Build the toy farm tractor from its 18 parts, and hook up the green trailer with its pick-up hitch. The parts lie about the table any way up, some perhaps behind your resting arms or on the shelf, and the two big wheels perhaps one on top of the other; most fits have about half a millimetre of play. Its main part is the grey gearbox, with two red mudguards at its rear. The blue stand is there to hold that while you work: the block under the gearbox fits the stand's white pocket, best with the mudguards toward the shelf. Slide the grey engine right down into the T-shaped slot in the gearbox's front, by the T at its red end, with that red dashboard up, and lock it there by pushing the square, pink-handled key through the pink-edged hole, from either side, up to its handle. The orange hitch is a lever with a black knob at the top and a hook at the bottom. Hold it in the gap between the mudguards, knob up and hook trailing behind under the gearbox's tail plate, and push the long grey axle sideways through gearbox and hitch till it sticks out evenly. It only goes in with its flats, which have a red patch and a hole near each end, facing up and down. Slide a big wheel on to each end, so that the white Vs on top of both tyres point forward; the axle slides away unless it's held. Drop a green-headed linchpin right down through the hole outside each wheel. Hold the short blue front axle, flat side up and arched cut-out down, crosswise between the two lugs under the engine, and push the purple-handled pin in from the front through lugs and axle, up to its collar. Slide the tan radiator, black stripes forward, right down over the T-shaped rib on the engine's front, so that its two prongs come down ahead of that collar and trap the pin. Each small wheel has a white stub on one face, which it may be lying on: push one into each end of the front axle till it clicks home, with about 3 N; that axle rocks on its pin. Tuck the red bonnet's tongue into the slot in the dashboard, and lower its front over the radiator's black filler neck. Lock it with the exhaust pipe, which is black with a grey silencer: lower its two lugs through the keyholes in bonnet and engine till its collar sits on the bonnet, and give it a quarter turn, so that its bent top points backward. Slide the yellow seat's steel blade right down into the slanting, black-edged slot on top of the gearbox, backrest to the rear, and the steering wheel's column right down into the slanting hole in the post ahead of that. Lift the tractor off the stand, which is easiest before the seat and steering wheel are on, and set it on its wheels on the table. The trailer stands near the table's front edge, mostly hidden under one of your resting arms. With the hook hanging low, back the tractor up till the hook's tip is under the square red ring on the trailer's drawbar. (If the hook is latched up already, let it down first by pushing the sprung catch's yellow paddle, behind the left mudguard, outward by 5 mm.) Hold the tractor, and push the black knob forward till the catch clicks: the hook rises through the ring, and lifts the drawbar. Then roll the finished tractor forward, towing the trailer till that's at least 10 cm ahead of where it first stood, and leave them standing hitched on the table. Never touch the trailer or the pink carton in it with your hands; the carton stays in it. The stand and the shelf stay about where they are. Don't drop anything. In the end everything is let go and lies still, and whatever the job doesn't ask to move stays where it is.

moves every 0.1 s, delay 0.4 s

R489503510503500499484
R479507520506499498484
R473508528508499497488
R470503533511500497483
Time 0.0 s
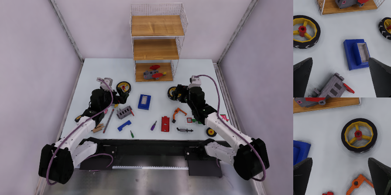C559 R553692374481541589596527508088 L466691373545529585587465466089

R471494537515501497484
R473486536517501499489
R471481540519501499483
R469474544521502500483
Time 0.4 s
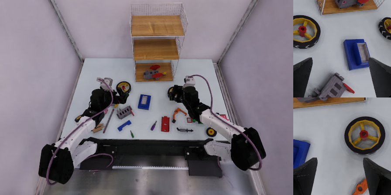C559 R548699378480543588597524510070 L466691373545529585587465466089

R469471543520501501488
R467473542520501501500
R468474542520501501500
R468475540519501501500
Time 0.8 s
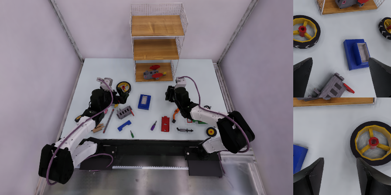C559 R540707385481540590598518513046 L466691373545529585587465466089

R467478540518501500500
R467478539518501500500
R467478539518501500500
R466481538518500500500
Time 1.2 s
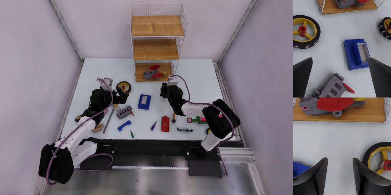C559 R531708395481531593598513516040 L466691373545529585587465466089

R467482537517500500500
R468482536516501500500
R475480528514501500500
R478479523513501501500
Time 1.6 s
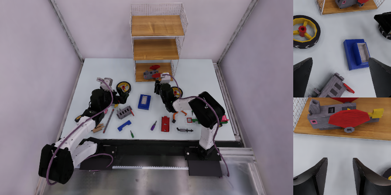C559 R522710405480522596598508518040 L466691373545529585587465466089

R481479520512501501500
R482481520511501501500
R483483518510501501500
R485484515509500501500
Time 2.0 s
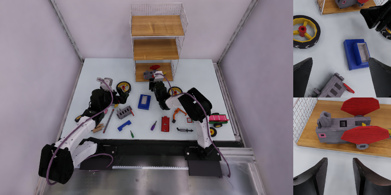C559 R514712414480514597598504520040 L466691373545529585587465466089

R487484513508500501500
R487483512508500501500
R487483511508500501500
R487484511508500502500
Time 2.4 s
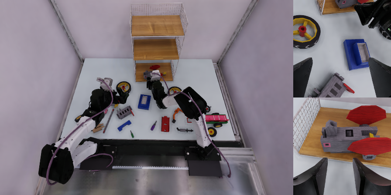C559 R510712419480509597598501520040 L466691373545529585587465466089

R488484510507500502500
R490484508506501502500
R492483507506501502500
R492482505505501502500
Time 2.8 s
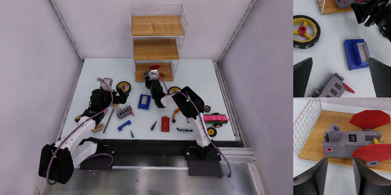C559 R508713421479507598598499521040 L466691373545529585587465466089

R493483505505500502500
R494484505505501502500
R494485505505501502500
R494486504504500502500
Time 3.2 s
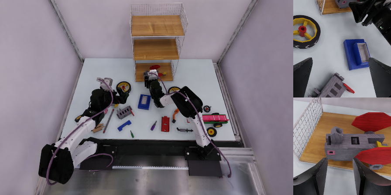C559 R507713422479505598598499521040 L466691373545529585587465466089

R496491502503500502500
R499496501
hold
hold
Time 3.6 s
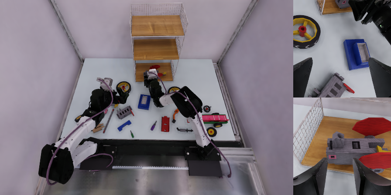C559 R506710423480503598598499520040 L466691373545529585587465466089

hold
hold
R499502509500500500489
R498504516500500500489
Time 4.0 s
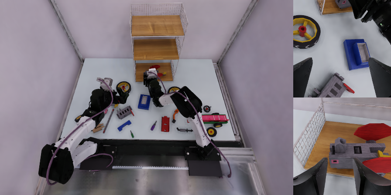C559 R505708423480500598598500520040 L466691373545529585587465466089

R498505521500500500492
R499508518
R503509516497500498500
R503510513497500497500
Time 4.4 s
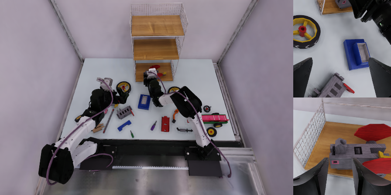C559 R505708424480500598598500520034 L466691373545529585587465466089

R501511511497499497500
R500512510497498497500
R500513510496498497500
R501512511496498497500
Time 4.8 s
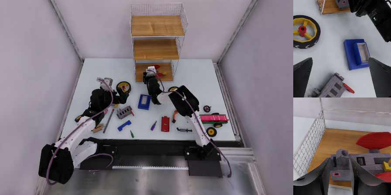C559 R503708430481497598598502519030 L466691373545529585587465466089

R501511509496498497500
R501510506496498498500
R501510503496498497500
R501510502497498498500
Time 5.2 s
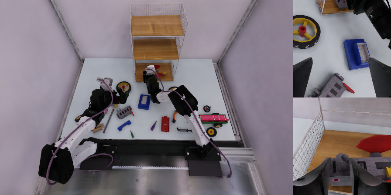C559 R503709433481497598598501519030 L466691373545529585587465466089

R501509501497499498500
R502509501497499498500
R502507501497499498500
R502504501
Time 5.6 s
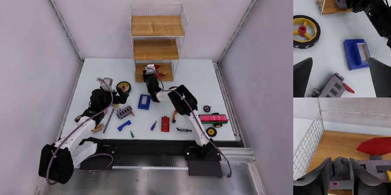C559 R503709434481498598598501519030 L466691373545529585587465466089

R501502501
hold
hold
hold
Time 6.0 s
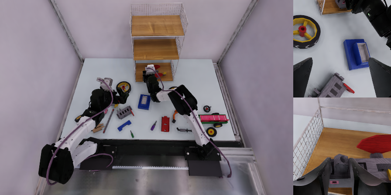C559 R503711434480500598598500520030 L466691373545529585587465466089

R501498500
R500498500
R501498500
R501498500
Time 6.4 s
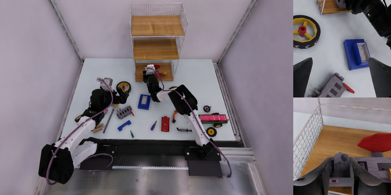C559 R503712435480501598598499520030 L466691373545529585587465466089

R501498500
R500498500
R501497501
R501496501
R501496501
R501496501
R501496501
R501496501
R501496501
R501496501
R501497500
R500497500
R500497500
R500497500
R500497500
R500497500
R500497500
R500497499
R500497499
R499497499
R499497499
R499498499
R499497499
R499497499
R499498499
R499498499
R499498499
R499498499
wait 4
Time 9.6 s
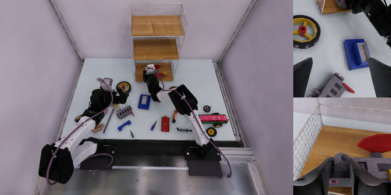C559 R503712435480501598598499520030 L466691373545529585587465466089

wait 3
R500501500500500500471
R500501500500500500471
R501501500500500500480
R500501500500500500480
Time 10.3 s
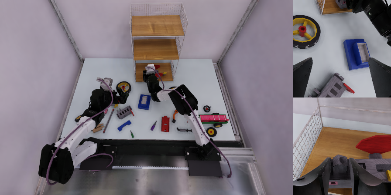C559 R503711435480501598598499520030 L466691373545529585587465466089

R500501500500500500480
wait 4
R499486498 L504505501502506501500
R499471497 L507510502505513501500
R499469497 L507510503505513501500
R500465488501494501490 L510508503509518502500
R499466478503487502490 L516501504513523502500
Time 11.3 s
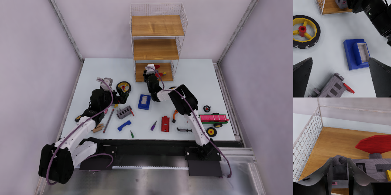C559 R503711435480501598598499520021 L466691373545529585587465466089

R497475465502480501490 L518501504516526502500
R492479459503474501490 L519503504516528502500
R489478458504472503490 L519502502518529502500
R488475458506471504490 L519499502519530502500
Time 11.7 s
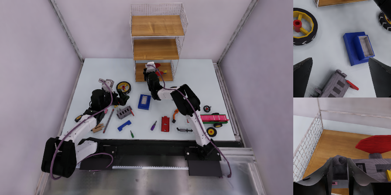C559 R504706433479503598598499521021 L467698373553531579584464458089

R487471457507470505490 L519499502520530502500
R486470455507469505490 L519498502520531501500
R486469453507469505490 L519496504521530501500
R486470453507469505490 L518492507522530501500
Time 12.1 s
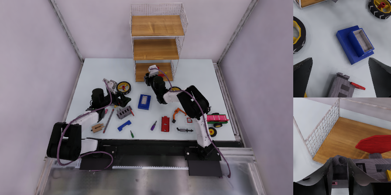C559 R503706420458508591591498542021 L471704375569527567572467439089

R486473451507469505490 L517492507522530501500
R487475451507469504490 L516495506521530501500
R489478450506469504490 L516500503519530500500
R490479449506469503490 L516505500517530500500
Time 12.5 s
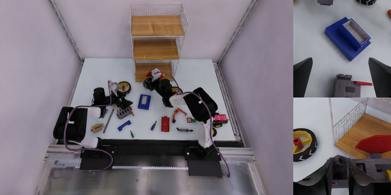C559 R501703406436508576577500564021 L475711374584524550555472421089

R491479449506469503490 L514508497513528500500
R491481451506470503490 L512507495511525500500
R493485462506476503490 L509504492508520500500
R495492467505479502490 L506502490504514499500
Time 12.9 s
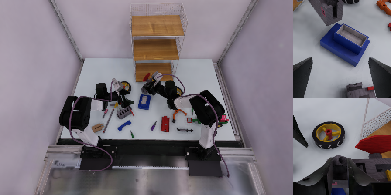C559 R499699392418507556557502582021 L480712378594518530533486407089

R497497472505482502490 L505500488501510498500
R498498475504484501490 L505499490500507497500
R499500482505489502490 L505497492500506497500
R499502489505493502490 L504496494500505497500
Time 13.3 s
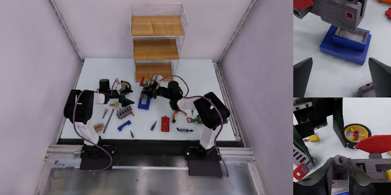C559 R496695379406504534534502594021 L482714380597518514515497401089

R500504493505496502490 L504495495500504498500
R499507496504497502490 L503496497500503498500
R499509498504497501490 L502497499
R499513498503498501490 L502498499
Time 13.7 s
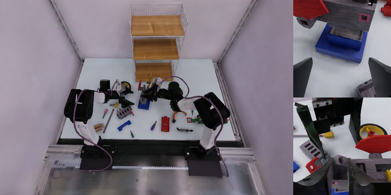C559 R496696373403504522522503597021 L483715378598518510511497401089

R499517498
R499517499
R499514499
R499510500
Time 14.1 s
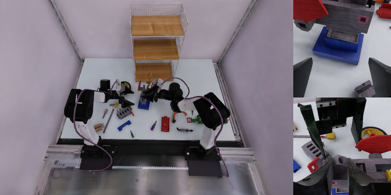C559 R496695372402501520520500598021 L483714377598516507508497400089

R499509500
R499510500
R499510499
R499510499
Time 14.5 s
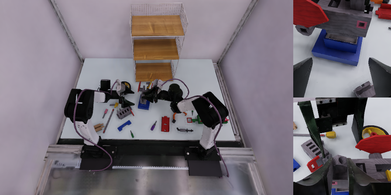C559 R496697371402501520520500598021 L484714377599516507507497400089

R500507499
R500502499
hold
hold
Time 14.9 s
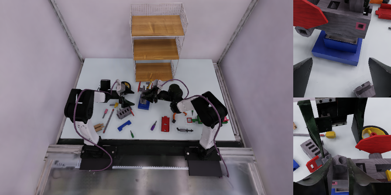C559 R495699372402501520520500598021 L484714377599516507507497400089

hold
hold
hold
R502502501499500499490
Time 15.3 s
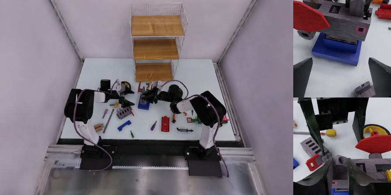C559 R495700371402501519519499598021 L484714377599516507507497400089

R503503502498500499490
R503505501
R503507502
R502508502
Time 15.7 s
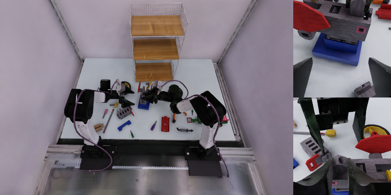C559 R495700371402501519519499598021 L484714377599516507507497400089

R502510501
R502508501
R502505501
R501504501
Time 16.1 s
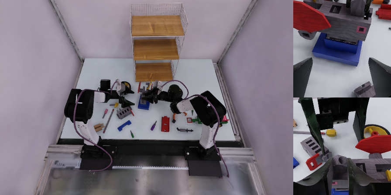C559 R496700371402501519519499598021 L484714377599516507507497400089

R501504501
R501503501
R501502501
R501502501
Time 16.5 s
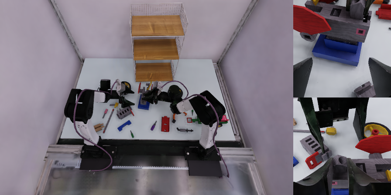C559 R496701371402501519519499598021 L484714377599516507507497400089

R501502501
R501502501
hold
R501502501
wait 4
R500505501
R500508501
R500510501
R499510501
R499504500
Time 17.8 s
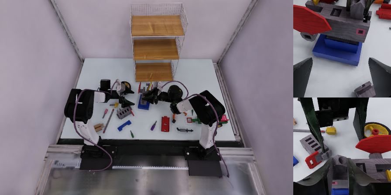C559 R496702371402501518518499598021 L484714377598516507508497400089

R499502500
R499502500
R499502500
R499502500
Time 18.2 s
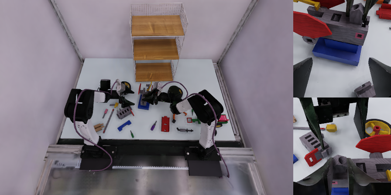C559 R496704371402502518518500598021 L484714377598516507508497400089

R499502500
R499502500
R499502500
R499502500
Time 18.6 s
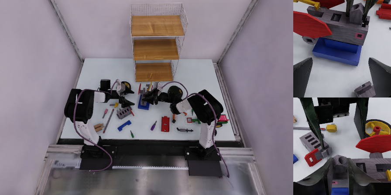C559 R496704371402502518518500598021 L484714377598516507508497400089

R500502500
hold
R500502501
R500502501
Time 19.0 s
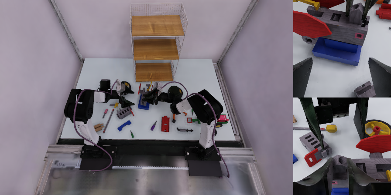C559 R496704371402501518518500598021 L484714377598516507508497400089

R500502501
R500501501500500500514
R500499500500500500506
R500499500500500500505
R500498498
R500497496
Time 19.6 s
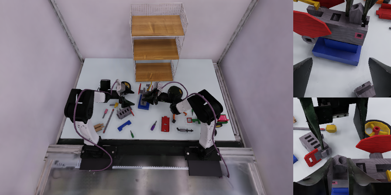C559 R496704371402501518518500598021 L484714377598516507508497400089

R499497496500497500500
R499497495500497500500
R499497496500497500500
R499497496500497500500
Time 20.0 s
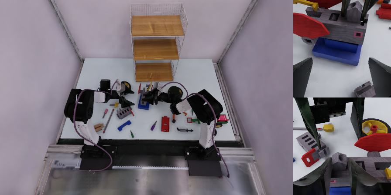C559 R496705372402502520520500598026 L484714377598516507508497400089

R499497496500497500500
R499497496
R499497497
R499496498
R499495499
R499494500
R499494500
R499494501
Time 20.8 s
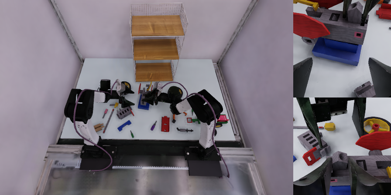C559 R496706372402503519519501598026 L484714377598516507508497400089

R500494501
R511494500 L500496497496493502484
R522494498 L500491494493486503484
R532495495 L500487490490480504472
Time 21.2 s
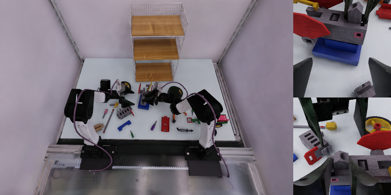C559 R496706371402503518518501598026 L484714377598516507508497400089

R537498493 L502478494492477504482
R525499493 L502479499492474504472
R512499494 L500486500490473504483
R503499495 L499493502488472504488
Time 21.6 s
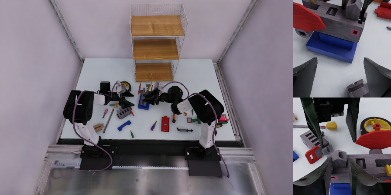C559 R499705371402502518518501598026 L483716373597519512514490402071

R502500496 L497497504488471504500
R501500497 L497498504488470504500
R501501497 L495499503487470505500
R501501497 L494501502486470505500
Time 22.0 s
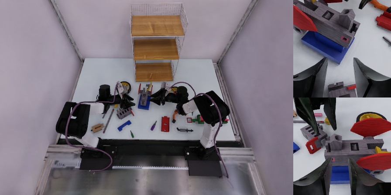C559 R507704371402502519519501598026 L484711369592526529534482408041

R501501498 L493503501485469505500
L492507499485469505500
L491508497484469506500
L489508497485468506500
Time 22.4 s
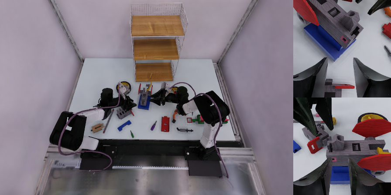C559 R507704370402502518518500598026 L485710367582534547556475421041

L488506497485468506500
L489502499487468505500
L490497501489468505500
L492492504490468504500
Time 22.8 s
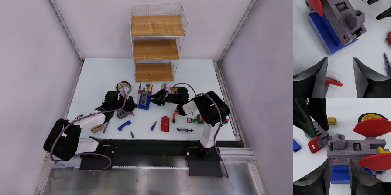C559 R507704370402501518518500598026 L485711364567546559574470440041

L492490504491467504500
L492491504491467504500
L491496502490467505500
L490500500488468506500
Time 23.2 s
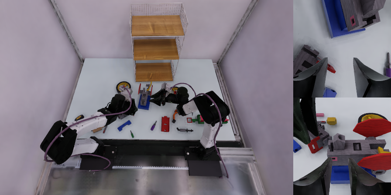C559 R507704370402501518518500598026 L484716359548561564588468464041

L489501499488468507500
L490501497489469507500
L490501494490469507500
L490505491490471507500
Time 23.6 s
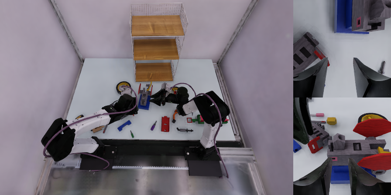C559 R507704370402501518518500598026 L484715357529569566595470491041

L490506491492474507500
L490507492494477506500
L491504495497482505500
L492501499499485505500
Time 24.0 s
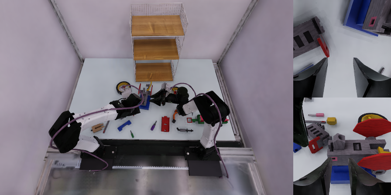C559 R507704370402501518518500598026 L484716354509579560595476518041

L495500501499486505500
L497500503499487505500
L497501502499487505500
L495502501499488505500
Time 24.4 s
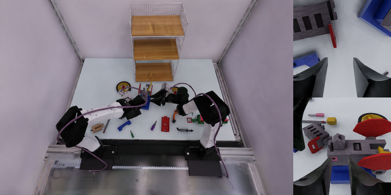C559 R507704370402501518518500598026 L483720350495585552591483537041

L495499502500491505500
L496496504502494504500
L497494505503496503500
L498494506503497503500
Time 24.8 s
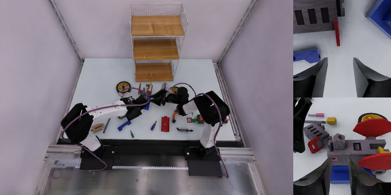C559 R507704370402501518518500598026 L483722349488587547587486548041

L498493506503498503500
L498493506503499504500
L498495506503499503500
L498497504502499503500
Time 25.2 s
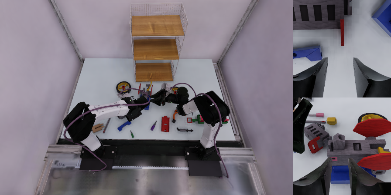C559 R507704370402501518518500598026 L482723348485588545584488553041

L497500502
hold
hold
hold
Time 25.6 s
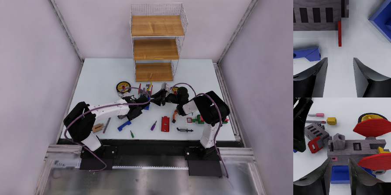C559 R507704370402501518518500598026 L482721349483587546584488553041

hold
hold
L500508505500500499484
L498515508500500499484
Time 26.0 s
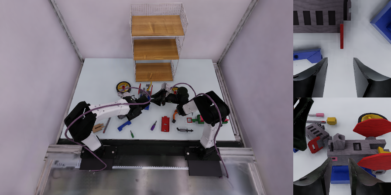C559 R507704370402501518518500598026 L481721349481586547584490554041

L497520511500500499489
L496522511
L494521509
L495518507
L496516506
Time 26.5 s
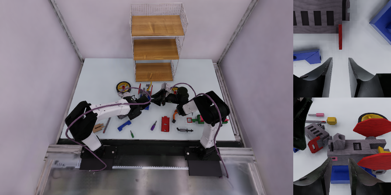C559 R507704370402501518518500598026 L482723350481586547584489554025

L495516505
L494516504
L493516504
L494514503
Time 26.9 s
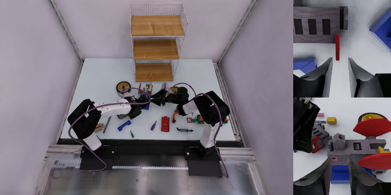C559 R507704370402501518518500598026 L482727353481586547583488555025

L495512501
L495510500
L495509499
L495509498
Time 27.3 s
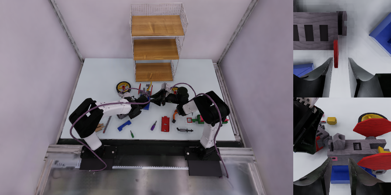C559 R507704370402501518518500598026 L481729355481586548583488555025

L494509498
L495507497
L499504498
L502502499
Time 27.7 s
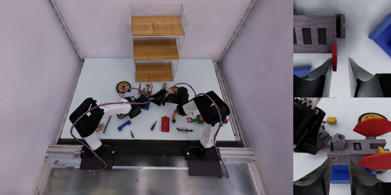C559 R507704370402501518518500598026 L481730355481586548583488554025

L502501499
hold
hold
hold
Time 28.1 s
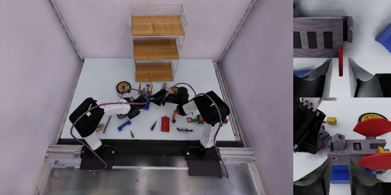C559 R507704370402501518518500598026 L479732355481586547584489554025

hold
hold
L499500500500499500475
L499500500500499500475
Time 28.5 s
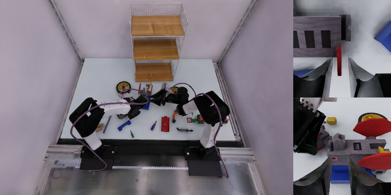C559 R507704370402501518518500598026 L480732355482586547584489553025

L500500500500499500485
hold
hold
hold
hold
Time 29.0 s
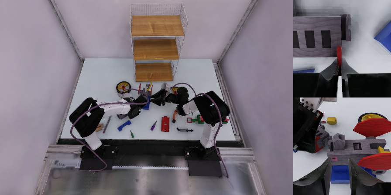C559 R507704370402501518518500598026 L480732355482587547584489553005

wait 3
L499483500
L500467500
L502454502497498495496
L507445505496496489496
L509443506493494483496
L509446503489493480496
L510451499486493479496
L512452497485493478496
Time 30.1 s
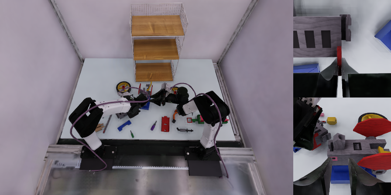C559 R507704370402501518518500598026 L480727355481588544583491555005

L514452496485493477496
L515451495485494476496
L516454495484494476496
L516458495484494476496
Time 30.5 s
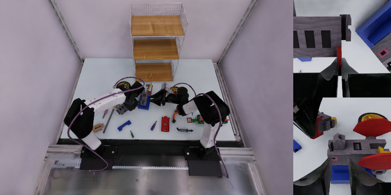C559 R507704370402501518518500598026 L482714358492594534575483564005

L517463495483494476496
L517467495483494476496
L518469495483493476496
L519469497484493475496
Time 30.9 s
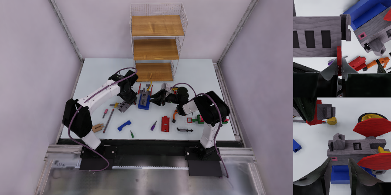C559 R507704370402501518518500598026 L485701360510597521564478573005

L520471498484493474496
L520473499485493474496
L520476500485493473496
L521477500485493473496
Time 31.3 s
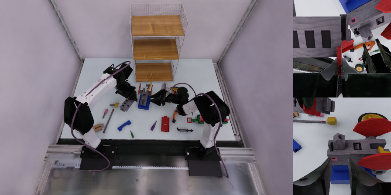C559 R507704370402501518518500598026 L487694361527596508553479582005

L521479501485493472496
L521483502485492472496
L520487503485492472496
L520489503485492471496
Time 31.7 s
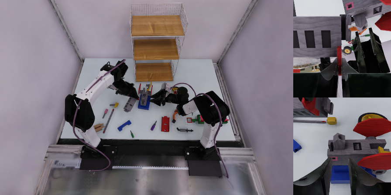C559 R507704370402501518518500598026 L490691361544590497541483590005

L519488504486492471496
L518487505487492470496
L518487506489492472496
L518488508490493473496
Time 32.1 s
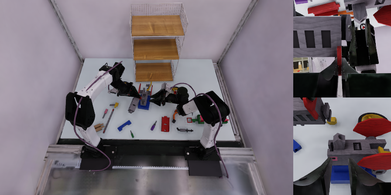C559 R507704370402501518518500598026 L493690362561578489529491595005

L516490507494496479496
L512491506497498483496
L509491504500500487496
L507492501501501489496
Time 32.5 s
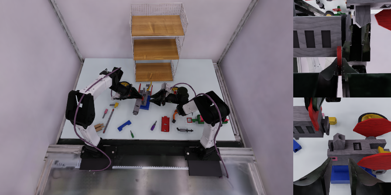C559 R507704370402501518518500598026 L497692363575564486518500598005

L506493500501501490496
L505495499500501491496
L505495499500501491496
L504495499500501493496
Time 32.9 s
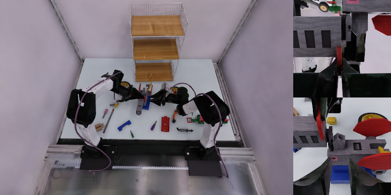C559 R507704370402501518518500598026 L499695365581557486515503599005

L504495499500501494496
L504495499500501494496
L504495499501501494496
L504495499501501495496
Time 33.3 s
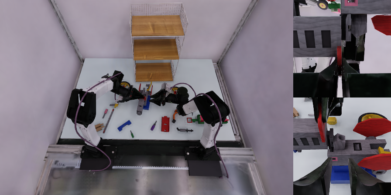C559 R507704370402501518518500598026 L499695365583554487514502599005

L503496499501501496496
L502496499500501497496
L502496500500501497496
L502496500
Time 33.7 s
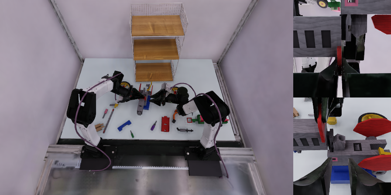C559 R507704370402501518518500598026 L500695365584553487514502599005

L501496499
L500497500
L500497500
L500497499
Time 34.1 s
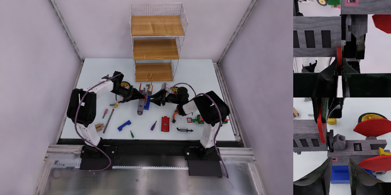C559 R507704370402501518518500598026 L500695365585551486515502599005

L501497499
L500497499
L500497499
L500498500
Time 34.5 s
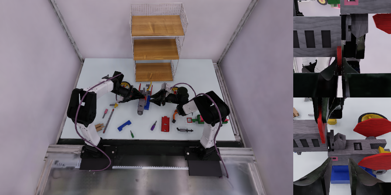C559 R507704370402501518518500598026 L500694365585550486515502599005

L500498500
hold
hold
hold
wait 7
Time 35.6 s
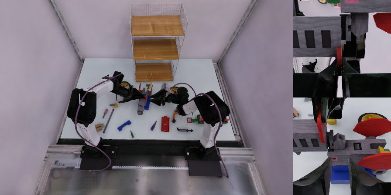C559 R507704370402501518518500598026 L500694365586550486515502599005

hold
L501500499
L502501497501501498496
L502501497
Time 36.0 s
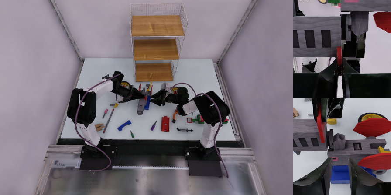C559 R507704370402501518518500598026 L500694365585550486515502599005

L501501498
L501502499
L501502499
L501503499
L501503499
L500503499
L500503498
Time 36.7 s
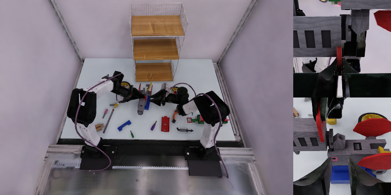C559 R507704370402501518518500598026 L500693365586549485515503599005

L500503498
L500503498
hold
hold
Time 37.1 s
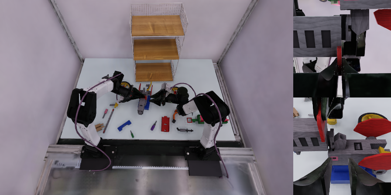C559 R507704370402501518518500598026 L500693365586548486515501599005

hold
hold
hold
L500501498
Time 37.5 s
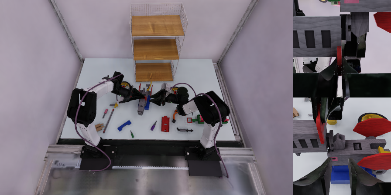C559 R507704370402501518518500598026 L500694364586548486516501599005

L500503498
L500505499
L500505500
L501506500
L501505500
L500505500
L500503501
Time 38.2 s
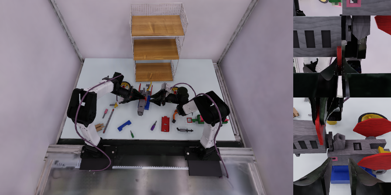C559 R507704370402501518518500598026 L500695364586548486516502599005

L500503500
L500503500
L500503500
L500503500
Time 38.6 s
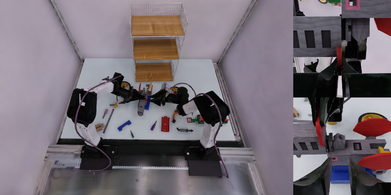C559 R507704370402501518518500598026 L500696364587548486516501599005

L500503500
L500503500
L500503500
L500503500
L500502500
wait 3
L500505500500500501508
L501509500
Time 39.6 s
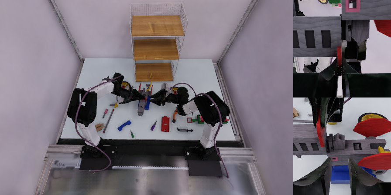C559 R507704370402501518518500598026 L500696364586548486516501599005

L501509500
L500510500
L500510501
L500510501
L501511501
L501510500501500502500
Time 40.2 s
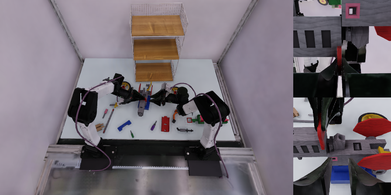C559 R507704370402501518518500598026 L500698364586548486516501599005

L501510500
L500507500
L500506501
L500504500
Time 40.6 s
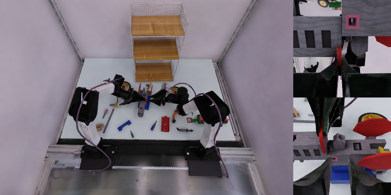C559 R507704370402501518518500598026 L500701364586548485516502599005

L500503500
L500503501
L500503500
L500502500
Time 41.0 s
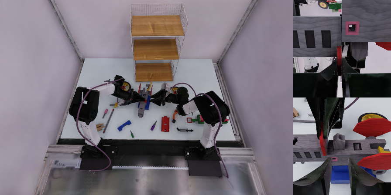C559 R507704370402501518518500598026 L501702364586548486516501599005

hold
hold
hold
hold
L500500500501500500514
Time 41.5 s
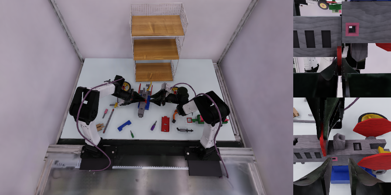C559 R507704370402501518518500598026 L501702364586549486516501599005

L500499500500500500513
L500499501500500500511
L499497502
L499497502
L499497502
L499496502
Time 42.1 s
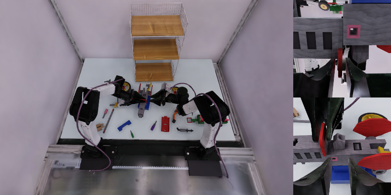C559 R507704370402501518518500598026 L501703364586550485516501599017

L499496502
L499497502
L499496502
L499497502
L500497502
L500497501
L500497501
L500498501
L501498500
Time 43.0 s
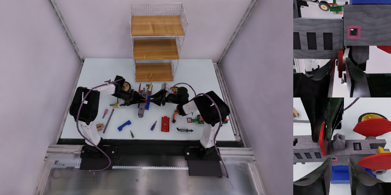C559 R507704370402501518518500598026 L501703364585550485516501599017

hold
hold
hold
L490494502
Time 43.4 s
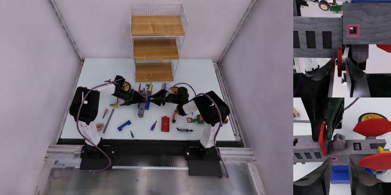C559 R507704370402501518518500598026 L501703364585550485516501599017

L480488504
L471485505
L466485504500499500500
L468495497503506503508
L471502493506513506508
L473509491509519509513
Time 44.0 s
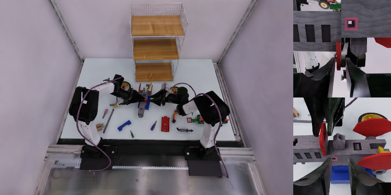C559 R507704370402501518518500598026 L498700365586549486516500599017

L472515488511522512508
L469518484511523513513
L468518483512524514508
L467518484512524514506
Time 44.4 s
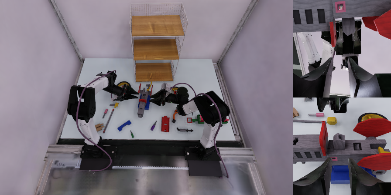C559 R507704370402501518518500598026 L489696369585550486520494598026

L466519485512524515500
L465519485512524515500
L464519486512524515500
L464518487512524515500
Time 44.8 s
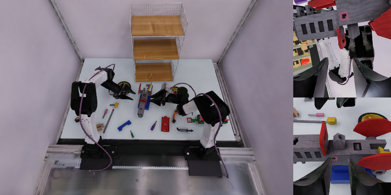C559 R507704370402501518518500598026 L483699368577559478539484591039

L463518488512525515500
L463518489512525515500
L462517490512524515500
L461517491512524515500
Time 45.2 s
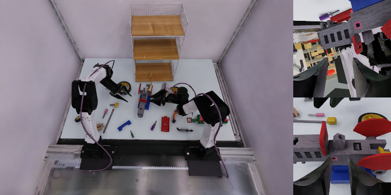C559 R507704370402501518518500598026 L475703367566570473558475578039

L461517492512524515500
L461516493513524515500
L461514494514524515500
L460513495515524515500
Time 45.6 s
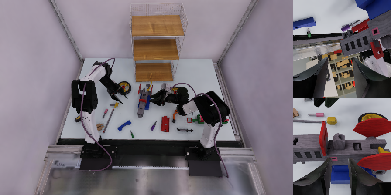C559 R507704370402501518518500598026 L467707366553580471575472560039

L460512496517524515500
L459511496518524515500
L459509498518524515500
L459509500519524515500
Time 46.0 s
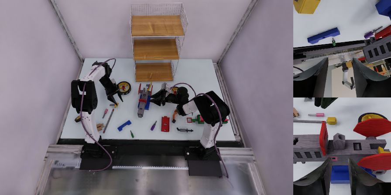C559 R507704370402501518518500598026 L459711365539587471588474539039

L459511502519524515500
L460511502518522515500
L463509504517520514500
L467507505515517513500
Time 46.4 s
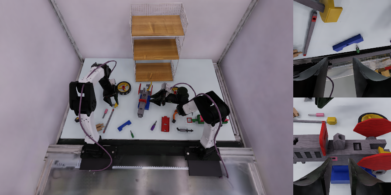C559 R507704370402501518518500598026 L451714364525594476596478516039

L474504505512512510500
L477503505510510509500
L478502504510509509500
L478502502509509509500
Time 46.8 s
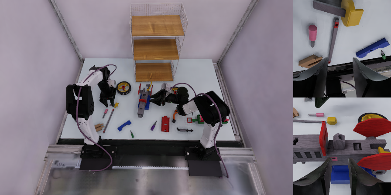C559 R507704370402501518518500598026 L443718363514598485599485494039

L478501501509508509500
L478501503510508509500
L480501503509507509500
L483500502507505508500
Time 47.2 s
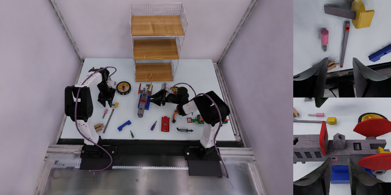C559 R507704370402501518518500598026 L440719364509599490598489483039

L485499503506503507500
L487499502505501506500
L488499500504500506500
L488498500504500506500
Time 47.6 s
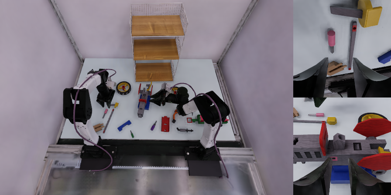C559 R507704370402501518518500598026 L437720364507600495597492475039

L490497500503500505500
L493498502503500503500
L496500501
L499501500
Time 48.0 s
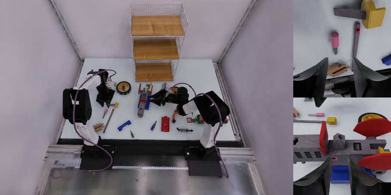C559 R507704370402501518518500598026 L436720364505600497596495473039

hold
hold
hold
L502510499500501499494
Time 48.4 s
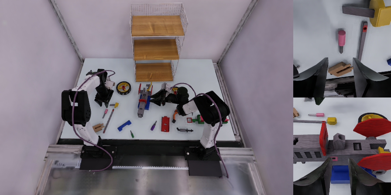C559 R507704370402501518518500598026 L434719365501600500596499473039

L503520499501501499494
L504527498502502499500
L504527501502502499500
L504522505503503499500
L504515507503502499500
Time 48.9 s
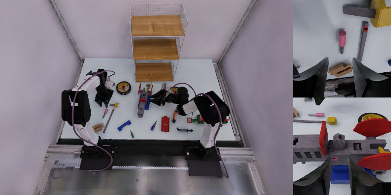C559 R507704370402501518518500598026 L433721364501600500596499473037

L503515505
L503515503
L503516501
L503517501
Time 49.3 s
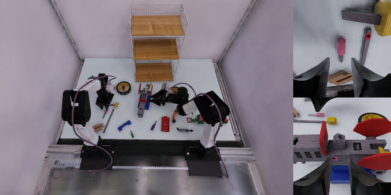C559 R507704370402501518518500598026 L433727363501600502596500472034

L503518500
L503519499
L503517498
L503514498
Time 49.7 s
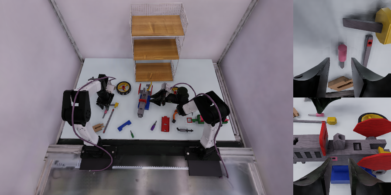C559 R507704370402501518518500598026 L433729364501600505596500472034

L503511498
L503509498
L503509497497501499500
L503509497497501499500
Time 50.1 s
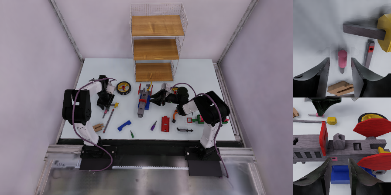C559 R507704370402501518518500598026 L433732365501600505596500472034

L502508497
L502505498
L502502499
L502500500
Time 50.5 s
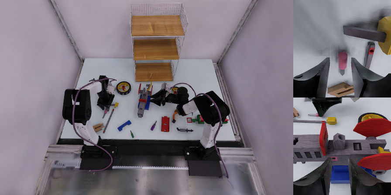C559 R507704370402501518518500598026 L433733365501600505596500472034

L502500500
hold
hold
hold
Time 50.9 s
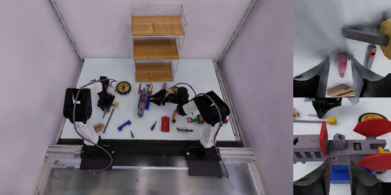C559 R507704370402501518518500598026 L433735364501600503596500471034

hold
L500500500500500500466
L500500500500500500466
L500500500500500500479
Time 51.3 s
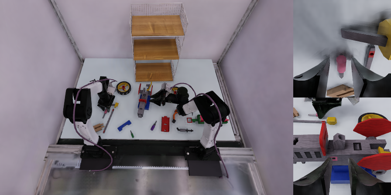C559 R507704370402501518518500598026 L434735364502600503596499471034

L500500500500500501487
L500500500500500501487
L500500500500500500487
hold
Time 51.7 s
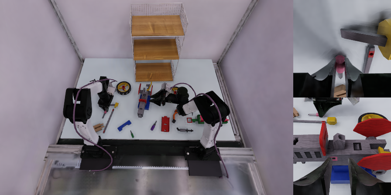C559 R507704370402501518518500598026 L434735364502600503596499471013

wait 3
R502494501497502498500 L501485500
R504489502495504495500 L502470500
R504488501494504495500 L502467500
R505484502493506493500 L508459502504505503490
R506487504490507491500 L514456502508510505490
R507487506487508489500 L523455501511516507490
R507483506487508488500 L526456502513519509490
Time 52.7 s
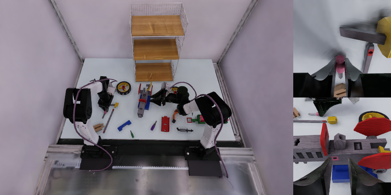C559 R508702369402503519519502598026 L434733364502600501596498471013

R508484504486508488500 L526459503514520510490
R509488502484508487500 L524461504514520510490
R510489500483508486500 L524462503515520510490
R510488500482508485500 L524461503515520510490
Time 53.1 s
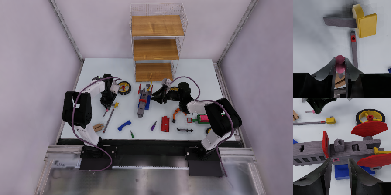C559 R510695370404511525526508596026 L441725363500600507591503460013

R510485499482508484500 L525461502516520510490
R511484497482509484500 L526461501516519510490
R512486495482508485500 L528461499515517509490
R512489493483508485500 L530461497515515508490
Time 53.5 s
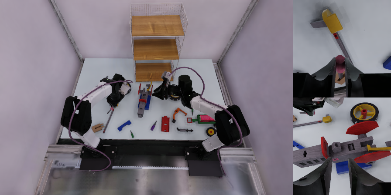C559 R512688372408523530534516593026 L451717363496598518579515440013

R512491493484507487500 L528463497513513507490
R510491493485506488500 L527464493512511506490
R509493494485506489500 L528465491511509505490
R508494495485506489500 L530465488511508504490
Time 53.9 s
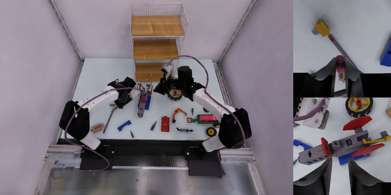C559 R515681373414538534544524586026 L462710361494595530561527426013

R506501496487505490500 L520471492509504503490
R505502496486505491500 L521474492509504503490
R506500496485505491500 L522477492509505504490
R505495498485506491500 L530476489510507505490
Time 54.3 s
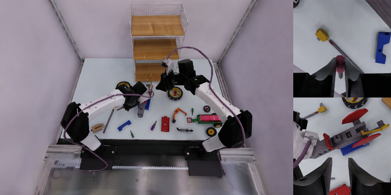C559 R518674372420549535552527581026 L473704357495592539545537419013

R505492498486506491500 L538476490510509505490
R507494496486506490500 L538477495510507505490
R507496495486505490500 L534478499510506505490
R505502495488504492500 L534485507510505506490
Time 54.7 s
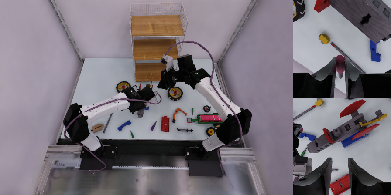C559 R520671372426558534558530576026 L483699352497590544535543416013

R503507494490503495500 L534490514510506506490
R501511493492502496500 L537494520510507506490
R499509496494501498500 L525494518509505505490
R497507498495500499500 L527496517509505503490
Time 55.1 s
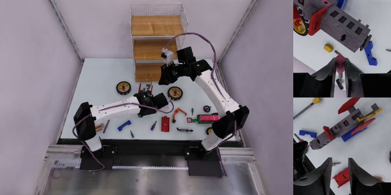C559 R522665373432565533564531570026 L497695348500587550521549415013

R497506499496500499500 L531500517509505502490
R496505500497500499500 L540504519509506501490
R497502500 L533503516508504500490
R498498501 L532505516508504501490
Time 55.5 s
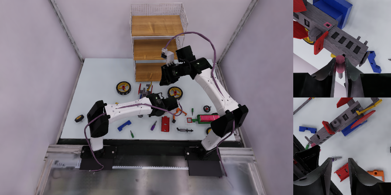C559 R523666372435569531566533567026 L506698351497585553511553416013

R500496501 L533505518509505500490
R500497502 L540508521510506500490
L531506517509504500490
L523507522512506498490
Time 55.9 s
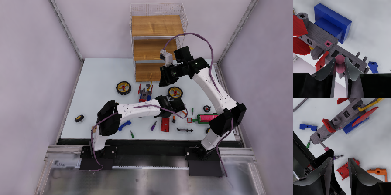C559 R522668371436571528567534566026 L515704353496584555503555416013

L515504527514507495490
L512500528514506494490
L504496528514506494490
L503487529515506491490
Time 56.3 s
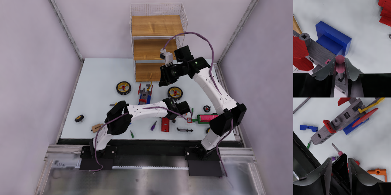C559 R522667371435571529567534566026 L524711356497582557496557418013

L498485528514504491490
L496476526512502491490
L499469524511500490490
L497468520510498491490
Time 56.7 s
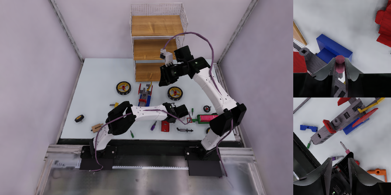C559 R522667371435571529567534566026 L526719359502579561488561422013

L494471517508497492490
L492474516507497493490
L490476515507497494490
L491476515507497494490
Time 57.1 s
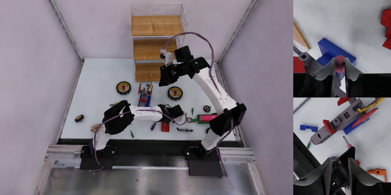C559 R522667372435571529567534566026 L524721362506576565485565425013

L495476513506497494490
L498475513506497494490
L499476512506497494490
L499476512506497494490
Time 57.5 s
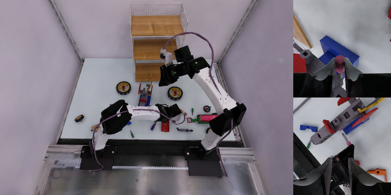C559 R522667372435571529567534566026 L521720363507575565485566426013

L499476512506497494490
L499476512506496494490
L499478511505497495490
L499485508504497496490
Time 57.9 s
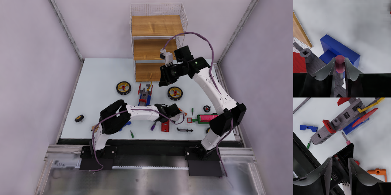C559 R522667372435571529567534566026 L521720363508575566485566426013

L500493504502498498490
L501499501
hold
hold
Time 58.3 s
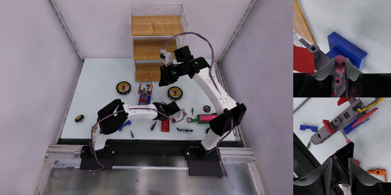C559 R522667372435571529567534566026 L520715366509572568489569428013

L502501499
L502501499
hold
L502501499
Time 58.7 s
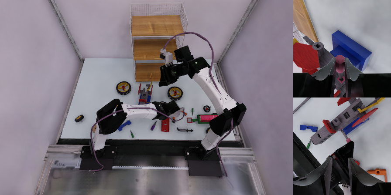C559 R522667372435571529567534566026 L520714367509571570491570430013

hold
L501502499
L500503499
L499504499
L499504499
L496504498500501502490
L494505498501501503490
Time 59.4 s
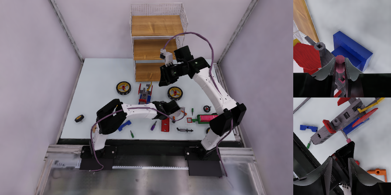C559 R522667372435571529567534566026 L521713367510571570492571430013

L494505498501501503490
L494505498500501503490
L494506499500501503490
L494506498500501503490
L494506498500501503490
L494506498500501503490
L495505499
L497502500
hold
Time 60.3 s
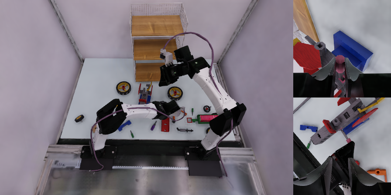C559 R522667372435571529567534566026 L520713367510571570492571430013

L501498501
L501498501
L501498500
L501498500
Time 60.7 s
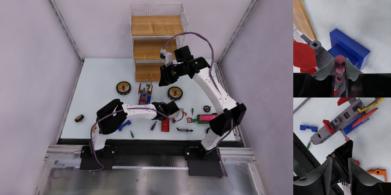C559 R522667372435571529567534566026 L519715366508571570490570430013

hold
hold
hold
hold
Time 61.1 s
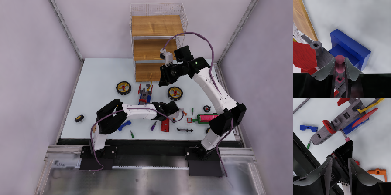C559 R522667372435571529567534566026 L519715367508571570489571430013

hold
L503499499
L505500498
L503499499
L502497499500501499490
L503498499
L503498499
L502498498
L502498498
L502498498
L502498498
L502498498
L502498499
L502498499
L502499499
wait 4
L499500501
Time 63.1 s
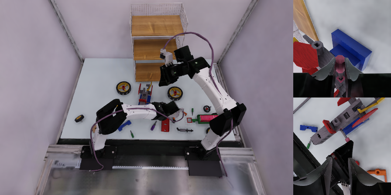C559 R522667372435571529567534566026 L519714366509570570489571430013

L498500501
L496500502
L494501502
L491502503
L489502504
L491502504
L493502503
L493502504
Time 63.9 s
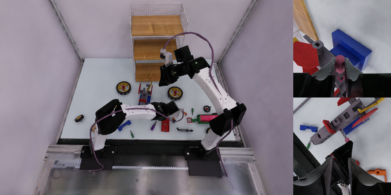C559 R522667372435571529567534566026 L519714366510570570489571430013

L493503504
L493503504
L493503504
L494503504
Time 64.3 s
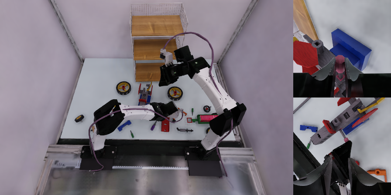C559 R522667372435571529567534566026 L518714366511570570489571431013

L494502503
L497502502
L498501500
hold
hold
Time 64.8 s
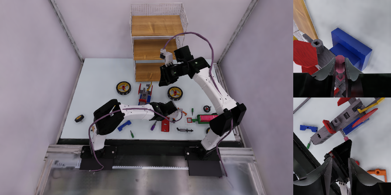C559 R522667372435571529567534566026 L517714366511570570489571430013

L495501501500499501508
L491501501
L488501502
L486501503
L489500503
L491500502501500500508
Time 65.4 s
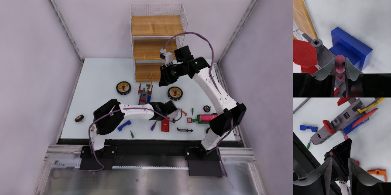C559 R522667372435571529567534566026 L517714367510571570489571430014

L494500502
L495500502
L494500502
L494500502
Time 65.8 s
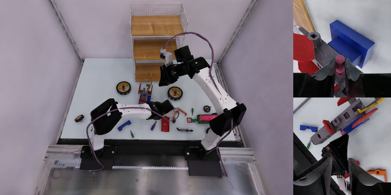C559 R522667372435571529567534566026 L512715368508571570489571430014

L497500501
hold
hold
hold
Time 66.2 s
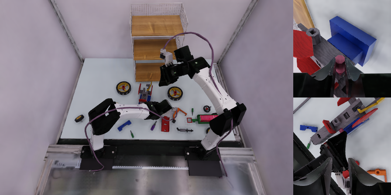C559 R522667372435571529567534566026 L510715368508570571489571430014

hold
hold
hold
hold
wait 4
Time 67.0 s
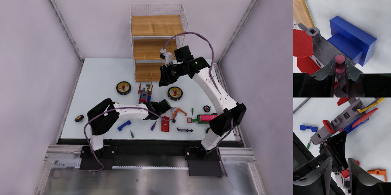C559 R522667372435571529567534566026 L510714368509570571489571431014

L500500500500500500514
L502500499500500500513
L503500498500500500510
L505499497
L505499497
L505499497
L505499497
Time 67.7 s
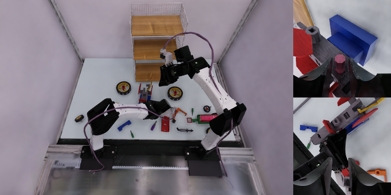C559 R522667372435571529567534566026 L509715369508570571489571430026

L506499496
L505499497
L504499498
L504499499
L504498499
L504498499
L504498499
L504498500
L502499500
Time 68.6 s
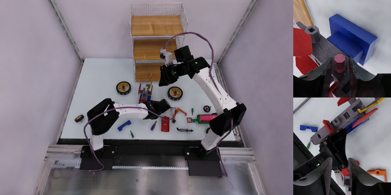C559 R522667372435571529567534566026 L508715369508571570489571430026

hold
L499502500
L499502500
L499502500
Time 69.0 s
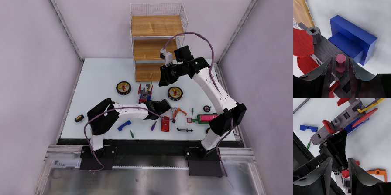C559 R522667372435571529567534566026 L509714368509570571489571431026

L499502500
L500502500
L500502500
L500502500
L499502500
L498495492
L497487485
L497480478
L496472475
L497465475
L497462476501499497500
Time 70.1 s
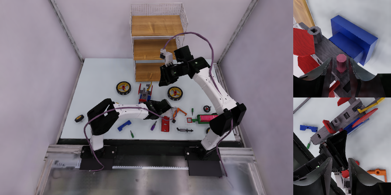C559 R522667372435571529567534566026 L509714368508570571489571431026

L511468478500496496500
L522476480498494496500
L521484486498494497500
L505491481495490499509
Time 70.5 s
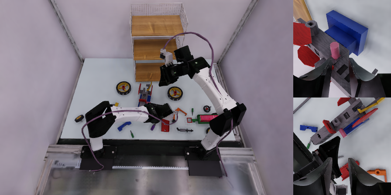C559 R522667372435571529567534566026 L510710360508571570487570430026

L485494475492487501509
L468489475492486500511
L459485478493487499505
L449486481493488499500
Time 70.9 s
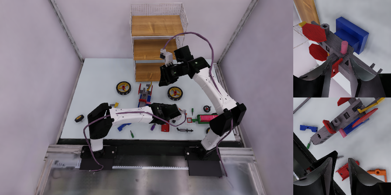C559 R522667372435571529567534566026 L518700355512570570495571430027

L457487485495491498500
L455490487494492498500
L454496487494492498500
L447500486492492499500
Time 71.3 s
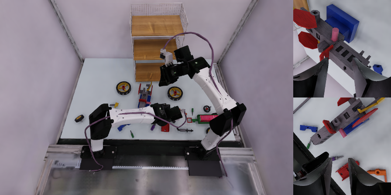C559 R522667372435571529567534566026 L513698349504574567503567426039

L442501489491488498500
L443503492489485495500
L456505493491487496500
L460512494489486496500
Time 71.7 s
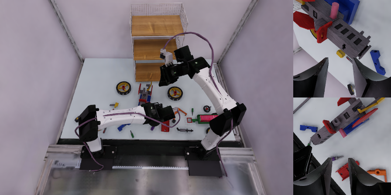C559 R522667372435571529567534566026 L502694345501576565511565425039

L462516494487484495500
L457521497485481494500
L454522499485478493500
L457524498485479492500
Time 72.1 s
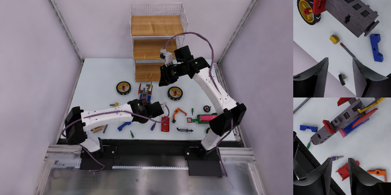C559 R522667372435571529567534566026 L488693344497579561524560423039

L461526497485479491500
L464527497485480490500
L468526498485480489500
L471526499486480488500
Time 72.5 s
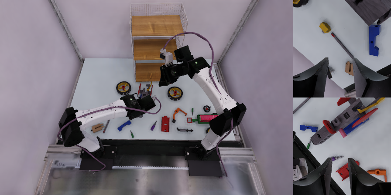C559 R522667372435571529567534566026 L476697346490585551543550425039

L473526500487480487500
L474527500487481487500
L475527500488481487500
L477527500488481487500
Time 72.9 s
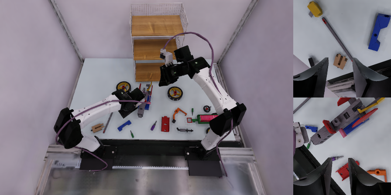C559 R522667372435571529567534566026 L463704347485592537562538432039

L479528499487481487500
L489523497489488490500
L491522496490489490500
L492520495491490491500
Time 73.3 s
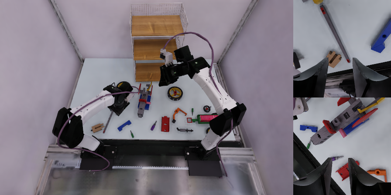C559 R522667372435571529567534566026 L453710349486596524580525445039

L491520496491489490500
L492517495492491493500
L495516494493493493500
L497514494494494493500
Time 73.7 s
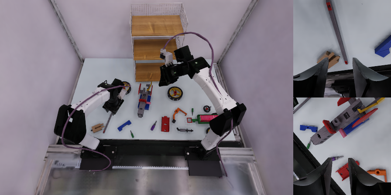C559 R522667372435571529567534566026 L447715351490599514589515458039

L496514494494494493500
L495514494493493494500
L496514494493494494500
L496513494494494493500
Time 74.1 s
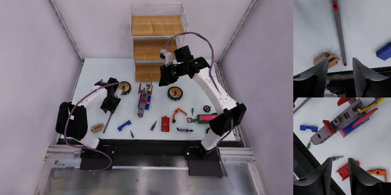C559 R522667372435571529567534566026 L444718351493599508594509466039

L497511494495495493500
L499508495496496494500
L502508494496498495500
L503507493496500496500
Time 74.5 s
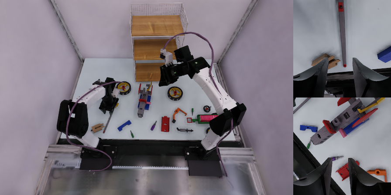C559 R522667372435571529567534566026 L441721351495600504596506472039

L503506494497500496500
L503505494498500496500
L503505494498500496500
L502505494498500496500
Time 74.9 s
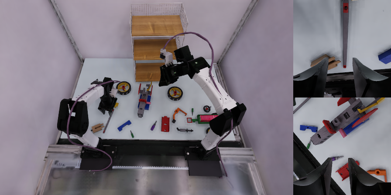C559 R522667372435571529567534566026 L440722352497600502597504476039

L501504495498500498500
L501502497
hold
hold
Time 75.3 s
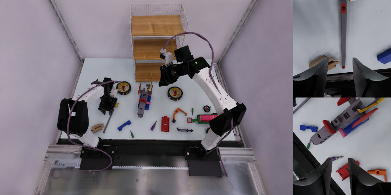C559 R522667372435571529567534566026 L441722351499600501597502476039

hold
hold
hold
L501509499500501500491
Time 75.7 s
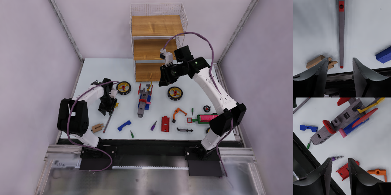C559 R522667372435571529567534566026 L441723350500600500597500477039

L501517499500501500491
L502522499499501500493
L502520501
L503517504
L503513504
L503511504
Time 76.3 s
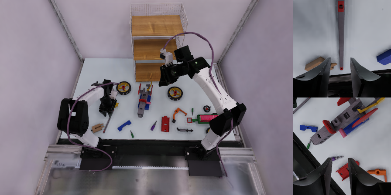C559 R522667372435571529567534566026 L441726349500600499597500477031

L502510503
L502510503
L502511502
L502509502
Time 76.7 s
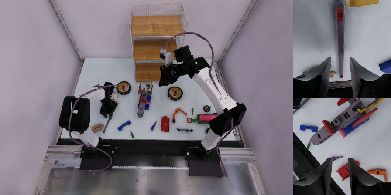C559 R522667372435571529567534566026 L441731349500600498597500477031

L502506502
L502503502
L502501501
hold
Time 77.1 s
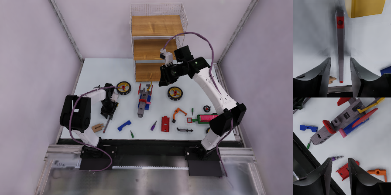C559 R522667372435571529567534566026 L441734349500600499597500477031

hold
hold
L501501500500501500469
L501500500500501500469
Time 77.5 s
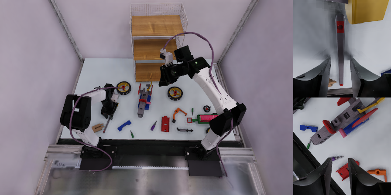C559 R522667372435571529567534566026 L441735350500600500597500477031

L501500500500500500482
L501500500500500500491
L500500500500500500491
L500500500500500500491
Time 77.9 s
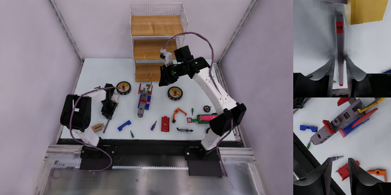C559 R522667372435571529567534566026 L441735350500600500597500476014

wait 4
R493510508503496502500 L500489501
R486521516506492504500 L500477501
R479531523508488505500 L501466502
R475537526509485506500 L502463508501495499491
R472536529511484507500 L502465513502490499491
R472534528512483508500 L502470513502485499491
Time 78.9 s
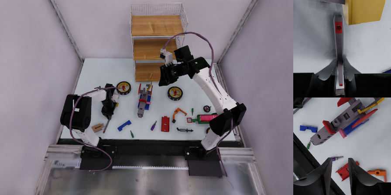C559 R521668372435570530566534567026 L441735349500600499597500476009

R472531528513483509500 L502476513500481500491
R472530528514483509500 L502479514500479500491
R473531527514483509500 L502482516499478500491
R480521519511487507500 L502484519499474500491
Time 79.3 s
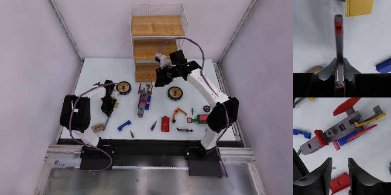C559 R516679379430566526558532575026 L442728352501600500598499478009

R487511510508491506500 L503483522498471500491
R494501503505494504500 L503482525499468500491
R496498500503495504500 L504481526499467500491
R498499498502496502500 L503482524499466500491
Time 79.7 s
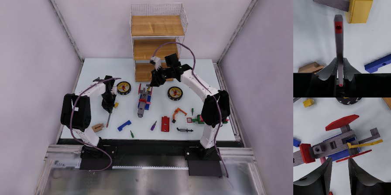C559 R509689387423559523546527585026 L444724357501600501600499493009

R499500498501497502500 L503483524499466500491
R500501498 L503485524499466500491
R500502498 L503486525498465500491
R501502498 L502487525498465500491
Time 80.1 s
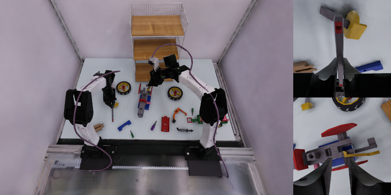C559 R506691390420556522541524588026 L447721365501600502598499518009

L502488525498465500491
L502490525499465500491
L502490525499466500491
L502491526499466500491
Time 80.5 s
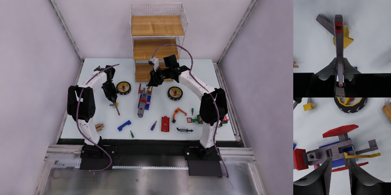C559 R506691389419555521539524589026 L450719373501600502589498545009

L502492526499466500491
L502493526499465500491
L503494525499465500491
L503494525499466500491
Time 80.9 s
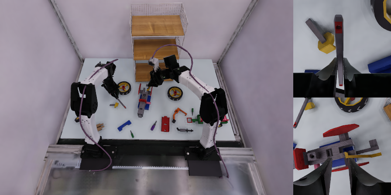C559 R506691389419555520539524589026 L453718380501600502573498568009

L504494525499466500491
L506494522499469500491
L507493518499472500491
L505493511499478501491
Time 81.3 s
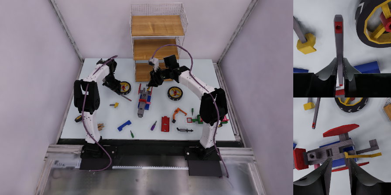C559 R506691389419555520539524589026 L456718388502600502551497586009

L508492505499485501491
L509492501499491501491
L509492500499494501491
L508492500499496501491
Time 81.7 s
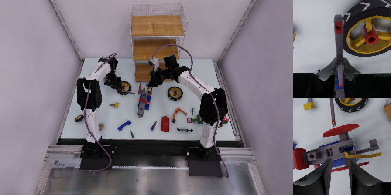C559 R506691389419555520539524589026 L458719396502600503526497596009

L507493500499497501491
L507493499499497501491
L506493499499497501491
L503492499500497501491
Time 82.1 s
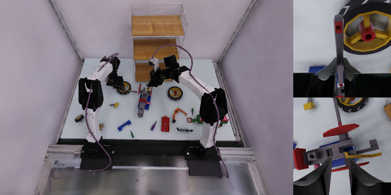C559 R506691389419555520539524589026 L461719396502600502519498598010

L501492500
L499492501
L498492501
L498492500
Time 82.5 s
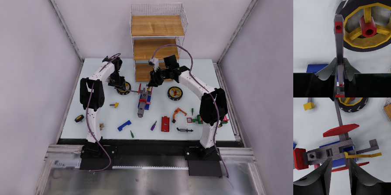C559 R506691389419555520539524589026 L464719396502600502518498598010

L498492501
L498493500
L498493501
L498496500
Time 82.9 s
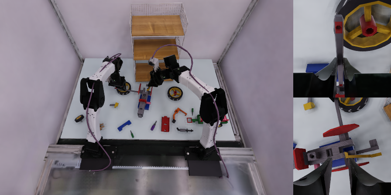C559 R506691389419555520539524589026 L464719396502600502518498598010

L498497499
L498498500
hold
hold
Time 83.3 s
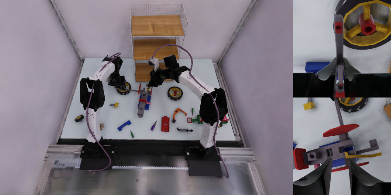C559 R506691389419555520539524589026 L464718396502600502516498599010

hold
hold
hold
L502498500500500499491
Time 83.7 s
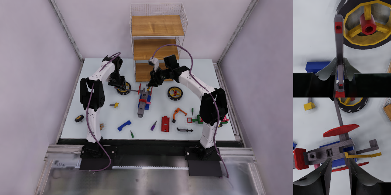C559 R506691389419555521539524589026 L464717396501600501516499599010

L503498499
L503498499
L503498499
L503498499
L503498499
L503498499
L503498499
L502498500
L502498500
L501498500
L501498500
hold
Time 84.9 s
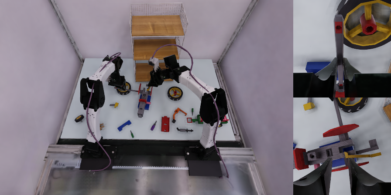C559 R506691389419555521539524589026 L464717396501600501516499599010

hold
hold
hold
hold
hold
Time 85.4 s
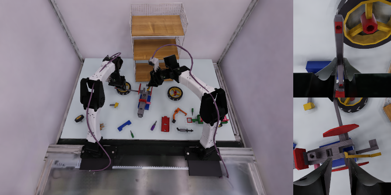C559 R506691389419555521539524589026 L465717395501600501516499599010

L501498501
L501498501501500499491
L503498501
L505498500
L508499500
L509499499
L507499500
L504499500
L502499501
hold
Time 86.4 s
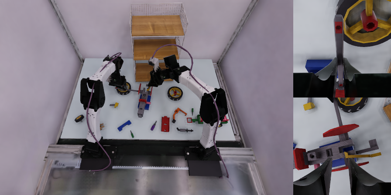C559 R506691389419555521539524589026 L466717395502600501516499599010

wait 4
L504500500501500500508
L507500500501501501500
L509500499
L510500499
L506500500
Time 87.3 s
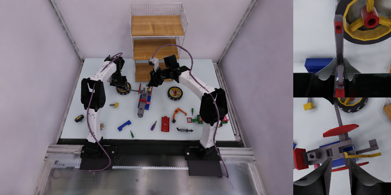C559 R506691389419555521539524589026 L467717395502600501516499599010

L505501500501500502500
L505501500
L504502500
L502501500
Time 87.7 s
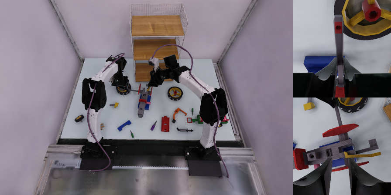C559 R506691389419555521539524589026 L470717394502600501517498599010

hold
L498502501
L497502501
L497502501
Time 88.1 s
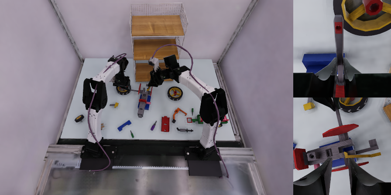C559 R506691389419555521539524589026 L472717394502600502516498599010

L497502501
L497501501
L498501501
hold
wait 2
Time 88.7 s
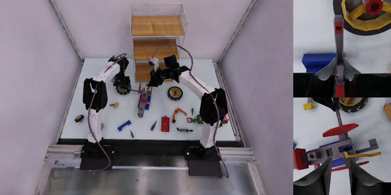C559 R506691389419555521539524589026 L473717394501600502516498599010

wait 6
L500500500500500500514
L500499500500500500513
L500499500500500500510
hold
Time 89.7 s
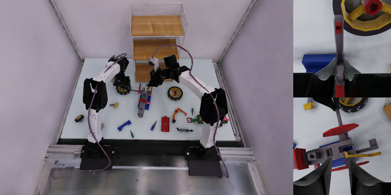C559 R506691389419555521539524589026 L472717394501600502517498599010

L502500498
L502501498
L502500498
L502500498
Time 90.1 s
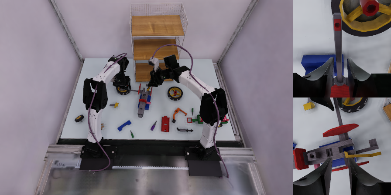C559 R506691389419555521539524589026 L472716395499600503517497599022

L502500498
L502501498
L502501498
L502501498
L502501498
L501501498
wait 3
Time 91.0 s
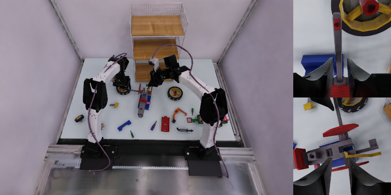C559 R506691389419555521539524589026 L472716395500600503517497599022

R514500496499504499500 L500496499
R529499492498509499500 L500491499
R541498489498512498500 L500486499
R545491490499515498500 L501483500
R543489492500515499500 L501483498
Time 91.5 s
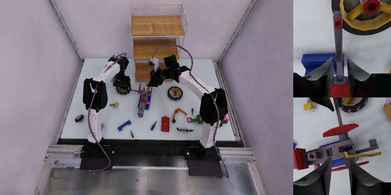C559 R506691389419555521539524589026 L472716395500600503517497599022

R541493490499515498500 L501484496
R542499489497515498500 L505478489501505501506
R543501490496516497500 L509471484502510502506
R543501489496515497500 L512464479504515503505
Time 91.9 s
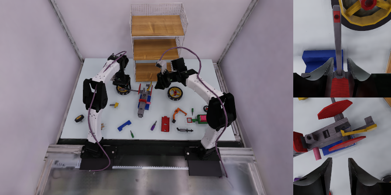C559 R519691385423558528549526583026 L472712395501600503517497599022

R544501488496515497500 L516458478506518503507
R544502486495515497500 L516458477507519504507
R544503486495515497500 L515462477507519505505
R544504485494515497500 L520472477506519506507
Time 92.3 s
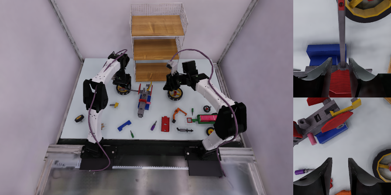C559 R532689381429559538561525575026 L475708392500600502520498598027

R544505485494515497500 L525479478506519506506
R543505484494515497500 L528483479506518506505
R543505484494514497500 L531487480506518505500
R542505484494514497500 L532490482507517505500
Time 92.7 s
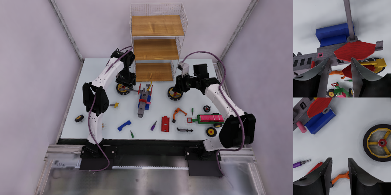C559 R546688377437562547573525564026 L482697385501600508537492593034

R542506485494514497500 L533494483507516505500
R529507488495509498500 L522497490505512504500
R530508487494509498500 L520500492505512505500
R533507487495509497500 L519504493505513505500
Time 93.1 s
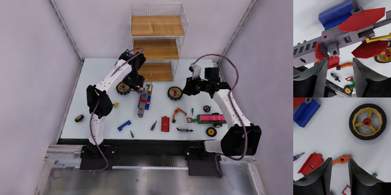C559 R560687373446564555582525551026 L493692377500599512553490584039

R541506485494511497500 L523508491506515507500
R544505483495512496500 L529512487506518507500
R543505483495511496500 L531514486506519507500
R541504483495511496500 L530515489506518506500
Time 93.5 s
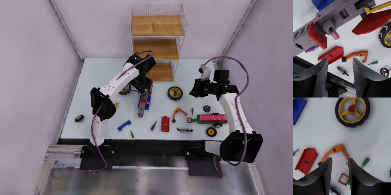C559 R571686369455567559589526539026 L503689371501599516564487576039

R528504488496506497500 L533519493508519506500
R514503493497502498500 L537522495509520505500
R503502498 L533522499509518504500
L529520503510520504500
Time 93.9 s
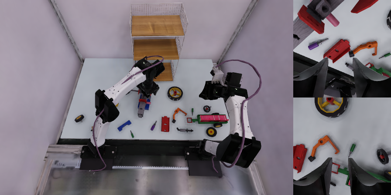C559 R585687365466570563594525523026 L511690363500598519576488563039

L524518507511521504500
R500500502 L523520509512524505500
R500499502 L524523507512526505500
R500499503 L525529505511528507500
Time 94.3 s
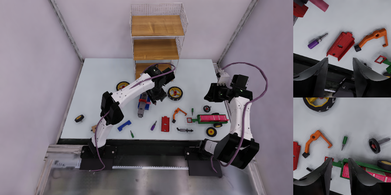C559 R591688362470572563595524517026 L520694357500598522587489548039

R500499503 L525532505511528507500
R500499503 L527532506511528507500
R501499503 L527533506512528506500
R501498502 L528532507512528506500
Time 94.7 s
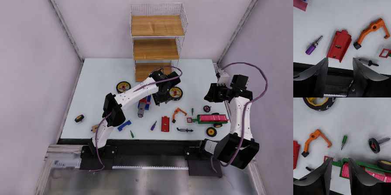C559 R591688362470572562595524518026 L527696355505596529595487527039

R501499501 L528533506512528506500
R500499501 L529532507513528505500
L529533506513528505500
L527531506512527505500
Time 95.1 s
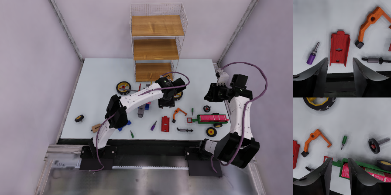C559 R591688362470572562595524519026 L533702353509594533600490500039

L527528508512524504500
L523526508511520504500
L516521509509514503500
L514520509508512503500
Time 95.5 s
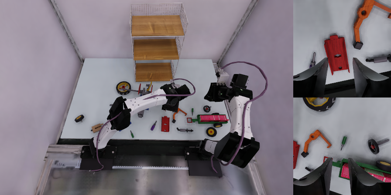C559 R591688362470572562595523519026 L540709351515592537596495474039

L512519509507510502500
L513520508507510502500
L513521506507510502500
L513521505506510503500
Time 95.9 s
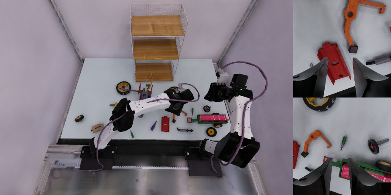C559 R591688362470572562595523519026 L545712350520590539590499456039

L513521505506509503500
L511519506506507502500
L510515508505505501500
L509510509505503499500
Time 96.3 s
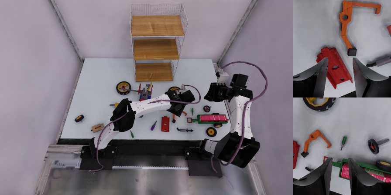C559 R591688362470572562595523519026 L547714351523589539586501449039

L507510509505502499500
L507510508504502499500
L506511508504501500500
L505509507504501500500
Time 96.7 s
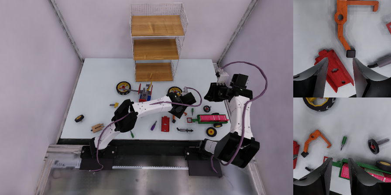C559 R591688362470572562595523519026 L548716350523589539582504443039

L504508506
L502505503
L501502501
hold
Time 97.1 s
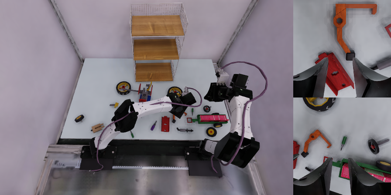C559 R591688362470572562595523519026 L549717351524588540582504442039

hold
hold
hold
hold
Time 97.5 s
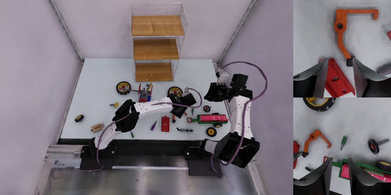C559 R591688362470572562595523519026 L550719352525587543581505442039

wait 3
L500509506499500500491
L501517511499499501491
L502517511499499501493
L504520513500500500500
L506515515
L508509517501500497500
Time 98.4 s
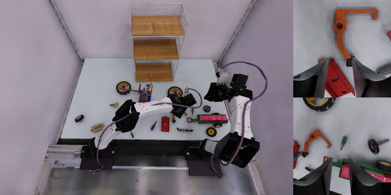C559 R591688362470572562595523519026 L550720352524587543581506442035

L506506516501500497500
L505507515
L506505515501500497500
L507503514501499496500
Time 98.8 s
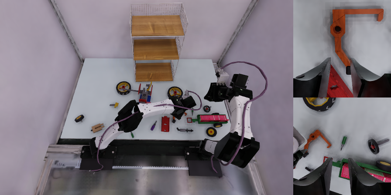C559 R591688362470572562595523519026 L551726353522588542580508441031

L506503515500499496500
L506504515500499497500
L506504515500499497500
L506502514500499497500
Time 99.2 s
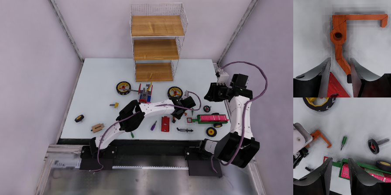C559 R591688362470572562595523519026 L551730354522588542580508441031

L508496512500500496500
L507495511500500496500
L506495511500499496500
L506495511500499496500
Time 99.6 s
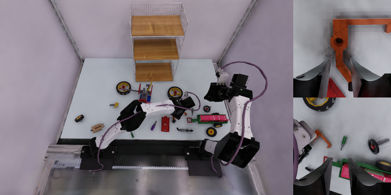C559 R591688362470572562595523519026 L551733356521588542580509441031

L506495511500499496500
L505495509500499496500
L504495505500500497500
L503496501
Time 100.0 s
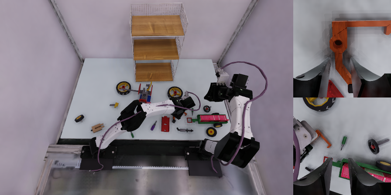C559 R591688362470572562595523519026 L552733356521588542580509441031

L503496499
L503496498
L502496499
L501497499
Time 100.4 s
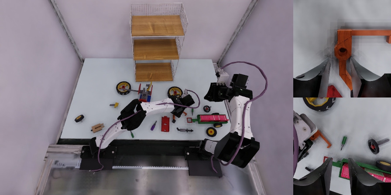C559 R591688362470572562595523519026 L552733359523588542581507442031

L500498499
L500498499
hold
hold
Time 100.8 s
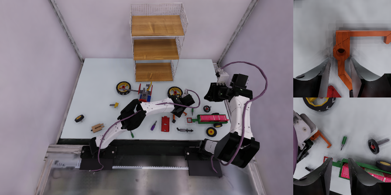C559 R591688362470572562595523519026 L553733359524587542581506441031

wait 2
L499499500500500500469
L499499500500500500469
L499499500500500500481
L499499499500500500490
L499499499500500500490
L499499499500500500490
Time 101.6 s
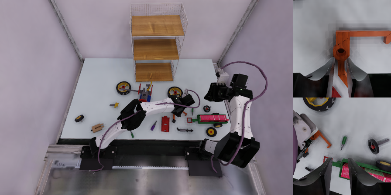C559 R591688362470572562595523519026 L553733359524587542581506441015

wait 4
R489490502501494502500
R478480504502488505500
R475477504502486506500
R468475501501483508507
R464476497500480509507
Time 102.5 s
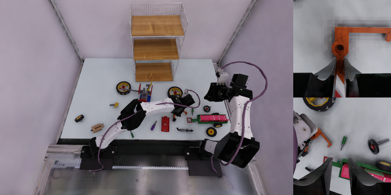C559 R591687363470572562595523519026 L553733359524587542581506441011

R466480495499482509505
R465477495499480510500
R463476494499480510500
R467478494499481509500
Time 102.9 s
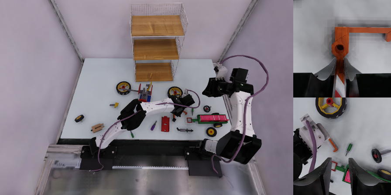C559 R585680367462569562592525530030 L553733359524587542581506441011

R464476493500480510500
R464475492500479511500
R468478492499481510500
R464476492500479511500 L501482498
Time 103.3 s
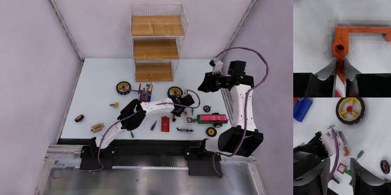C559 R577671369448565556585529545032 L553733359524588542581506441011

R462475490499478511500 L501465496
R458476488500475512500 L505455488503506503490
R457479486500473513500 L511449480506511505490
R459490480498473511500 L513454470508517510490
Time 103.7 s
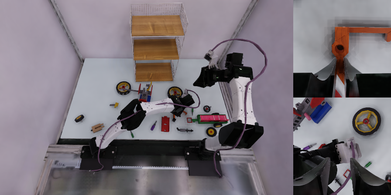C559 R568664371436560548574533559032 L553733359524588542581506441011

R461496476496472509500 L511463463510521514490
R464506471494472505500 L503479469511523518490
R466513467493472502500 L494500479511522522490
R470522463493474500500 L486516492511521525490
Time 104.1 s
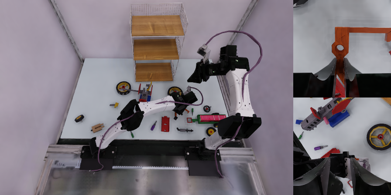C559 R557657372423553535557535574032 L555721357526587543578508438011

R473527461493475499500 L487518500511520523490
R482522467494481500500 L491519504509515519490
R485529466492481498500 L493520503509516517490
R486535466490481497500 L494522501510517518490
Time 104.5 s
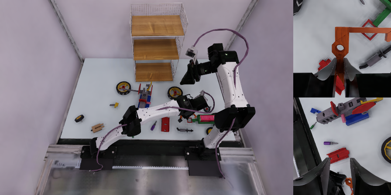C559 R547659367416553512536538585032 L560707346530584546561520423011

R487534468490483497500 L495522501509515516490
R485536467490483496500 L498514503510517514490
R485536468491483496500 L500507506511519511490
R489529473492486496500 L501504506510515509490
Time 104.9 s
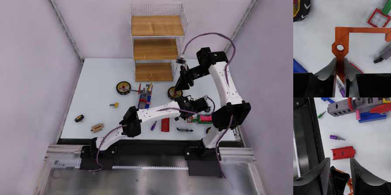C559 R540665360417555496519537591032 L557708348526584548545534417011

R484529476494491498500 L501498507511517508490
R480528480495496499500 L503493508513519507490
R484522483496498499500 L500494507513522510490
R490508487 L500494506514523511490
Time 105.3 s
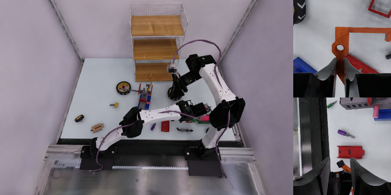C559 R534674353421557479505541591032 L553714348520585549524544414011

R499497493 L502493506514524511490
R504496492 L500494504515525512490
R505497489497502500500 L499490503515525512490
R506497488496501500500 L499486502515525511490
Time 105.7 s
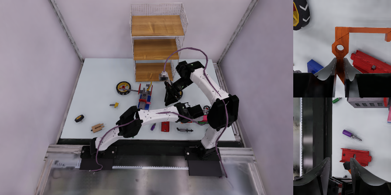C559 R527683349424558470499544590032 L551714350520583552504552415011

R506497489497501500500 L498481499515525511490
R504498493 L496478496514525511490
R503500494496501500500 L494473492514524512490
R501501495496500500500 L493471489514524512490
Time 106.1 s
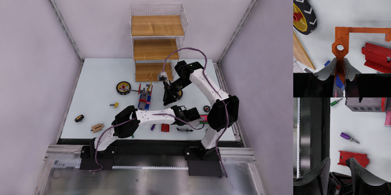C559 R526683349424558472499543590032 L548714350522581555477559422011

R500500497 L492471487514523512490
R499500498 L492475488512521512490
L494480490511517510490
L499488495508512508490
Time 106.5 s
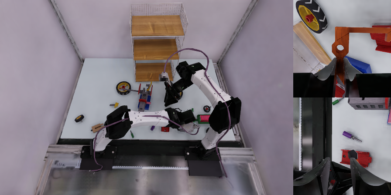C559 R527682347423558472500543590032 L544707349527578557454562437011

L499493495507509507490
L499495495506508507490
L497496494506508507490
L497494494506507506490
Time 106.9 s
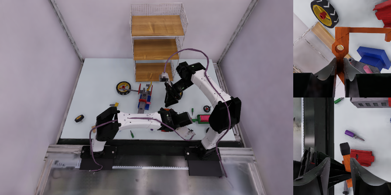C559 R528682346424558471501545589032 L540698345531575558437562453011

L498494495505506505490
L498495495505506505490
L497497495505506506490
L497499496504505506490
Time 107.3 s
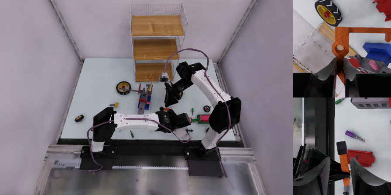C559 R527682346423557471500545589032 L539696343533574558431561461011

L500501497503503504490
L500503498503502504490
L500505498502501504490
L500505498502500503490
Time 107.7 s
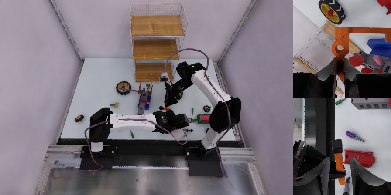C559 R527682346423557471500545589032 L538693342534573559427560467011

L501505498502500503490
L501505499502500503490
L500505500
L500506501
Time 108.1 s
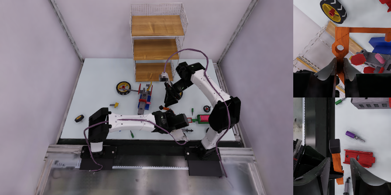C559 R527682346423557471500546589032 L538692342535573559426560469011

L500506501
L500506500
L501506500
L501506500
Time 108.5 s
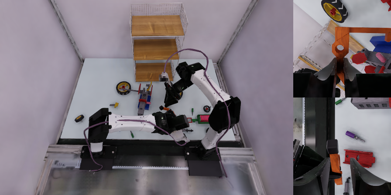C559 R527682346423557471500546589032 L538692341534572560426560471011

L501503500
hold
L501498500
L501498500
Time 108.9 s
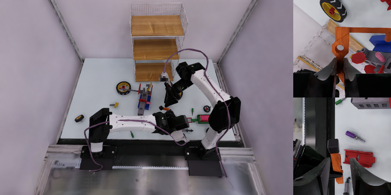C559 R527682346423557471500546589032 L538693342533573560425559471011

L501498500
hold
L501498500
L501498500
hold
L501498500
L501498500
R495503496502498502500
R491507492503497503500
R489509489504496504500
R489508485503495504500
R491501488504496504500
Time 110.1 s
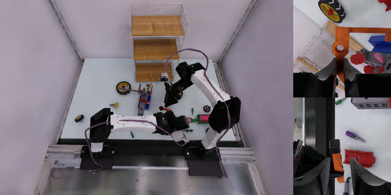C559 R527682346423557471500546589032 L538694342532573560424558471011

R492498490503498504500 L501498500
R492500490501499503500 L503498500
R491503489 L503498500
R490504488 L504497501500500497490
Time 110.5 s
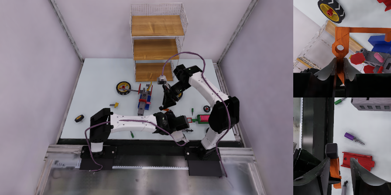C559 R525686345423557470497544590032 L538694341532573560424557470011

R489505487 L505497501500500496490
R490504487 L506495502501500496490
R492504487 L507495502502501496490
R493503488498498500500 L507494502502501496490
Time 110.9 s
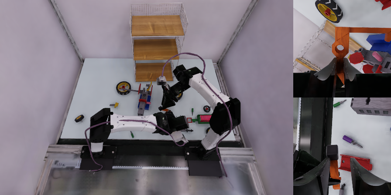C559 R524686345422556471496541591032 L537694341530574559423556470011

R493503488498497500500 L507494502502501496490
R493503488498497500500 L507494502502501496490
R493503488498497500500 L507494502502501496490
R493503488498497501500 L507494502502501496490
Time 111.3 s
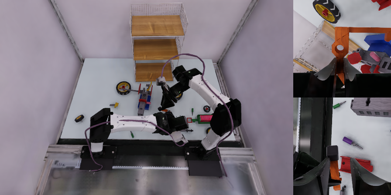C559 R523687345422556472497541591032 L536695341530575559423555469011

R493503488498497501500 L507494502502501496490
R493503488498497500500 L507494502502501496490
R493503488498497500500 L507494502502501496490
R493503488498497501500 L507494502502501496490
R493503488498497501500 L507495502502501496490
R493503488498497501500 L507495502502501496490
R493503488498497500500 L507495502502501496490
R491504487498496502500 L507494502502501496490
R488505485497496503500 L507494502502501496490
R486506485497495504500 L507494502502501497490
R486506486497495504500 L507494502502501497490
R489504489498496503500 L501497501
R496503495498499502500 L491505499498499504490
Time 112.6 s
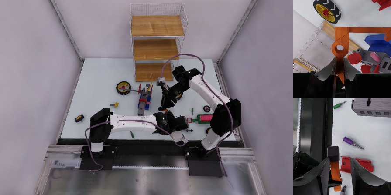C559 R523687344422556472496541591032 L536695341530575559423555469011

R498504496 L487508498497498506490
R499504496497500500500 L487509497497498506490
R500504495497500500500 L487508498497498506490
R500504495497500500500 L488508498497499506490
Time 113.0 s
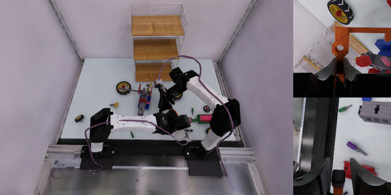C559 R519687341422553468491541591032 L541691342538570561427563473010

R500503496 L489507498498499505490
R499501498 L492505498498499503490
L495503499
L497502499
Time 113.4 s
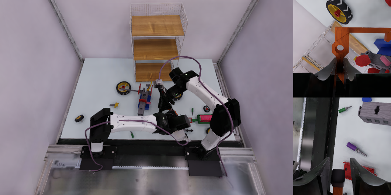C559 R519688341421553467491542590032 L540692342536571561426562473010

hold
hold
hold
R504497503501501498500
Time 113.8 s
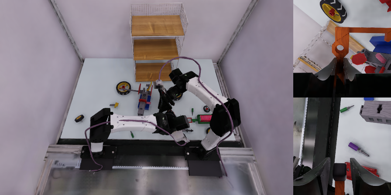C559 R519688340421552467491543590032 L538693342533573560424559471010

R508494505502501497500
R508494505502501497500
R507494506503501497500
R506496506503501497500
R506497506503501497500
R506497506503501497500
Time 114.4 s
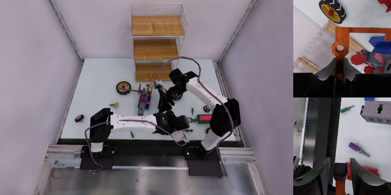C559 R519688340421552466491544589032 L538694341533573560424558471010

R506497506504501498500
R505498506504501498500
R504500504503500498500
R502500502
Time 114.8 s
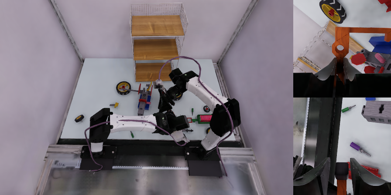C559 R519688340422552466491544589032 L538693341533573560425559471010

hold
hold
R500501500500500500468
R500500499500500500468
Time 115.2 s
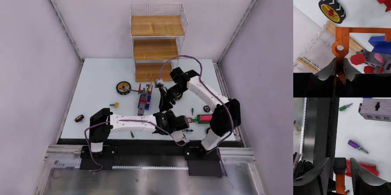C559 R520687341422554468493543590032 L538694341533573560424558470010

R500500499499500500480
R500500499499500500483
R500500499500500500483
R500500499500500500483
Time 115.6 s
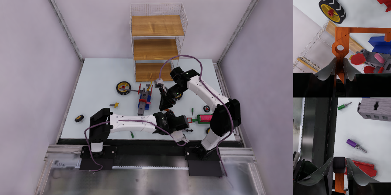C559 R521687342423555468492542591019 L538693341533573560424558470010

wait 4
L500500500500500500516
L500500500500500500516
L500500500500500500515
hold
hold
hold
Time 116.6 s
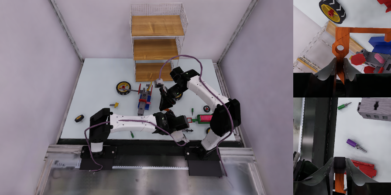C559 R521687342423555468493542591018 L538693341533573560425559471017

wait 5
L496492494
L493485488
L489478482
L487473477
L473475470499494498500
L460478465497489496500
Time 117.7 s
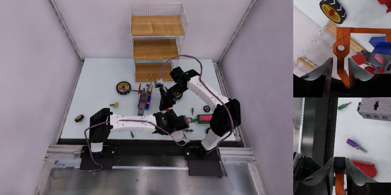C559 R521687342423555468493542591018 L538693341533573560425559471025

L440483484494482494500
L424491505492476494500
L417500531491474495505
L418505546491473495505
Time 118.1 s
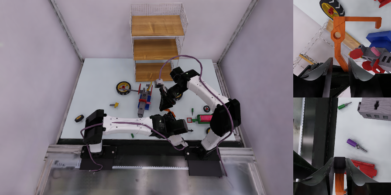C559 R521687341423555468493542591018 L534688334534573559425559470025

L424511550491475494500
L431514548490477494500
L438515548489480493500
L444513549489481491500
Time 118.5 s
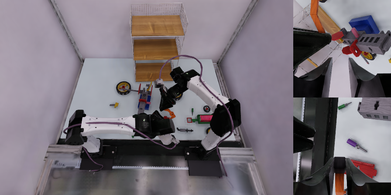C559 R521687341423555468493542591018 L513682335530574560438563453028

L450513554490483490500
L456513557490484490500
L473513565490484489500
L487514573490484488500
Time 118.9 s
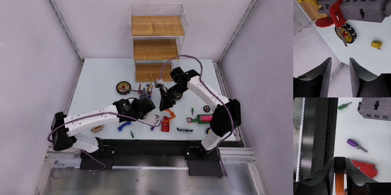C559 R521687341423555468493542591018 L488684353517578561459561433029

L513508575489481486500
L529501572490477483500
L541490536488472481500
L543487499485467481500
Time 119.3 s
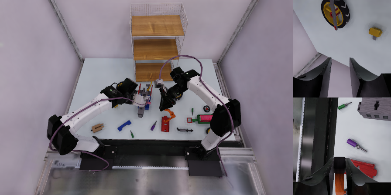C559 R521687341423555468493542591018 L469688371508582556484557419029

L529494471482462482500
L521502460480460484500
L507514464479456486500
L499520470478454488500
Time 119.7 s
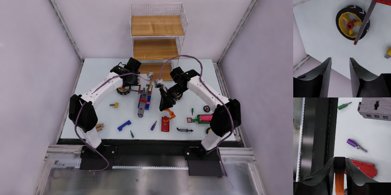C559 R521687341423555468493542591018 L476686393507585553511552415029

L498521475480453488500
L498520477481453488500
R499497502500501500490 L497519479482454488500
R498494504500502501490 L496518481483454488500
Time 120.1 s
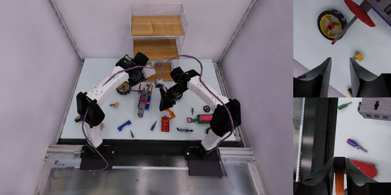C559 R521687341423555468493542591018 L482682386506589545549536421029

R493472518503509500490 L496517485484457489500
R487450531506516500490 L497517487485460490500
R481439548511524501490 L498517491486462490500
R478439556513529502490 L498517494486462490500
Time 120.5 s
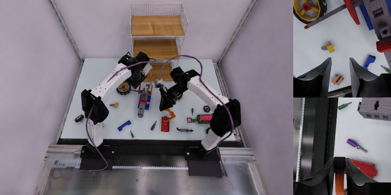C559 R521687341423555468493542591018 L482686379501594533580519444029

R479459557513535501490 L497519497485459490500
R478473559513539500490 L496522498483457489500
R475481565516542501490 L496523501482456490500
R474486571517545502490 L495524503482455490500
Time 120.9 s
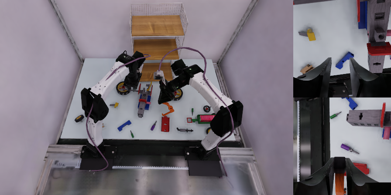C559 R518676350420557483506536593018 L480689377501597524597505476029

R475489579518547502490 L495524505481455490500
R476488583519548503490 L495524508481455490500
R477491584520548503490 L495524512481455490500
R478496584520549503490 L494524514481455490500
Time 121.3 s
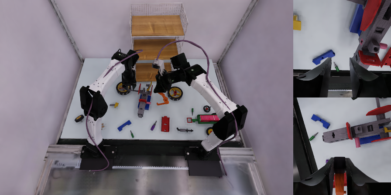C559 R512670364421559516536525590018 L478692378504599515599493515029

R480499581521548504490 L495522516482456490500
R482497579523546505490 L496519518483457489500
R483507578523542506490 L497517518485459490500
R484518577523539507490 L498517518486462490500
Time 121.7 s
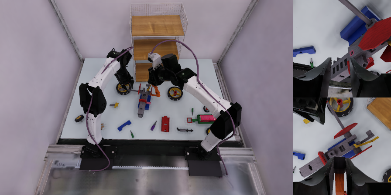C559 R505672382437557552569511571018 L476697383509599507583489555029

R487518563520531507490 L498518520486462490500
R490512548517525507490 L497520521485461490500
R495498530513517507490 L499519515487471492500
R496493518509511506490 L501517508489481494500
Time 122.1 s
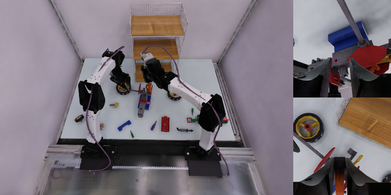C559 R500682400463551578590499543018 L473701388516599500553491584029

R496490513507507505490 L504514501491490496500
R495490511506506504490 L504512498492494497500
R494491510506505504490 L503513496493497498500
R494491510506504504490 L503513496493498499500
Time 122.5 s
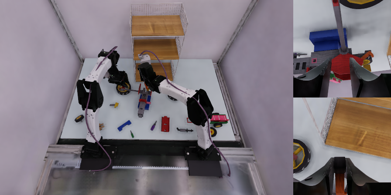C559 R498689412479541589597497524018 L471703394524597500524494597029

R494491508505503504490 L502512496494498499500
R496490506504502503490 L501509496495499499500
R497490504503501503490 L500503497497500500500
R498493502 L499499498
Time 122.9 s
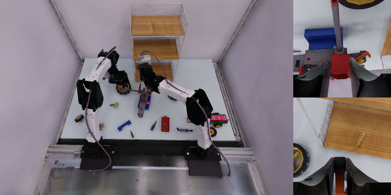C559 R498689413482539590598497521018 L472704395526597499518496598029

L499498499
R500503499 L499498499
R500503498 L499497499
R501503499 L499498500
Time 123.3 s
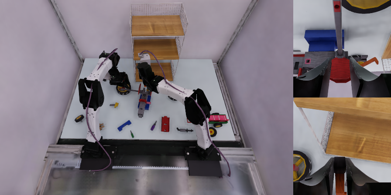C559 R497687415483534592598499518018 L473707395527596496517500599029

R501503499 L499498500
R501503499 L499498501
R500503499 L499498502
R500503498 L500498502
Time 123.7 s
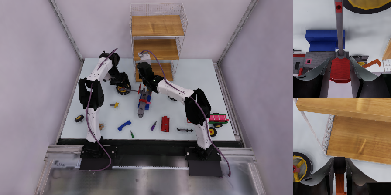C559 R497686415483534593598500518018 L473707394527596495517501599029

R501503499 L500498501
R501503499 L499500500
R500503499
R500503499
R501504498502501499490
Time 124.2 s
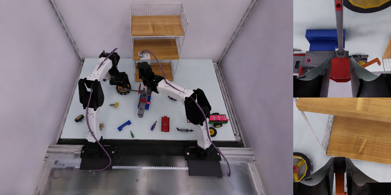C559 R497686415483534593598500518018 L473706394527596495517500599029

R501505497505502500490
R501517498504502500490
R502524498504502500490
R503518500503502500490
R504523500502502499490
R503522501
R503524501
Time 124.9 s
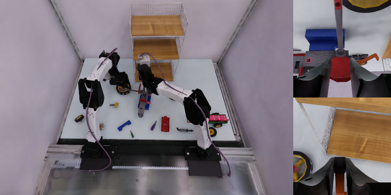C559 R496689415483532593598501518018 L473706394527596495517500599029

R504523501
R504517501
R506511501501503499490
R509509500501505499490
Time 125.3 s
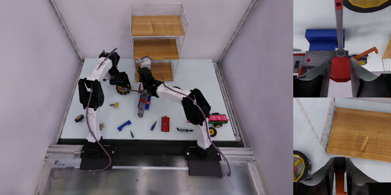C559 R497694414483531594598501518018 L473706394527596495517500599029

R510509500501505498490
R512509499501507498490
R513508499501507499490
R513506499501507499490
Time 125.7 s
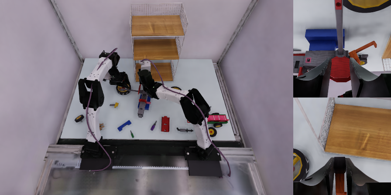C559 R497697414483531594598501517018 L473706394527596495517500599029

R511506499501506500490
R508503499501505500490
R506501500501504501490
R506501500501503500490
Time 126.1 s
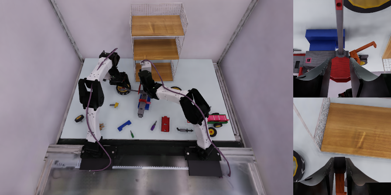C559 R499699414487531594599499514018 L473707394527596495517500599029

R505501499501503500490
R505501499501503500490
R504501499
R503500500
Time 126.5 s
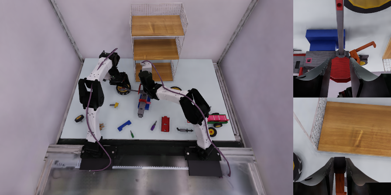C559 R500699414489531594599499512018 L473707394527596495517501599029

hold
hold
hold
hold
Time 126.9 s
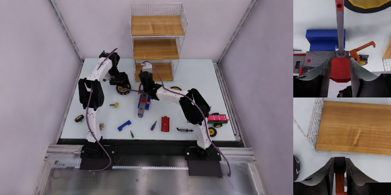C559 R502700414491531595599499510018 L472707394527596495517501599029

R498498495500499501490
R497497491
R497497491
R498493494
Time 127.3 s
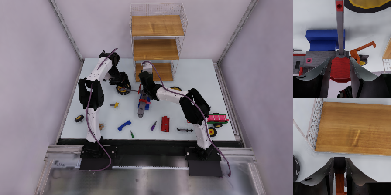C559 R502700414492530595600499509018 L472707394527596495517501599029

R498489498
R496490499
R496490499
R496490499
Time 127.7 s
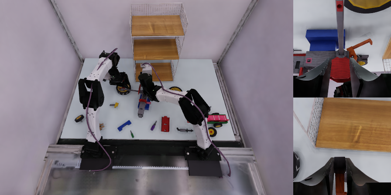C559 R501702412491531595600499510018 L472707394527596495517501599029

R496490499
R496490499
R498490498501502501490
R500490498501506501490
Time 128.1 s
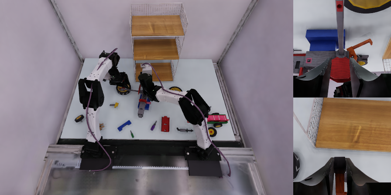C559 R501702412492531595600499509018 L472707394527596495517501599029

R502490497501509501490
R503492497500511501490
R503495496499511501490
R504499496498510500490
R505502496498510500490
R504504496498509499490
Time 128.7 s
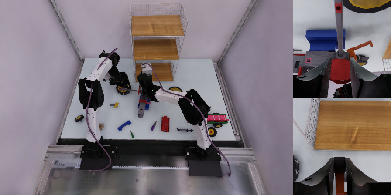C559 R502700412497529596600499503018 L472707394527596495517501599029

R502506497498507499490
R500506498498504498490
R498507498498502497490
R497507499498501497490
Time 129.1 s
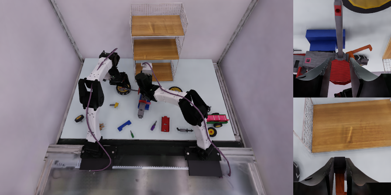C559 R504698411506529596600501493018 L472707394527596495517501599029

R497507499498500497490
R497507499498500498490
R498508501
R499507501
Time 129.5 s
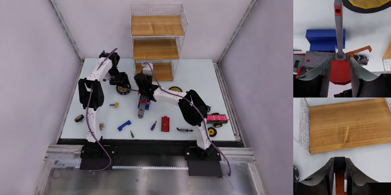C559 R505698411510529595599502489018 L472707394527596495517501599029

R499506501
R499503501
hold
hold
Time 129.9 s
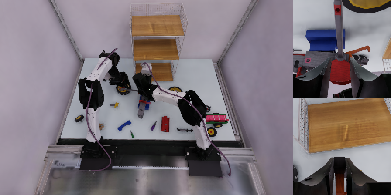C559 R504698410512529595599500488018 L472707394527596495517501599029

hold
R500498498501500500490
R500496494503502500490
R500494491504503500490
R500492488505504499490
R500492486506505499490
R500491485506505500490
R500495487505503500490
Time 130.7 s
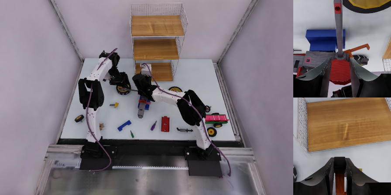C559 R504699410512530595599499487018 L472707394527596495517501599029

R500498490504502500490
R500500493503501501490
R501501494
R500501492
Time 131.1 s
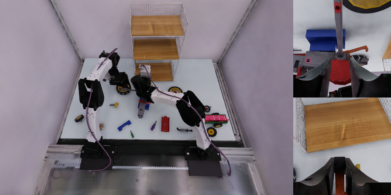C559 R504698408517526595599498483018 L472707394527596495517501599029

R500500490
R499500488
R499499488
R500498489
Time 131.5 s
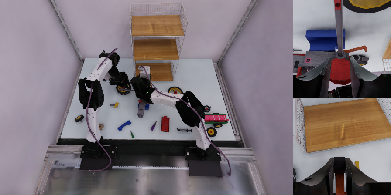C559 R504698407518525595598498482018 L472707394527596495517501599029

R500497491
R501496493
R501496493
R501496493
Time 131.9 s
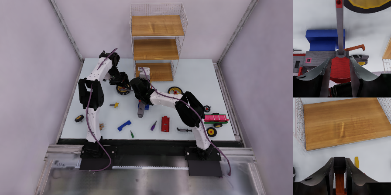C559 R503699405518525595598497482018 L472707394527596495517501599029

R501496493
R500496494
R500496495
R500496497
R500496498
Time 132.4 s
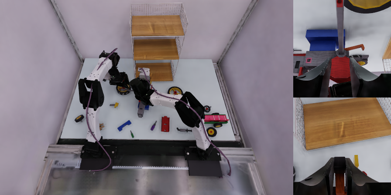C559 R504700405519524595598498481018 L472707394527596495517501599029

R500496499
R500497500
R500497500
R500497500
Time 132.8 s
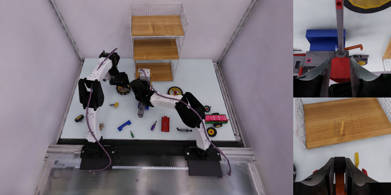C559 R504699404518523596598499482018 L472707394527596495517501599029

R500497500
R500498500
hold
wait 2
L503509500501500499500
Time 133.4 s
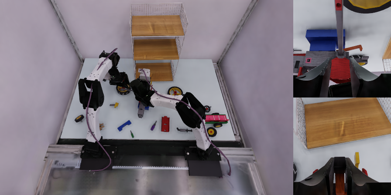C559 R503699403518523596598499482018 L472707394527596495517501599029

L506516499503500499500
L507520499504500499500
L508513504506500499500
L508506509507500498500
L509503509507500498500
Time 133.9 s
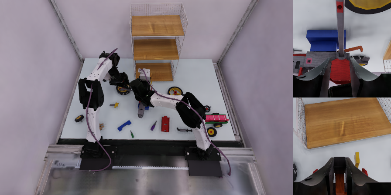C559 R503699403518523596598499482018 L472708393527596493517502598029

L509504506505500499500
L509504504503500499500
L510504504503500499500
L510505504
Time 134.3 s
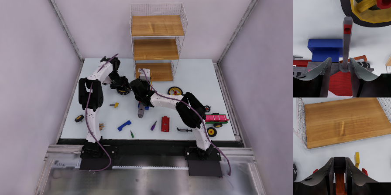C559 R503699403518523596598499482018 L472715392527596494517501599029

L510505502
L510502502
L509501502
L508500501
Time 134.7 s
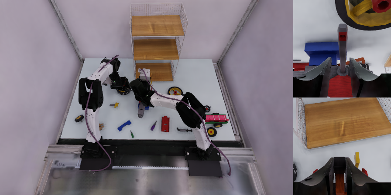C559 R503699403518523596598499482018 L473717393527596496517499598029

L508500501
L507500500
L507501500
L504500500
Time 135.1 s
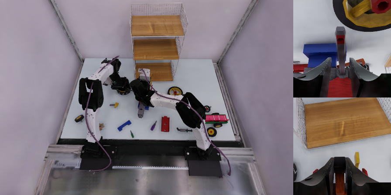C559 R503699403518523596598499482018 L473718393527596497518498598029

hold
hold
hold
L500500500500500500470
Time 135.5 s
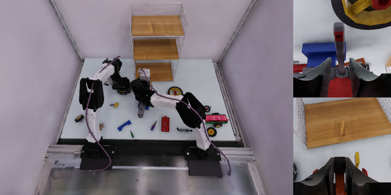C559 R503699403518523596598499482018 L475718393527596498518497598029

L500500500500500500470
L500500500500500500482
L500500499500500500492
L500500499500500500491
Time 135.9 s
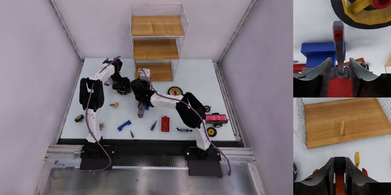C559 R503699403518523596598499482018 L475718393527596498517497598024

L500500499500500500491
hold
hold
hold
hold
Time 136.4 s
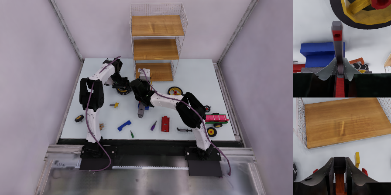C559 R503699403518524596598498482018 L475718394528596498517497598009

L502499499500500500508
L505499498
L507499498
L509499498
L511499498
L512498498
L511498498
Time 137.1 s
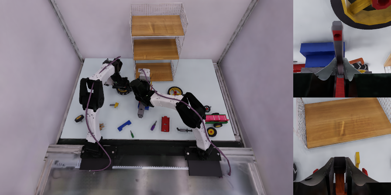C559 R503699403518524596598498482018 L475718393528596498517497599010

L509498498
L507498499
L507498499
L507498499
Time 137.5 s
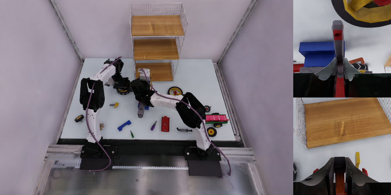C559 R503699403518524596598498482018 L477718393527596498516497599010

L507498499
L507498499
L506498499
L506498499
L505499499
L505499499
L504499499
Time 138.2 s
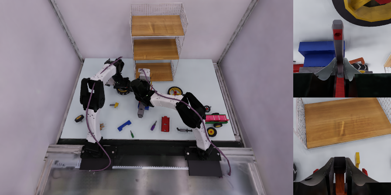C559 R503699403518524596598498482018 L477718393526596499516497599010

L504499499
L504499499
L504499500
L503499500
L503499500
L503499500
L503499500
L503499500
L502499500
L502499500
L502499500
L502499500
L502499500
L502499500
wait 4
L505500499
L508499499
L511499498
L510500498
L500503501
L493504502499498504500
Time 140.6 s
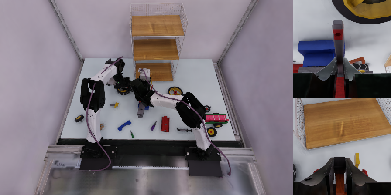C559 R504699403518523595598498481018 L478718393526596499517497599010

L495504502499498504500
L496504502500498504500
L496504502500498504500
L495504503500498504500
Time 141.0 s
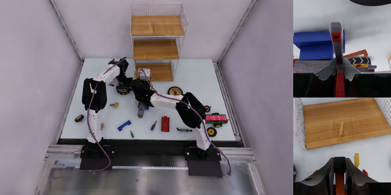C559 R504698403519523596598498481018 L485717392530595499518496598010

L492504503500498504500
L491504503500498504500
L490504504500498504500
L489504504500499504500
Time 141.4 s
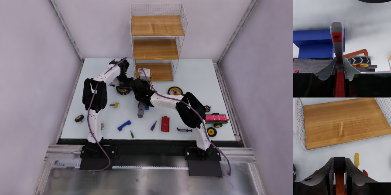C559 R504698403519523596598498481018 L486716392530595498518496598010

L489504504500499504500
L489504504500499504500
L490504504501499503500
L490504504501499503500
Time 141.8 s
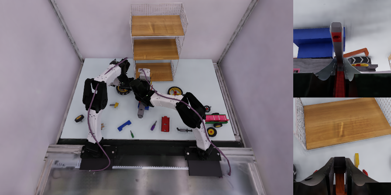C559 R504698403519523596598498481018 L487716391530595498518496598010

L491504503501499503500
L491504503501499503500
L492504503501499503500
L493504502
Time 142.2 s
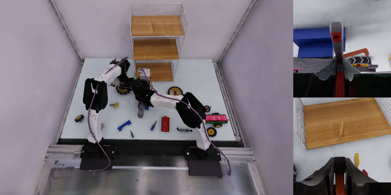C559 R504698403519523596598499481018 L487716391530595498518497598010

L494503502
L494503501
L494503501
L494503500
L495503500
L495503500
L495503500
L495503500
L496503500
L496502500
L497502500
L498501499
L498501499
hold
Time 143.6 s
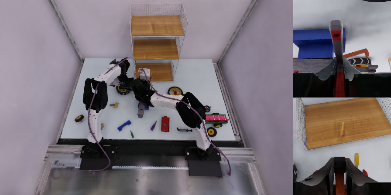C559 R504698403518523596598499482018 L486717391529596498518497598010

hold
hold
L500500499500500500514
L501500500500500499513
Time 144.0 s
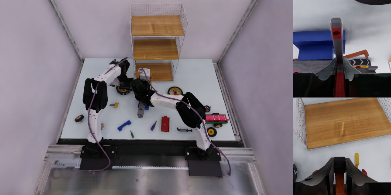C559 R503699403518523596598499482018 L486717392529596498517497598010

L493498502500500498510
L492493503500500495500
L497492501499501493500
L498491500499501493500
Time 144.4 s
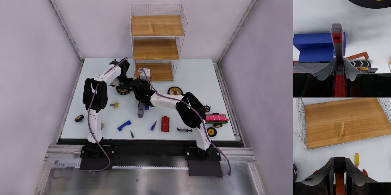C559 R503699403518523596598499482018 L484718392526597498517497598017

L501490499499502492500
L503490498499503492500
L507490497499503492500
L508490497499502492500
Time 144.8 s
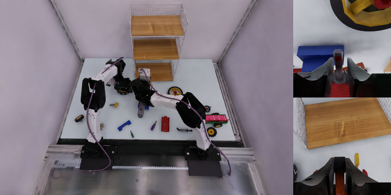C559 R503699403518523596598499482018 L476720394522597500515497599022

L510490496499502492500
L510490497499502492500
L508490497499502492500
L508489498499502492500
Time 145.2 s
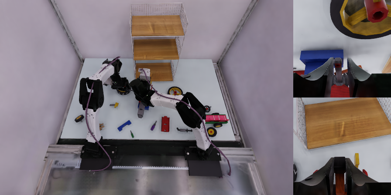C559 R503699403518523596598499482018 L472720395522598500515497599022

L508489498499502492500
L512489497499501492500
L515489498499501492500
L517489498499501491500
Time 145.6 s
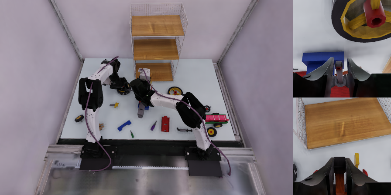C559 R503699403518523596598499482018 L469720395522598500516497599022

L518489497499501491500
L518489498499501491500
L518489498499501491500
L517489498499501492500
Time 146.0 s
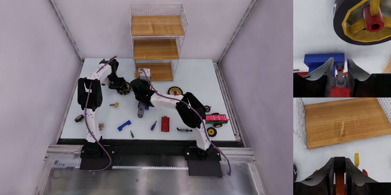C559 R503699403518523596598499482018 L467720395522598499516497599022

L515490499500501493500
L512491501500501494500
L509492503501501496500
L507494503
L504498501
L502502499
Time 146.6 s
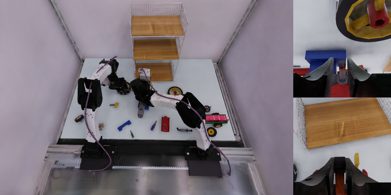C559 R504699403518523596598499482018 L469719394525597497516498599022

L501502499
L500502499
L499502500
L499502500
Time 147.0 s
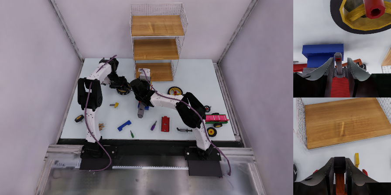C559 R504698403518523596598499482018 L471717395529596499516497599022

L499502500
L499502500
L499502500
L499502500
L499502500
L499502499
L499502498
L499502498500500500478
L499502498500500500478
L499502498500500500487
L499502498500499500491
L499502498500499500491
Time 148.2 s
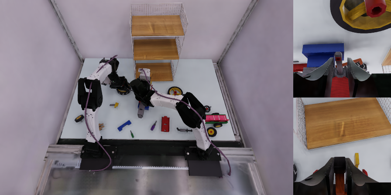C559 R504698403518523596598499482018 L471717395529596498517497599018

L499502498500499500491
L499501498
hold
hold
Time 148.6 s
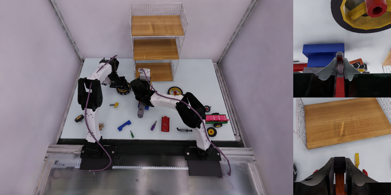C559 R504698403518523596598499482018 L471717394529596498517497599010

hold
L507501497499500500508
L515500496
L520500495
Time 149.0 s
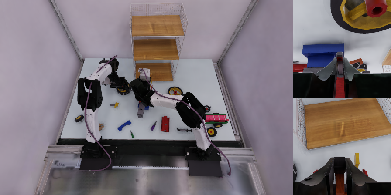C559 R504698403518523596598499482018 L471717394529596499517496599010

L526500495
L531499494
L537499492
L541498491498501496500
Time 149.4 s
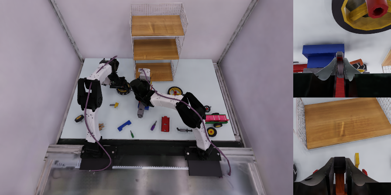C559 R504699403518523596598499482018 L471718394528596499516496599010

L544497491498501494500
L545496490498502492500
R498499501 L538495492498502492500
R499498501 L529496494498500492500
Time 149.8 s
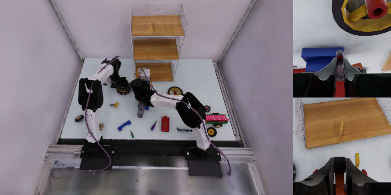C559 R504699403518524595598497482018 L472718394522598500515496599010

R499498501 L521496497498500494500
R499498501 L518497498498500495500
R499498501 L519497498499500495500
R499498501 L519496498499500496500
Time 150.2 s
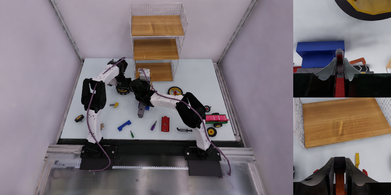C559 R504699403519524595598497482018 L481718392523597500517496599010

R499498501 L517497498499500496500
R499498501 L514497498498500496500
R499498501 L513497498499501496500
L513497498499501496500
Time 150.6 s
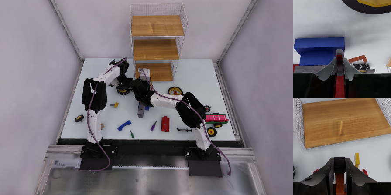C559 R504699403519524595598497482018 L483718392524597500516496599010

R499498501 L513497499499501496500
R499498501 L513497498499501496500
L512497499499501496500
L511497499499501496500
L510497500499501496500
L503498501
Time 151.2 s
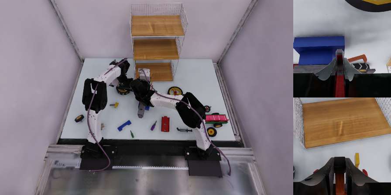C559 R504699403519524595598497482018 L484718392524597500516496599010

L497499502
L493499503
L493499503
L493499503
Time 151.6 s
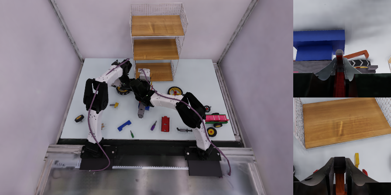C559 R504699403519524595598497481018 L489718391528596499516496599010

L494499502
L495500502
L495500501
L496500501
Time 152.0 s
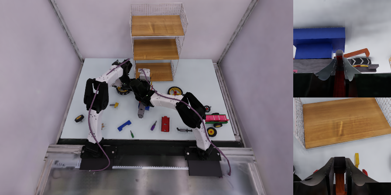C559 R504699403519524595598497481018 L489718391529596498516497599010

L496500501
L496500501
L496500501
R500500500 L499500500500500501490
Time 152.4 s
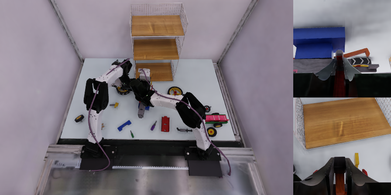C559 R504699403519523595598498481018 L489717391529596498516497599010

L501500499500500500491
R500501500500500500514 L502500499500500500514
R500501500500500500514 L501500499500500500514
R501501500500500499513 L501500499500500500513
R507506497497501492500 L502500501
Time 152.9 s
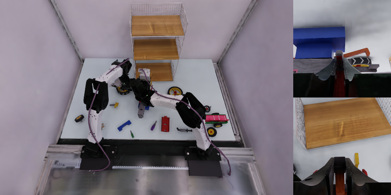C559 R504699403518523595598498482018 L489717391530596498517497599009

R508508496496501491500 L502500502
R508507496496501491500 L502500502
R508507496496501491500 L502500502
R508507497496501491500 L502500502
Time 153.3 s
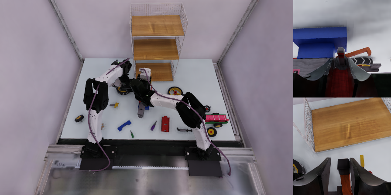C559 R501697404516521596598506483031 L489717390529596497518497598022

R507506497497501492500 L502500501
R506504498498501494500
R505502499499501496500
R504501500
R504500501
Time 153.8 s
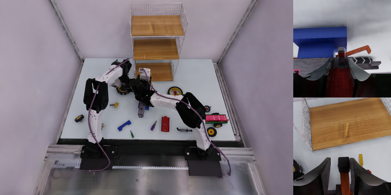C559 R502698404516523596598503483031 L489717390530595497518497598022

R503500501
R502500501
R502500501
hold
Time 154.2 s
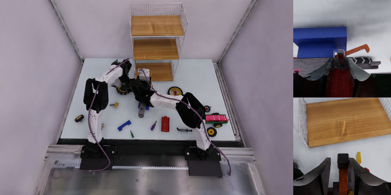C559 R503699403517524596599498483031 L489717390530595497517498598022

hold
hold
hold
R498498490 L495490500
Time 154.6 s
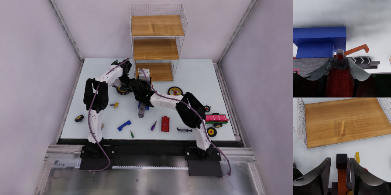C559 R503699403518523596598498482031 L489717390530595497517497599022

R496495479 L490479500
R496494469 L487469501
R495492461 L485462502
R499488456496497502500 L484468500503504504507
R503486454493494502500 L485479497505508509507
R507489458492493502500 L488488494505511512505
R506492456491490501500 L487490497507512514507
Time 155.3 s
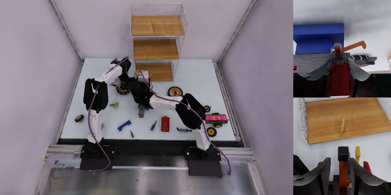C559 R501698398517523596598497483031 L488714392530595499516497599022

R503497454489488501500 L487491499509514515507
R501503456488488499500 L489493499508513514505
R500503453487487499500 L489494500508514515508
R501502452486486500500 L488492502510514516507
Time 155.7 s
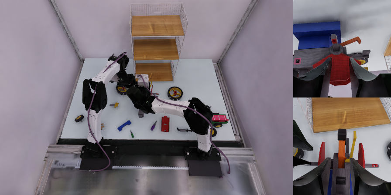C559 R501692386512526596599498488031 L484709393525597501518494598029

R503505454487487499500 L488492503510514515505
R503503452487487499500 L488494502510514516500
R503503451486487499500 L487493503510515516500
R503506454487488498500 L488493504510514515500
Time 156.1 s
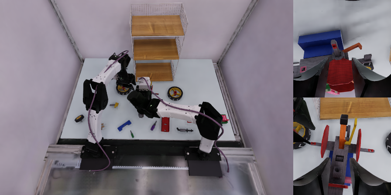C559 R500688374502533594600499499031 L481709394514599506528490595039

R504509467489491498500 L487495506512515517500
R505512480492495498500 L485498507513516518500
R505515489493497498500 L483501508514517521500
R504514492495498498500 L483502510515518522500
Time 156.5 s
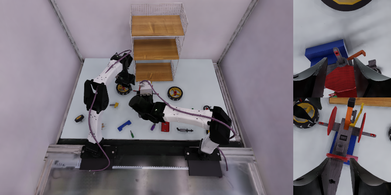C559 R499685361490541591599500511031 L478709395502599512539488591041

R503512493495499499500 L483503513516518522500
R502510494496499499500 L483504515516518522500
R502508495497499500500 L483504517517518522500
R501505496 L484504519518518522500
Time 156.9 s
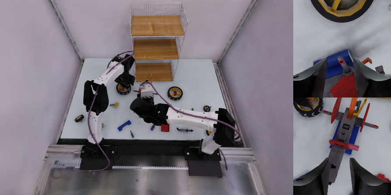C559 R500685356486545588599500516031 L475711395490597521552487584041

R501502498 L485503519517518522500
R499498499 L487500519517516520500
R499497500 L490497520516514517500
R499498500 L493493517513510513500
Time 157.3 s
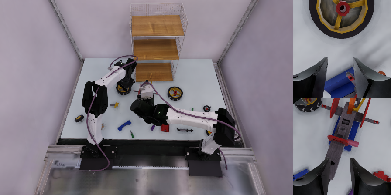C559 R501688355486548587599499516031 L470715396478592533567490574041

L494491516512508511500
L494491514511508511500
L493494511510508512500
L493496511510509512500
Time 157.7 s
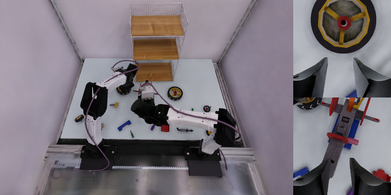C559 R501688354485549586599500517031 L466720398470584545578494563041

L495494511510507511500
L497492510509506508500
L499488510508504506500
L500487508507503505500
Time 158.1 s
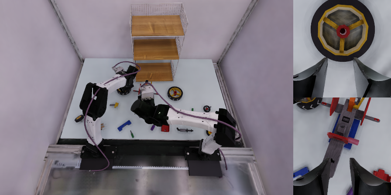C559 R501688354485549586599500517031 L464721400468579552582496557041

L499487507506502504500
L499489505504501504500
L499491503503501504500
L499495502502500503500
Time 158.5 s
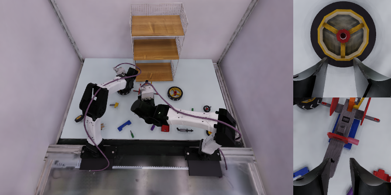C559 R501688354485549586599500517031 L464722401467575557585497553041

L500497502
L500498501
hold
hold
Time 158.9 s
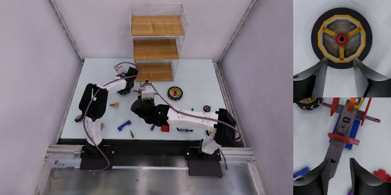C559 R500688354485548586599501517031 L463720403465572560585498552041

hold
L497506507
L494511512
L492515516
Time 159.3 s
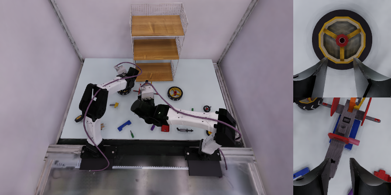C559 R500688354485548586599501517031 L463719403464571560585499552041

L492519516
L492521513
L493523512
L495522511
L496521511
L496521511
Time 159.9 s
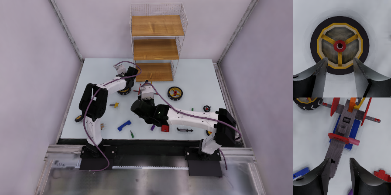C559 R500688354485548586599501517031 L462719406464570562585497552041

L496521511498501498500
L497520512498501498500
L497519511498501497500
L498519507497500498500
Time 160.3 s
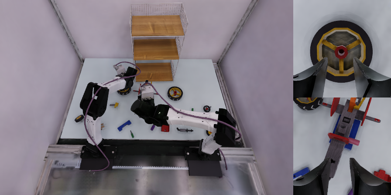C559 R500688354485548586599501517031 L461722407463569562585499552041

L499518505497500498500
L500517504497501498500
L500516504497501498500
L500516504497501498500
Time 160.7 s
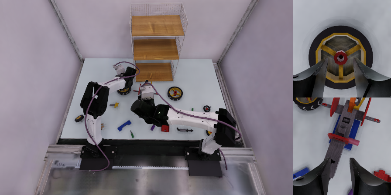C559 R500688354485548586599501517031 L460723409464569563585498552041

L499515503497500498500
L499509502
L501502502
L502497503
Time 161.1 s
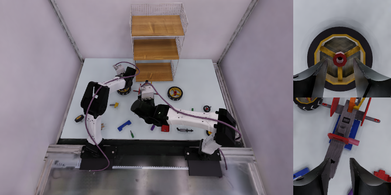C559 R501688354485548586599501517031 L460724410464569563586498552041

L502496502
L501498501
hold
hold
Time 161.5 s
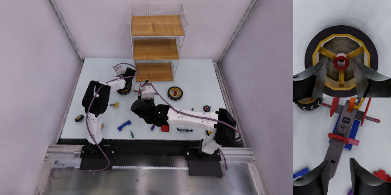C559 R501688354485548586599501517031 L459728410465571561586498552041

L500500499500500500460
L500500499500500500460
L500500499500500500473
L499500499499500501477
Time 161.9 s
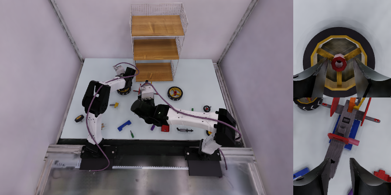C559 R501688354485548586599501517031 L460728411465571561586497552041

L499500499499500501477
L499500499500500501477
hold
hold
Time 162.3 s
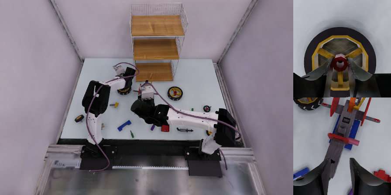C559 R501688354485548586599501517031 L460728411466571561586497552023

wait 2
R510507509496502500490 L499489498
R520515517492503501490 L499478497
R528522523489504501492 L500468496
R523518519490502502500 L499467497
R519515516489501505489 L499468498500498496490
R516514515489500506490 L499471496498496492490
R521518519487500506493 L499474495496494489490
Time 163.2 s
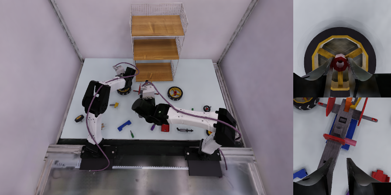C559 R504690357488551585599499514021 L460727410465572560586499552023

R516513516490500505500 L500478495497495490490
R513515515489499506489 L498483493495494488490
R511517516488499506489 L499486492494493487490
R516522521485500507500 L501486492492492484490
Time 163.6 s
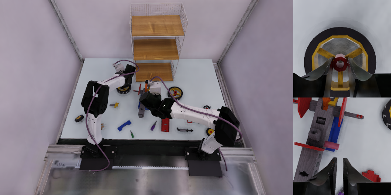C559 R513697363494559581600501507011 L460723410466574558585499552023

R513519517488500505500 L502487495495493487490
R509525517487499504500 L502491493493493486490
R505529518486498504500 L502497489491493486490
R508533525484499505500 L503497489489493484490
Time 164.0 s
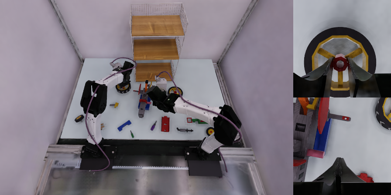C559 R521701369495566575600505502000 L459720409469580552583495556023

R508532533483502506500 L502499490488492483490
R501526537484502508500 L503502488487491482490
R493520532485501508500 L504505486486492483490
R482513521489498507500 L505504484484491481490
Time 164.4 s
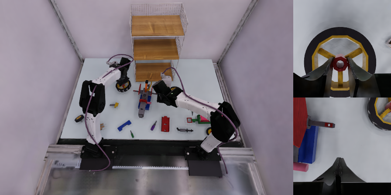C559 R528709375497575566600507497000 L460716409476585547578488561023

R474508511492497505500 L506502484483491479490
R476501503495496504500 L506501484483489477490
R480498501497497504500 L506501482482489476490
R487498499497498504500 L508501480481489475490
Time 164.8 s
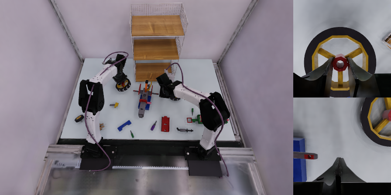C559 R532719386499583556599509488000 L459715408485591538571483568023

R491499500497499504500 L510501480480489474490
R491498501497499504500 L511500481480489473490
R491498501497499504500 L511499481480488473490
R493499502498500504500 L512498481480488473490
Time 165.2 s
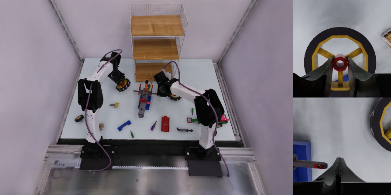C559 R528720388497585553599509490000 L459715407499597526561480576023

R496501500 L513497481480488473490
L514496480479489472490
L514496479479489472490
L515497479479488471490
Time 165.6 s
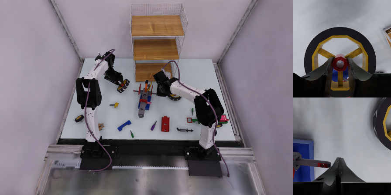C559 R527720388495585552599511491000 L459716404517598513549480585023

L516498479479488471490
L518501479479488470490
L518505477477488470490
L521507478478489471490
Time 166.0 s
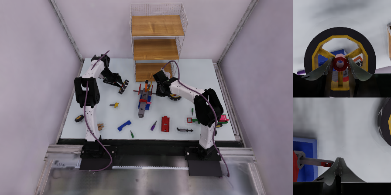C559 R525720387493586551599513491000 L460717402536593503536483592023

L523505481480489473490
L524499485485492478490
L524494490489494483490
L522492493492496488490
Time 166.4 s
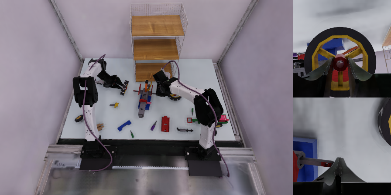C559 R525720387493586550599513490000 L462718399554584495525489596023

L520493492493496490490
L521494490493497491490
L523493489493498491490
L523489490494498492490
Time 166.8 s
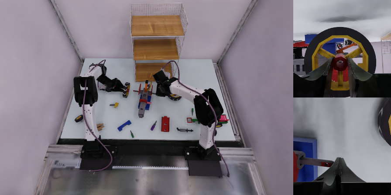C559 R525720387493586550599513490000 L465720396565576491518496598023

L519487491495498492490
L516487491494498492490
L513485492495498492490
L511484492495498492490
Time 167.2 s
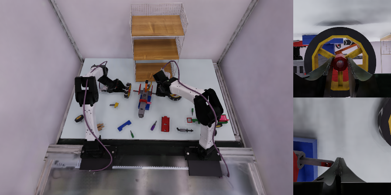C559 R525720387493586550599513490000 L468722396566575491517497599023

L511484492495498492490
L512484492495498492490
L511485492496499492490
L509486493497499494490
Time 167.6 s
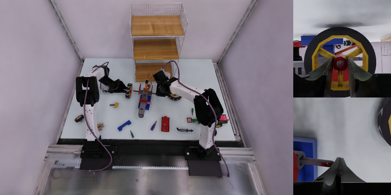C559 R525720387493586550599513490000 L469723395566575491517498599023

L505488495498500496490
L502490497
L500494499
hold
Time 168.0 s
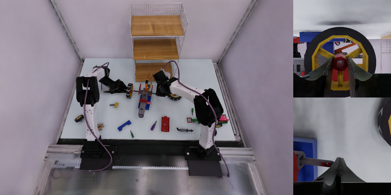C559 R525720387494586551599513490000 L471722394569571489515500599023

hold
L499501502
L499501503
L499501503
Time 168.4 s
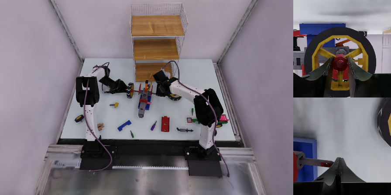C559 R526720387494586551599513490000 L472719393571569488515501599023

L499501503
L499501502
L499501502
L499502501
L499502501
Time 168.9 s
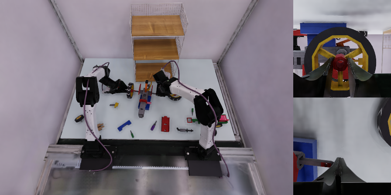C559 R526720387494586551599513490000 L472719393571569488515502599023

L499502501
L499502500
L500503500
L501503499
L500503500
L500503500
L500503500
L500503500
L500503500
L500503500
L500503500
L501502499
L501502499
L501502499
L501502498
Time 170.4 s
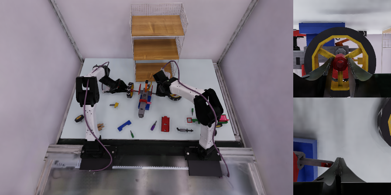C559 R525720387494586551599513490000 L472718394571569489515500599023

L500501498
L500501498
L500501498
L500501498499499500490
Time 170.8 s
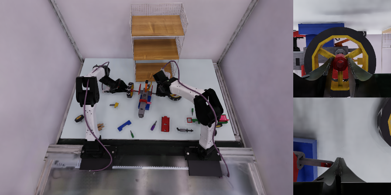C559 R526720387494586551599513490000 L472718394571570489515500599023

L500501497
L500500498
L500498500
L500496502
L500496502
L500496501
L500496501
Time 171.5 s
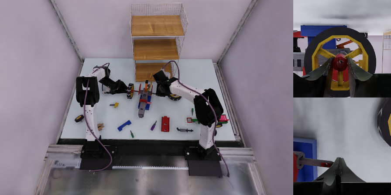C559 R526720387494586551599513490000 L473720393571569488515502599023

L500496501
L500497500
hold
hold
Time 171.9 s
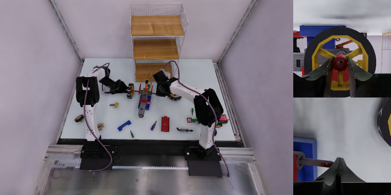C559 R526720387494586551599513490000 L473720393571569489515501599024

hold
hold
hold
L501500500
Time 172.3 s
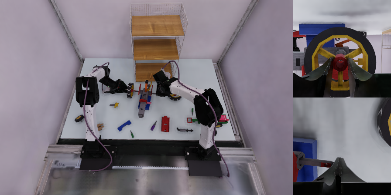C559 R526720387494586551599513490000 L473719393571570489515500599024

L502500500
L503500500
L504500500
L504500500
L504500500
L505500499
L507499499
L508498499
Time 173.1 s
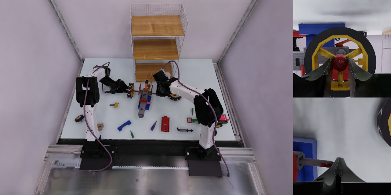C559 R526720387494586551599513490000 L473719393571570489515501599024

L509498499
L507499499
L504500500
hold
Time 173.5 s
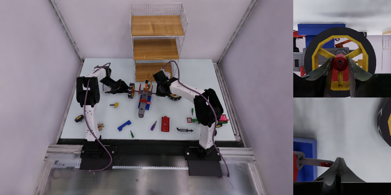C559 R526720387494586551599513490000 L474719393571570489514501599024

hold
hold
L505499499500500499509
L509499499
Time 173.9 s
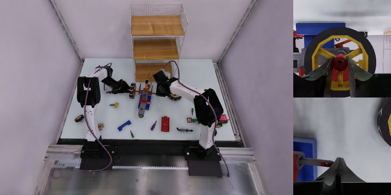C559 R526720387494586551599513490000 L476719393571570489515501599023

L513499498
L516499498
L515499498
L513499498
L511499499
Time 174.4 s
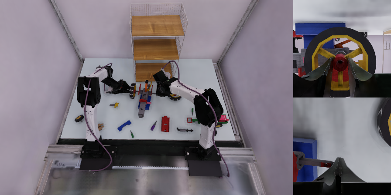C559 R526720387494586551599513490000 L477719392571570489514501599024

L510499499
L510499499
L511499499
L508499499
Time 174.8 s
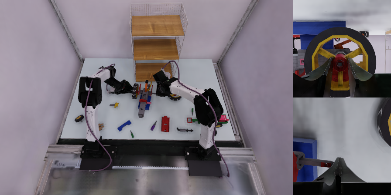C559 R526720387494586551599513490000 L482719392571570489515500599024

L505499500
L502499500
hold
hold
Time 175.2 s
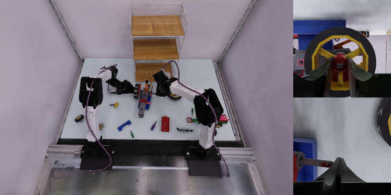C559 R526720387494586551599513490000 L484719391571570489515501599024

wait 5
R498500502
R496501503500499501500
R496501503
R496501503
R496501503
R496501503
R496501503
R496500502
R495499502
R496497503
R496496503
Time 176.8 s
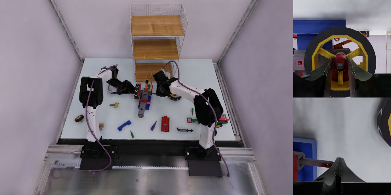C559 R526721387494586551599513490000 L485719391571570489514501599024

R496496503
R496496503
R497496503
R498496502
hold
R503501498
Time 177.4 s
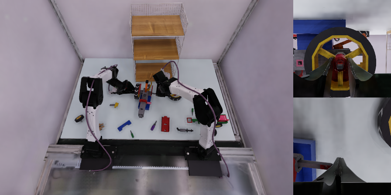C559 R526721388494586550599512490000 L485719391571570489514500599024

R504502497
R504502498
R503501497 L500500500500500500523
R503502497 L500500500500500500523
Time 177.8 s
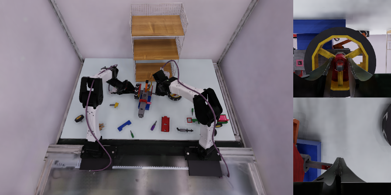C559 R524720389491585551598515491000 L485719391571570489514500599024

R503502497 L499501500500500501518
R504502498 L496504501500500503500
R504502498 L495505501500499504500
R503502498 L495505501500499504500
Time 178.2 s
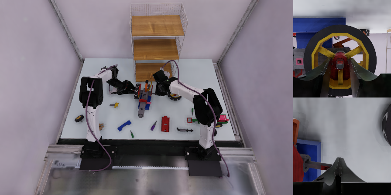C559 R524720389491585551598515491000 L486718391572568489515500599037

R503502497 L495505501500499503500
R503502497 L495504501501500503500
R503501498 L496504501
R503501498 L497503501
R502501499 L498502500
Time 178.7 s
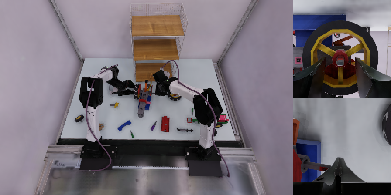C559 R524720389491585551599515491000 L486718391573568489515500599046

hold
hold
hold
hold
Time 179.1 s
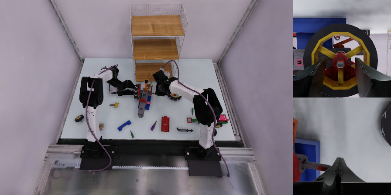C559 R524720388492586551599514491000 L486718391571569489515500599046

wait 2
R506500499 L492492502
R512499498 L484485503500499500500
R516498498 L479478503
R517492501 L475472504
R511486504504499503500 L472458494
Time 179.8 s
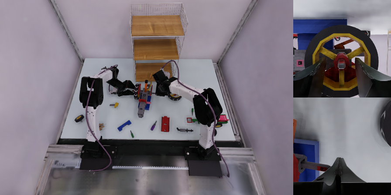C559 R525721388493586551599514491000 L485719391571570489515501599046

R504484505505499504500 L471449481
R498486505504498504500 L475443458499503501496
R495488506504498504500 L480442443499504501500
R495489506504498504500 L492461437503516503494
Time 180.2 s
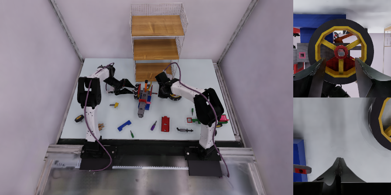C559 R531724386496588547599510489000 L480714392571569490513501599046

R495489506504498504500 L502480441507527505500
R495489506504498504500 L506499454510536507500
R495490505503498504500 L508509459511542508500
R496492504502499503500 L509508461514544507500
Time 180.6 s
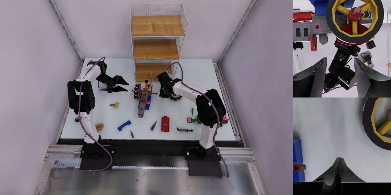C559 R532723386497588548599510489000 L473696383571570493514496599043

R497496502 L507507464515545506500
R498499501 L506510462514545505500
L506509462515546505500
L506508462515546504500
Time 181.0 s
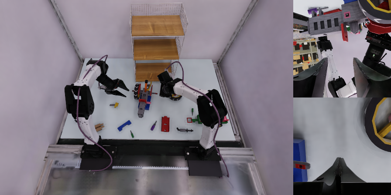C559 R531721387494586550599513490000 L474692369563576483543485589041

L504507461516546503500
L500506461515546502500
L497507460514546502500
L494508462513546502500
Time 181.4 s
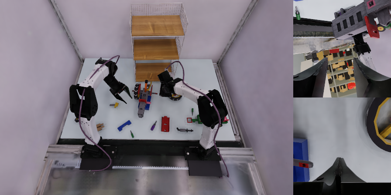C559 R531720387493586551599514490000 L477694358549582471576476561041

L493510463512547502500
L492510466512547502500
L491509468512547501500
L490509471512547501500
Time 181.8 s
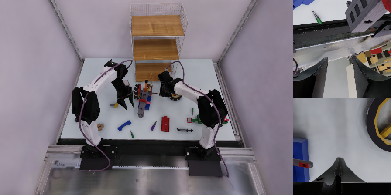C559 R531720387493586551599514490000 L479695347535588467593470519041

L490509474512547500500
R501502499 L491510478512547500500
R501503499 L492511480511547500500
R501503499 L492511483511547500500
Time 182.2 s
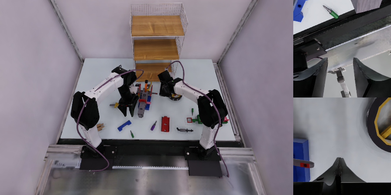C559 R531720387492586551599514491000 L478697335519592466592471473041

R501503499 L493510484511547500500
R501503499 L493509486510547500500
R501503499 L494508487510547501500
R501503499 L494509488510547501500
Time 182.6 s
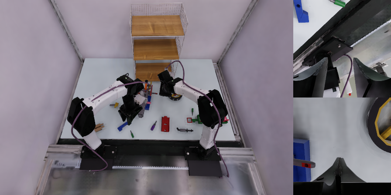C559 R530719387492586551598515491000 L476698326506595471570475433041

R501503499 L495509489510547502500
R501502499 L496508490509547502500
R501502499 L497507491509547502500
R501502499 L498507493509547502500
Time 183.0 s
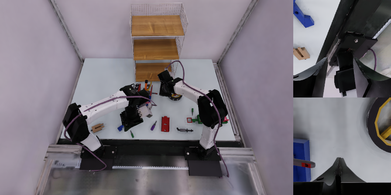C559 R531719387492586551598515491000 L474700319496598480533482407041

R501502499 L500507494509547503500
R500502499 L502507495509546503500
L503507496509546504500
L504508498510546504500
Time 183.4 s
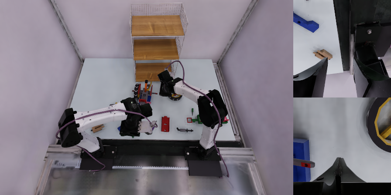C559 R531719387492586551599514491000 L472701314489599491489490401041

L505507499510547504500
L506507500510547505500
L507508500510547505500
L513521505510540505500
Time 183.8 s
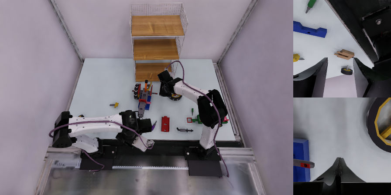C559 R531720387493586551599514490000 L471702309488599504447497416041

L519534509509535505500
L529551523507523504500
L538563534505515502500
L535549528504509500500
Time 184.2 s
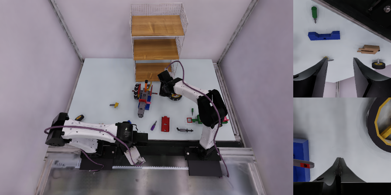C559 R531720387493586551599514490000 L472704307490598516415501447041

L528529520503506498500
L522509509503507496500
L513504505502505499500
L507504504502504501500
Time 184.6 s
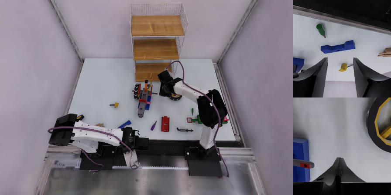C559 R531720387493586551599514490000 L476719312489597522406497465041

L504503504502503502500
L502503503502502503500
L501503502501501503500
hold
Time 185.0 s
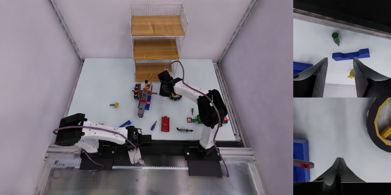C559 R531720387493586551599514490000 L481723315494597523405502468041

hold
L502498500
L502498500
L502498500
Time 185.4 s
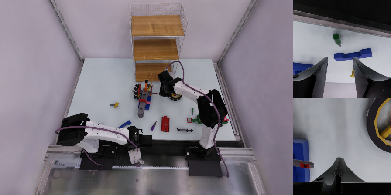C559 R531720387493586551599514490000 L481724316492596525405500470041

L502498500
L502498500
hold
hold
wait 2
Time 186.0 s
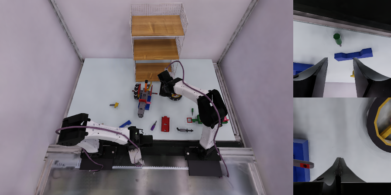C559 R531720387493586551599514490000 L482724316492596525405500470041

L501509501500494500491
L502517503501489500491
L502522504501486500493
L502521504501485499500
L501516505501488498500
L499513504501492498500
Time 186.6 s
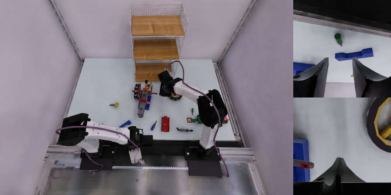C559 R531720387493586551599514490000 L482724316492596525405500470035

L498513504501495498500
L495513503500496499500
L492515503500496501500
L489516503500496503500
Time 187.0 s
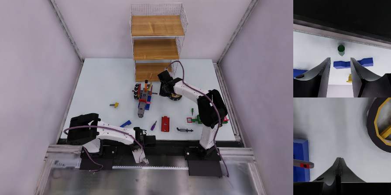C559 R531720387493586551599514490000 L483730317489596525408500461032

L489515503500497503500
L488512502500497503500
L488509501500497502500
L489507501500498502500
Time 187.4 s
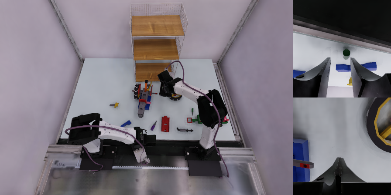C559 R531720387493586551599514490000 L485732318492596525409502459032

L488507501500498503500
L488507501500498503500
L490505500500498503500
L493503500
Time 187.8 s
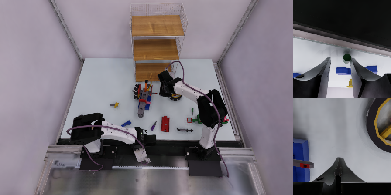C559 R531720387493586551599514490000 L485733318491597525409502459032

L497502500
L498501500
hold
hold
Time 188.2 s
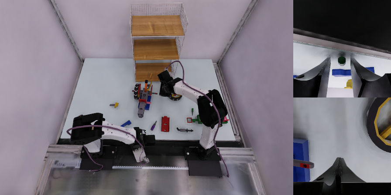C559 R531720387493586551599514490000 L483735318489596525409501458032

hold
L500500500500500500468
L500500500500500500468
L500500500500500500481
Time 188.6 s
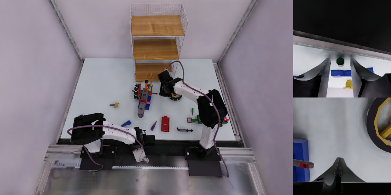C559 R531720387493586551599514490000 L482735318489596525409500458032

L500500500500500500491
L500500500500500500491
L500500500500500500491
hold
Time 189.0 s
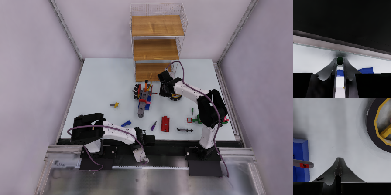C559 R531720387493586551599514490000 L482735318489596525410500457010

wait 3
R494486494501492502500 L500483501
R487471488502484505500 L499467501
R482458483503478507500 L498460506497497495491
R478446481505474509500 L500457510495495489491
R479452484505477508500 L499468509494495489491
R473454487505475508500 L497476509491496488491
R468455491504474509500 L498480509489496486491
R471460495504478508500 L500484507490498488491
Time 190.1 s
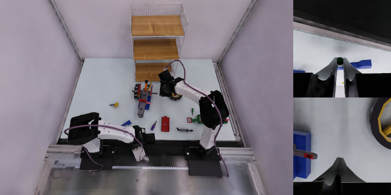C559 R529716385486586549599516499000 L482729320490596524411502455010

R465456502506477510500 L500482507490498486491
R461458505506475510500 L500483506489499485491
R465464505505478509500 L500486505490499487491
R459468510505477508500 L500484507490499485491
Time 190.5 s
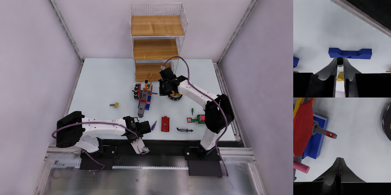C559 R525707381473584547596521517000 L479723326500598519418511444010

R458476510503477507500 L503484506490500484491
R459479510503478507500 L504484505490500484491
R456478512504477508500 L504480509490498482491
R456476512504476508500 L507477511490499479491
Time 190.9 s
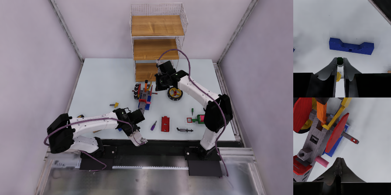C559 R517696383459579546590527533000 L477719330510599512425516436010

R463477510504480507500 L509478509492500482491
R463478508504480507500 L512476512493500479491
R466481504503480507500 L513474513492500478491
R471481503503483506500 L512473518490497474491
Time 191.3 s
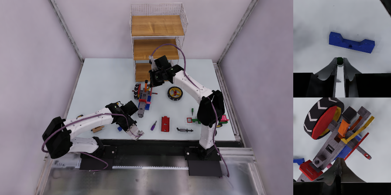C559 R507693388449577539583531547000 L473717334520598505433517428010

R479486499502487505500 L512472523490495473491
R488490493501490503500 L515474524490496473491
R490489493501492504500 L516474525490497472491
R489488496502493504500 L518472530490496471491
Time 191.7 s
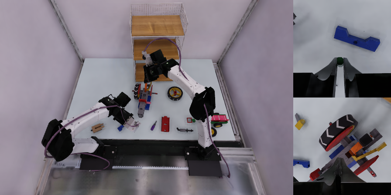C559 R498689393441573534574533558000 L472714340534594500444520420010

R489488498503493505500 L519471533491496471491
R490489498503494504500 L521472535491495471491
R493494499502496503500 L522472537491494471491
R496496500 L523472539492493470491
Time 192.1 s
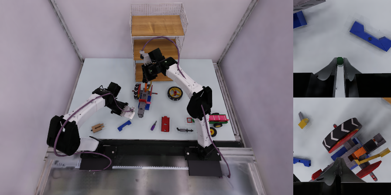C559 R496689393439573530572534561000 L470711349552585496460521411010

R498498502 L523472541492492470491
R499499503 L523472542491491470491
R499499503 L522470546492490470491
R499499503 L522469549492489469491
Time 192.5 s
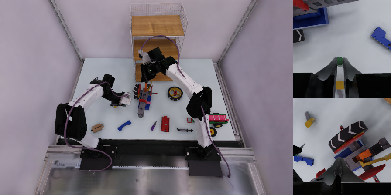C559 R494686392436571528567535566000 L472708361568573494474517405010

R500499503 L521468549493489469491
R500500502 L520467547493490470491
L518467544495491472491
L516468536497494476491
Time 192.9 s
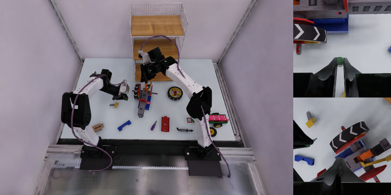C559 R494686392435571528566535566000 L475707373582557496489509401010

L514472530499495479491
L513476526500497481491
L511479519501499484491
L509488510501501488491
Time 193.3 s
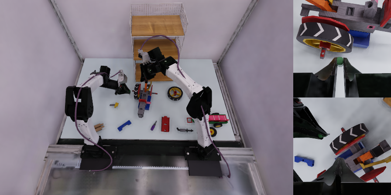C559 R493686392435570529566535566000 L478706385592540504504499400010

L508493504501503491491
L508496501502504492491
L507497499502504493491
L507498498503504493491
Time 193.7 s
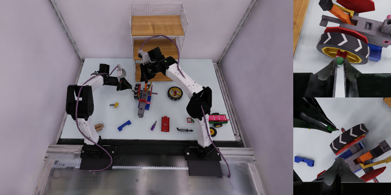C559 R493686392434570529566535567000 L480703393595530510512496401010

L507498498503504494491
L507496499503504494491
L507495498503504494491
L507495498502504495491
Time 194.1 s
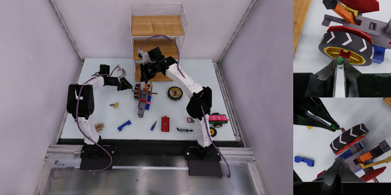C559 R493686392434570529566535567000 L480705394595528510513494401010

L506495497502504495491
L506495497501504495491
L506495497501504495491
L505495497501504496491
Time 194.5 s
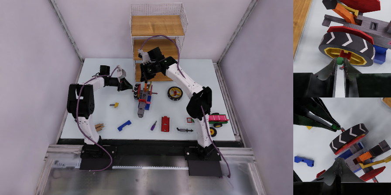C559 R493686392435570529566534566000 L480706394596526511512495401010

L504495497501503497491
L503496498
L502496499
L501496500
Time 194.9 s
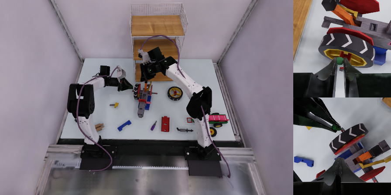C559 R494686393435570529566534566000 L481706394597524509511496401010

L500497500
L500497501
L500498501
L500498501
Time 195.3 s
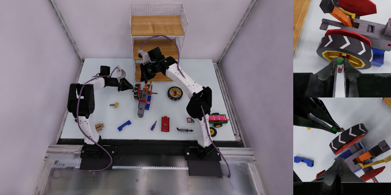C559 R494686393435570529566534566000 L481705394597522508509495401010

L500498501
L500498501
L500498501
L500498501
L500498501
L500498501
hold
L501499500
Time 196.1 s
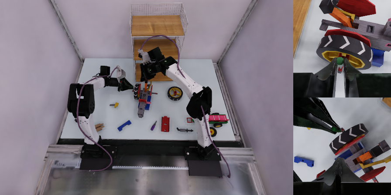C559 R494686393435570529567534566000 L482705394597522508509495401010

L501501499
L501502499
L501504499
L501505499
L502507499
L502509499
L502511499
L502511498
L501511497
L501512496
L501512496
L502512496
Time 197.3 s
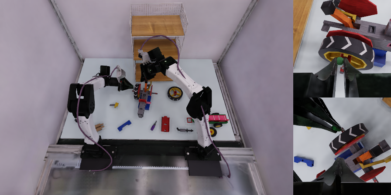C559 R494686392435570529567534566000 L482705395597522508509498400010

L501511496
L501508498
L501506497
L501505497
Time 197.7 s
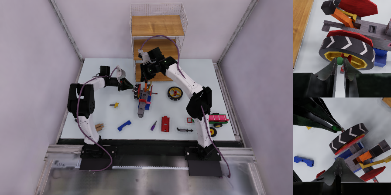C559 R494686392435570529567534566000 L482705394597522508509498400010

L501503497
L501503497497500500491
L501503497497500500491
L501503497
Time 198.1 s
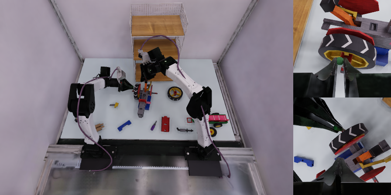C559 R494686392435570529567534566000 L482707395597521508509499400010

L501502497
L501502497
L501502497
L501502497
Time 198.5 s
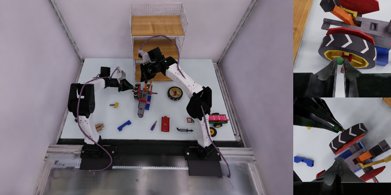C559 R494686392435570529567534566000 L482707395597521509509499400010

L501502497
L500502497
L500502497
L500502498
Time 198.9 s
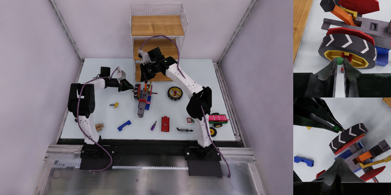C559 R494686392435570529567534566000 L482707395597521509509499400010

L500501498
L500501498
L500501498
L500501498
L500501498
L500501498
L500501498
L500501498
L499493500500500500491
L498484501
L499484501
L499484502
L499484503504500499491
L499484504505500499491
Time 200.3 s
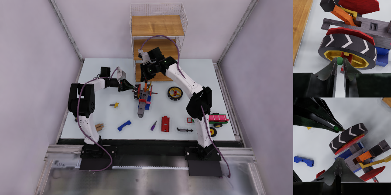C559 R494686392435570529567534566000 L482707394597521508509498400010

L499484504505500499491
L499484504505500499491
L499485504505500499491
L499485504505500499491
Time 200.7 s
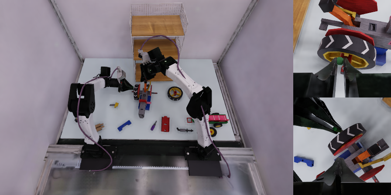C559 R494686392435570529567534566000 L482707394597522508509495401010

L499486505505500499491
L499488505505500499491
L500490506505500499491
L500492509507500499491
L500493510508500500491
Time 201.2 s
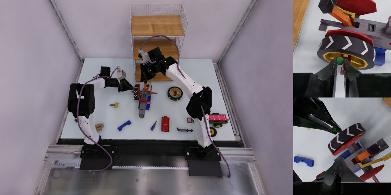C559 R494686392435570529567534566000 L482706393597522508509495401010

L500493510508500500491
L499494509508500500491
L499496506506500500491
L499499504504500500491
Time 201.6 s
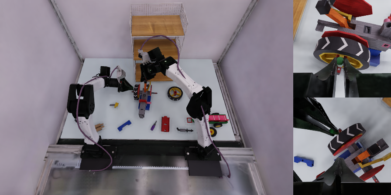C559 R494686392435570529567534566000 L482705392597522507509491401010

L499499502503500500491
hold
hold
hold
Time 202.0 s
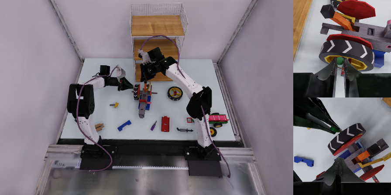C559 R494686392435570529567534566000 L482704394597522508509495401010

hold
hold
L500503497498500504491
L501504494497500507491
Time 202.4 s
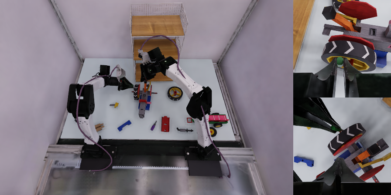C559 R494686392435570529567534566000 L482703395597521509509498400010

L500505492495500510491
L500507491494499513491
L500509491494499512491
L500511492494499509491
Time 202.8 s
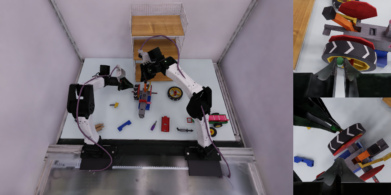C559 R494686392435570529567534566000 L482703394597522508509499400010

L499511494494499507491
L499510496495499505491
L500509497496499505491
L500509498496499504491
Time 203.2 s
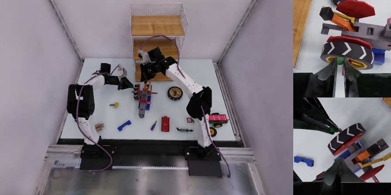C559 R494686392435570529567534566000 L482702393596528507508499400010

L500508498497499504491
L500506499498499502491
L500504500
L500503500
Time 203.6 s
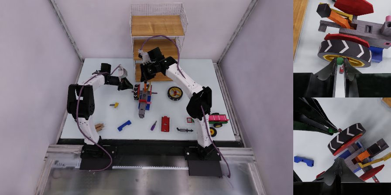C559 R494686392435570529567535566000 L482703392595531507508497400010

L500502499
hold
hold
hold
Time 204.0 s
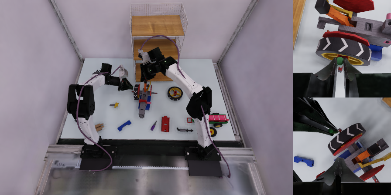C559 R494686392435570529567535566000 L481704392594533507509496401010

hold
hold
hold
L500502499
L500502499
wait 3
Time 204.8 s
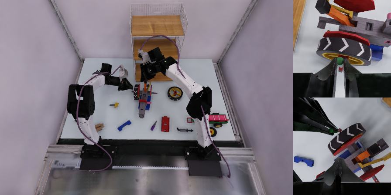C559 R494686392435570529567535566000 L481704392594533508509496401010

L499501500499500499491
L499503500
L499505499
L500507499
L500507500
L500507501
L500507501
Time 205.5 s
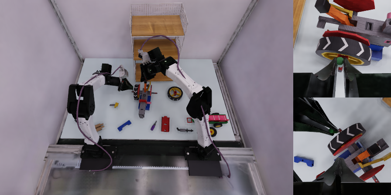C559 R494686392435570529567535566000 L481705392594533508510496401010

L500507501
L500507500
L500506501
L500506500
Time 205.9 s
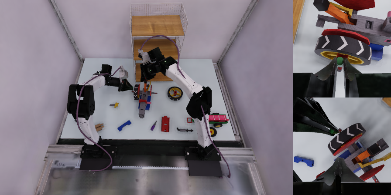C559 R494686392435570529567535566000 L481706392594533508510496401010

L500505500
L500506500
L500505500
L500503500
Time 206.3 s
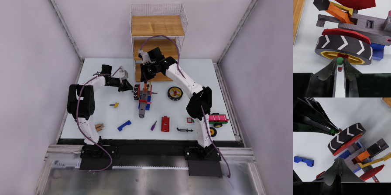C559 R494686392435570529567535566000 L481706392594533508510497401010

hold
hold
hold
hold
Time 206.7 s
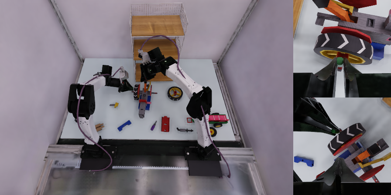C559 R494686392435570529567535566000 L482708392594533508510495401010

L500502500
L501505499
L502507499
L502509499
L502507500
L501504500
L501502500
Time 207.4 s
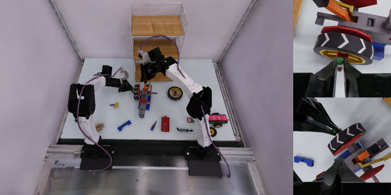C559 R494686392435570529567535566000 L482708392594533508510495401010

hold
hold
hold
hold
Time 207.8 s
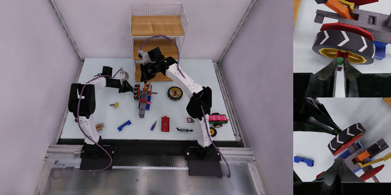C559 R494686392435570529567535566000 L482710392594533508510495401010

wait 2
L501502499
L501503499
L501503499
L501503499
L501503499
L501503499
L501503499
L501503499
L500503499
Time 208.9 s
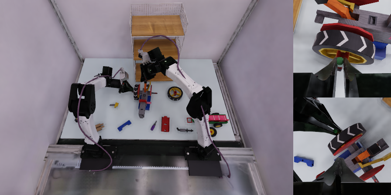C559 R494686392435570529567535566000 L482710392594532508510495401010

L500503499
L500503499
L500503499
L500502499
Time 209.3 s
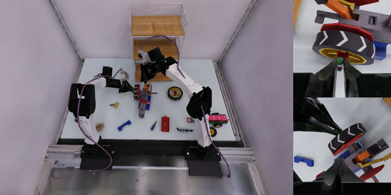C559 R494686392435570529567535566000 L482710392594532508510496401010

L500503499
L500503499
L500504499
L500505499
L500505499
L500505499
L500505499
L500505499
L500505499
L500505499
L500505499
L500505499
L500505499
L500505499
L500505499
L500505499
L500505499
L500502500
L499499500500500500491
L499499500500500500514
L499499500500500500514
L499499500500500500513
L499496501
L498491503
L498492503
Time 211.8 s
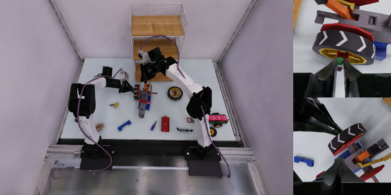C559 R494686392435570529567535566000 L482710392595532507509495401016

L498492503
L498492503
L498492503
L499492503
L499492503503499500500
L499492503503500500500
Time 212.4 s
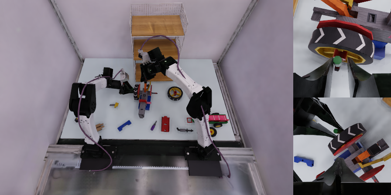C559 R494686392435570529567535566000 L482712391594532506509493401023

L499493503
L500496503
L500498502
hold
hold
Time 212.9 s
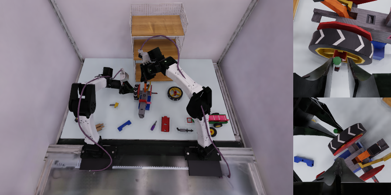C559 R494686392435570529567535566000 L482711391594532507509494401023

hold
hold
hold
R514504501502497499514 L495499500
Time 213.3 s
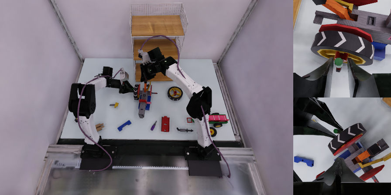C559 R494686392435570529567535566000 L482710392595532507509496400023

R529508502504495498513 L489497500
R536509502506493498512 L486497500
R542498505511491500514 L482497499
R540486507515489503514 L483498496
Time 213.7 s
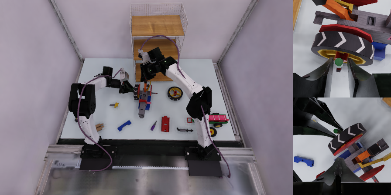C559 R494686392435570529567535566000 L482710392595532507509496400023

R537483506517486503510 L484499494498500499500
R536488505516485503514 L490500494498500498500
R537495505516485502514 L495501494497500498500
R537501503514485501510 L499500496498501497500
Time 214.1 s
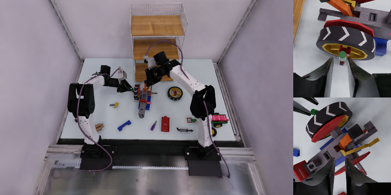C559 R506697392439576524567532567021 L478708393594533508509498400023

R537503503514485501500 L500499496498501497500
R536502504514485501500 L500499497498501497500
R535502503514485501500 L500499498499500497500
R535504503514485501500
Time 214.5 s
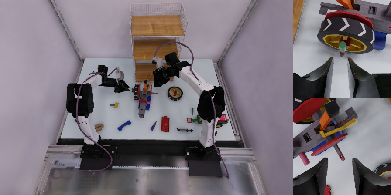C559 R520698392437574525560526575039 L475708392594534509510497401023

R534506503514485501500
R533508502514485501500
R533509502513485501500 L500502499
R532510502513485501500 L500503499
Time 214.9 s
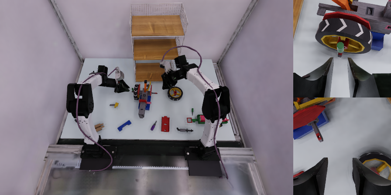C559 R533705393437574523554520582040 L475708392594533508509497400023

R529509503513486501500 L500503499
R520506501510488502500 L500503498
R515506500508489502500 L500503498
R511506500507490502500 L500502499
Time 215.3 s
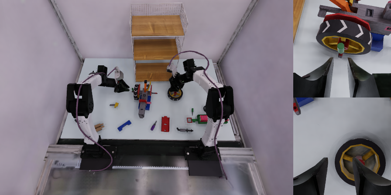C559 R546712393437574522546513588040 L475707392595532508509497400023

R511509498505491502500
R511511497503493502500
R509511497502493502500
R506511496501494502500
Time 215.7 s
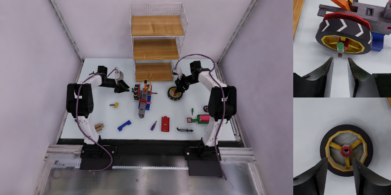C559 R554714394436573523539505592040 L475708392595531508509497401023

R504512495500494503500
R504511494499495503500
R504511495499495503500
R504510494499496503500
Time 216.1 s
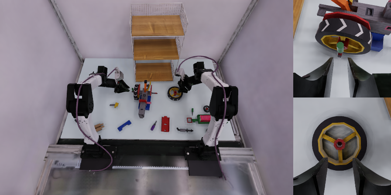C559 R559716395436573524535499594040 L475708392595531508510496401023

R501509493498496503500
R498507493498497503500
R496506493497497504500
R496506493497498504500
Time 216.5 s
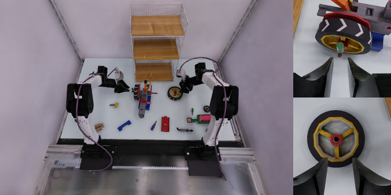C559 R562718395436573524532497595040 L475708392595531508510496401023

R496506493497498504500
R496506493497498504500
R497505494497498503500
R498503496498499502500
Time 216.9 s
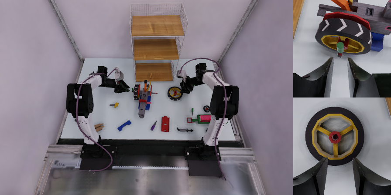C559 R563719395436573524531496595040 L475708392595531508510496401023

R499501497
R499499498
hold
hold
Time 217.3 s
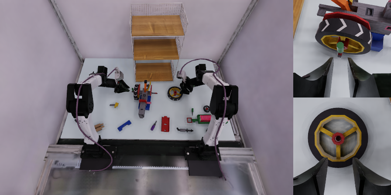C559 R562720394434572522530498595040 L475708392595531508510496401023

hold
R494506501
R488511503
R484514505
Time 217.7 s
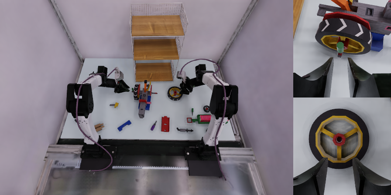C559 R561720394433571521529499596040 L475708392595531508510496401023

R483514508
R487510509
R490509509
R493508509502503499500
R492509509502502499500
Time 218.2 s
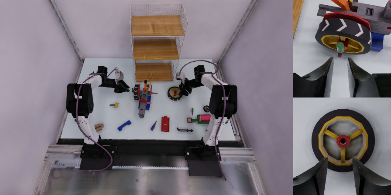C559 R559723393432571520529501596040 L475708392595531508510496401023

R491509509
R491509509
R492509509
R493507508501502498500
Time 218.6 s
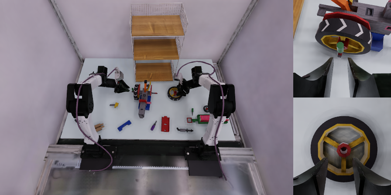C559 R557725394432571520529501596040 L475708392595531508510496401023

R496506508501502498500
R498504507501502498500
R499503507502502498500
R499502507502502498500
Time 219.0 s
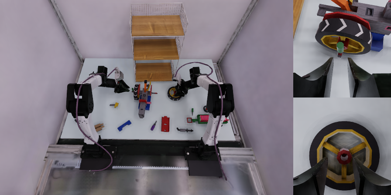C559 R554727394431570520528501596040 L475708392595531508510496401023

R499502507502502498500
R499502506501502498500
R500502504
R501502503
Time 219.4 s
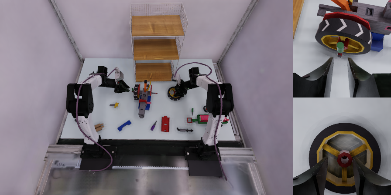C559 R554728395431570519528501596040 L475708392595531508510496401023

R502500502
R501499502
R500498501
R500498501
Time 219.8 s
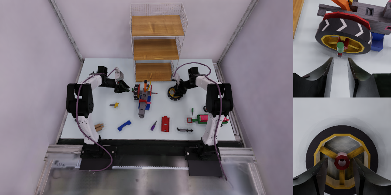C559 R553728396432571521530500595040 L475708392595531508510496401023

hold
R500498501
R500498501
hold
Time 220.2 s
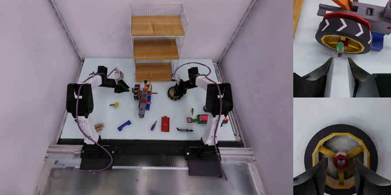C559 R554729396433571521530500595040 L475708392595532508510496401023

hold
hold
R499498502
R499497503
R499497503
R499498502
R499499501
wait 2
R499499501500500500460
R499499500500500500460
R499500499500500500475
R499500499500500500478
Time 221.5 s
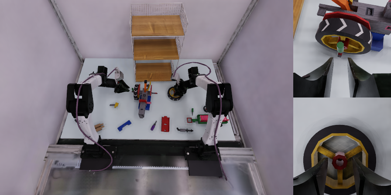C559 R554728397433571522530500595040 L475708392595532508510496401023

R499500499500500500478
R499500499500500500478
hold
hold
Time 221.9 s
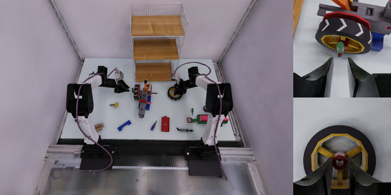C559 R553728397433571522530500595023 L475708392595532508510496401023

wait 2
R500489499 L495492497
R501478499 L489485495
R504463497 L488480493498500502507
R507449498 L488475493498500503507
R507436494502500501490 L496476489494500507510
R505427489502500503490 L504481486490501510506
R491429479499500508490 L506488486486499514507
R478435471495500513490 L507493487482498516500
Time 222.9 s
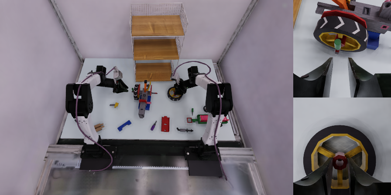C559 R553726396433572519530503595023 L473706390594533507510493401027

R464443465491499518490 L508496486480496518500
R454446463488499521490 L506496488480494518500
R448447464488499523490 L505499488481492518500
R448445465489499523490 L504501488481490518500
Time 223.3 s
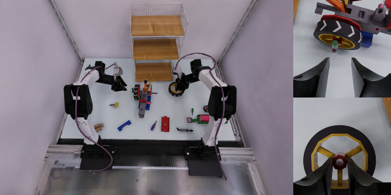C559 R553710394432571520531502595023 L472700389591541505512487402036

R449445465489500524490 L504501488482489518500
R450447465490500524490 L505498490484488518500
R450450465489500524490 L506496491486486518500
R450451467489500523490 L506495491488485518500
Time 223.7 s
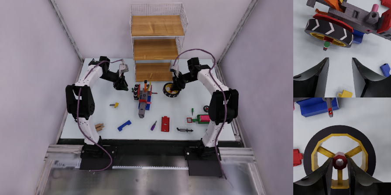C559 R540699385423562513529517594023 L474697386583556502519475405037

R460456475492500520490 L507494490488482519500
R469461482494500518490 L507491490490480520500
R484471491498500513490 L509486490493476520500
R493478496500500510490 L510485489494473520500
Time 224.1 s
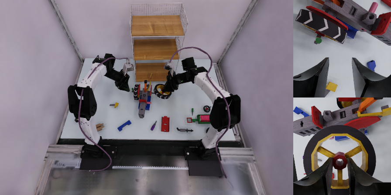C559 R525687375413549507526533591023 L476697383572569500533466412037

R497484497502499507490 L510484489497470519500
R499486496503498506490 L510484492499467518500
R500487495504498505490 L509485493502465516500
R500487495504497505490 L509484494505464514500
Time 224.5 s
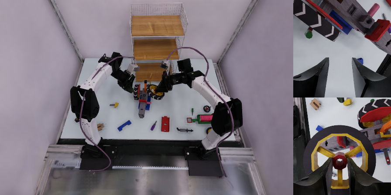C559 R515680370408539505523543587023 L480695379557582502553465423037

R500488496504498504490 L508484496508463511500
R500490498503498503490 L508484497511462509500
R501496500 L509486498513462505500
L510489499514462503500
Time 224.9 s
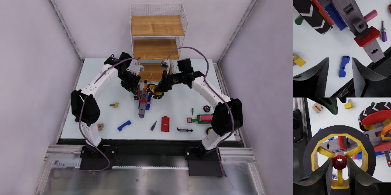C559 R515679370407536505522544587023 L484691374540591513576475440037

R501503501 L511490501516463500500
R501503501 L512489504518463497500
R501503501 L512488504520464494500
R501503501 L512486505521464492500
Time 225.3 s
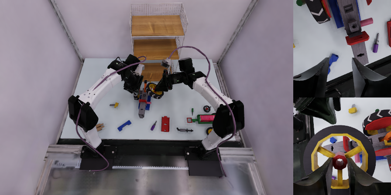C559 R514675369406533504519542589023 L487686369525592529592486465037

R500503501 L512485506523465489500
R501503501 L513484507524466487500
R501503501 L512485507524467484500
R500503501 L513483507525468482500
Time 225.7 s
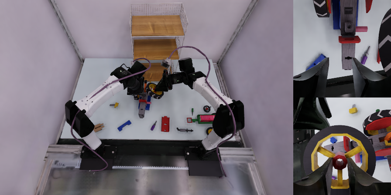C559 R514675369406533504518542589023 L491684364514588545599488491037

R500503501 L512483507525469480500
R501503501 L512482507525470479500
R500503501 L512481507525472477500
R500503501 L512481507525473476500
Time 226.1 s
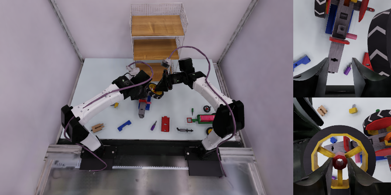C559 R514675369406533504518542589023 L495681361508578562597478515037

R500502501 L511481506525474475500
R500502501 L510480506525475474500
R500502501 L509481506525477472500
R500502501 L509480508526478470500
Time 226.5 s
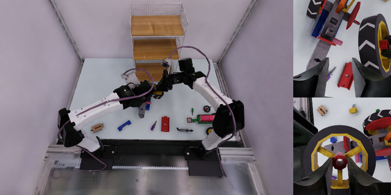C559 R514675369406533504518542589023 L499678358505565576586459530037

R500502501 L508479515524480471500
R500502501 L507479521522482474500
R500502501 L507480529519486479500
R499502500 L507482533516489483500
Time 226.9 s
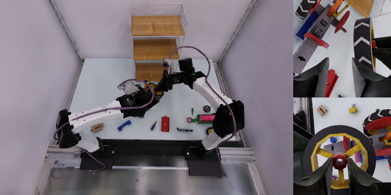C559 R514675369406533504518542589023 L502677356501552585571439536037

R497501498 L508481529514492486500
R496500496 L507478525513492487500
R495499494 L510477519512494488500
R495498493498497501490 L511477516512494488500
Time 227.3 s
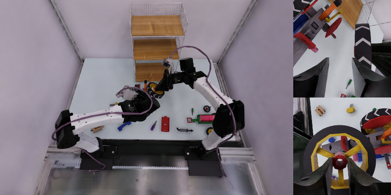C559 R516676370406533506521542588023 L503678358499543590558426535037

R495499493498497501490 L511477516511494488500
R496499493498497501490 L511477516511494487500
R496499493498497501490 L512477515511495487500
R496498493499497501490 L513477514510496486500
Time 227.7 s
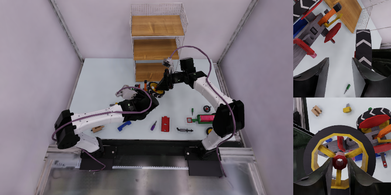C559 R516676371406534508522541588023 L502679361498541591557426535037

R496498493 L514478512509497486500
R496499492498497501490 L516479510508498485500
R497500492498497501490 L516479509508499485500
R497500492498497501490 L517479509508499485500
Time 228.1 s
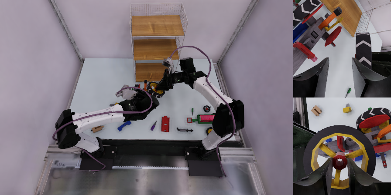C559 R516676371406534508522541588023 L501679362495539592557426535037

R497500492498497501490 L517479509508499485500
R497500492498498501490 L517479508507500485500
R496500492498497501490 L517479508507499485500
R496500492498497501490 L517479508507499485500
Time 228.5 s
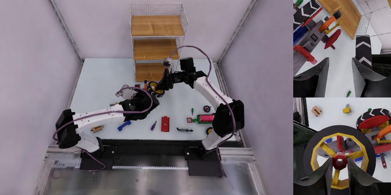C559 R516676372406534508522541589023 L500679363493538592557426535037

R497500492498498501490 L517479508507500484500
R497500492498498501490 L518480508507500484500
R497500492498498501490 L518480508507500484500
R500500500500500500490 L500500500500500500500
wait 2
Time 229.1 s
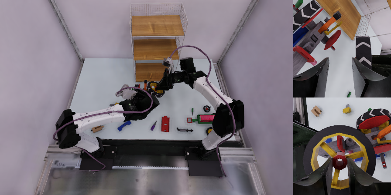C559 R516676372406534508522540589023 L500678363493537593558426534037

L502499500
R502498501 L504498501
R502498501 L504498501
R502498499504493502490 L503495493501500497500
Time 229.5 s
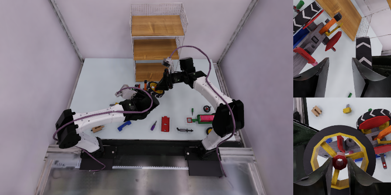C559 R516676371406534508522541589023 L499679363492537593558426535037

R501498497507486504490 L502492486501501497500
R501497494510480506490 L501489480
R501497492511477507490 L500485476
R503497494509483506490 L506471480503501493500
R505496497507490504490 L509459488505500489500
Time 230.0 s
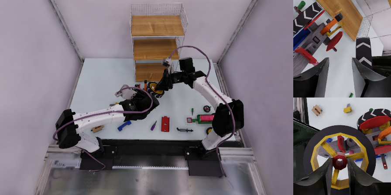C559 R515676371406534506520540590023 L499679363491537592558427535037

R507500499504496502490 L508457495506499488500
R507504502 L512467503507498484500
R507508505502502497490 L515477509508498482500
R506510505501503496490 L517481510509498481500
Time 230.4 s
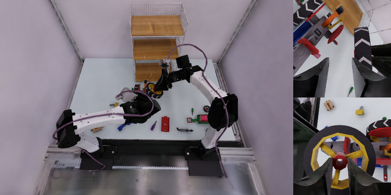C559 R514675369405528488498534594023 L501678358493538592559427535037

R505511505500503496490 L516482515509498482500
R503510504500502496490 L514482516508498484500
R501509502500502497490 L512481518507498485500
R500507501499501497490 L511481518507498486500
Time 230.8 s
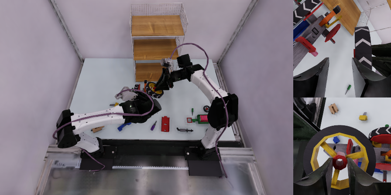C559 R515673368404524485493530595023 L501676357494538592558426534037

R499506499498501498490 L512480518507498486500
R499505497497500498490 L514481517507499486500
R498505496496500499490 L515482516506500485500
R497504495496499499490 L517482514506500485500
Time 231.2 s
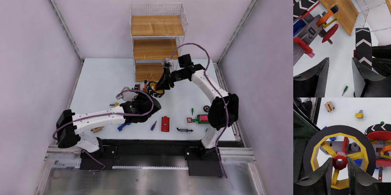C559 R516674370404526488495528596023 L502677360495537593555424534036

R497503494496499500490 L518483510506501485500
R496502494496499500490 L519483506505502486500
R496501493496499500490 L519485504504502487500
R496500493496498501490 L517487503504502489500
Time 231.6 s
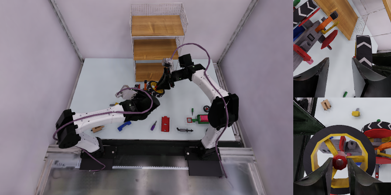C559 R517675371405528490497526596024 L501677363493536593554423534036

R496500492496498501490 L516489502503503490500
R496499493496498501490 L514491501502503492500
R496498494497498502490 L511496500501503495500
R497497496498499502490 L508499498499503497500
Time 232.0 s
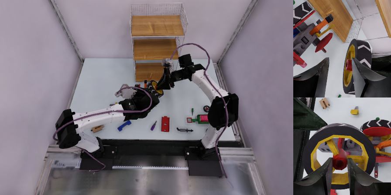C559 R517675371405529490498527596023 L501675365493534594550420533036

R497497498 L507501498499503498500
R498497499 L505503497498503500500
R498496501 L504504497498502501500
R499496502 L503505497498502502500
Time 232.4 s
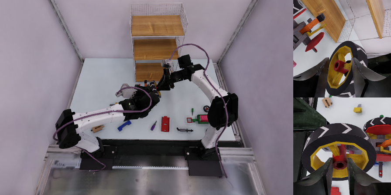C559 R516676369405530489498530595022 L503672366495530595544415530036

R499496502502500502490 L503505497498502502500
R499496503503499502490 L502505497498502502500
R500495503503499502490 L502505497498502502500
R500495503503499502490 L502504497498502502500
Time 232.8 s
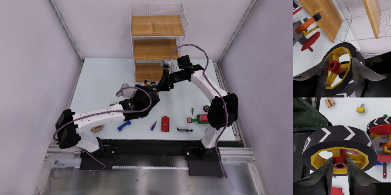C559 R516677368405529487498533594022 L504671367495530595542414529036

R500495502503500502490 L502504497498502502500
R500495502503500502490 L502504497498502502500
R500495502503500502490 L502504497498502502500
R500495502503499501490 L502504497498502501500
R500495502 L502504497498502502500
R500495502 L502510503497503502500
R500495502 L501514508496504503500
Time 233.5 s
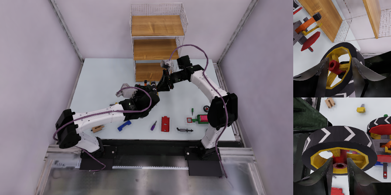C559 R516677368405529487497533594022 L504671367495530595542414529036

R500495502 L502517512495504504500
R500495501 L502520513495504504500
R500494501 L502519510495504505500
R500493500 L502519508496504505500
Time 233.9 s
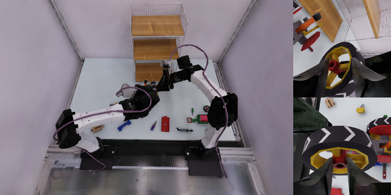C559 R516677368405529487497532595022 L504671367496530595542414529036

R500493500 L503519506496505505500
R500493501 L503520507496505505500
R500493501 L503521507496505505500
R500492501 L502522507496504505500
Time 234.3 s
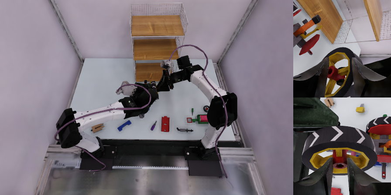C559 R516677369405529487497532595022 L504672371496531595542414530036

R499492501 L502522504496504505500
R499493502 L501522501495504506500
R499493502 L501522498495505506500
R499493502 L500522497495505506500
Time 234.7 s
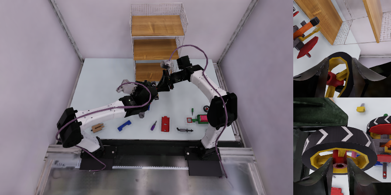C559 R516678368405529487497533594022 L504673374496531595541414530036

R499493502 L500522497495504507500
R499493502 L500522496495504507500
R499493502 L500522496495504507500
R499493502 L499522496495504507500
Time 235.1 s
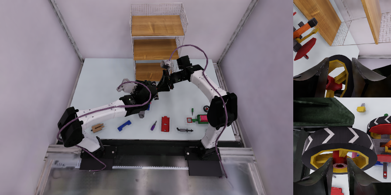C559 R516677368405529487497533594022 L505673375496531595541413529036

R499493502 L499522496495504507500
R499493502503500502490 L499522496495504507500
R499493502503500502490 L498522496494504507500
R499493503503500502490 L498522496494504507500
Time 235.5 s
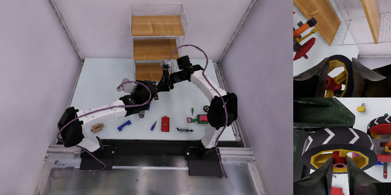C559 R516677368405529487497533594022 L505673375497530595540413529036

R499493503503500502490 L498522495494503507500
R499493503503500502490 L498522495494503508500
R499493503503500502490 L500500500500500500500
R499493503503500502490
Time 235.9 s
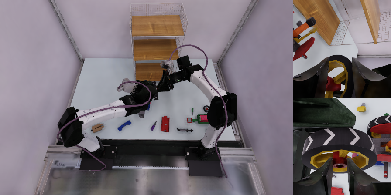C559 R516677368405529487497533594022 L505673376497530595540413529037

R499493503503500502490
R499493502503500502490
R499494502503500502490 L493495498
R499494502 L485490495
R499494502 L484486485
R500494501 L482483475
R501496500 L481484469500497503500
R503498500 L477486467500494505500
R507500503499503498490 L472486468501490507500
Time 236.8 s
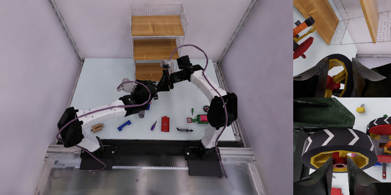C559 R516677369405529487496532595022 L505671375499530595539412528037

R507501503499503498490 L468483470502487507500
R506501503499503497490 L469479473504486506500
R504501502494504494490 L468480483505489511500
R501501501488504490490 L467485494506491519500
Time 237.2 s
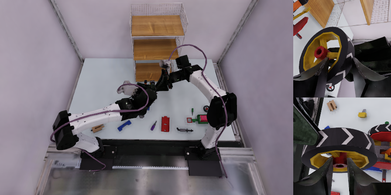C559 R514675368405526485493530595022 L510668364510533594539412527037

R500501499482505487490 L462492505506492528500
R498507497477505485490 L464494508507495534500
R498518496472505483490 L466495508508497537500
R497524494469505482490 L467496507508499539500
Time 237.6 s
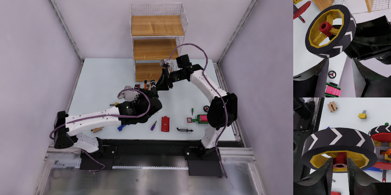C559 R514673368405526485494530595022 L512664353513536592540413528037

R499525494475504485490 L468495507508500540500
R501523494481503488490 L469493507508500540500
R502522495487502491490 L469493508508500540500
R501520497491501493490 L469494507508501540500
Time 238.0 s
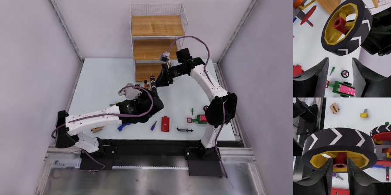C559 R513667369406531486500541591022 L511664352511538592557422525037

R500520499492501494490 L468494507508501540500
R499519500493501494490 L468494507508501539500
R499518500494500495490 L469493507508502539500
R499513500496500496490 L469493507508502539500
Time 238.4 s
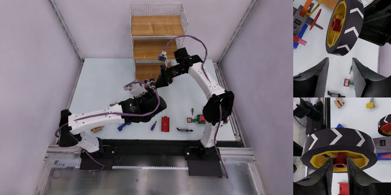C559 R514668368408535484505552585022 L512665351511539591578439517037

R500506499 L469492507508502539500
L470492507508503539500
R500497499 L470492507508503539500
R500497500 L470492507509503539500
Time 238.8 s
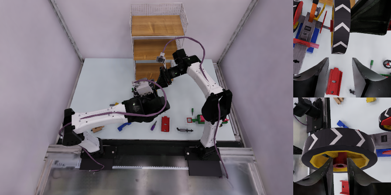C559 R513672368409538482508557582022 L512666350511541591592461506037

R500497499 L471491507509503538500
R500497499 L472490507509503538500
R500497499 L472489507509503537500
R500497499 L472488507509503537500
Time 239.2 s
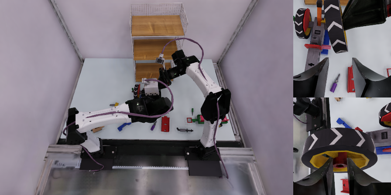C559 R513674368410540482509558581022 L512667349511542590599487494037

R500497499 L471488507509504537500
R500497499 L472487507510504537500
R500497500 L471486509510501530500
R500497500 L471485510510497522500
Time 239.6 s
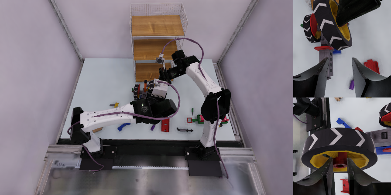C559 R513674368410540482509558581022 L513668348511544589598512482037

R500497500 L471484511510494516500
R500497499 L471483511510493512500
R500497499 L472483511510492510500
R500497500 L472484511510492510500
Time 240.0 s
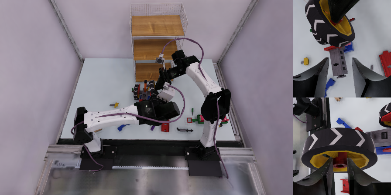C559 R513674368410540482509558581022 L513669347511545588589535471037

R500498500 L474484511510492509500
L477484511509493507500
L481485510509493505500
L486486508508494502500
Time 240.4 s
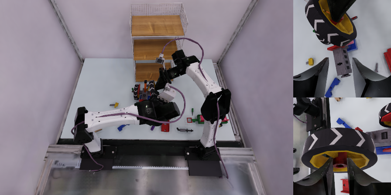C559 R513673368410540482509558581022 L512669347510546588587539470037

L489488507506495501500
L493491505505496499500
L496493504503498498500
L498497501
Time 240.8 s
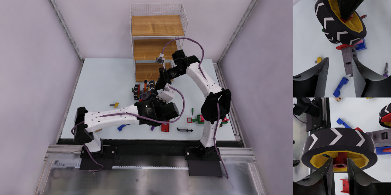C559 R514673368410540482509558581022 L509667347505543590585546473037

hold
hold
L502502500
L503504500
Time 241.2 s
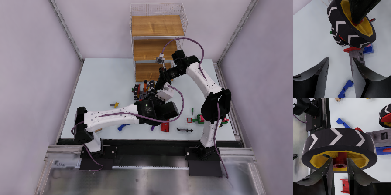C559 R514673368410540482509557581022 L506665349501538592585549479037

L503505500
L502505500
L501505500
L501503499
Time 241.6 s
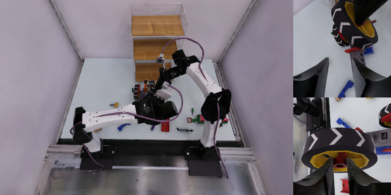C559 R514673368410540482509557581022 L506663349502538593586547479037

L500502499
hold
L502503498499503509500
R500500499 L503504497498507516500
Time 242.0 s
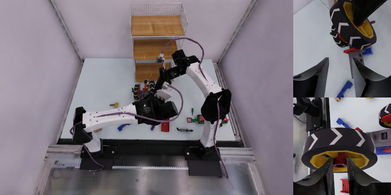C559 R513673368410539482509557581022 L506664349502538593586547479037

L504505495498510523500
L506506494498512528500
L507508494498512530500
L508507492498513531500
L509504491498514531500
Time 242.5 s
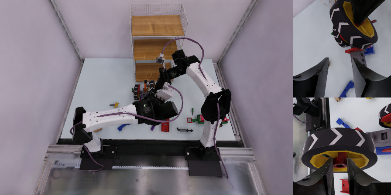C559 R513673368410539482509557582022 L506664349502538593583551478037

L509502491498514530500
L509501491498514530500
R500502499 L509502491498514531500
R500502499 L509503491498515531500
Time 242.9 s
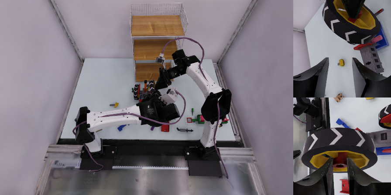C559 R513673368410539482509557582022 L506666349501539592566569470037

R500502499 L509503491498515531500
R500502499 L509504491499515531500
R500502499 L509506490499515531500
L509508490498515532500
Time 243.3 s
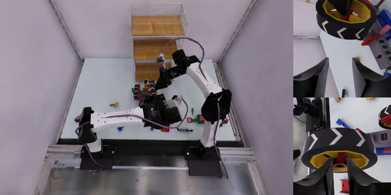C559 R513673368410539482508557582022 L507666348501540592542583464037

L508509491498514533500
L507511491498514534500
L507511491499514534500
L507511490499515534500
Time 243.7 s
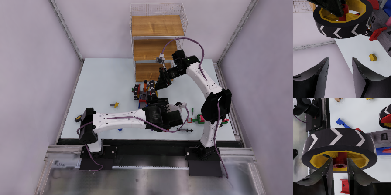C559 R513673368410539482509557582022 L509665347503540592517590460037

L506511490499515534500
L506511491499515534500
L507510491499515534500
L507511491499515534500
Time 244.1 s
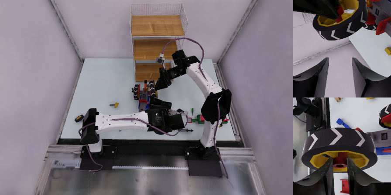C559 R513673367410539482509557582022 L510666345503540591489591460037

L507510491499515533500
L506511491499515534500
L506510492499515534500
L506510492499515533500
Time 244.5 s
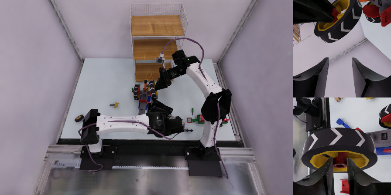C559 R513673367410539482509557582022 L511666344503541591461585464037

L506509492499515533500
L506509492499515532500
L506507492499515532500
L505506493499516532500
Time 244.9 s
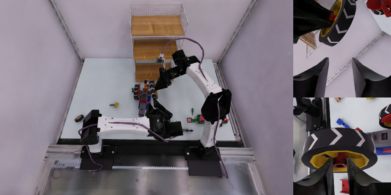C559 R513673367410539482508557582022 L512668343503541591437571470037

L505505493498516531500
L505507498498512523500
L505506502498509514500
L505506504498506507500
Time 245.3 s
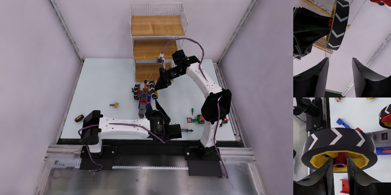C559 R513673367410539482508557582022 L513669343502541591416551479037

L504506505498504504500
L504505507499502502500
L503505508
L502506507
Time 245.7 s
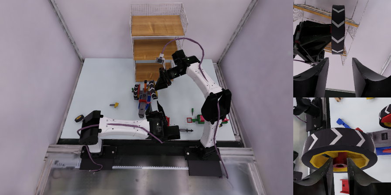C559 R513673367410539482509557582022 L514672343503542591406532488037

L502505507
L502504504
L502502501
hold
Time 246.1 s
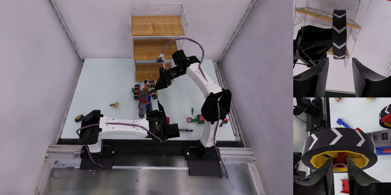C559 R513673367410539482509557582022 L515673345503542591405530489037

L501501499498502501500
L501501499498502502500
L500501499498501502500
hold
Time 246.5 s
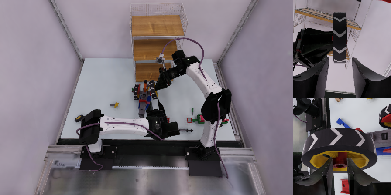C559 R513673367410539482509557582022 L515674347503542591405530489037

hold
hold
L499498499
L499498499
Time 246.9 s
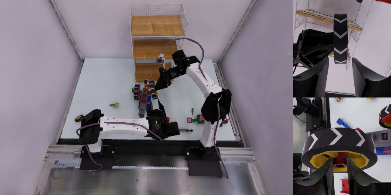C559 R513673367410539482509557582022 L516675347504542591405529490037

L500498500
L501497500
L502497500
L502497500
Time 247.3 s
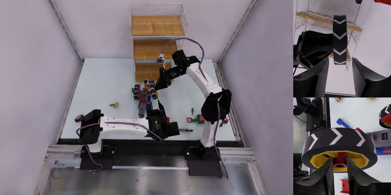C559 R513673367410539482509557582022 L516675346503543590405528490037

L501498500
hold
hold
hold
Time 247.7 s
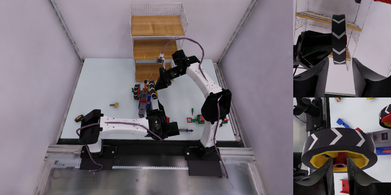C559 R513673367410539482509557582022 L515675346503543590404527490037

L500503507
L500505513501501500500
L501507517
L500509517502501501500
L502508511
L503508509
L502508508
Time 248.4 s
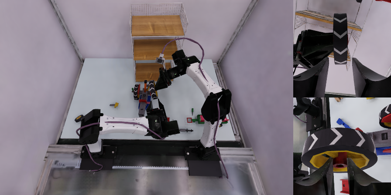C559 R513673367410539482509557582022 L515674348503543590405529489037

L501509510
L500510510
L501510510
L501509508
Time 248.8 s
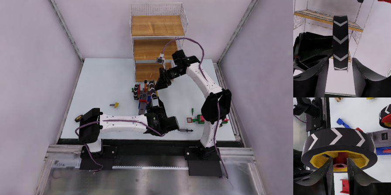C559 R513673367410539482509557582022 L516675352503542591405529490037

L501508505
L500507503
L500508501
L499508501
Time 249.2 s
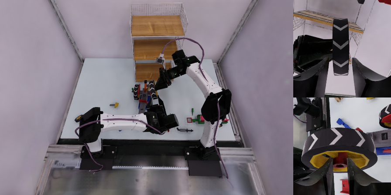C559 R513673367410539482509557582022 L516676355503542591405529490037

L499508501
L499506501
L500502501
hold
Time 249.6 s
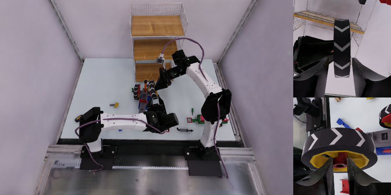C559 R513673367410539482509557582022 L516677355503541591405529490037

hold
hold
hold
hold
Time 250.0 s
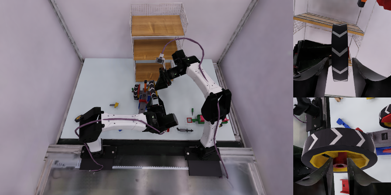C559 R513673367410539482509557582022 L516678356503542591404527491037

L499500500
L499499501
hold
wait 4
L500500500500501500462
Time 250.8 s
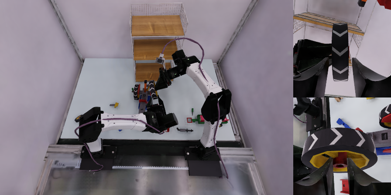C559 R513673367410539482509557582022 L516678356503542591404528491037

L500500500500501500462
L500500500500500500476
L500500500500500500477
L500500500500500500477
hold
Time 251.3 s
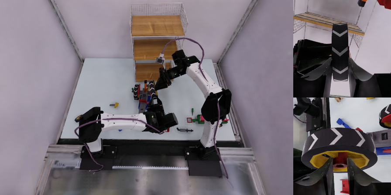C559 R513673367410539482509557582022 L516678356504542591404528491024

hold
hold
hold
R500500500499500500516
R500500500499500500516
R500500500499500500515
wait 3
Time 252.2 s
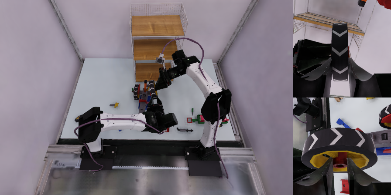C559 R513673367410539482508557582029 L516678356504542591404528491024

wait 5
R511496504
R522491507
R530489506
R536493506
R527502498498502502500
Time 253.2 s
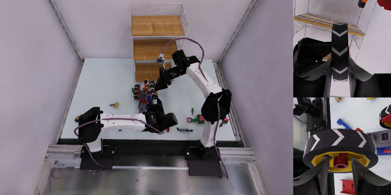C559 R513673367410539482508558581037 L516678356504542590404528491024

R517507494498504504500
R509509490499506506500 L498496496499498493490
R506502491503508508500 L496493493497496485490
R504495495507510510500 L493490490496495478490
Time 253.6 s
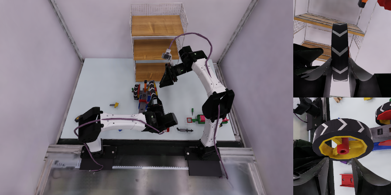C559 R522667369409538485509555583037 L516678356504542591404528491024

R503494498507511511500 L490487490494493473490
R503497501506511510500 L491486488493494470490
R502499503505511510500 L492490486492494470490
R502499504505511510500 L494493486492495470490
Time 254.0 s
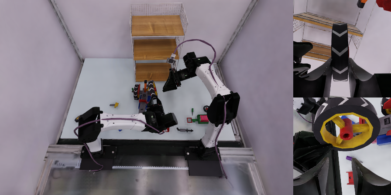C559 R525670364407534487511561579037 L515678356504542590406532489024

R503499504505511509500 L495494485491495471490
R503497503506511509500 L495495486491495471490
R503496503507511509500 L495496485491495471490
R504497502506512510500 L495497486491495471490
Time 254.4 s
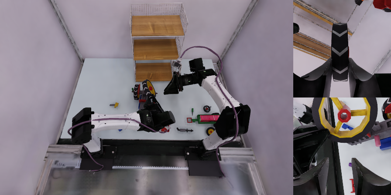C559 R526670360403526498514560579037 L511673354508543590418554481024

R504497502506513510500 L496497486491495471490
R505496502506515511500 L496499486490495471490
R505496502507517511500 L498500487490495471490
R506495501507520512500 L499501487490495471490
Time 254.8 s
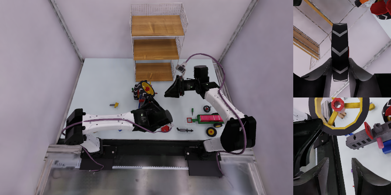C559 R527670356402518506516560578037 L508669352514544588436573474024

R507494501507523514500 L500501488490496471490
R506492502507525516500 L502501489491496471490
R505490504507527518500 L504500490491496470490
R493486513507523515500 L507499491491495469490
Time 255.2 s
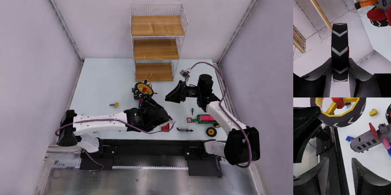C559 R528671351401508514516561577037 L505666350520544587459585466024

R482484519506518512500 L509499492492496469490
R482484524505515509500 L510500494493497474490
R491491525503514506500 L511500495493497473490
R500491524503513505500 L512498495492497471490
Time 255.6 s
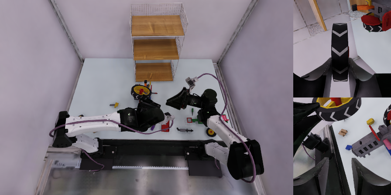C559 R529672346404497529521561576037 L501664348525544587482590460024

R504490521504512504500 L513498496492496468490
R503490518504510504500 L513496496492496467490
R503491517504509503500 L515496497492496466490
R503491516504509503500 L516497499492496465490
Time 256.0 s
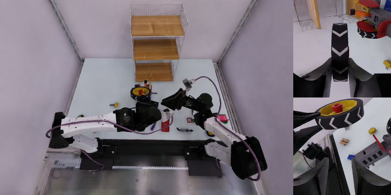C559 R523671347406492534522561576037 L501663347529542586502590456024

R503492514503508503500 L517497500492495465490
R502493511503506503500 L517497501492495465490
R501494507502504502500 L519495502492495464490
R501496504 L519496502492496464490
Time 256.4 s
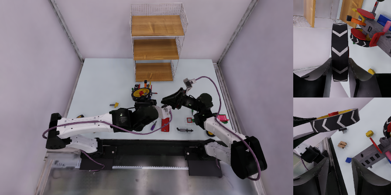C559 R523670349408491537524561575037 L501663346534538586526584453024

R500498501 L519495502492496464490
L520494502493496464490
R500499499 L521493502493496463490
R500499498 L521492503493496463490
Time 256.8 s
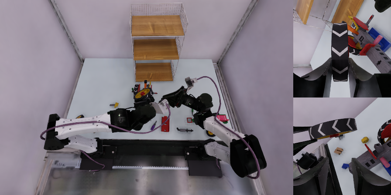C559 R524669352410488542527560575037 L502663347536533587550572452024

R499499498 L520492503493496463490
L519490503494496463490
L519490503494496463490
L519490503494496463490
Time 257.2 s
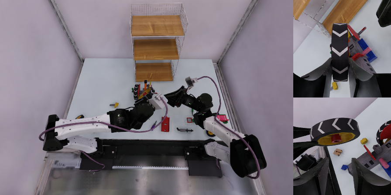C559 R524669352411487543528560575037 L504663348538528588569554453024

R500501498 L516489502495497470490
R500501498 L513489502497499477490
L511490501498500484490
L510492501499501488490
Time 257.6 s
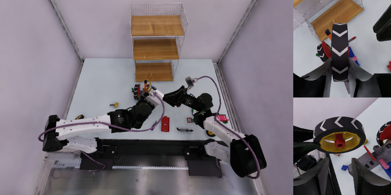C559 R524668352411487543528560575037 L507664349539523589583532455024

L509493500499501490490
L508493500500501491490
R500502500 L508494500500501493490
R500502500 L506497500500502495490
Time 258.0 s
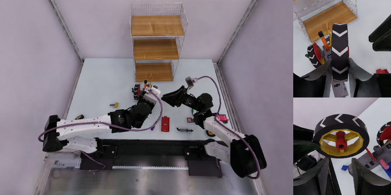C559 R524668352411487543527560576037 L508663349539520590589518457024

L504499500500502498490
L503501499
L503502499
L502501499
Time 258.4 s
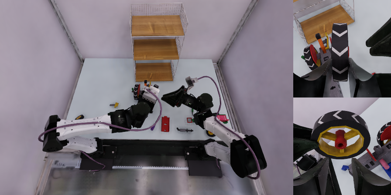C559 R524668352411487543527559576037 L510661349540517590590512458024

L501501499
hold
hold
hold
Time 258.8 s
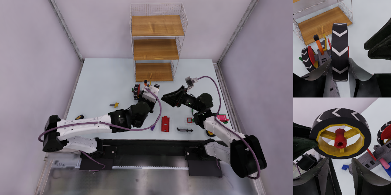C559 R524668352410487543527560575037 L510661349541516590590510457024

hold
R493500503499500501500
R486500505497500502500
R482500507497500502500
R484497510497501503500
R491494510499503503500
R493492510501503503500
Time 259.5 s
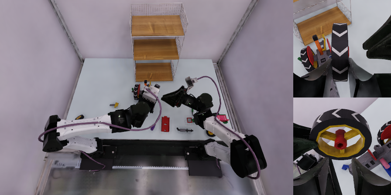C559 R523669352410488542527560575037 L511661349542516589589510456024

R493491509502503502500
R492492509503503502500
R491492509503503502500
R491494509502503502500
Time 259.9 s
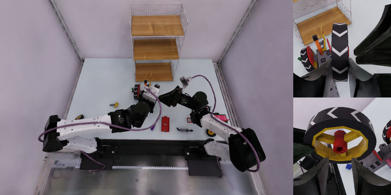C559 R518670353409490540525564572037 L511661349542516589589510456024

R493495509502503502500
R497494508503503502500
R499493506503503502500
R500493505504502502500
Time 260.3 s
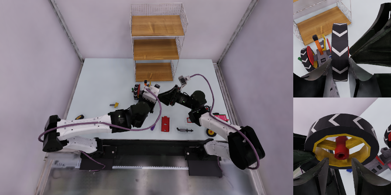C559 R516669354409489541525565572037 L511661349542516589589510456024

R500493504503502502500
R499493504503502502500
R499494504503502501500
R499496503
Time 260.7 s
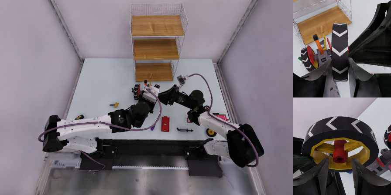C559 R515669355409490541525565571037 L510661349542517589589511456024

R500498502
hold
hold
hold
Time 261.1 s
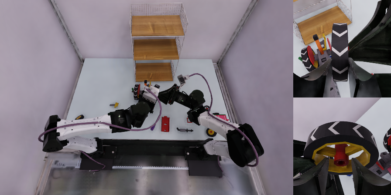C559 R515668355410488542525564573037 L510661349542517589589511456024

R500503500500500500500
R500504500500501501500
R500504500
R500504499
R500505498
R500507498
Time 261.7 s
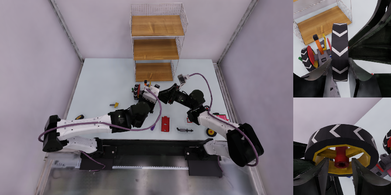C559 R515667356410487543525564573037 L510661349542517589589511456024

R501507497
R501507498
R501507498
R500505498
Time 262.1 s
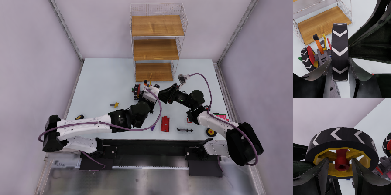C559 R514667356411485543525563574037 L510661349542517589589511456024

R500503499
hold
hold
hold
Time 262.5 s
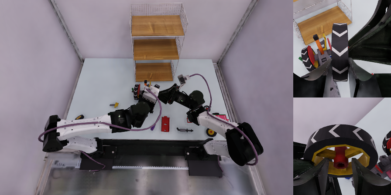C559 R515668356411486543525563573037 L510661349542517589589511456024

R500501500500499500463
R500501500500499500463
R500501499500499500477
R500500499500499500478
R500500499500499500478
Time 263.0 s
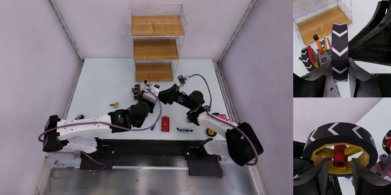C559 R514668356411486543526563573030 L510661349542517589589511456024

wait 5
L501500500500500499516
L501500500500500499516
L501500500500500499515
hold
R501498501
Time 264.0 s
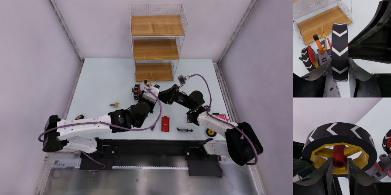C559 R514668356411486544525564573023 L510661349542517589589511456024

R501498502
R501498502
R501498501
R500498501
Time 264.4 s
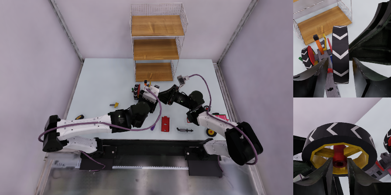C559 R514669355410486542524564573023 L510661349542516589589511456038

R500498501
R500498501
R501498501
hold
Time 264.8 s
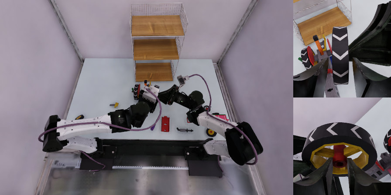C559 R514669355410486542524564573023 L510661349542516589589510456038

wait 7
L495500489
L491498477
L484497469
L478497465
L464504475497497502487
L454512484495495502487
L449518491494494504491
R504508506505499498490 L452526501493494504486
R508517513509497495490 L458533510492495504487
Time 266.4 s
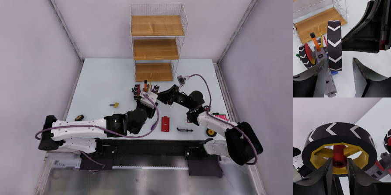C559 R514669355410486542524564573023 L509658340545514588588508454037

R511526517512495493490 L462540517492495504490
R511535518514492490490 L468542522491497504486
R510534515517490490490 L475540522491499502486
R508527510519489491490 L483534519491501501493
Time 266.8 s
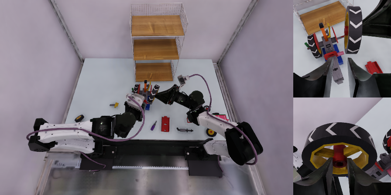C559 R515669357411486543525563574023 L496659338542517589590503457019

R507524511521488491490 L488533520492502500500
R508522513523488491490 L491531521493503498500
R507518514522489491490 L493526519494503497500
R508521515521489491490 L493525521495504497500
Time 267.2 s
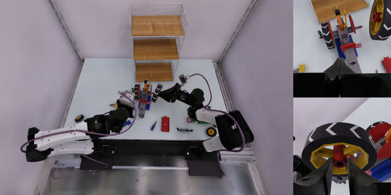C559 R521680365409490541529556577023 L484671346534525591594502465000

R508524515521489490490 L495523522495505497500
R508525515520489491490 L494523523496504497500
R509529515518489490490 L494526524495504498500
R510530514518489490490 L495527524496505498500
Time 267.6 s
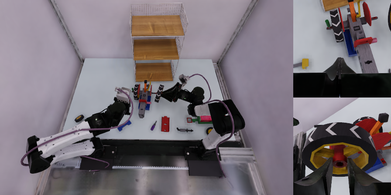C559 R525688370406492534527542586023 L478682353530533590595499469000

R510529515517489490490 L494526526496504497500
R510532515515490491490 L495526528496504497500
R509534514512490491490 L497525530496504497500
R508535512510490491490 L498523530497503496500
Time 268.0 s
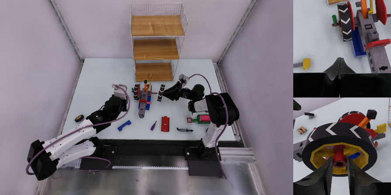C559 R528695375404495526524526594023 L473690361529538588596495471000

R503532509508491492490 L500523532498504497500
R499530507506491493490 L501523533500504497500
R496527503503492494490 L503517531501504497500
R488523500500493496490 L506514533502504497500
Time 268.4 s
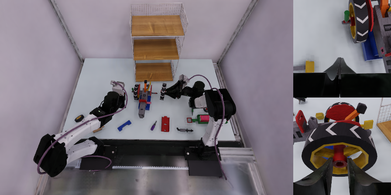C559 R532702382402499521520507598023 L469701370527545585596491475000

R480518497498494498490 L509510537504503497500
R479515496497495499490 L510504536505503497500
R482513496496496499490 L512499538506502497500
R490508499498497499490 L512493537507502496500
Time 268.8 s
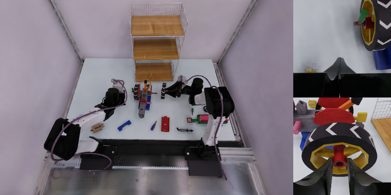C559 R533707386402503517517496598023 L467712378526551582597488477000

R495506501 L511493536507502497500
R496506500498498500490 L509495532505501497500
R496507499497497500490 L507495525504501498500
R496508498497497499490 L510491519505501498500
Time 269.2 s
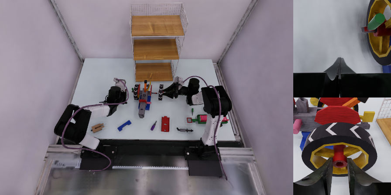C559 R529710385401505515514496599023 L468720385527554580596486477000

R496507497497497499490 L512488514505501498500
R497505496497497500490 L513487511505501498500
R498504496498498500490 L514487510504501498500
R499503496 L517488509504501498500
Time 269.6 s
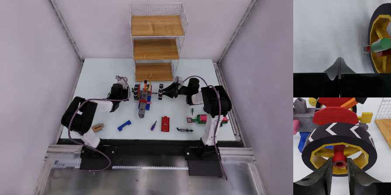C559 R529710386401505515515495599023 L470723392527554580596485477000

R499500497 L517489508504501498500
R499499497 L514490508503500498500
R500499498 L510490508503500498500
L507489509503500498500
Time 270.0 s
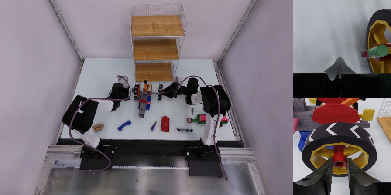C559 R528712386401505514514497599023 L472723393528553580596485476000

L507490508503500498500
L506491507503500499500
L506491507503500499500
L506492506503500499500
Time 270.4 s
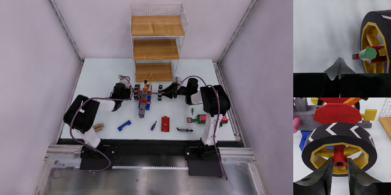C559 R528712385401505513513497599023 L474722393529552580596485475000

L504494504
L502497502
hold
hold
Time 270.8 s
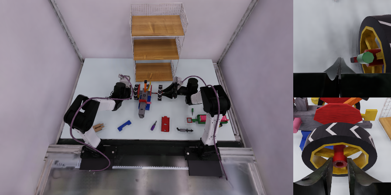C559 R528712385401505513513497599023 L475721394529551581596485475000

hold
L502499501
L503498502501501501500
L503498502
L502499501
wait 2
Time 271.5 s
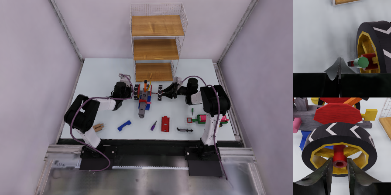C559 R528712385401505513513497599023 L476720395529549582596485475000

hold
hold
R500500498
R500501497
R500501497
R500501498
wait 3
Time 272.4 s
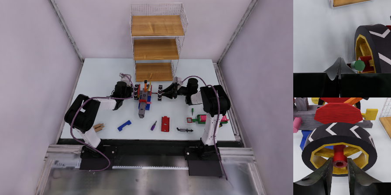C559 R528712385401505513513498599023 L477719396529549582596485475000

R499499500
R498498500
R496498500
R494498501
R492499501
R490499502
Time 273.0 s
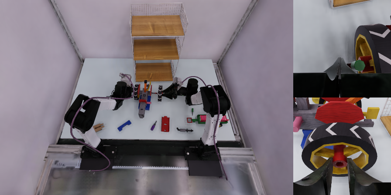C559 R528712385401505513513498599023 L477719396529549582596485475000

R490500503
R490500503
R491499503
R493499502
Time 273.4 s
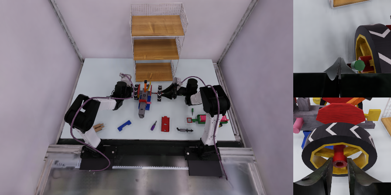C559 R527712384401505512512498599023 L477719396529549582596486474000

R493499502
R493499502
R493499502
R493499502
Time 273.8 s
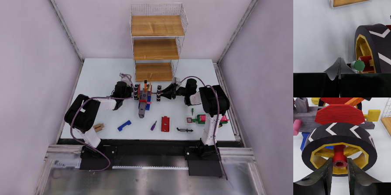C559 R526712385401506513513499599023 L477719396529549582596486474000

R493499502
R495499501
R497499501
hold
hold
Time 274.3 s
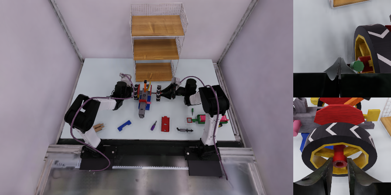C559 R525712385401506514514499599023 L477719396529549582596486474000

hold
R501498500
R501498500
R501499500
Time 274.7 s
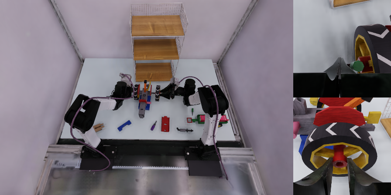C559 R524712385401506514514498599023 L477719396529549582596486474000

R502499500
R501499500
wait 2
R496499501500500501509
R491499502
R488499503
R486500503
R487506503
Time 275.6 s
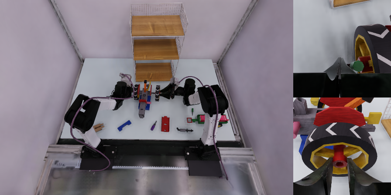C559 R524712385401506513513498599023 L477719396529549582596486474000

R490512503496503498500
R491514505495504498500
R490516505494504498500
R490516504494505498500
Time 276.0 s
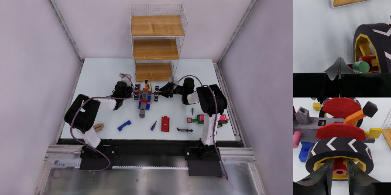C559 R520709385400503510509493599022 L477719396529549582596486474000

R491515503494505498500
R493514503494505498500
R497514504494506498495
R497514504494506498495
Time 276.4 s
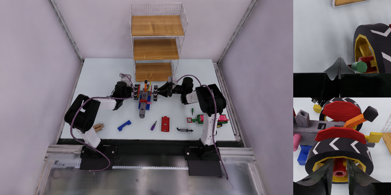C559 R519709386400502508508492599022 L476720396528549582596486475000

R497514504495506498495
R498513505495506498495
R500512504495505498495
R500511502495504498495
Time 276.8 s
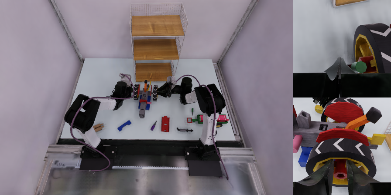C559 R517709385400502507507493600019 L476720396528550582596487476000

R500510500496502498495
R500508499496501498495
R502507499497501499495
R502506499497501499495
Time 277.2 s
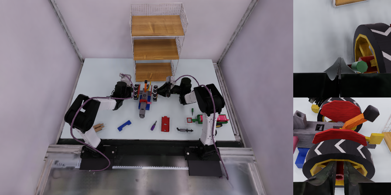C559 R517710387401503510510494599012 L476720396528550582596486475000

R502506499
R502506499
R502507498497500499500
R502506497
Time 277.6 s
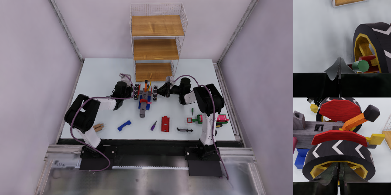C559 R516710387401503511511494599003 L476720396528550582596486475000

R502506497
R502506497498500499509
R502505497
R502505497
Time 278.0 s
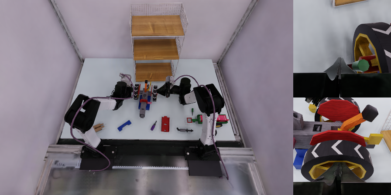C559 R516710387401503512512494599000 L476720396528549582596486475000

R502505497
R502505497497500499500
R501505497497500499500
R499504498498502498490
R496503499498504496500
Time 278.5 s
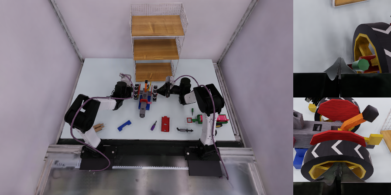C559 R516711387401503512512494599000 L476720396528549582596486475000

R495503500498505495500
R493503500498506494500
R490502501499507494500
R490502502500507494500
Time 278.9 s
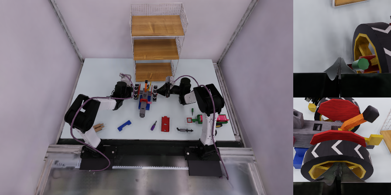C559 R516711387401504512512493599000 L476720396528549582596486475000

R491503502500506495500
R491503501500505497500
R492503501500504498500
R492503501500504498500
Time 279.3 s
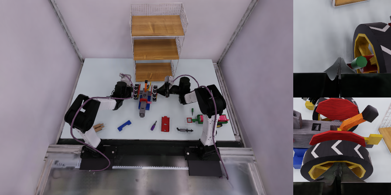C559 R516711388402508516515494599000 L476720396528549582596486475000

R492503501500504498500
R492503501500504498500
R492503501500504498500
R492503501500504498500
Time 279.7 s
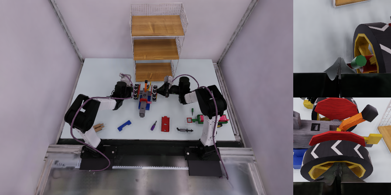C559 R516711388402509517516493598000 L476720396528549582596486475000

R492503501500504498500
R492503501500504498500
R492503501500504498500
R492503501500503498500
R492503501500503498500
R494501501500503499509
R497500502501502499500
R499498502501501500500
R501497502501500501500
R501497502
R500497502
R500497502
R500497502
R500497502
R500497502
R500497502
R500497502
R500498501
R500498501
R500498501
R500498501
R500498501
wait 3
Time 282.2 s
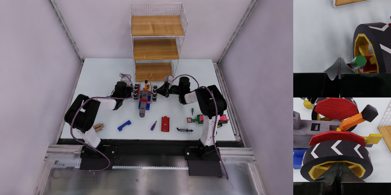C559 R516711388402509517516494598000 L476720396528549582596486475000

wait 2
R497498501501499502500
R494497501502499505500
R492497501502499507500
R492497501502499505500
R492497500502500503500
R493497500
R493497500
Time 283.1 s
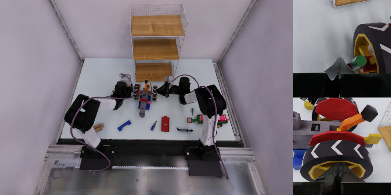C559 R516710388402507516516495599000 L476720396528549582596486475000

R494497500
R494497500503500501500
R494497500503500501500
R495497500
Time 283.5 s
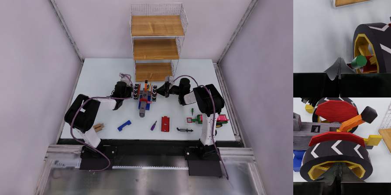C559 R515711388401504516516495599000 L476720396528549582596486475000

R496497500
R499497500
R500497500
R499497500
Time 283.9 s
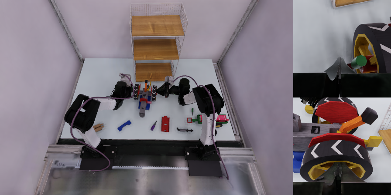C559 R514711388401503516516495599000 L476720396528549582596486475000

R499497500
R500497500
R500497500
R500497500
R499497500
R500497500
R500497500
R500498500 L501500499498500501500
R500498500 L502499499497500502500
R500498500 L504499499496499503500
R500498500 L505498499496499504500
R500498500 L506497499496499505500
R500498500 L508497498496500505500
R500498500 L508497499497501503500
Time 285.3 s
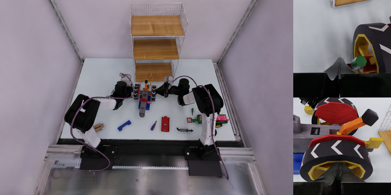C559 R514710388401503516516494599000 L476720396528550582596487475000

L508497499
L508497499
L508497500
L508497500
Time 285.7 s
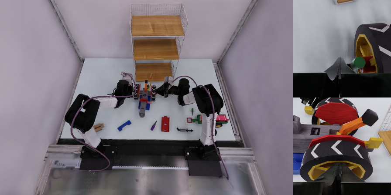C559 R514710388401503516516494599000 L476720396523555580597491478000

L508497500
L508497500
L507497500
L507497500
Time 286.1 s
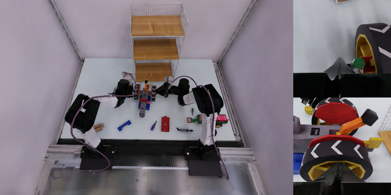C559 R514710388401503516516494599000 L476720396522556580597492478000

L507497500
L507497500
L507497500
L507497500
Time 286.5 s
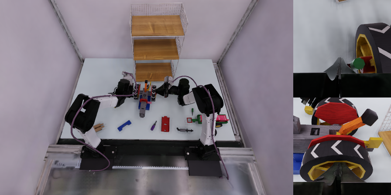C559 R514710388401503516516494599000 L476719396522557579597493479000

L506498500
L506498499502502499500
L506498499
L506498499
L506498499502502498500
L506498500502502498500
L506498500501502497500
L506498500501502497500
L506498500501502497500
L506498499501502497500
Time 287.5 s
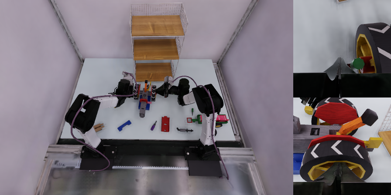C559 R514710388401503516516494599000 L476719395521557580597494479000

L505498500501502497500
L505498500501501497500
L505498499501502498500
L505498500501502497500
L505498500501501498500
R500498501500500500528 L505498500501501498500
R500498502500500501528 L505498500501501498500
R500498501500500500522 L505498500501502497500
R499499501500500500513 L504498500501501497500
R500500501500500500513 L504498500501501497500
R499500501500500500513 L504498500501501497500
R500500501500500500513 L504498500501501497500
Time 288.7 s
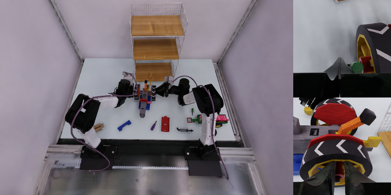C559 R514710388401503516516493598014 L476719395521557580597494478000

R500500501500500500513 L504498500501501497500
R499500501500500500513 L504498500501501497500
R499500501500500500513 L504498500501501497500
R499500501500500500513 L504498500501501497500
R500500501500500500513 L504498500501501497500
R500500500500500500513 L504498500501501497500
R500499500500500500513 L504498500501501497500
R500500500500500500513 L504498500501501497500
R500498501500500500495 L497498501501501497500
R500498501501500501495 L490498502501501497500
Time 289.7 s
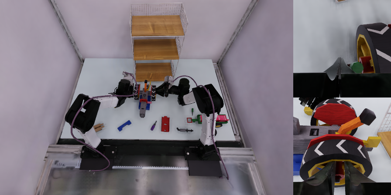C559 R514710388401503516516494598014 L476719395521557580597494478000

R503497501501500500495 L484498503501501497500
R506498501 L478498503502501498500
R509498501 L479498503
R511499501 L479498502502498500500
R519499500 L479498502502496502500
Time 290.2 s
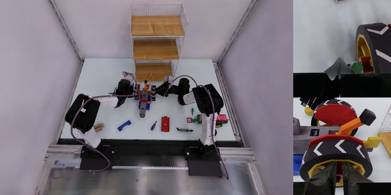C559 R514709388401502516515494599010 L476720395522557579597493478000

R524499500 L478498502501495502500
R527499499 L478499502501495502500
R524499498 L475501501500494503500
R521499495 L475504500500493504500
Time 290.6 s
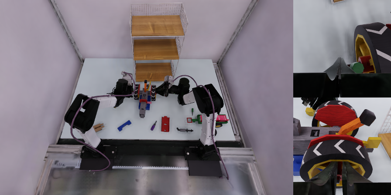C559 R514709388401502515514493599009 L477719396528556578596489473000

R519499492 L476507500499493505500
R520499491 L480510499498494506500
R521500491 L486508500498495505500
R521501490 L491507499498497504500
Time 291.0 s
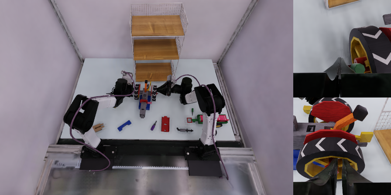C559 R518709390401502516516493598009 L478717396532552579595487471000

R520502488 L494506498498498503500
R517503488 L496506497497499502500
R514502488 L498506497497499501500
R512502489 L499505497
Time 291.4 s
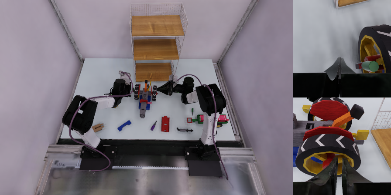C559 R521708390401502516516492598009 L474717396528553580596489474000

R511502489 L500503499
R512502490 L501502499
R512502490
R510501492
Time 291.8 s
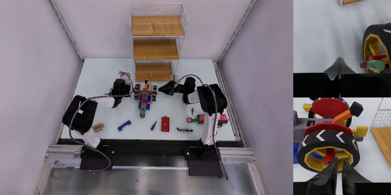C559 R523708390401502516516492598009 L472718396525554580597491476000

R505501495
R501503497
R500504498
R500503499
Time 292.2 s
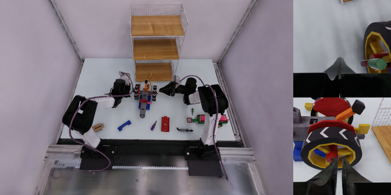C559 R525708388401502516516492598009 L472719396525555580597491476000

R500503499
R500503500
R500502500
R500502500
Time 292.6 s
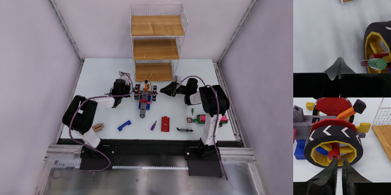C559 R526708387401502516516492598009 L472719396525555580597491476000

R500502500
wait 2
R498506499497499499507 L505500500501500500500
R497510498497498499507 L508500499502500500500
R496512497496497499505 L510500499
R496510498497498499500 L509500499503500500500
R496512499497497499500 L510499499503500500500
R496514499497497499500 L510499500504500500500
R495515499496496498500 L510499500504499500500
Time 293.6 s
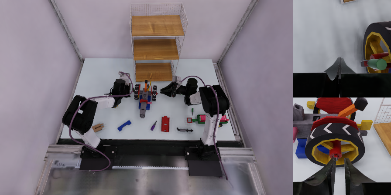C559 R526709387401503516516494599015 L472719396525555580597491477000

R494516499496496498500 L511499500504499500500
R494512500497496499500 L508500499504499500500
R494508502499497500500 L505499500503499500500
R494506502 L503500500
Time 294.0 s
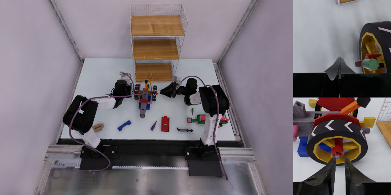C559 R526711386401504514514496599015 L474718395525554581597491476000

R495503503 L503499501
R495502503 L503499501
R495502503 L503499501
R495501503 L503500500
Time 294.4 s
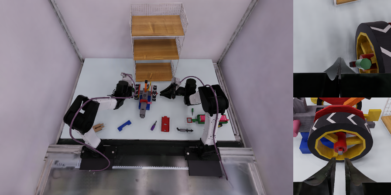C559 R526714385401506513513500599015 L476719395525552582597491477000

R497500502 L502500500
R499498501
R500498501
hold
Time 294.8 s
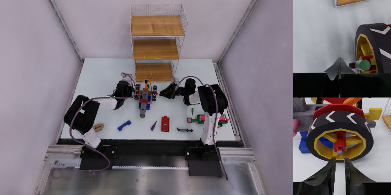C559 R525715386401506512512500599015 L476718395524551582597491477000

hold
hold
hold
hold
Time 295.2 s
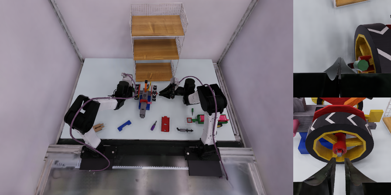C559 R524715386401505511511499599015 L477718395524551583597492477000

R497500500 L501500500
R493500501 L502500500
R491500501 L503500500
R490501501 L503499500
R493501502 L503499500
R495500504 L502498501
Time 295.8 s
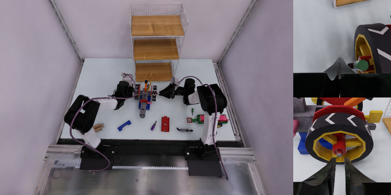C559 R524714386401505511511498599015 L477718395524551583597492477000

R495500505 L502498501
R495500504 L502498501
R495501504 L503498501
R496501504 L503498501
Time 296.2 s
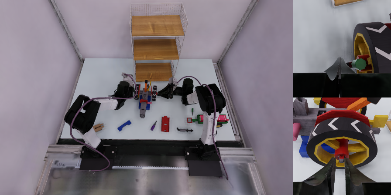C559 R521714385401505509509498600015 L477719395524551583597492477000

R497501504 L503498502
R497501503 L503497502
R498501503 L504497502
R498500503 L505496502
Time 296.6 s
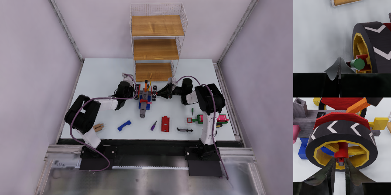C559 R520714386401505509509498600015 L478719395524551583597492477000

R499501503 L505496502
R499501503 L505496502
R499501503 L505496502
R499500502 L505496502
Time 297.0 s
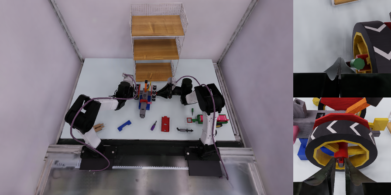C559 R520714386401505509509498600015 L478719395523551583597492478000

L505495502
L504496502
L504496501
L503497501
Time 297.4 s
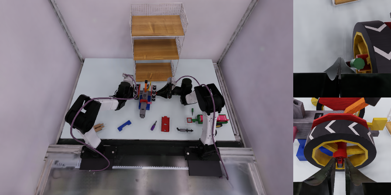C559 R519714386401505510510499599015 L478719395523551583597493478000

L503497501
L503498500
L503498500
L503498500
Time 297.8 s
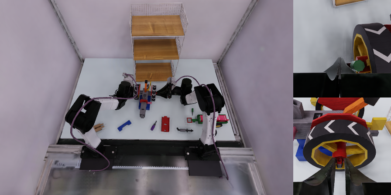C559 R519715386401505511511499599015 L478719395522551583597493479000

L502498500
L502498500
L502498500
L502498500
L502498501
L502498501
L502498500
L502498500
L501498501
L501498501
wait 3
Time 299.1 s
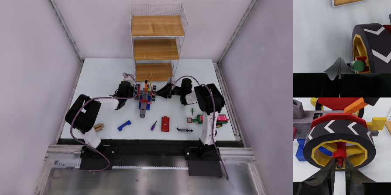C559 R519715386401505511511499599015 L478719395523551583597493478000

hold
hold
R509500499 L491499502
R518500499 L483499503
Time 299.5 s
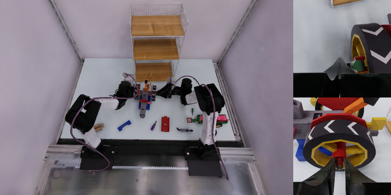C559 R519715386401505511511499599015 L479719395523551582597492477000

R525501498 L477499504
R531501495 L473499503
R532502492495505496508 L473501501501498503500
R532503490489511493508 L476503498500497504500
R529502487485514491514 L480507495500497506500
R528503488482516490510 L480510494498497506500
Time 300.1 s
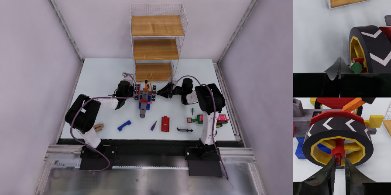C559 R522714387401505511511499599015 L479718396527550582596489475000

R529511487479518489515 L479511494498497506500
R531518486476520488509 L479511493498497506500
R532520485476520488506 L481510494498497506500
R531518485476520488500 L487506497499497504500
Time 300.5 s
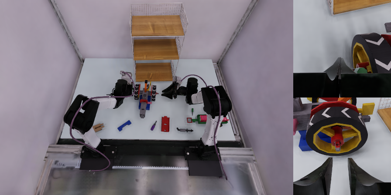C559 R529712386402511519520505598028 L478716398529548583596487475000

R532517485476520488500 L493502499499498503500
R532518483476520488500 L495502499
R532518482475520489500 L496503499
R532518481475521489500 L497503499
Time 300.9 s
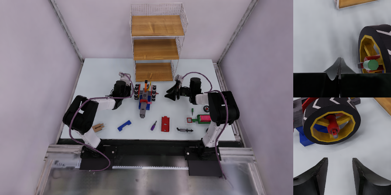C559 R535713384409524533537518591039 L474718396526549583596490475000

R532517481474521490500 L498503499
R532515482475521490500 L499502499
R532512484476521490500
R531508486477521490500
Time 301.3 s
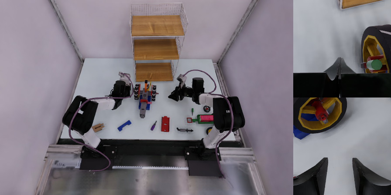C559 R543714383419541542555528579039 L473717396525549583597492476000

R531504489479521490500
R531502489479521490500 L501499501
R532503488479522489500 L501499501
R532504487479522489500 L501498501
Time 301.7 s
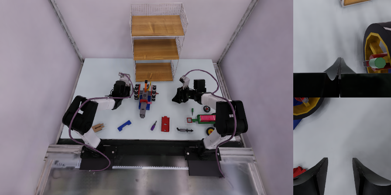C559 R550719378432558545571537560039 L472718396524551583597492477000

R531504485479522489500 L501499501
R532504485479522490500 L501499501
R532504485479522490500 L501499501
R532505484478522490500 L501499501
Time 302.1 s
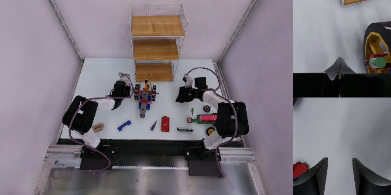C559 R557720376447573544584537539039 L472718396524551583597492477000

R532508483477522490500 L501499501
R531511481476522489500 L501499501
R531512480475522489500 L501499501
R531511479475522489500 L501499501
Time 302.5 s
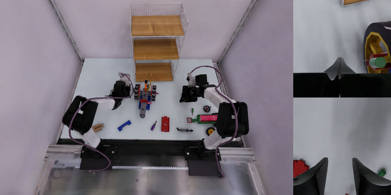C559 R564719374463584540593533516039 L472718396524551583597492477000

R530509480477521490500 L501499501
R528509480479519491500 L501499501
R524508480481517492500 L501499501
R518506483485512494500
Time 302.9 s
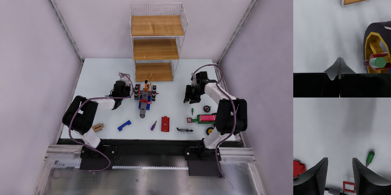C559 R572720372479593529597524494039 L472718396524551583597492477000

R515505484487511495500
R515504485488510496500
R516504486488511496500
R516505487488511495500 L501499501
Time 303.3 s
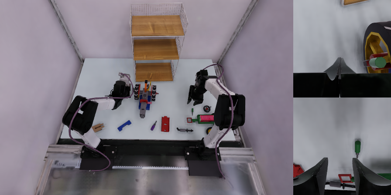C559 R578722370490598517596514476039 L472718396524551583597492477000

R516505486487511495500
R513505487489508496500
R510504488491506498500
R508503488493505499500
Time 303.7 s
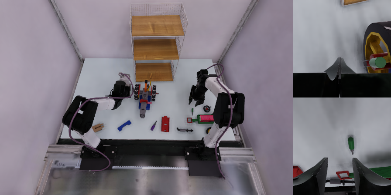C559 R580722369494599511594509468039 L472718396524551583597492477000

R507503489494504499500
R507503490494503499500
R507503491495503499500
R506503492495503499500
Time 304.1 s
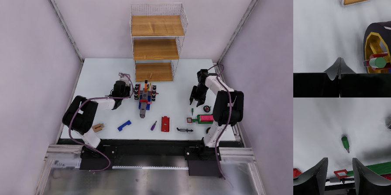C559 R582723368498600506593504463039 L472718396524551583597492477000

R503502494497502500500
R501501496
hold
hold
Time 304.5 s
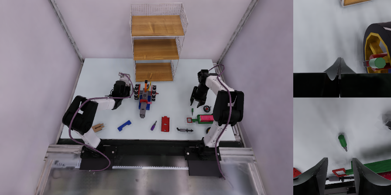C559 R583723366498600503592503461039 L472718396524551583597492477000

hold
hold
R497505500500494500494
R496510499500488500494
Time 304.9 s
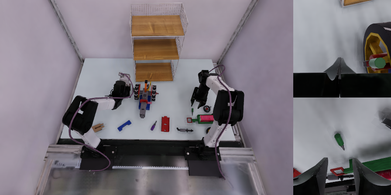C559 R584723365499600501592502460039 L472718396524551583597492477000

R495515499500483500493
R494519498500479500500
R493523497500476500500
R493523497500475500500
R495522499501481500500
R497520501502487500500
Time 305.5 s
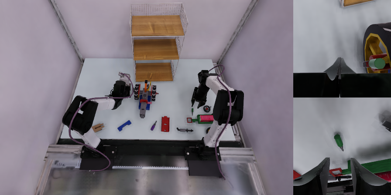C559 R584724365499600501594502465033 L472718396524551583597492477000

R497518500502492500500
R497517500501494500500
R497517500501495500500
R497517500500495500500
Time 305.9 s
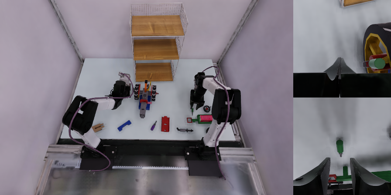C559 R583729364499600500598501482032 L472718396524551583597492477000

R497516499500495500500
R497512499500495500500
R497509499501496500500
R497508498501496500500
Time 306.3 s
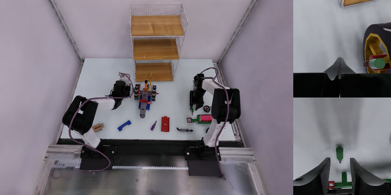C559 R583732365499600501599501484032 L472718396524551583597492477000

R497507497500496500500
R497507497500496500500
R497505498500496500500
R498503499
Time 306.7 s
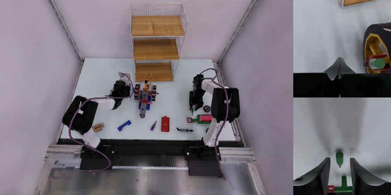C559 R583734365499600501599501485032 L472718396524551583597492477000

R500502500
hold
hold
hold
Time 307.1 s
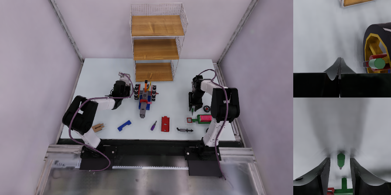C559 R582735364499600501599501487032 L472718396524551583597492477000

hold
hold
R500500499500501500468
R500500499500501500468
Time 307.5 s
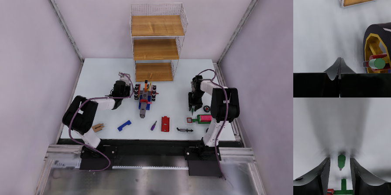C559 R582735365499600501599501489032 L472718396524551583597492477000

R500500500500501500481
R500499500500501500491
R500499500500501500491
R500499500500501500491
hold
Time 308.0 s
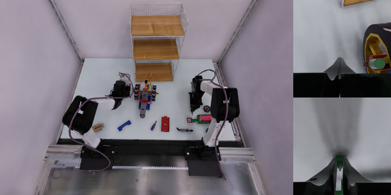C559 R582736364499600501599501489010 L472718396524551583597492477000

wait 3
R499483500 L499483486501500500500
R498466500 L498466473503500500500
R494462502503498503491 L497456464503499500500
R490460508508495505491 L496454458
R486464510511492507491 L494469457499499502500
R481470510512489509491 L497488455496498504500
R478476511513486510491 L502495455495497505500
R476479512514485511491 L508496454496497505500
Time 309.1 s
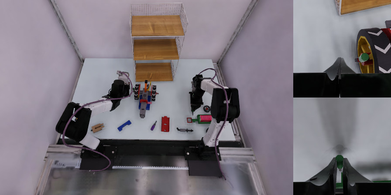C559 R582732363499600499599501488010 L473705392526544586597491476000

R481483510512488509491 L501503465496496505500
R480485510513488510491 L502502469499494504500
R478485511514487510491 L506500470501493504500
R476484512515486511491 L512497467503494504500
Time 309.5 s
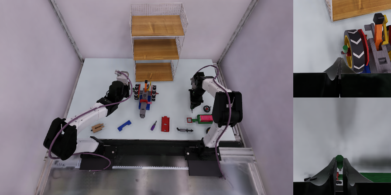C559 R579726365493600507600507495010 L477692382528539588596490474000

R474482514517484512491 L516495467505494503500
R473481516518484512491 L514493471506492503500
R474482515517484512491 L513493474506492503500
R473481515517484512491 L517495477508491502500
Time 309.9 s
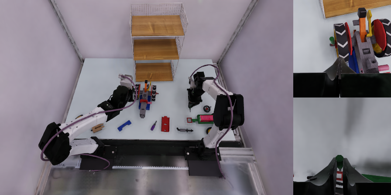C559 R574723366485598513599514504010 L483688373528537589596491474000

R473480516518484513491 L521495481509491502500
R473480515518484513491 L527495482511491501500
R472479515519484513491 L529501491510491500500
R471478516519483513491 L529506500509491498500
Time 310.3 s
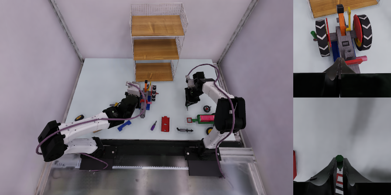C559 R569721368475594521596522517010 L492685363528531591596494473000

R471478515519483513491 L526510506507492497500
R471477516520483513491 L525516510507493497500
R470476515520483514491 L526518512507495496500
R471476515520483513491 L524517513506496496500
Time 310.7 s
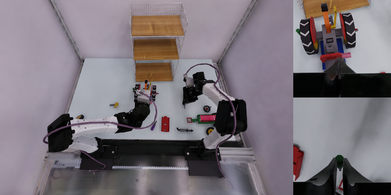C559 R564719370464589528592528529010 L504687357525525593597499474000

R468473516522482515491 L515509509505497498500
R465472516524480516491 L506497504504497498500
R463470516525478517491 L499489502504497499500
R461467518527477518491 L497491501503498500500
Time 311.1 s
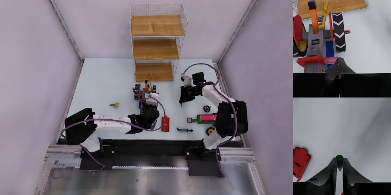C559 R558717372453582532585532542010 L513696360521521595598499479000

R460466518528477519491 L495495500502498502500
R460467517527477519491 L495498499502498503500
R461468515527476519491 L495499499501499503500
R461468515527476518491 L496499499
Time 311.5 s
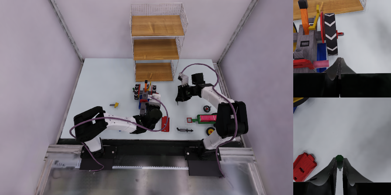C559 R551714375440572535575534557010 L517698362521518596598495480000

R461472513526476518491 L498500498
R462474511525476518491 L498500498
R462473510525476518491 L499500498
R463472510526476518491 L499500498
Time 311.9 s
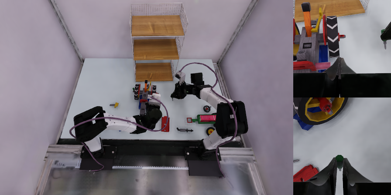C559 R542708379425555537560531574010 L516697362519516597598496481000

R464471509527476518491 L498501499
R465470508527477518491 L498501499
R473471506523481514491 L498502499
R476473505522482514491 L498503499
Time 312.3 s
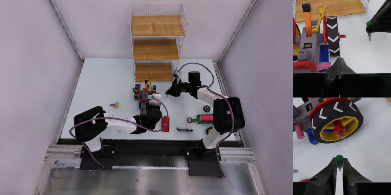C559 R533705383413538531542525587010 L516696362519516597598497481000

R477474504520483513491 L498504499
R481477504518486511491 L499504500
R485483503514489508491 L499502500
R489483503512492506491 L500502500
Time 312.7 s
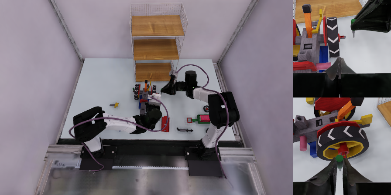C559 R526703385405523522525515596010 L516696362519516597598497481000

R492487503511494505491
R492492502509494504491
R493495501507495504491
R493497499506495503491
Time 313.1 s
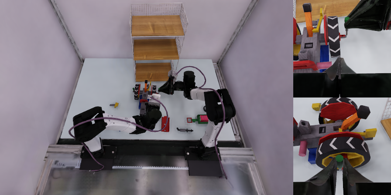C559 R522702386402514515516508598010 L516696362519516597598497481000

R494496499506495503491
R494495497505495502491
R495494497505495502491
R495493497505495502491
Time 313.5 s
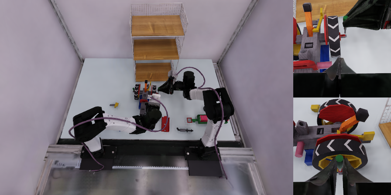C559 R521703387402512515515504599010 L515696362519516597598498481000

R495493497505496502491
R495493497505496502491
R496494497504496502491
R497496498503497501491
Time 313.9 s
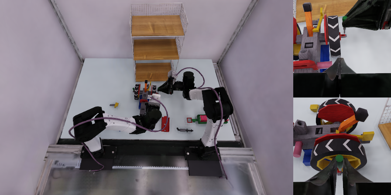C559 R521703387402512515515504599010 L515696362519516597598498481000

R499498500
R499498501
R500498502
R500498502
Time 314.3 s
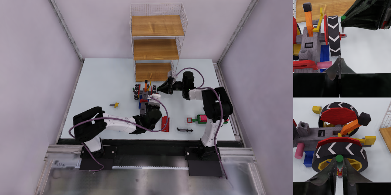C559 R520702386401510512512501599010 L515696362519516597598498481000

R500498502
R500498502
R500498502
R500499502
R500499502
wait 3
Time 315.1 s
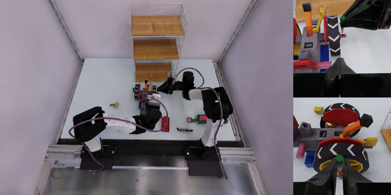C559 R520702386401509511511500599010 L516696362520516597598498481000

hold
R500503500
R500506500498500499491
R500505500
R500505500
R500504500
R500503500
R500502501
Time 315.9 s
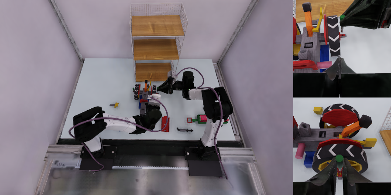C559 R520702386401510511511500599010 L516696362520516597598498481000

hold
hold
hold
hold
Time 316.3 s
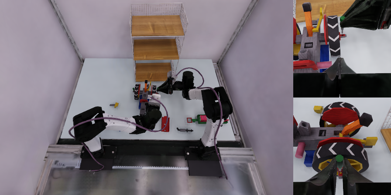C559 R520703386401510510511501599010 L516696362520516597598498481000

hold
R500501500
R500502500
R500504500
R500505500
R500506500
R500505500
R500505500
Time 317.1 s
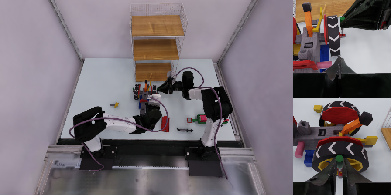C559 R520703386401510510511501599010 L516696362520516597598498481000

R500503500
hold
hold
hold
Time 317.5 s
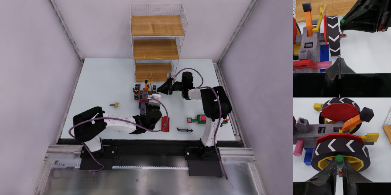C559 R520705387401511510511503599010 L516696362520516597598498481000

hold
hold
R500504499
R500507500
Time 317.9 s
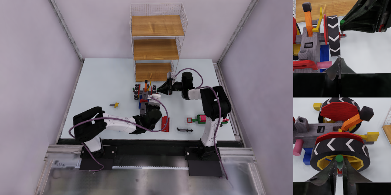C559 R520705387401511510511503599010 L516696362520516597598498481000

R499510500500500499491
R499511500
R500509500
R500506500
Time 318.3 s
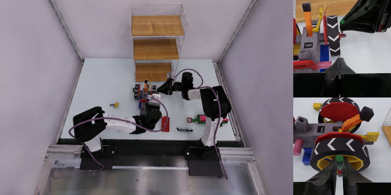C559 R520706387401510510510501599010 L516696362520516597598498481000

R500504500
R500503500
R500503500
R500503500
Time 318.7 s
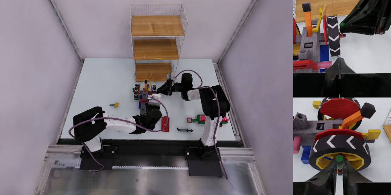C559 R519707387401510510510501600010 L516696362520516597598498481000

R500503500
R500503500
R500503500
R500503499
R500502500
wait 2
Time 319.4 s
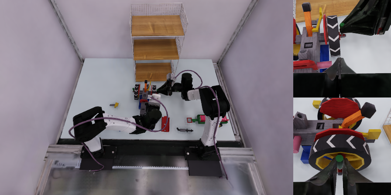C559 R519708387401511509509500600010 L516696362520516597598498481000

hold
hold
hold
hold
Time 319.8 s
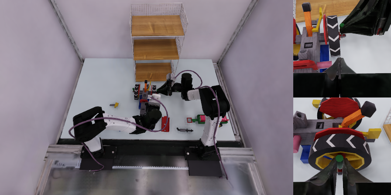C559 R519708387401511510510500600010 L516696362520516597598498481000

R500499501500500500514
R501498502500500501514
R501498501500500501513
R500497500
R500496500
R500495500
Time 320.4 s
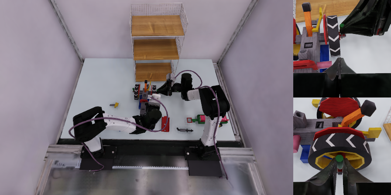C559 R519709387401511510510501599016 L516696362520516597598498481000

R500495500
R500496500
R500497499
R500497499
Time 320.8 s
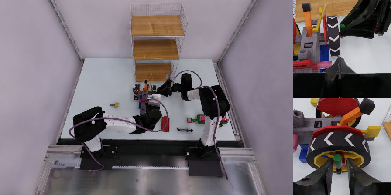C559 R519709387401512511511501599023 L516696362520516597598498481000

R501498499
hold
hold
hold
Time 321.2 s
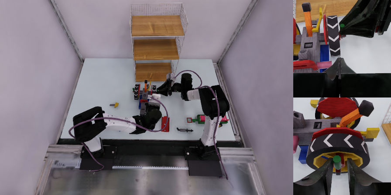C559 R519708387401511511511500599023 L516696362520516597598498481000

hold
hold
hold
hold
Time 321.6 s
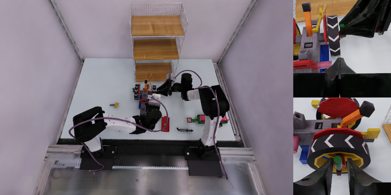C559 R519708387401511510510501599023 L516696362520516597598498481000

R507499500 L502496490497502502515
R515498499 L504492480494505503515
R521497499 L491489473490509506529
R525497498 L480479471488512505517
R519496495 L479475479490509502511
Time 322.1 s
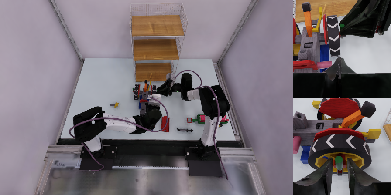C559 R519708387401510510510501600023 L515697362519517597598498481000

R510495493 L472483478490509503516
R504493493 L467499476488509508515
R502493493 L465505475488510510511
R502493494 L461506474487511509500
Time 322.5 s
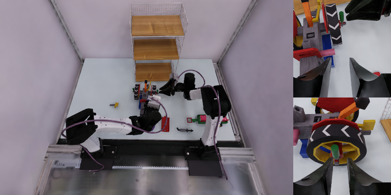C559 R525709388401510511511502599023 L512695355525526593596502473029

R502493494 L459508475487511509500
R502494496 L458513476487511510500
R501497498 L458519478485512512500
R501500499 L458524478484514513500
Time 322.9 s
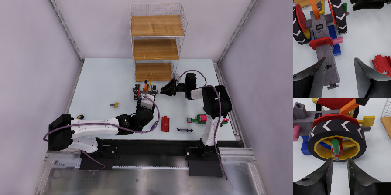C559 R526709387401510510510503599023 L504691349533535588593503464044

R501503500 L467523482486512512500
R501502500 L468527482487514512500
L469529481487515511500
L470529483488514510500
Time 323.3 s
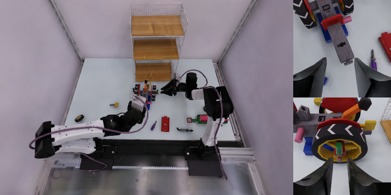C559 R526707386401510509509500600023 L492693343538547579589504455044

L470528483487515510500
L472528482487517509500
L474528483488517509500
L472530481488518509500
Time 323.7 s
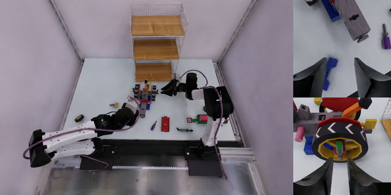C559 R527707386401510510510501600023 L482700339539561569584506447044

L475527481488519508500
L476525483489518507500
L485517485492515505500
L490514486493515504500
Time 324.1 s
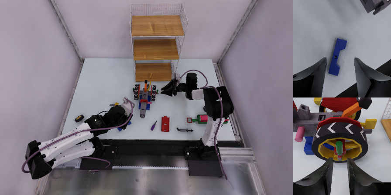C559 R527707386401510510510501600023 L472709336540573556579505439044

L492511488494513503500
L490511490495511503500
L490511491495509502500
L492509491496509502500
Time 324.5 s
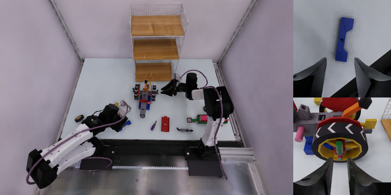C559 R527707386401510510510501600023 L463717333539581544572503431044

L494508492496508501500
L495506493497508501500
L495506493497507501500
L494507493496507501500
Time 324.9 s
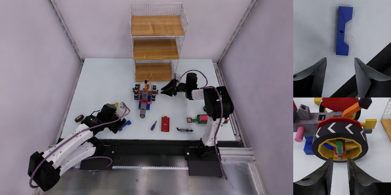C559 R527707386401510510510501600023 L460720331539584538567502426044

L496506494497506501500
L498504494497505500500
L501502495498505500500
L501500496499504499500
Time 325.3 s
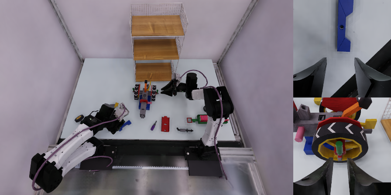C559 R527707386401510510510501600023 L458721330539585535565501424044

L501500496499503499500
L501500496499503499500
L501500496
L501501497
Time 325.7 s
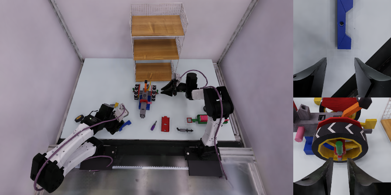C559 R527707386401510510510501600023 L457723330539586532563501422044

L500500499
hold
hold
hold
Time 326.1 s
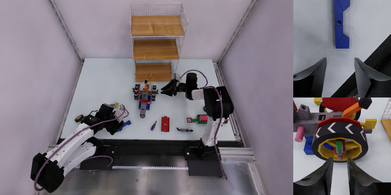C559 R527707386401510510510501600023 L457723329540587530561500421044

hold
L505508503
L509515505
L512518508
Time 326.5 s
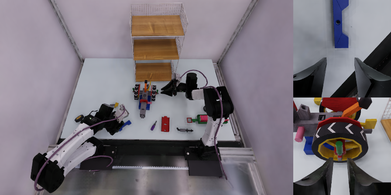C559 R527707386401510510510501600023 L457723329540587530561499420044

L513515512503499499500
L512506515505497498500
L511503516506497497500
L510502516506497497500
L509504514505497498500
L509505512504497499500
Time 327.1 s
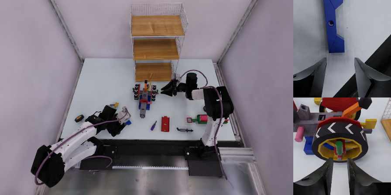C559 R527707386401510510510501600023 L458730327538589524559497419044

L509504512505497499500
L509504512505497498500
L507503511505497498500
L506501511504497498500
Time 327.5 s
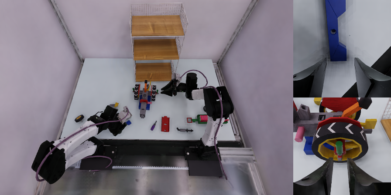C559 R527707386401510510510501600023 L460732329539588526559497419044

L506498510504497499500
L505497509504497499500
L504497508503498499500
L504497507503498499500
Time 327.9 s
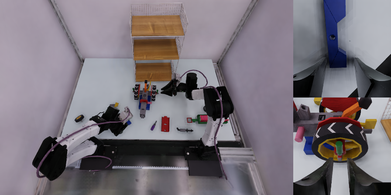C559 R527707386401510510510501600023 L461734330539588526559497420044

L503497506503498499500
L503497505503498499500
L502498504
L501498502
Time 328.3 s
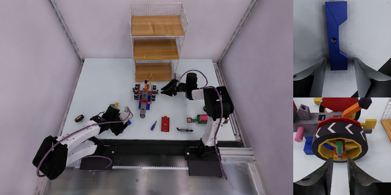C559 R527707386401510510510501600023 L462734331539588527560498420044

hold
hold
hold
hold
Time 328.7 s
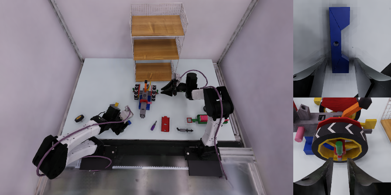C559 R527707386401510510510501600023 L462734332539587530561499421044

hold
hold
L499501499499501501460
L499501499499501501460
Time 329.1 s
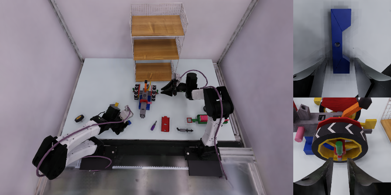C559 R527707386401510510510501600023 L463733333540586531562500421044

L499501499499501501468
L499501499499501500476
L500501499499500500476
L500501499499500500476
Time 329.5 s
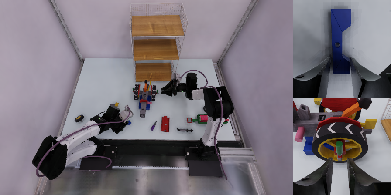C559 R527707386401510510510501600023 L463733333540586531562500421028

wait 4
R497488485498499501500 L500484499
R493475470495498502500 L500468499
R491462456492497504509 L501457499504503502490
R490447451493496505509 L503452502511506503490
R489445455494496505510 L502460500514508506490
R491452458493496505505 L498469499515508509490
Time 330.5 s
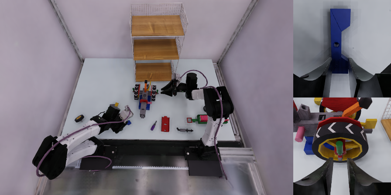C559 R527707385401510509510503599023 L462733332539587530562499421025

R492465463492497504500 L496475502515506510490
R489469461490496504500 L497472506518506510490
R485466459489496504500 L498466509522507510490
R475471469492497503500 L500461511525508509490
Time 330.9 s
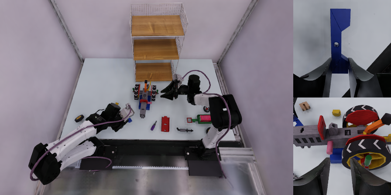C559 R524694372400507506507509599034 L465721332541585534556506417025

R467479481495499502500 L501458513526509509490
R474490493497501501500 L501459515526508509490
R485496501497503501500 L502459516527508510490
R495495507499504501500 L504460519527508510490
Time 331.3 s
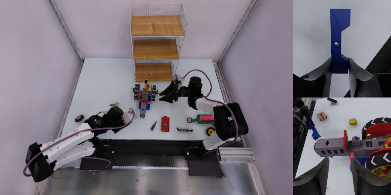C559 R520685361400504501502517599035 L466715331537583541545522414025

R498495507500504501500 L506460520528508509490
R499495505 L509459524528507509490
R499496505 L513458526529508507490
R499496504 L519457529529509506490
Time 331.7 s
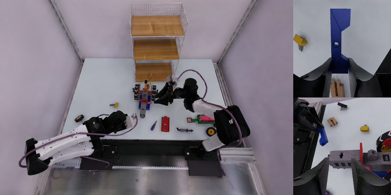C559 R513682355400503498499520598035 L468707332537577552530543415025

R499496502 L522457531529509505490
R499497501 L525456533530510504490
R500497501 L527457534530510504490
R500497501 L529458535530511504490
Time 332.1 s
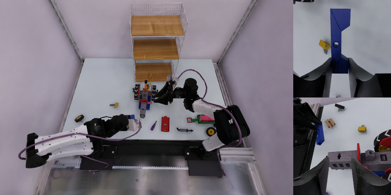C559 R513682357400502501501521598035 L470701336535569563514562423025

R500497501 L529462535529511504490
R499497500 L520470527523507502490
R500498500 L518471525521506502490
L518471523520506501490
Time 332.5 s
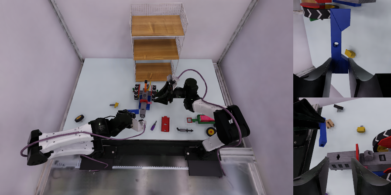C559 R513682357400502501502521598035 L477694343539558571498578437025

L517472523519505501490
L512477518515504499490
L511478514514504498490
L510478513513503497490
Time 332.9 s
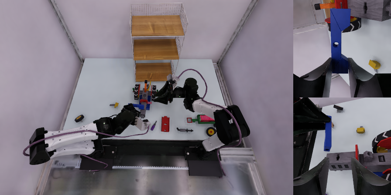C559 R513682357400502502502520598035 L484689349544548576486587453025

L510480512512503498490
L508482512511502498490
L507482511510502497490
L506482511510502497490
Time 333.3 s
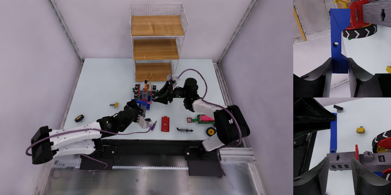C559 R513682357400502502502520598035 L488686354546541579480591465025

L506483511509502497490
L505484509508501497490
L503485506507500496490
L501486504506500496490
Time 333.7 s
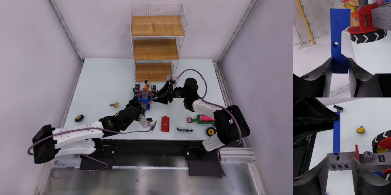C559 R513682357400502502502520598035 L491684356548537579476593472025

L499487504505499495490
L499488504504499495490
L498489504504498495490
L498489503503498495490
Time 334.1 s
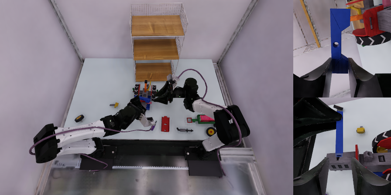C559 R513682357400502502502520598035 L492683358550534580474593476025

L498491502502499497490
L498494501
L498495501
L499497500
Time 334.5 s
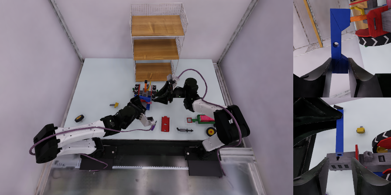C559 R513682357400502502502520598035 L493682358551532580476594478025

L499498500
hold
hold
hold
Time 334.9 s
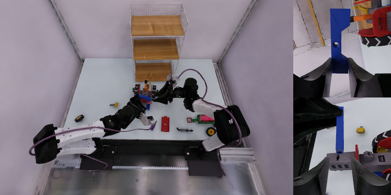C559 R513682357400502502502520598035 L492681358551530581478595479025

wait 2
R492501500500500500492
R486501499500500500492
R482502500499501500494
R482503501
R485504504
R487505505
R487504505
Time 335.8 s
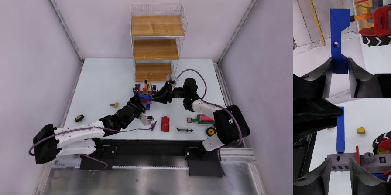C559 R511681357400502501501520598028 L492680359551530581478595479025

R487504504
R488504504
R490505503
R493504503
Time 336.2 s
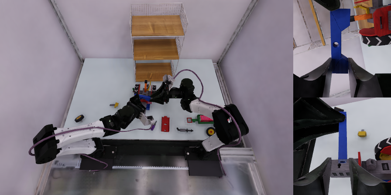C559 R507681356400502501502520598028 L492680359551530581478595479025

R495504503
R496504503
R497504503
R497505502
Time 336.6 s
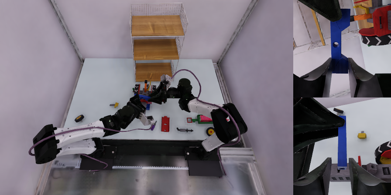C559 R504681357400502502502520598028 L492680358551530581478595479025

R497504502
R498502500
hold
hold
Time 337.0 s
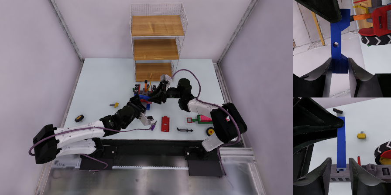C559 R504681357400502502503520598028 L492681358551530581477595479025

hold
hold
hold
hold
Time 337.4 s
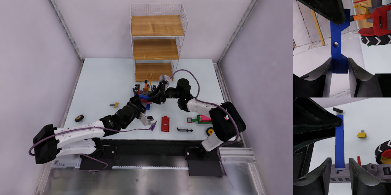C559 R503682357400502502503521598028 L492680358551530581478595479025

R500500500501500501472
R500499500501500501472
R500500500500500501484
R500501500500500500488
R500501500500500500488
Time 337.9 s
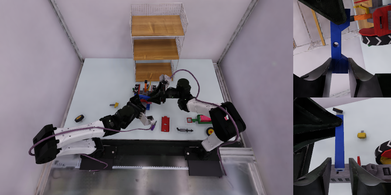C559 R503682357400502502503521598023 L492680359551530581478595479025

R500501500500500500488
hold
hold
hold
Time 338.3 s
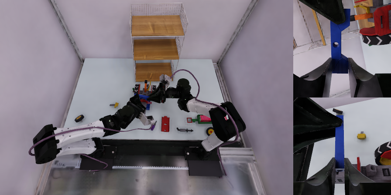C559 R503682358400502502503521598013 L492680359550530581477595479025

hold
L500501500500500499516
L500501500500500499516
L500501500500500499515
R501502499
R501502499
R501503499
R501502499
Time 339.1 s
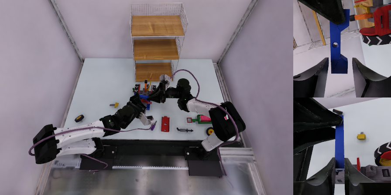C559 R503682358400501502502520598013 L492680359550530581477595479039

R501502499
R501502499
R501503499 L500502500
R501502499 L500503500
R501502499 L499503499
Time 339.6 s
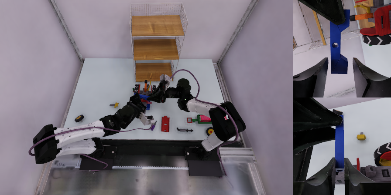C559 R503682358400501502502520598013 L492680359551529581478595479039

R501502499 L499503499
R501502499 L499503499
R501502499 L500503500
L500502500
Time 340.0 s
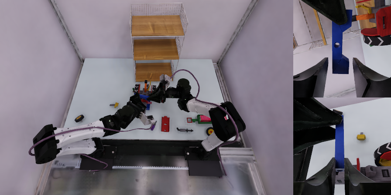C559 R503682358400501502502520598013 L492679359551529581479596480039

hold
hold
hold
hold
L494498490
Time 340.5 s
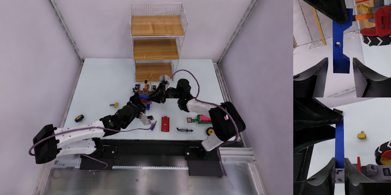C559 R503682357400502502503521598013 L492680359551529581479596479039

L489494480
L484493471
L482493466
L487506473495495498500
L493517481490490494500
L499525487487486490500
L502525489486484486500
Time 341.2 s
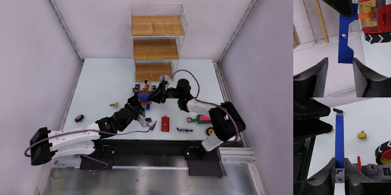C559 R503682357400502502503521598013 L490676353553526581482597481039

L505523489486483484500
L506519489486483481500
L506512489487482478500
L508508489488482477500
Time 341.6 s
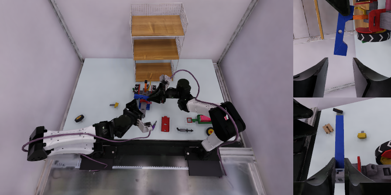C559 R503682357400502502503521598013 L490678346552527581491596473039

L510507488488482476500
L510509488488482476500
L509511488488483477500
L509512488488483477500
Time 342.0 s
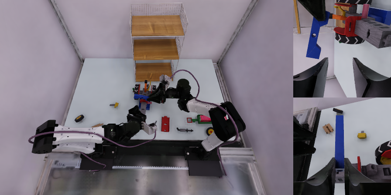C559 R503682357400502502503521598013 L492688343545533583509591459039

L510513488488483478500
L511514487489483478500
L511516487489483478500
L510517487489483478500
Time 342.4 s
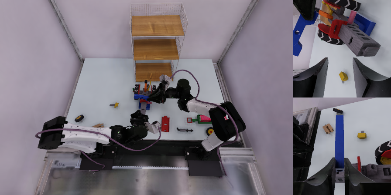C559 R503682357400502502503521598013 L496694339540535585534580451039

L510518487489483478500
L511518487489483478500
L511519487490483479500
L512520487490483479500
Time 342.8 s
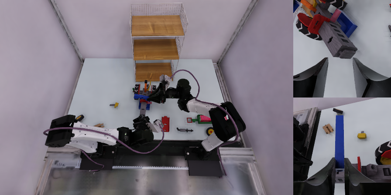C559 R503682357400502502503521598013 L500701335536539585556564447039

L512521487490483479500
L512521487490484479500
L508512491494488485500
L508511491494489487500
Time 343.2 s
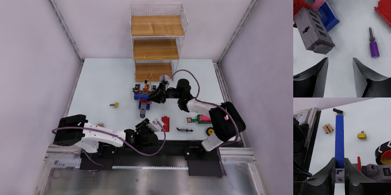C559 R503682357400502502503521598013 L503710331532543584574543449039

L509510491495490488500
L509511491495491489500
L506508492496494493500
L505506493497495494500
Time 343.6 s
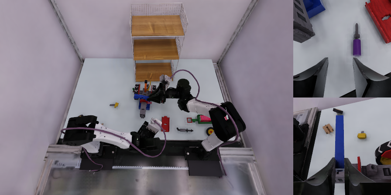C559 R503682357400502502503521598013 L506718328529547583587523457039

L505504493497496495500
L505506493497496496500
L506506493498497496500
L506505493498497497500
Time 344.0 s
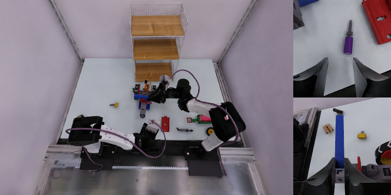C559 R503682357400502502503521598013 L508722326528549583593510463039

L506505493498497497500
L507504494498497497500
L506501495
L505498496
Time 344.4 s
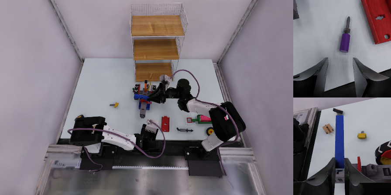C559 R503682357400502502503521598013 L509724325527550582595502468039

L504496496
L503496496
L503496497502501502500
L502497497502502503500
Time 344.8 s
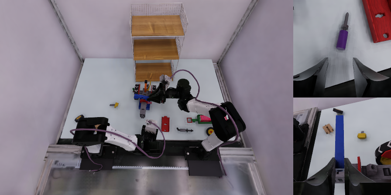C559 R503682357400502502503521598013 L510727324526551582596497471039

L501497498502501503500
L498499500502501504500
L497500501502500503500
L496500502502500502500
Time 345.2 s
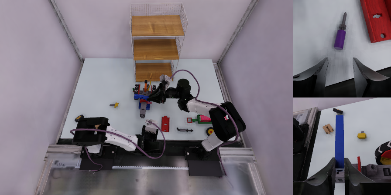C559 R503682357400502502503521598013 L511726323527551581596495471039

L497499502
L498499502
L498499502
L498499501
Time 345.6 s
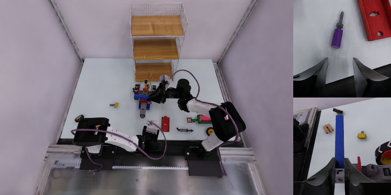C559 R503682357400502502503521598013 L512726322527552581595497470039

L498500501
hold
hold
hold
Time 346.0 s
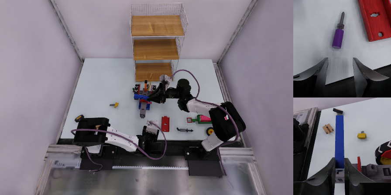C559 R503682357400502502503521598013 L511726323527551582595497470039

L499504507500505501500
L499507514500509501500
L502509519500514500500
L510504520498516497500
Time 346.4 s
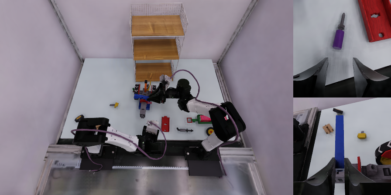C559 R503682357400502502503521598013 L511726323527551582595498470039

L519497514498516493500
L524495509498513492500
L524494506498510492500
L522496507497507492500
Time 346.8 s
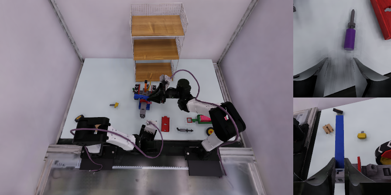C559 R503682357400502502503521598013 L506730327528551581593506464039

L516498505497504494500
L513502505497503495500
L512504504497503496500
L512505506497503496500
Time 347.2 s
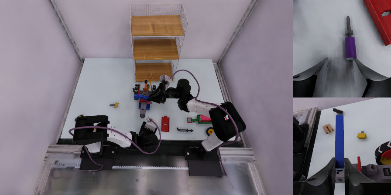C559 R503682357400502502503521598013 L509731330536551578589505455039

L512504506497502495500
L512502504497502495500
L511500502497502495500
L510499501497502495500
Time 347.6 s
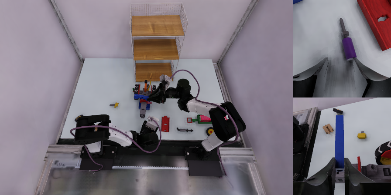C559 R503682357400502502503521598013 L511731332538550578589504454039

L510499501497502495500
L510499501497502495500
L508499501497501496500
L506499500498501497500
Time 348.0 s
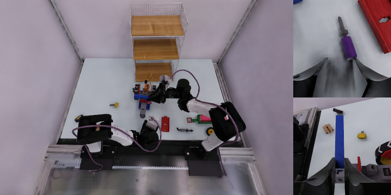C559 R503682357400502502503521598013 L511732333538550578588505454039

L504499500
L504499500
L502499500
hold
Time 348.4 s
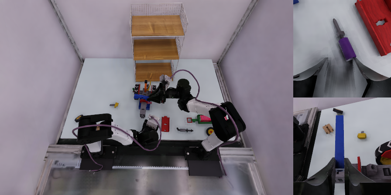C559 R503682357400502502503521598013 L513732333540551576588501453039

hold
hold
hold
hold
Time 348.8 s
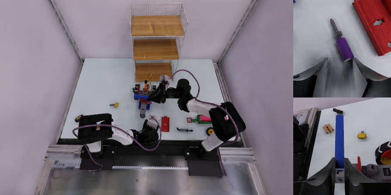C559 R503682357400502502503521598013 L513732333542551575588500452039

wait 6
L499500500500500500460
L499500500500500500460
L499500500500500500475
hold
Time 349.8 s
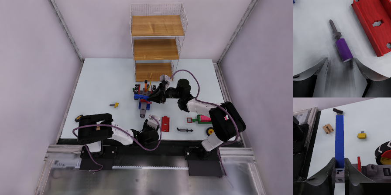C559 R503682357400502502503521598013 L514732333542551575588499452039

hold
hold
hold
hold
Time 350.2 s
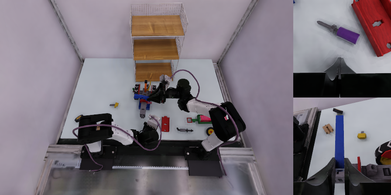C559 R503682357400502502503521598013 L514732333542551575588499452000

hold
hold
L499500500500500500536
L499500500500500500536
L499500500500500500530
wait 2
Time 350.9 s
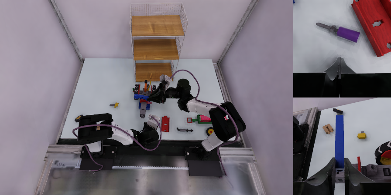C559 R503682357400502502503521598013 L514732333542551575588499452003

hold
hold
L496496493
L494492487
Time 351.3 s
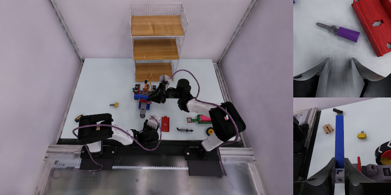C559 R503682357400502502503521598013 L514732333542551575588499452035

L493492487
L490493485
L487497485500499503500
L485500485500499504500
L487501489500499504500
L488501491500499504500
L488502492500499504500
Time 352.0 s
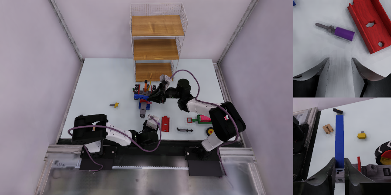C559 R503682357400502502503521598013 L514728330543549575588496452035

L489500490500500503500
L490499489
L489499490
L489501492501499503500
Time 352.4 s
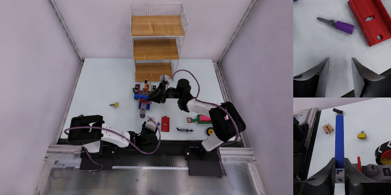C559 R503682357400502502503521598013 L512727328543550575588497452035

L490503494501499504500
L491504496501499504500
L492504497501499504500
L494503498
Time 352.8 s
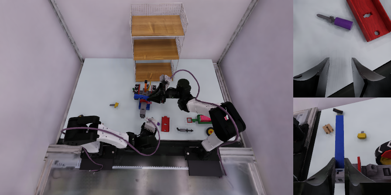C559 R503682357400502502503521598013 L511725325544550575587496452035

L495503498
L496502498
L496502498
L497502499
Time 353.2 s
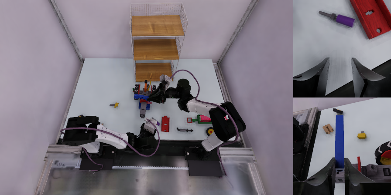C559 R503682357400502502503521598013 L510725325542551575588497452035

L498501499
hold
hold
hold
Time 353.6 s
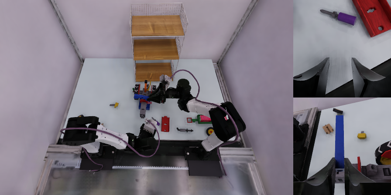C559 R503682357400502502503521598013 L509726324541551576588499452035

hold
R514499504502500498490 L502498503498496499500
R528498508505501496490 L504496506495491499500
R541497511507502495490 L506493508494487499500
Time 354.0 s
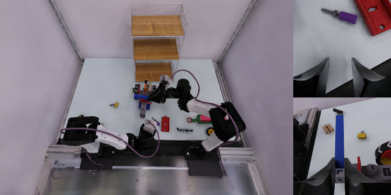C559 R503682357400502502503521598013 L509726324541551576588500453035

R546496511508501494490 L510491510492483498500
R545499507508499493490 L506494512491480499500
R533502502505497493490 L499499512492482501500
R531500502505496494490 L498499512491480502500
R530496502505496494490 L498498512490479502500
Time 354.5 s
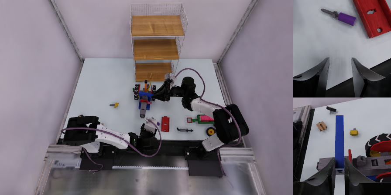C559 R512681361400504507508516598013 L511724324538553576591496458035

R532495502506496495490 L501497513488476501500
R533494502505497495490 L501498512487475501500
R529496498504496496490 L498502510486475502500
R526496496503495497490 L497505508485475502500
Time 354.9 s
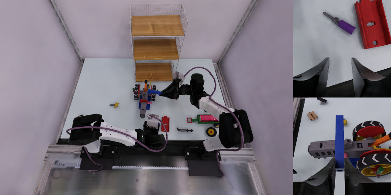C559 R524682365401510511512509599013 L513721326526558577596492474035

R516497493501495499490 L496507507484475502500
R507500491498494501490 L495507507484475502500
R500503489496494502490 L495508506484475502500
R498501492496495503490 L495510505484475503500
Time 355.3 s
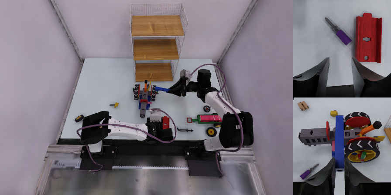C559 R534680369402515514514500599013 L518718330510564576599487498035

R497498494496495503490 L495512504483475503500
R497496495496495503490 L495513504483474503500
R498497496497496503490 L495512503483475503500
R498497496498497502490 L494511501485478503500
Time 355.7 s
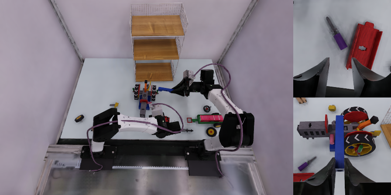C559 R538681368403518514514496599013 L521718333495572569596485522035

R499498496 L493510499486481503500
R499499498 L492509498487482503500
L494509499487482503500
L495509501487482502500
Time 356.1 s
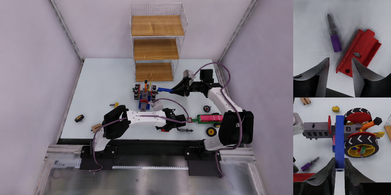C559 R538680367402516510510499599013 L523720336482580558589488544035

R501499502 L493509499488486503500
R501499502 L490507497490490504500
L489505495492494504500
L491504495493496504500
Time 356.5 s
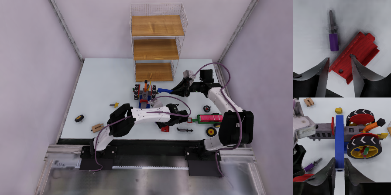C559 R537680366402515509509500600013 L525721338475584548580490559035

L492505496494497504500
L492504497495498503500
L493504498496498503500
L495503499497499502500
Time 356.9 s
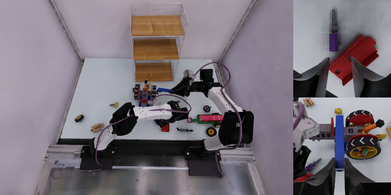C559 R537679367402515509509500600013 L525722338472586542576493565035

L496503499
L499502499
hold
hold
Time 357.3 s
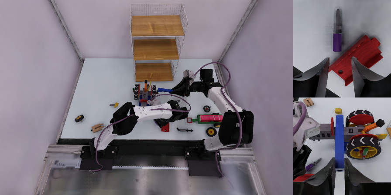C559 R537680367402515509509500600013 L524722337469587538574497567035

hold
L497508504500503500494
L494514506500504500494
L492519508501506500495
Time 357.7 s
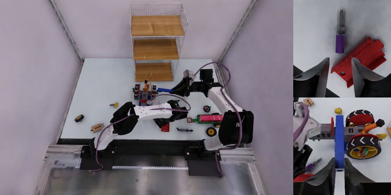C559 R537680367402515509509500600013 L523723337468587537574499567035

L495516510501506499500
L501510511502506496500
L504504511503505495500
L503503510503504496500
L503500509504503496500
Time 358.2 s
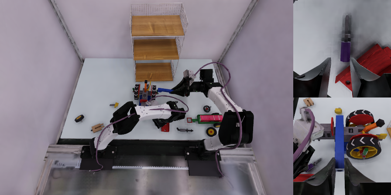C559 R537680367402515509509500600013 L519728337465587536575503566031

L502500509504503496500
L500501509504502497500
L500499510504502497500
L501497510504502497500
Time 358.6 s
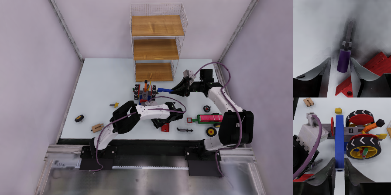C559 R537680367402515509509500600013 L519732339466587536576503565031

L501497509504502497500
L501497509504502497500
L501497509504502497500
L501497508504502497500
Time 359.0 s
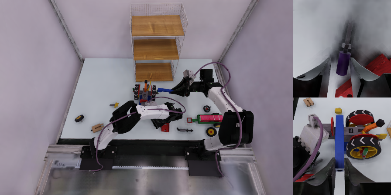C559 R537680367402515509509500600013 L518734339467587536577503564030

L501497508503501498500
L502497506503501499500
L502497503
L501497500
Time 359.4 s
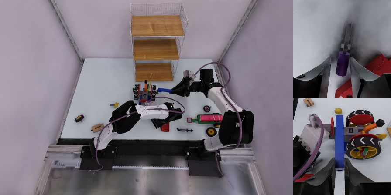C559 R537680367402515509509500600013 L518734339468588536577502563030

L501497499
L501497498
L501498498
L500498498
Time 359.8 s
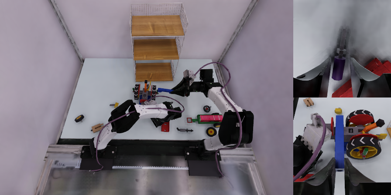C559 R537680367402515509509500600013 L519734342470587539577499563030

L500498499
L500498499
L500498499
L500498499
L500498499
L500498499
L500498499
L500498500
L500498500
L501498500
L501498500
L502498500
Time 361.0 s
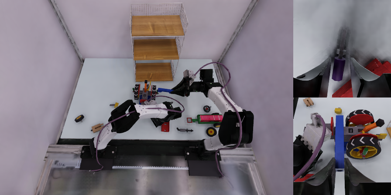C559 R537680367402516509509500600013 L518734342469587539578499563030

L502498500500500499470
L502499500500500499470
L502499500500500499482
L501500500500500499485
L501500500500500499485
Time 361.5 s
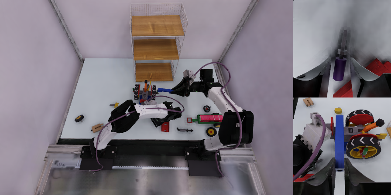C559 R537680367402516509509500600013 L518733342469587539578499563024

L501500500500500499485
hold
hold
L501502500
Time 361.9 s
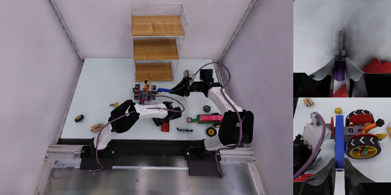C559 R537680367402516509509500600013 L518733342469587539578499563016

L501502500
hold
hold
hold
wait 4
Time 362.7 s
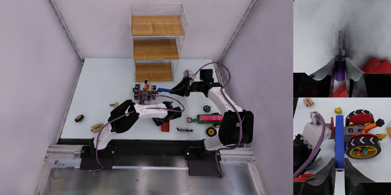C559 R537680367402516509509500600013 L518733342470587539578498563016

L499501499
L499501499
L499499498499504500490
L500498497500509500490
L500496496500513500490
L500494496501515500490
L502494497502519499490
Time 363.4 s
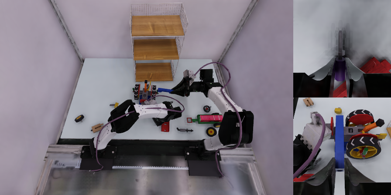C559 R537680367402516509509500600013 L519733342470587540578498563016

L503496498502523499490
L503498500502525500490
L505498502503526499490
L506498502503527499490
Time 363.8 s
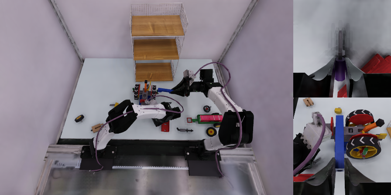C559 R537680367402516509509500600013 L518732341474587541584499555016

L506498502503527499490
L507497502503527499490
L507498502503527498490
L507499501503527498490
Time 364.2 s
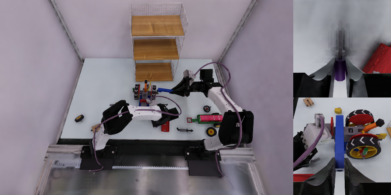C559 R537680367402516509509500600013 L516732340484588545594500535016

L507499501502527498490
L509499502502527497490
L510499502501527497490
L510500501501523497490
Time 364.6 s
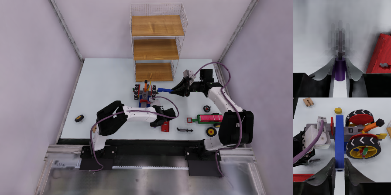C559 R537680367402516509509500600013 L515732340494587548599500511016

L510501502501519497490
L509502503501515496490
L507503504501512496490
L507501504501508496516
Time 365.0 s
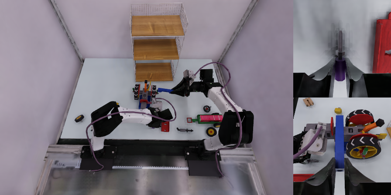C559 R537680367402516509509500600013 L515732338506587548599501486016

L508499505501505496516
L508498505501502496515
L507498505501501496500
L506499505500500496500
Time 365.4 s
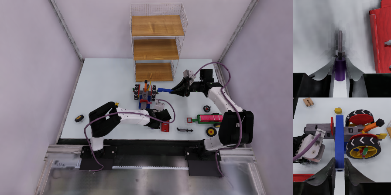C559 R537680367402516509509500600013 L515733338513588546596502471016

L506499504500500496500
L505499504500499496500
L503499502
hold
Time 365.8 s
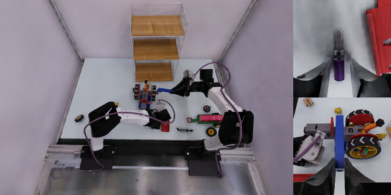C559 R537680367402516509509500600013 L516733338515588546595501467030

hold
hold
hold
hold
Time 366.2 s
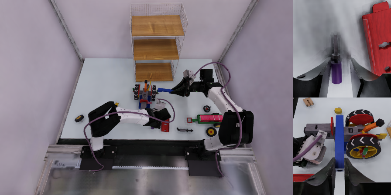C559 R537680367402516509509500600013 L517733339517587546595498468030

L498498497507500498506
L497496495513500496506
L496494494519499494500
L502490495523499492500
L505490498525498491500
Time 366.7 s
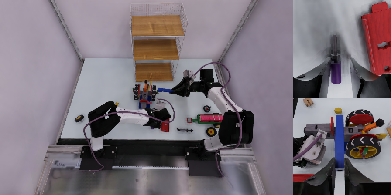C559 R537680367402516509509500600013 L517733339518587546595498467031

L505491501526497490500
L504492503527496490500
L504492503527496489500
L504494504520496491500
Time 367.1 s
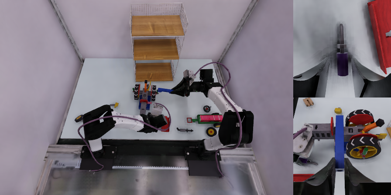C559 R537680367402516509509500600013 L514733336522579557594499465035

L504496505514496494500
L504497505508497496500
L504498504506497498500
L501502501504498500500
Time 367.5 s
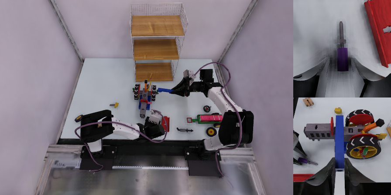C559 R537680367402516509509500600013 L513733335528563572594500465035

L500503500503499502500
L499504499503499502500
L499504499503499502500
L499504499
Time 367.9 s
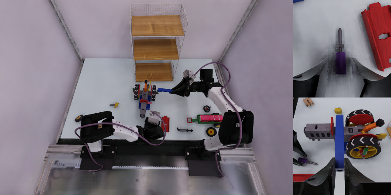C559 R537680367402516509509500600013 L514731336530557577594496466035

L499503500
hold
hold
hold
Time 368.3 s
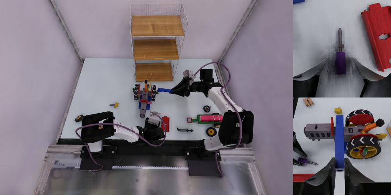C559 R537680367402516509509500600013 L514732336529555578594498467035

hold
L501500500499500500464
L501500500499500500464
L501500500499500500477
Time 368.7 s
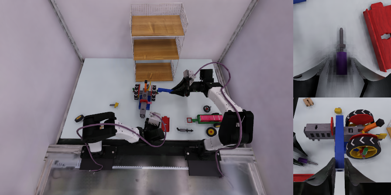C559 R537680367402516509509500600013 L514732336528554579595499467035

L501500500499500500485
L501500500499500500485
L501500500499500500485
hold
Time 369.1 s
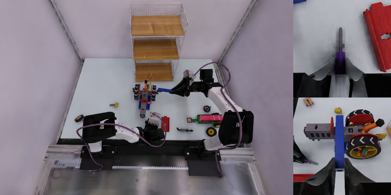C559 R537680367402516509509500600013 L514732336528554579595499467016

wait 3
R505501497498504502490 L500485499
R511502495495508504490 L500470499
R511501495496508504490 L500469499
R508495495498508505490 L494467496500498492490
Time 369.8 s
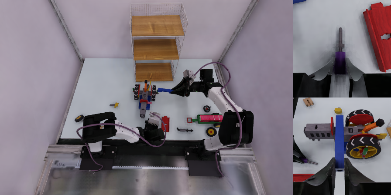C559 R537680367402516509509500600013 L514732336528554579595499468016

R504494497501507505490 L485474492500495487490
R498507491498506504490 L475484487500492483490
R493515490497504502490 L467492483500490481490
R486522490498501500490 L469496484501489482490
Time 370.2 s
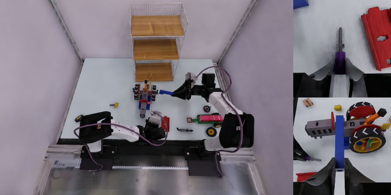C559 R540683365402514514516507599013 L514727336527555579595499468016

R482527489499499498490 L473496488502489482490
R479531487499497497490 L477494492503489482490
R485524493499498497490 L481495496503491486490
R485527494499499497490 L481494497503491486490
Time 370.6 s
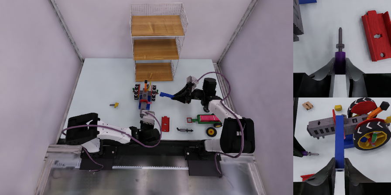C559 R540688361402512518520514597013 L509722332531552579595484473016

R483529493499499497490 L482493496503490485490
R479536489499498496490 L478494494503490484490
R484527493499499497490 L481495496503492488490
R484525495500499497490 L479497500503492489490
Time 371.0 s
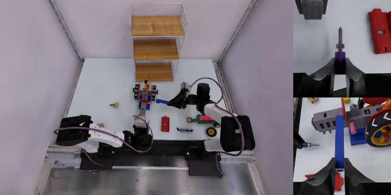C559 R535697356402514514516518597013 L504722328532549581594471480016

R483525495501499498490 L479498503503492490490
R479533490500498497490 L477499503503492490490
R484527492 L481497503503493492490
R483524495501499498490 L486497510503495495490
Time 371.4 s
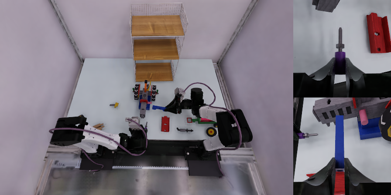C559 R530707352402518509513522597013 L501721325534544583590458486015

R480522497502499498490 L488498517504496498490
R476529492500498498490 L489500523504497500490
R482523493 L492499519503498500490
R480510500 L497498510
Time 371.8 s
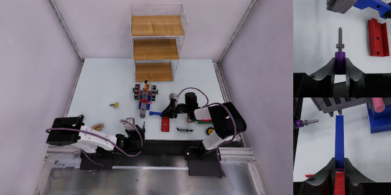C559 R525718348403522505511527596013 L498721325533542585586450491016

R475498507505502502490 L499498502
R470496507504502501490 L498499501
R470495508504502501490 L496500501
R474492512503503501490 L496500501
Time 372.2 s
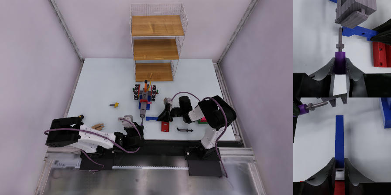C559 R519727344403525500508530595013 L495721330529540587586449495016

R481492513503504502490 L496501501
R483492512503503502490 L497501501
R484491512504503502490
R483490511505502502490
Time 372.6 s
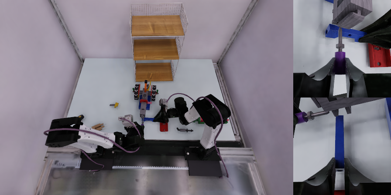C559 R512728343403526499507529596013 L496720331531539587585448493016

R482490511505502503490
R483490511504502503490
R483490511504502503490
R484489511505502503490
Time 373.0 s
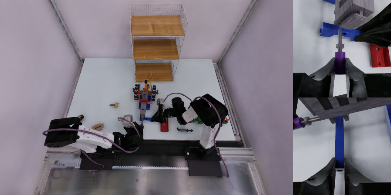C559 R509728344404526500508530595013 L495720331531539587586449492016

R487488511505502503490
R489489510505502503490
R491490510505501503490
R491490510505501503490
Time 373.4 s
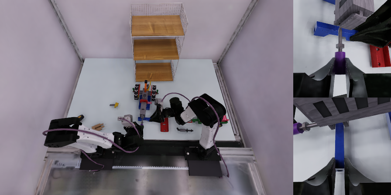C559 R506728344404527500509530595013 L495720331531539587586449492016

R491490509505501503490
R491490509505501503490
R493491508504501503490
R495493506503501502490
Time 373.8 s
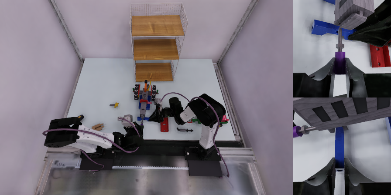C559 R506728345404527501509530595013 L495720331531539587586449492016

R498496503
hold
hold
hold
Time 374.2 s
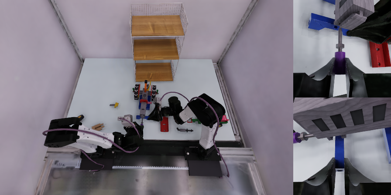C559 R504726346403525502509527596013 L495720331531539587586449492016

R500497499
R501495499
R501493498
R501490498499499499490
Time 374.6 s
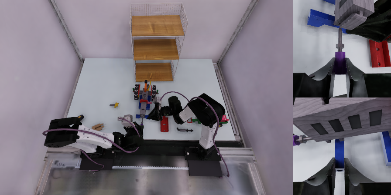C559 R503726347403525503510526596013 L495720331531539587586449492016

R501491498
R501492499
R501494497
R501496494
R501496494
R501496495
R502496496
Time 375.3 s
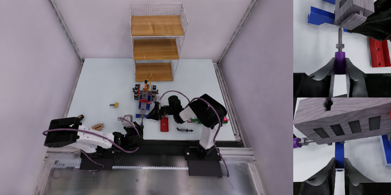C559 R503724347403525503510527596013 L495720331531539587586449492016

R503497497
R503496497503500499490
R503496497507500499490
R503496497510500499490
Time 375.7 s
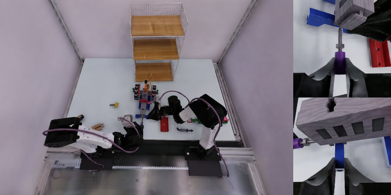C559 R503724347403525502509527596013 L495720331531539587586449492016

R503498497512500498490
R504499497513500498490
R504498497513500498490
R505498497512500498490
R505498497512500498490
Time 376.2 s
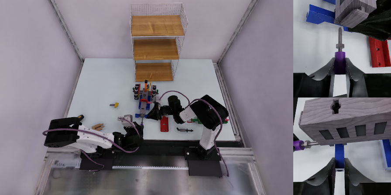C559 R502723347403525504509522597013 L495720331531539587586449492016

R505498497510500498490
R505498498510500498490
R505498498509500499490
R505498499509500499490
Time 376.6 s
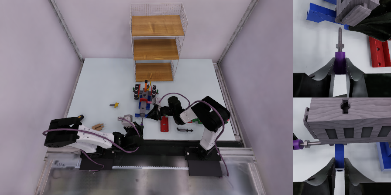C559 R502722347404526507510512599013 L495720331531539587586449492016

R504498499507500499490
R504497499506500500490
R504497499505500500490
R504498499504500500490
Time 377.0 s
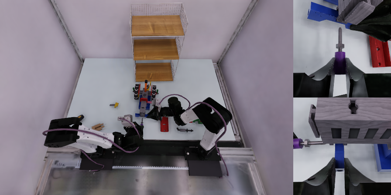C559 R503721347404526508510505599013 L495720331531539587586449492016

R504498499504500500490
R504498498503500500490
R503498499
R502498499
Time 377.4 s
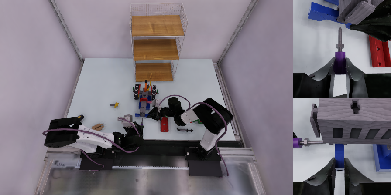C559 R503721347404527509510503599013 L495720331531539587586449492016

hold
hold
hold
R500502499
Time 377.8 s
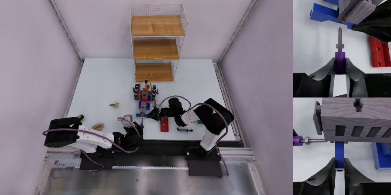C559 R503721347404527510510501599013 L495720331531539587586449492016

R500502499
R500502499
R500502499
R500505499
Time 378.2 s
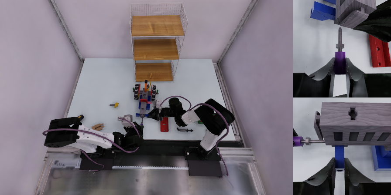C559 R503720347404526510510499600013 L495720331531539587586449492016

R500508500
R499511499
R499513499
R500512499
R501509500497501498490
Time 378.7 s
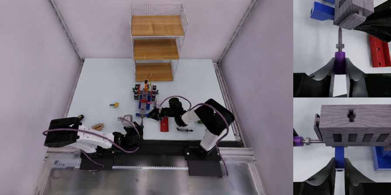C559 R503720347404526510510499600013 L495720331531539587586449492016

R501507500497501498490
R501507500497501498490
R501507500497501498490
R501507500497501498490
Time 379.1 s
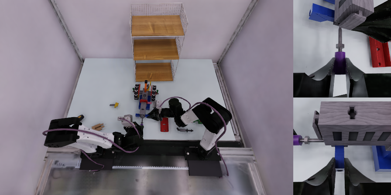C559 R503722347404525509509498600013 L495720331531539587586449492016

R501507500497501498490
R501507500
R501506500
R501504500
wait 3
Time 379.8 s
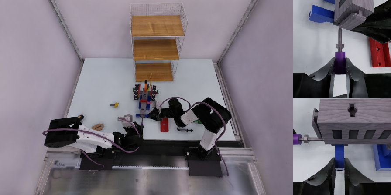C559 R503723347404526509509499600013 L495720331531539587586449492016

hold
hold
L499500501501501500490
L498499502501502501490
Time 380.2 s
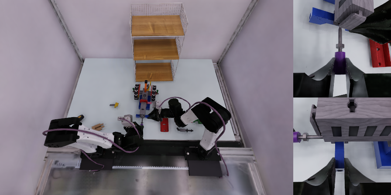C559 R504723347404527510510500599013 L495720331531539587586449492016

L499499504
L502497505
L505497505
L506498505501503500490
L506498503501503500490
L506497504
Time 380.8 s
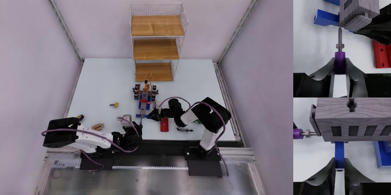C559 R504724347404527510510501599013 L493721332530539587586450493016

L505497503
L505497503
L504496503
L504496503
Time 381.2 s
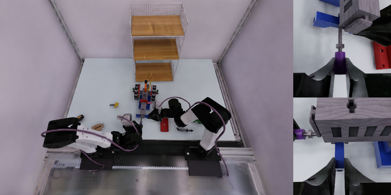C559 R504724347404527510510501599013 L494721332531540586586451491016

L504496503
L504496503
L504496503
L503496503501499497490
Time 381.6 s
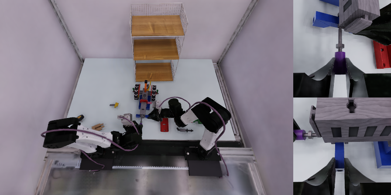C559 R504724347404527510510501599013 L494721332532540586587451490016

L503496503501499497490
L502496502
L502496502
L501496502
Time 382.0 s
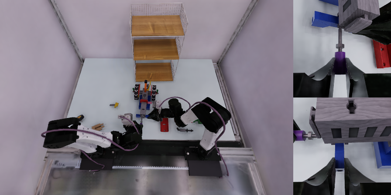C559 R504724347404527510511501599013 L494721333533540586587452489016

L501496502
L501496502
L501496502
L501497502
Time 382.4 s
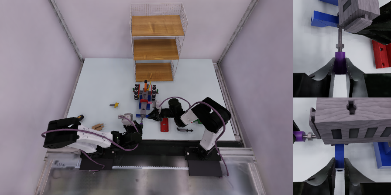C559 R504724347404527510511501599013 L494721333533540586586451489016

L501497502
L501497502
L501497502
L501497502
L501497502
L501497502
L500497502
L500498499
L500499496500500500490
L500500493
L500500492
L499500493
L499500494
L499501494
L499502494
L498502494500502503490
L498502495499502503490
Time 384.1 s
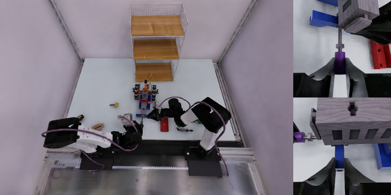C559 R504723347404527510510501599013 L495721333533539586585449490016

L498504495499502503490
L498504496498502503490
L499503497499502503490
L499502498
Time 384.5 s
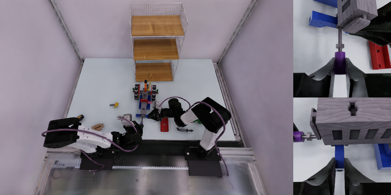C559 R504723347404527510510501599013 L495720332533537587585448490016

L501501498
L502501498
L502501499
L502501499
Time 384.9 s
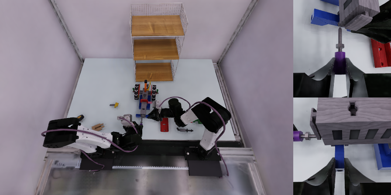C559 R504723347404527510510501599013 L494721332533538586586450490016

L502501499
hold
hold
hold
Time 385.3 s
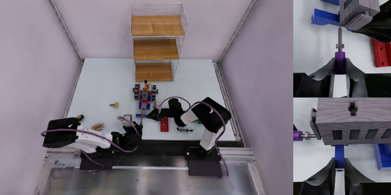C559 R504723347404527510510501599013 L494721332533539586586451489016

hold
hold
L504497502500498500490
L508495503501495500490
L507495503501495500490
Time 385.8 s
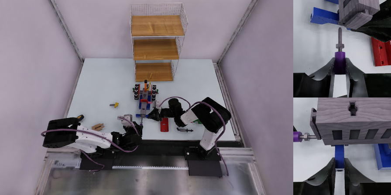C559 R504723347404527510510501599013 L494721331533539586586451489016

L500499503501496501490
L492502503501496502490
L490503503502496502490
L491502503502496502490
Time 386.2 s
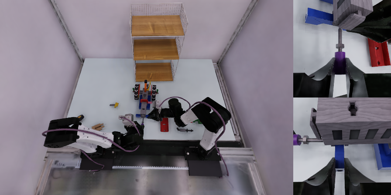C559 R504723347404527510510501599013 L497720331533539586586450490016

L491502504502496502490
L492502503502497502490
L494502502
L496502501
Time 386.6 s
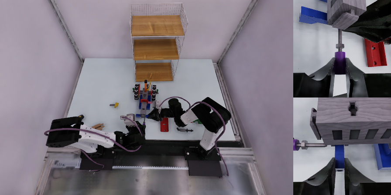C559 R504723347404527510510501599013 L498719331533540586586449490016

L497502500
L498503500
L498503499
L499503499
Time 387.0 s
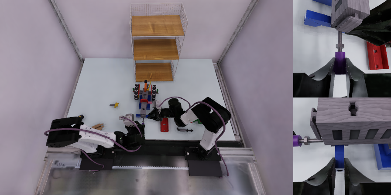C559 R503723347404527510510501599013 L497719332530538587586450492016

L499503499
L499503500
L499502500
hold
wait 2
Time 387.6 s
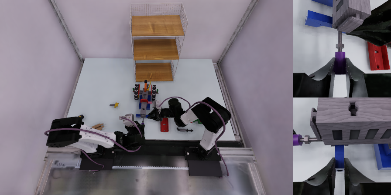C559 R503723347404527510510501599013 L497719332530538588587451492016

L500499501
L499498503499500500490
L499498505
L500498506
L501498506
L502498504
L502497504
L502497504
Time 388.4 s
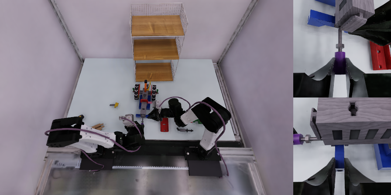C559 R503723347404527510510500599013 L496720332529538588587452492016

L502497504
L502496503
L501496503
L501496503
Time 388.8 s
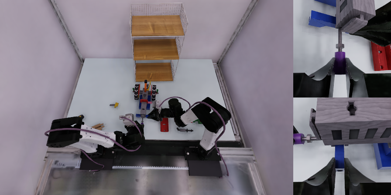C559 R504723347404527510511500599013 L496720333529539587588452492016

L501496503
L501496503
L501496503
L501496503
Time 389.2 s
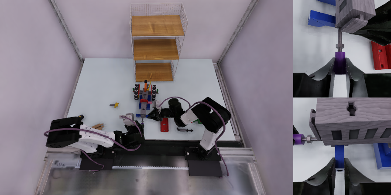C559 R504723347404527510511500599013 L496721333530540586588453491016

L501496503
L501496503
L501496503
L501497500501499499490
L500498497
L500499495500500500490
L499500492
L499500493
L499500494
L499499495
L499499495
L499499495
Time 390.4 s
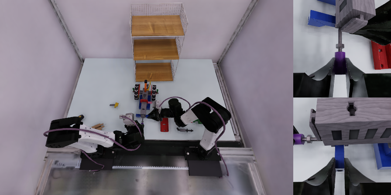C559 R504723347404527510511500599013 L496721332530541586588453491016

L499499495
L500498496
L500498499
L501497500
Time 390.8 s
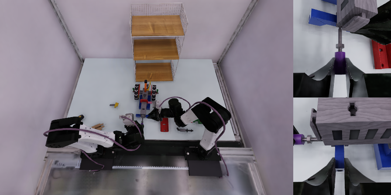C559 R504723347404527510510500599013 L495721332530541586588453492016

L502497500
L503496500
L504497500
L503498500
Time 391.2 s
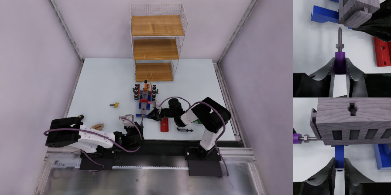C559 R504723347404527510510500599013 L495722331530541586588454492016

hold
hold
hold
L503499502501500500490
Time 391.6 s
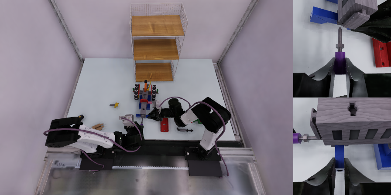C559 R504723347404527510510500599013 L495721331530540587588453492016

L505497503502498500490
L505497503
L504498503
L500502502
L499503501
L499503501
L500503501
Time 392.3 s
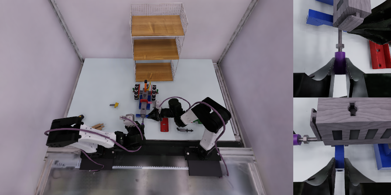C559 R504723347404527510510500599013 L496719332529539587588453492016

L500503500
hold
hold
hold
hold
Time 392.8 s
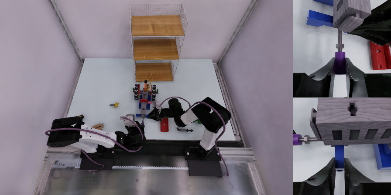C559 R504723347404527510510500599013 L496720332528539588588454492016

hold
hold
hold
L499500501
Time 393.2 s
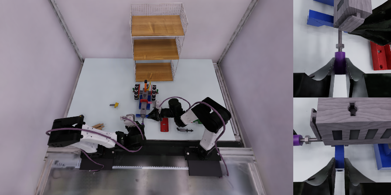C559 R504723347404527510510500599013 L496720332528539588588454492016

L499500503
L499500503
L498501504
L498501503
L497502503
L496503503499501503490
L496503503499501503490
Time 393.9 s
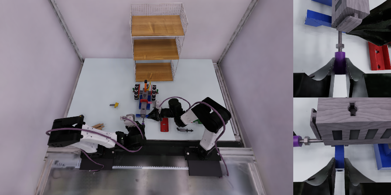C559 R504723347404527510510500599013 L497719332529538588587452492016

L495504503499500503490
L496504502499501503490
L496503501
L497503501
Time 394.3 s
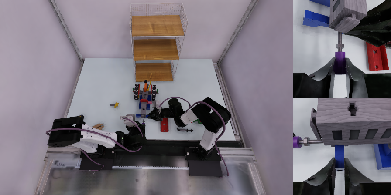C559 R504723347404527510510500599013 L498719332529538588587451492016

L496503501
L497503501
L497502501
L497502501
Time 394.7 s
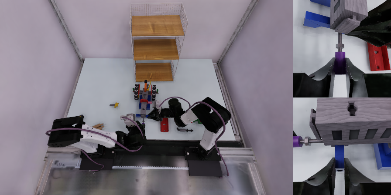C559 R504723347404527510511500599013 L497719332529538588587452492016

L497502501
L497501501
hold
L501498499
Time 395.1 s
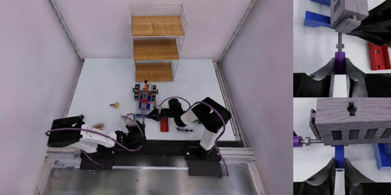C559 R504723347404527510511500599013 L497719332530539587588453491016

L501498499
L501498499
L501499499
L501499499
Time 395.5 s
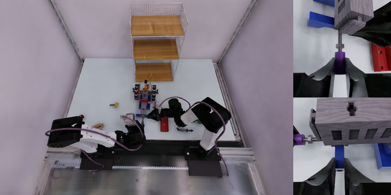C559 R504723347404527510511500599013 L496720333529540587588453492016

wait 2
L500499501
L500499502
L500499503
L501499503
L501499502
L501499501
L502499501
L501499501
L502499501
hold
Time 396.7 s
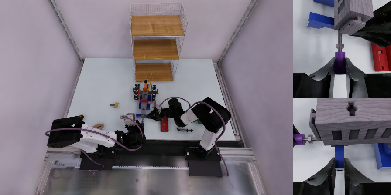C559 R504723347404527510511500599013 L496720333529540587589454492016

hold
hold
hold
R501499501
R502499502501499500490
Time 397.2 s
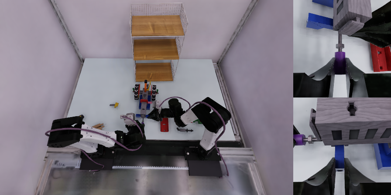C559 R504723347404527510511500599013 L497720333529539587588454492016

R503498502
R504498502
R504497502
R503495502
R502494502
R502492502
R501492502
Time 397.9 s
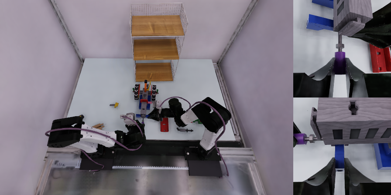C559 R504723347404527509509500600013 L497720333529539587588453492016

R501491502
R500490503
R500490503
R499490503
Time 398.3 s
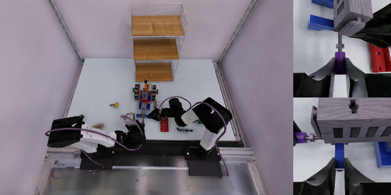C559 R505723347404528509509501600013 L497719333529539587588453492016

R498491503
R498491503
R498491503
R498491503
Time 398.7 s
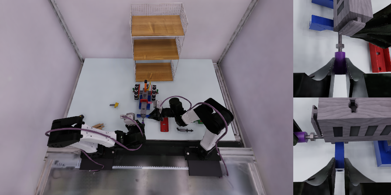C559 R505723347404528509510501600013 L497719333529539587588453492016

R498491503502499502490
R498492503502499502490
R497492503503499502490
R497492503503499502490
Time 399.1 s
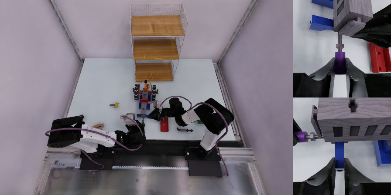C559 R505723347405529509510501600013 L497719333529539588588453492016

R497493503503499502490
R498494503502499502490
R499497502
R499498502
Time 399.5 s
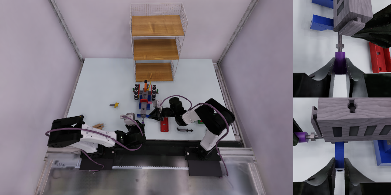C559 R505722347405529509510502600013 L497720334529539588588453492016

R499499502
R499499502
R500499502
R500500502
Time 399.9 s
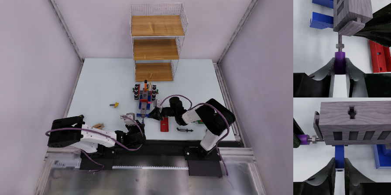C559 R505721347404528508508501600013 L497720334529539588588453492016

hold
hold
R501502502
R501503501
R501503501
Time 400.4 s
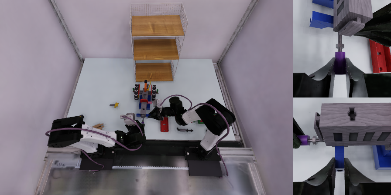C559 R505720347404527507508500600013 L497720334529539588588453492016

R501503501
R501504502
R501504502
R501504502
R501504501
R501504501
R501504501
R501504501
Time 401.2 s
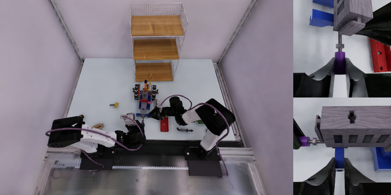C559 R504720347404526507507499600013 L497720333529539587588454492016

R502503501
R502502501
R501502500
R501502500
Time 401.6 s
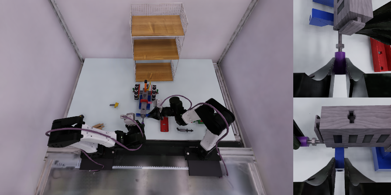C559 R504720347404526507507499600013 L496720333529540587588454492016

R501502500
R501502501
R501502500
hold
R501502500
R501502500
R501502500
R501502500 L500498501
L500498502
L500498502
L500498503
L500498503
L501499503
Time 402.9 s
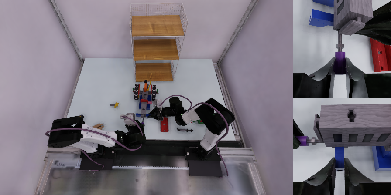C559 R504720347404526507508500600013 L496720333529540587588454492016

L500499503
L501499503
L501499503
L501499503
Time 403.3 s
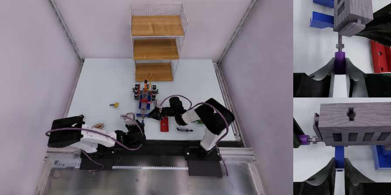C559 R504721347404527508508500600013 L496720334528540587588454492016

L501499504
L501499505
L501499506
L501499506
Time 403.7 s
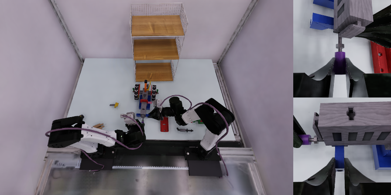C559 R505721347404527508508500600013 L496720334528540587588454492016

L501499505
L501499504
L500499504
L500499503
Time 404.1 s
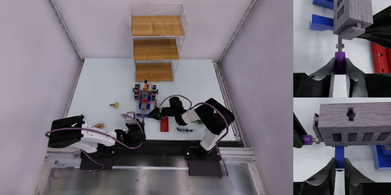C559 R504721347404527508508500600013 L497720335529540587589455492016

L500500502
hold
hold
hold
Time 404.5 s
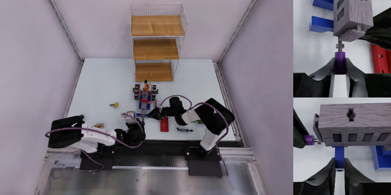C559 R504721347404527508508500600013 L497720336529541587589454492016

hold
hold
hold
hold
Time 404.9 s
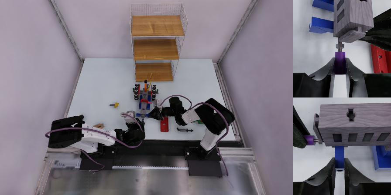C559 R504721347404527508508500600013 L497720336529540587588454492016

L500499501500500500508
L500499502
L500499503
L500499503
L501499504
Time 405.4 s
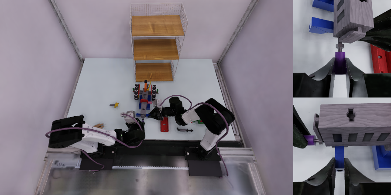C559 R504721347404527508508500600013 L497720336529540587588453492016

L501499503
L501499504
L501499504
L501499504
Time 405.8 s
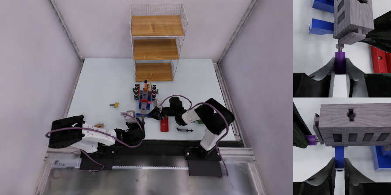C559 R504720347404526508508499600013 L497720337529539587588453492016

L501499505
L501499505
L501499505
L501500504
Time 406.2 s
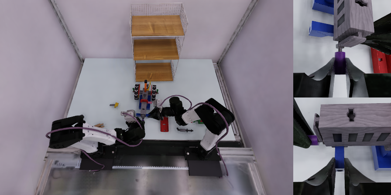C559 R504720347404526508508499600013 L497720338529540587588454492016

L501499504
L501500502
hold
hold
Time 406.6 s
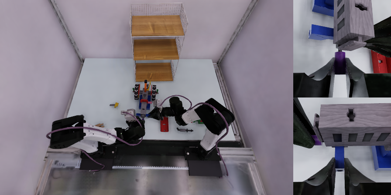C559 R504720347404526508508499600013 L497720339529540587588454492016

hold
R500500500500500500514 L501500500500501500514
R500500500500500500514 L501500498500501500513
R500499500500500500513 L500501498500501500510
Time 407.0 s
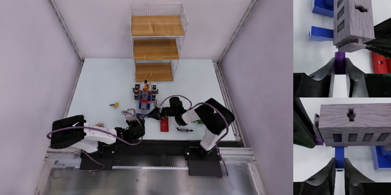C559 R504721347404526508508499600013 L497720340529539587588454492016

R499497502 L498504496499501503500
R498496503 L497506496499501504500
R498495503 L496506496499501504500
R497495503 L496506496499501504500
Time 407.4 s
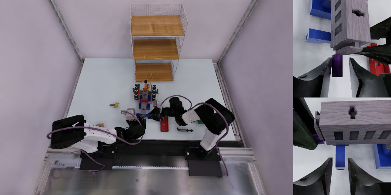C559 R505721347404527508508501600026 L498719341529538588587451492028

R498495503 L496506496499501504500
R498495503 L496506496499501504500
R498495503 L496505497499500504500
R497495502 L497504497499500503500
R498495502 L498503498
R498496503
R498496503
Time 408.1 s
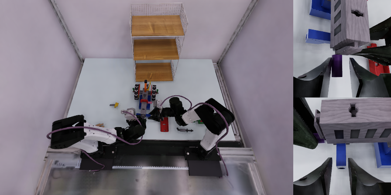C559 R505722346404528507508501600026 L498719340529538588587452492028

R498496503 L501498500
R498496502 L501498500
R499497502 L501498500
L501498500
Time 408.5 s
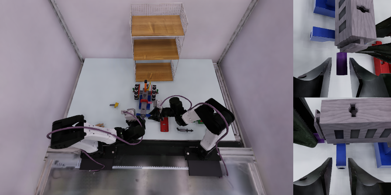C559 R505722346404528507508501600026 L496720340528540587589455492028

L501498501
L501498501
hold
hold
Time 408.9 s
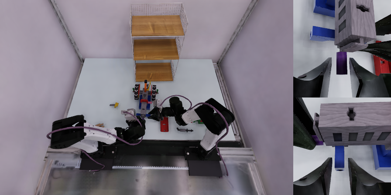C559 R505721347404527508508500600026 L497720340528540587589455492028

R511497499 L498494491
R522494498 L495490481
R532492496 L491486473
R538496490 L487485473
R529504489497498498500 L477489484498503505511
R518511486496498497500 L467493494496507511511
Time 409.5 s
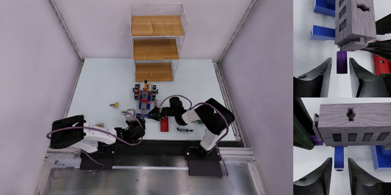C559 R505720348404526509509499600026 L496720338529540587589455492028

R508517481494496496500 L460497500495512515520
R506518480493496496500 L457506500493517521513
R505516481493496497500 L455516497492522527520
R505514482494496497500 L456518494490526529512
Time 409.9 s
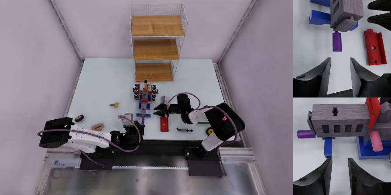C559 R514713351403523513512494599026 L494714330533539586587451488034

R504512485495497498500 L457520491490528529508
R502507490497498499500 L461520488489530529500
R500502495 L468518485489531526500
L474513484489531523500
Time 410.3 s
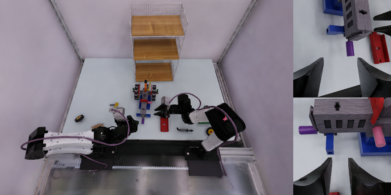C559 R515715350404524511511496599026 L482708333537544582588456484057

L480505485490531517500
L484500486492531514500
L484500488492531512500
L484500489493531512500
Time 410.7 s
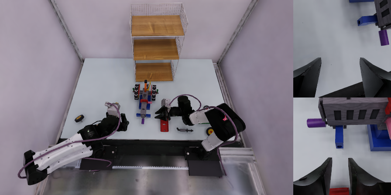C559 R515718346404526508508500600026 L467712335536559572593475474061

L482501491492531512500
L481501492492533512500
L478501493492534512500
L476501495492535511500
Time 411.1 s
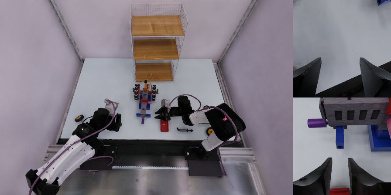C559 R515718346404526508508500600026 L457713334536571561591487462061

L474503496493535511500
L472504497493535511500
L484502498497529506500
L486501499497527505500
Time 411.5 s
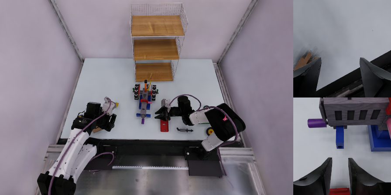C559 R515718346404526508508500600026 L446715333533583545585495447061

L487500501498524504500
L484499502498521504500
L489499503499516502500
L491500501498514502500
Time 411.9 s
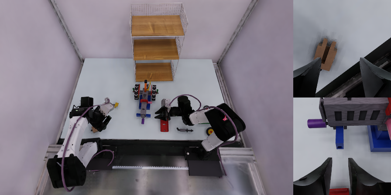C559 R515718346404526508508500600026 L436718332529592527571499430061

L492499501499513502500
L491499502498511502500
L492499501498510501500
L493499501498509501500
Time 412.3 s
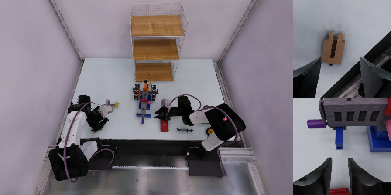C559 R515718346404526508508499600026 L430719332526594519559500419061

L494499501498508500500
L494499501498508500500
L495499501498507499500
L498498501499505499500
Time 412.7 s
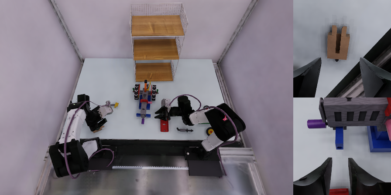C559 R515718346404526508508499600026 L427720332523596515552501415061

L501498501499504498500
L503497501500503497500
L504497501500503496500
L505497501500503496500
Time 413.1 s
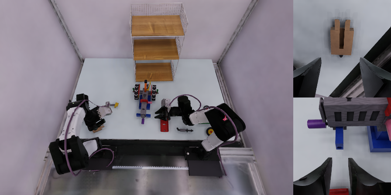C559 R515718346404526508508499600026 L424720333520597513548502412061

L505497501500502496500
L505498501500502496500
L505499500500501496500
L505500500500500496500
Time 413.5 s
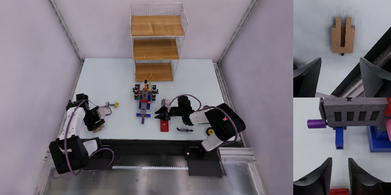C559 R515718346404526508508499600026 L423720333519597512547502412061

L504500500500500497500
L503500500
hold
hold
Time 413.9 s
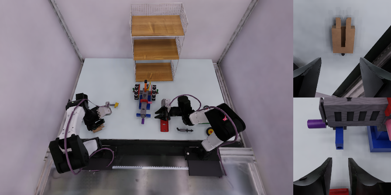C559 R515718346404526508508499600026 L423719333521597512545501411061

hold
hold
L502510501
L505519502500501500500
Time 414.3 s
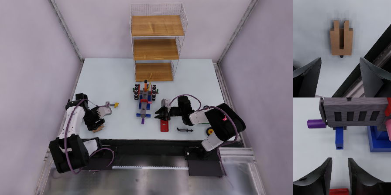C559 R515718346404526508508499600026 L424719333523597512545500411061

L506519501
L507525501
L507524503
L507525503
L506520502
L505517503
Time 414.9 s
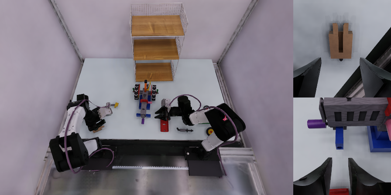C559 R515718346404526508508499600026 L425722333523597511544499410061

L504516503
L504517501
L504517500
L504516500
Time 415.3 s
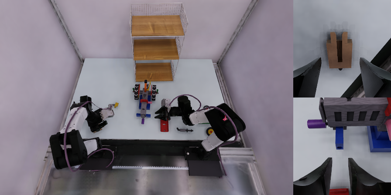C559 R515718346404526508508499600026 L427727333524597510543499410061

L505516500
L504514499
L503512499
L502509499
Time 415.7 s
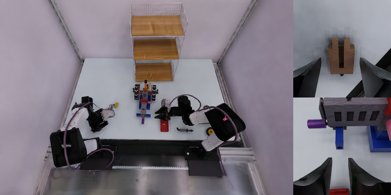C559 R515718346404526508508499600026 L427730334524597511543500410061

L502508498
L503508496
L503508496
L502506496
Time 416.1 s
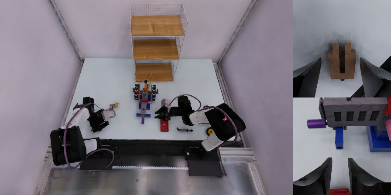C559 R515718346404526508508499600026 L428732335524596511543500410061

L500503499
hold
hold
hold
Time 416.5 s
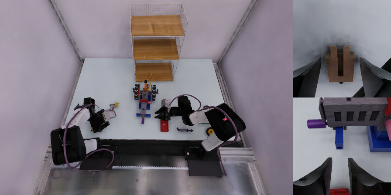C559 R515718346404526508508499600026 L428733334524596511544499410061

hold
L499500499499501501460
L499500499499501501460
L499500499499501501460
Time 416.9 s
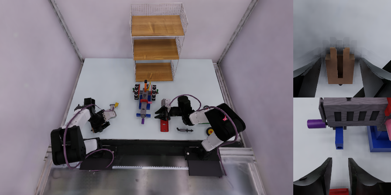C559 R515718346404526508508499600026 L429734334524596512545500411061

L499500499499500501460
L499500499499500500460
L499500499499500500460
hold
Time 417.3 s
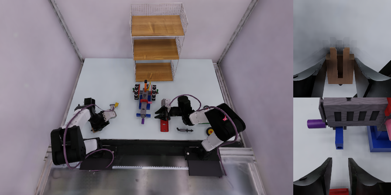C559 R515718346404526508508499600026 L429734334523597512544500410041

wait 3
R498494494503505498510 L500485499
R495487487506509496510 L501470499
R495486487506510496507 L501467501
R495483489507514495511 L506465505498495498490
R498489493505518492510 L511471504492490496490
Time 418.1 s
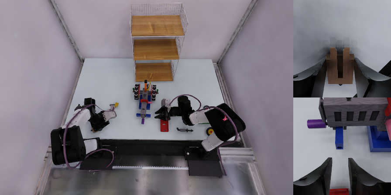C559 R515718346404526509509499600028 L428734334523597511544500410041

R499492489504521490517 L517475504486485493490
R499490489506522490511 L521478506484481492490
R502494494505524490507 L524480507483478491490
R503499497505525489500 L527480506483477489490
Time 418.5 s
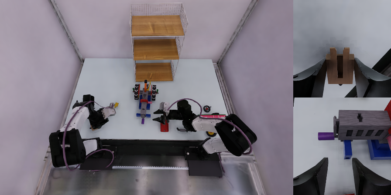C559 R512710340405526517514489598042 L429726336523597511545499411041

R501499501505525489500 L528479507483476488490
R498493503507526489500 L529478507482476488490
R492483507510526491500 L530477507482477488490
R487475508512527494500 L531477507482477488490
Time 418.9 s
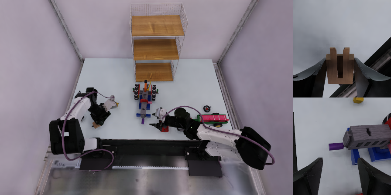C559 R508703332409528531525479594056 L433722339526597500558485420041

R483477509513528493500 L531477507482477488490
R481480508513529493500 L531476507482476488490
R475479508514530493500 L531475507482476488490
R472477509515531493500 L531475507481476487490
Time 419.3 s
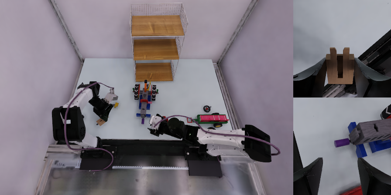C559 R505703327418535546536470588056 L439718342534594491571468437041

R469478509515530494500 L531475507481477487490
R469480509516529494500 L531475507481477487490
R472483508515527494500 L529475506481477487490
R474485507515526493500 L528474506481476487490
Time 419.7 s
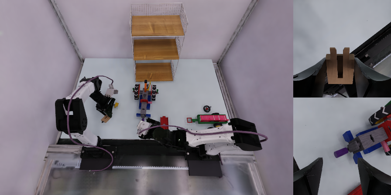C559 R496699325432535564548456576056 L446715346543589485580455460041

R477486508514524493500 L527475506481476487490
R479487509514524492500 L525475507481476487490
R484494522511518493500 L525475508481476487490
R489499531508513495500 L523476508482477487490
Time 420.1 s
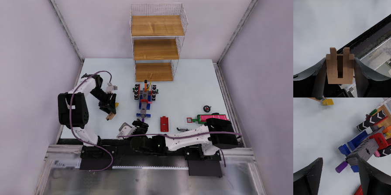C559 R483695325449529581559444558056 L452712348553583481581444485041

R497502531505509496500 L519478507487481489490
R499498525504507498500 L522478504490485490490
R497495514503505499500 L524478501493489492490
R496494506503503500500 L526480500495491492490
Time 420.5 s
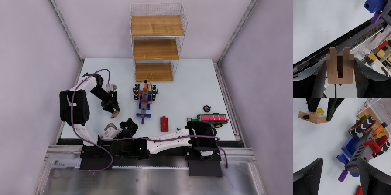C559 R474692327464523590564436542056 L459709349563575479578438511041

R495494504503502500500 L525481499497493493490
R496496504503503500500 L522481498498494493490
R496496504503503500500 L518481499500494494490
R497497504502503500500 L517481499501495494490
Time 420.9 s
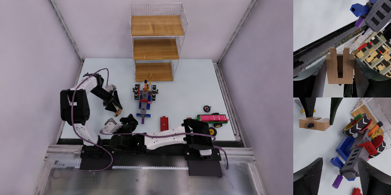C559 R475694334469523592565434538056 L463706350568570480573437528041

R499498503 L516482499501495494490
R501498502 L516482499501496493490
L515483499501496493490
L512484499501497494490
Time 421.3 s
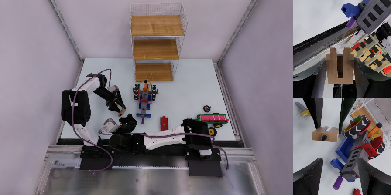C559 R473693334470522593565433537056 L468705349570568480571438534041

L510484499502498494490
L507485500502498494490
L506485500503498494490
L506485500503499494490
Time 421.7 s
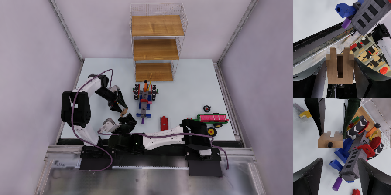C559 R473692334471520594566433535056 L471704349571568480569438536042

L506485499503499494490
L505487499503499495490
L504491499502499496490
L502496499
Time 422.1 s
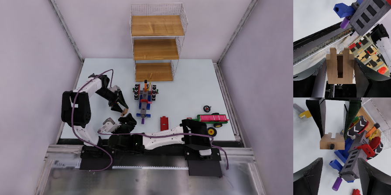C559 R473692334471520594566433535056 L472703349571567480569438537042

hold
hold
L499502500
L499502500
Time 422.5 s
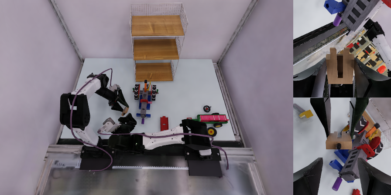C559 R473692334471520594566433535056 L473700349575564483565433536042

L499502500
L499502501
L499502501
L499502501
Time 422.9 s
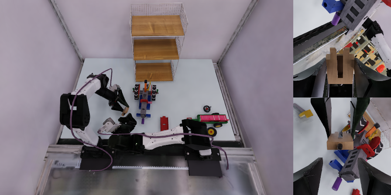C559 R473692334471520594565433535056 L473699349575564483565433536042

L499502500
hold
R497501507
R495502513501499500500
R493502517
R493501518
R493501514
R493501510
R492501509
R493501509
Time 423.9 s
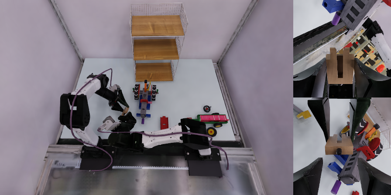C559 R473693338473520594565432534056 L473700348575564483565433536042

R493501510
R493499508
R494498505
R494496503
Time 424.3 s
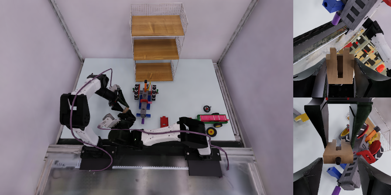C559 R472694341472520594565432534056 L473700348575564483565433537042

R495496502
R495496502
R496496501
R496497501
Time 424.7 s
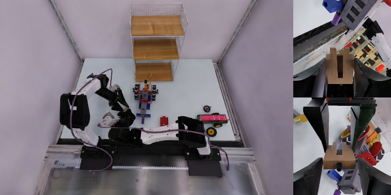C559 R472695343473520594564431534056 L473700348575564483565433537042

R498498501
R499498501
hold
hold
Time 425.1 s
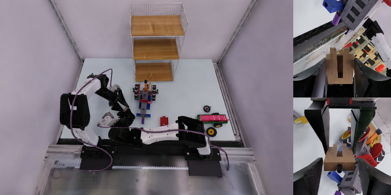C559 R471694343471520594564432534056 L473700348575564483565433537042

hold
hold
R501500500500500500460
R501500500500500500460
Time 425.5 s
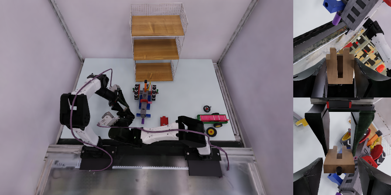C559 R470694343470520593565432535056 L473700348575564483565433537042

R501500500500500500460
R501500500500501500460
R501500500500501499460
R501500500500500500460
hold
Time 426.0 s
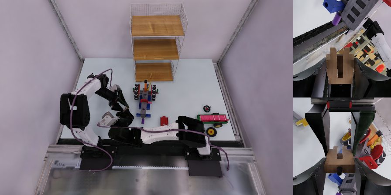C559 R470694343470520593565432535042 L473700348575564483565433537042

hold
hold
hold
L500500500500500501516
L500500500500500501516
L500500501500500501515
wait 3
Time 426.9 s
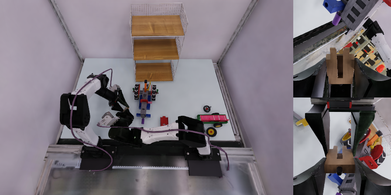C559 R470694343470520593565432535042 L473700348575564483565433537048

hold
hold
hold
hold
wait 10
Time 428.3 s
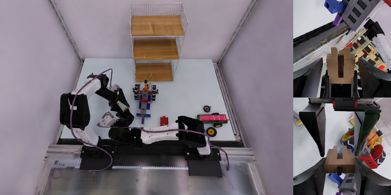C559 R470694343470520593565432535042 L473700349575564483566434537056

L491492502
L481485504
L472478505
L467476501
L475483494497501500500
L486490489496503500500
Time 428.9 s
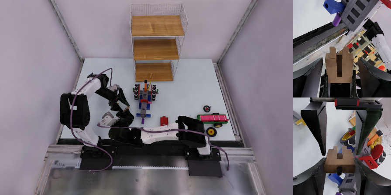C559 R470694343470520593564432535042 L473699350575565484566434536056

R504497500496504502490 L494496487496503499500
R509495500492508505490 L496498490497502499500
R513493500488511507490 L496499493
R514487501487513510490 L496499494
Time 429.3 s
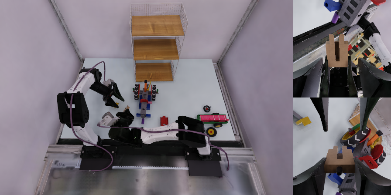C559 R470694343470520593565432535042 L466693354575565487565433536056

R518487501485515511490 L497499494
R522491500484515510490 L497499496
R524493499482516510490 L498500497
R526496498481516509490
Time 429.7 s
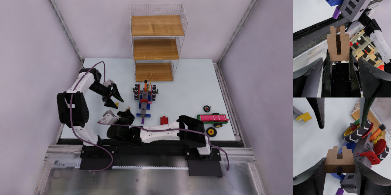C559 R472695343475526593569437536042 L465692352575565484565433536056

R528497497480517509490
R528499496479518509490
R529503496478518508490
R529504495477518507490
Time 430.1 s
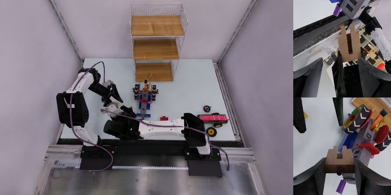C559 R476690344483536592581451534042 L464692351575564483565433536056

R529507494477518506490
R528507493477518506490
R527507492477518506490
R526507492477518506490
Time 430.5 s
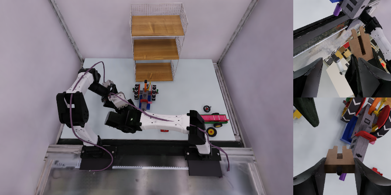C559 R481686345491550586591470527042 L464692351575564483565433536056

R525506492477517506490
R524505492477517507490
R522506491478516507490
R521505491479516507490
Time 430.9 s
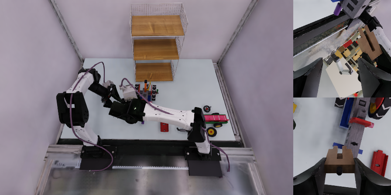C559 R488684345497566575598486516042 L464692350575564483565434537056

R516505491484511505490
R511504491490507503490
R507504491494503501490
R508507492496502499490
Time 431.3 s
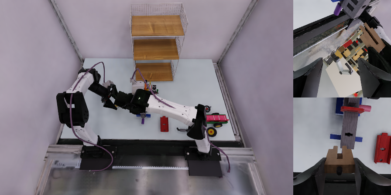C559 R493686346501579561600498501042 L464692350575564483565434537056

R507511494497501498490
R505511496
R503509497
R503504497
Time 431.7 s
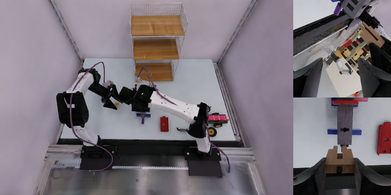C559 R496687345501584554600502494042 L464692350575564483565434537056

R503501498
R504499497
R504499497
R505499497
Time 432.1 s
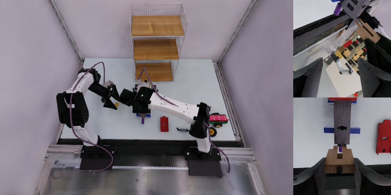C559 R497691344502585552600501494042 L464692350575564483565434537056

R505500497
R505500497
R505500497
R504500498
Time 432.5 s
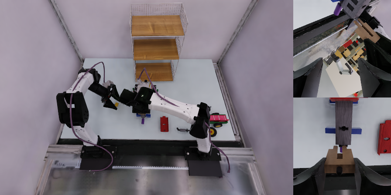C559 R496691344501585552600502494042 L464692350575564483565434537056

R503500498
R503500498
R502500499
hold
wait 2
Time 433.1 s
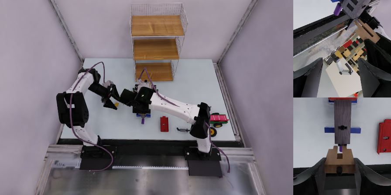C559 R497691344502585552600502494042 L464692350575564483565434537056

hold
R499501500
R499503500500500499490
R499504500
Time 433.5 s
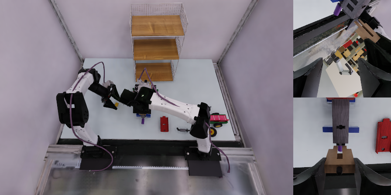C559 R497691344503586552600501494042 L464692350575564483565434537056

R500506500
R500507501
R500508502
R500508502
R499508503
R498509503
R497508503
R496508504
R497509504
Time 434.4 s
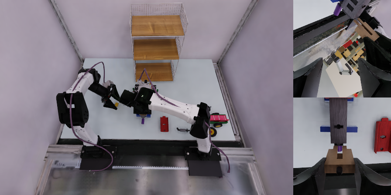C559 R498692343504586551600499494042 L464692350575564483565434537056

R496507504
R497507504
R497507504
R497507504
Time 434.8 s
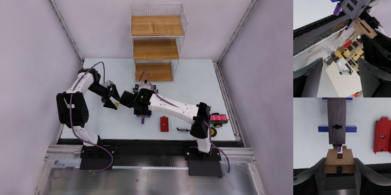C559 R498694343505586551600498494042 L464692350575564483565434537056

R497507504
R497507504
R497506504
R497505504
R498504504
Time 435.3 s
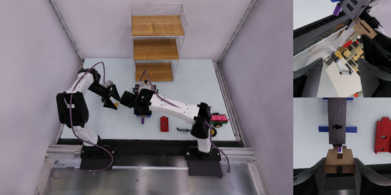C559 R498694343504586551600499494042 L464692350575564483565434537056

R498504503
R500503499
R500502499
R500502499
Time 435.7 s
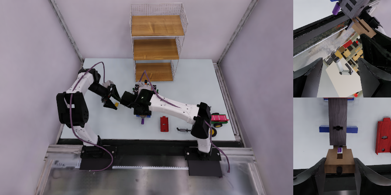C559 R498695344503586551600500493042 L464692350575564483565434537056

R501502499
hold
hold
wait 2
R500506500500500499508
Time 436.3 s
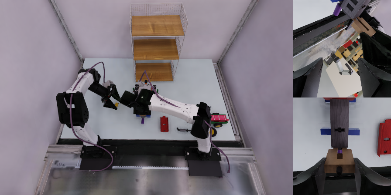C559 R497696344503586551600501493042 L464692350575564483565434537056

R500513501
R500519501
R501525500
R500523501
R500521502
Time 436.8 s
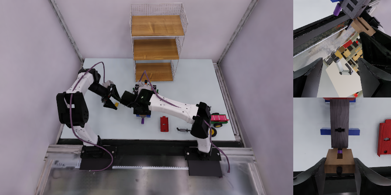C559 R497696344503586551600501493042 L464692350575564483565434537056

R498516502
R499512501
R500511500
R500512500
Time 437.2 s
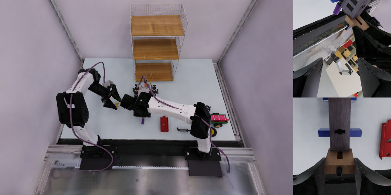C559 R497702344504586551600499493042 L464692350575564483565434537056

R500513500
R499514500
R499513500
R499510500
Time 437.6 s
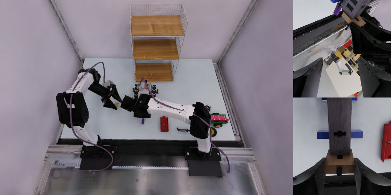C559 R497705344504586552600499493042 L464692350575564483565434537056

R499508500
R500506499
R500506499
R500506499
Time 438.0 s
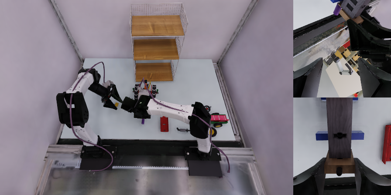C559 R497707344504585552600499493042 L464692350575564483565434537056

R500505500
R500503500
hold
hold
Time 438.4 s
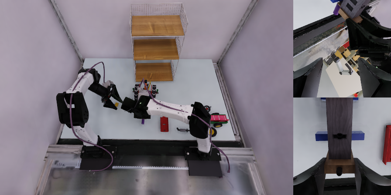C559 R497708344504585552600499493042 L464692350575564483565434537056

hold
hold
hold
R500500500500500500514
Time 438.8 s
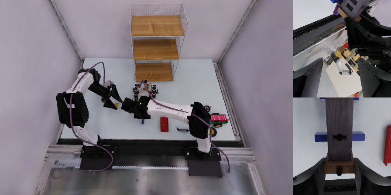C559 R497709344504585552600499493042 L464692350575564483565434537056

R500500501500500500513
R500500500500500500510
hold
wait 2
R499490494 L486505503503497506508
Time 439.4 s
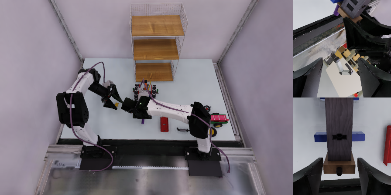C559 R497709344504585552600499493055 L464692350575564483565434537056

R498482489 L472511506506493511508
R498480488 L470511506507493512506
R498473486 L464514507508492515509
R499469484 L462517508509492517509
R501471486 L467517506507493515506
R516474488500507505505 L465518508507493516508
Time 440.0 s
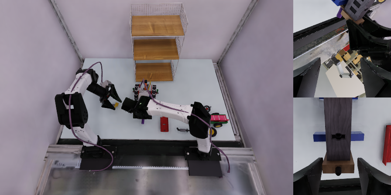C559 R498709344505586551600498494055 L460693351573567488566435538063

R532478489499513507505 L464517509508493516508
R540479490498516509500 L465517509507493516506
R545478490497518511505 L462517510508492516500
R545480492497519512505 L461517511509492517500
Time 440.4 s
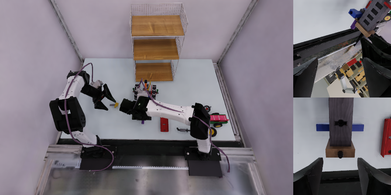C559 R497705340505586551600498495055 L450696353565576500570440539072

R543486491497519510500 L462517511508492516500
R543488490496519510505 L460517511509492517500
R543489490496519511505 L459516512509492518500
R544491490496518510500 L461516512509492517500
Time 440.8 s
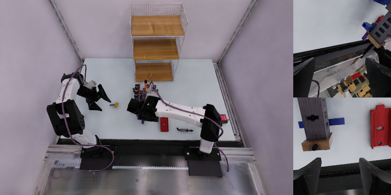C559 R508702337506587548598503483062 L441700354555583510574447541079

R545490489496519510500 L459515513509492518500
R544490489496519510500 L457515514510492518500
R543492488495518509500 L458515514509492518500
R545494488495518509500 L457514515510492519500
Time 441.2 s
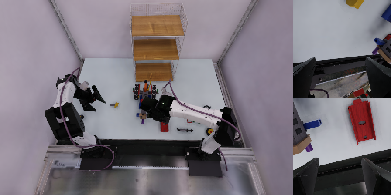C559 R521700336507590544594509466068 L431704356542588520577453544079

R546495487495518509500 L455514515510492519500
R544497486495516508500 L456512515511492519500
R544498486494516508500 L453512516511491519500
R544499485494516508500 L452511517511491520500
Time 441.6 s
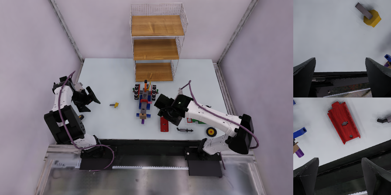C559 R534698334506591540585517450068 L421708357528591529578460548079

R541501486494515507500 L454509517511492520500
R540502484494513506500 L450510518512491521500
R538502484494511506500 L446510519513490523500
R529503485494507505500 L452506518511492520500
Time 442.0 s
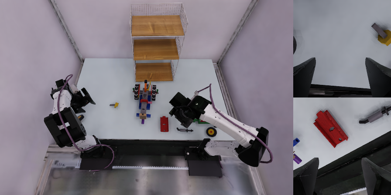C559 R548697332504593537573522435068 L411713359514592538578467552079

R528503485494506505500 L464501517509495516500
R526504485494505505500 L475495515507498512500
R529506485494507506500 L483496512505499509500
R529505485495507506500 L486498508503500507500
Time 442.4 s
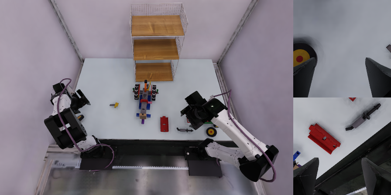C559 R561698331504594533557525422068 L401718360498589545577473558079

R525504485495504506500 L488498507502500507500
R522504486495503506500 L488498506502500506500
R520505487496502507500 L490498505502500506500
R519505488496502507500 L493499504501500504500
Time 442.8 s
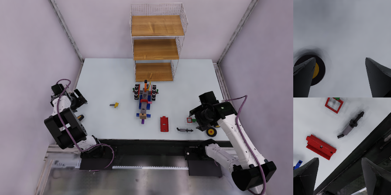C559 R572699329503596529544524414068 L396718363491587549577476559079

R520504488497502507500 L496500502
R520503489497502507500
R522504490497503508500
R523505490497503508500 L502501500
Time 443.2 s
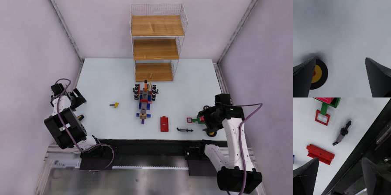C559 R582701326502597525532524408068 L394717364487585550578478558079

R527505491497505509500 L502501500
R531505492498506509500 L502501500
R532507494499507508500 L502501500
R530507498500506506500 L502501500
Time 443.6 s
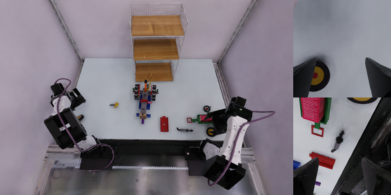C559 R592702324500597522519522404068 L393717365485585551579479558079

R527506502502504504500
R519500506504502500500
R512503507505500499500
R507504509505498497500
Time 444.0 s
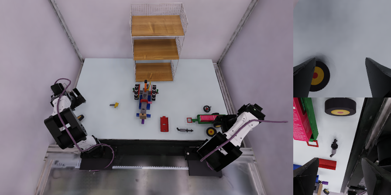C559 R602707319491599515504515401068 L393717365485585551579479558079

R504507508505498498500
R501510507503499500500
R499510505
R499509506
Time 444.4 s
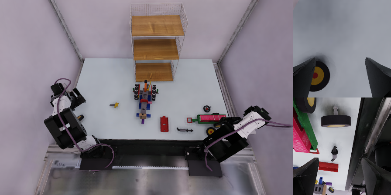C559 R608710319489598514499514401068 L393717365485585551579479558079

R500508506
R499508506
R499506506
R498503505
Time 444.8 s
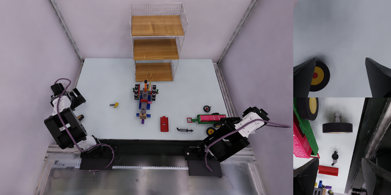C559 R609713319490598515500515401068 L393717365485585551579479558079

R498500505
R498499505
R497499504
R496499504
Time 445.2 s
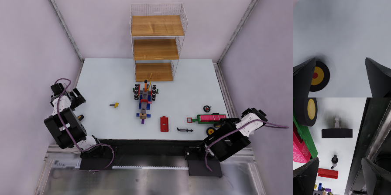C559 R609716320490598515500515401068 L393717365485585551579479558079

R496499503
R497499502
R498499501
hold
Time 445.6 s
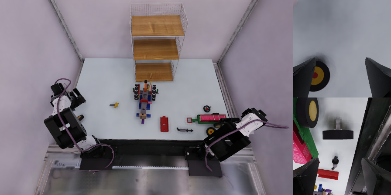C559 R609716320490598516500516401068 L393717365485585551579479558079

hold
hold
R497508501499500494500 L502495490498496505500
R495517503499501489500 L505490481495492509500
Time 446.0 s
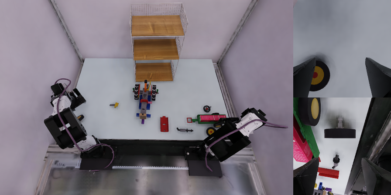C559 R609716321489598517501518402068 L393717364485585550579479558079

R495525504498501485500 L508488472493488513500
R501526505498503481500 L509487467492486516500
R509523506498505484500 L506496465492484516500
R514518506499506488500 L503505465491484515500
R517512505500506492500 L501510469492486513500
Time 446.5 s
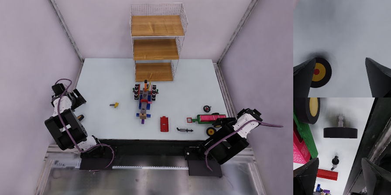C559 R605719321491598517504518402068 L393716362480586547577484561079

R516509504499504493500 L499509475494488511500
R513508502499503495500 L498506481496489510500
R511507501499502496500 L498504485498491509500
R510507500499502496500 L498503487499492508500
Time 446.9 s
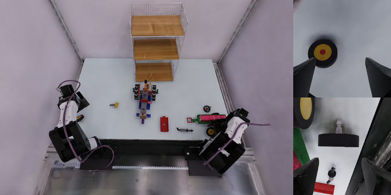C559 R602726322501599516506516401068 L397715354464585538572499570079

R509507500498502496500 L498503488499493507500
R508506500498502496500 L498502490499494507500
R509506500498502497500 L499503491499494507500
R508505499498501497500 L499502492500495506500
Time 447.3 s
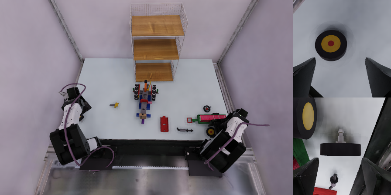C559 R604728323503599516504516401068 L398718348455584530566509575079

R508504499498501497500 L498500494500496505500
R507503499499501497500 L497498496501497504500
R507502499499501497500 L497497498502498503500
R507502498499501497500 L498497498502499503500
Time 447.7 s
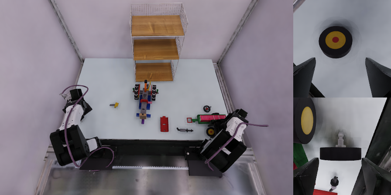C559 R604729323503599516503516401068 L398720346450583526562513577079

R507501498498501497500 L499497498502499503500
R506501498498501497500 L498498499501499503500
R505501499 L499499500
R503501499
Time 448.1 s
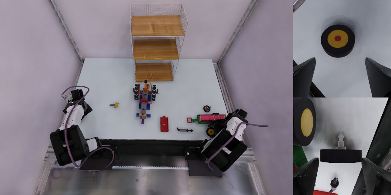C559 R604730324504599516503516401068 L398720345448582525561514578079

R502500500
hold
hold
hold
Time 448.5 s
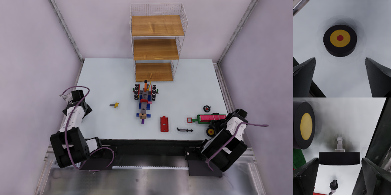C559 R606730323506599515503515401068 L397719344446580525560515579079

hold
hold
hold
hold
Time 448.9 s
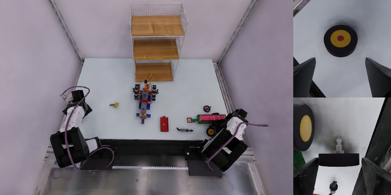C559 R606730323506599514503514401068 L397719344446580525559515579079

R500499500501500500481 L494508502
R500499500501500500481 L489514504
R500499501501499500486 L486519504499499499500
R499499501501499500491 L486517505
R499499501501499500491 L490509506
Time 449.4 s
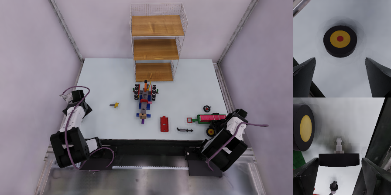C559 R606730323506599514503514401065 L397719345446580525559515579079

R500499501501499500471 L492507507502503499500
R500500500500499500471 L493506506501503499500
R500500501500499500471 L493509504
R500499500 L494509503
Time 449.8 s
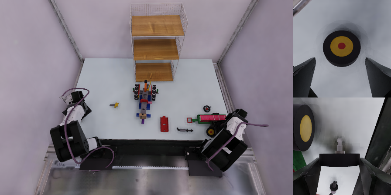C559 R606730323507599514503514401059 L394725345445580522557517580079

R500499500 L494509503
L494508503
L495507503
L496505503
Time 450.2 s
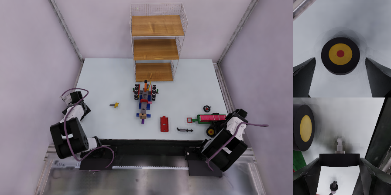C559 R606730323507599514503514401059 L393726346445580523557516580079

L498503502
L498502501
L499502500
L499502499
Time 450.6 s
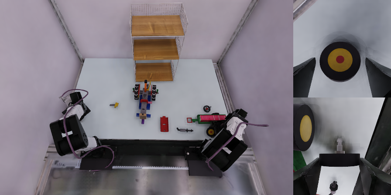C559 R606730323507599514503514401059 L391728347445580524557516580079

L499502499
hold
hold
hold
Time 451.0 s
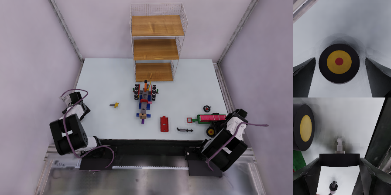C559 R606730323507599514503514401059 L391729348445580524558515580079

hold
hold
hold
R501486500 L500500500500499500475
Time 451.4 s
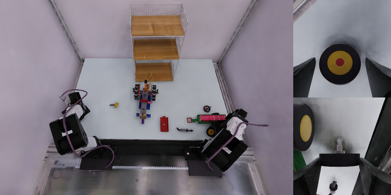C559 R606730323507599514503514401059 L391729347446581525559515579079

R501473499 L500500500500499500475
R499462499 L500500500500499500460
R496461497 L500499500501499500470
R491470493498501503490 L500499500501499500470
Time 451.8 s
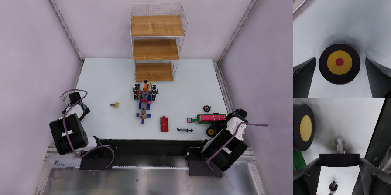C559 R606730323507599514503514401059 L391729348447581525560515579076

R488477492496501505490 L500499500501499500460
R488482493496501505490 L500499500500500500460
R490484495497501504490 L500499500500500500460
R491486497498501503490
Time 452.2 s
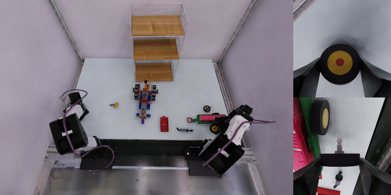C559 R608719325511598518504518402059 L391729348447581525560515579060

R492489498498502502490
R493489499498502502490
R495490500498502502490
R496490500499503502490
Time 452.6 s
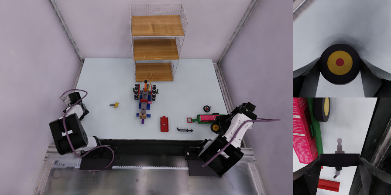C559 R607713324509598517505516401059 L391729348447581525560515579060

R496491499499503502490
R496495499498502502490
R496497499498502502490
R497499499
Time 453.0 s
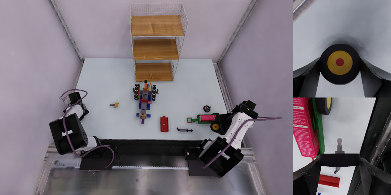C559 R605709324508598516505516401059 L391729348447581525560515579060

R498500499499502502490
hold
hold
hold
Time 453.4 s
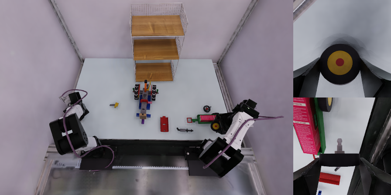C559 R605708324508598516505516401059 L391729348447581525560515579060

hold
hold
hold
hold
hold
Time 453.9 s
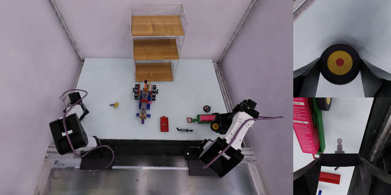C559 R605708324507599515504515401059 L391729348447581525560515579060

R493497503503494500490 L501485500
R486495505506487500490 L503470500
R485494505507486500490 L503466502
R480493506510481500490 L517471504499495497490
R476493506511478500490 L532485501493490492490
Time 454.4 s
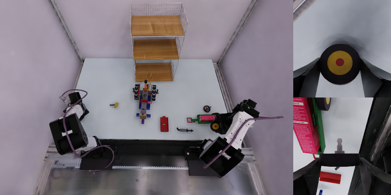C559 R604708324506599515503515401059 L391729347447581524560515579060

R480496505508481500490 L532497497491491492490
R474499506508481501490 L535503494489488491490
R471502506508481502490 L537506489488485491490
R471504507507481502490 L536505492488486492490
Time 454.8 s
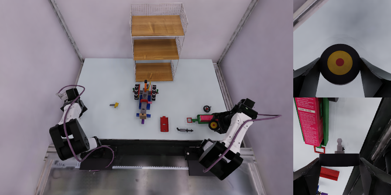C559 R601705326505597522514522403059 L392720349447581525558513580060

R474506505508481502490 L540503494488485491490
R480508505509481501490 L541504492487482490490
R485508505509483501490 L538503492488484491490
R485507507510481500490 L543504492488484490490
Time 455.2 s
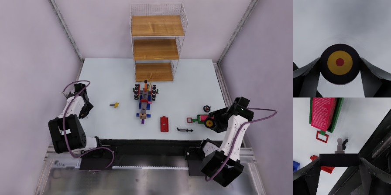C559 R593703328500595531531529409059 L404719349454588514553514583060

R484507508511478500490 L546504490487483489490
R485508508510479500490 L543503490488485489490
R484508508511479500490 L545503490487485488490
R483507509512478500490 L547502489486484488490
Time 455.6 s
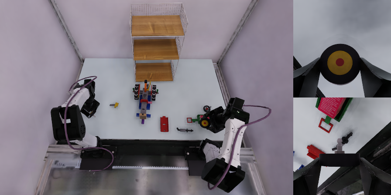C559 R587703329494593536543535417059 L415720350461592500543518588060

R484507508512479500490 L544501490486486489490
R483507509512479500490 L547502490485485489490
R482507510513478500490 L549501488485484488490
R483507509512479500490 L544500488485485489490
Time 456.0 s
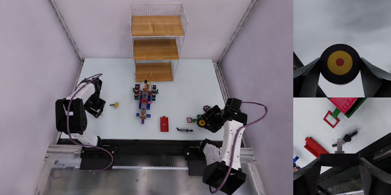C559 R583703330487590541556541428059 L427721351471595489533521592060

R482507510513479500490 L547500488485485488490
R481507510513478500490 L549500488484484488490
R482507510513480500490 L545499488484486489490
R481506510513479501490 L548499488483486488490
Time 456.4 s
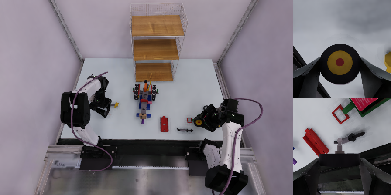C559 R578704331479586546567547442059 L439721351483596478524526594060

R480506511514479501490 L549498488483485487490
R481506510513480501490 L545497488484486489490
R478506511514477501490 L547498487484487489490
R476506512516476501490 L549499487484487490490
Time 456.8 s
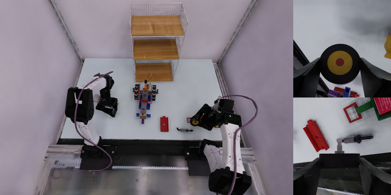C559 R573705332471583548575551458059 L452722352497595469515531594060

R472507513517473501490 L549502487486490492490
R471507512519472501490 L546505487488493495490
R471506513519471502490 L533504489491495497490
R472505514519471502490 L520502493493496498490
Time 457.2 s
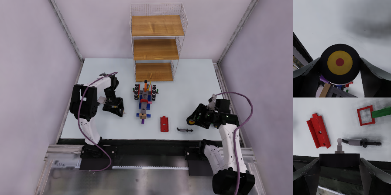C559 R568705334462578549581554476059 L464722352511592462508538592060

R471505514519471502490 L511501495494496499490
R470505513519471502490 L507500495495498499490
R470505512520471502490 L506501494495498499490
R471505511520471503490 L505501494495499499490
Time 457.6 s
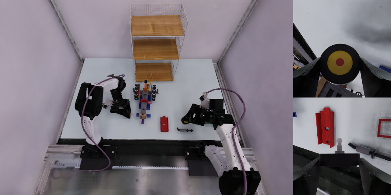C559 R560707335450572547583556503059 L475724350517588456506543590060

R472505511521471503490 L505501494495499499490
R473504510521470504490 L503500495496500500490
R473503509521470504490 L502498495
R474504507521469504490 L500497496
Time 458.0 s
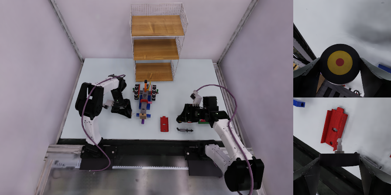C559 R553708338439568540579554529059 L476724350518588456504544590059

R475502507521469504490 L499498496
R475499507522469505490 L498498497
R469499510522469505490 L499499498
R463497514524469506490
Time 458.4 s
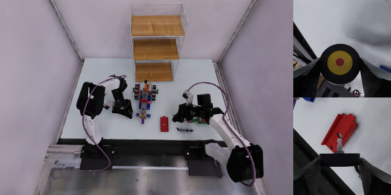C559 R546711340429563531568551553059 L477724350519587454504546589059

R459499516524469507490
R460501517524470508490
R463503516523470508490
R465503515523470508490
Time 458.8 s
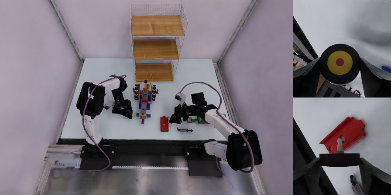C559 R540715340423561518552545573059 L477724349519586453504548588059

R467503512521474508490
R470502509518479508490
R474500506515484508490
R477498505511489508490
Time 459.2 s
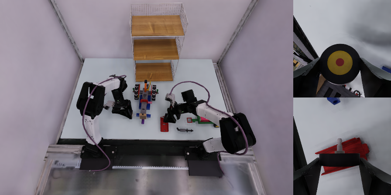C559 R531719343419559504530535589059 L477724349519586452504548588059

R479497505509492508490
R481496505508494508490
R482496504507495507490
R483496503505496506490
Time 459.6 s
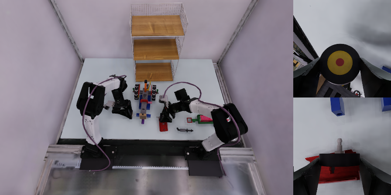C559 R525723344419558496514526596059 L477724349519586452504548588059

R483498502504497506490
R485498502503497505490
R488497503503498505490
R492497502503498504490
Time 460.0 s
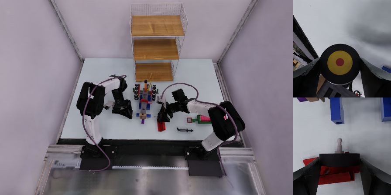C559 R521724345418556496510522597059 L477724349519586452504548588059

R493497502503498504490
R494497501503498504490
R494497501503498504490
R495497500503498503490
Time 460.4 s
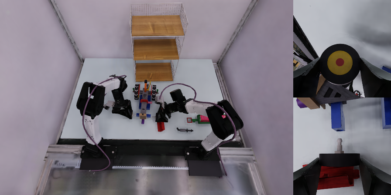C559 R519725346417555495509522597059 L477724349519586452504548588059

R496498498501498502490
R498499497
R500500496
R501500497
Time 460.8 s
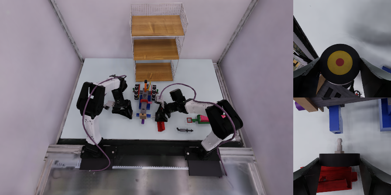C559 R518725347416554496508520598059 L477724349519586452504548588059

R501500497
R501501498
R501501498
R502501499
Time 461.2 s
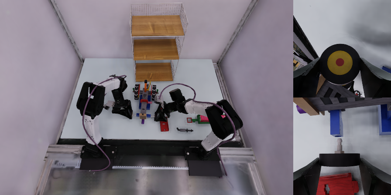C559 R517724347415553496507519598059 L477724349519586452504548588059

R502501499
R501501499
R501502499
R502502499
R501501499
R501501499
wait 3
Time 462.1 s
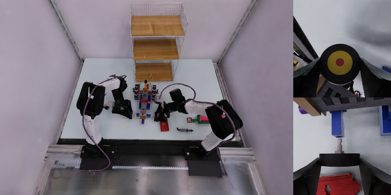C559 R517724346415553495507519598059 L477724349519586452504548588059

R500500501501500501490
R499500502500499502490
R497500502
R495500501
R494498502
R493496503502500502490
R491495504503500502490
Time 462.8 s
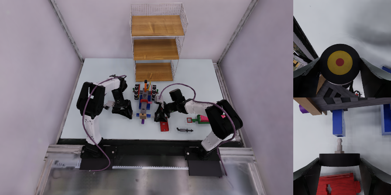C559 R517724346415553494506521598059 L477724349519586452504548588059

R489495504503500502490
R491496504
R493496505
R495497507
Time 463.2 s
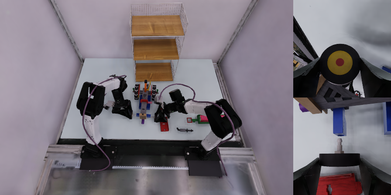C559 R517725345415553494506522597059 L477724349519586452504548588059

R495496507
R495496507
R495496507
R495496506
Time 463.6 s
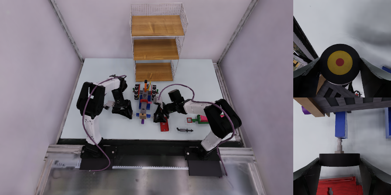C559 R516725345415552493505521598059 L477724349519586452504548588059

R496497506
R496497506
R497497506
R498496505
R498497504
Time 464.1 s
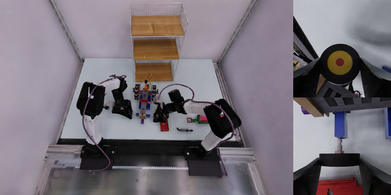C559 R515725345415552493505522597059 L477724349519586452504548588059

hold
R502501499
R502501499
R502501499
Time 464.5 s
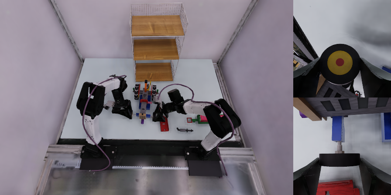C559 R514724346414551495505519598059 L477724349518586452504548588059

R502501499
R502501499
R502501499
hold
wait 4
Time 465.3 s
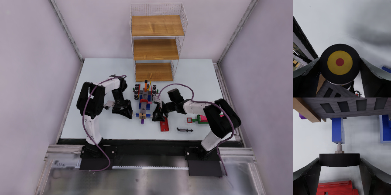C559 R514724347414551495505519598059 L477724349519586452504548588059

hold
hold
hold
L500499499
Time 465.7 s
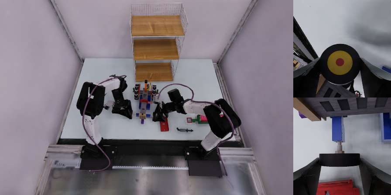C559 R514724346415552495506520598059 L477724349519586453504548588059

L500497499500499502490
L500497499
L499498499
L499497499
L498497500
L498497500
L499497500
L499497499
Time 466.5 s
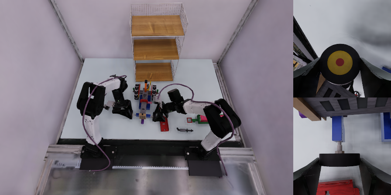C559 R514724346415552495506520598059 L477724348518586452503548588059

L499497499
L500497499
L500497499
L500498499
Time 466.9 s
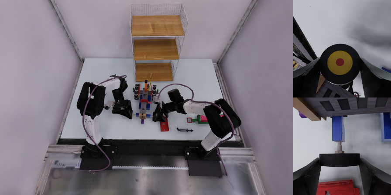C559 R514724346415552495506520598059 L477724349518586453502548588059

hold
hold
hold
hold
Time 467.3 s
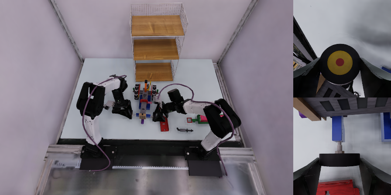C559 R514724346415552495506520598059 L477724348517586453502548588059

L501499501
L502499501
L503499501
L504500501
L504500501
L505500501
L506500501
L507501501
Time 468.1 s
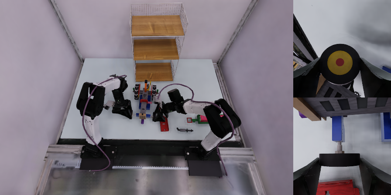C559 R514724346415552495506520598059 L477723348517586453502548588059

L506501500
L504501501
L503501501
L503501501
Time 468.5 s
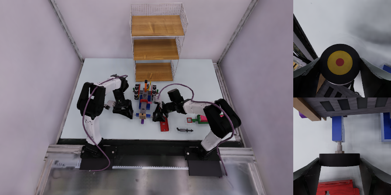C559 R514724346415552495506520598059 L478723348517587453502547588059

L503501501
L503501501
L502502501
L502502500
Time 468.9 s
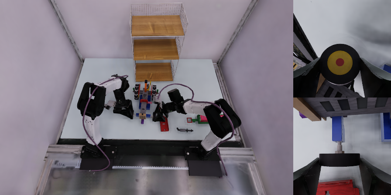C559 R514724346415552495506520598059 L479723348516587453502547588059

L502502500
L501502500
L501502500
L501502500
L501502500
L500502500
R497500500 L503502500
R494500500500500501490 L505502500500501501490
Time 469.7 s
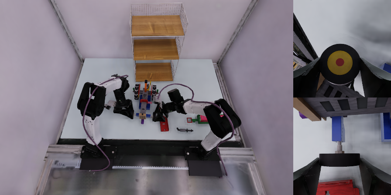C559 R514724346415552495506520598059 L479723348517587453502547588059

R492500501 L507502500
R490500501500500502490 L508502501
R489501501 L508501500501501502490
R488502502499501502490 L508501500
R490502502 L506501501
R492503502 L503501501
R493503503 L502501501
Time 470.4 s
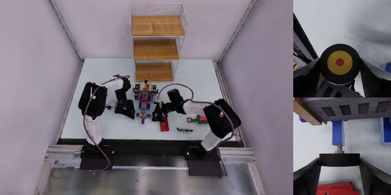C559 R513723346414551495505519598059 L481723348516587453502548588059

R493503503 L502501501
R493503503 L502501501
R494502502 L502501501
R496501502 L502501501
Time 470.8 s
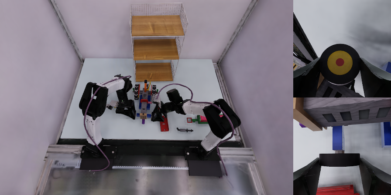C559 R512723346414550495506520598059 L482723348515587453502547588059

R497499502
R497499502
R498499502 L502500500
R498499502 L502500500
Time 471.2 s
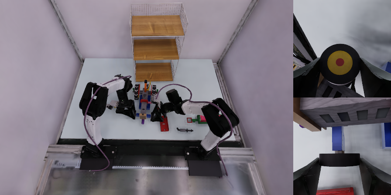C559 R511724346413550495506521598059 L482723348515587453502547588059

R498498502 L502500500
R498498502 L502500500
R498498502 L502500500
R498498502
R498498502
R498498502
R497498502 L503500500
R496498502 L504501500
R496498502 L504500500
R496498502 L504500500
R496497502 L504499501
R496496502 L504499501
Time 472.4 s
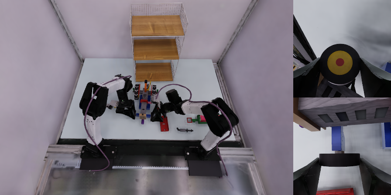C559 R511724347413550495506521598059 L482723348514587453502547588059

R496496502 L504499501
R496496502 L504499500
R496496502 L504499500
R496496502 L504499500
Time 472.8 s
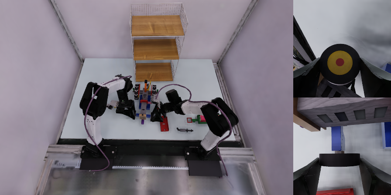C559 R511725347414550495506521598059 L482724348513587453501547588059

R496496502 L504499500
R496496502 L504499500
R496496502 L504499501
R496496502 L504499500
R496496502 L504499500
R498498501 L501500501500500499490
R501500501500500500490 L499501501500500500490
R501501501 L498501501
R501500500500500500514 L498501501500500501514
R501500500500500500514 L498500501500500500514
R501500501500501500513 L498500501500500500514
R505503499497501498500 L494501501
R510507496495502497500 L489502503501499504500
R510508495494502496500 L488502503501499504500
R509508493494501496500 L489502502501500504500
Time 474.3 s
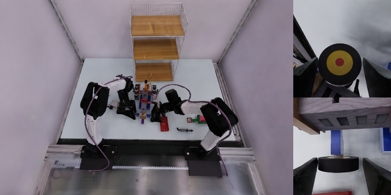C559 R509724347413549495505518598072 L484724347515587453503548588071

R509508494495501497500 L490501501501500503500
R507506495496501498500 L492501501
R504504497 L495500499
R502503496 L497499498
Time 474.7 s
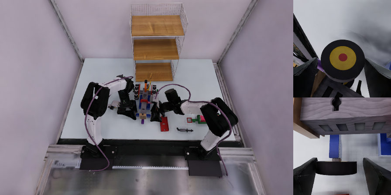C559 R509723348413548496505517598072 L485724347515587453503547588072

R501503496 L499499497
R501502497 L500499497
R501502497 L500499497
R501502497 L500499497
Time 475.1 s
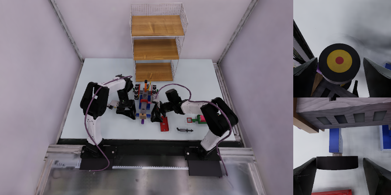C559 R510724347413550495506520598072 L483724348513588454502546589072

R500501498 L500499497
L500498498
L501498499
L501497500
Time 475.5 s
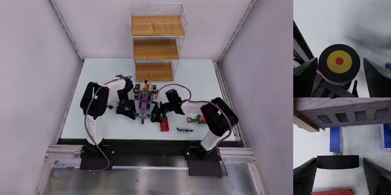C559 R511725347414550495506521598072 L482724348513588454502547588072

L501497500
L501498500
L501498500
hold
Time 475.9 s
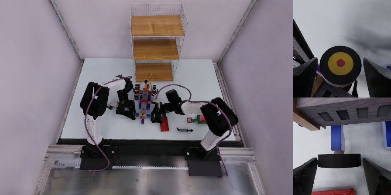C559 R511725346414550494506522597072 L482725348512587453502547588072

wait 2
R510494501 L499490505
R520489502501500499500 L498480511
R529483501 L497471516
R533478499 L495466520
R533473492503496498500 L494477511
R534472485504494497500 L494489503497501502500
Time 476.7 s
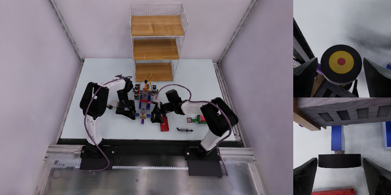C559 R512725346414550494507522597072 L482723348512588453502547588072

R525478483507488493500 L495499497496502502500
R515484485511483491500 L496501499498502502500
R507492487514479488500 L497502501
R507499486515478485500 L498503503
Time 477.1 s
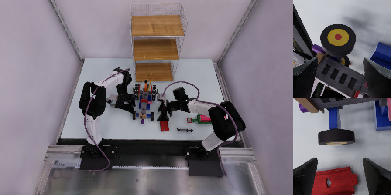C559 R521720347414551497509522597072 L482714354515589456501544590072

R509504486516478483500 L498503503
R510505489517479482500 L499503503
R511506491518479482500 L499504501
R511505491518479482500 L499503500
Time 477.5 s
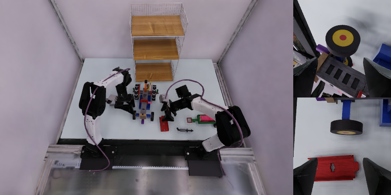C559 R525715344418556490497512599072 L482713352514588454501546589072

R512504492519479482500
R512503493519479482500
R512502494519479483500
R512500496520479483500
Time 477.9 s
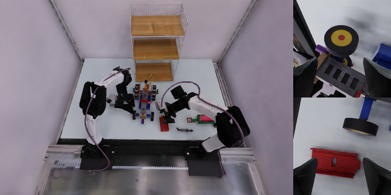C559 R526717340429568484478500597072 L482714353513588454502546589072

R512498497520479484500
R512497497521479484500
R512496498521479484500
R512496498521479483500
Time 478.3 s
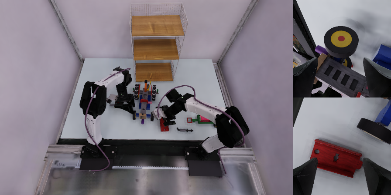C559 R527721336442579481458491590072 L481714353513588454502546589072

R513497498520480483500
R514498498520480482500
R515497498520480483500
R516498498520480482500
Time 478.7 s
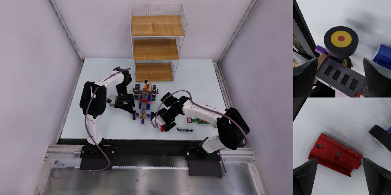C559 R528722333456588484439484577072 L481714353513588454502546589072

R517499497520480482500
R519501496520480481500
R521503496520480480500
R521502497520480480500
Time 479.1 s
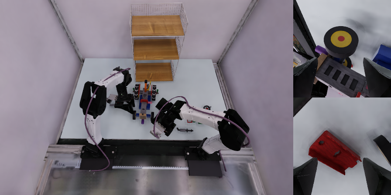C559 R528723331470595492423481561072 L481714353513588454502546589072

R520499501516485484500
R519498502516486484500
R519498502517485484500
R518498501514487486500
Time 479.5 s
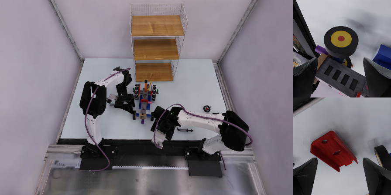C559 R528724328482598502411483541072 L481714353513588454502546589072

R518499500515485485500
R518497502516485484500
R516496503515487486500
R514496504512490488500
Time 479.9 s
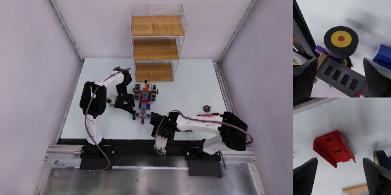C559 R530725327491599512404488526072 L481714353513588454502546589072

R515495508509495491500
R515496508507497492500
R514496506506497492500
R514496505505497493500
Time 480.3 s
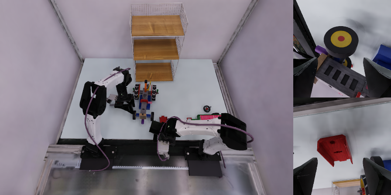C559 R530726325496598520401493513072 L481714353513588454502546589072

R512496504504498493500
R510497502503498495500
R506497501502499497500
R502498500
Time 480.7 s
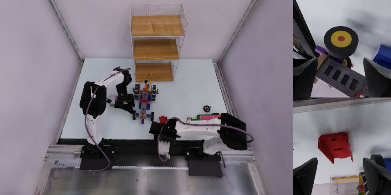C559 R531725326498597524401496511072 L481714353513588454502546589072

hold
hold
hold
hold
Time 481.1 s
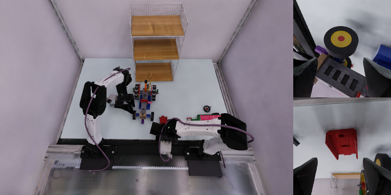C559 R534724327503596527400501510072 L481714353513588454502546589072

R498507502499496501500
R498514505500491501500
R496520507500487501500
R493519509500486503500
R488513509500489505500
R486511508500492505500
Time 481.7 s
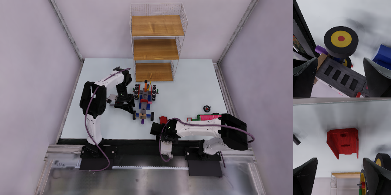C559 R535725327504596527400502507072 L481714353513588454502546589072

R487510506500496505500
R491512505500498504500
R493513505
R494514505
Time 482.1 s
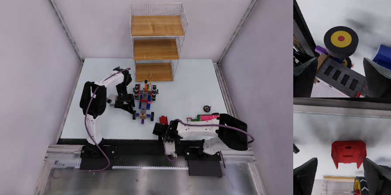C559 R536730329502596528400504496072 L481714353513588454502546589072

R494514505
R494512504
R495509503
R495507503
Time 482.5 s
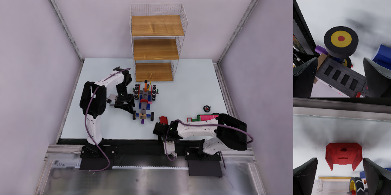C559 R535732330500596529400502493072 L481714353513588454502546589072

R495506502
R496506502
R497506501
R498505501
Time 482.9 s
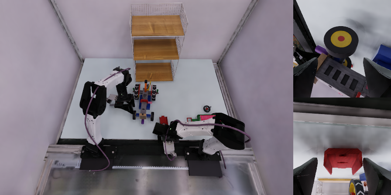C559 R534734330499596529400501492072 L481714353513588454502546589072

R498503500
R498501500
hold
hold
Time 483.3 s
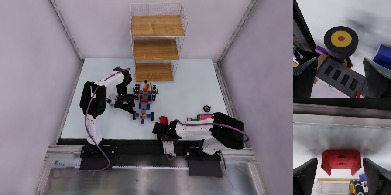C559 R534735331499596529400501493072 L481714353513588454502546589072

hold
hold
R501500500500500499460
R500500500500500499460
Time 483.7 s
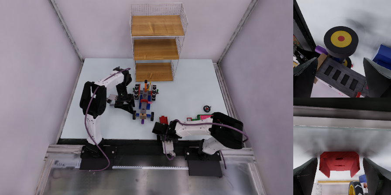C559 R533736331498596528400500493072 L481714353513588454502546589072

R500500500500500499460
R500499500500500499460
R500499500500500500460
R500499500500500500460
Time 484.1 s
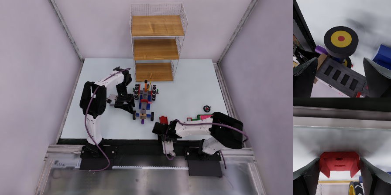C559 R533736331498596528400500493055 L481714353513588454502546589072

hold
hold
hold
hold
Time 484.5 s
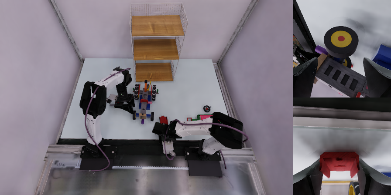C559 R533736331498596528400500493050 L481714353513588454502546589072

R501483500 L497481493505500493500
R501467500 L495461486510500487500
R503460500500502504490 L494448482513501483495
R502458500500504510490 L500441484516502481495
R506467499500505511490 L504450485513503482495
R510472498498507514490 L511460484511505482500
R511473498498509519490 L517464486511506480500
R512472498498511523490 L518470491514508479500
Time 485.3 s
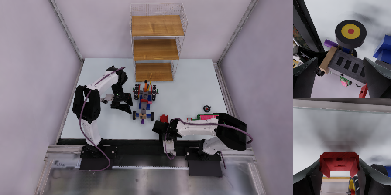C559 R534729331497596528400499493050 L479704351521590462504538593070

R514474496497512524490 L518475496516510477500
R514476494496512524490 L518482501518512477500
R513478494496512524490 L519485506520512476500
R511478495496512524490 L520484509522512475500
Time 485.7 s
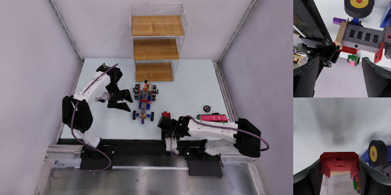C559 R536719331484594529401484499050 L480691347534590473512524596067

R509478496495511525490 L521482509523513475500
R507479498495511525490 L523479510524513474500
R506480499495511525490 L524479510525513474500
R502480499496510526490 L525479509524513474500
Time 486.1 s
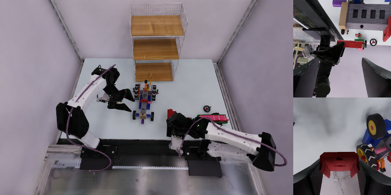C559 R540710331466588532408461509050 L483686345547586480523510597067

R500479501496509527490 L526478509525514474500
R497477504498507527490 L527476509525514473500
R495474508501505528490 L528475509526515473500
R490469512506502529490 L527475508526514473500
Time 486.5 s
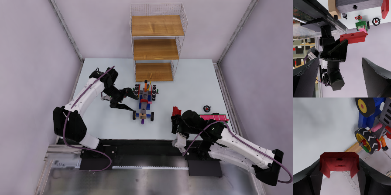C559 R545702331450578536422441520050 L487682345561579488532490594067

R487464515510500531490 L528473507527515473500
R483462519513498531490 L528473505527515472500
R481459521515497531490 L528472504528516472500
R479457523517497531490 L527473504528516472500
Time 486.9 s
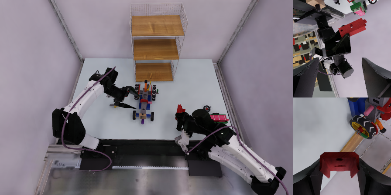C559 R548697333439567542439426529050 L492679348574567493536469588067

R478454525518497532490 L526473504528516472500
R479452524519497531490 L525474503529516472500
R482450524519498531490 L524476502528516472500
R484450523519499529490 L524478502528516472500
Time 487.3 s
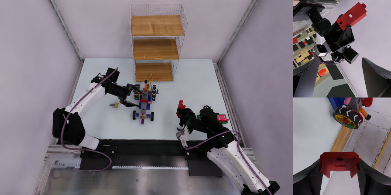C559 R547692339428549549458413526050 L497676350585553496536449578067

R487452521518499527490 L523479503527516473500
R491457514515499521490 L522482502525516474500
R494461507513499516490 L519482501524516475500
R497465501512499512490 L528484503525516477500
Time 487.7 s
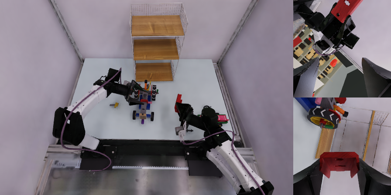C559 R543686346420527554479404517050 L503672351593536496530429563067

R497473498509498509490 L536485506527517478500
R498480498507498507490 L531486503523514483500
R498484497506498506490 L531490507524513483500
R499486498506499505490 L530491510527513483500
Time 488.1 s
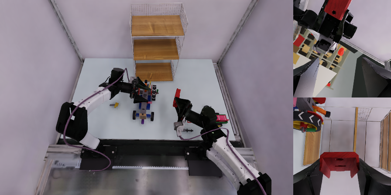C559 R541680351418511556493401510050 L508670354598519492521415548067

R500488499505500504490 L529493510527512483500
R500489500504500503490 L531500508525513485500
R500492500503500502490 L528500503524512485500
R500496500 L527497503524512485500
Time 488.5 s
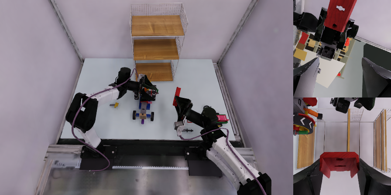C559 R540677351417506555497400506050 L517672358598510484515408536067

L521495499521509487500
L518492494517507490500
R500503501 L517489490514505491500
R500503500 L518488489513505492500
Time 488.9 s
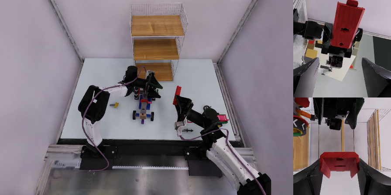C559 R540674350417501555501400502050 L526677363597504477509403522067

R500503500 L518490490511504493500
R500502500 L516493493509503494500
R501501501 L515493495509502494500
L515494495509501494500
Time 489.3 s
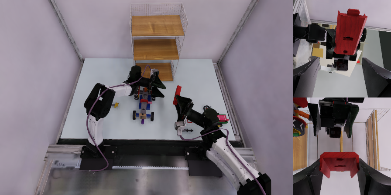C559 R540674350417500555501400502050 L531677364596501473505401515067

L516493495508501494500
L514493494508501494500
L511492496509501494500
L508492496509501494500
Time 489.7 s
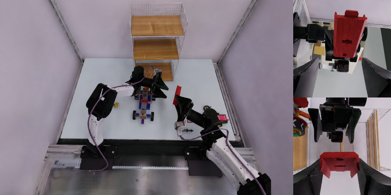C559 R540674350417500555501400502050 L534677362595500470505401513067

L507491497509501494500
L506492497509501494500
L506492496509502494500
L506493496508502495500
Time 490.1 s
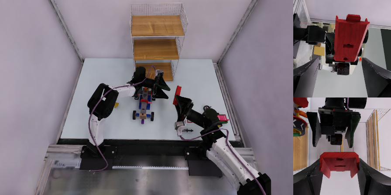C559 R540674350417500555501400502050 L536678361596501470505401513067

L504494497507501495500
L502496498505501497500
L500497500504500497500
hold
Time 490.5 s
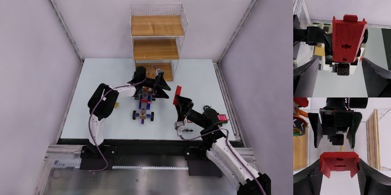C559 R540674350417501555501400502050 L537677361595500470503401511067

hold
hold
hold
hold
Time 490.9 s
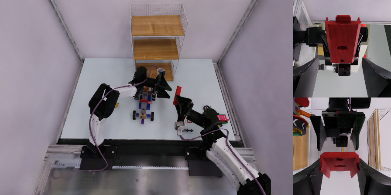C559 R540675350417501555501400503050 L538675361595498469500400506067

hold
hold
hold
hold
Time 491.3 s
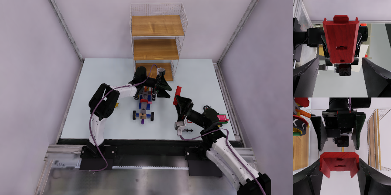C559 R540675350417501555500400502050 L538675361595497469499400505067

hold
L507501498
L513502497
L518501495
L520500495
L515499496
L512498498
L510499499
L511499499
L512499498
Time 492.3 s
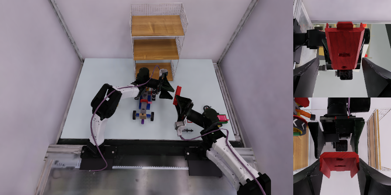C559 R540675350417501555500400502050 L542676359595497468499400505067

L513499497
L510499498
L507499498
L504499499
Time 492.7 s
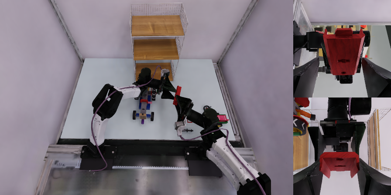C559 R540675350417501555500400502050 L544676359595497469499400505067

L503499500
L503499500
L503499500
L503499499
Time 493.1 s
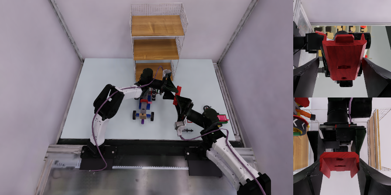C559 R540675350417501555500400502050 L547676358595497469499400505067

L502500499
hold
hold
hold
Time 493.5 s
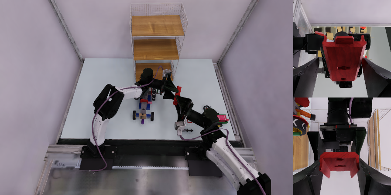C559 R540675350417501555500400502050 L547676358595498469499400506067

hold
L499498501
L499496502
L499497502
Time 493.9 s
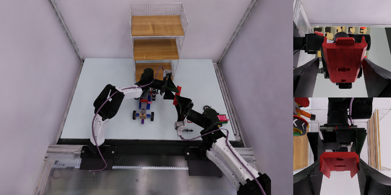C559 R540675350417501555500400502050 L547676358595498469500400506067

L498497501
L498499501
L498499501
L498499500
L498499501
L498499501
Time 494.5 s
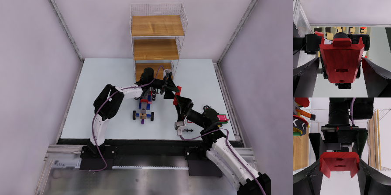C559 R540675350417501555500400502050 L548675358595498469500400506067

L498499500
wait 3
L498498500501499500500
L497497501
L498497501
L498497500
L498496500
L498496499
L498496500
L498496500
L498496499
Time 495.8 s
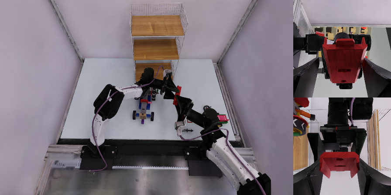C559 R540674350417501555500400502050 L548676358595498469500400506067

L498496500
L498496499
L498496499
L498496499
L499498500
hold
L500503501
L500503501
L500503501
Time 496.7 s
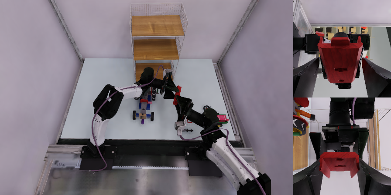C559 R540674350417501555500400502050 L547674358595498469499400505067

L500502501
L500502501
L500502500
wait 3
L501500500500500500460
L501500501500500500460
L501501500500500500460
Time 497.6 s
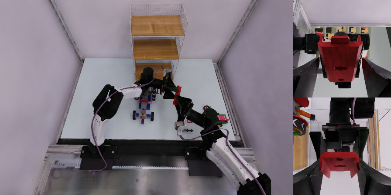C559 R540674350417501555500400502050 L547674358595498469500400505067

L501501500500500500460
L501500500500500500460
L501500500500500500460
L501500500
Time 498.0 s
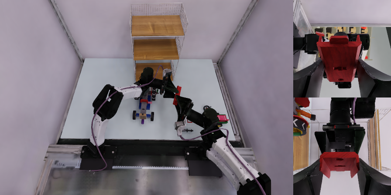C559 R540675350417501555500400503050 L547674358595498470500400505050

L501501500
L501500500
L501500500
R500500500501500500516 L501500500
R500500500501500500516 L500500500
R500500500501500500515
L500500500
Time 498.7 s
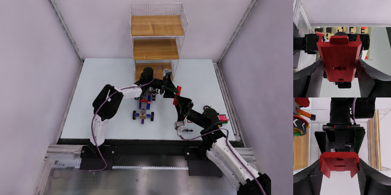C559 R540675350417501555500400503050 L547674358595498470500400505050

R500503500
R500504500
R500504500
R500504500
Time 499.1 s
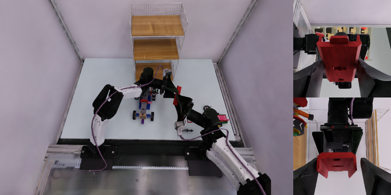C559 R540674350417500555501400501065 L547675358595498470500400505050

R500504500
R500504500
R500504500
R500504500
R500504500
R500503500
R500504500
R500504500
R500503500
R500503500
R500503500
R500503500
R511503492
R522503485
R529503480
R526504475498497499500
R511509480495494498500
R500516487492493498500
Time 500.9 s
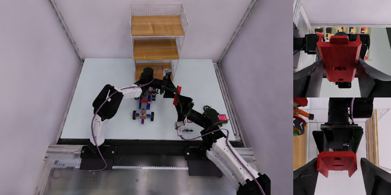C559 R542674350417500556500400501065 L547675358595498470500400505050

R492510490494492499500 L496502499500500504490
R493503492498494499500 L492504497500500508490
R496500494500496499500 L488505496500499512490
R497499496 L484500495501499513490
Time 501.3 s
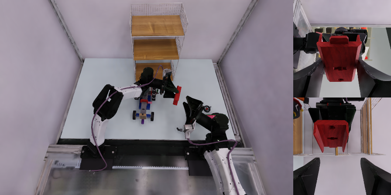C559 R552673346420499561501400498065 L547675358595498470500400505050

R498498497 L481494495503498514490
R499497498 L481493495504498514490
R500496499 L480497494504498516490
R500496499 L479502492502498517490
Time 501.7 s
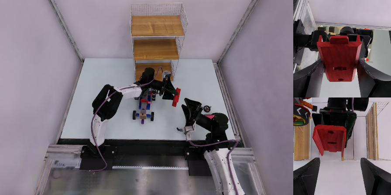C559 R551675344417501556500400502065 L546679358595506470508401507050

R500496500 L477505491501498520490
R500496500 L475505490501498521490
R500496500 L471504489502498523490
R501496500 L468504487502498525490
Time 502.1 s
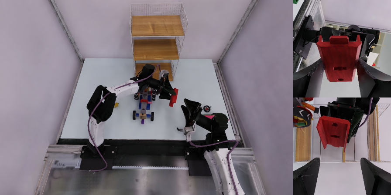C559 R550676344417502555499400503065 L542679357594519472521402503050

R500496500 L466505485502498527490
R500497500 L465506484502499528490
L464507483501499528490
L464507482501499529490
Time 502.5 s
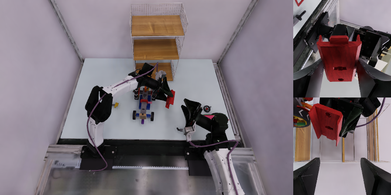C559 R550675344417502555499400502065 L537682356589538474540408502050

L464508481501498529490
L465508482501498530490
L466508482500498530490
L468506481500498530490
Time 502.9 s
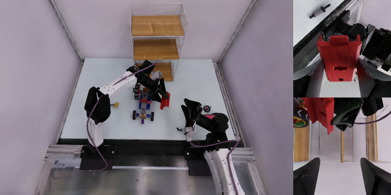C559 R550675344416501555499400502065 L529684355577560478561421500050

L470509481500498530490
L470514482499498531490
L471516483498497532490
L472518485497496533490
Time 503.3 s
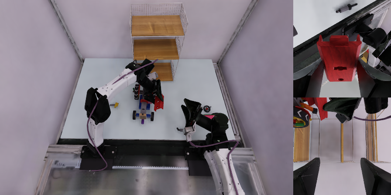C559 R550675344416501555499400502065 L520686353560578483579439500050

L464523483496497532490
L457526481495499530490
L461521482494499523490
L464524482493502522490
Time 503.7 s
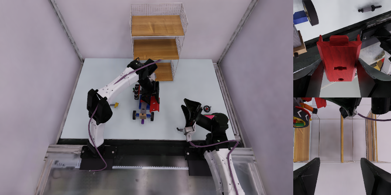C559 R550674344416501555499400502065 L514687351539591487592460498050

L469523484493504520490
L471524485493506520490
L475524484492505518490
L480521489493504514490
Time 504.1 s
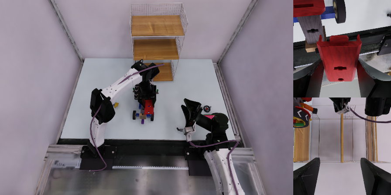C559 R550674344416501555499400502065 L506693349518597487598481498050

L484516493493502511490
L486512496494502508490
L487510496494501507490
L489508497495501507490
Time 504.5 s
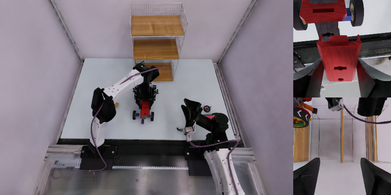C559 R550674344416501555499400502065 L501698348508599486600492496050

L490507499495500506490
L490507502496499506490
L491506503496499505490
L490504501496499505490
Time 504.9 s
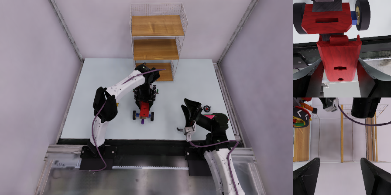C559 R550674344416501555499400502065 L501701349504599484600495493050

L491503499496499505490
L491503497496499505490
L491503497496499505490
L491503497496499505490
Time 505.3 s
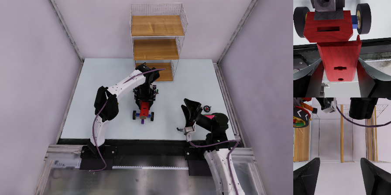C559 R550674344416501555499400502065 L501702350503599483600495493050

L491503497496499505490
L491503497497499505490
L492503497497499504490
L493503497498500504490
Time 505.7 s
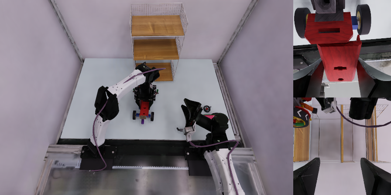C559 R550674344416501555499400502065 L500702351503599483600496493050

L495503497498500503490
L497502497
L500499497
L501497497
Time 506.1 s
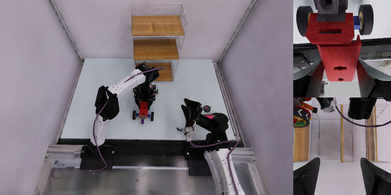C559 R550674344416501555499400502065 L499702351501598482600497494050

L502498497
L502498497
L501498497
L501498498
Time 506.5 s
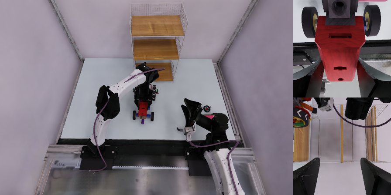C559 R550674344416501555499400501065 L498703351498598480600501494050

L501497498
L502497499
L501497500
L501497500
L500497501
L501496501
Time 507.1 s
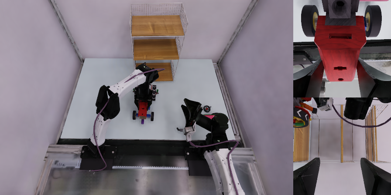C559 R550674344416501555499400501065 L498703350498598479600501494050

L502496501500500499490
L502496501
L502496501
L502496501
L502496501
L502496501
L502497501
L502499501
L502501500
L501501500
L501502500
L501502500
L501503500
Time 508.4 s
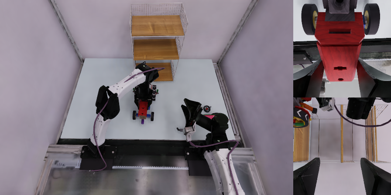C559 R550674344416501555499400501065 L498702350499598480600500494050

L501502500
L500503500
L500503500
L500502501
L500503501
L500503501
L500503501
L500503502
L500503502
L501503502
L501501502
L501499502
L501498502
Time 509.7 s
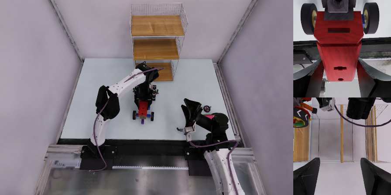C559 R550674344416501555499400501065 L498702350499598479600500494050

L501498502
hold
hold
hold
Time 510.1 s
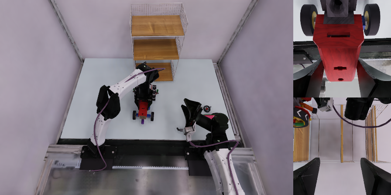C559 R550674344416501555499400501065 L498703350498598479600500493050

hold
L499500501
L498500502
L499500503
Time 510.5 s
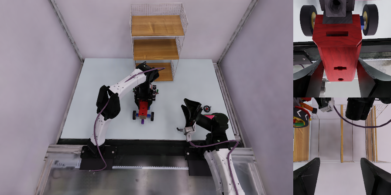C559 R550674344416501555499400501065 L499702351499598479600500493050

L498501504
L498501504
L498501505
L499501505
L499501505
L499501505
L499501505
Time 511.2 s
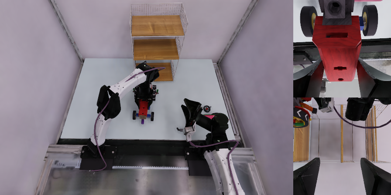C559 R550674344416501555499400501065 L499702351499598479600500493050

L499501505
L499501504
L500501504
L500501503
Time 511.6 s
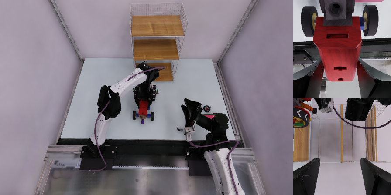C559 R550674344416501555499400501065 L498702352498598478600500493050

L501501502
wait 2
L501502501503500499490
L502503500506500499490
L501505499509500499490
L502506500512500499490
L501507502513499500490
L501507502514499501490
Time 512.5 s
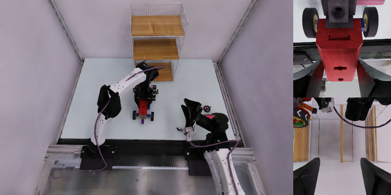C559 R550674344416501555499400501065 L498702352499598479600500493050

L501507502514499501490
L501507503514499501490
L501506503511499501490
L501505502508499501490
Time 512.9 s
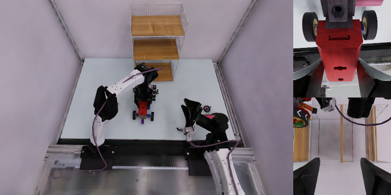C559 R550674344416501555499400501065 L498703352501599486600498493050

L501504502505499501490
L501503500504499501490
L500503500504499501490
L500503500504499501490
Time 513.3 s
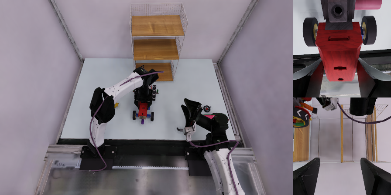C559 R550674344416501555499400501065 L498705353502600496600498493050

L500503500503499501490
L500502500
hold
hold
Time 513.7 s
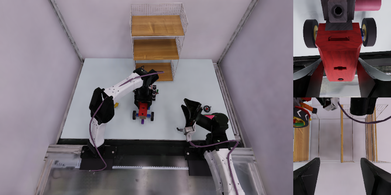C559 R550674344416501555499400501065 L498705353502600498600498493050

hold
L500501500500500500514
L499500501499501500514
L499500501499501500513
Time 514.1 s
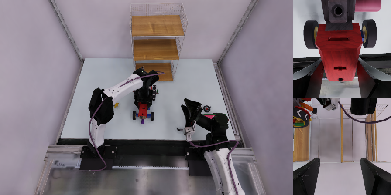C559 R550674344416501555499400501065 L498705353501600500600499493050

L500498499
L499497497
L498497497
L498497497
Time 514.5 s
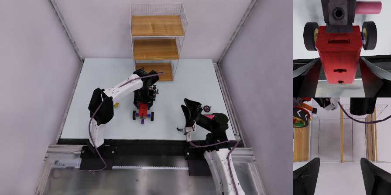C559 R550674344416501555499400501065 L498706353501600501600499493062

L498497497
L499497497
L500497497
L501497498
L501498498
hold
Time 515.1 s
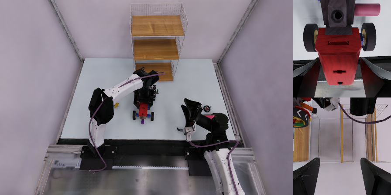C559 R550674344416501555499400501065 L498706354501600501600499493062

hold
hold
hold
R505507498493503498492 L500493501
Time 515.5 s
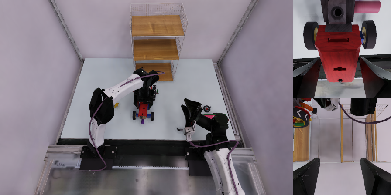C559 R550674344416501555499400501065 L498705353501600500600499493062

R509514496486505497492 L500486500
R512522495479507495486 L499479500
R515529495475508493491 L498476498
R516538495472509492485 L497484497
R517543494469509492491 L496492496
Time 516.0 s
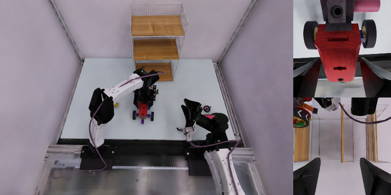C559 R550675343417502555499400503060 L499705353501600500600499492062

R516545493468509492494 L496500496
R516544492469509492500 L497501498
R516541490470508492500 L499501499
R517540489470508492500
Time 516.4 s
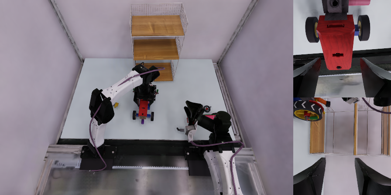C559 R554678342421516560496402521044 L499698354503600502600497492062

R517538489471508492500
R516536488471508492500
R515534487472507492500
R515532486472507492500
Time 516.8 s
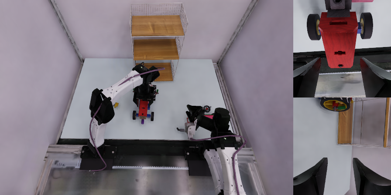C559 R558687340428537559494412547041 L498698353501600500600499492062

R514530486472507492500
R513529485471507493500
R512526485471508493500
R512524484471508494500
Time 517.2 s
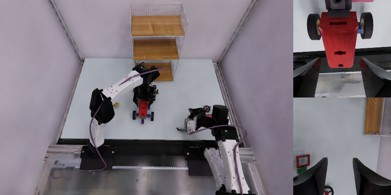C559 R563696339436556553494428569041 L498698353501600500600499492062

R512523484471508494500
R512522483472509494500
R513525480474508494500
R513525478478507495500
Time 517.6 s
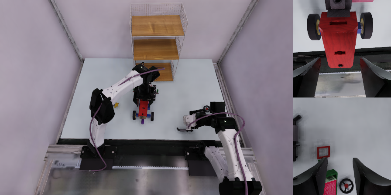C559 R567704337443572541495448585041 L498698353501600500600499492062

R513524478482505496500
R512522478484504497500
R509520479486503498500
R507520477485502499500
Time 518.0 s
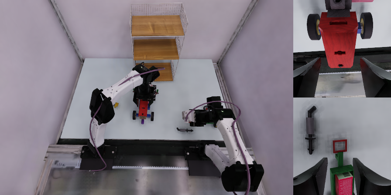C559 R570710335451583527500469595041 L498698353501600500600499492062

R505519475485502499500
R504519474484502499500
R503519474484501499500
R503519473483502499500
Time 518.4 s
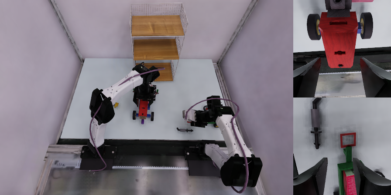C559 R574713333455587522504478597041 L498698353501600500600499492062

R503518473483502500500
R503516473485502500500
R502513475487502500500
R501511476489501501500
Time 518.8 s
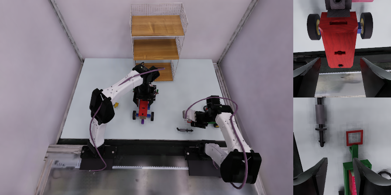C559 R575716332457589516505485599041 L498698353501600500600499492062

R499510478489501501500
R499510478490501501500
R499510478490500501500
R499509478490500501500
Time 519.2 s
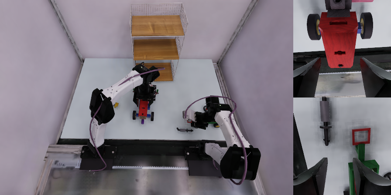C559 R576718330458590512507490599041 L498698353501600500600499492062

R498507481491500501500
R499504488494500501500
R499502493497500501500
R499501497
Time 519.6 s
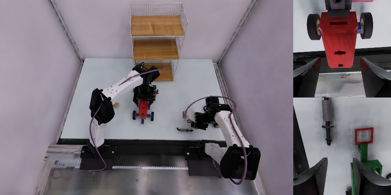C559 R576719328458590509508493599041 L498698353501600500600499492062

hold
hold
R499499502
R499499502
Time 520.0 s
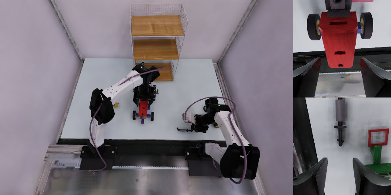C559 R576721324458591503508500600041 L498698353501600500600499492062

R499499502
R499499502
R499499502
R499499502
R499499502
R494508503501500501488
R490517504501499501488
R490516504501500501491
R489517507
R490516510503502500500
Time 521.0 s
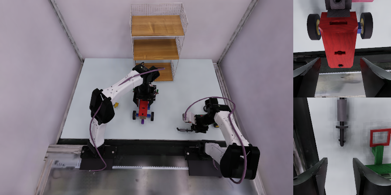C559 R576721324458591503508501600039 L498698353501600500600499492062

R489517509
R492513508
R494510509502502500500
R495509509
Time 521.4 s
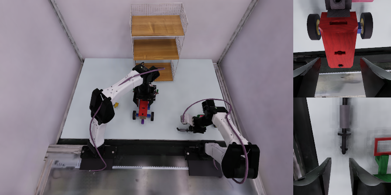C559 R574726323458591502506501600029 L498698353501600500600499492062

R495510506
R495510505
R495510506
R495510506
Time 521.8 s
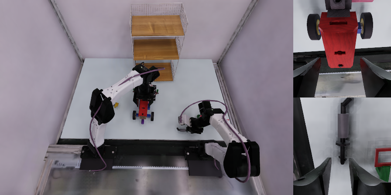C559 R571729324457590503506500600029 L498698353501600500600499492062

R496508506
R497506505
R498503505
R499502504
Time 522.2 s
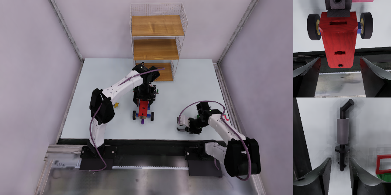C559 R570732324457590502506500600029 L498698353501600500600499492062

R499502504
R499502503
R500502503
R501501501
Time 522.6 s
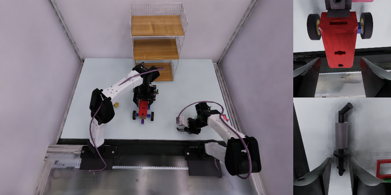C559 R569733325457590503507500600029 L498698353501600500600499492062

R501501501
hold
hold
hold
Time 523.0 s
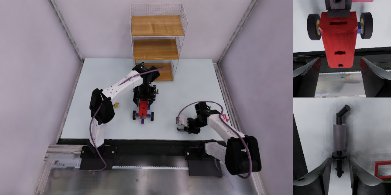C559 R569734326457590504507499600029 L498698353501600500600499492062

hold
hold
hold
hold
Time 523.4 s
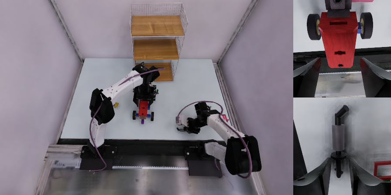C559 R569734326457590504508499600029 L498698353501600500600499492062

hold
R500500500500500500471
R500500499500500500471
R500500500500500500483
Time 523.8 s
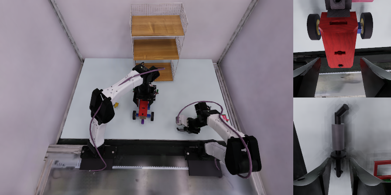C559 R569734326457590504508499600029 L498698353501600500600499492062

R500500500500500501494
R500500500500500501494
R500500500500500500494
hold
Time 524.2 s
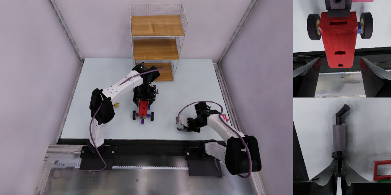C559 R569734326458590504508499600007 L498698353501600500600499492062

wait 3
L496496498504504494491
L493492497507509488491
L489488494510513483485
L491479497514516477490
L494476502516517474484
L497479503517519474490
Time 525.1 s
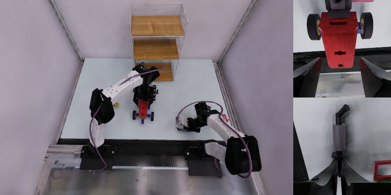C559 R569734326458590504508499600007 L498699352501600499600499491058

L498483502516520475493
L498485502516520476500
R499485500 L499484501516520476500
R499470500 L499482501517520476500
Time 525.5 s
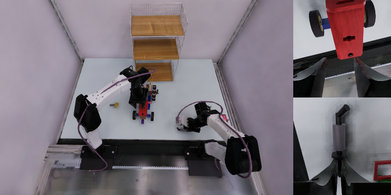C559 R569734326458590504508499600007 L493694349519598506596483480040

R499468500 L502485502514517480500
R486463506503502505494 L503486502514516481500
R475465505503503509494 L503487502513516482500
R469467503502504511494 L501489500513515483500
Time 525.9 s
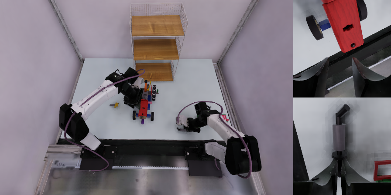C559 R569734325458591503508500600007 L489691348539591511587467464037

R461465507504506514494 L500486500513515482500
R456465509505508517494 L501485499514515482500
R452466512505508519494 L501485499514516481500
R449464516507509520494 L500486498514516482500
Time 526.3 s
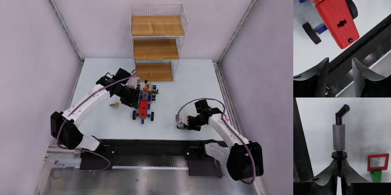C559 R566726326456590506507497600007 L487689347554583513577458452037

R447462519508510521494 L500486497514516481500
R445460521509510522494 L500485497514516481500
R445458522509510522494 L500485496514516481500
R446458523509510522494 L500484495515516481500
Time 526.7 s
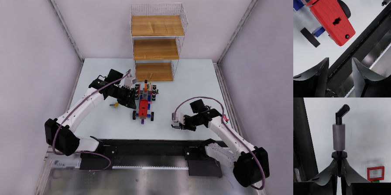C559 R556720325447585509511497599007 L485686346566574513566452442037

R447458524510511522494 L500485494515517481500
R447457525511511522494 L500486494515517481500
R447457526511512522494 L500486494515517481500
R448457525511512521494 L500487493514516481500
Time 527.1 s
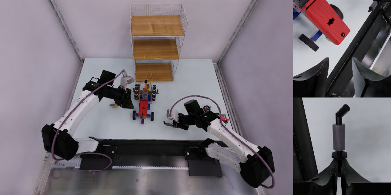C559 R542714327436576515517495598007 L483683346576564511553448432037

R448457525510512522494 L501488491513516481500
R448455525511512522494 L502489489512516482500
R450454525511512523494 L503490488511515483500
R460457523510510520494 L504493489508512486500
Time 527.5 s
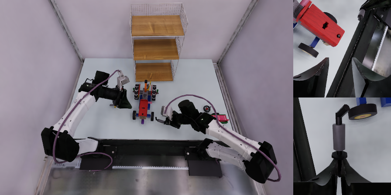C559 R528708329427564522523493597007 L482680345585551508538449423037

R465456522510510520494 L508498491505509489500
R469457521509509518494 L512502492502507492500
R469457518509507518494 L514503493501505494500
R471459516509506516494 L514501495502504495500
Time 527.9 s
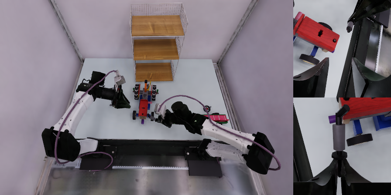C559 R516704332422555529530492595007 L481677345592539503522454414037

R474458516509506516494 L514499496502503495500
R476458515509505515494 L511498497502502495500
R477458515508505515494 L510498497503502496500
R478458514508505515494 L509498497503502496500
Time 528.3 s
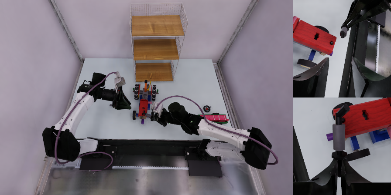C559 R510701334419548535536492593007 L483678344593536499517454413037

R477457513508504515494 L509499496503502497500
R478456513508504515494 L508500496503502497500
R480458512507504514494 L506500497503502497500
R483459512507503513494 L504500498503501498500
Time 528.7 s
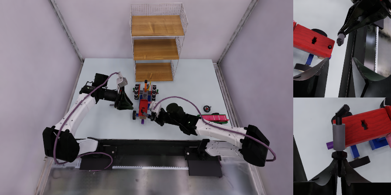C559 R506700336419544538538491592007 L486678343594534498516453413037

R485461511507503512494 L503500498503501498500
R486462510506503511494 L503500497502501498500
R487463510506503511494 L503501497502502498500
R487463510506502511494 L502500497502502498500
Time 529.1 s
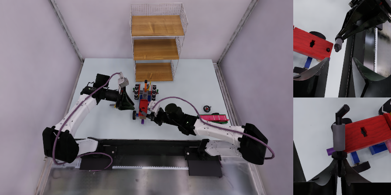C559 R504699336418541539540491591007 L487678343594533498514453413037

R489468508506502510494 L502499498
R493478506504501507494 L501498498
R497489503502501504494 L501498498
R499496501 L501498498
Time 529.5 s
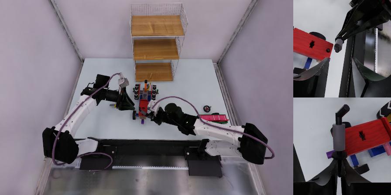C559 R503696337417538541541491591007 L488679343594533498514454413037

L501498499
hold
hold
hold
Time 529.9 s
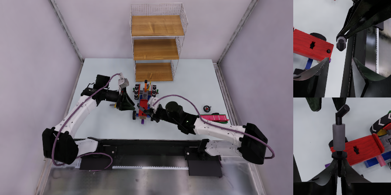C559 R500689339415530544543490590007 L488679343595532498513455412037

hold
hold
hold
hold
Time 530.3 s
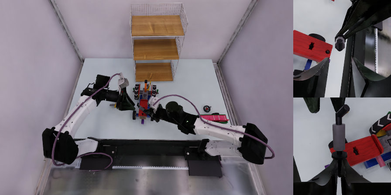C559 R500689339415530544543490590007 L488678342595531497512455412037

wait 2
L507503501500500501494
L513505501501500501493
L517506502501500501495
L515509505
L508509508500496503500
L507509510500495503500
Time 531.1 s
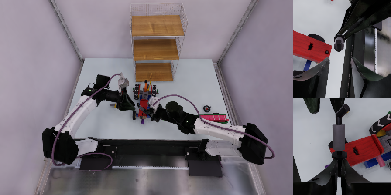C559 R500689339415530544543490590007 L489678342595531496511455411033

L507508508501496502500
L509509507501497502500
R499499498 L511508506501498501500
R497497498 L512507506
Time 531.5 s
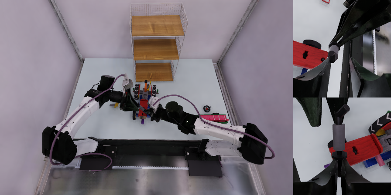C559 R500689340416530545544490589007 L493678341595530494509455411031

R496495497501497502494 L511506505
R495494496501497503494 L509504503
R494492496501496504494 L508502503
R493491496502496504494 L507501502503500499500
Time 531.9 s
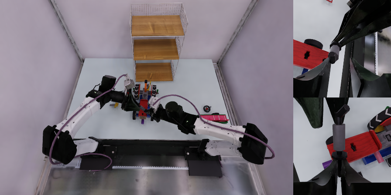C559 R502691340418533546545490589007 L495680342595532496512454412031

R493491496502496504494 L507501502503501499500
R493491495502496504494 L507501502503501499500
R493491495502496504494 L507501502503501499500
R493491495502496504494 L507501502503501499500
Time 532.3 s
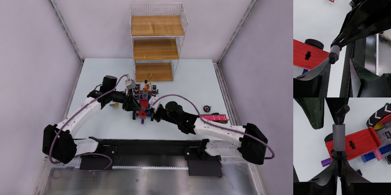C559 R502691341418534547546490588007 L495681342594533497513453413031

R493491495502496504494 L507501502503501499500
R493491495502496504494 L507501502503501499500
R493491495502496504494 L506501502503501499500
R493491495502496504494 L506501502503501499500
R493491495502496504494 L506501502503501499500
R493491495502496504494 L507501501503501499500
R493491495502496504494 L508503503503502498500
R493491496502496504494 L510505504503503497500
R493491495502496504494 L511506504502503496500
R493491495502496504494 L512507505502504496500
R492490495502496505494 L512507504502505495500
R499497501 L509507505501503496500
R504503504 L504506506501500497500
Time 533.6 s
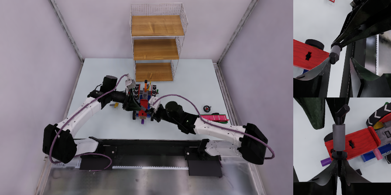C559 R503692341419535547546490588007 L496682343594533497514453413031

R504503504500503498494 L502506506
R504503504 L501506507
R504503504 L500506507502498501500
R504503503 L500506506502498501500
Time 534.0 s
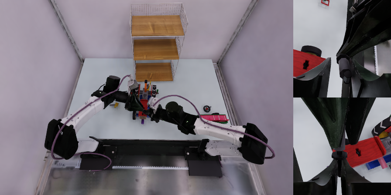C559 R499688338414529542541491591007 L499683342596528491506452412031

R503503503 L500506506501498501500
R503503502 L500506505501497502500
R503503502 L499506504501498502500
R502503501 L499505503500498502500
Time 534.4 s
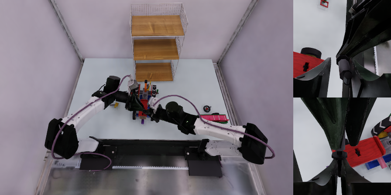C559 R499688339415529543542490590007 L500683343596527490504452412031

R501502500 L499504503
L499504503
L499503502
L499503502
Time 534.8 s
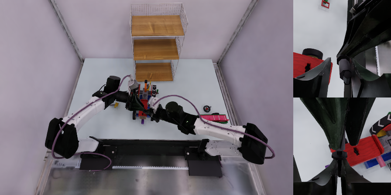C559 R500689339415530544543490590007 L500683343596526491504454412031

L499502501
hold
hold
hold
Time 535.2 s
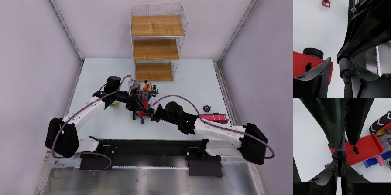C559 R500689339416531544544490589007 L500684343596527491505453412031

L497498499501499501500
L494496498501497502500
L492494497502497503500
L491492496502496504500
L492492497502497503500
L494491498
L497490498
L498489499503500499500
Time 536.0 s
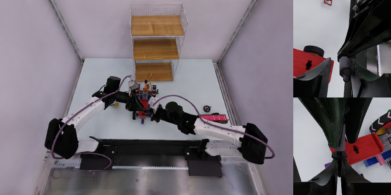C559 R500689339416531544544490589007 L499684343595530493509453412031

L498488499503500498500
L498488499503500498500
L499488499503501498500
L500489499502501498500
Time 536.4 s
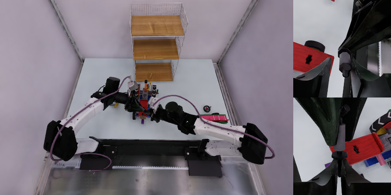C559 R500690339416531544543490590007 L498685343594533496512453412031

L501491500501502498500
L501493500
L501495499
L501498497
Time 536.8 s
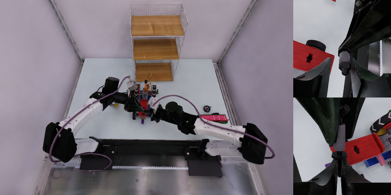C559 R500689339416531544543490590007 L497684343594533497513455412031

L501499497
L501499497
L501500498
hold
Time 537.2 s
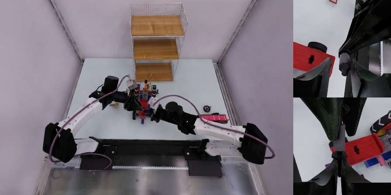C559 R500689339416531544543490590007 L497683343594533498513456411031

hold
L500501500500500500470
L500501500500499500470
L500501501500499500481
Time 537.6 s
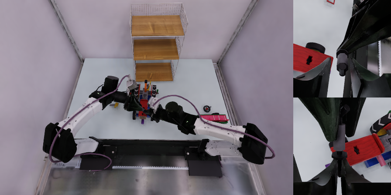C559 R500689339416531544543490590007 L497682343595532496511456411031

L500502502501499501485
L500502502500499501485
L500502502500499501485
L500502502
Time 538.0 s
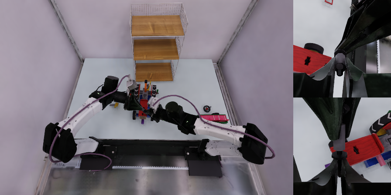C559 R500689339416531544543490590007 L498682342595531495510455411015

L500502502
L500502502
L500502502
L500502502
L500502502
L500502502
L500502502
L500501502
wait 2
R500500500500500500516
R500500500500500500516
R500500500500500500514
L501497497
L501495496501502498490
L501495496501502498490
L500495496
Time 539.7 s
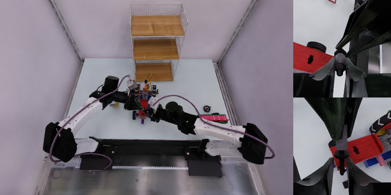C559 R500689339416531544543490590021 L497683344594533497513455411016

L500495496
L500495496
L501496496
L501496497
L500498498
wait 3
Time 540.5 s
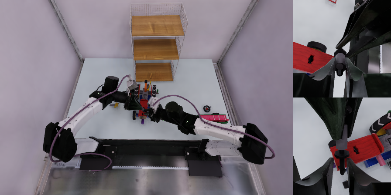C559 R500689339416531544543490590022 L497683343594533497513456411016

hold
R510497496
R520494491
R529494487
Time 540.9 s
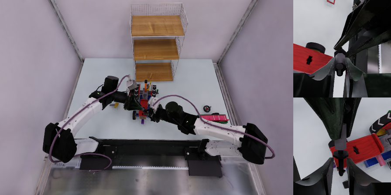C559 R500689339416531544543490590022 L497682343595532496512456411016

R536502485498499498500
R530521489503497491500
R521537493509494485500
R512545496515492482500 L502500502503503506490
R509544499518491482500 L504498503506506511490
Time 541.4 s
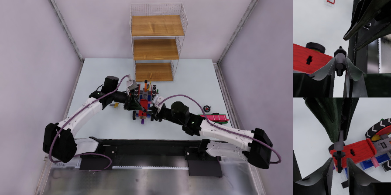C559 R504680338414522546544489589022 L497682343595532496512456411016

R507536501522490485500 L505497506509508517490
R505526504524490488500 L504503506509508522490
R504522505526489489500 L500512503508507526490
R504521505526489490500 L496516502507507528490
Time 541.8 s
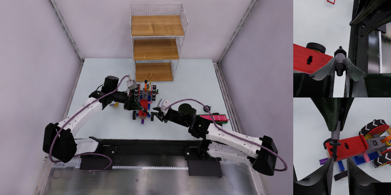C559 R510681336413522545540477589022 L498681343594533496511458410016

R503522505526488489500 L494516502508507529490
R503524504526488489500 L493515503508507529490
R502524503526488489500 L492515503508507529490
R502525502526488489500 L491515502508507529490
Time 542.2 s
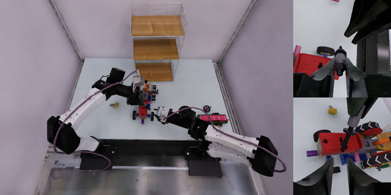C559 R511686338412521542530454584022 L501676346589546493506473404016

R502524502526488489500 L490515502509507529490
R502523502526488490500 L489516502509507530490
R503523501526488490500 L489516503509506528490
R503522500526487490500 L489516505509506527490
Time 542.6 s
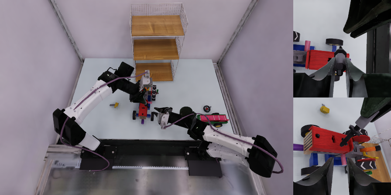C559 R512689341410517539518432571022 L503675349577564493502486401016

R503521499523488491500 L488521505505503521490
R502519497519490492500 L487523504502501516490
R502518495514491493500 L487524502500499512490
R502518493511493494500 L489524500499499509490
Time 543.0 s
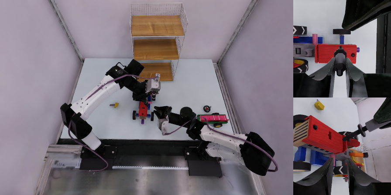C559 R513692343408515535506415553022 L504676350562579495496497400016

R504520495508494494500 L491525499498499508490
R504523494504496494500 L494520501499499506490
R505525496507495492500 L496513502500499505490
R505527497511493491500 L496509503501499504490
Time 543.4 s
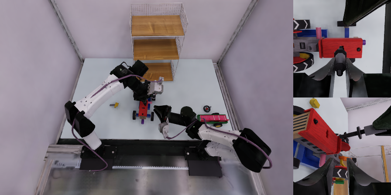C559 R513692345406513531498406535022 L503679351553584498493502400016

R506529497511493491500 L495509502500499504490
R505527495506494492500 L495509501500499505490
R504522491502495495500 L495509501500499505490
R503518491500497496500 L495509501500499504490
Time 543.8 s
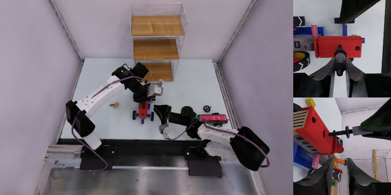C559 R512692346405512529495403524022 L502682351551586496493500400016

R504520492498498496500 L497508500499499503490
R504522492496498495500 L498506499
R505524492495499495500
R504522493495499496500
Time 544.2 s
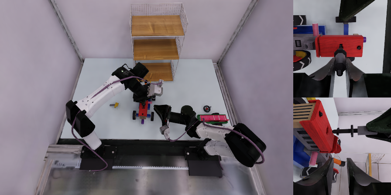C559 R513694347404513527491401514022 L501682351550586497493501400016

R503517496495499496500
R501509498497500498500
hold
hold
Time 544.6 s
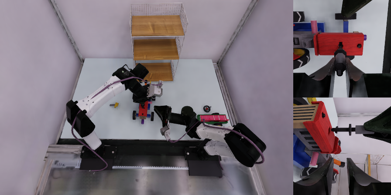C559 R513696345404514526490401514022 L500684351548587497494501400016

hold
L502501500
L503501501500499499490
L502501501
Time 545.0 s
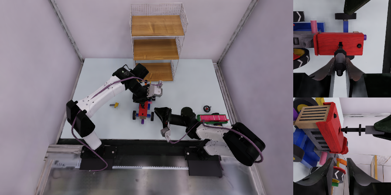C559 R514699345404516525487402516022 L500684351548588497494500400016

hold
R501498501
R500498501 L501498500
R500498501 L501498500
L500498500
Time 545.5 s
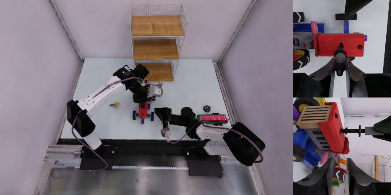C559 R514699345405517524487402517022 L501685352548588497494500400016

L500498499
hold
hold
hold
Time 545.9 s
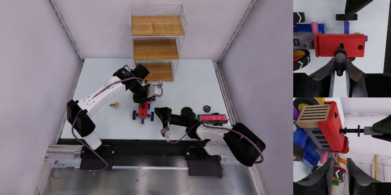C559 R514699345405517525487402517022 L501685352548587498494501400016

hold
hold
hold
hold
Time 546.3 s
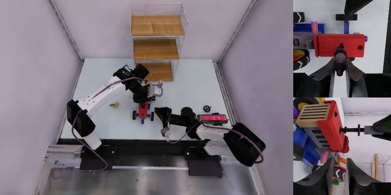C559 R514699345405517526487402517022 L501685352548587498494500400016

L500499499
L500501498
L500503499
L500506499
L500505500
L500506500
L500504500
hold
L500498500
L499496500
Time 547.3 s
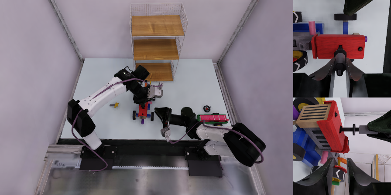C559 R514699345405517525487402517022 L501688351548588497494499400016

L499496500
L499496499
L499496499
L499496500
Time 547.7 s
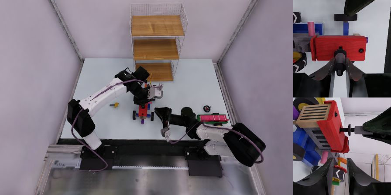C559 R514699345405517525487402517022 L501690351548588497494499400016

L500497500
hold
hold
hold
L500504501500500500508
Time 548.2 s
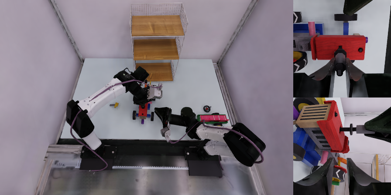C559 R514699345405517525487402517022 L501689351549587498494500400016

L500508501
L500508501
L500509501
L500508501
L499509500
L499509500
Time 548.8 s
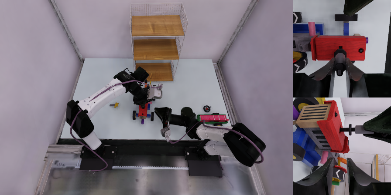C559 R514699345405517525487402517022 L501690351549587498494501400016

L499508500
L499508500
L499505500
L499503500
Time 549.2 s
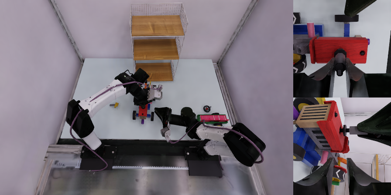C559 R514699345405517525487402517022 L501692352549587498494501400016

L499502500
L499502500
L499502500
L499502500
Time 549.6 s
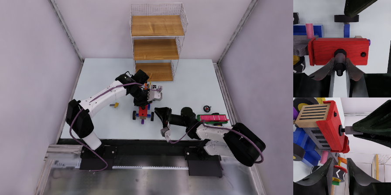C559 R514699345405517525487402517022 L501694351549587498494501400016

L499502500
L499502500
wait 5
L500501500499491500490
L500501500499484499490
L500501502500476499490
L500500502500472500490
L500500503500470500490
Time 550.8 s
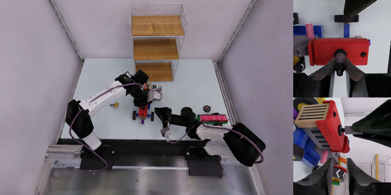C559 R514699345405517525487402517022 L501694351549587498495501400016

L500500504500469500490
L499499504500468499490
L499499504500468500490
L499499504500467500490
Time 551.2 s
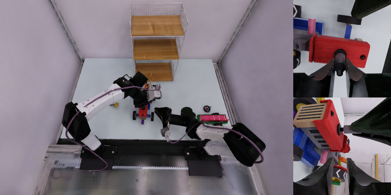C559 R514699345405517525487402517022 L501695351550586507513501401016

L498500504500467500490
L497500504500467499490
L497500505500467499490
L497500505500467499490
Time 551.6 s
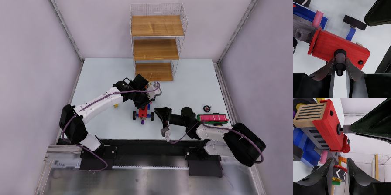C559 R514699345405517525487402517022 L500695352547586521539501408016

L497500504500467499490
L497500504500467499490
L496500504500467499490
L496500503500467500490
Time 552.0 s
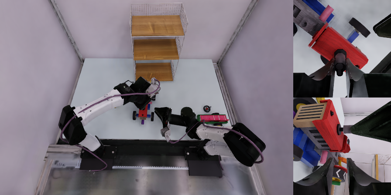C559 R514699345405517525487402517022 L500695352540586533564500423016

L497500503500467500490
L497500503500467501490
L497499503499467501490
L497499503499467500490
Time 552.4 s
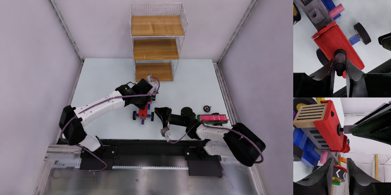C559 R514699345405517525487402517022 L499694353531585543583499444016

L496499502500468500490
L497500502500476501490
L498500502501484501490
L499499501501491502490
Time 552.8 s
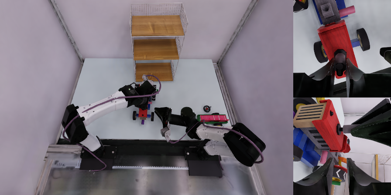C559 R514699345405517525487402517022 L499695353518585549595498469016

L499499501501494502490
L500499501501496503490
L500499502501497503490
L500499501501498503490
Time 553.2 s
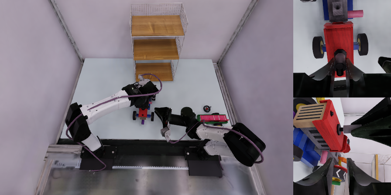C559 R514699345405517525487402517022 L498695353509585552599496489016

hold
hold
hold
hold
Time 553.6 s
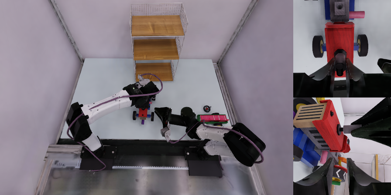C559 R514699345405517525487402517022 L498695353507585552600497493016

hold
L498500501500502499514
L498500501499504498514
L498501501499504498512
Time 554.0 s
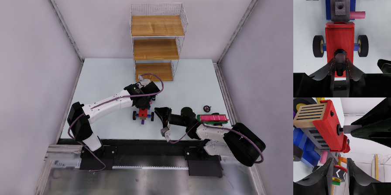C559 R514699345405517525487402517022 L498695353505585552600498494016

L498501501499504498500
L499500500500504498500
L499500501500503498500
L499500501500503497500
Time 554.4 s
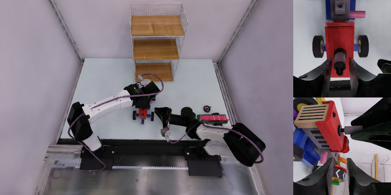C559 R514699345405517525487402517022 L498695352505585552600498494028

L499499501500502497500
L499497502501501497500
L500495502
L501497501
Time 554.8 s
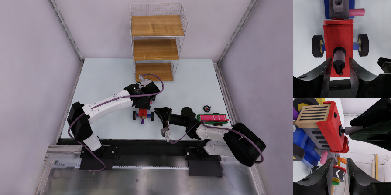C559 R514699345405517525487402517022 L498695352506586551600498491028

hold
hold
L499502500
L499502500
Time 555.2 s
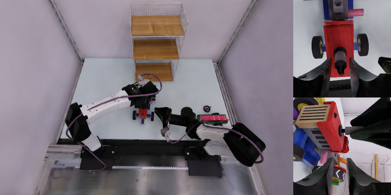C559 R514699345405517525487402517022 L498695352509585551599495490028

L499492493
L499483487
L496474481
L494465478
L482469475499494498500
L469477473496488497500
L460488474494485498500
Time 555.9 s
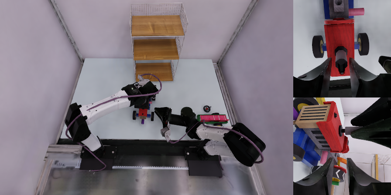C559 R514699345405517525487402517022 L498694352509586551599496489028

L454501478492483498508
L451512483490482499508
L454516488489483499506
L462515493489481498505
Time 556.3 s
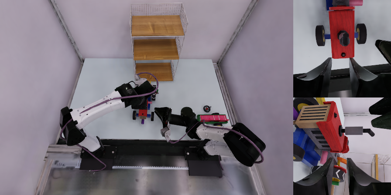C559 R514699345405517525487402517022 L494685346511585551599491492028

L470514495488480496500
L471516499487478495500
L470519500486477494500
L469520501486477493500
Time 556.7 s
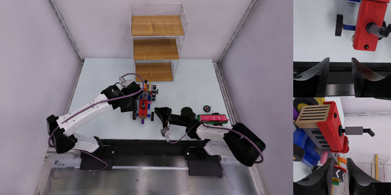C559 R514699345405517525487402517022 L480686342506588547599488509036

L470520502486477493500
L471520505487477492500
L472521507487478492500
L473523509488478491500
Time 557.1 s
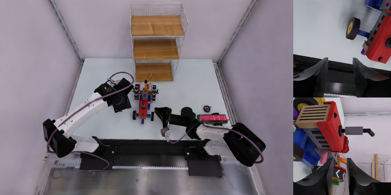C559 R514699345405517525487402517022 L470691345501592539594485532039

L475523511488478491500
L477524513488479491500
L478524513487479491500
L480523514487478491500
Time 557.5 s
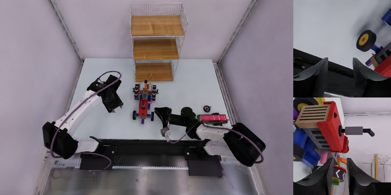C559 R514699345405517525487402517022 L459697347499596529581484556039

L481522514488478491500
L484522514488478491500
L485520515488477491500
L486522521490480491500
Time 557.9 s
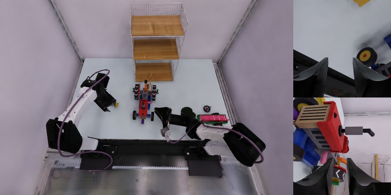C559 R514699345405517525487402517022 L449703352500598519565486575039

L487523529491482492500
L488520534494485494500
L493513530497489495500
L497510526498491496500
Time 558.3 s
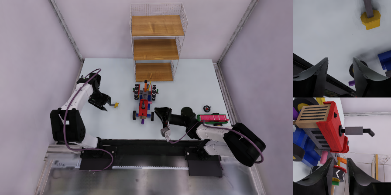C559 R514699345405517525487402517022 L442710355504600508546491588039

L500508523497491496500
L501508523496491496500
L501509520496491497500
L501507516496492497500
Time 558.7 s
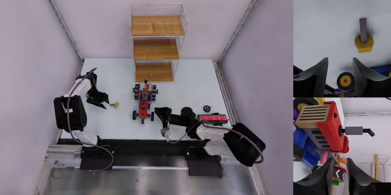C559 R514699345405517525487402517022 L437717363508600502534496594039

L501505513497493497500
L501504513497493497500
L501505511496493498500
L502505511496494498500
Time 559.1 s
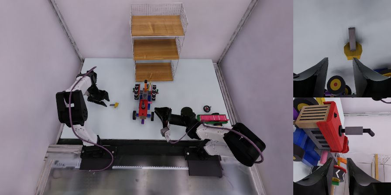C559 R514699345405517525487402517022 L437720369510600501529496596039

L502505510496494498500
L502503508497495498500
L502501505497496498500
L502500504497496498500
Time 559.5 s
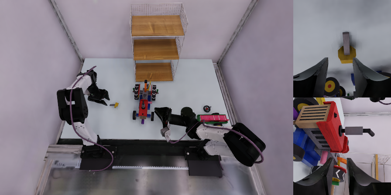C559 R514699345405517525487402517022 L437722372511599500525497597039

L502500503497497498500
L502501503497497498500
L502501502497497498500
L502501500497497499500
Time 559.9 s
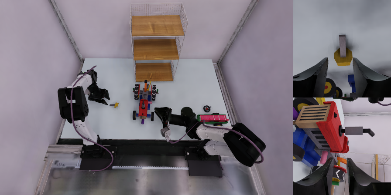C559 R514699345405517525487402517022 L437722373511599500523497597039

L502500498497498499500
L501499497
L501499497
L501500496
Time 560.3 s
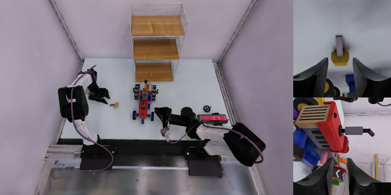C559 R514699345405517525487402517022 L437723375512599500521497598039

L500500497
hold
hold
hold
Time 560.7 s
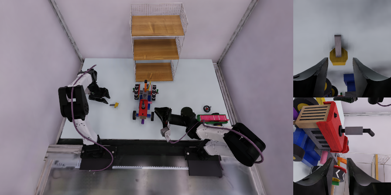C559 R514699345405517525487402517022 L437723375513599499520498598039

hold
hold
L502510500500500500492
L504518499500500500492
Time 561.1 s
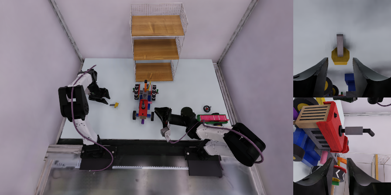C559 R514699345405517525487402517022 L437722374513599498520499598039

L505523498500500500494
L506525497
L505519498
L505516500
L505515501
L505516499
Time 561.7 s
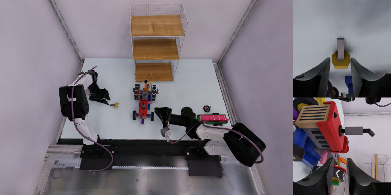C559 R514699345405517525487402517022 L437726374513599497519501598033

L506517498
L506517498
L506516498
L506514498
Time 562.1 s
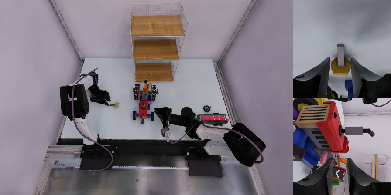C559 R514699345405517525487402517022 L437729374513599497519500598033

L506511498
L506509498
L506507497
L506507496
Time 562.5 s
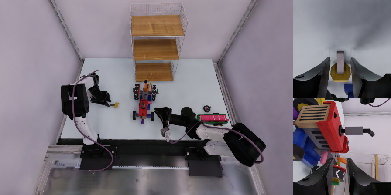C559 R514699345405517525487402517022 L437732374513599497518500598033

L507507496
L506507496
L506505497
L503503499
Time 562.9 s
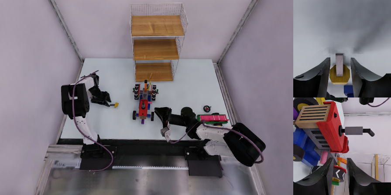C559 R514699345405517525487402517022 L437733375513599498518500598033

hold
hold
hold
hold
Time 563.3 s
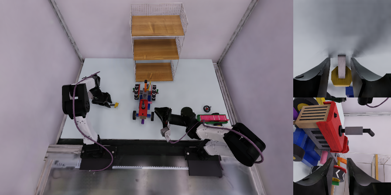C559 R514699345405517525487402517022 L439734373513599497519500598033

hold
L500499499500500500468
L500500499500500500468
L500499499500500500480
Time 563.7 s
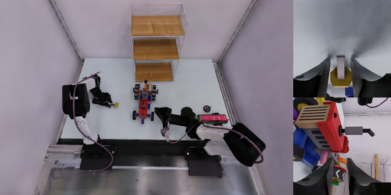C559 R514699345405517525487402517022 L439735374513599498519500598033

L500499500500500500489
L500499500500500500489
L500499500500500500489
hold
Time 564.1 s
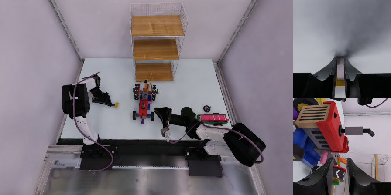C559 R514699345405517525487402517022 L439735373513599498519500598011

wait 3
R505497497502502497509 L500484500
R511494494505504494509 L501470500
R511495494505504494507 L501468500
R514499494504506491510 L511458504503504498490
R516511496502508487510 L520454506505508496490
R517513496501508486507 L525457505505510495490
R519507496503509486510 L531459504505513494490
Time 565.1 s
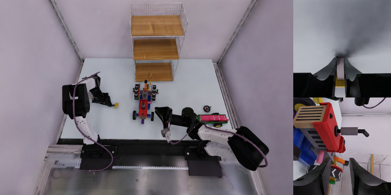C559 R515695343405515526488402512030 L439733373513599496519502598011

R519508497503510485509 L534460502506515493490
R519509497502510484506 L535460503506516492490
R522509496503511483500 L537458504507517491490
R525508497504512482500 L538457504507518491490
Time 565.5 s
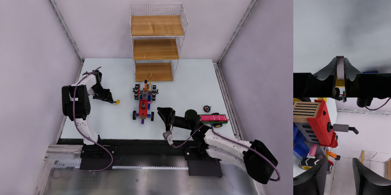C559 R518691340407517531484402506041 L444724374515599498524498597011

R526508496504512482500 L536459503507517491490
R528507496505513481500 L537460502507518491490
R529507496506514481500 L538461501506518491490
R529507497506514480500 L536462502506518491490
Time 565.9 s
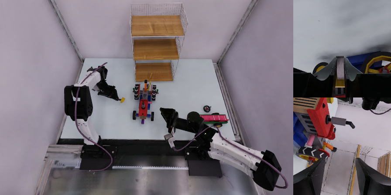C559 R522688338410523538476403502049 L455716376521598499537493593011

R531506498507515481500 L538463502505518491490
R532504500507516481500 L538467501504519491490
R532502501507515483500 L537472500502518491490
R531502503508516482500 L538473498503519491490
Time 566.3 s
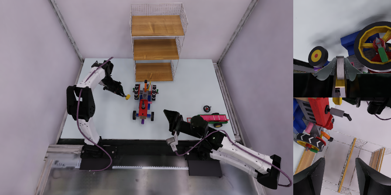C559 R527684333415528545467406496049 L466706377528596502550484585011

R531501505509517483500 L540473497503519490490
R527501505509516484500 L536475496504518491490
R518506514507515488500 L539478494504518491490
R509510524505514490500 L541480492503517491490
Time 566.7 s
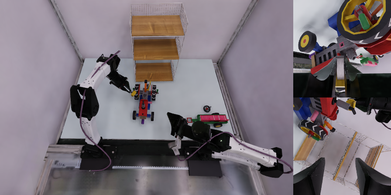C559 R533683330422535553455411493049 L477697378536593501561476575011

R503513527503512493500 L540483493503516492490
R500510520503507495500 L543486491503515492490
R497507509502502498500 L543490488503513492490
R498507503 L545492486503512493490
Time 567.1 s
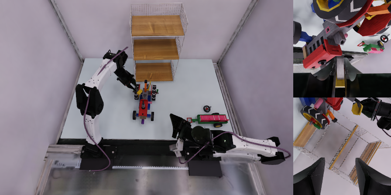C559 R537682329430539560445417490049 L489691378542591499570469564011

R499510502501500497500 L547495486504512492490
R500511501501501496500 L549497488505511491490
R501512502501501496500 L549499489505510491490
R501511502500501496500 L548500488506511490490
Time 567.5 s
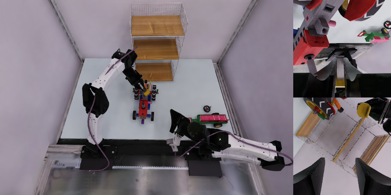C559 R538682335437540567442419494049 L501688374546589494576464554011

R501507502 L548502486506512489490
R501502501 L545502486506512489490
L538503483505514488490
L531503483505514489490
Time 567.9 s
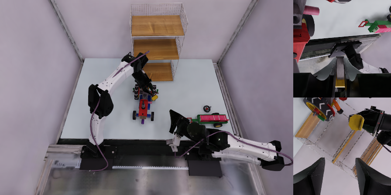C559 R537684334437540566441419493049 L514689367548587490581460543011

R502499501 L525503484505514489490
R502499501 L519500490506512490490
L517497492506512490490
L515494493506511490490
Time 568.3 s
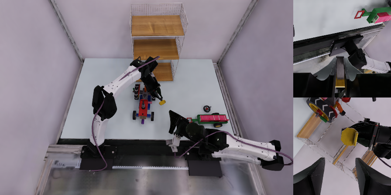C559 R537685334438541566440421493049 L525690360553584487582453532011

L513494492506511490490
L512495491506510491490
L511494491505510491490
L511491492506509490490
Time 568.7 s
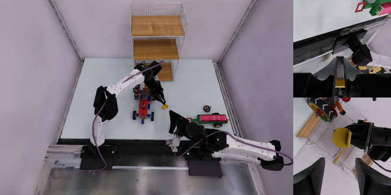C559 R537685335438541567440421493049 L530693356555582483583449524011

L511488493506509490490
L510489494506509490490
L509485496506507491490
L508485498506506491490
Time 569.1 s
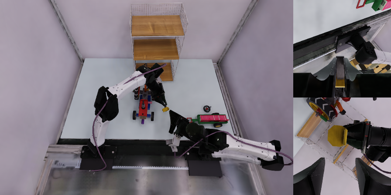C559 R537685335438541567440421493049 L531695353555581480583447518011

L506485499505505492490
L505485500505504492490
L505485500505504492490
L505485500505504493490
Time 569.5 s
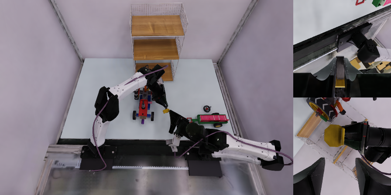C559 R537685335438541567440421493049 L533695351556580479583445514012

L504485500504503493490
L503486500504502495490
L502489500503502496490
L501495500
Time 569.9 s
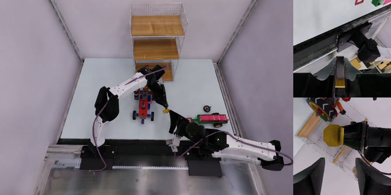C559 R537685335438541567440421493049 L533696351557579479582444512012

hold
L501503500
L501503501
L501503501
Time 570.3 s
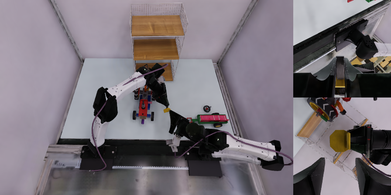C559 R537685335438542567439421493049 L534691351561577480579439508012

L500503501
L500503501
L500503501
L500502501
L500502501
L500502501
R494503505502500500500 L500502501
R489505509503500500500 L500502501
R486508511505500500500 L500502501
R484511510505499499500 L500502501
R486512506504498499500 L500502501
R488508506503498500500 L500502501
R489507505502498501500 L500503500
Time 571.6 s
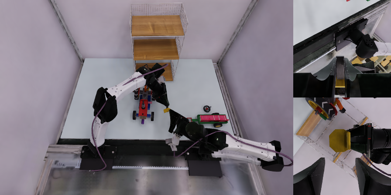C559 R537685336439540568440420493049 L534691351561576480579439507012

R490509506 L500502500
R489512505501497499500
R489513505500497499500
R491511503500497499500
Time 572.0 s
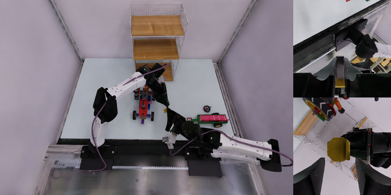C559 R534686339440539570439421492049 L534691351562576480578438507012

R493510501500497499500
R495508499501497500500
R496509499501497499500
R496509499501497499500
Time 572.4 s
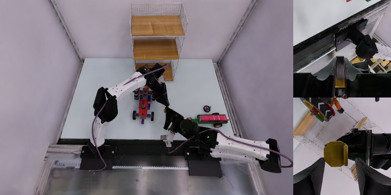C559 R532687341441538571439421492049 L534691351561576480579439507012

R497509499500497499500
R497508499
R498505499
R498503499
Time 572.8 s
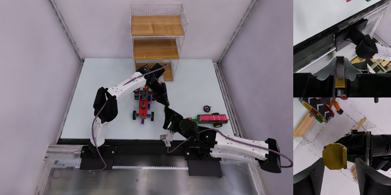C559 R531687342440538571440421491049 L534691351561576480579439507012

hold
hold
hold
hold
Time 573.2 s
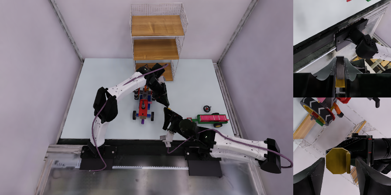C559 R531689341439538569439421490049 L534692351561576480579439507012

R501502500
R502503500498499500500
R502503500
hold
R501502499
R501502499
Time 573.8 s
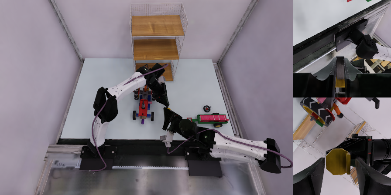C559 R531689341438538569439421489049 L534692351561577480579439507012

R501502500
R501502500
R502503500
R502502500
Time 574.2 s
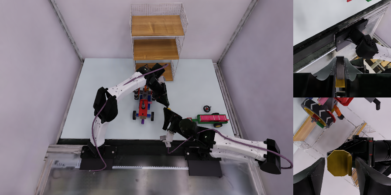C559 R530689341438539568440421490049 L534692351561577480579439507012

hold
hold
hold
hold
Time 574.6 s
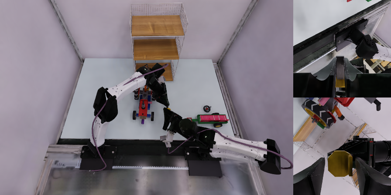C559 R530690341438539568439421490049 L534692351561577480579439507012

hold
hold
R500499500500500500460
R500499500500500500460
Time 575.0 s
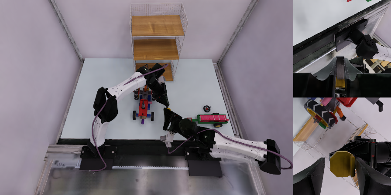C559 R531691341438540568438422491049 L534692351561577480579439507012

R500499500500501500464
R500500500500501500467
R500500500500501500467
R501499501500501500467
hold
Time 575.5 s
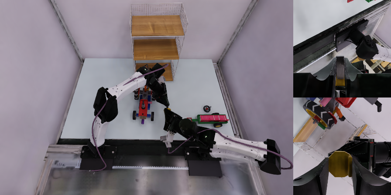C559 R530690341438540567439421490034 L534692351561577480579439507012

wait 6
L499500500499500500516
L500500500499500500516
L500500500499500500515
R498497500
R497495499
R496495499
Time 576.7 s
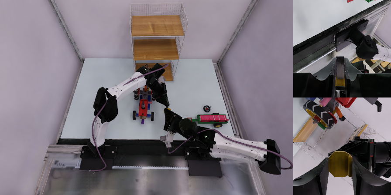C559 R531691341438540568439422491034 L534692351561577480579439508019

R497495499
R497495499
R497495499
R497496499
R497496499
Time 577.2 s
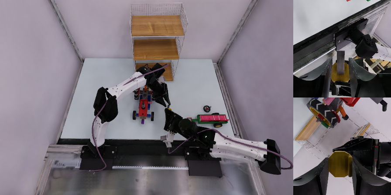C559 R532691341440542568437422492034 L534691351561577479579439508026

R497496499
R497497499
R498498499
R498498500
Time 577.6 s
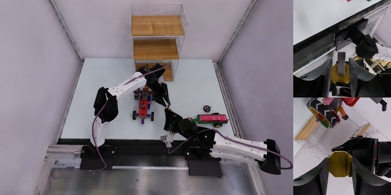C559 R532691342440541568438422492034 L534692351561577479579439508026

hold
hold
hold
hold
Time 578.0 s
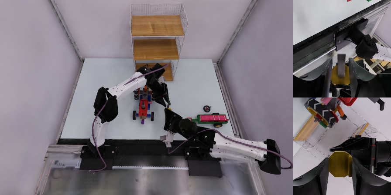C559 R531691341439540568438422491034 L534692351561577479579439508026

hold
hold
L492491503
L483482506500499500500
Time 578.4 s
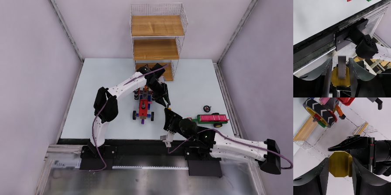C559 R531690341439540568439421491034 L534692351561577479579439508026

L477475508
L471472509
L464477514502500498500
L460483516503500497500
L456488519504499495500
L466488511505500495500
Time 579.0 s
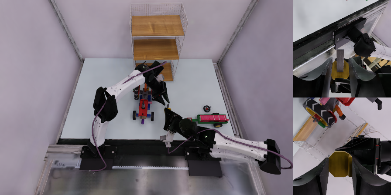C559 R531690341438540568439421491034 L532688353561576480579440510026

L466489508505500495500
L466490509506501493500
L461492513507500492500
L469493511506500493500
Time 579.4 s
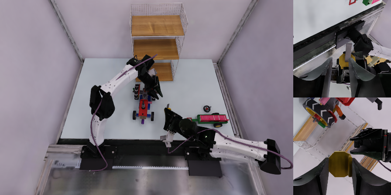C559 R531690341438540568439421491034 L521685361563576483578438514026

L467495511510502492500
L468497508513505490500
L461500506515506489500
L470497506513505490500
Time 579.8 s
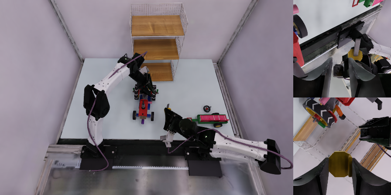C559 R531690341438540568439421491034 L511685366566573485575436517026

R497496505495502501490 L469500506516506489500
R494492511490504503490 L470504503518508488500
R491489515486505504490 L464509499519510487500
R487496523481507504490 L462509509521510485500
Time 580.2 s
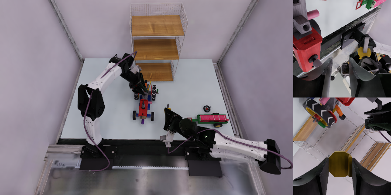C559 R531690341438540568439421491034 L501687370571570489571431514026

R484502527478506504490 L463507519524510483500
R486507523480505503490 L474504516522510485500
R489510515479505504490 L482506522520511485500
R492512507478505505490 L486510528518511485500
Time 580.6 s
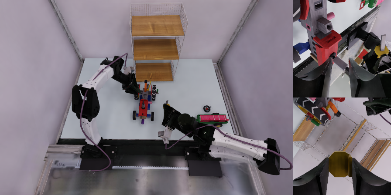C559 R528683346439540568443418497034 L490691371576564492565424506026

R495509503480505505490 L490510528516510486500
R495511507478506505490 L488504532516509485500
R496515507476507505490 L488499532517509484500
R497516506478506504490 L491495528515508486500
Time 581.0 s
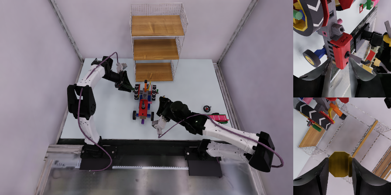C559 R523683354442549565446417514034 L481692379584555498554417489026

R494516507476507505490 L494497514510506489500
R493516508473507505490 L498496499504504493500
R490515513470509506490 L501493494503503495500
R489515515469509507490 L501493495502502496500
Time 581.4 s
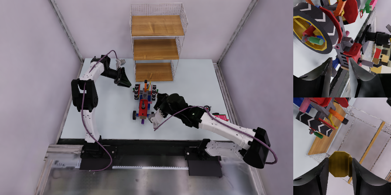C559 R520682358441555560453417530034 L478696391589545500543414473026

R489517513468509507490 L501494496502502497500
R489518511467509507490 L501494496502502497500
R489517509467509507490 L501495497501501497500
R490517508466509507490 L500496498
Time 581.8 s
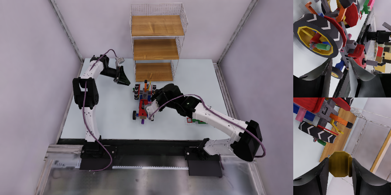C559 R516682365442562553462422549034 L476696394591540499538413468026

R491518505466509507490 L500497499
R491518504465509507490 L499498499
R492519501465509507490
R493518499465508507490
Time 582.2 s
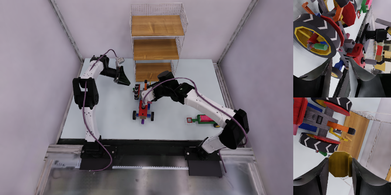C559 R511682373440567543474433569034 L477696393592538498535413467026

R492518501465508507490
R490518502466508506490
R487521506466508506490
R487525506468507506490
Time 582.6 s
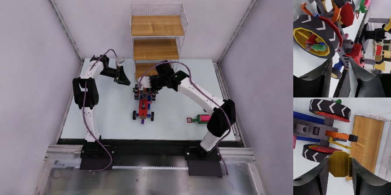C559 R507683380437571532487450585034 L477695393593537498534412466026

R492524499472505504490
R495526493474505503490
R496524489475504503490
R495520489478504504490
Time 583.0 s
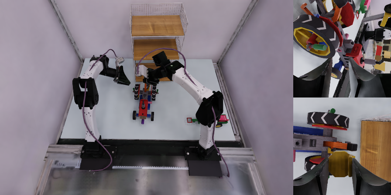C559 R502684388433571522498469595034 L477695393593537498534412466026

R497520486482503503490
R501520482485502501490
R501518480488500501490
R501520480490499500490
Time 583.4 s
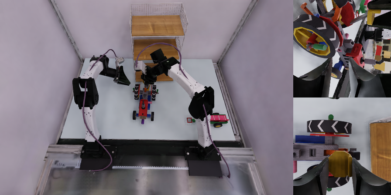C559 R499690392431571514504485599034 L477695393593537498534412467026

R500517480491499500490
R500512481493499501490
R500508482494500501490
R500505482494499501490
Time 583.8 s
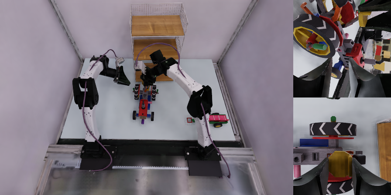C559 R498694391430571510506493600034 L477695393593537498534412467026

R500498483495499502490
R500496483495499502490
R501497483495499502490
R501497482495499501490
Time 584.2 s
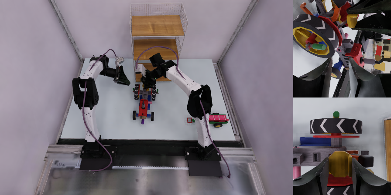C559 R499699390431572508507495600034 L477695393593537498534412466026

R501496482495499501490
R501497483494499501490
R500498487495499501490
R502500491496499500490
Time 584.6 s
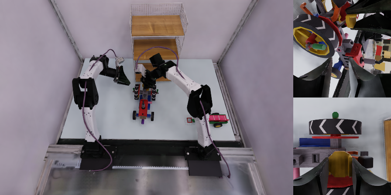C559 R498699390431571509507495600034 L477695393593537498534412466026

R502502495
R502503497
R502502500
hold
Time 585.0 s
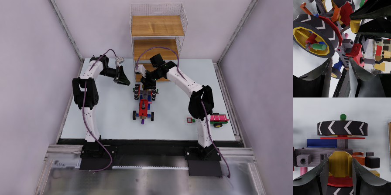C559 R498698387429570506506498600034 L477695393593537498534412466026

hold
hold
R500500502
R500500502
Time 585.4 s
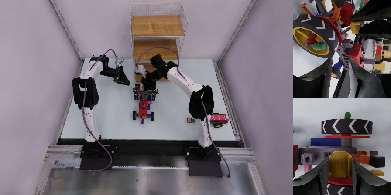C559 R498698385429571504506500600034 L477695393593537498534412466026

hold
R500500502
hold
R500500502
R501501503500501500490
R501503503498502501490
R501503503497502502490
R500504503496502502490
R499504502496502502490
R500505503497502502490
R499505503497501501490
R499505503
R500506503
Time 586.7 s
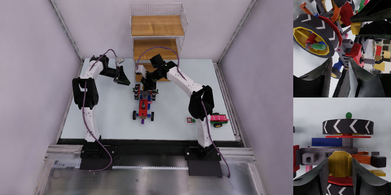C559 R498698385429570503506501600034 L477695393593537498534412467026

R500505504
R500506504
R499506503
R498505502
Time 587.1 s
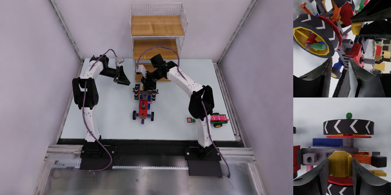C559 R498698385428570503506502600034 L477695393593537498534412467026

R498502502
R498498501
R498496501
R499497500
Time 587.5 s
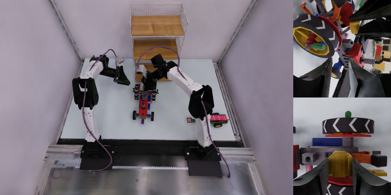C559 R499699385428570502507504600034 L477695393593537498534412467026

hold
hold
hold
R500500498
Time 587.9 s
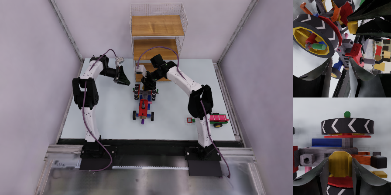C559 R498699386428570502507505600034 L477695393593537498534412467026

R500501498
R500503497
R500505495
R500507494
R501508493
R501506493
R501504495
R501502496
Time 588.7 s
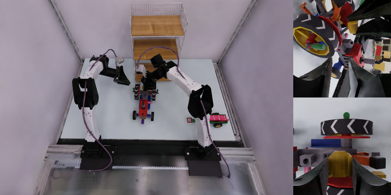C559 R498699386428569502508504600034 L477695393593537498534412467026

R501502497
R501503496
R501502497
R501503497
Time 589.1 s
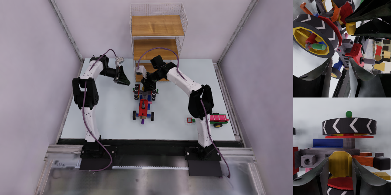C559 R498701385428569501508506600034 L477695393593537498534412467026

R501502498
R501503498
R501503498
R501503498
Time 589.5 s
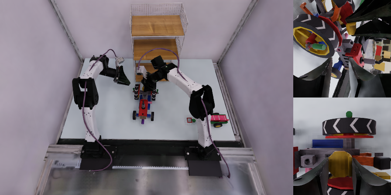C559 R498700385427568502508505600034 L477695393593537498534412467026

R501503498
R501503498
R501503498
R501503498
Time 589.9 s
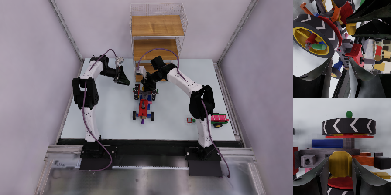C559 R498700385428569503508504600034 L477695393593537498534412467026

R501504497
R500504496
R500506495
R500507495
R500508494
R500510493
R500510494497500500490
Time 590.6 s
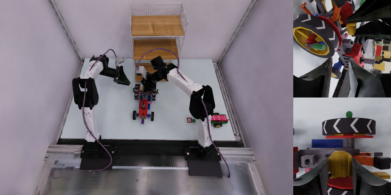C559 R498700385428569504508503600034 L477695393593537498534412467026

R500510494496500499490
R499510494496500499490
R499510494495500499490
R499510494495500499490
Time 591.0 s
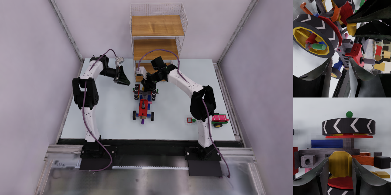C559 R498700385427568505508501600034 L477695393593537498534412467026

R499510494495500499490
R499510494495500499490
R499510494495500499490
R500509495496500499490
R500509494496499499490
R500509495496499499490
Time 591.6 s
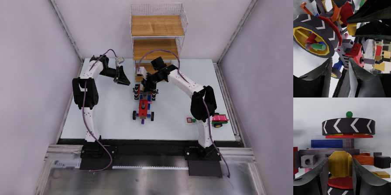C559 R498700385427568506508501600034 L477695393593537498534412467026

R500509494496499499490
R500509494496499499490
R501504499495500497490
R502498503493501496490
R501497503494501497490
R501497503495501498490
R502498500
R501498500
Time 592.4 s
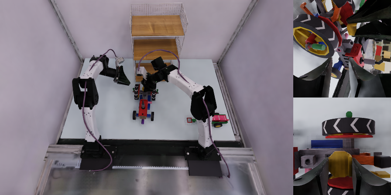C559 R498700385427568505509502600034 L477695393593537498534412467026

R501499500
R501500500
R501501499
R501502498
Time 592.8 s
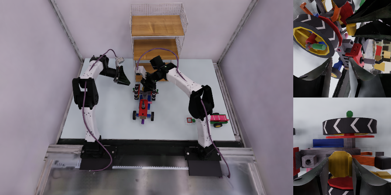C559 R498701385429570503509505599034 L477695393593537498534412467026

R501503497
R501504496
R501504496
R501504497
R501504497
R501504497
R501504497
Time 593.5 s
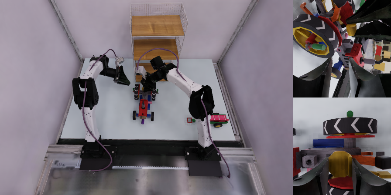C559 R498701384428570503509505599034 L477695393593537498534412467026

R501504497
R501504497
R500504497
R501504497
R501504497
R501504497
R501504498
R500503498
R500504498
R500503498
R500503498
R502503500
R503503501498499501490
R503503501
R504503500
R503504499
R503504498
R502505497
R502506497
R501507497
R501507496
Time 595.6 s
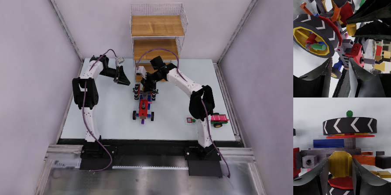C559 R498701385428570504510505599034 L477695393593537498534412467026

R501507496
R501507496
R501507497497499500490
R501507496497499500490
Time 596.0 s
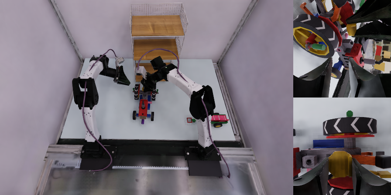C559 R498701384428569504510505599034 L477695393593537498534412467026

R501507497497499500490
R501507497497499500490
R501507497497499499490
R501507496497499499490
R501507497497499499490
R501507497497499499490
R501507497497499499490
R501507497497499499490
R501507497497499499490
R501504500
R502501503
R501499505498499500490
R501496506
R501496506
R501496506
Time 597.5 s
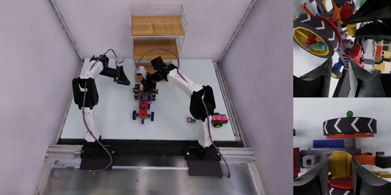C559 R498700384428569504510504599034 L477695393593537498534412467026

R501496506
R501496505
R501496505
R501496505
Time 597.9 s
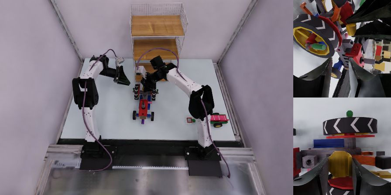C559 R498701385428570503510506599034 L477695393593537498534412467026

R501496505
R501496504
R501496504
R501496504
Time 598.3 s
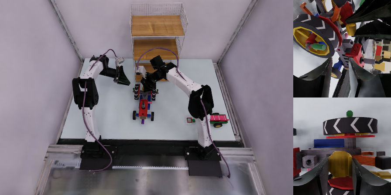C559 R498701385428570502510507599034 L477695393593537498534412467026

R500496504
R500496503
R500496503
R500496503
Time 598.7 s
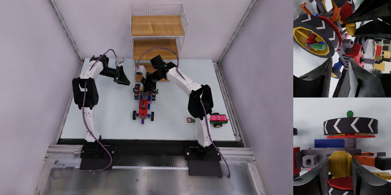C559 R498701385428569500509508599034 L477695393593537498534412467026

R500496502
R500497502
R500497502
R500497502
R500497502
R500497502
R500497502
R499497501
R499497501
R499497502
R500499501
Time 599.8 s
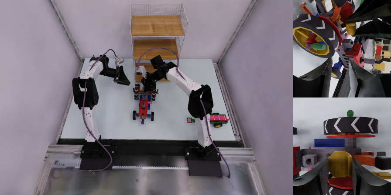C559 R498701385428570500508508599034 L477695393593537498534412467026

R500501499
R499502498
R499503498
R500504497
R500505497
R500504497
R500502496
R500500497
R500500498
hold
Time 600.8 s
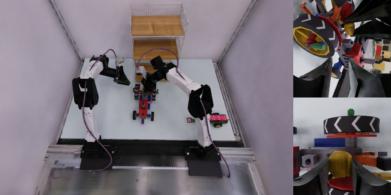C559 R498702384428570500508509599034 L477695393593537498534412467026

hold
hold
hold
hold
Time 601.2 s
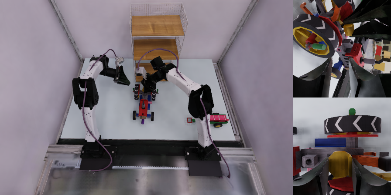C559 R498702384428569500508509599034 L477695393593537498534412467026

hold
hold
hold
R500500499
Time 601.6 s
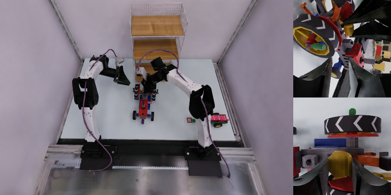C559 R498703384428569501509507599034 L477695393593537498534412467026

R500501498
R500503497
R500504497
R500505496
R500505496
R500506496
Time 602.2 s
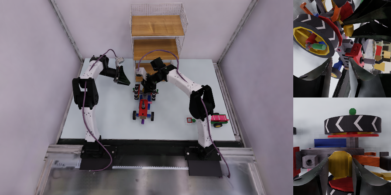C559 R498703384428569502509507599034 L477695393593537498534412467026

R500507495
R500507495
R500506496
R499506496
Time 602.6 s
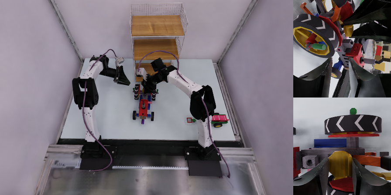C559 R498703383427569503509505599034 L477695393593537498534412467026

R500506496497500499490
R500506496497500499490
R500505496
R500505496
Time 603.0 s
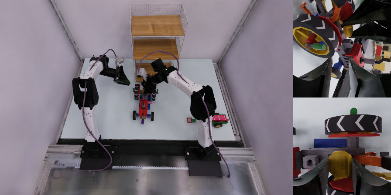C559 R498703383427569504509505599034 L477695393593537498534412467026

R500505496
R500505496
R500505497
R500505497
R500505497
R500505497
R500505497
R500505497
R500504497
R500504497
R499504498
R499503498
R499503498
R499503498
R499503498
R499503498
R499503498
R499503498
R499503498
R499503498
R499502498
R499502497
R499502497
R500502496
R500503495
R499503495
R500503495
R500503495
R500503495
R500503495
R500503495
R500503495
R500503495
R500503495
R500503495
R499503495
R500503495
R500503495
R500503495
R500502498
R501501500500500500490
R501500502
R501500502500500500514
R501500502500500500509
R501500502500500500509
R500493506504500502500
R499483510507501503500
R500482510507501503500
R500483510507501503500
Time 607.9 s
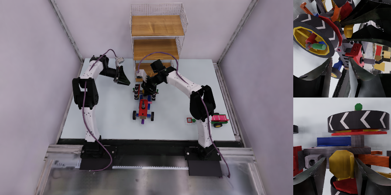C559 R499707381429571500510510599043 L477695393593537498535412467026

R500483510507501503500
R499484508507500503500
R499485507506500503500
R500490506504500502500
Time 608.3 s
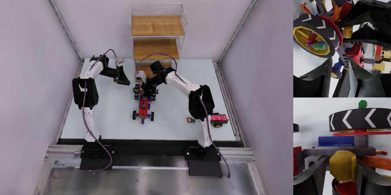C559 R499708380430571499510512599043 L477695393593537498535412467026

R501496504
R501502503
R501503502
R500503501
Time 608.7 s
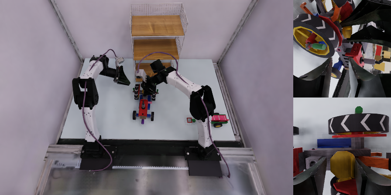C559 R498704382428569502510508599043 L477695393593537498535412467026

R500503501
R500503501
R500503500
R500503501
R500503500
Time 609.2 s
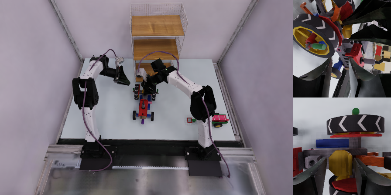C559 R498703382427569503510506599043 L477695393593537498535412467026

R500502500
R500502500
R500502500
R500503500
R500503500
R500504500
R509496499
R517489498
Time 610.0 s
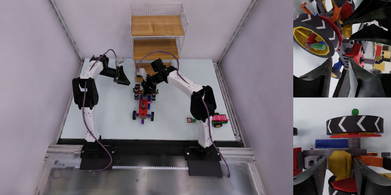C559 R498703383427568503509506599043 L477695393593537498535412467026

R524481497
R527472495
R529461492501506499506 L503498490501498507500
R531450490502512497506 L506496481502496513500
R525452488503512497505 L506494480502496513500
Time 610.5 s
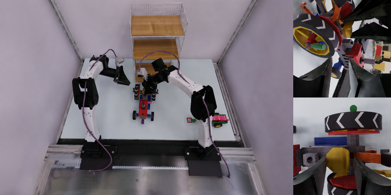C559 R501703383428569503510507599043 L477695393593537498535412467026

R528456486501516496507 L508487482506495516506
R532463487499520494507 L509488483507494518506
R530474489497519494505 L507497485504494516505
R536480488497522493508 L507498483503492519500
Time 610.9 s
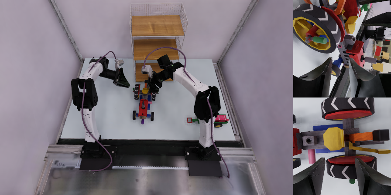C559 R508696384430571507516506599048 L476696388590543498540413471026

R540485486497524493507 L507498484504491521500
R540491485497527492505 L509500480503489524500
R539496484497528492500 L511498481504489525500
R535501487497529491500 L512499487505488526500
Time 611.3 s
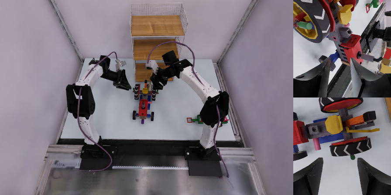C559 R515686382435574518530503595056 L478692381583555503554421469032

R535505489497530491500 L512503492505487526500
R536508490498530491500 L514509496504486527500
R539509489498531491500 L515510498503485527500
R541508489499531491500 L517509503504484527500
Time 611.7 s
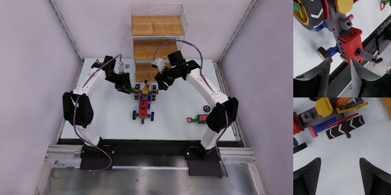C559 R525682380445578531550500587061 L481690372569572508570435471032

R542507491500532492500 L518506509505484527500
R543508490500531491500 L520509514505483527500
R543510488500531491500 L520515514504483528500
R544509489500532491500 L519516512503483529500
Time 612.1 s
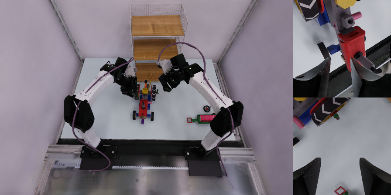C559 R535684378462583541570497571061 L487692367549586514586455475032

R546510488500532491500 L518514510504484528500
R546509487500532491500 L509509509504487521500
R547510486500532490500 L499506506504489515500
R546510485501531490500 L491503504503492509500
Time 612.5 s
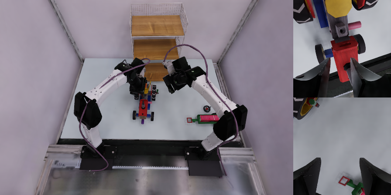C559 R544686376480585548585491552061 L496693368526594520596477482032

R546510485501531489500 L493500506504494506500
R546510485501531489500 L496500508504496504500
R546510485501532489500 L498499508504497503500
R545511484501532489500 L500500508503497502500
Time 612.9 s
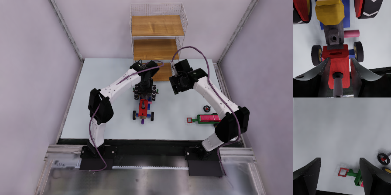C559 R555689375500586550595484528061 L501696368507597522599495489032

R544513483500532488500 L501501506502498501500
R542515484499531488500 L501503503
R540517484499531487500 L500503500
R544525483498530487500
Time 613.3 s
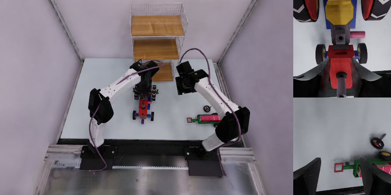C559 R565691373519586548597477503061 L499696369504597525600498492032

R547530481497529486500
R541526482498523488500
R538529485499521488500
R534532486499519489500
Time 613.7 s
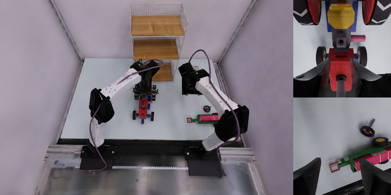C559 R575693371536584541593471477061 L499696370502597526600499494032

R533535488500519489500
R527528491500515490500
R522523494502513491500
R519519495503511491500
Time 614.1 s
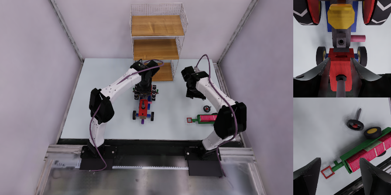C559 R585701368549582530584464460061 L499696370502597526600499494032

R520520493502511491500
R520520492501511491500
R518517492500509492500
R516513492500508492500
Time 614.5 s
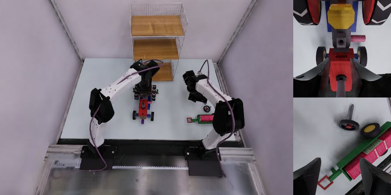C559 R591709366556580522577460450061 L499696370502597526600499494032

R515511491500507492500
R515511490500507492500
R515512489499507492500
R515511489499506492500
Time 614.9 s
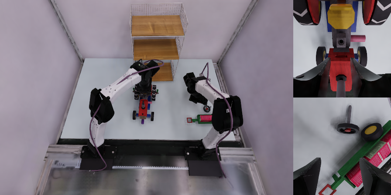C559 R593714366559579518572459444061 L499696370502597526600499494032

R514509490499505492500
R512506490499504493500
R511504490499503493500
R511504490499503493500
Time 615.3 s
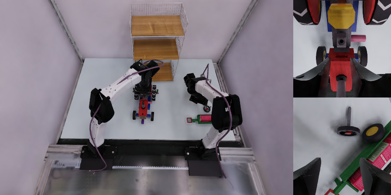C559 R595716366560578516569459441061 L499696370502597526600500494032

R511504490499503493500
R511504489498503493500
R509502491498502494500
R507500495499501495500
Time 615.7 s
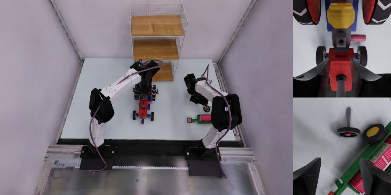C559 R595717366561578516568459439061 L499696370502597525600499494032

R504499496499501497500
R502500497
R500500498
R500500498
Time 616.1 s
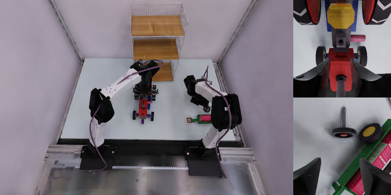C559 R597718365564575514565456438061 L499696370502597526600499494032

R499500498
hold
hold
hold
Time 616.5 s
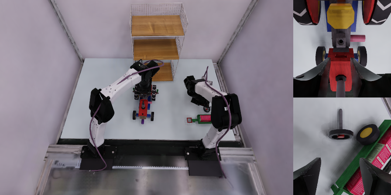C559 R598718364566574514564454438061 L499696370502597526600499494032

hold
hold
hold
R505506504504497498500 L500513505
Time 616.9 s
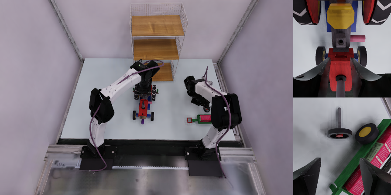C559 R598718364566574513563453438061 L499696370502597526600499494032

R510511506506495496500 L500524508
R512513506507495495500 L500525509
R515510511510494494500 L501519510
R515505517513494493500 L503512511
R515503517514494493500 L501512510
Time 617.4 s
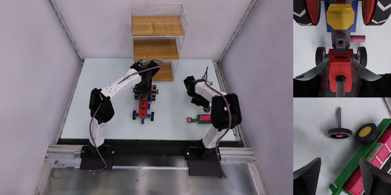C559 R599720363567573513563453439061 L499698370502597525600500494032

R514501517513494493500 L499513509
R512498517513495494500 L498513509
R510496517513495494500 L498513509
R509495515512496495500 L497511508
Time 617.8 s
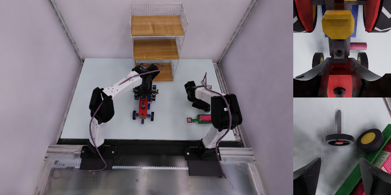C559 R603726362570570517564451441061 L500703370502597525600499494032

R508495514512496495500 L497510507
R508495513512496495500 L496509505
R507495512511497496500 L496508505
R505495510509497497500 L496508504
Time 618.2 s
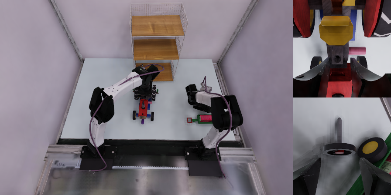C559 R606730363572566523564450441061 L501705371503596527600498494032

R503495509506498499500 L496508504
R502495507505499500500 L496507504
R502496506504499500500 L497506503
R501496506504499500500 L499503501
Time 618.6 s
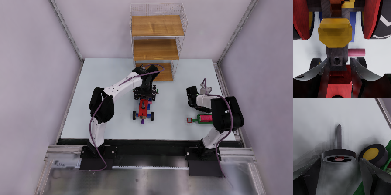C559 R608730364574561529563451440061 L501706372504596527600498494032

R500496505504499500500
R500496504503499500500
R500496503
R500497502
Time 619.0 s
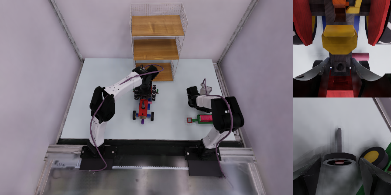C559 R608730365574559531563452440061 L500708373502597526600499494032

hold
hold
hold
R500501498500500500492 L501499499500500500496
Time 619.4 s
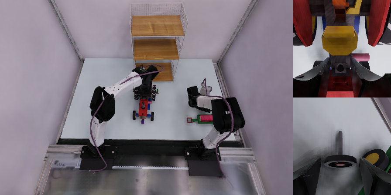C559 R608729366574558533564453439061 L500708373502597526600499493032

R500502498500500500492
R500502498500500500460 L500499499500500500468
R500501499500500500460 L500499500500500500471
R499500500500500500460 L500499500500500500483
R499500501500500500460 L500499500500500501485
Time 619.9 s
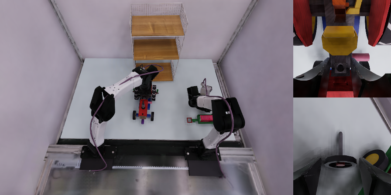C559 R608729366574558533564453439057 L500708373502597526600499493031

R499500501500500500460 L500499500500500501485
L499499500500500501485
hold
hold
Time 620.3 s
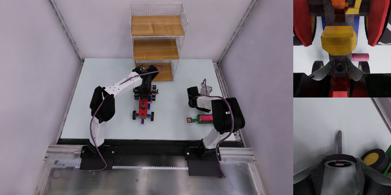C559 R608730366574558533564453439048 L500708373503597526600499493016

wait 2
R499494502 L499490500
R499488504 L499482500
R498483506 L499468499
R497478509502500501490 L498454498
R493467514 L502450494503504498490
R489459516 L504451490504508498490
R487460515 L506461488503510498490
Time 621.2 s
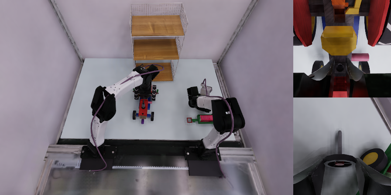C559 R608729365574559532564452440048 L500708373501597524600500493016

R485468511497497505490 L511467484503517498490
R485477504492494509490 L515470483504523497490
R483484501487490514490 L519475482504527496490
R478487503486487518490 L522475480503529495490
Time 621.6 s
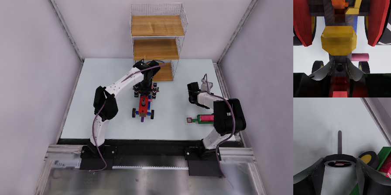C559 R607721370574558534564454439048 L500700373500597523600502491016

R475489503485485519490 L523474480503530494490
R474490502484484520490 L523473480504531493490
R472492502483483521490 L524474480504531493490
R471493502483482521490 L524474480504531492490
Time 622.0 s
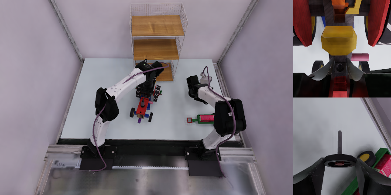C559 R602714373568565535570456444048 L503697368502598521596504473016

R471496501482482521490 L525475480504531492490
R470500500480482521490 L525476480504531491490
R470501499480482521490 L526478481504531491490
R470499499480482522490 L526480481504531491490
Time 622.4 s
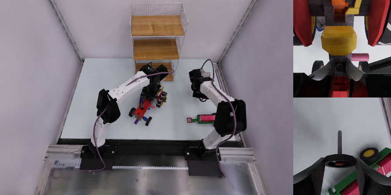C559 R596709376551578535584464459048 L508697363507598517585503448016

R469497498481481522490 L527483482504531490490
R469496498481481523490 L528486482503531490490
R468496497481481523490 L528489481503531490490
R467496496481482523490 L527492480502531491490
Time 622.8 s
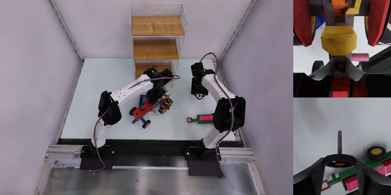C559 R589707378532590529594475476048 L513697357511599513568502426016

R474498494485486518490 L527496479502531492490
R482500491489491513490 L527497479502531492490
R489501489492495509490 L526501481501531492490
R492500492494497507490 L525504483501531492490
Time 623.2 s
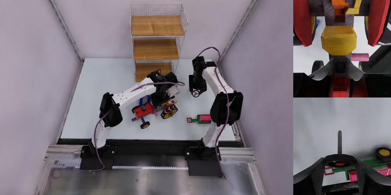C559 R582704380511597520599490494048 L518698352516598509545501411016

R493500496496498506490 L522508487501523492490
R493500498497498505490 L519510490501516492490
R494501499498499504490 L517509492501509492490
R496501500499499503490 L516505495501506491490
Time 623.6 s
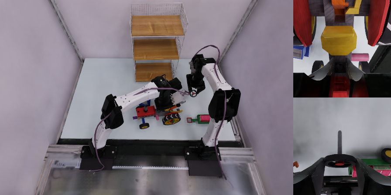C559 R578704379502599513600498502048 L523700346518598503519500402016

R498501500 L516501497502504491490
L516498497502503490490
L515496497502503490490
L514496497502503491490
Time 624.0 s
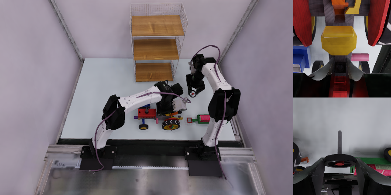C559 R577704379498599510600502504048 L525707344517599499505498400016

L513494497501503491490
L512495497501503492490
L508494496501502493490
L505493496501502495490
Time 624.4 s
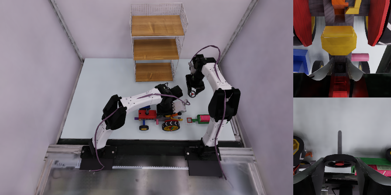C559 R576704378496599510600504504048 L525712344518598499504498400016

L502492496501501496490
L500491496501501497490
L499491496501501497490
L499491496501501497490
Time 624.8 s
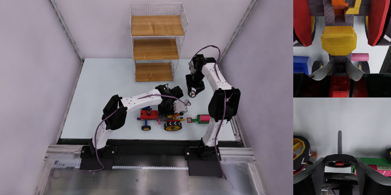C559 R576704378496599510600504504048 L528713344522597499503499400016

L499491496
L500491496
L501491497
L503492497
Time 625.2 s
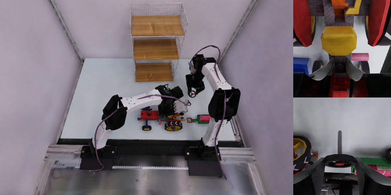C559 R576704378496599510600504504048 L529713344523597500503499400016

L503492497
L503493498
L502493498
L502494500
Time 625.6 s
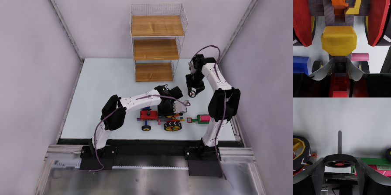C559 R576704378496599510600504504048 L528713344523597500503500400016

L502494500
L502494501
L503495501
L503496502
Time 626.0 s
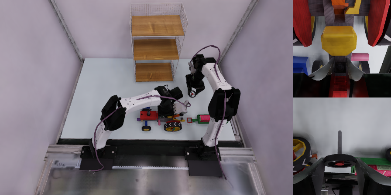C559 R576704378496599510600504504048 L528712343523597500502500400016

L503498502
L502499502
L502499502
L502499502
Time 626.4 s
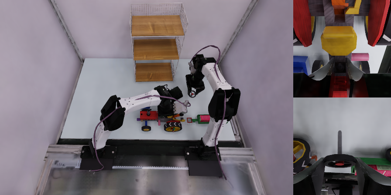C559 R576704378496599510600504504048 L528711343524597500502499400016

L502499502
L502499502
L502499502
L502499502
L502499502
L502499502
L502501502
L502503502
L502505503500500500490
L502507503
L501509503
L501511503
L501511502
L500511501
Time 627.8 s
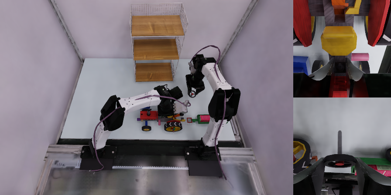C559 R576704378496599510600504504048 L528711343525597500501499400016

L499511500
L498511500
L498511500
L498510500
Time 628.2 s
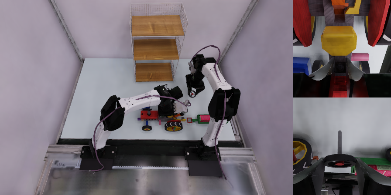C559 R576704378496599510600504504048 L529711343526597500501500400016

L498508500
L499506500
L500506500
L500505500
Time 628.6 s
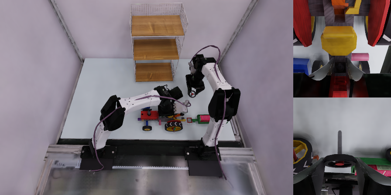C559 R576704378496599510600504504048 L529712343526597500501500400016

L500505500
L500505500
L500505500
L500504500
L500503500
L500503500
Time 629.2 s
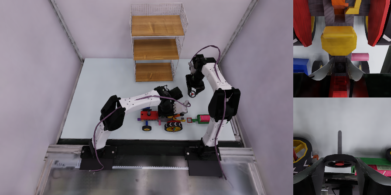C559 R576704378496599510600504504048 L529713343525597500501500400016

L500502500
L499502499
L499502499
hold
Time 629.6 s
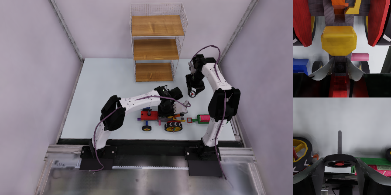C559 R576704378496599510600504504048 L529713343525597500501500400016

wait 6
L499501500500500501514
L500500500500500500514
L500499500500500500513
hold
hold
hold
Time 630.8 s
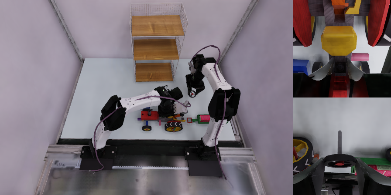C559 R576704378496599510600504504048 L529713343525597500501500400022

L497490500500500500519
L494480501500500500519
L491471501500500500528
L487465500500500500515
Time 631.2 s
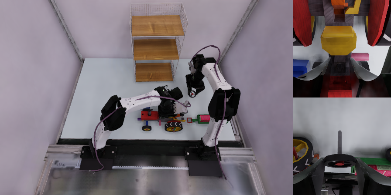C559 R576704378496599510600504504048 L529713343525597500501500400029

L481468499500500495519
L476470499500500489509
L471472498500500484506
L474473500501501479500
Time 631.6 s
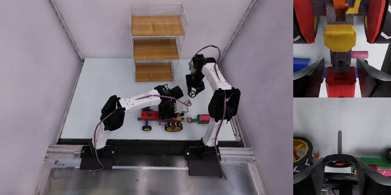C559 R576704378496599510600504504048 L530710344526596500501500400056

L481479503503502476500
L485486503503502475500
L486491503503503474500
L486492503503503473500
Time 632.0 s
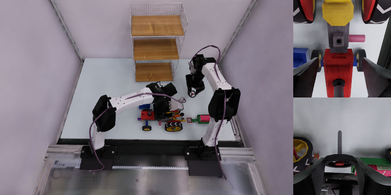C559 R576704378496599510600504504048 L522705343532595499503497400069

L486492504504503472500
L487492504505503470500
L489494503505504471500
L491495503505504473500
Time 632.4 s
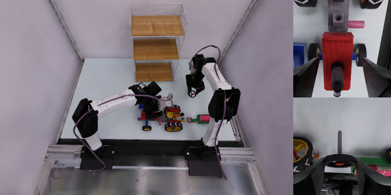C559 R576704378496599510600504504048 L513704342550587498504496400069

L495495503505505476500
L501493502505505482500
L501493501505505485500
L501493501505504487500
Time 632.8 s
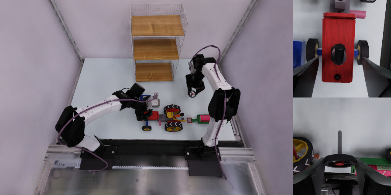C559 R576704378496599510600504504048 L505706343568573499505495400069

L497497500505503488500
L495498500504503488500
L496498499504503489500
L496498500504503489500
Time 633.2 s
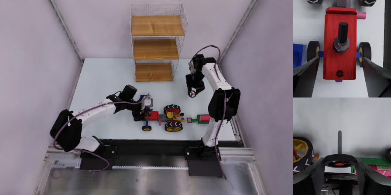C559 R576704378496599510600504504048 L504707344578562499503495400069

L497497499504503490500
L498495499504502492500
L500493499504502494500
L501493499504502495500
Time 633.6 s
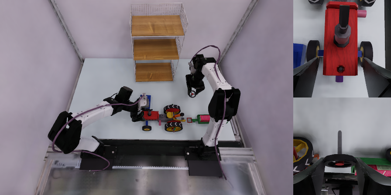C559 R576704378496599510600504504048 L502708344583556499502495400069

L500494499503502496500
L499496498502502497500
L499497498502501498500
L499498498
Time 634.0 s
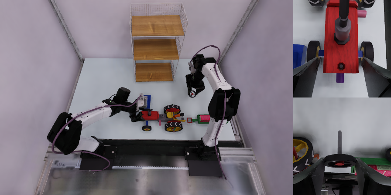C559 R576704378496599510600504504048 L501709344586552499502496400069

L500500499
hold
hold
hold
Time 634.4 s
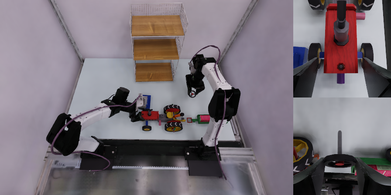C559 R576704378496599510600504504048 L501707344587549499500498400069

hold
hold
hold
hold
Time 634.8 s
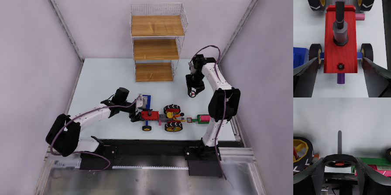C559 R576704378496599510600504504048 L501707344587549500500499400069

hold
L509506499
L516509499499500502500
L521511500
L520511501499499503500
L514505504500497502500
L513502507501496501500
L512500507501496500500
L513502506500497500500
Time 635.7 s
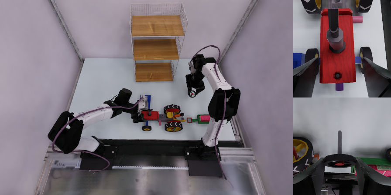C559 R576704378496599510600504504048 L505710342587550497497498400069

L512502506
L512502506
L513501506
L512500506
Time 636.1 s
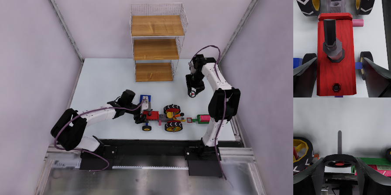C559 R576704378496599510600504504048 L508712342586551497497499400069

L510498506501497500500
L507496506501497500500
L506495506501497500500
L506495506
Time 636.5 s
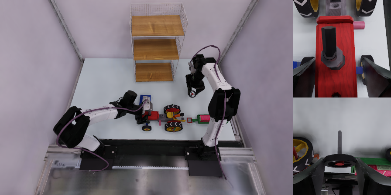C559 R576704378496599510600504504048 L510714342586551497497498400069

L506495506
L505495505
L504495505
L502496503
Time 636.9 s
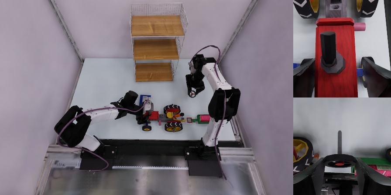C559 R576704378496599510600504504048 L511714342586551497498498400069

L501498502
hold
hold
hold
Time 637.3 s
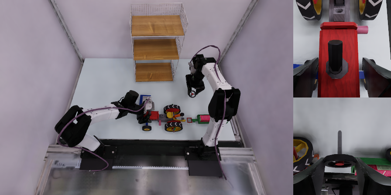C559 R576704378496599510600504504048 L512713343586551499500499400069

L500500499500500500460
L500500499500500500460
L500500499500500500460
L500500500500500500460
L500500500500500500460
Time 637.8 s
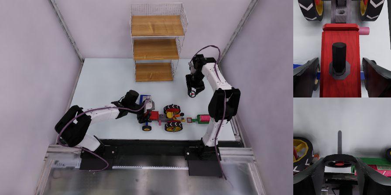C559 R576704378496599510600503504048 L512713344586551500500499400064

L500500500500500500460
hold
hold
hold
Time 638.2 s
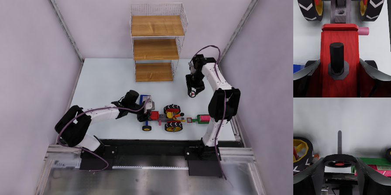C559 R576704378496599510600503504048 L512713344586551500500499400050

hold
R487487489497500503490
R473473478494499507490
R464468470491499510490
R457467465490498513490
R464475468490499512490
R466478465489500513490
R465477465489501514490
R464477466490500514490
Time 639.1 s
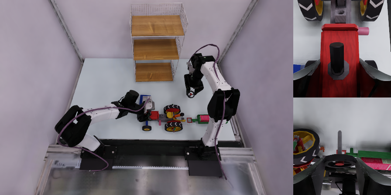C559 R571700375492600505600507506048 L512713344586551500500499400050

R460476463489500516490
R459477461488500516490
R463480463488500515490
R462484461487500515490
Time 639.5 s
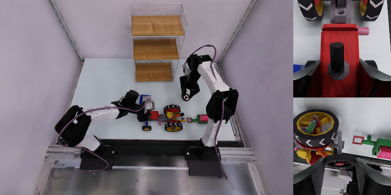C559 R562696366482598494598518506048 L512713344586551500500499400050

R461487458486500515490
R466489462487501512490
R468495467488501511490
R472500473490502510490
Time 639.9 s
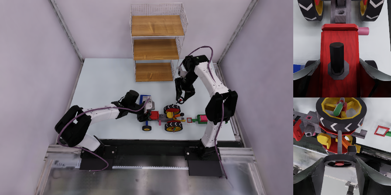C559 R551692359471595487595530506048 L512713344586551500500499400050

R475504476491502509490
R478503483494502509490
R480502489497502508490
R483502493499502507490
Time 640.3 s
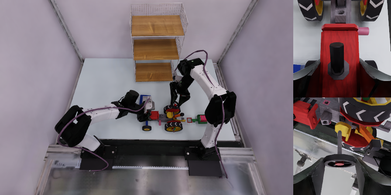C559 R542691350463590477592539504048 L512713344586551500500499400050

R485502494499501505490
R488500495499501505490
R489500496499501504490
R490501495499501504490
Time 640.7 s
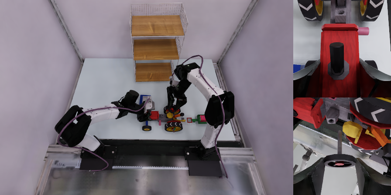C559 R538695346459587471590543501048 L512713344586551500500499400050

R490503495498501504490
R489504494498501504490
R490501495498501504490
R491499495498501504490
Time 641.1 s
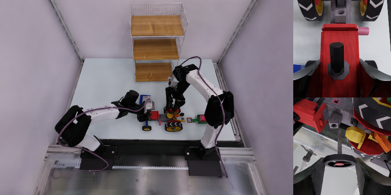C559 R536696346458587472590544501048 L512713344586551500500499400050

R492497495498501504490
R493496494498501503490
R493496494497501503490
R494496493497501503490
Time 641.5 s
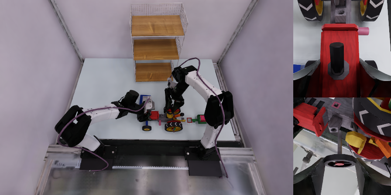C559 R535698346458586473590544501048 L512713344586551500500499400050

R495496494498500503490
R497497495
R498497498
R499497499
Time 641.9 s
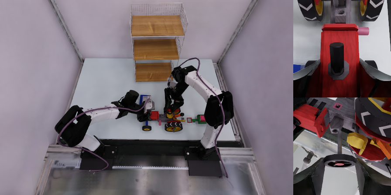C559 R534698346457586473589545501048 L512713344586551500500499400050

hold
hold
hold
hold
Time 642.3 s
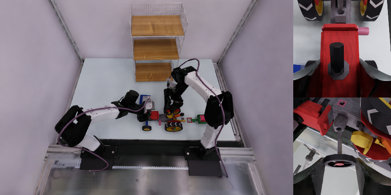C559 R533698345455585471588547500048 L512713344586551500500499400050

R500502500501501499490
R499503500502501499490
R498505500
R498506501
R498507503
R498508503
R498508503
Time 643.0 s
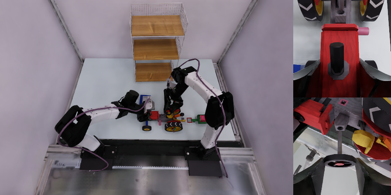C559 R533697344455585472588547500048 L512713344586551500500499400050

R498509503
R498511503
R498512503
R497514503
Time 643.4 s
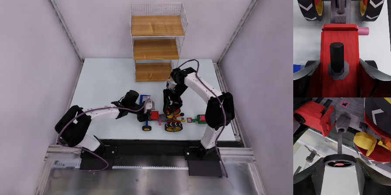C559 R532698344454585473588547500048 L512713344586551500500499400050

R497515503
R497515502
R497515502
R497515502
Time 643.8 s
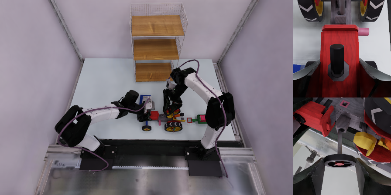C559 R532698344454585473588548499048 L512713344586551500500499400050

R497515502
R497514502
R497515503
R497515502
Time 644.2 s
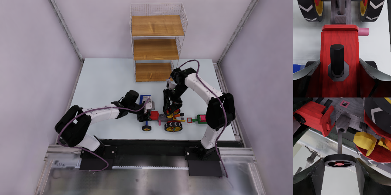C559 R532698344454585474588548499048 L512713344586551500500499400050

R497515503
R497515502
R497515502
R497515502
R497515503
R497514503
R500510503
R503505503
R504502503
R506500505
R507499505
R507497505
R506497505
R506498506
R505499506
R505500506
R505500506
R505500506
R504501505
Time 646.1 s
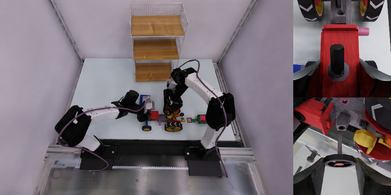C559 R532697343454585473588547499048 L512713344586551500500499400050

R503503503
R503505502
R502505501
R501503501
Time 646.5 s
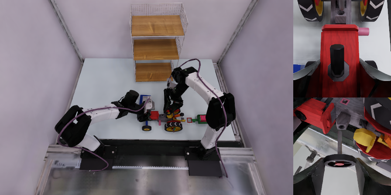C559 R533696344454585474588548500048 L512713344586551500500499400050

hold
hold
hold
R498500500
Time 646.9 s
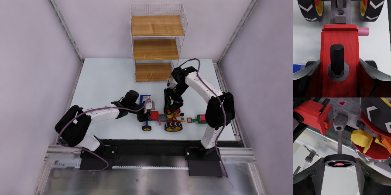C559 R533697345455585473588547500048 L512713344586551500500499400050

R497501499
R496502499
R495503499
R496503500
R496503500
R496503500
R496503500
R497503499
R498503499
R499503498
R500502497
R501502497
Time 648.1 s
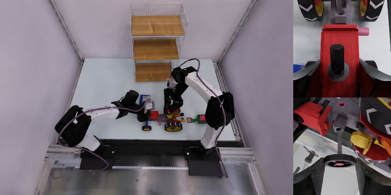C559 R533698345455585474589546501048 L512713344586551500500499400050

R501500498
hold
hold
hold
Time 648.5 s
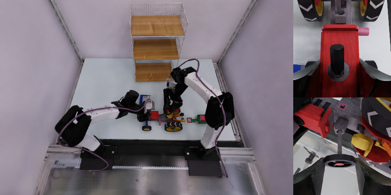C559 R533698345455586474589546500048 L512713344586551500500499400050

R499500499
R499501499
R498503498
R497503499
R496504500
R496504500
R496505500
R496506500
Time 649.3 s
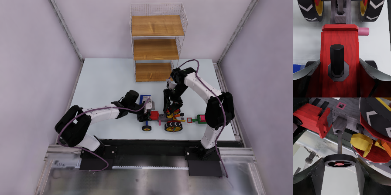C559 R533699344456585473589546500048 L512713344586551500500499400050

R497505500
R498503500
R499502500
hold
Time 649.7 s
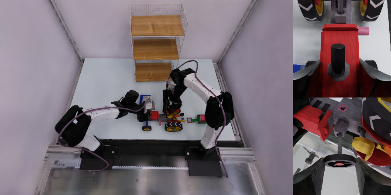C559 R532700344455585473589546500048 L512713344586551500500499400050

hold
hold
hold
R499502500
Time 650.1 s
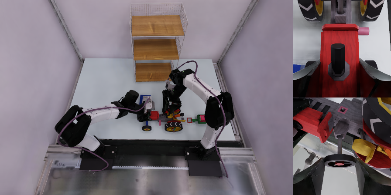C559 R531701344455585474589546500048 L512713344586551500500499400050

R498504500
R497505501
R496506501
R497507501
R497507501
R497506501
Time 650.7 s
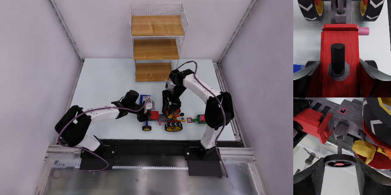C559 R531702344455585474589546500048 L512713344586551500500499400050

R497505500
R498504501
R499503501
R499503501
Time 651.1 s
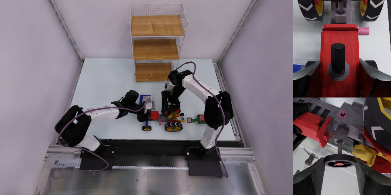C559 R530703344455586474589546500048 L512713344586551500500499400050

R499503501
R499503500
R499503500
R499503501
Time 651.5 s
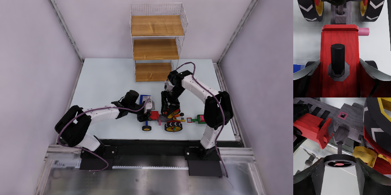C559 R530704344455585474589546500048 L512713344586551500500499400050

R500503500
R500503500
R500502499
R500502499
R500502499
R500502499
R500501500500500500514
R500500500500500500514
R500500500500500500514
R500497501
R501496501
R501497501
R501497501
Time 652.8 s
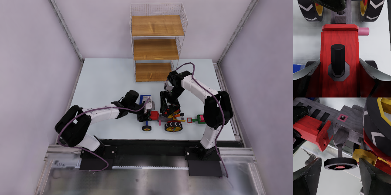C559 R529705344455585474589547500059 L512713344586551500500499400050

R501497501
R501497501
R501497501
R501497501
R501497501
R501497501
R501497501
R501497501
R506488504
R511478507
R516470509
R520469508
R531477500498500501480
R540484494497500502480
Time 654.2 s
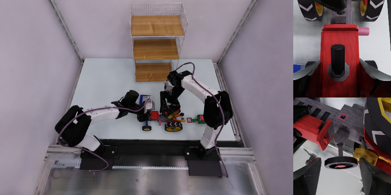C559 R529703345455585474589546500061 L512713344586551500500499400050

R540491490496500502485
R541496488497500505478
R540502484498499507479
R538506483498498508486
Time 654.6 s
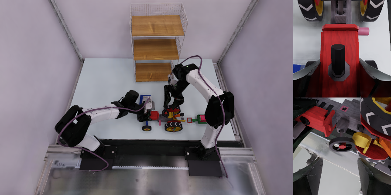C559 R535695349454586476588547499049 L512713344586551500500499400050

R538509486499499510479
R536511488500498511480
R532511488500498511489
R532512488500499511500
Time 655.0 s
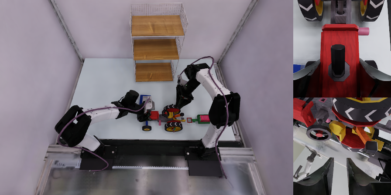C559 R549695348452584476587548495021 L512713344586551500500499400050

R530514488500498511500
R528515488499499510500
R518512489498498509500
R511514490497498508500
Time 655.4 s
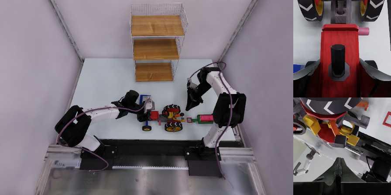C559 R562700347447581476585553493000 L512713344586551500500499400050

R507515490497498507500
R507515490496499506500
R507515493497500506500
R506514495498500505500
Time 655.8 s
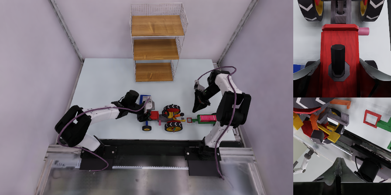C559 R572703346443579479582557493000 L512713344586551500500499400050

R504513495499500505500
R503512495499500504500
R504512495498500504500
R504512495498500504500
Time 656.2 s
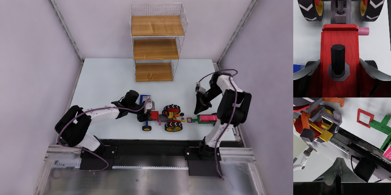C559 R575707344441577476580559493000 L512713344586551500500499400050

R503511495498500504500
R501509494498500503500
R499507494498500503500
R498506494498500503500
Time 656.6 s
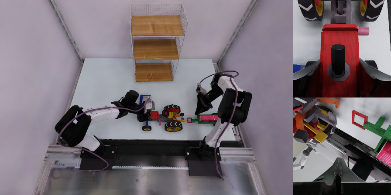C559 R577709344440576476579561493000 L512713344586551500500499400050

R498505494498500503500
R498505494498500502500
R498504495
R498502498
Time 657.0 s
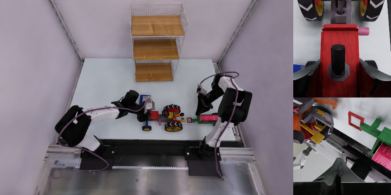C559 R578710344439576476579561493000 L512713344586551500500499400050

hold
hold
hold
hold
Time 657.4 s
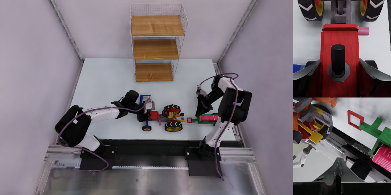C559 R578711343439575475578562493000 L512713344586551500500499400050

L507500500
L514500500
L520500500
L523500501
L516500502
L513500503
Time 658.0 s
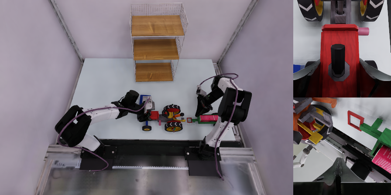C559 R577711343438574475578562493000 L512713343586551499500499400050

L512500502
L513500502
L511500502
L510500502
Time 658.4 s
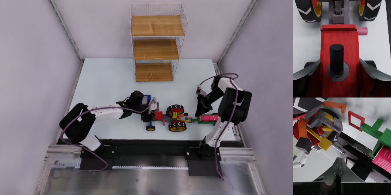C559 R577711343438574475578563492000 L518713343586551499499500400050

L509500502
L508500502
L508500502
L509500502
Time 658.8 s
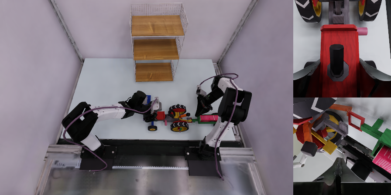C559 R577711343438574475578563492000 L521713343586551499499500400050

L508500502
L506500502
L503500502
L502500502
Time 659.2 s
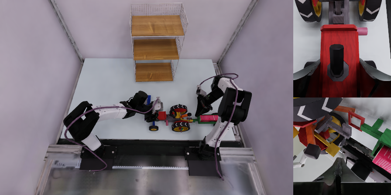C559 R577711343438574475578563492000 L523713343586551499499500400050

L502500502
L501500502
hold
hold
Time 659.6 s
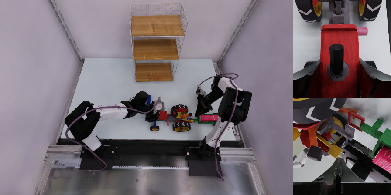C559 R577711343438574475578563492000 L525713343586551499499499400050

hold
hold
hold
R495498500
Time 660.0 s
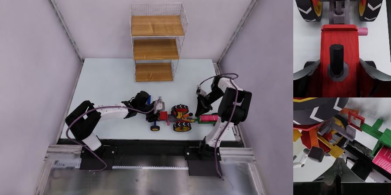C559 R577711343438574475578563492000 L525713343586551499500499400050

R489496500
R484494500
R481492500
R482491502
R485491503503501499500
R487491504504502499500
R488492503504501499500
R488492503504501500500
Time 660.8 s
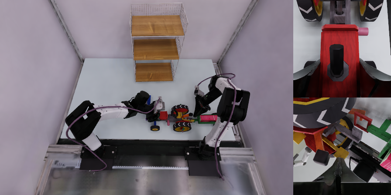C559 R574711342438573472577563491000 L525713343586551500500499400050

R487492503504501500500
R486492503503501500500
R485491503503501501500
R485491503504501501500
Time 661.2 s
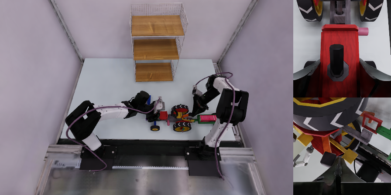C559 R570709342438574473578562491000 L525713343586551500500499400050

R485491504504502501500
R485490504504502501500
R485490504504502502500
R487491503503502502500
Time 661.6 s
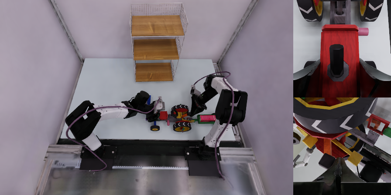C559 R568709342439574472579561491000 L525713343586551500500499400050

R488491504504502502500
R488492503504501501500
R488491503504501501500
R489492503504501501500
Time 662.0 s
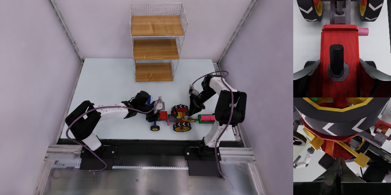C559 R565708342439574472579561491000 L525713343586551500500499400050

R489491503503502502500
R489491503503502503500
R489491502503502503500
R489491503503501503500
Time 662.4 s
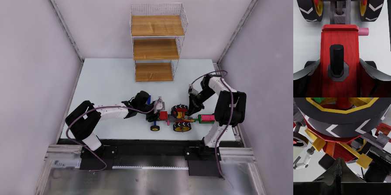C559 R564708342440575473579560492000 L525713343586551500500499400050

R490491502502502503500
R490491501501502504500
R491492501500502505500
R491492500500502505500
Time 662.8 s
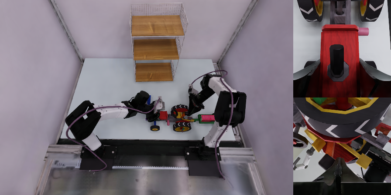C559 R564708343441576474580559492000 L525713344586551500500499400050

R491492500499501505500
R491492500500501505500
R492492500499502505500
R492492500499502505500
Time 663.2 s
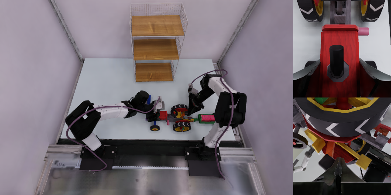C559 R564708343442577475581559494000 L525713344586551500501499400050

R492492500499502505500
R492492500499502505500
R492492500499501505500
R492492500499502505500
R498494500499502505500
R504496500499502505500
R504496500499502505500
R508498500499502505500
R510500499499500504500
R513502498499500503500
R512502497
R514504497
R516506496498497500500
R518508496498497499500
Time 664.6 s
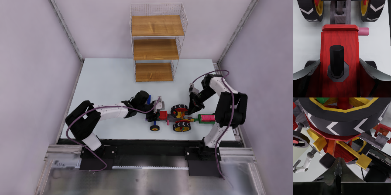C559 R564707344439576477579561492000 L525713344586551500501499400050

R520510497498497498500
R519511497498497497500
R517511497498496497500
R516511496497496497500
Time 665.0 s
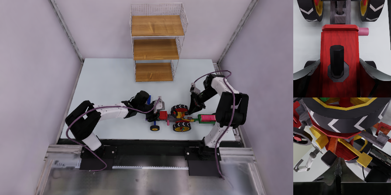C559 R565706344436574479576564491000 L525713344586551500501499400050

R515511496497496497500
R515511497497496496500
R515511497497496496500
R514510497498496496500
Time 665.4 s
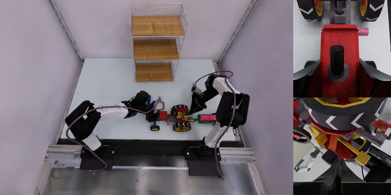C559 R566706344435573480576565491000 L525713343586551500501499400050

R512507498499497496500
R509503498500497496500
R505501499501498497500
R502500500
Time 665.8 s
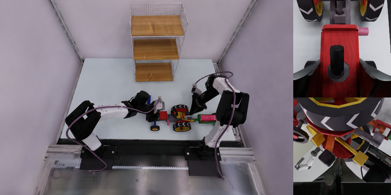C559 R567707344434572477575565490000 L525713343586551500500499400050

R501499502
R500499502
R499499502
R499499501
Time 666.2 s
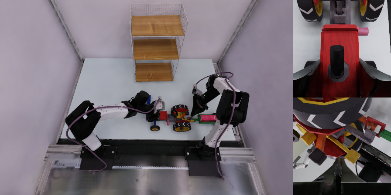C559 R570709342437574475577563492000 L525713343586551500500499400050

hold
hold
hold
hold
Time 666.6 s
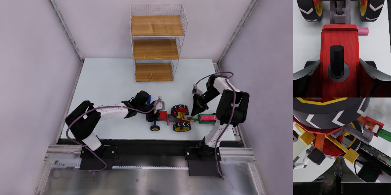C559 R570709343438574475578562492000 L525713343586551500500499400050

hold
R497492501 L496500501
R494485500 L492500502500499500490
R493479500 L488500502
R492475498 L485500501
R491472497 L477501500
R490472496 L469501499
R492478496 L464501499
R493485495497501501500 L463501498
R494491496497501502500 L464501497
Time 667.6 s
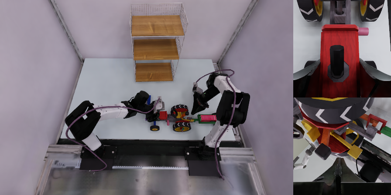C559 R570705344439575476578562494000 L524713343586551500501499400050

R495494497 L464501497
R495495498 L464501497
R495495499 L464501497
R496496499 L464501497
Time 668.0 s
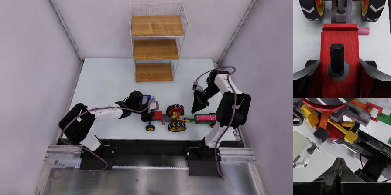C559 R569700343439575476579561494000 L516713344586551501502499400050

R496496500 L465501496
R498498500 L474501496
L476501496
L479501496
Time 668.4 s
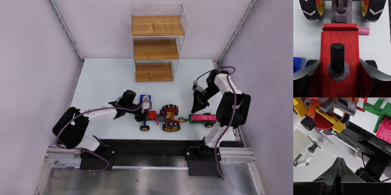C559 R568699343438575475578562492000 L507713344586551501502498400050

L478501496
L480501496
L483501495
L484501495
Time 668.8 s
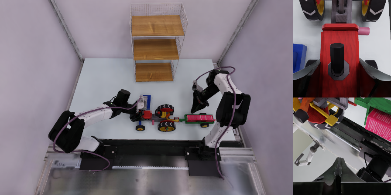C559 R567699343437574475577563492000 L501713344586551501502499400050

L486501495
L485501495
L485501495
L486501495
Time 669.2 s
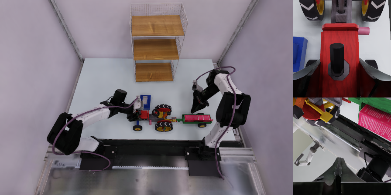C559 R567698343437574475577563492000 L497713344586551500501499400050

L488501495
L491501495
L493501495
L493501495
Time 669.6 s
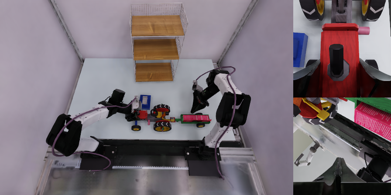C559 R567698343437574475577563492000 L494713345586551501501499400050

L493501495
L494501495
L497501496
L500501496
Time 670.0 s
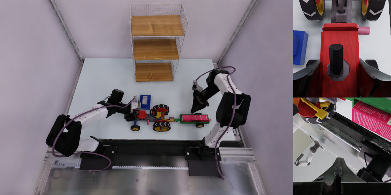C559 R567698343437574475577563492000 L493713345586551500501499400050

L501501496
L501501497
L500501497
L500501497
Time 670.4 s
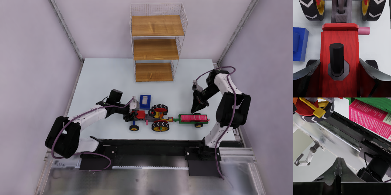C559 R567698343437574475577563492000 L491713344586551501501500400050

L500501498
hold
hold
hold
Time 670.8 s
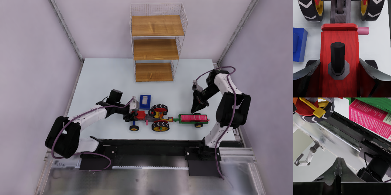C559 R567698343437574475577563492000 L491713344586551500501499400050

L500500500500500500520
L500500500500500500520
L491492500500500500519
L482484500
L474476501
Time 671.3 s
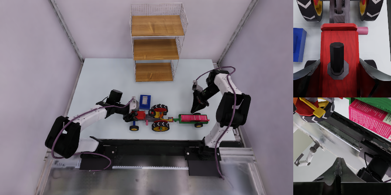C559 R567698343437574475577563492000 L491713344586551500501499400050

L473468503
L474466502503502500500
L473468498502503500500
L481478495501503501500
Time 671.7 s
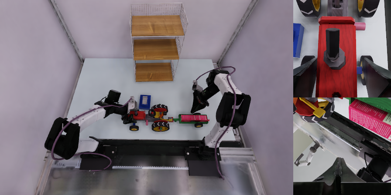C559 R567698343437574475577563492000 L488712343586551500502496400069

L490486494501503500500
L498492494501504500500
L500493498
L501493502
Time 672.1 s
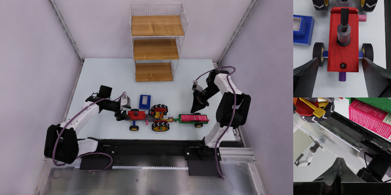C559 R567698343437574475577563492000 L479703345586551503504498400069

L502492504
L502493504
L501495503
L501498501
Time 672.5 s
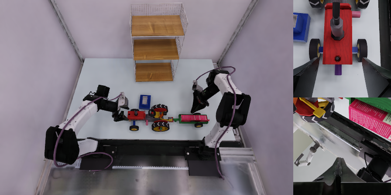C559 R567698343437574475577563492000 L478703342586552500502497400069

hold
hold
hold
hold
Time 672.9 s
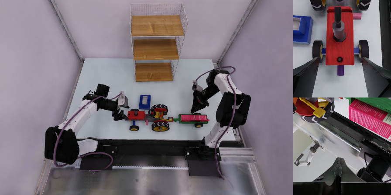C559 R567698343437574475577563492000 L478701343586551500501499400069

R500500500500500499540
R500500500500500499540
R500500500500500499537
R500500500500500500507
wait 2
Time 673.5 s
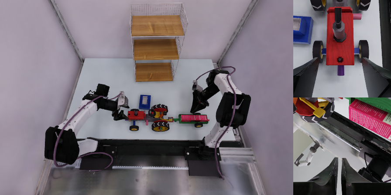C559 R567698343437574475577563492023 L478701343586551500501499400069

hold
hold
hold
hold
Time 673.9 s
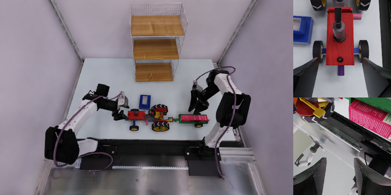C559 R567698343437574475577563492044 L478701343586551500501499400069

hold
hold
hold
hold
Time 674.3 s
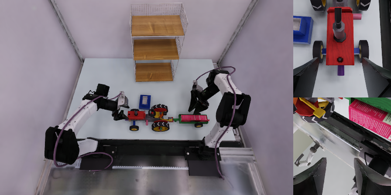C559 R567698343437574475577563492044 L478701343586551500501499400069

hold
hold
hold
hold
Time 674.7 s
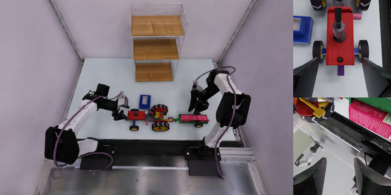C559 R567698343437574475577563492044 L478701343586551500501499400069

hold
hold
hold
hold
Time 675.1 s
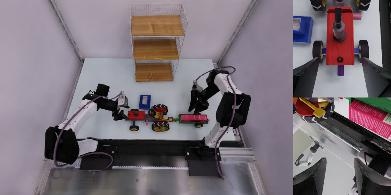C559 R567698343437574475577563492044 L478701343586551500501499400069

done
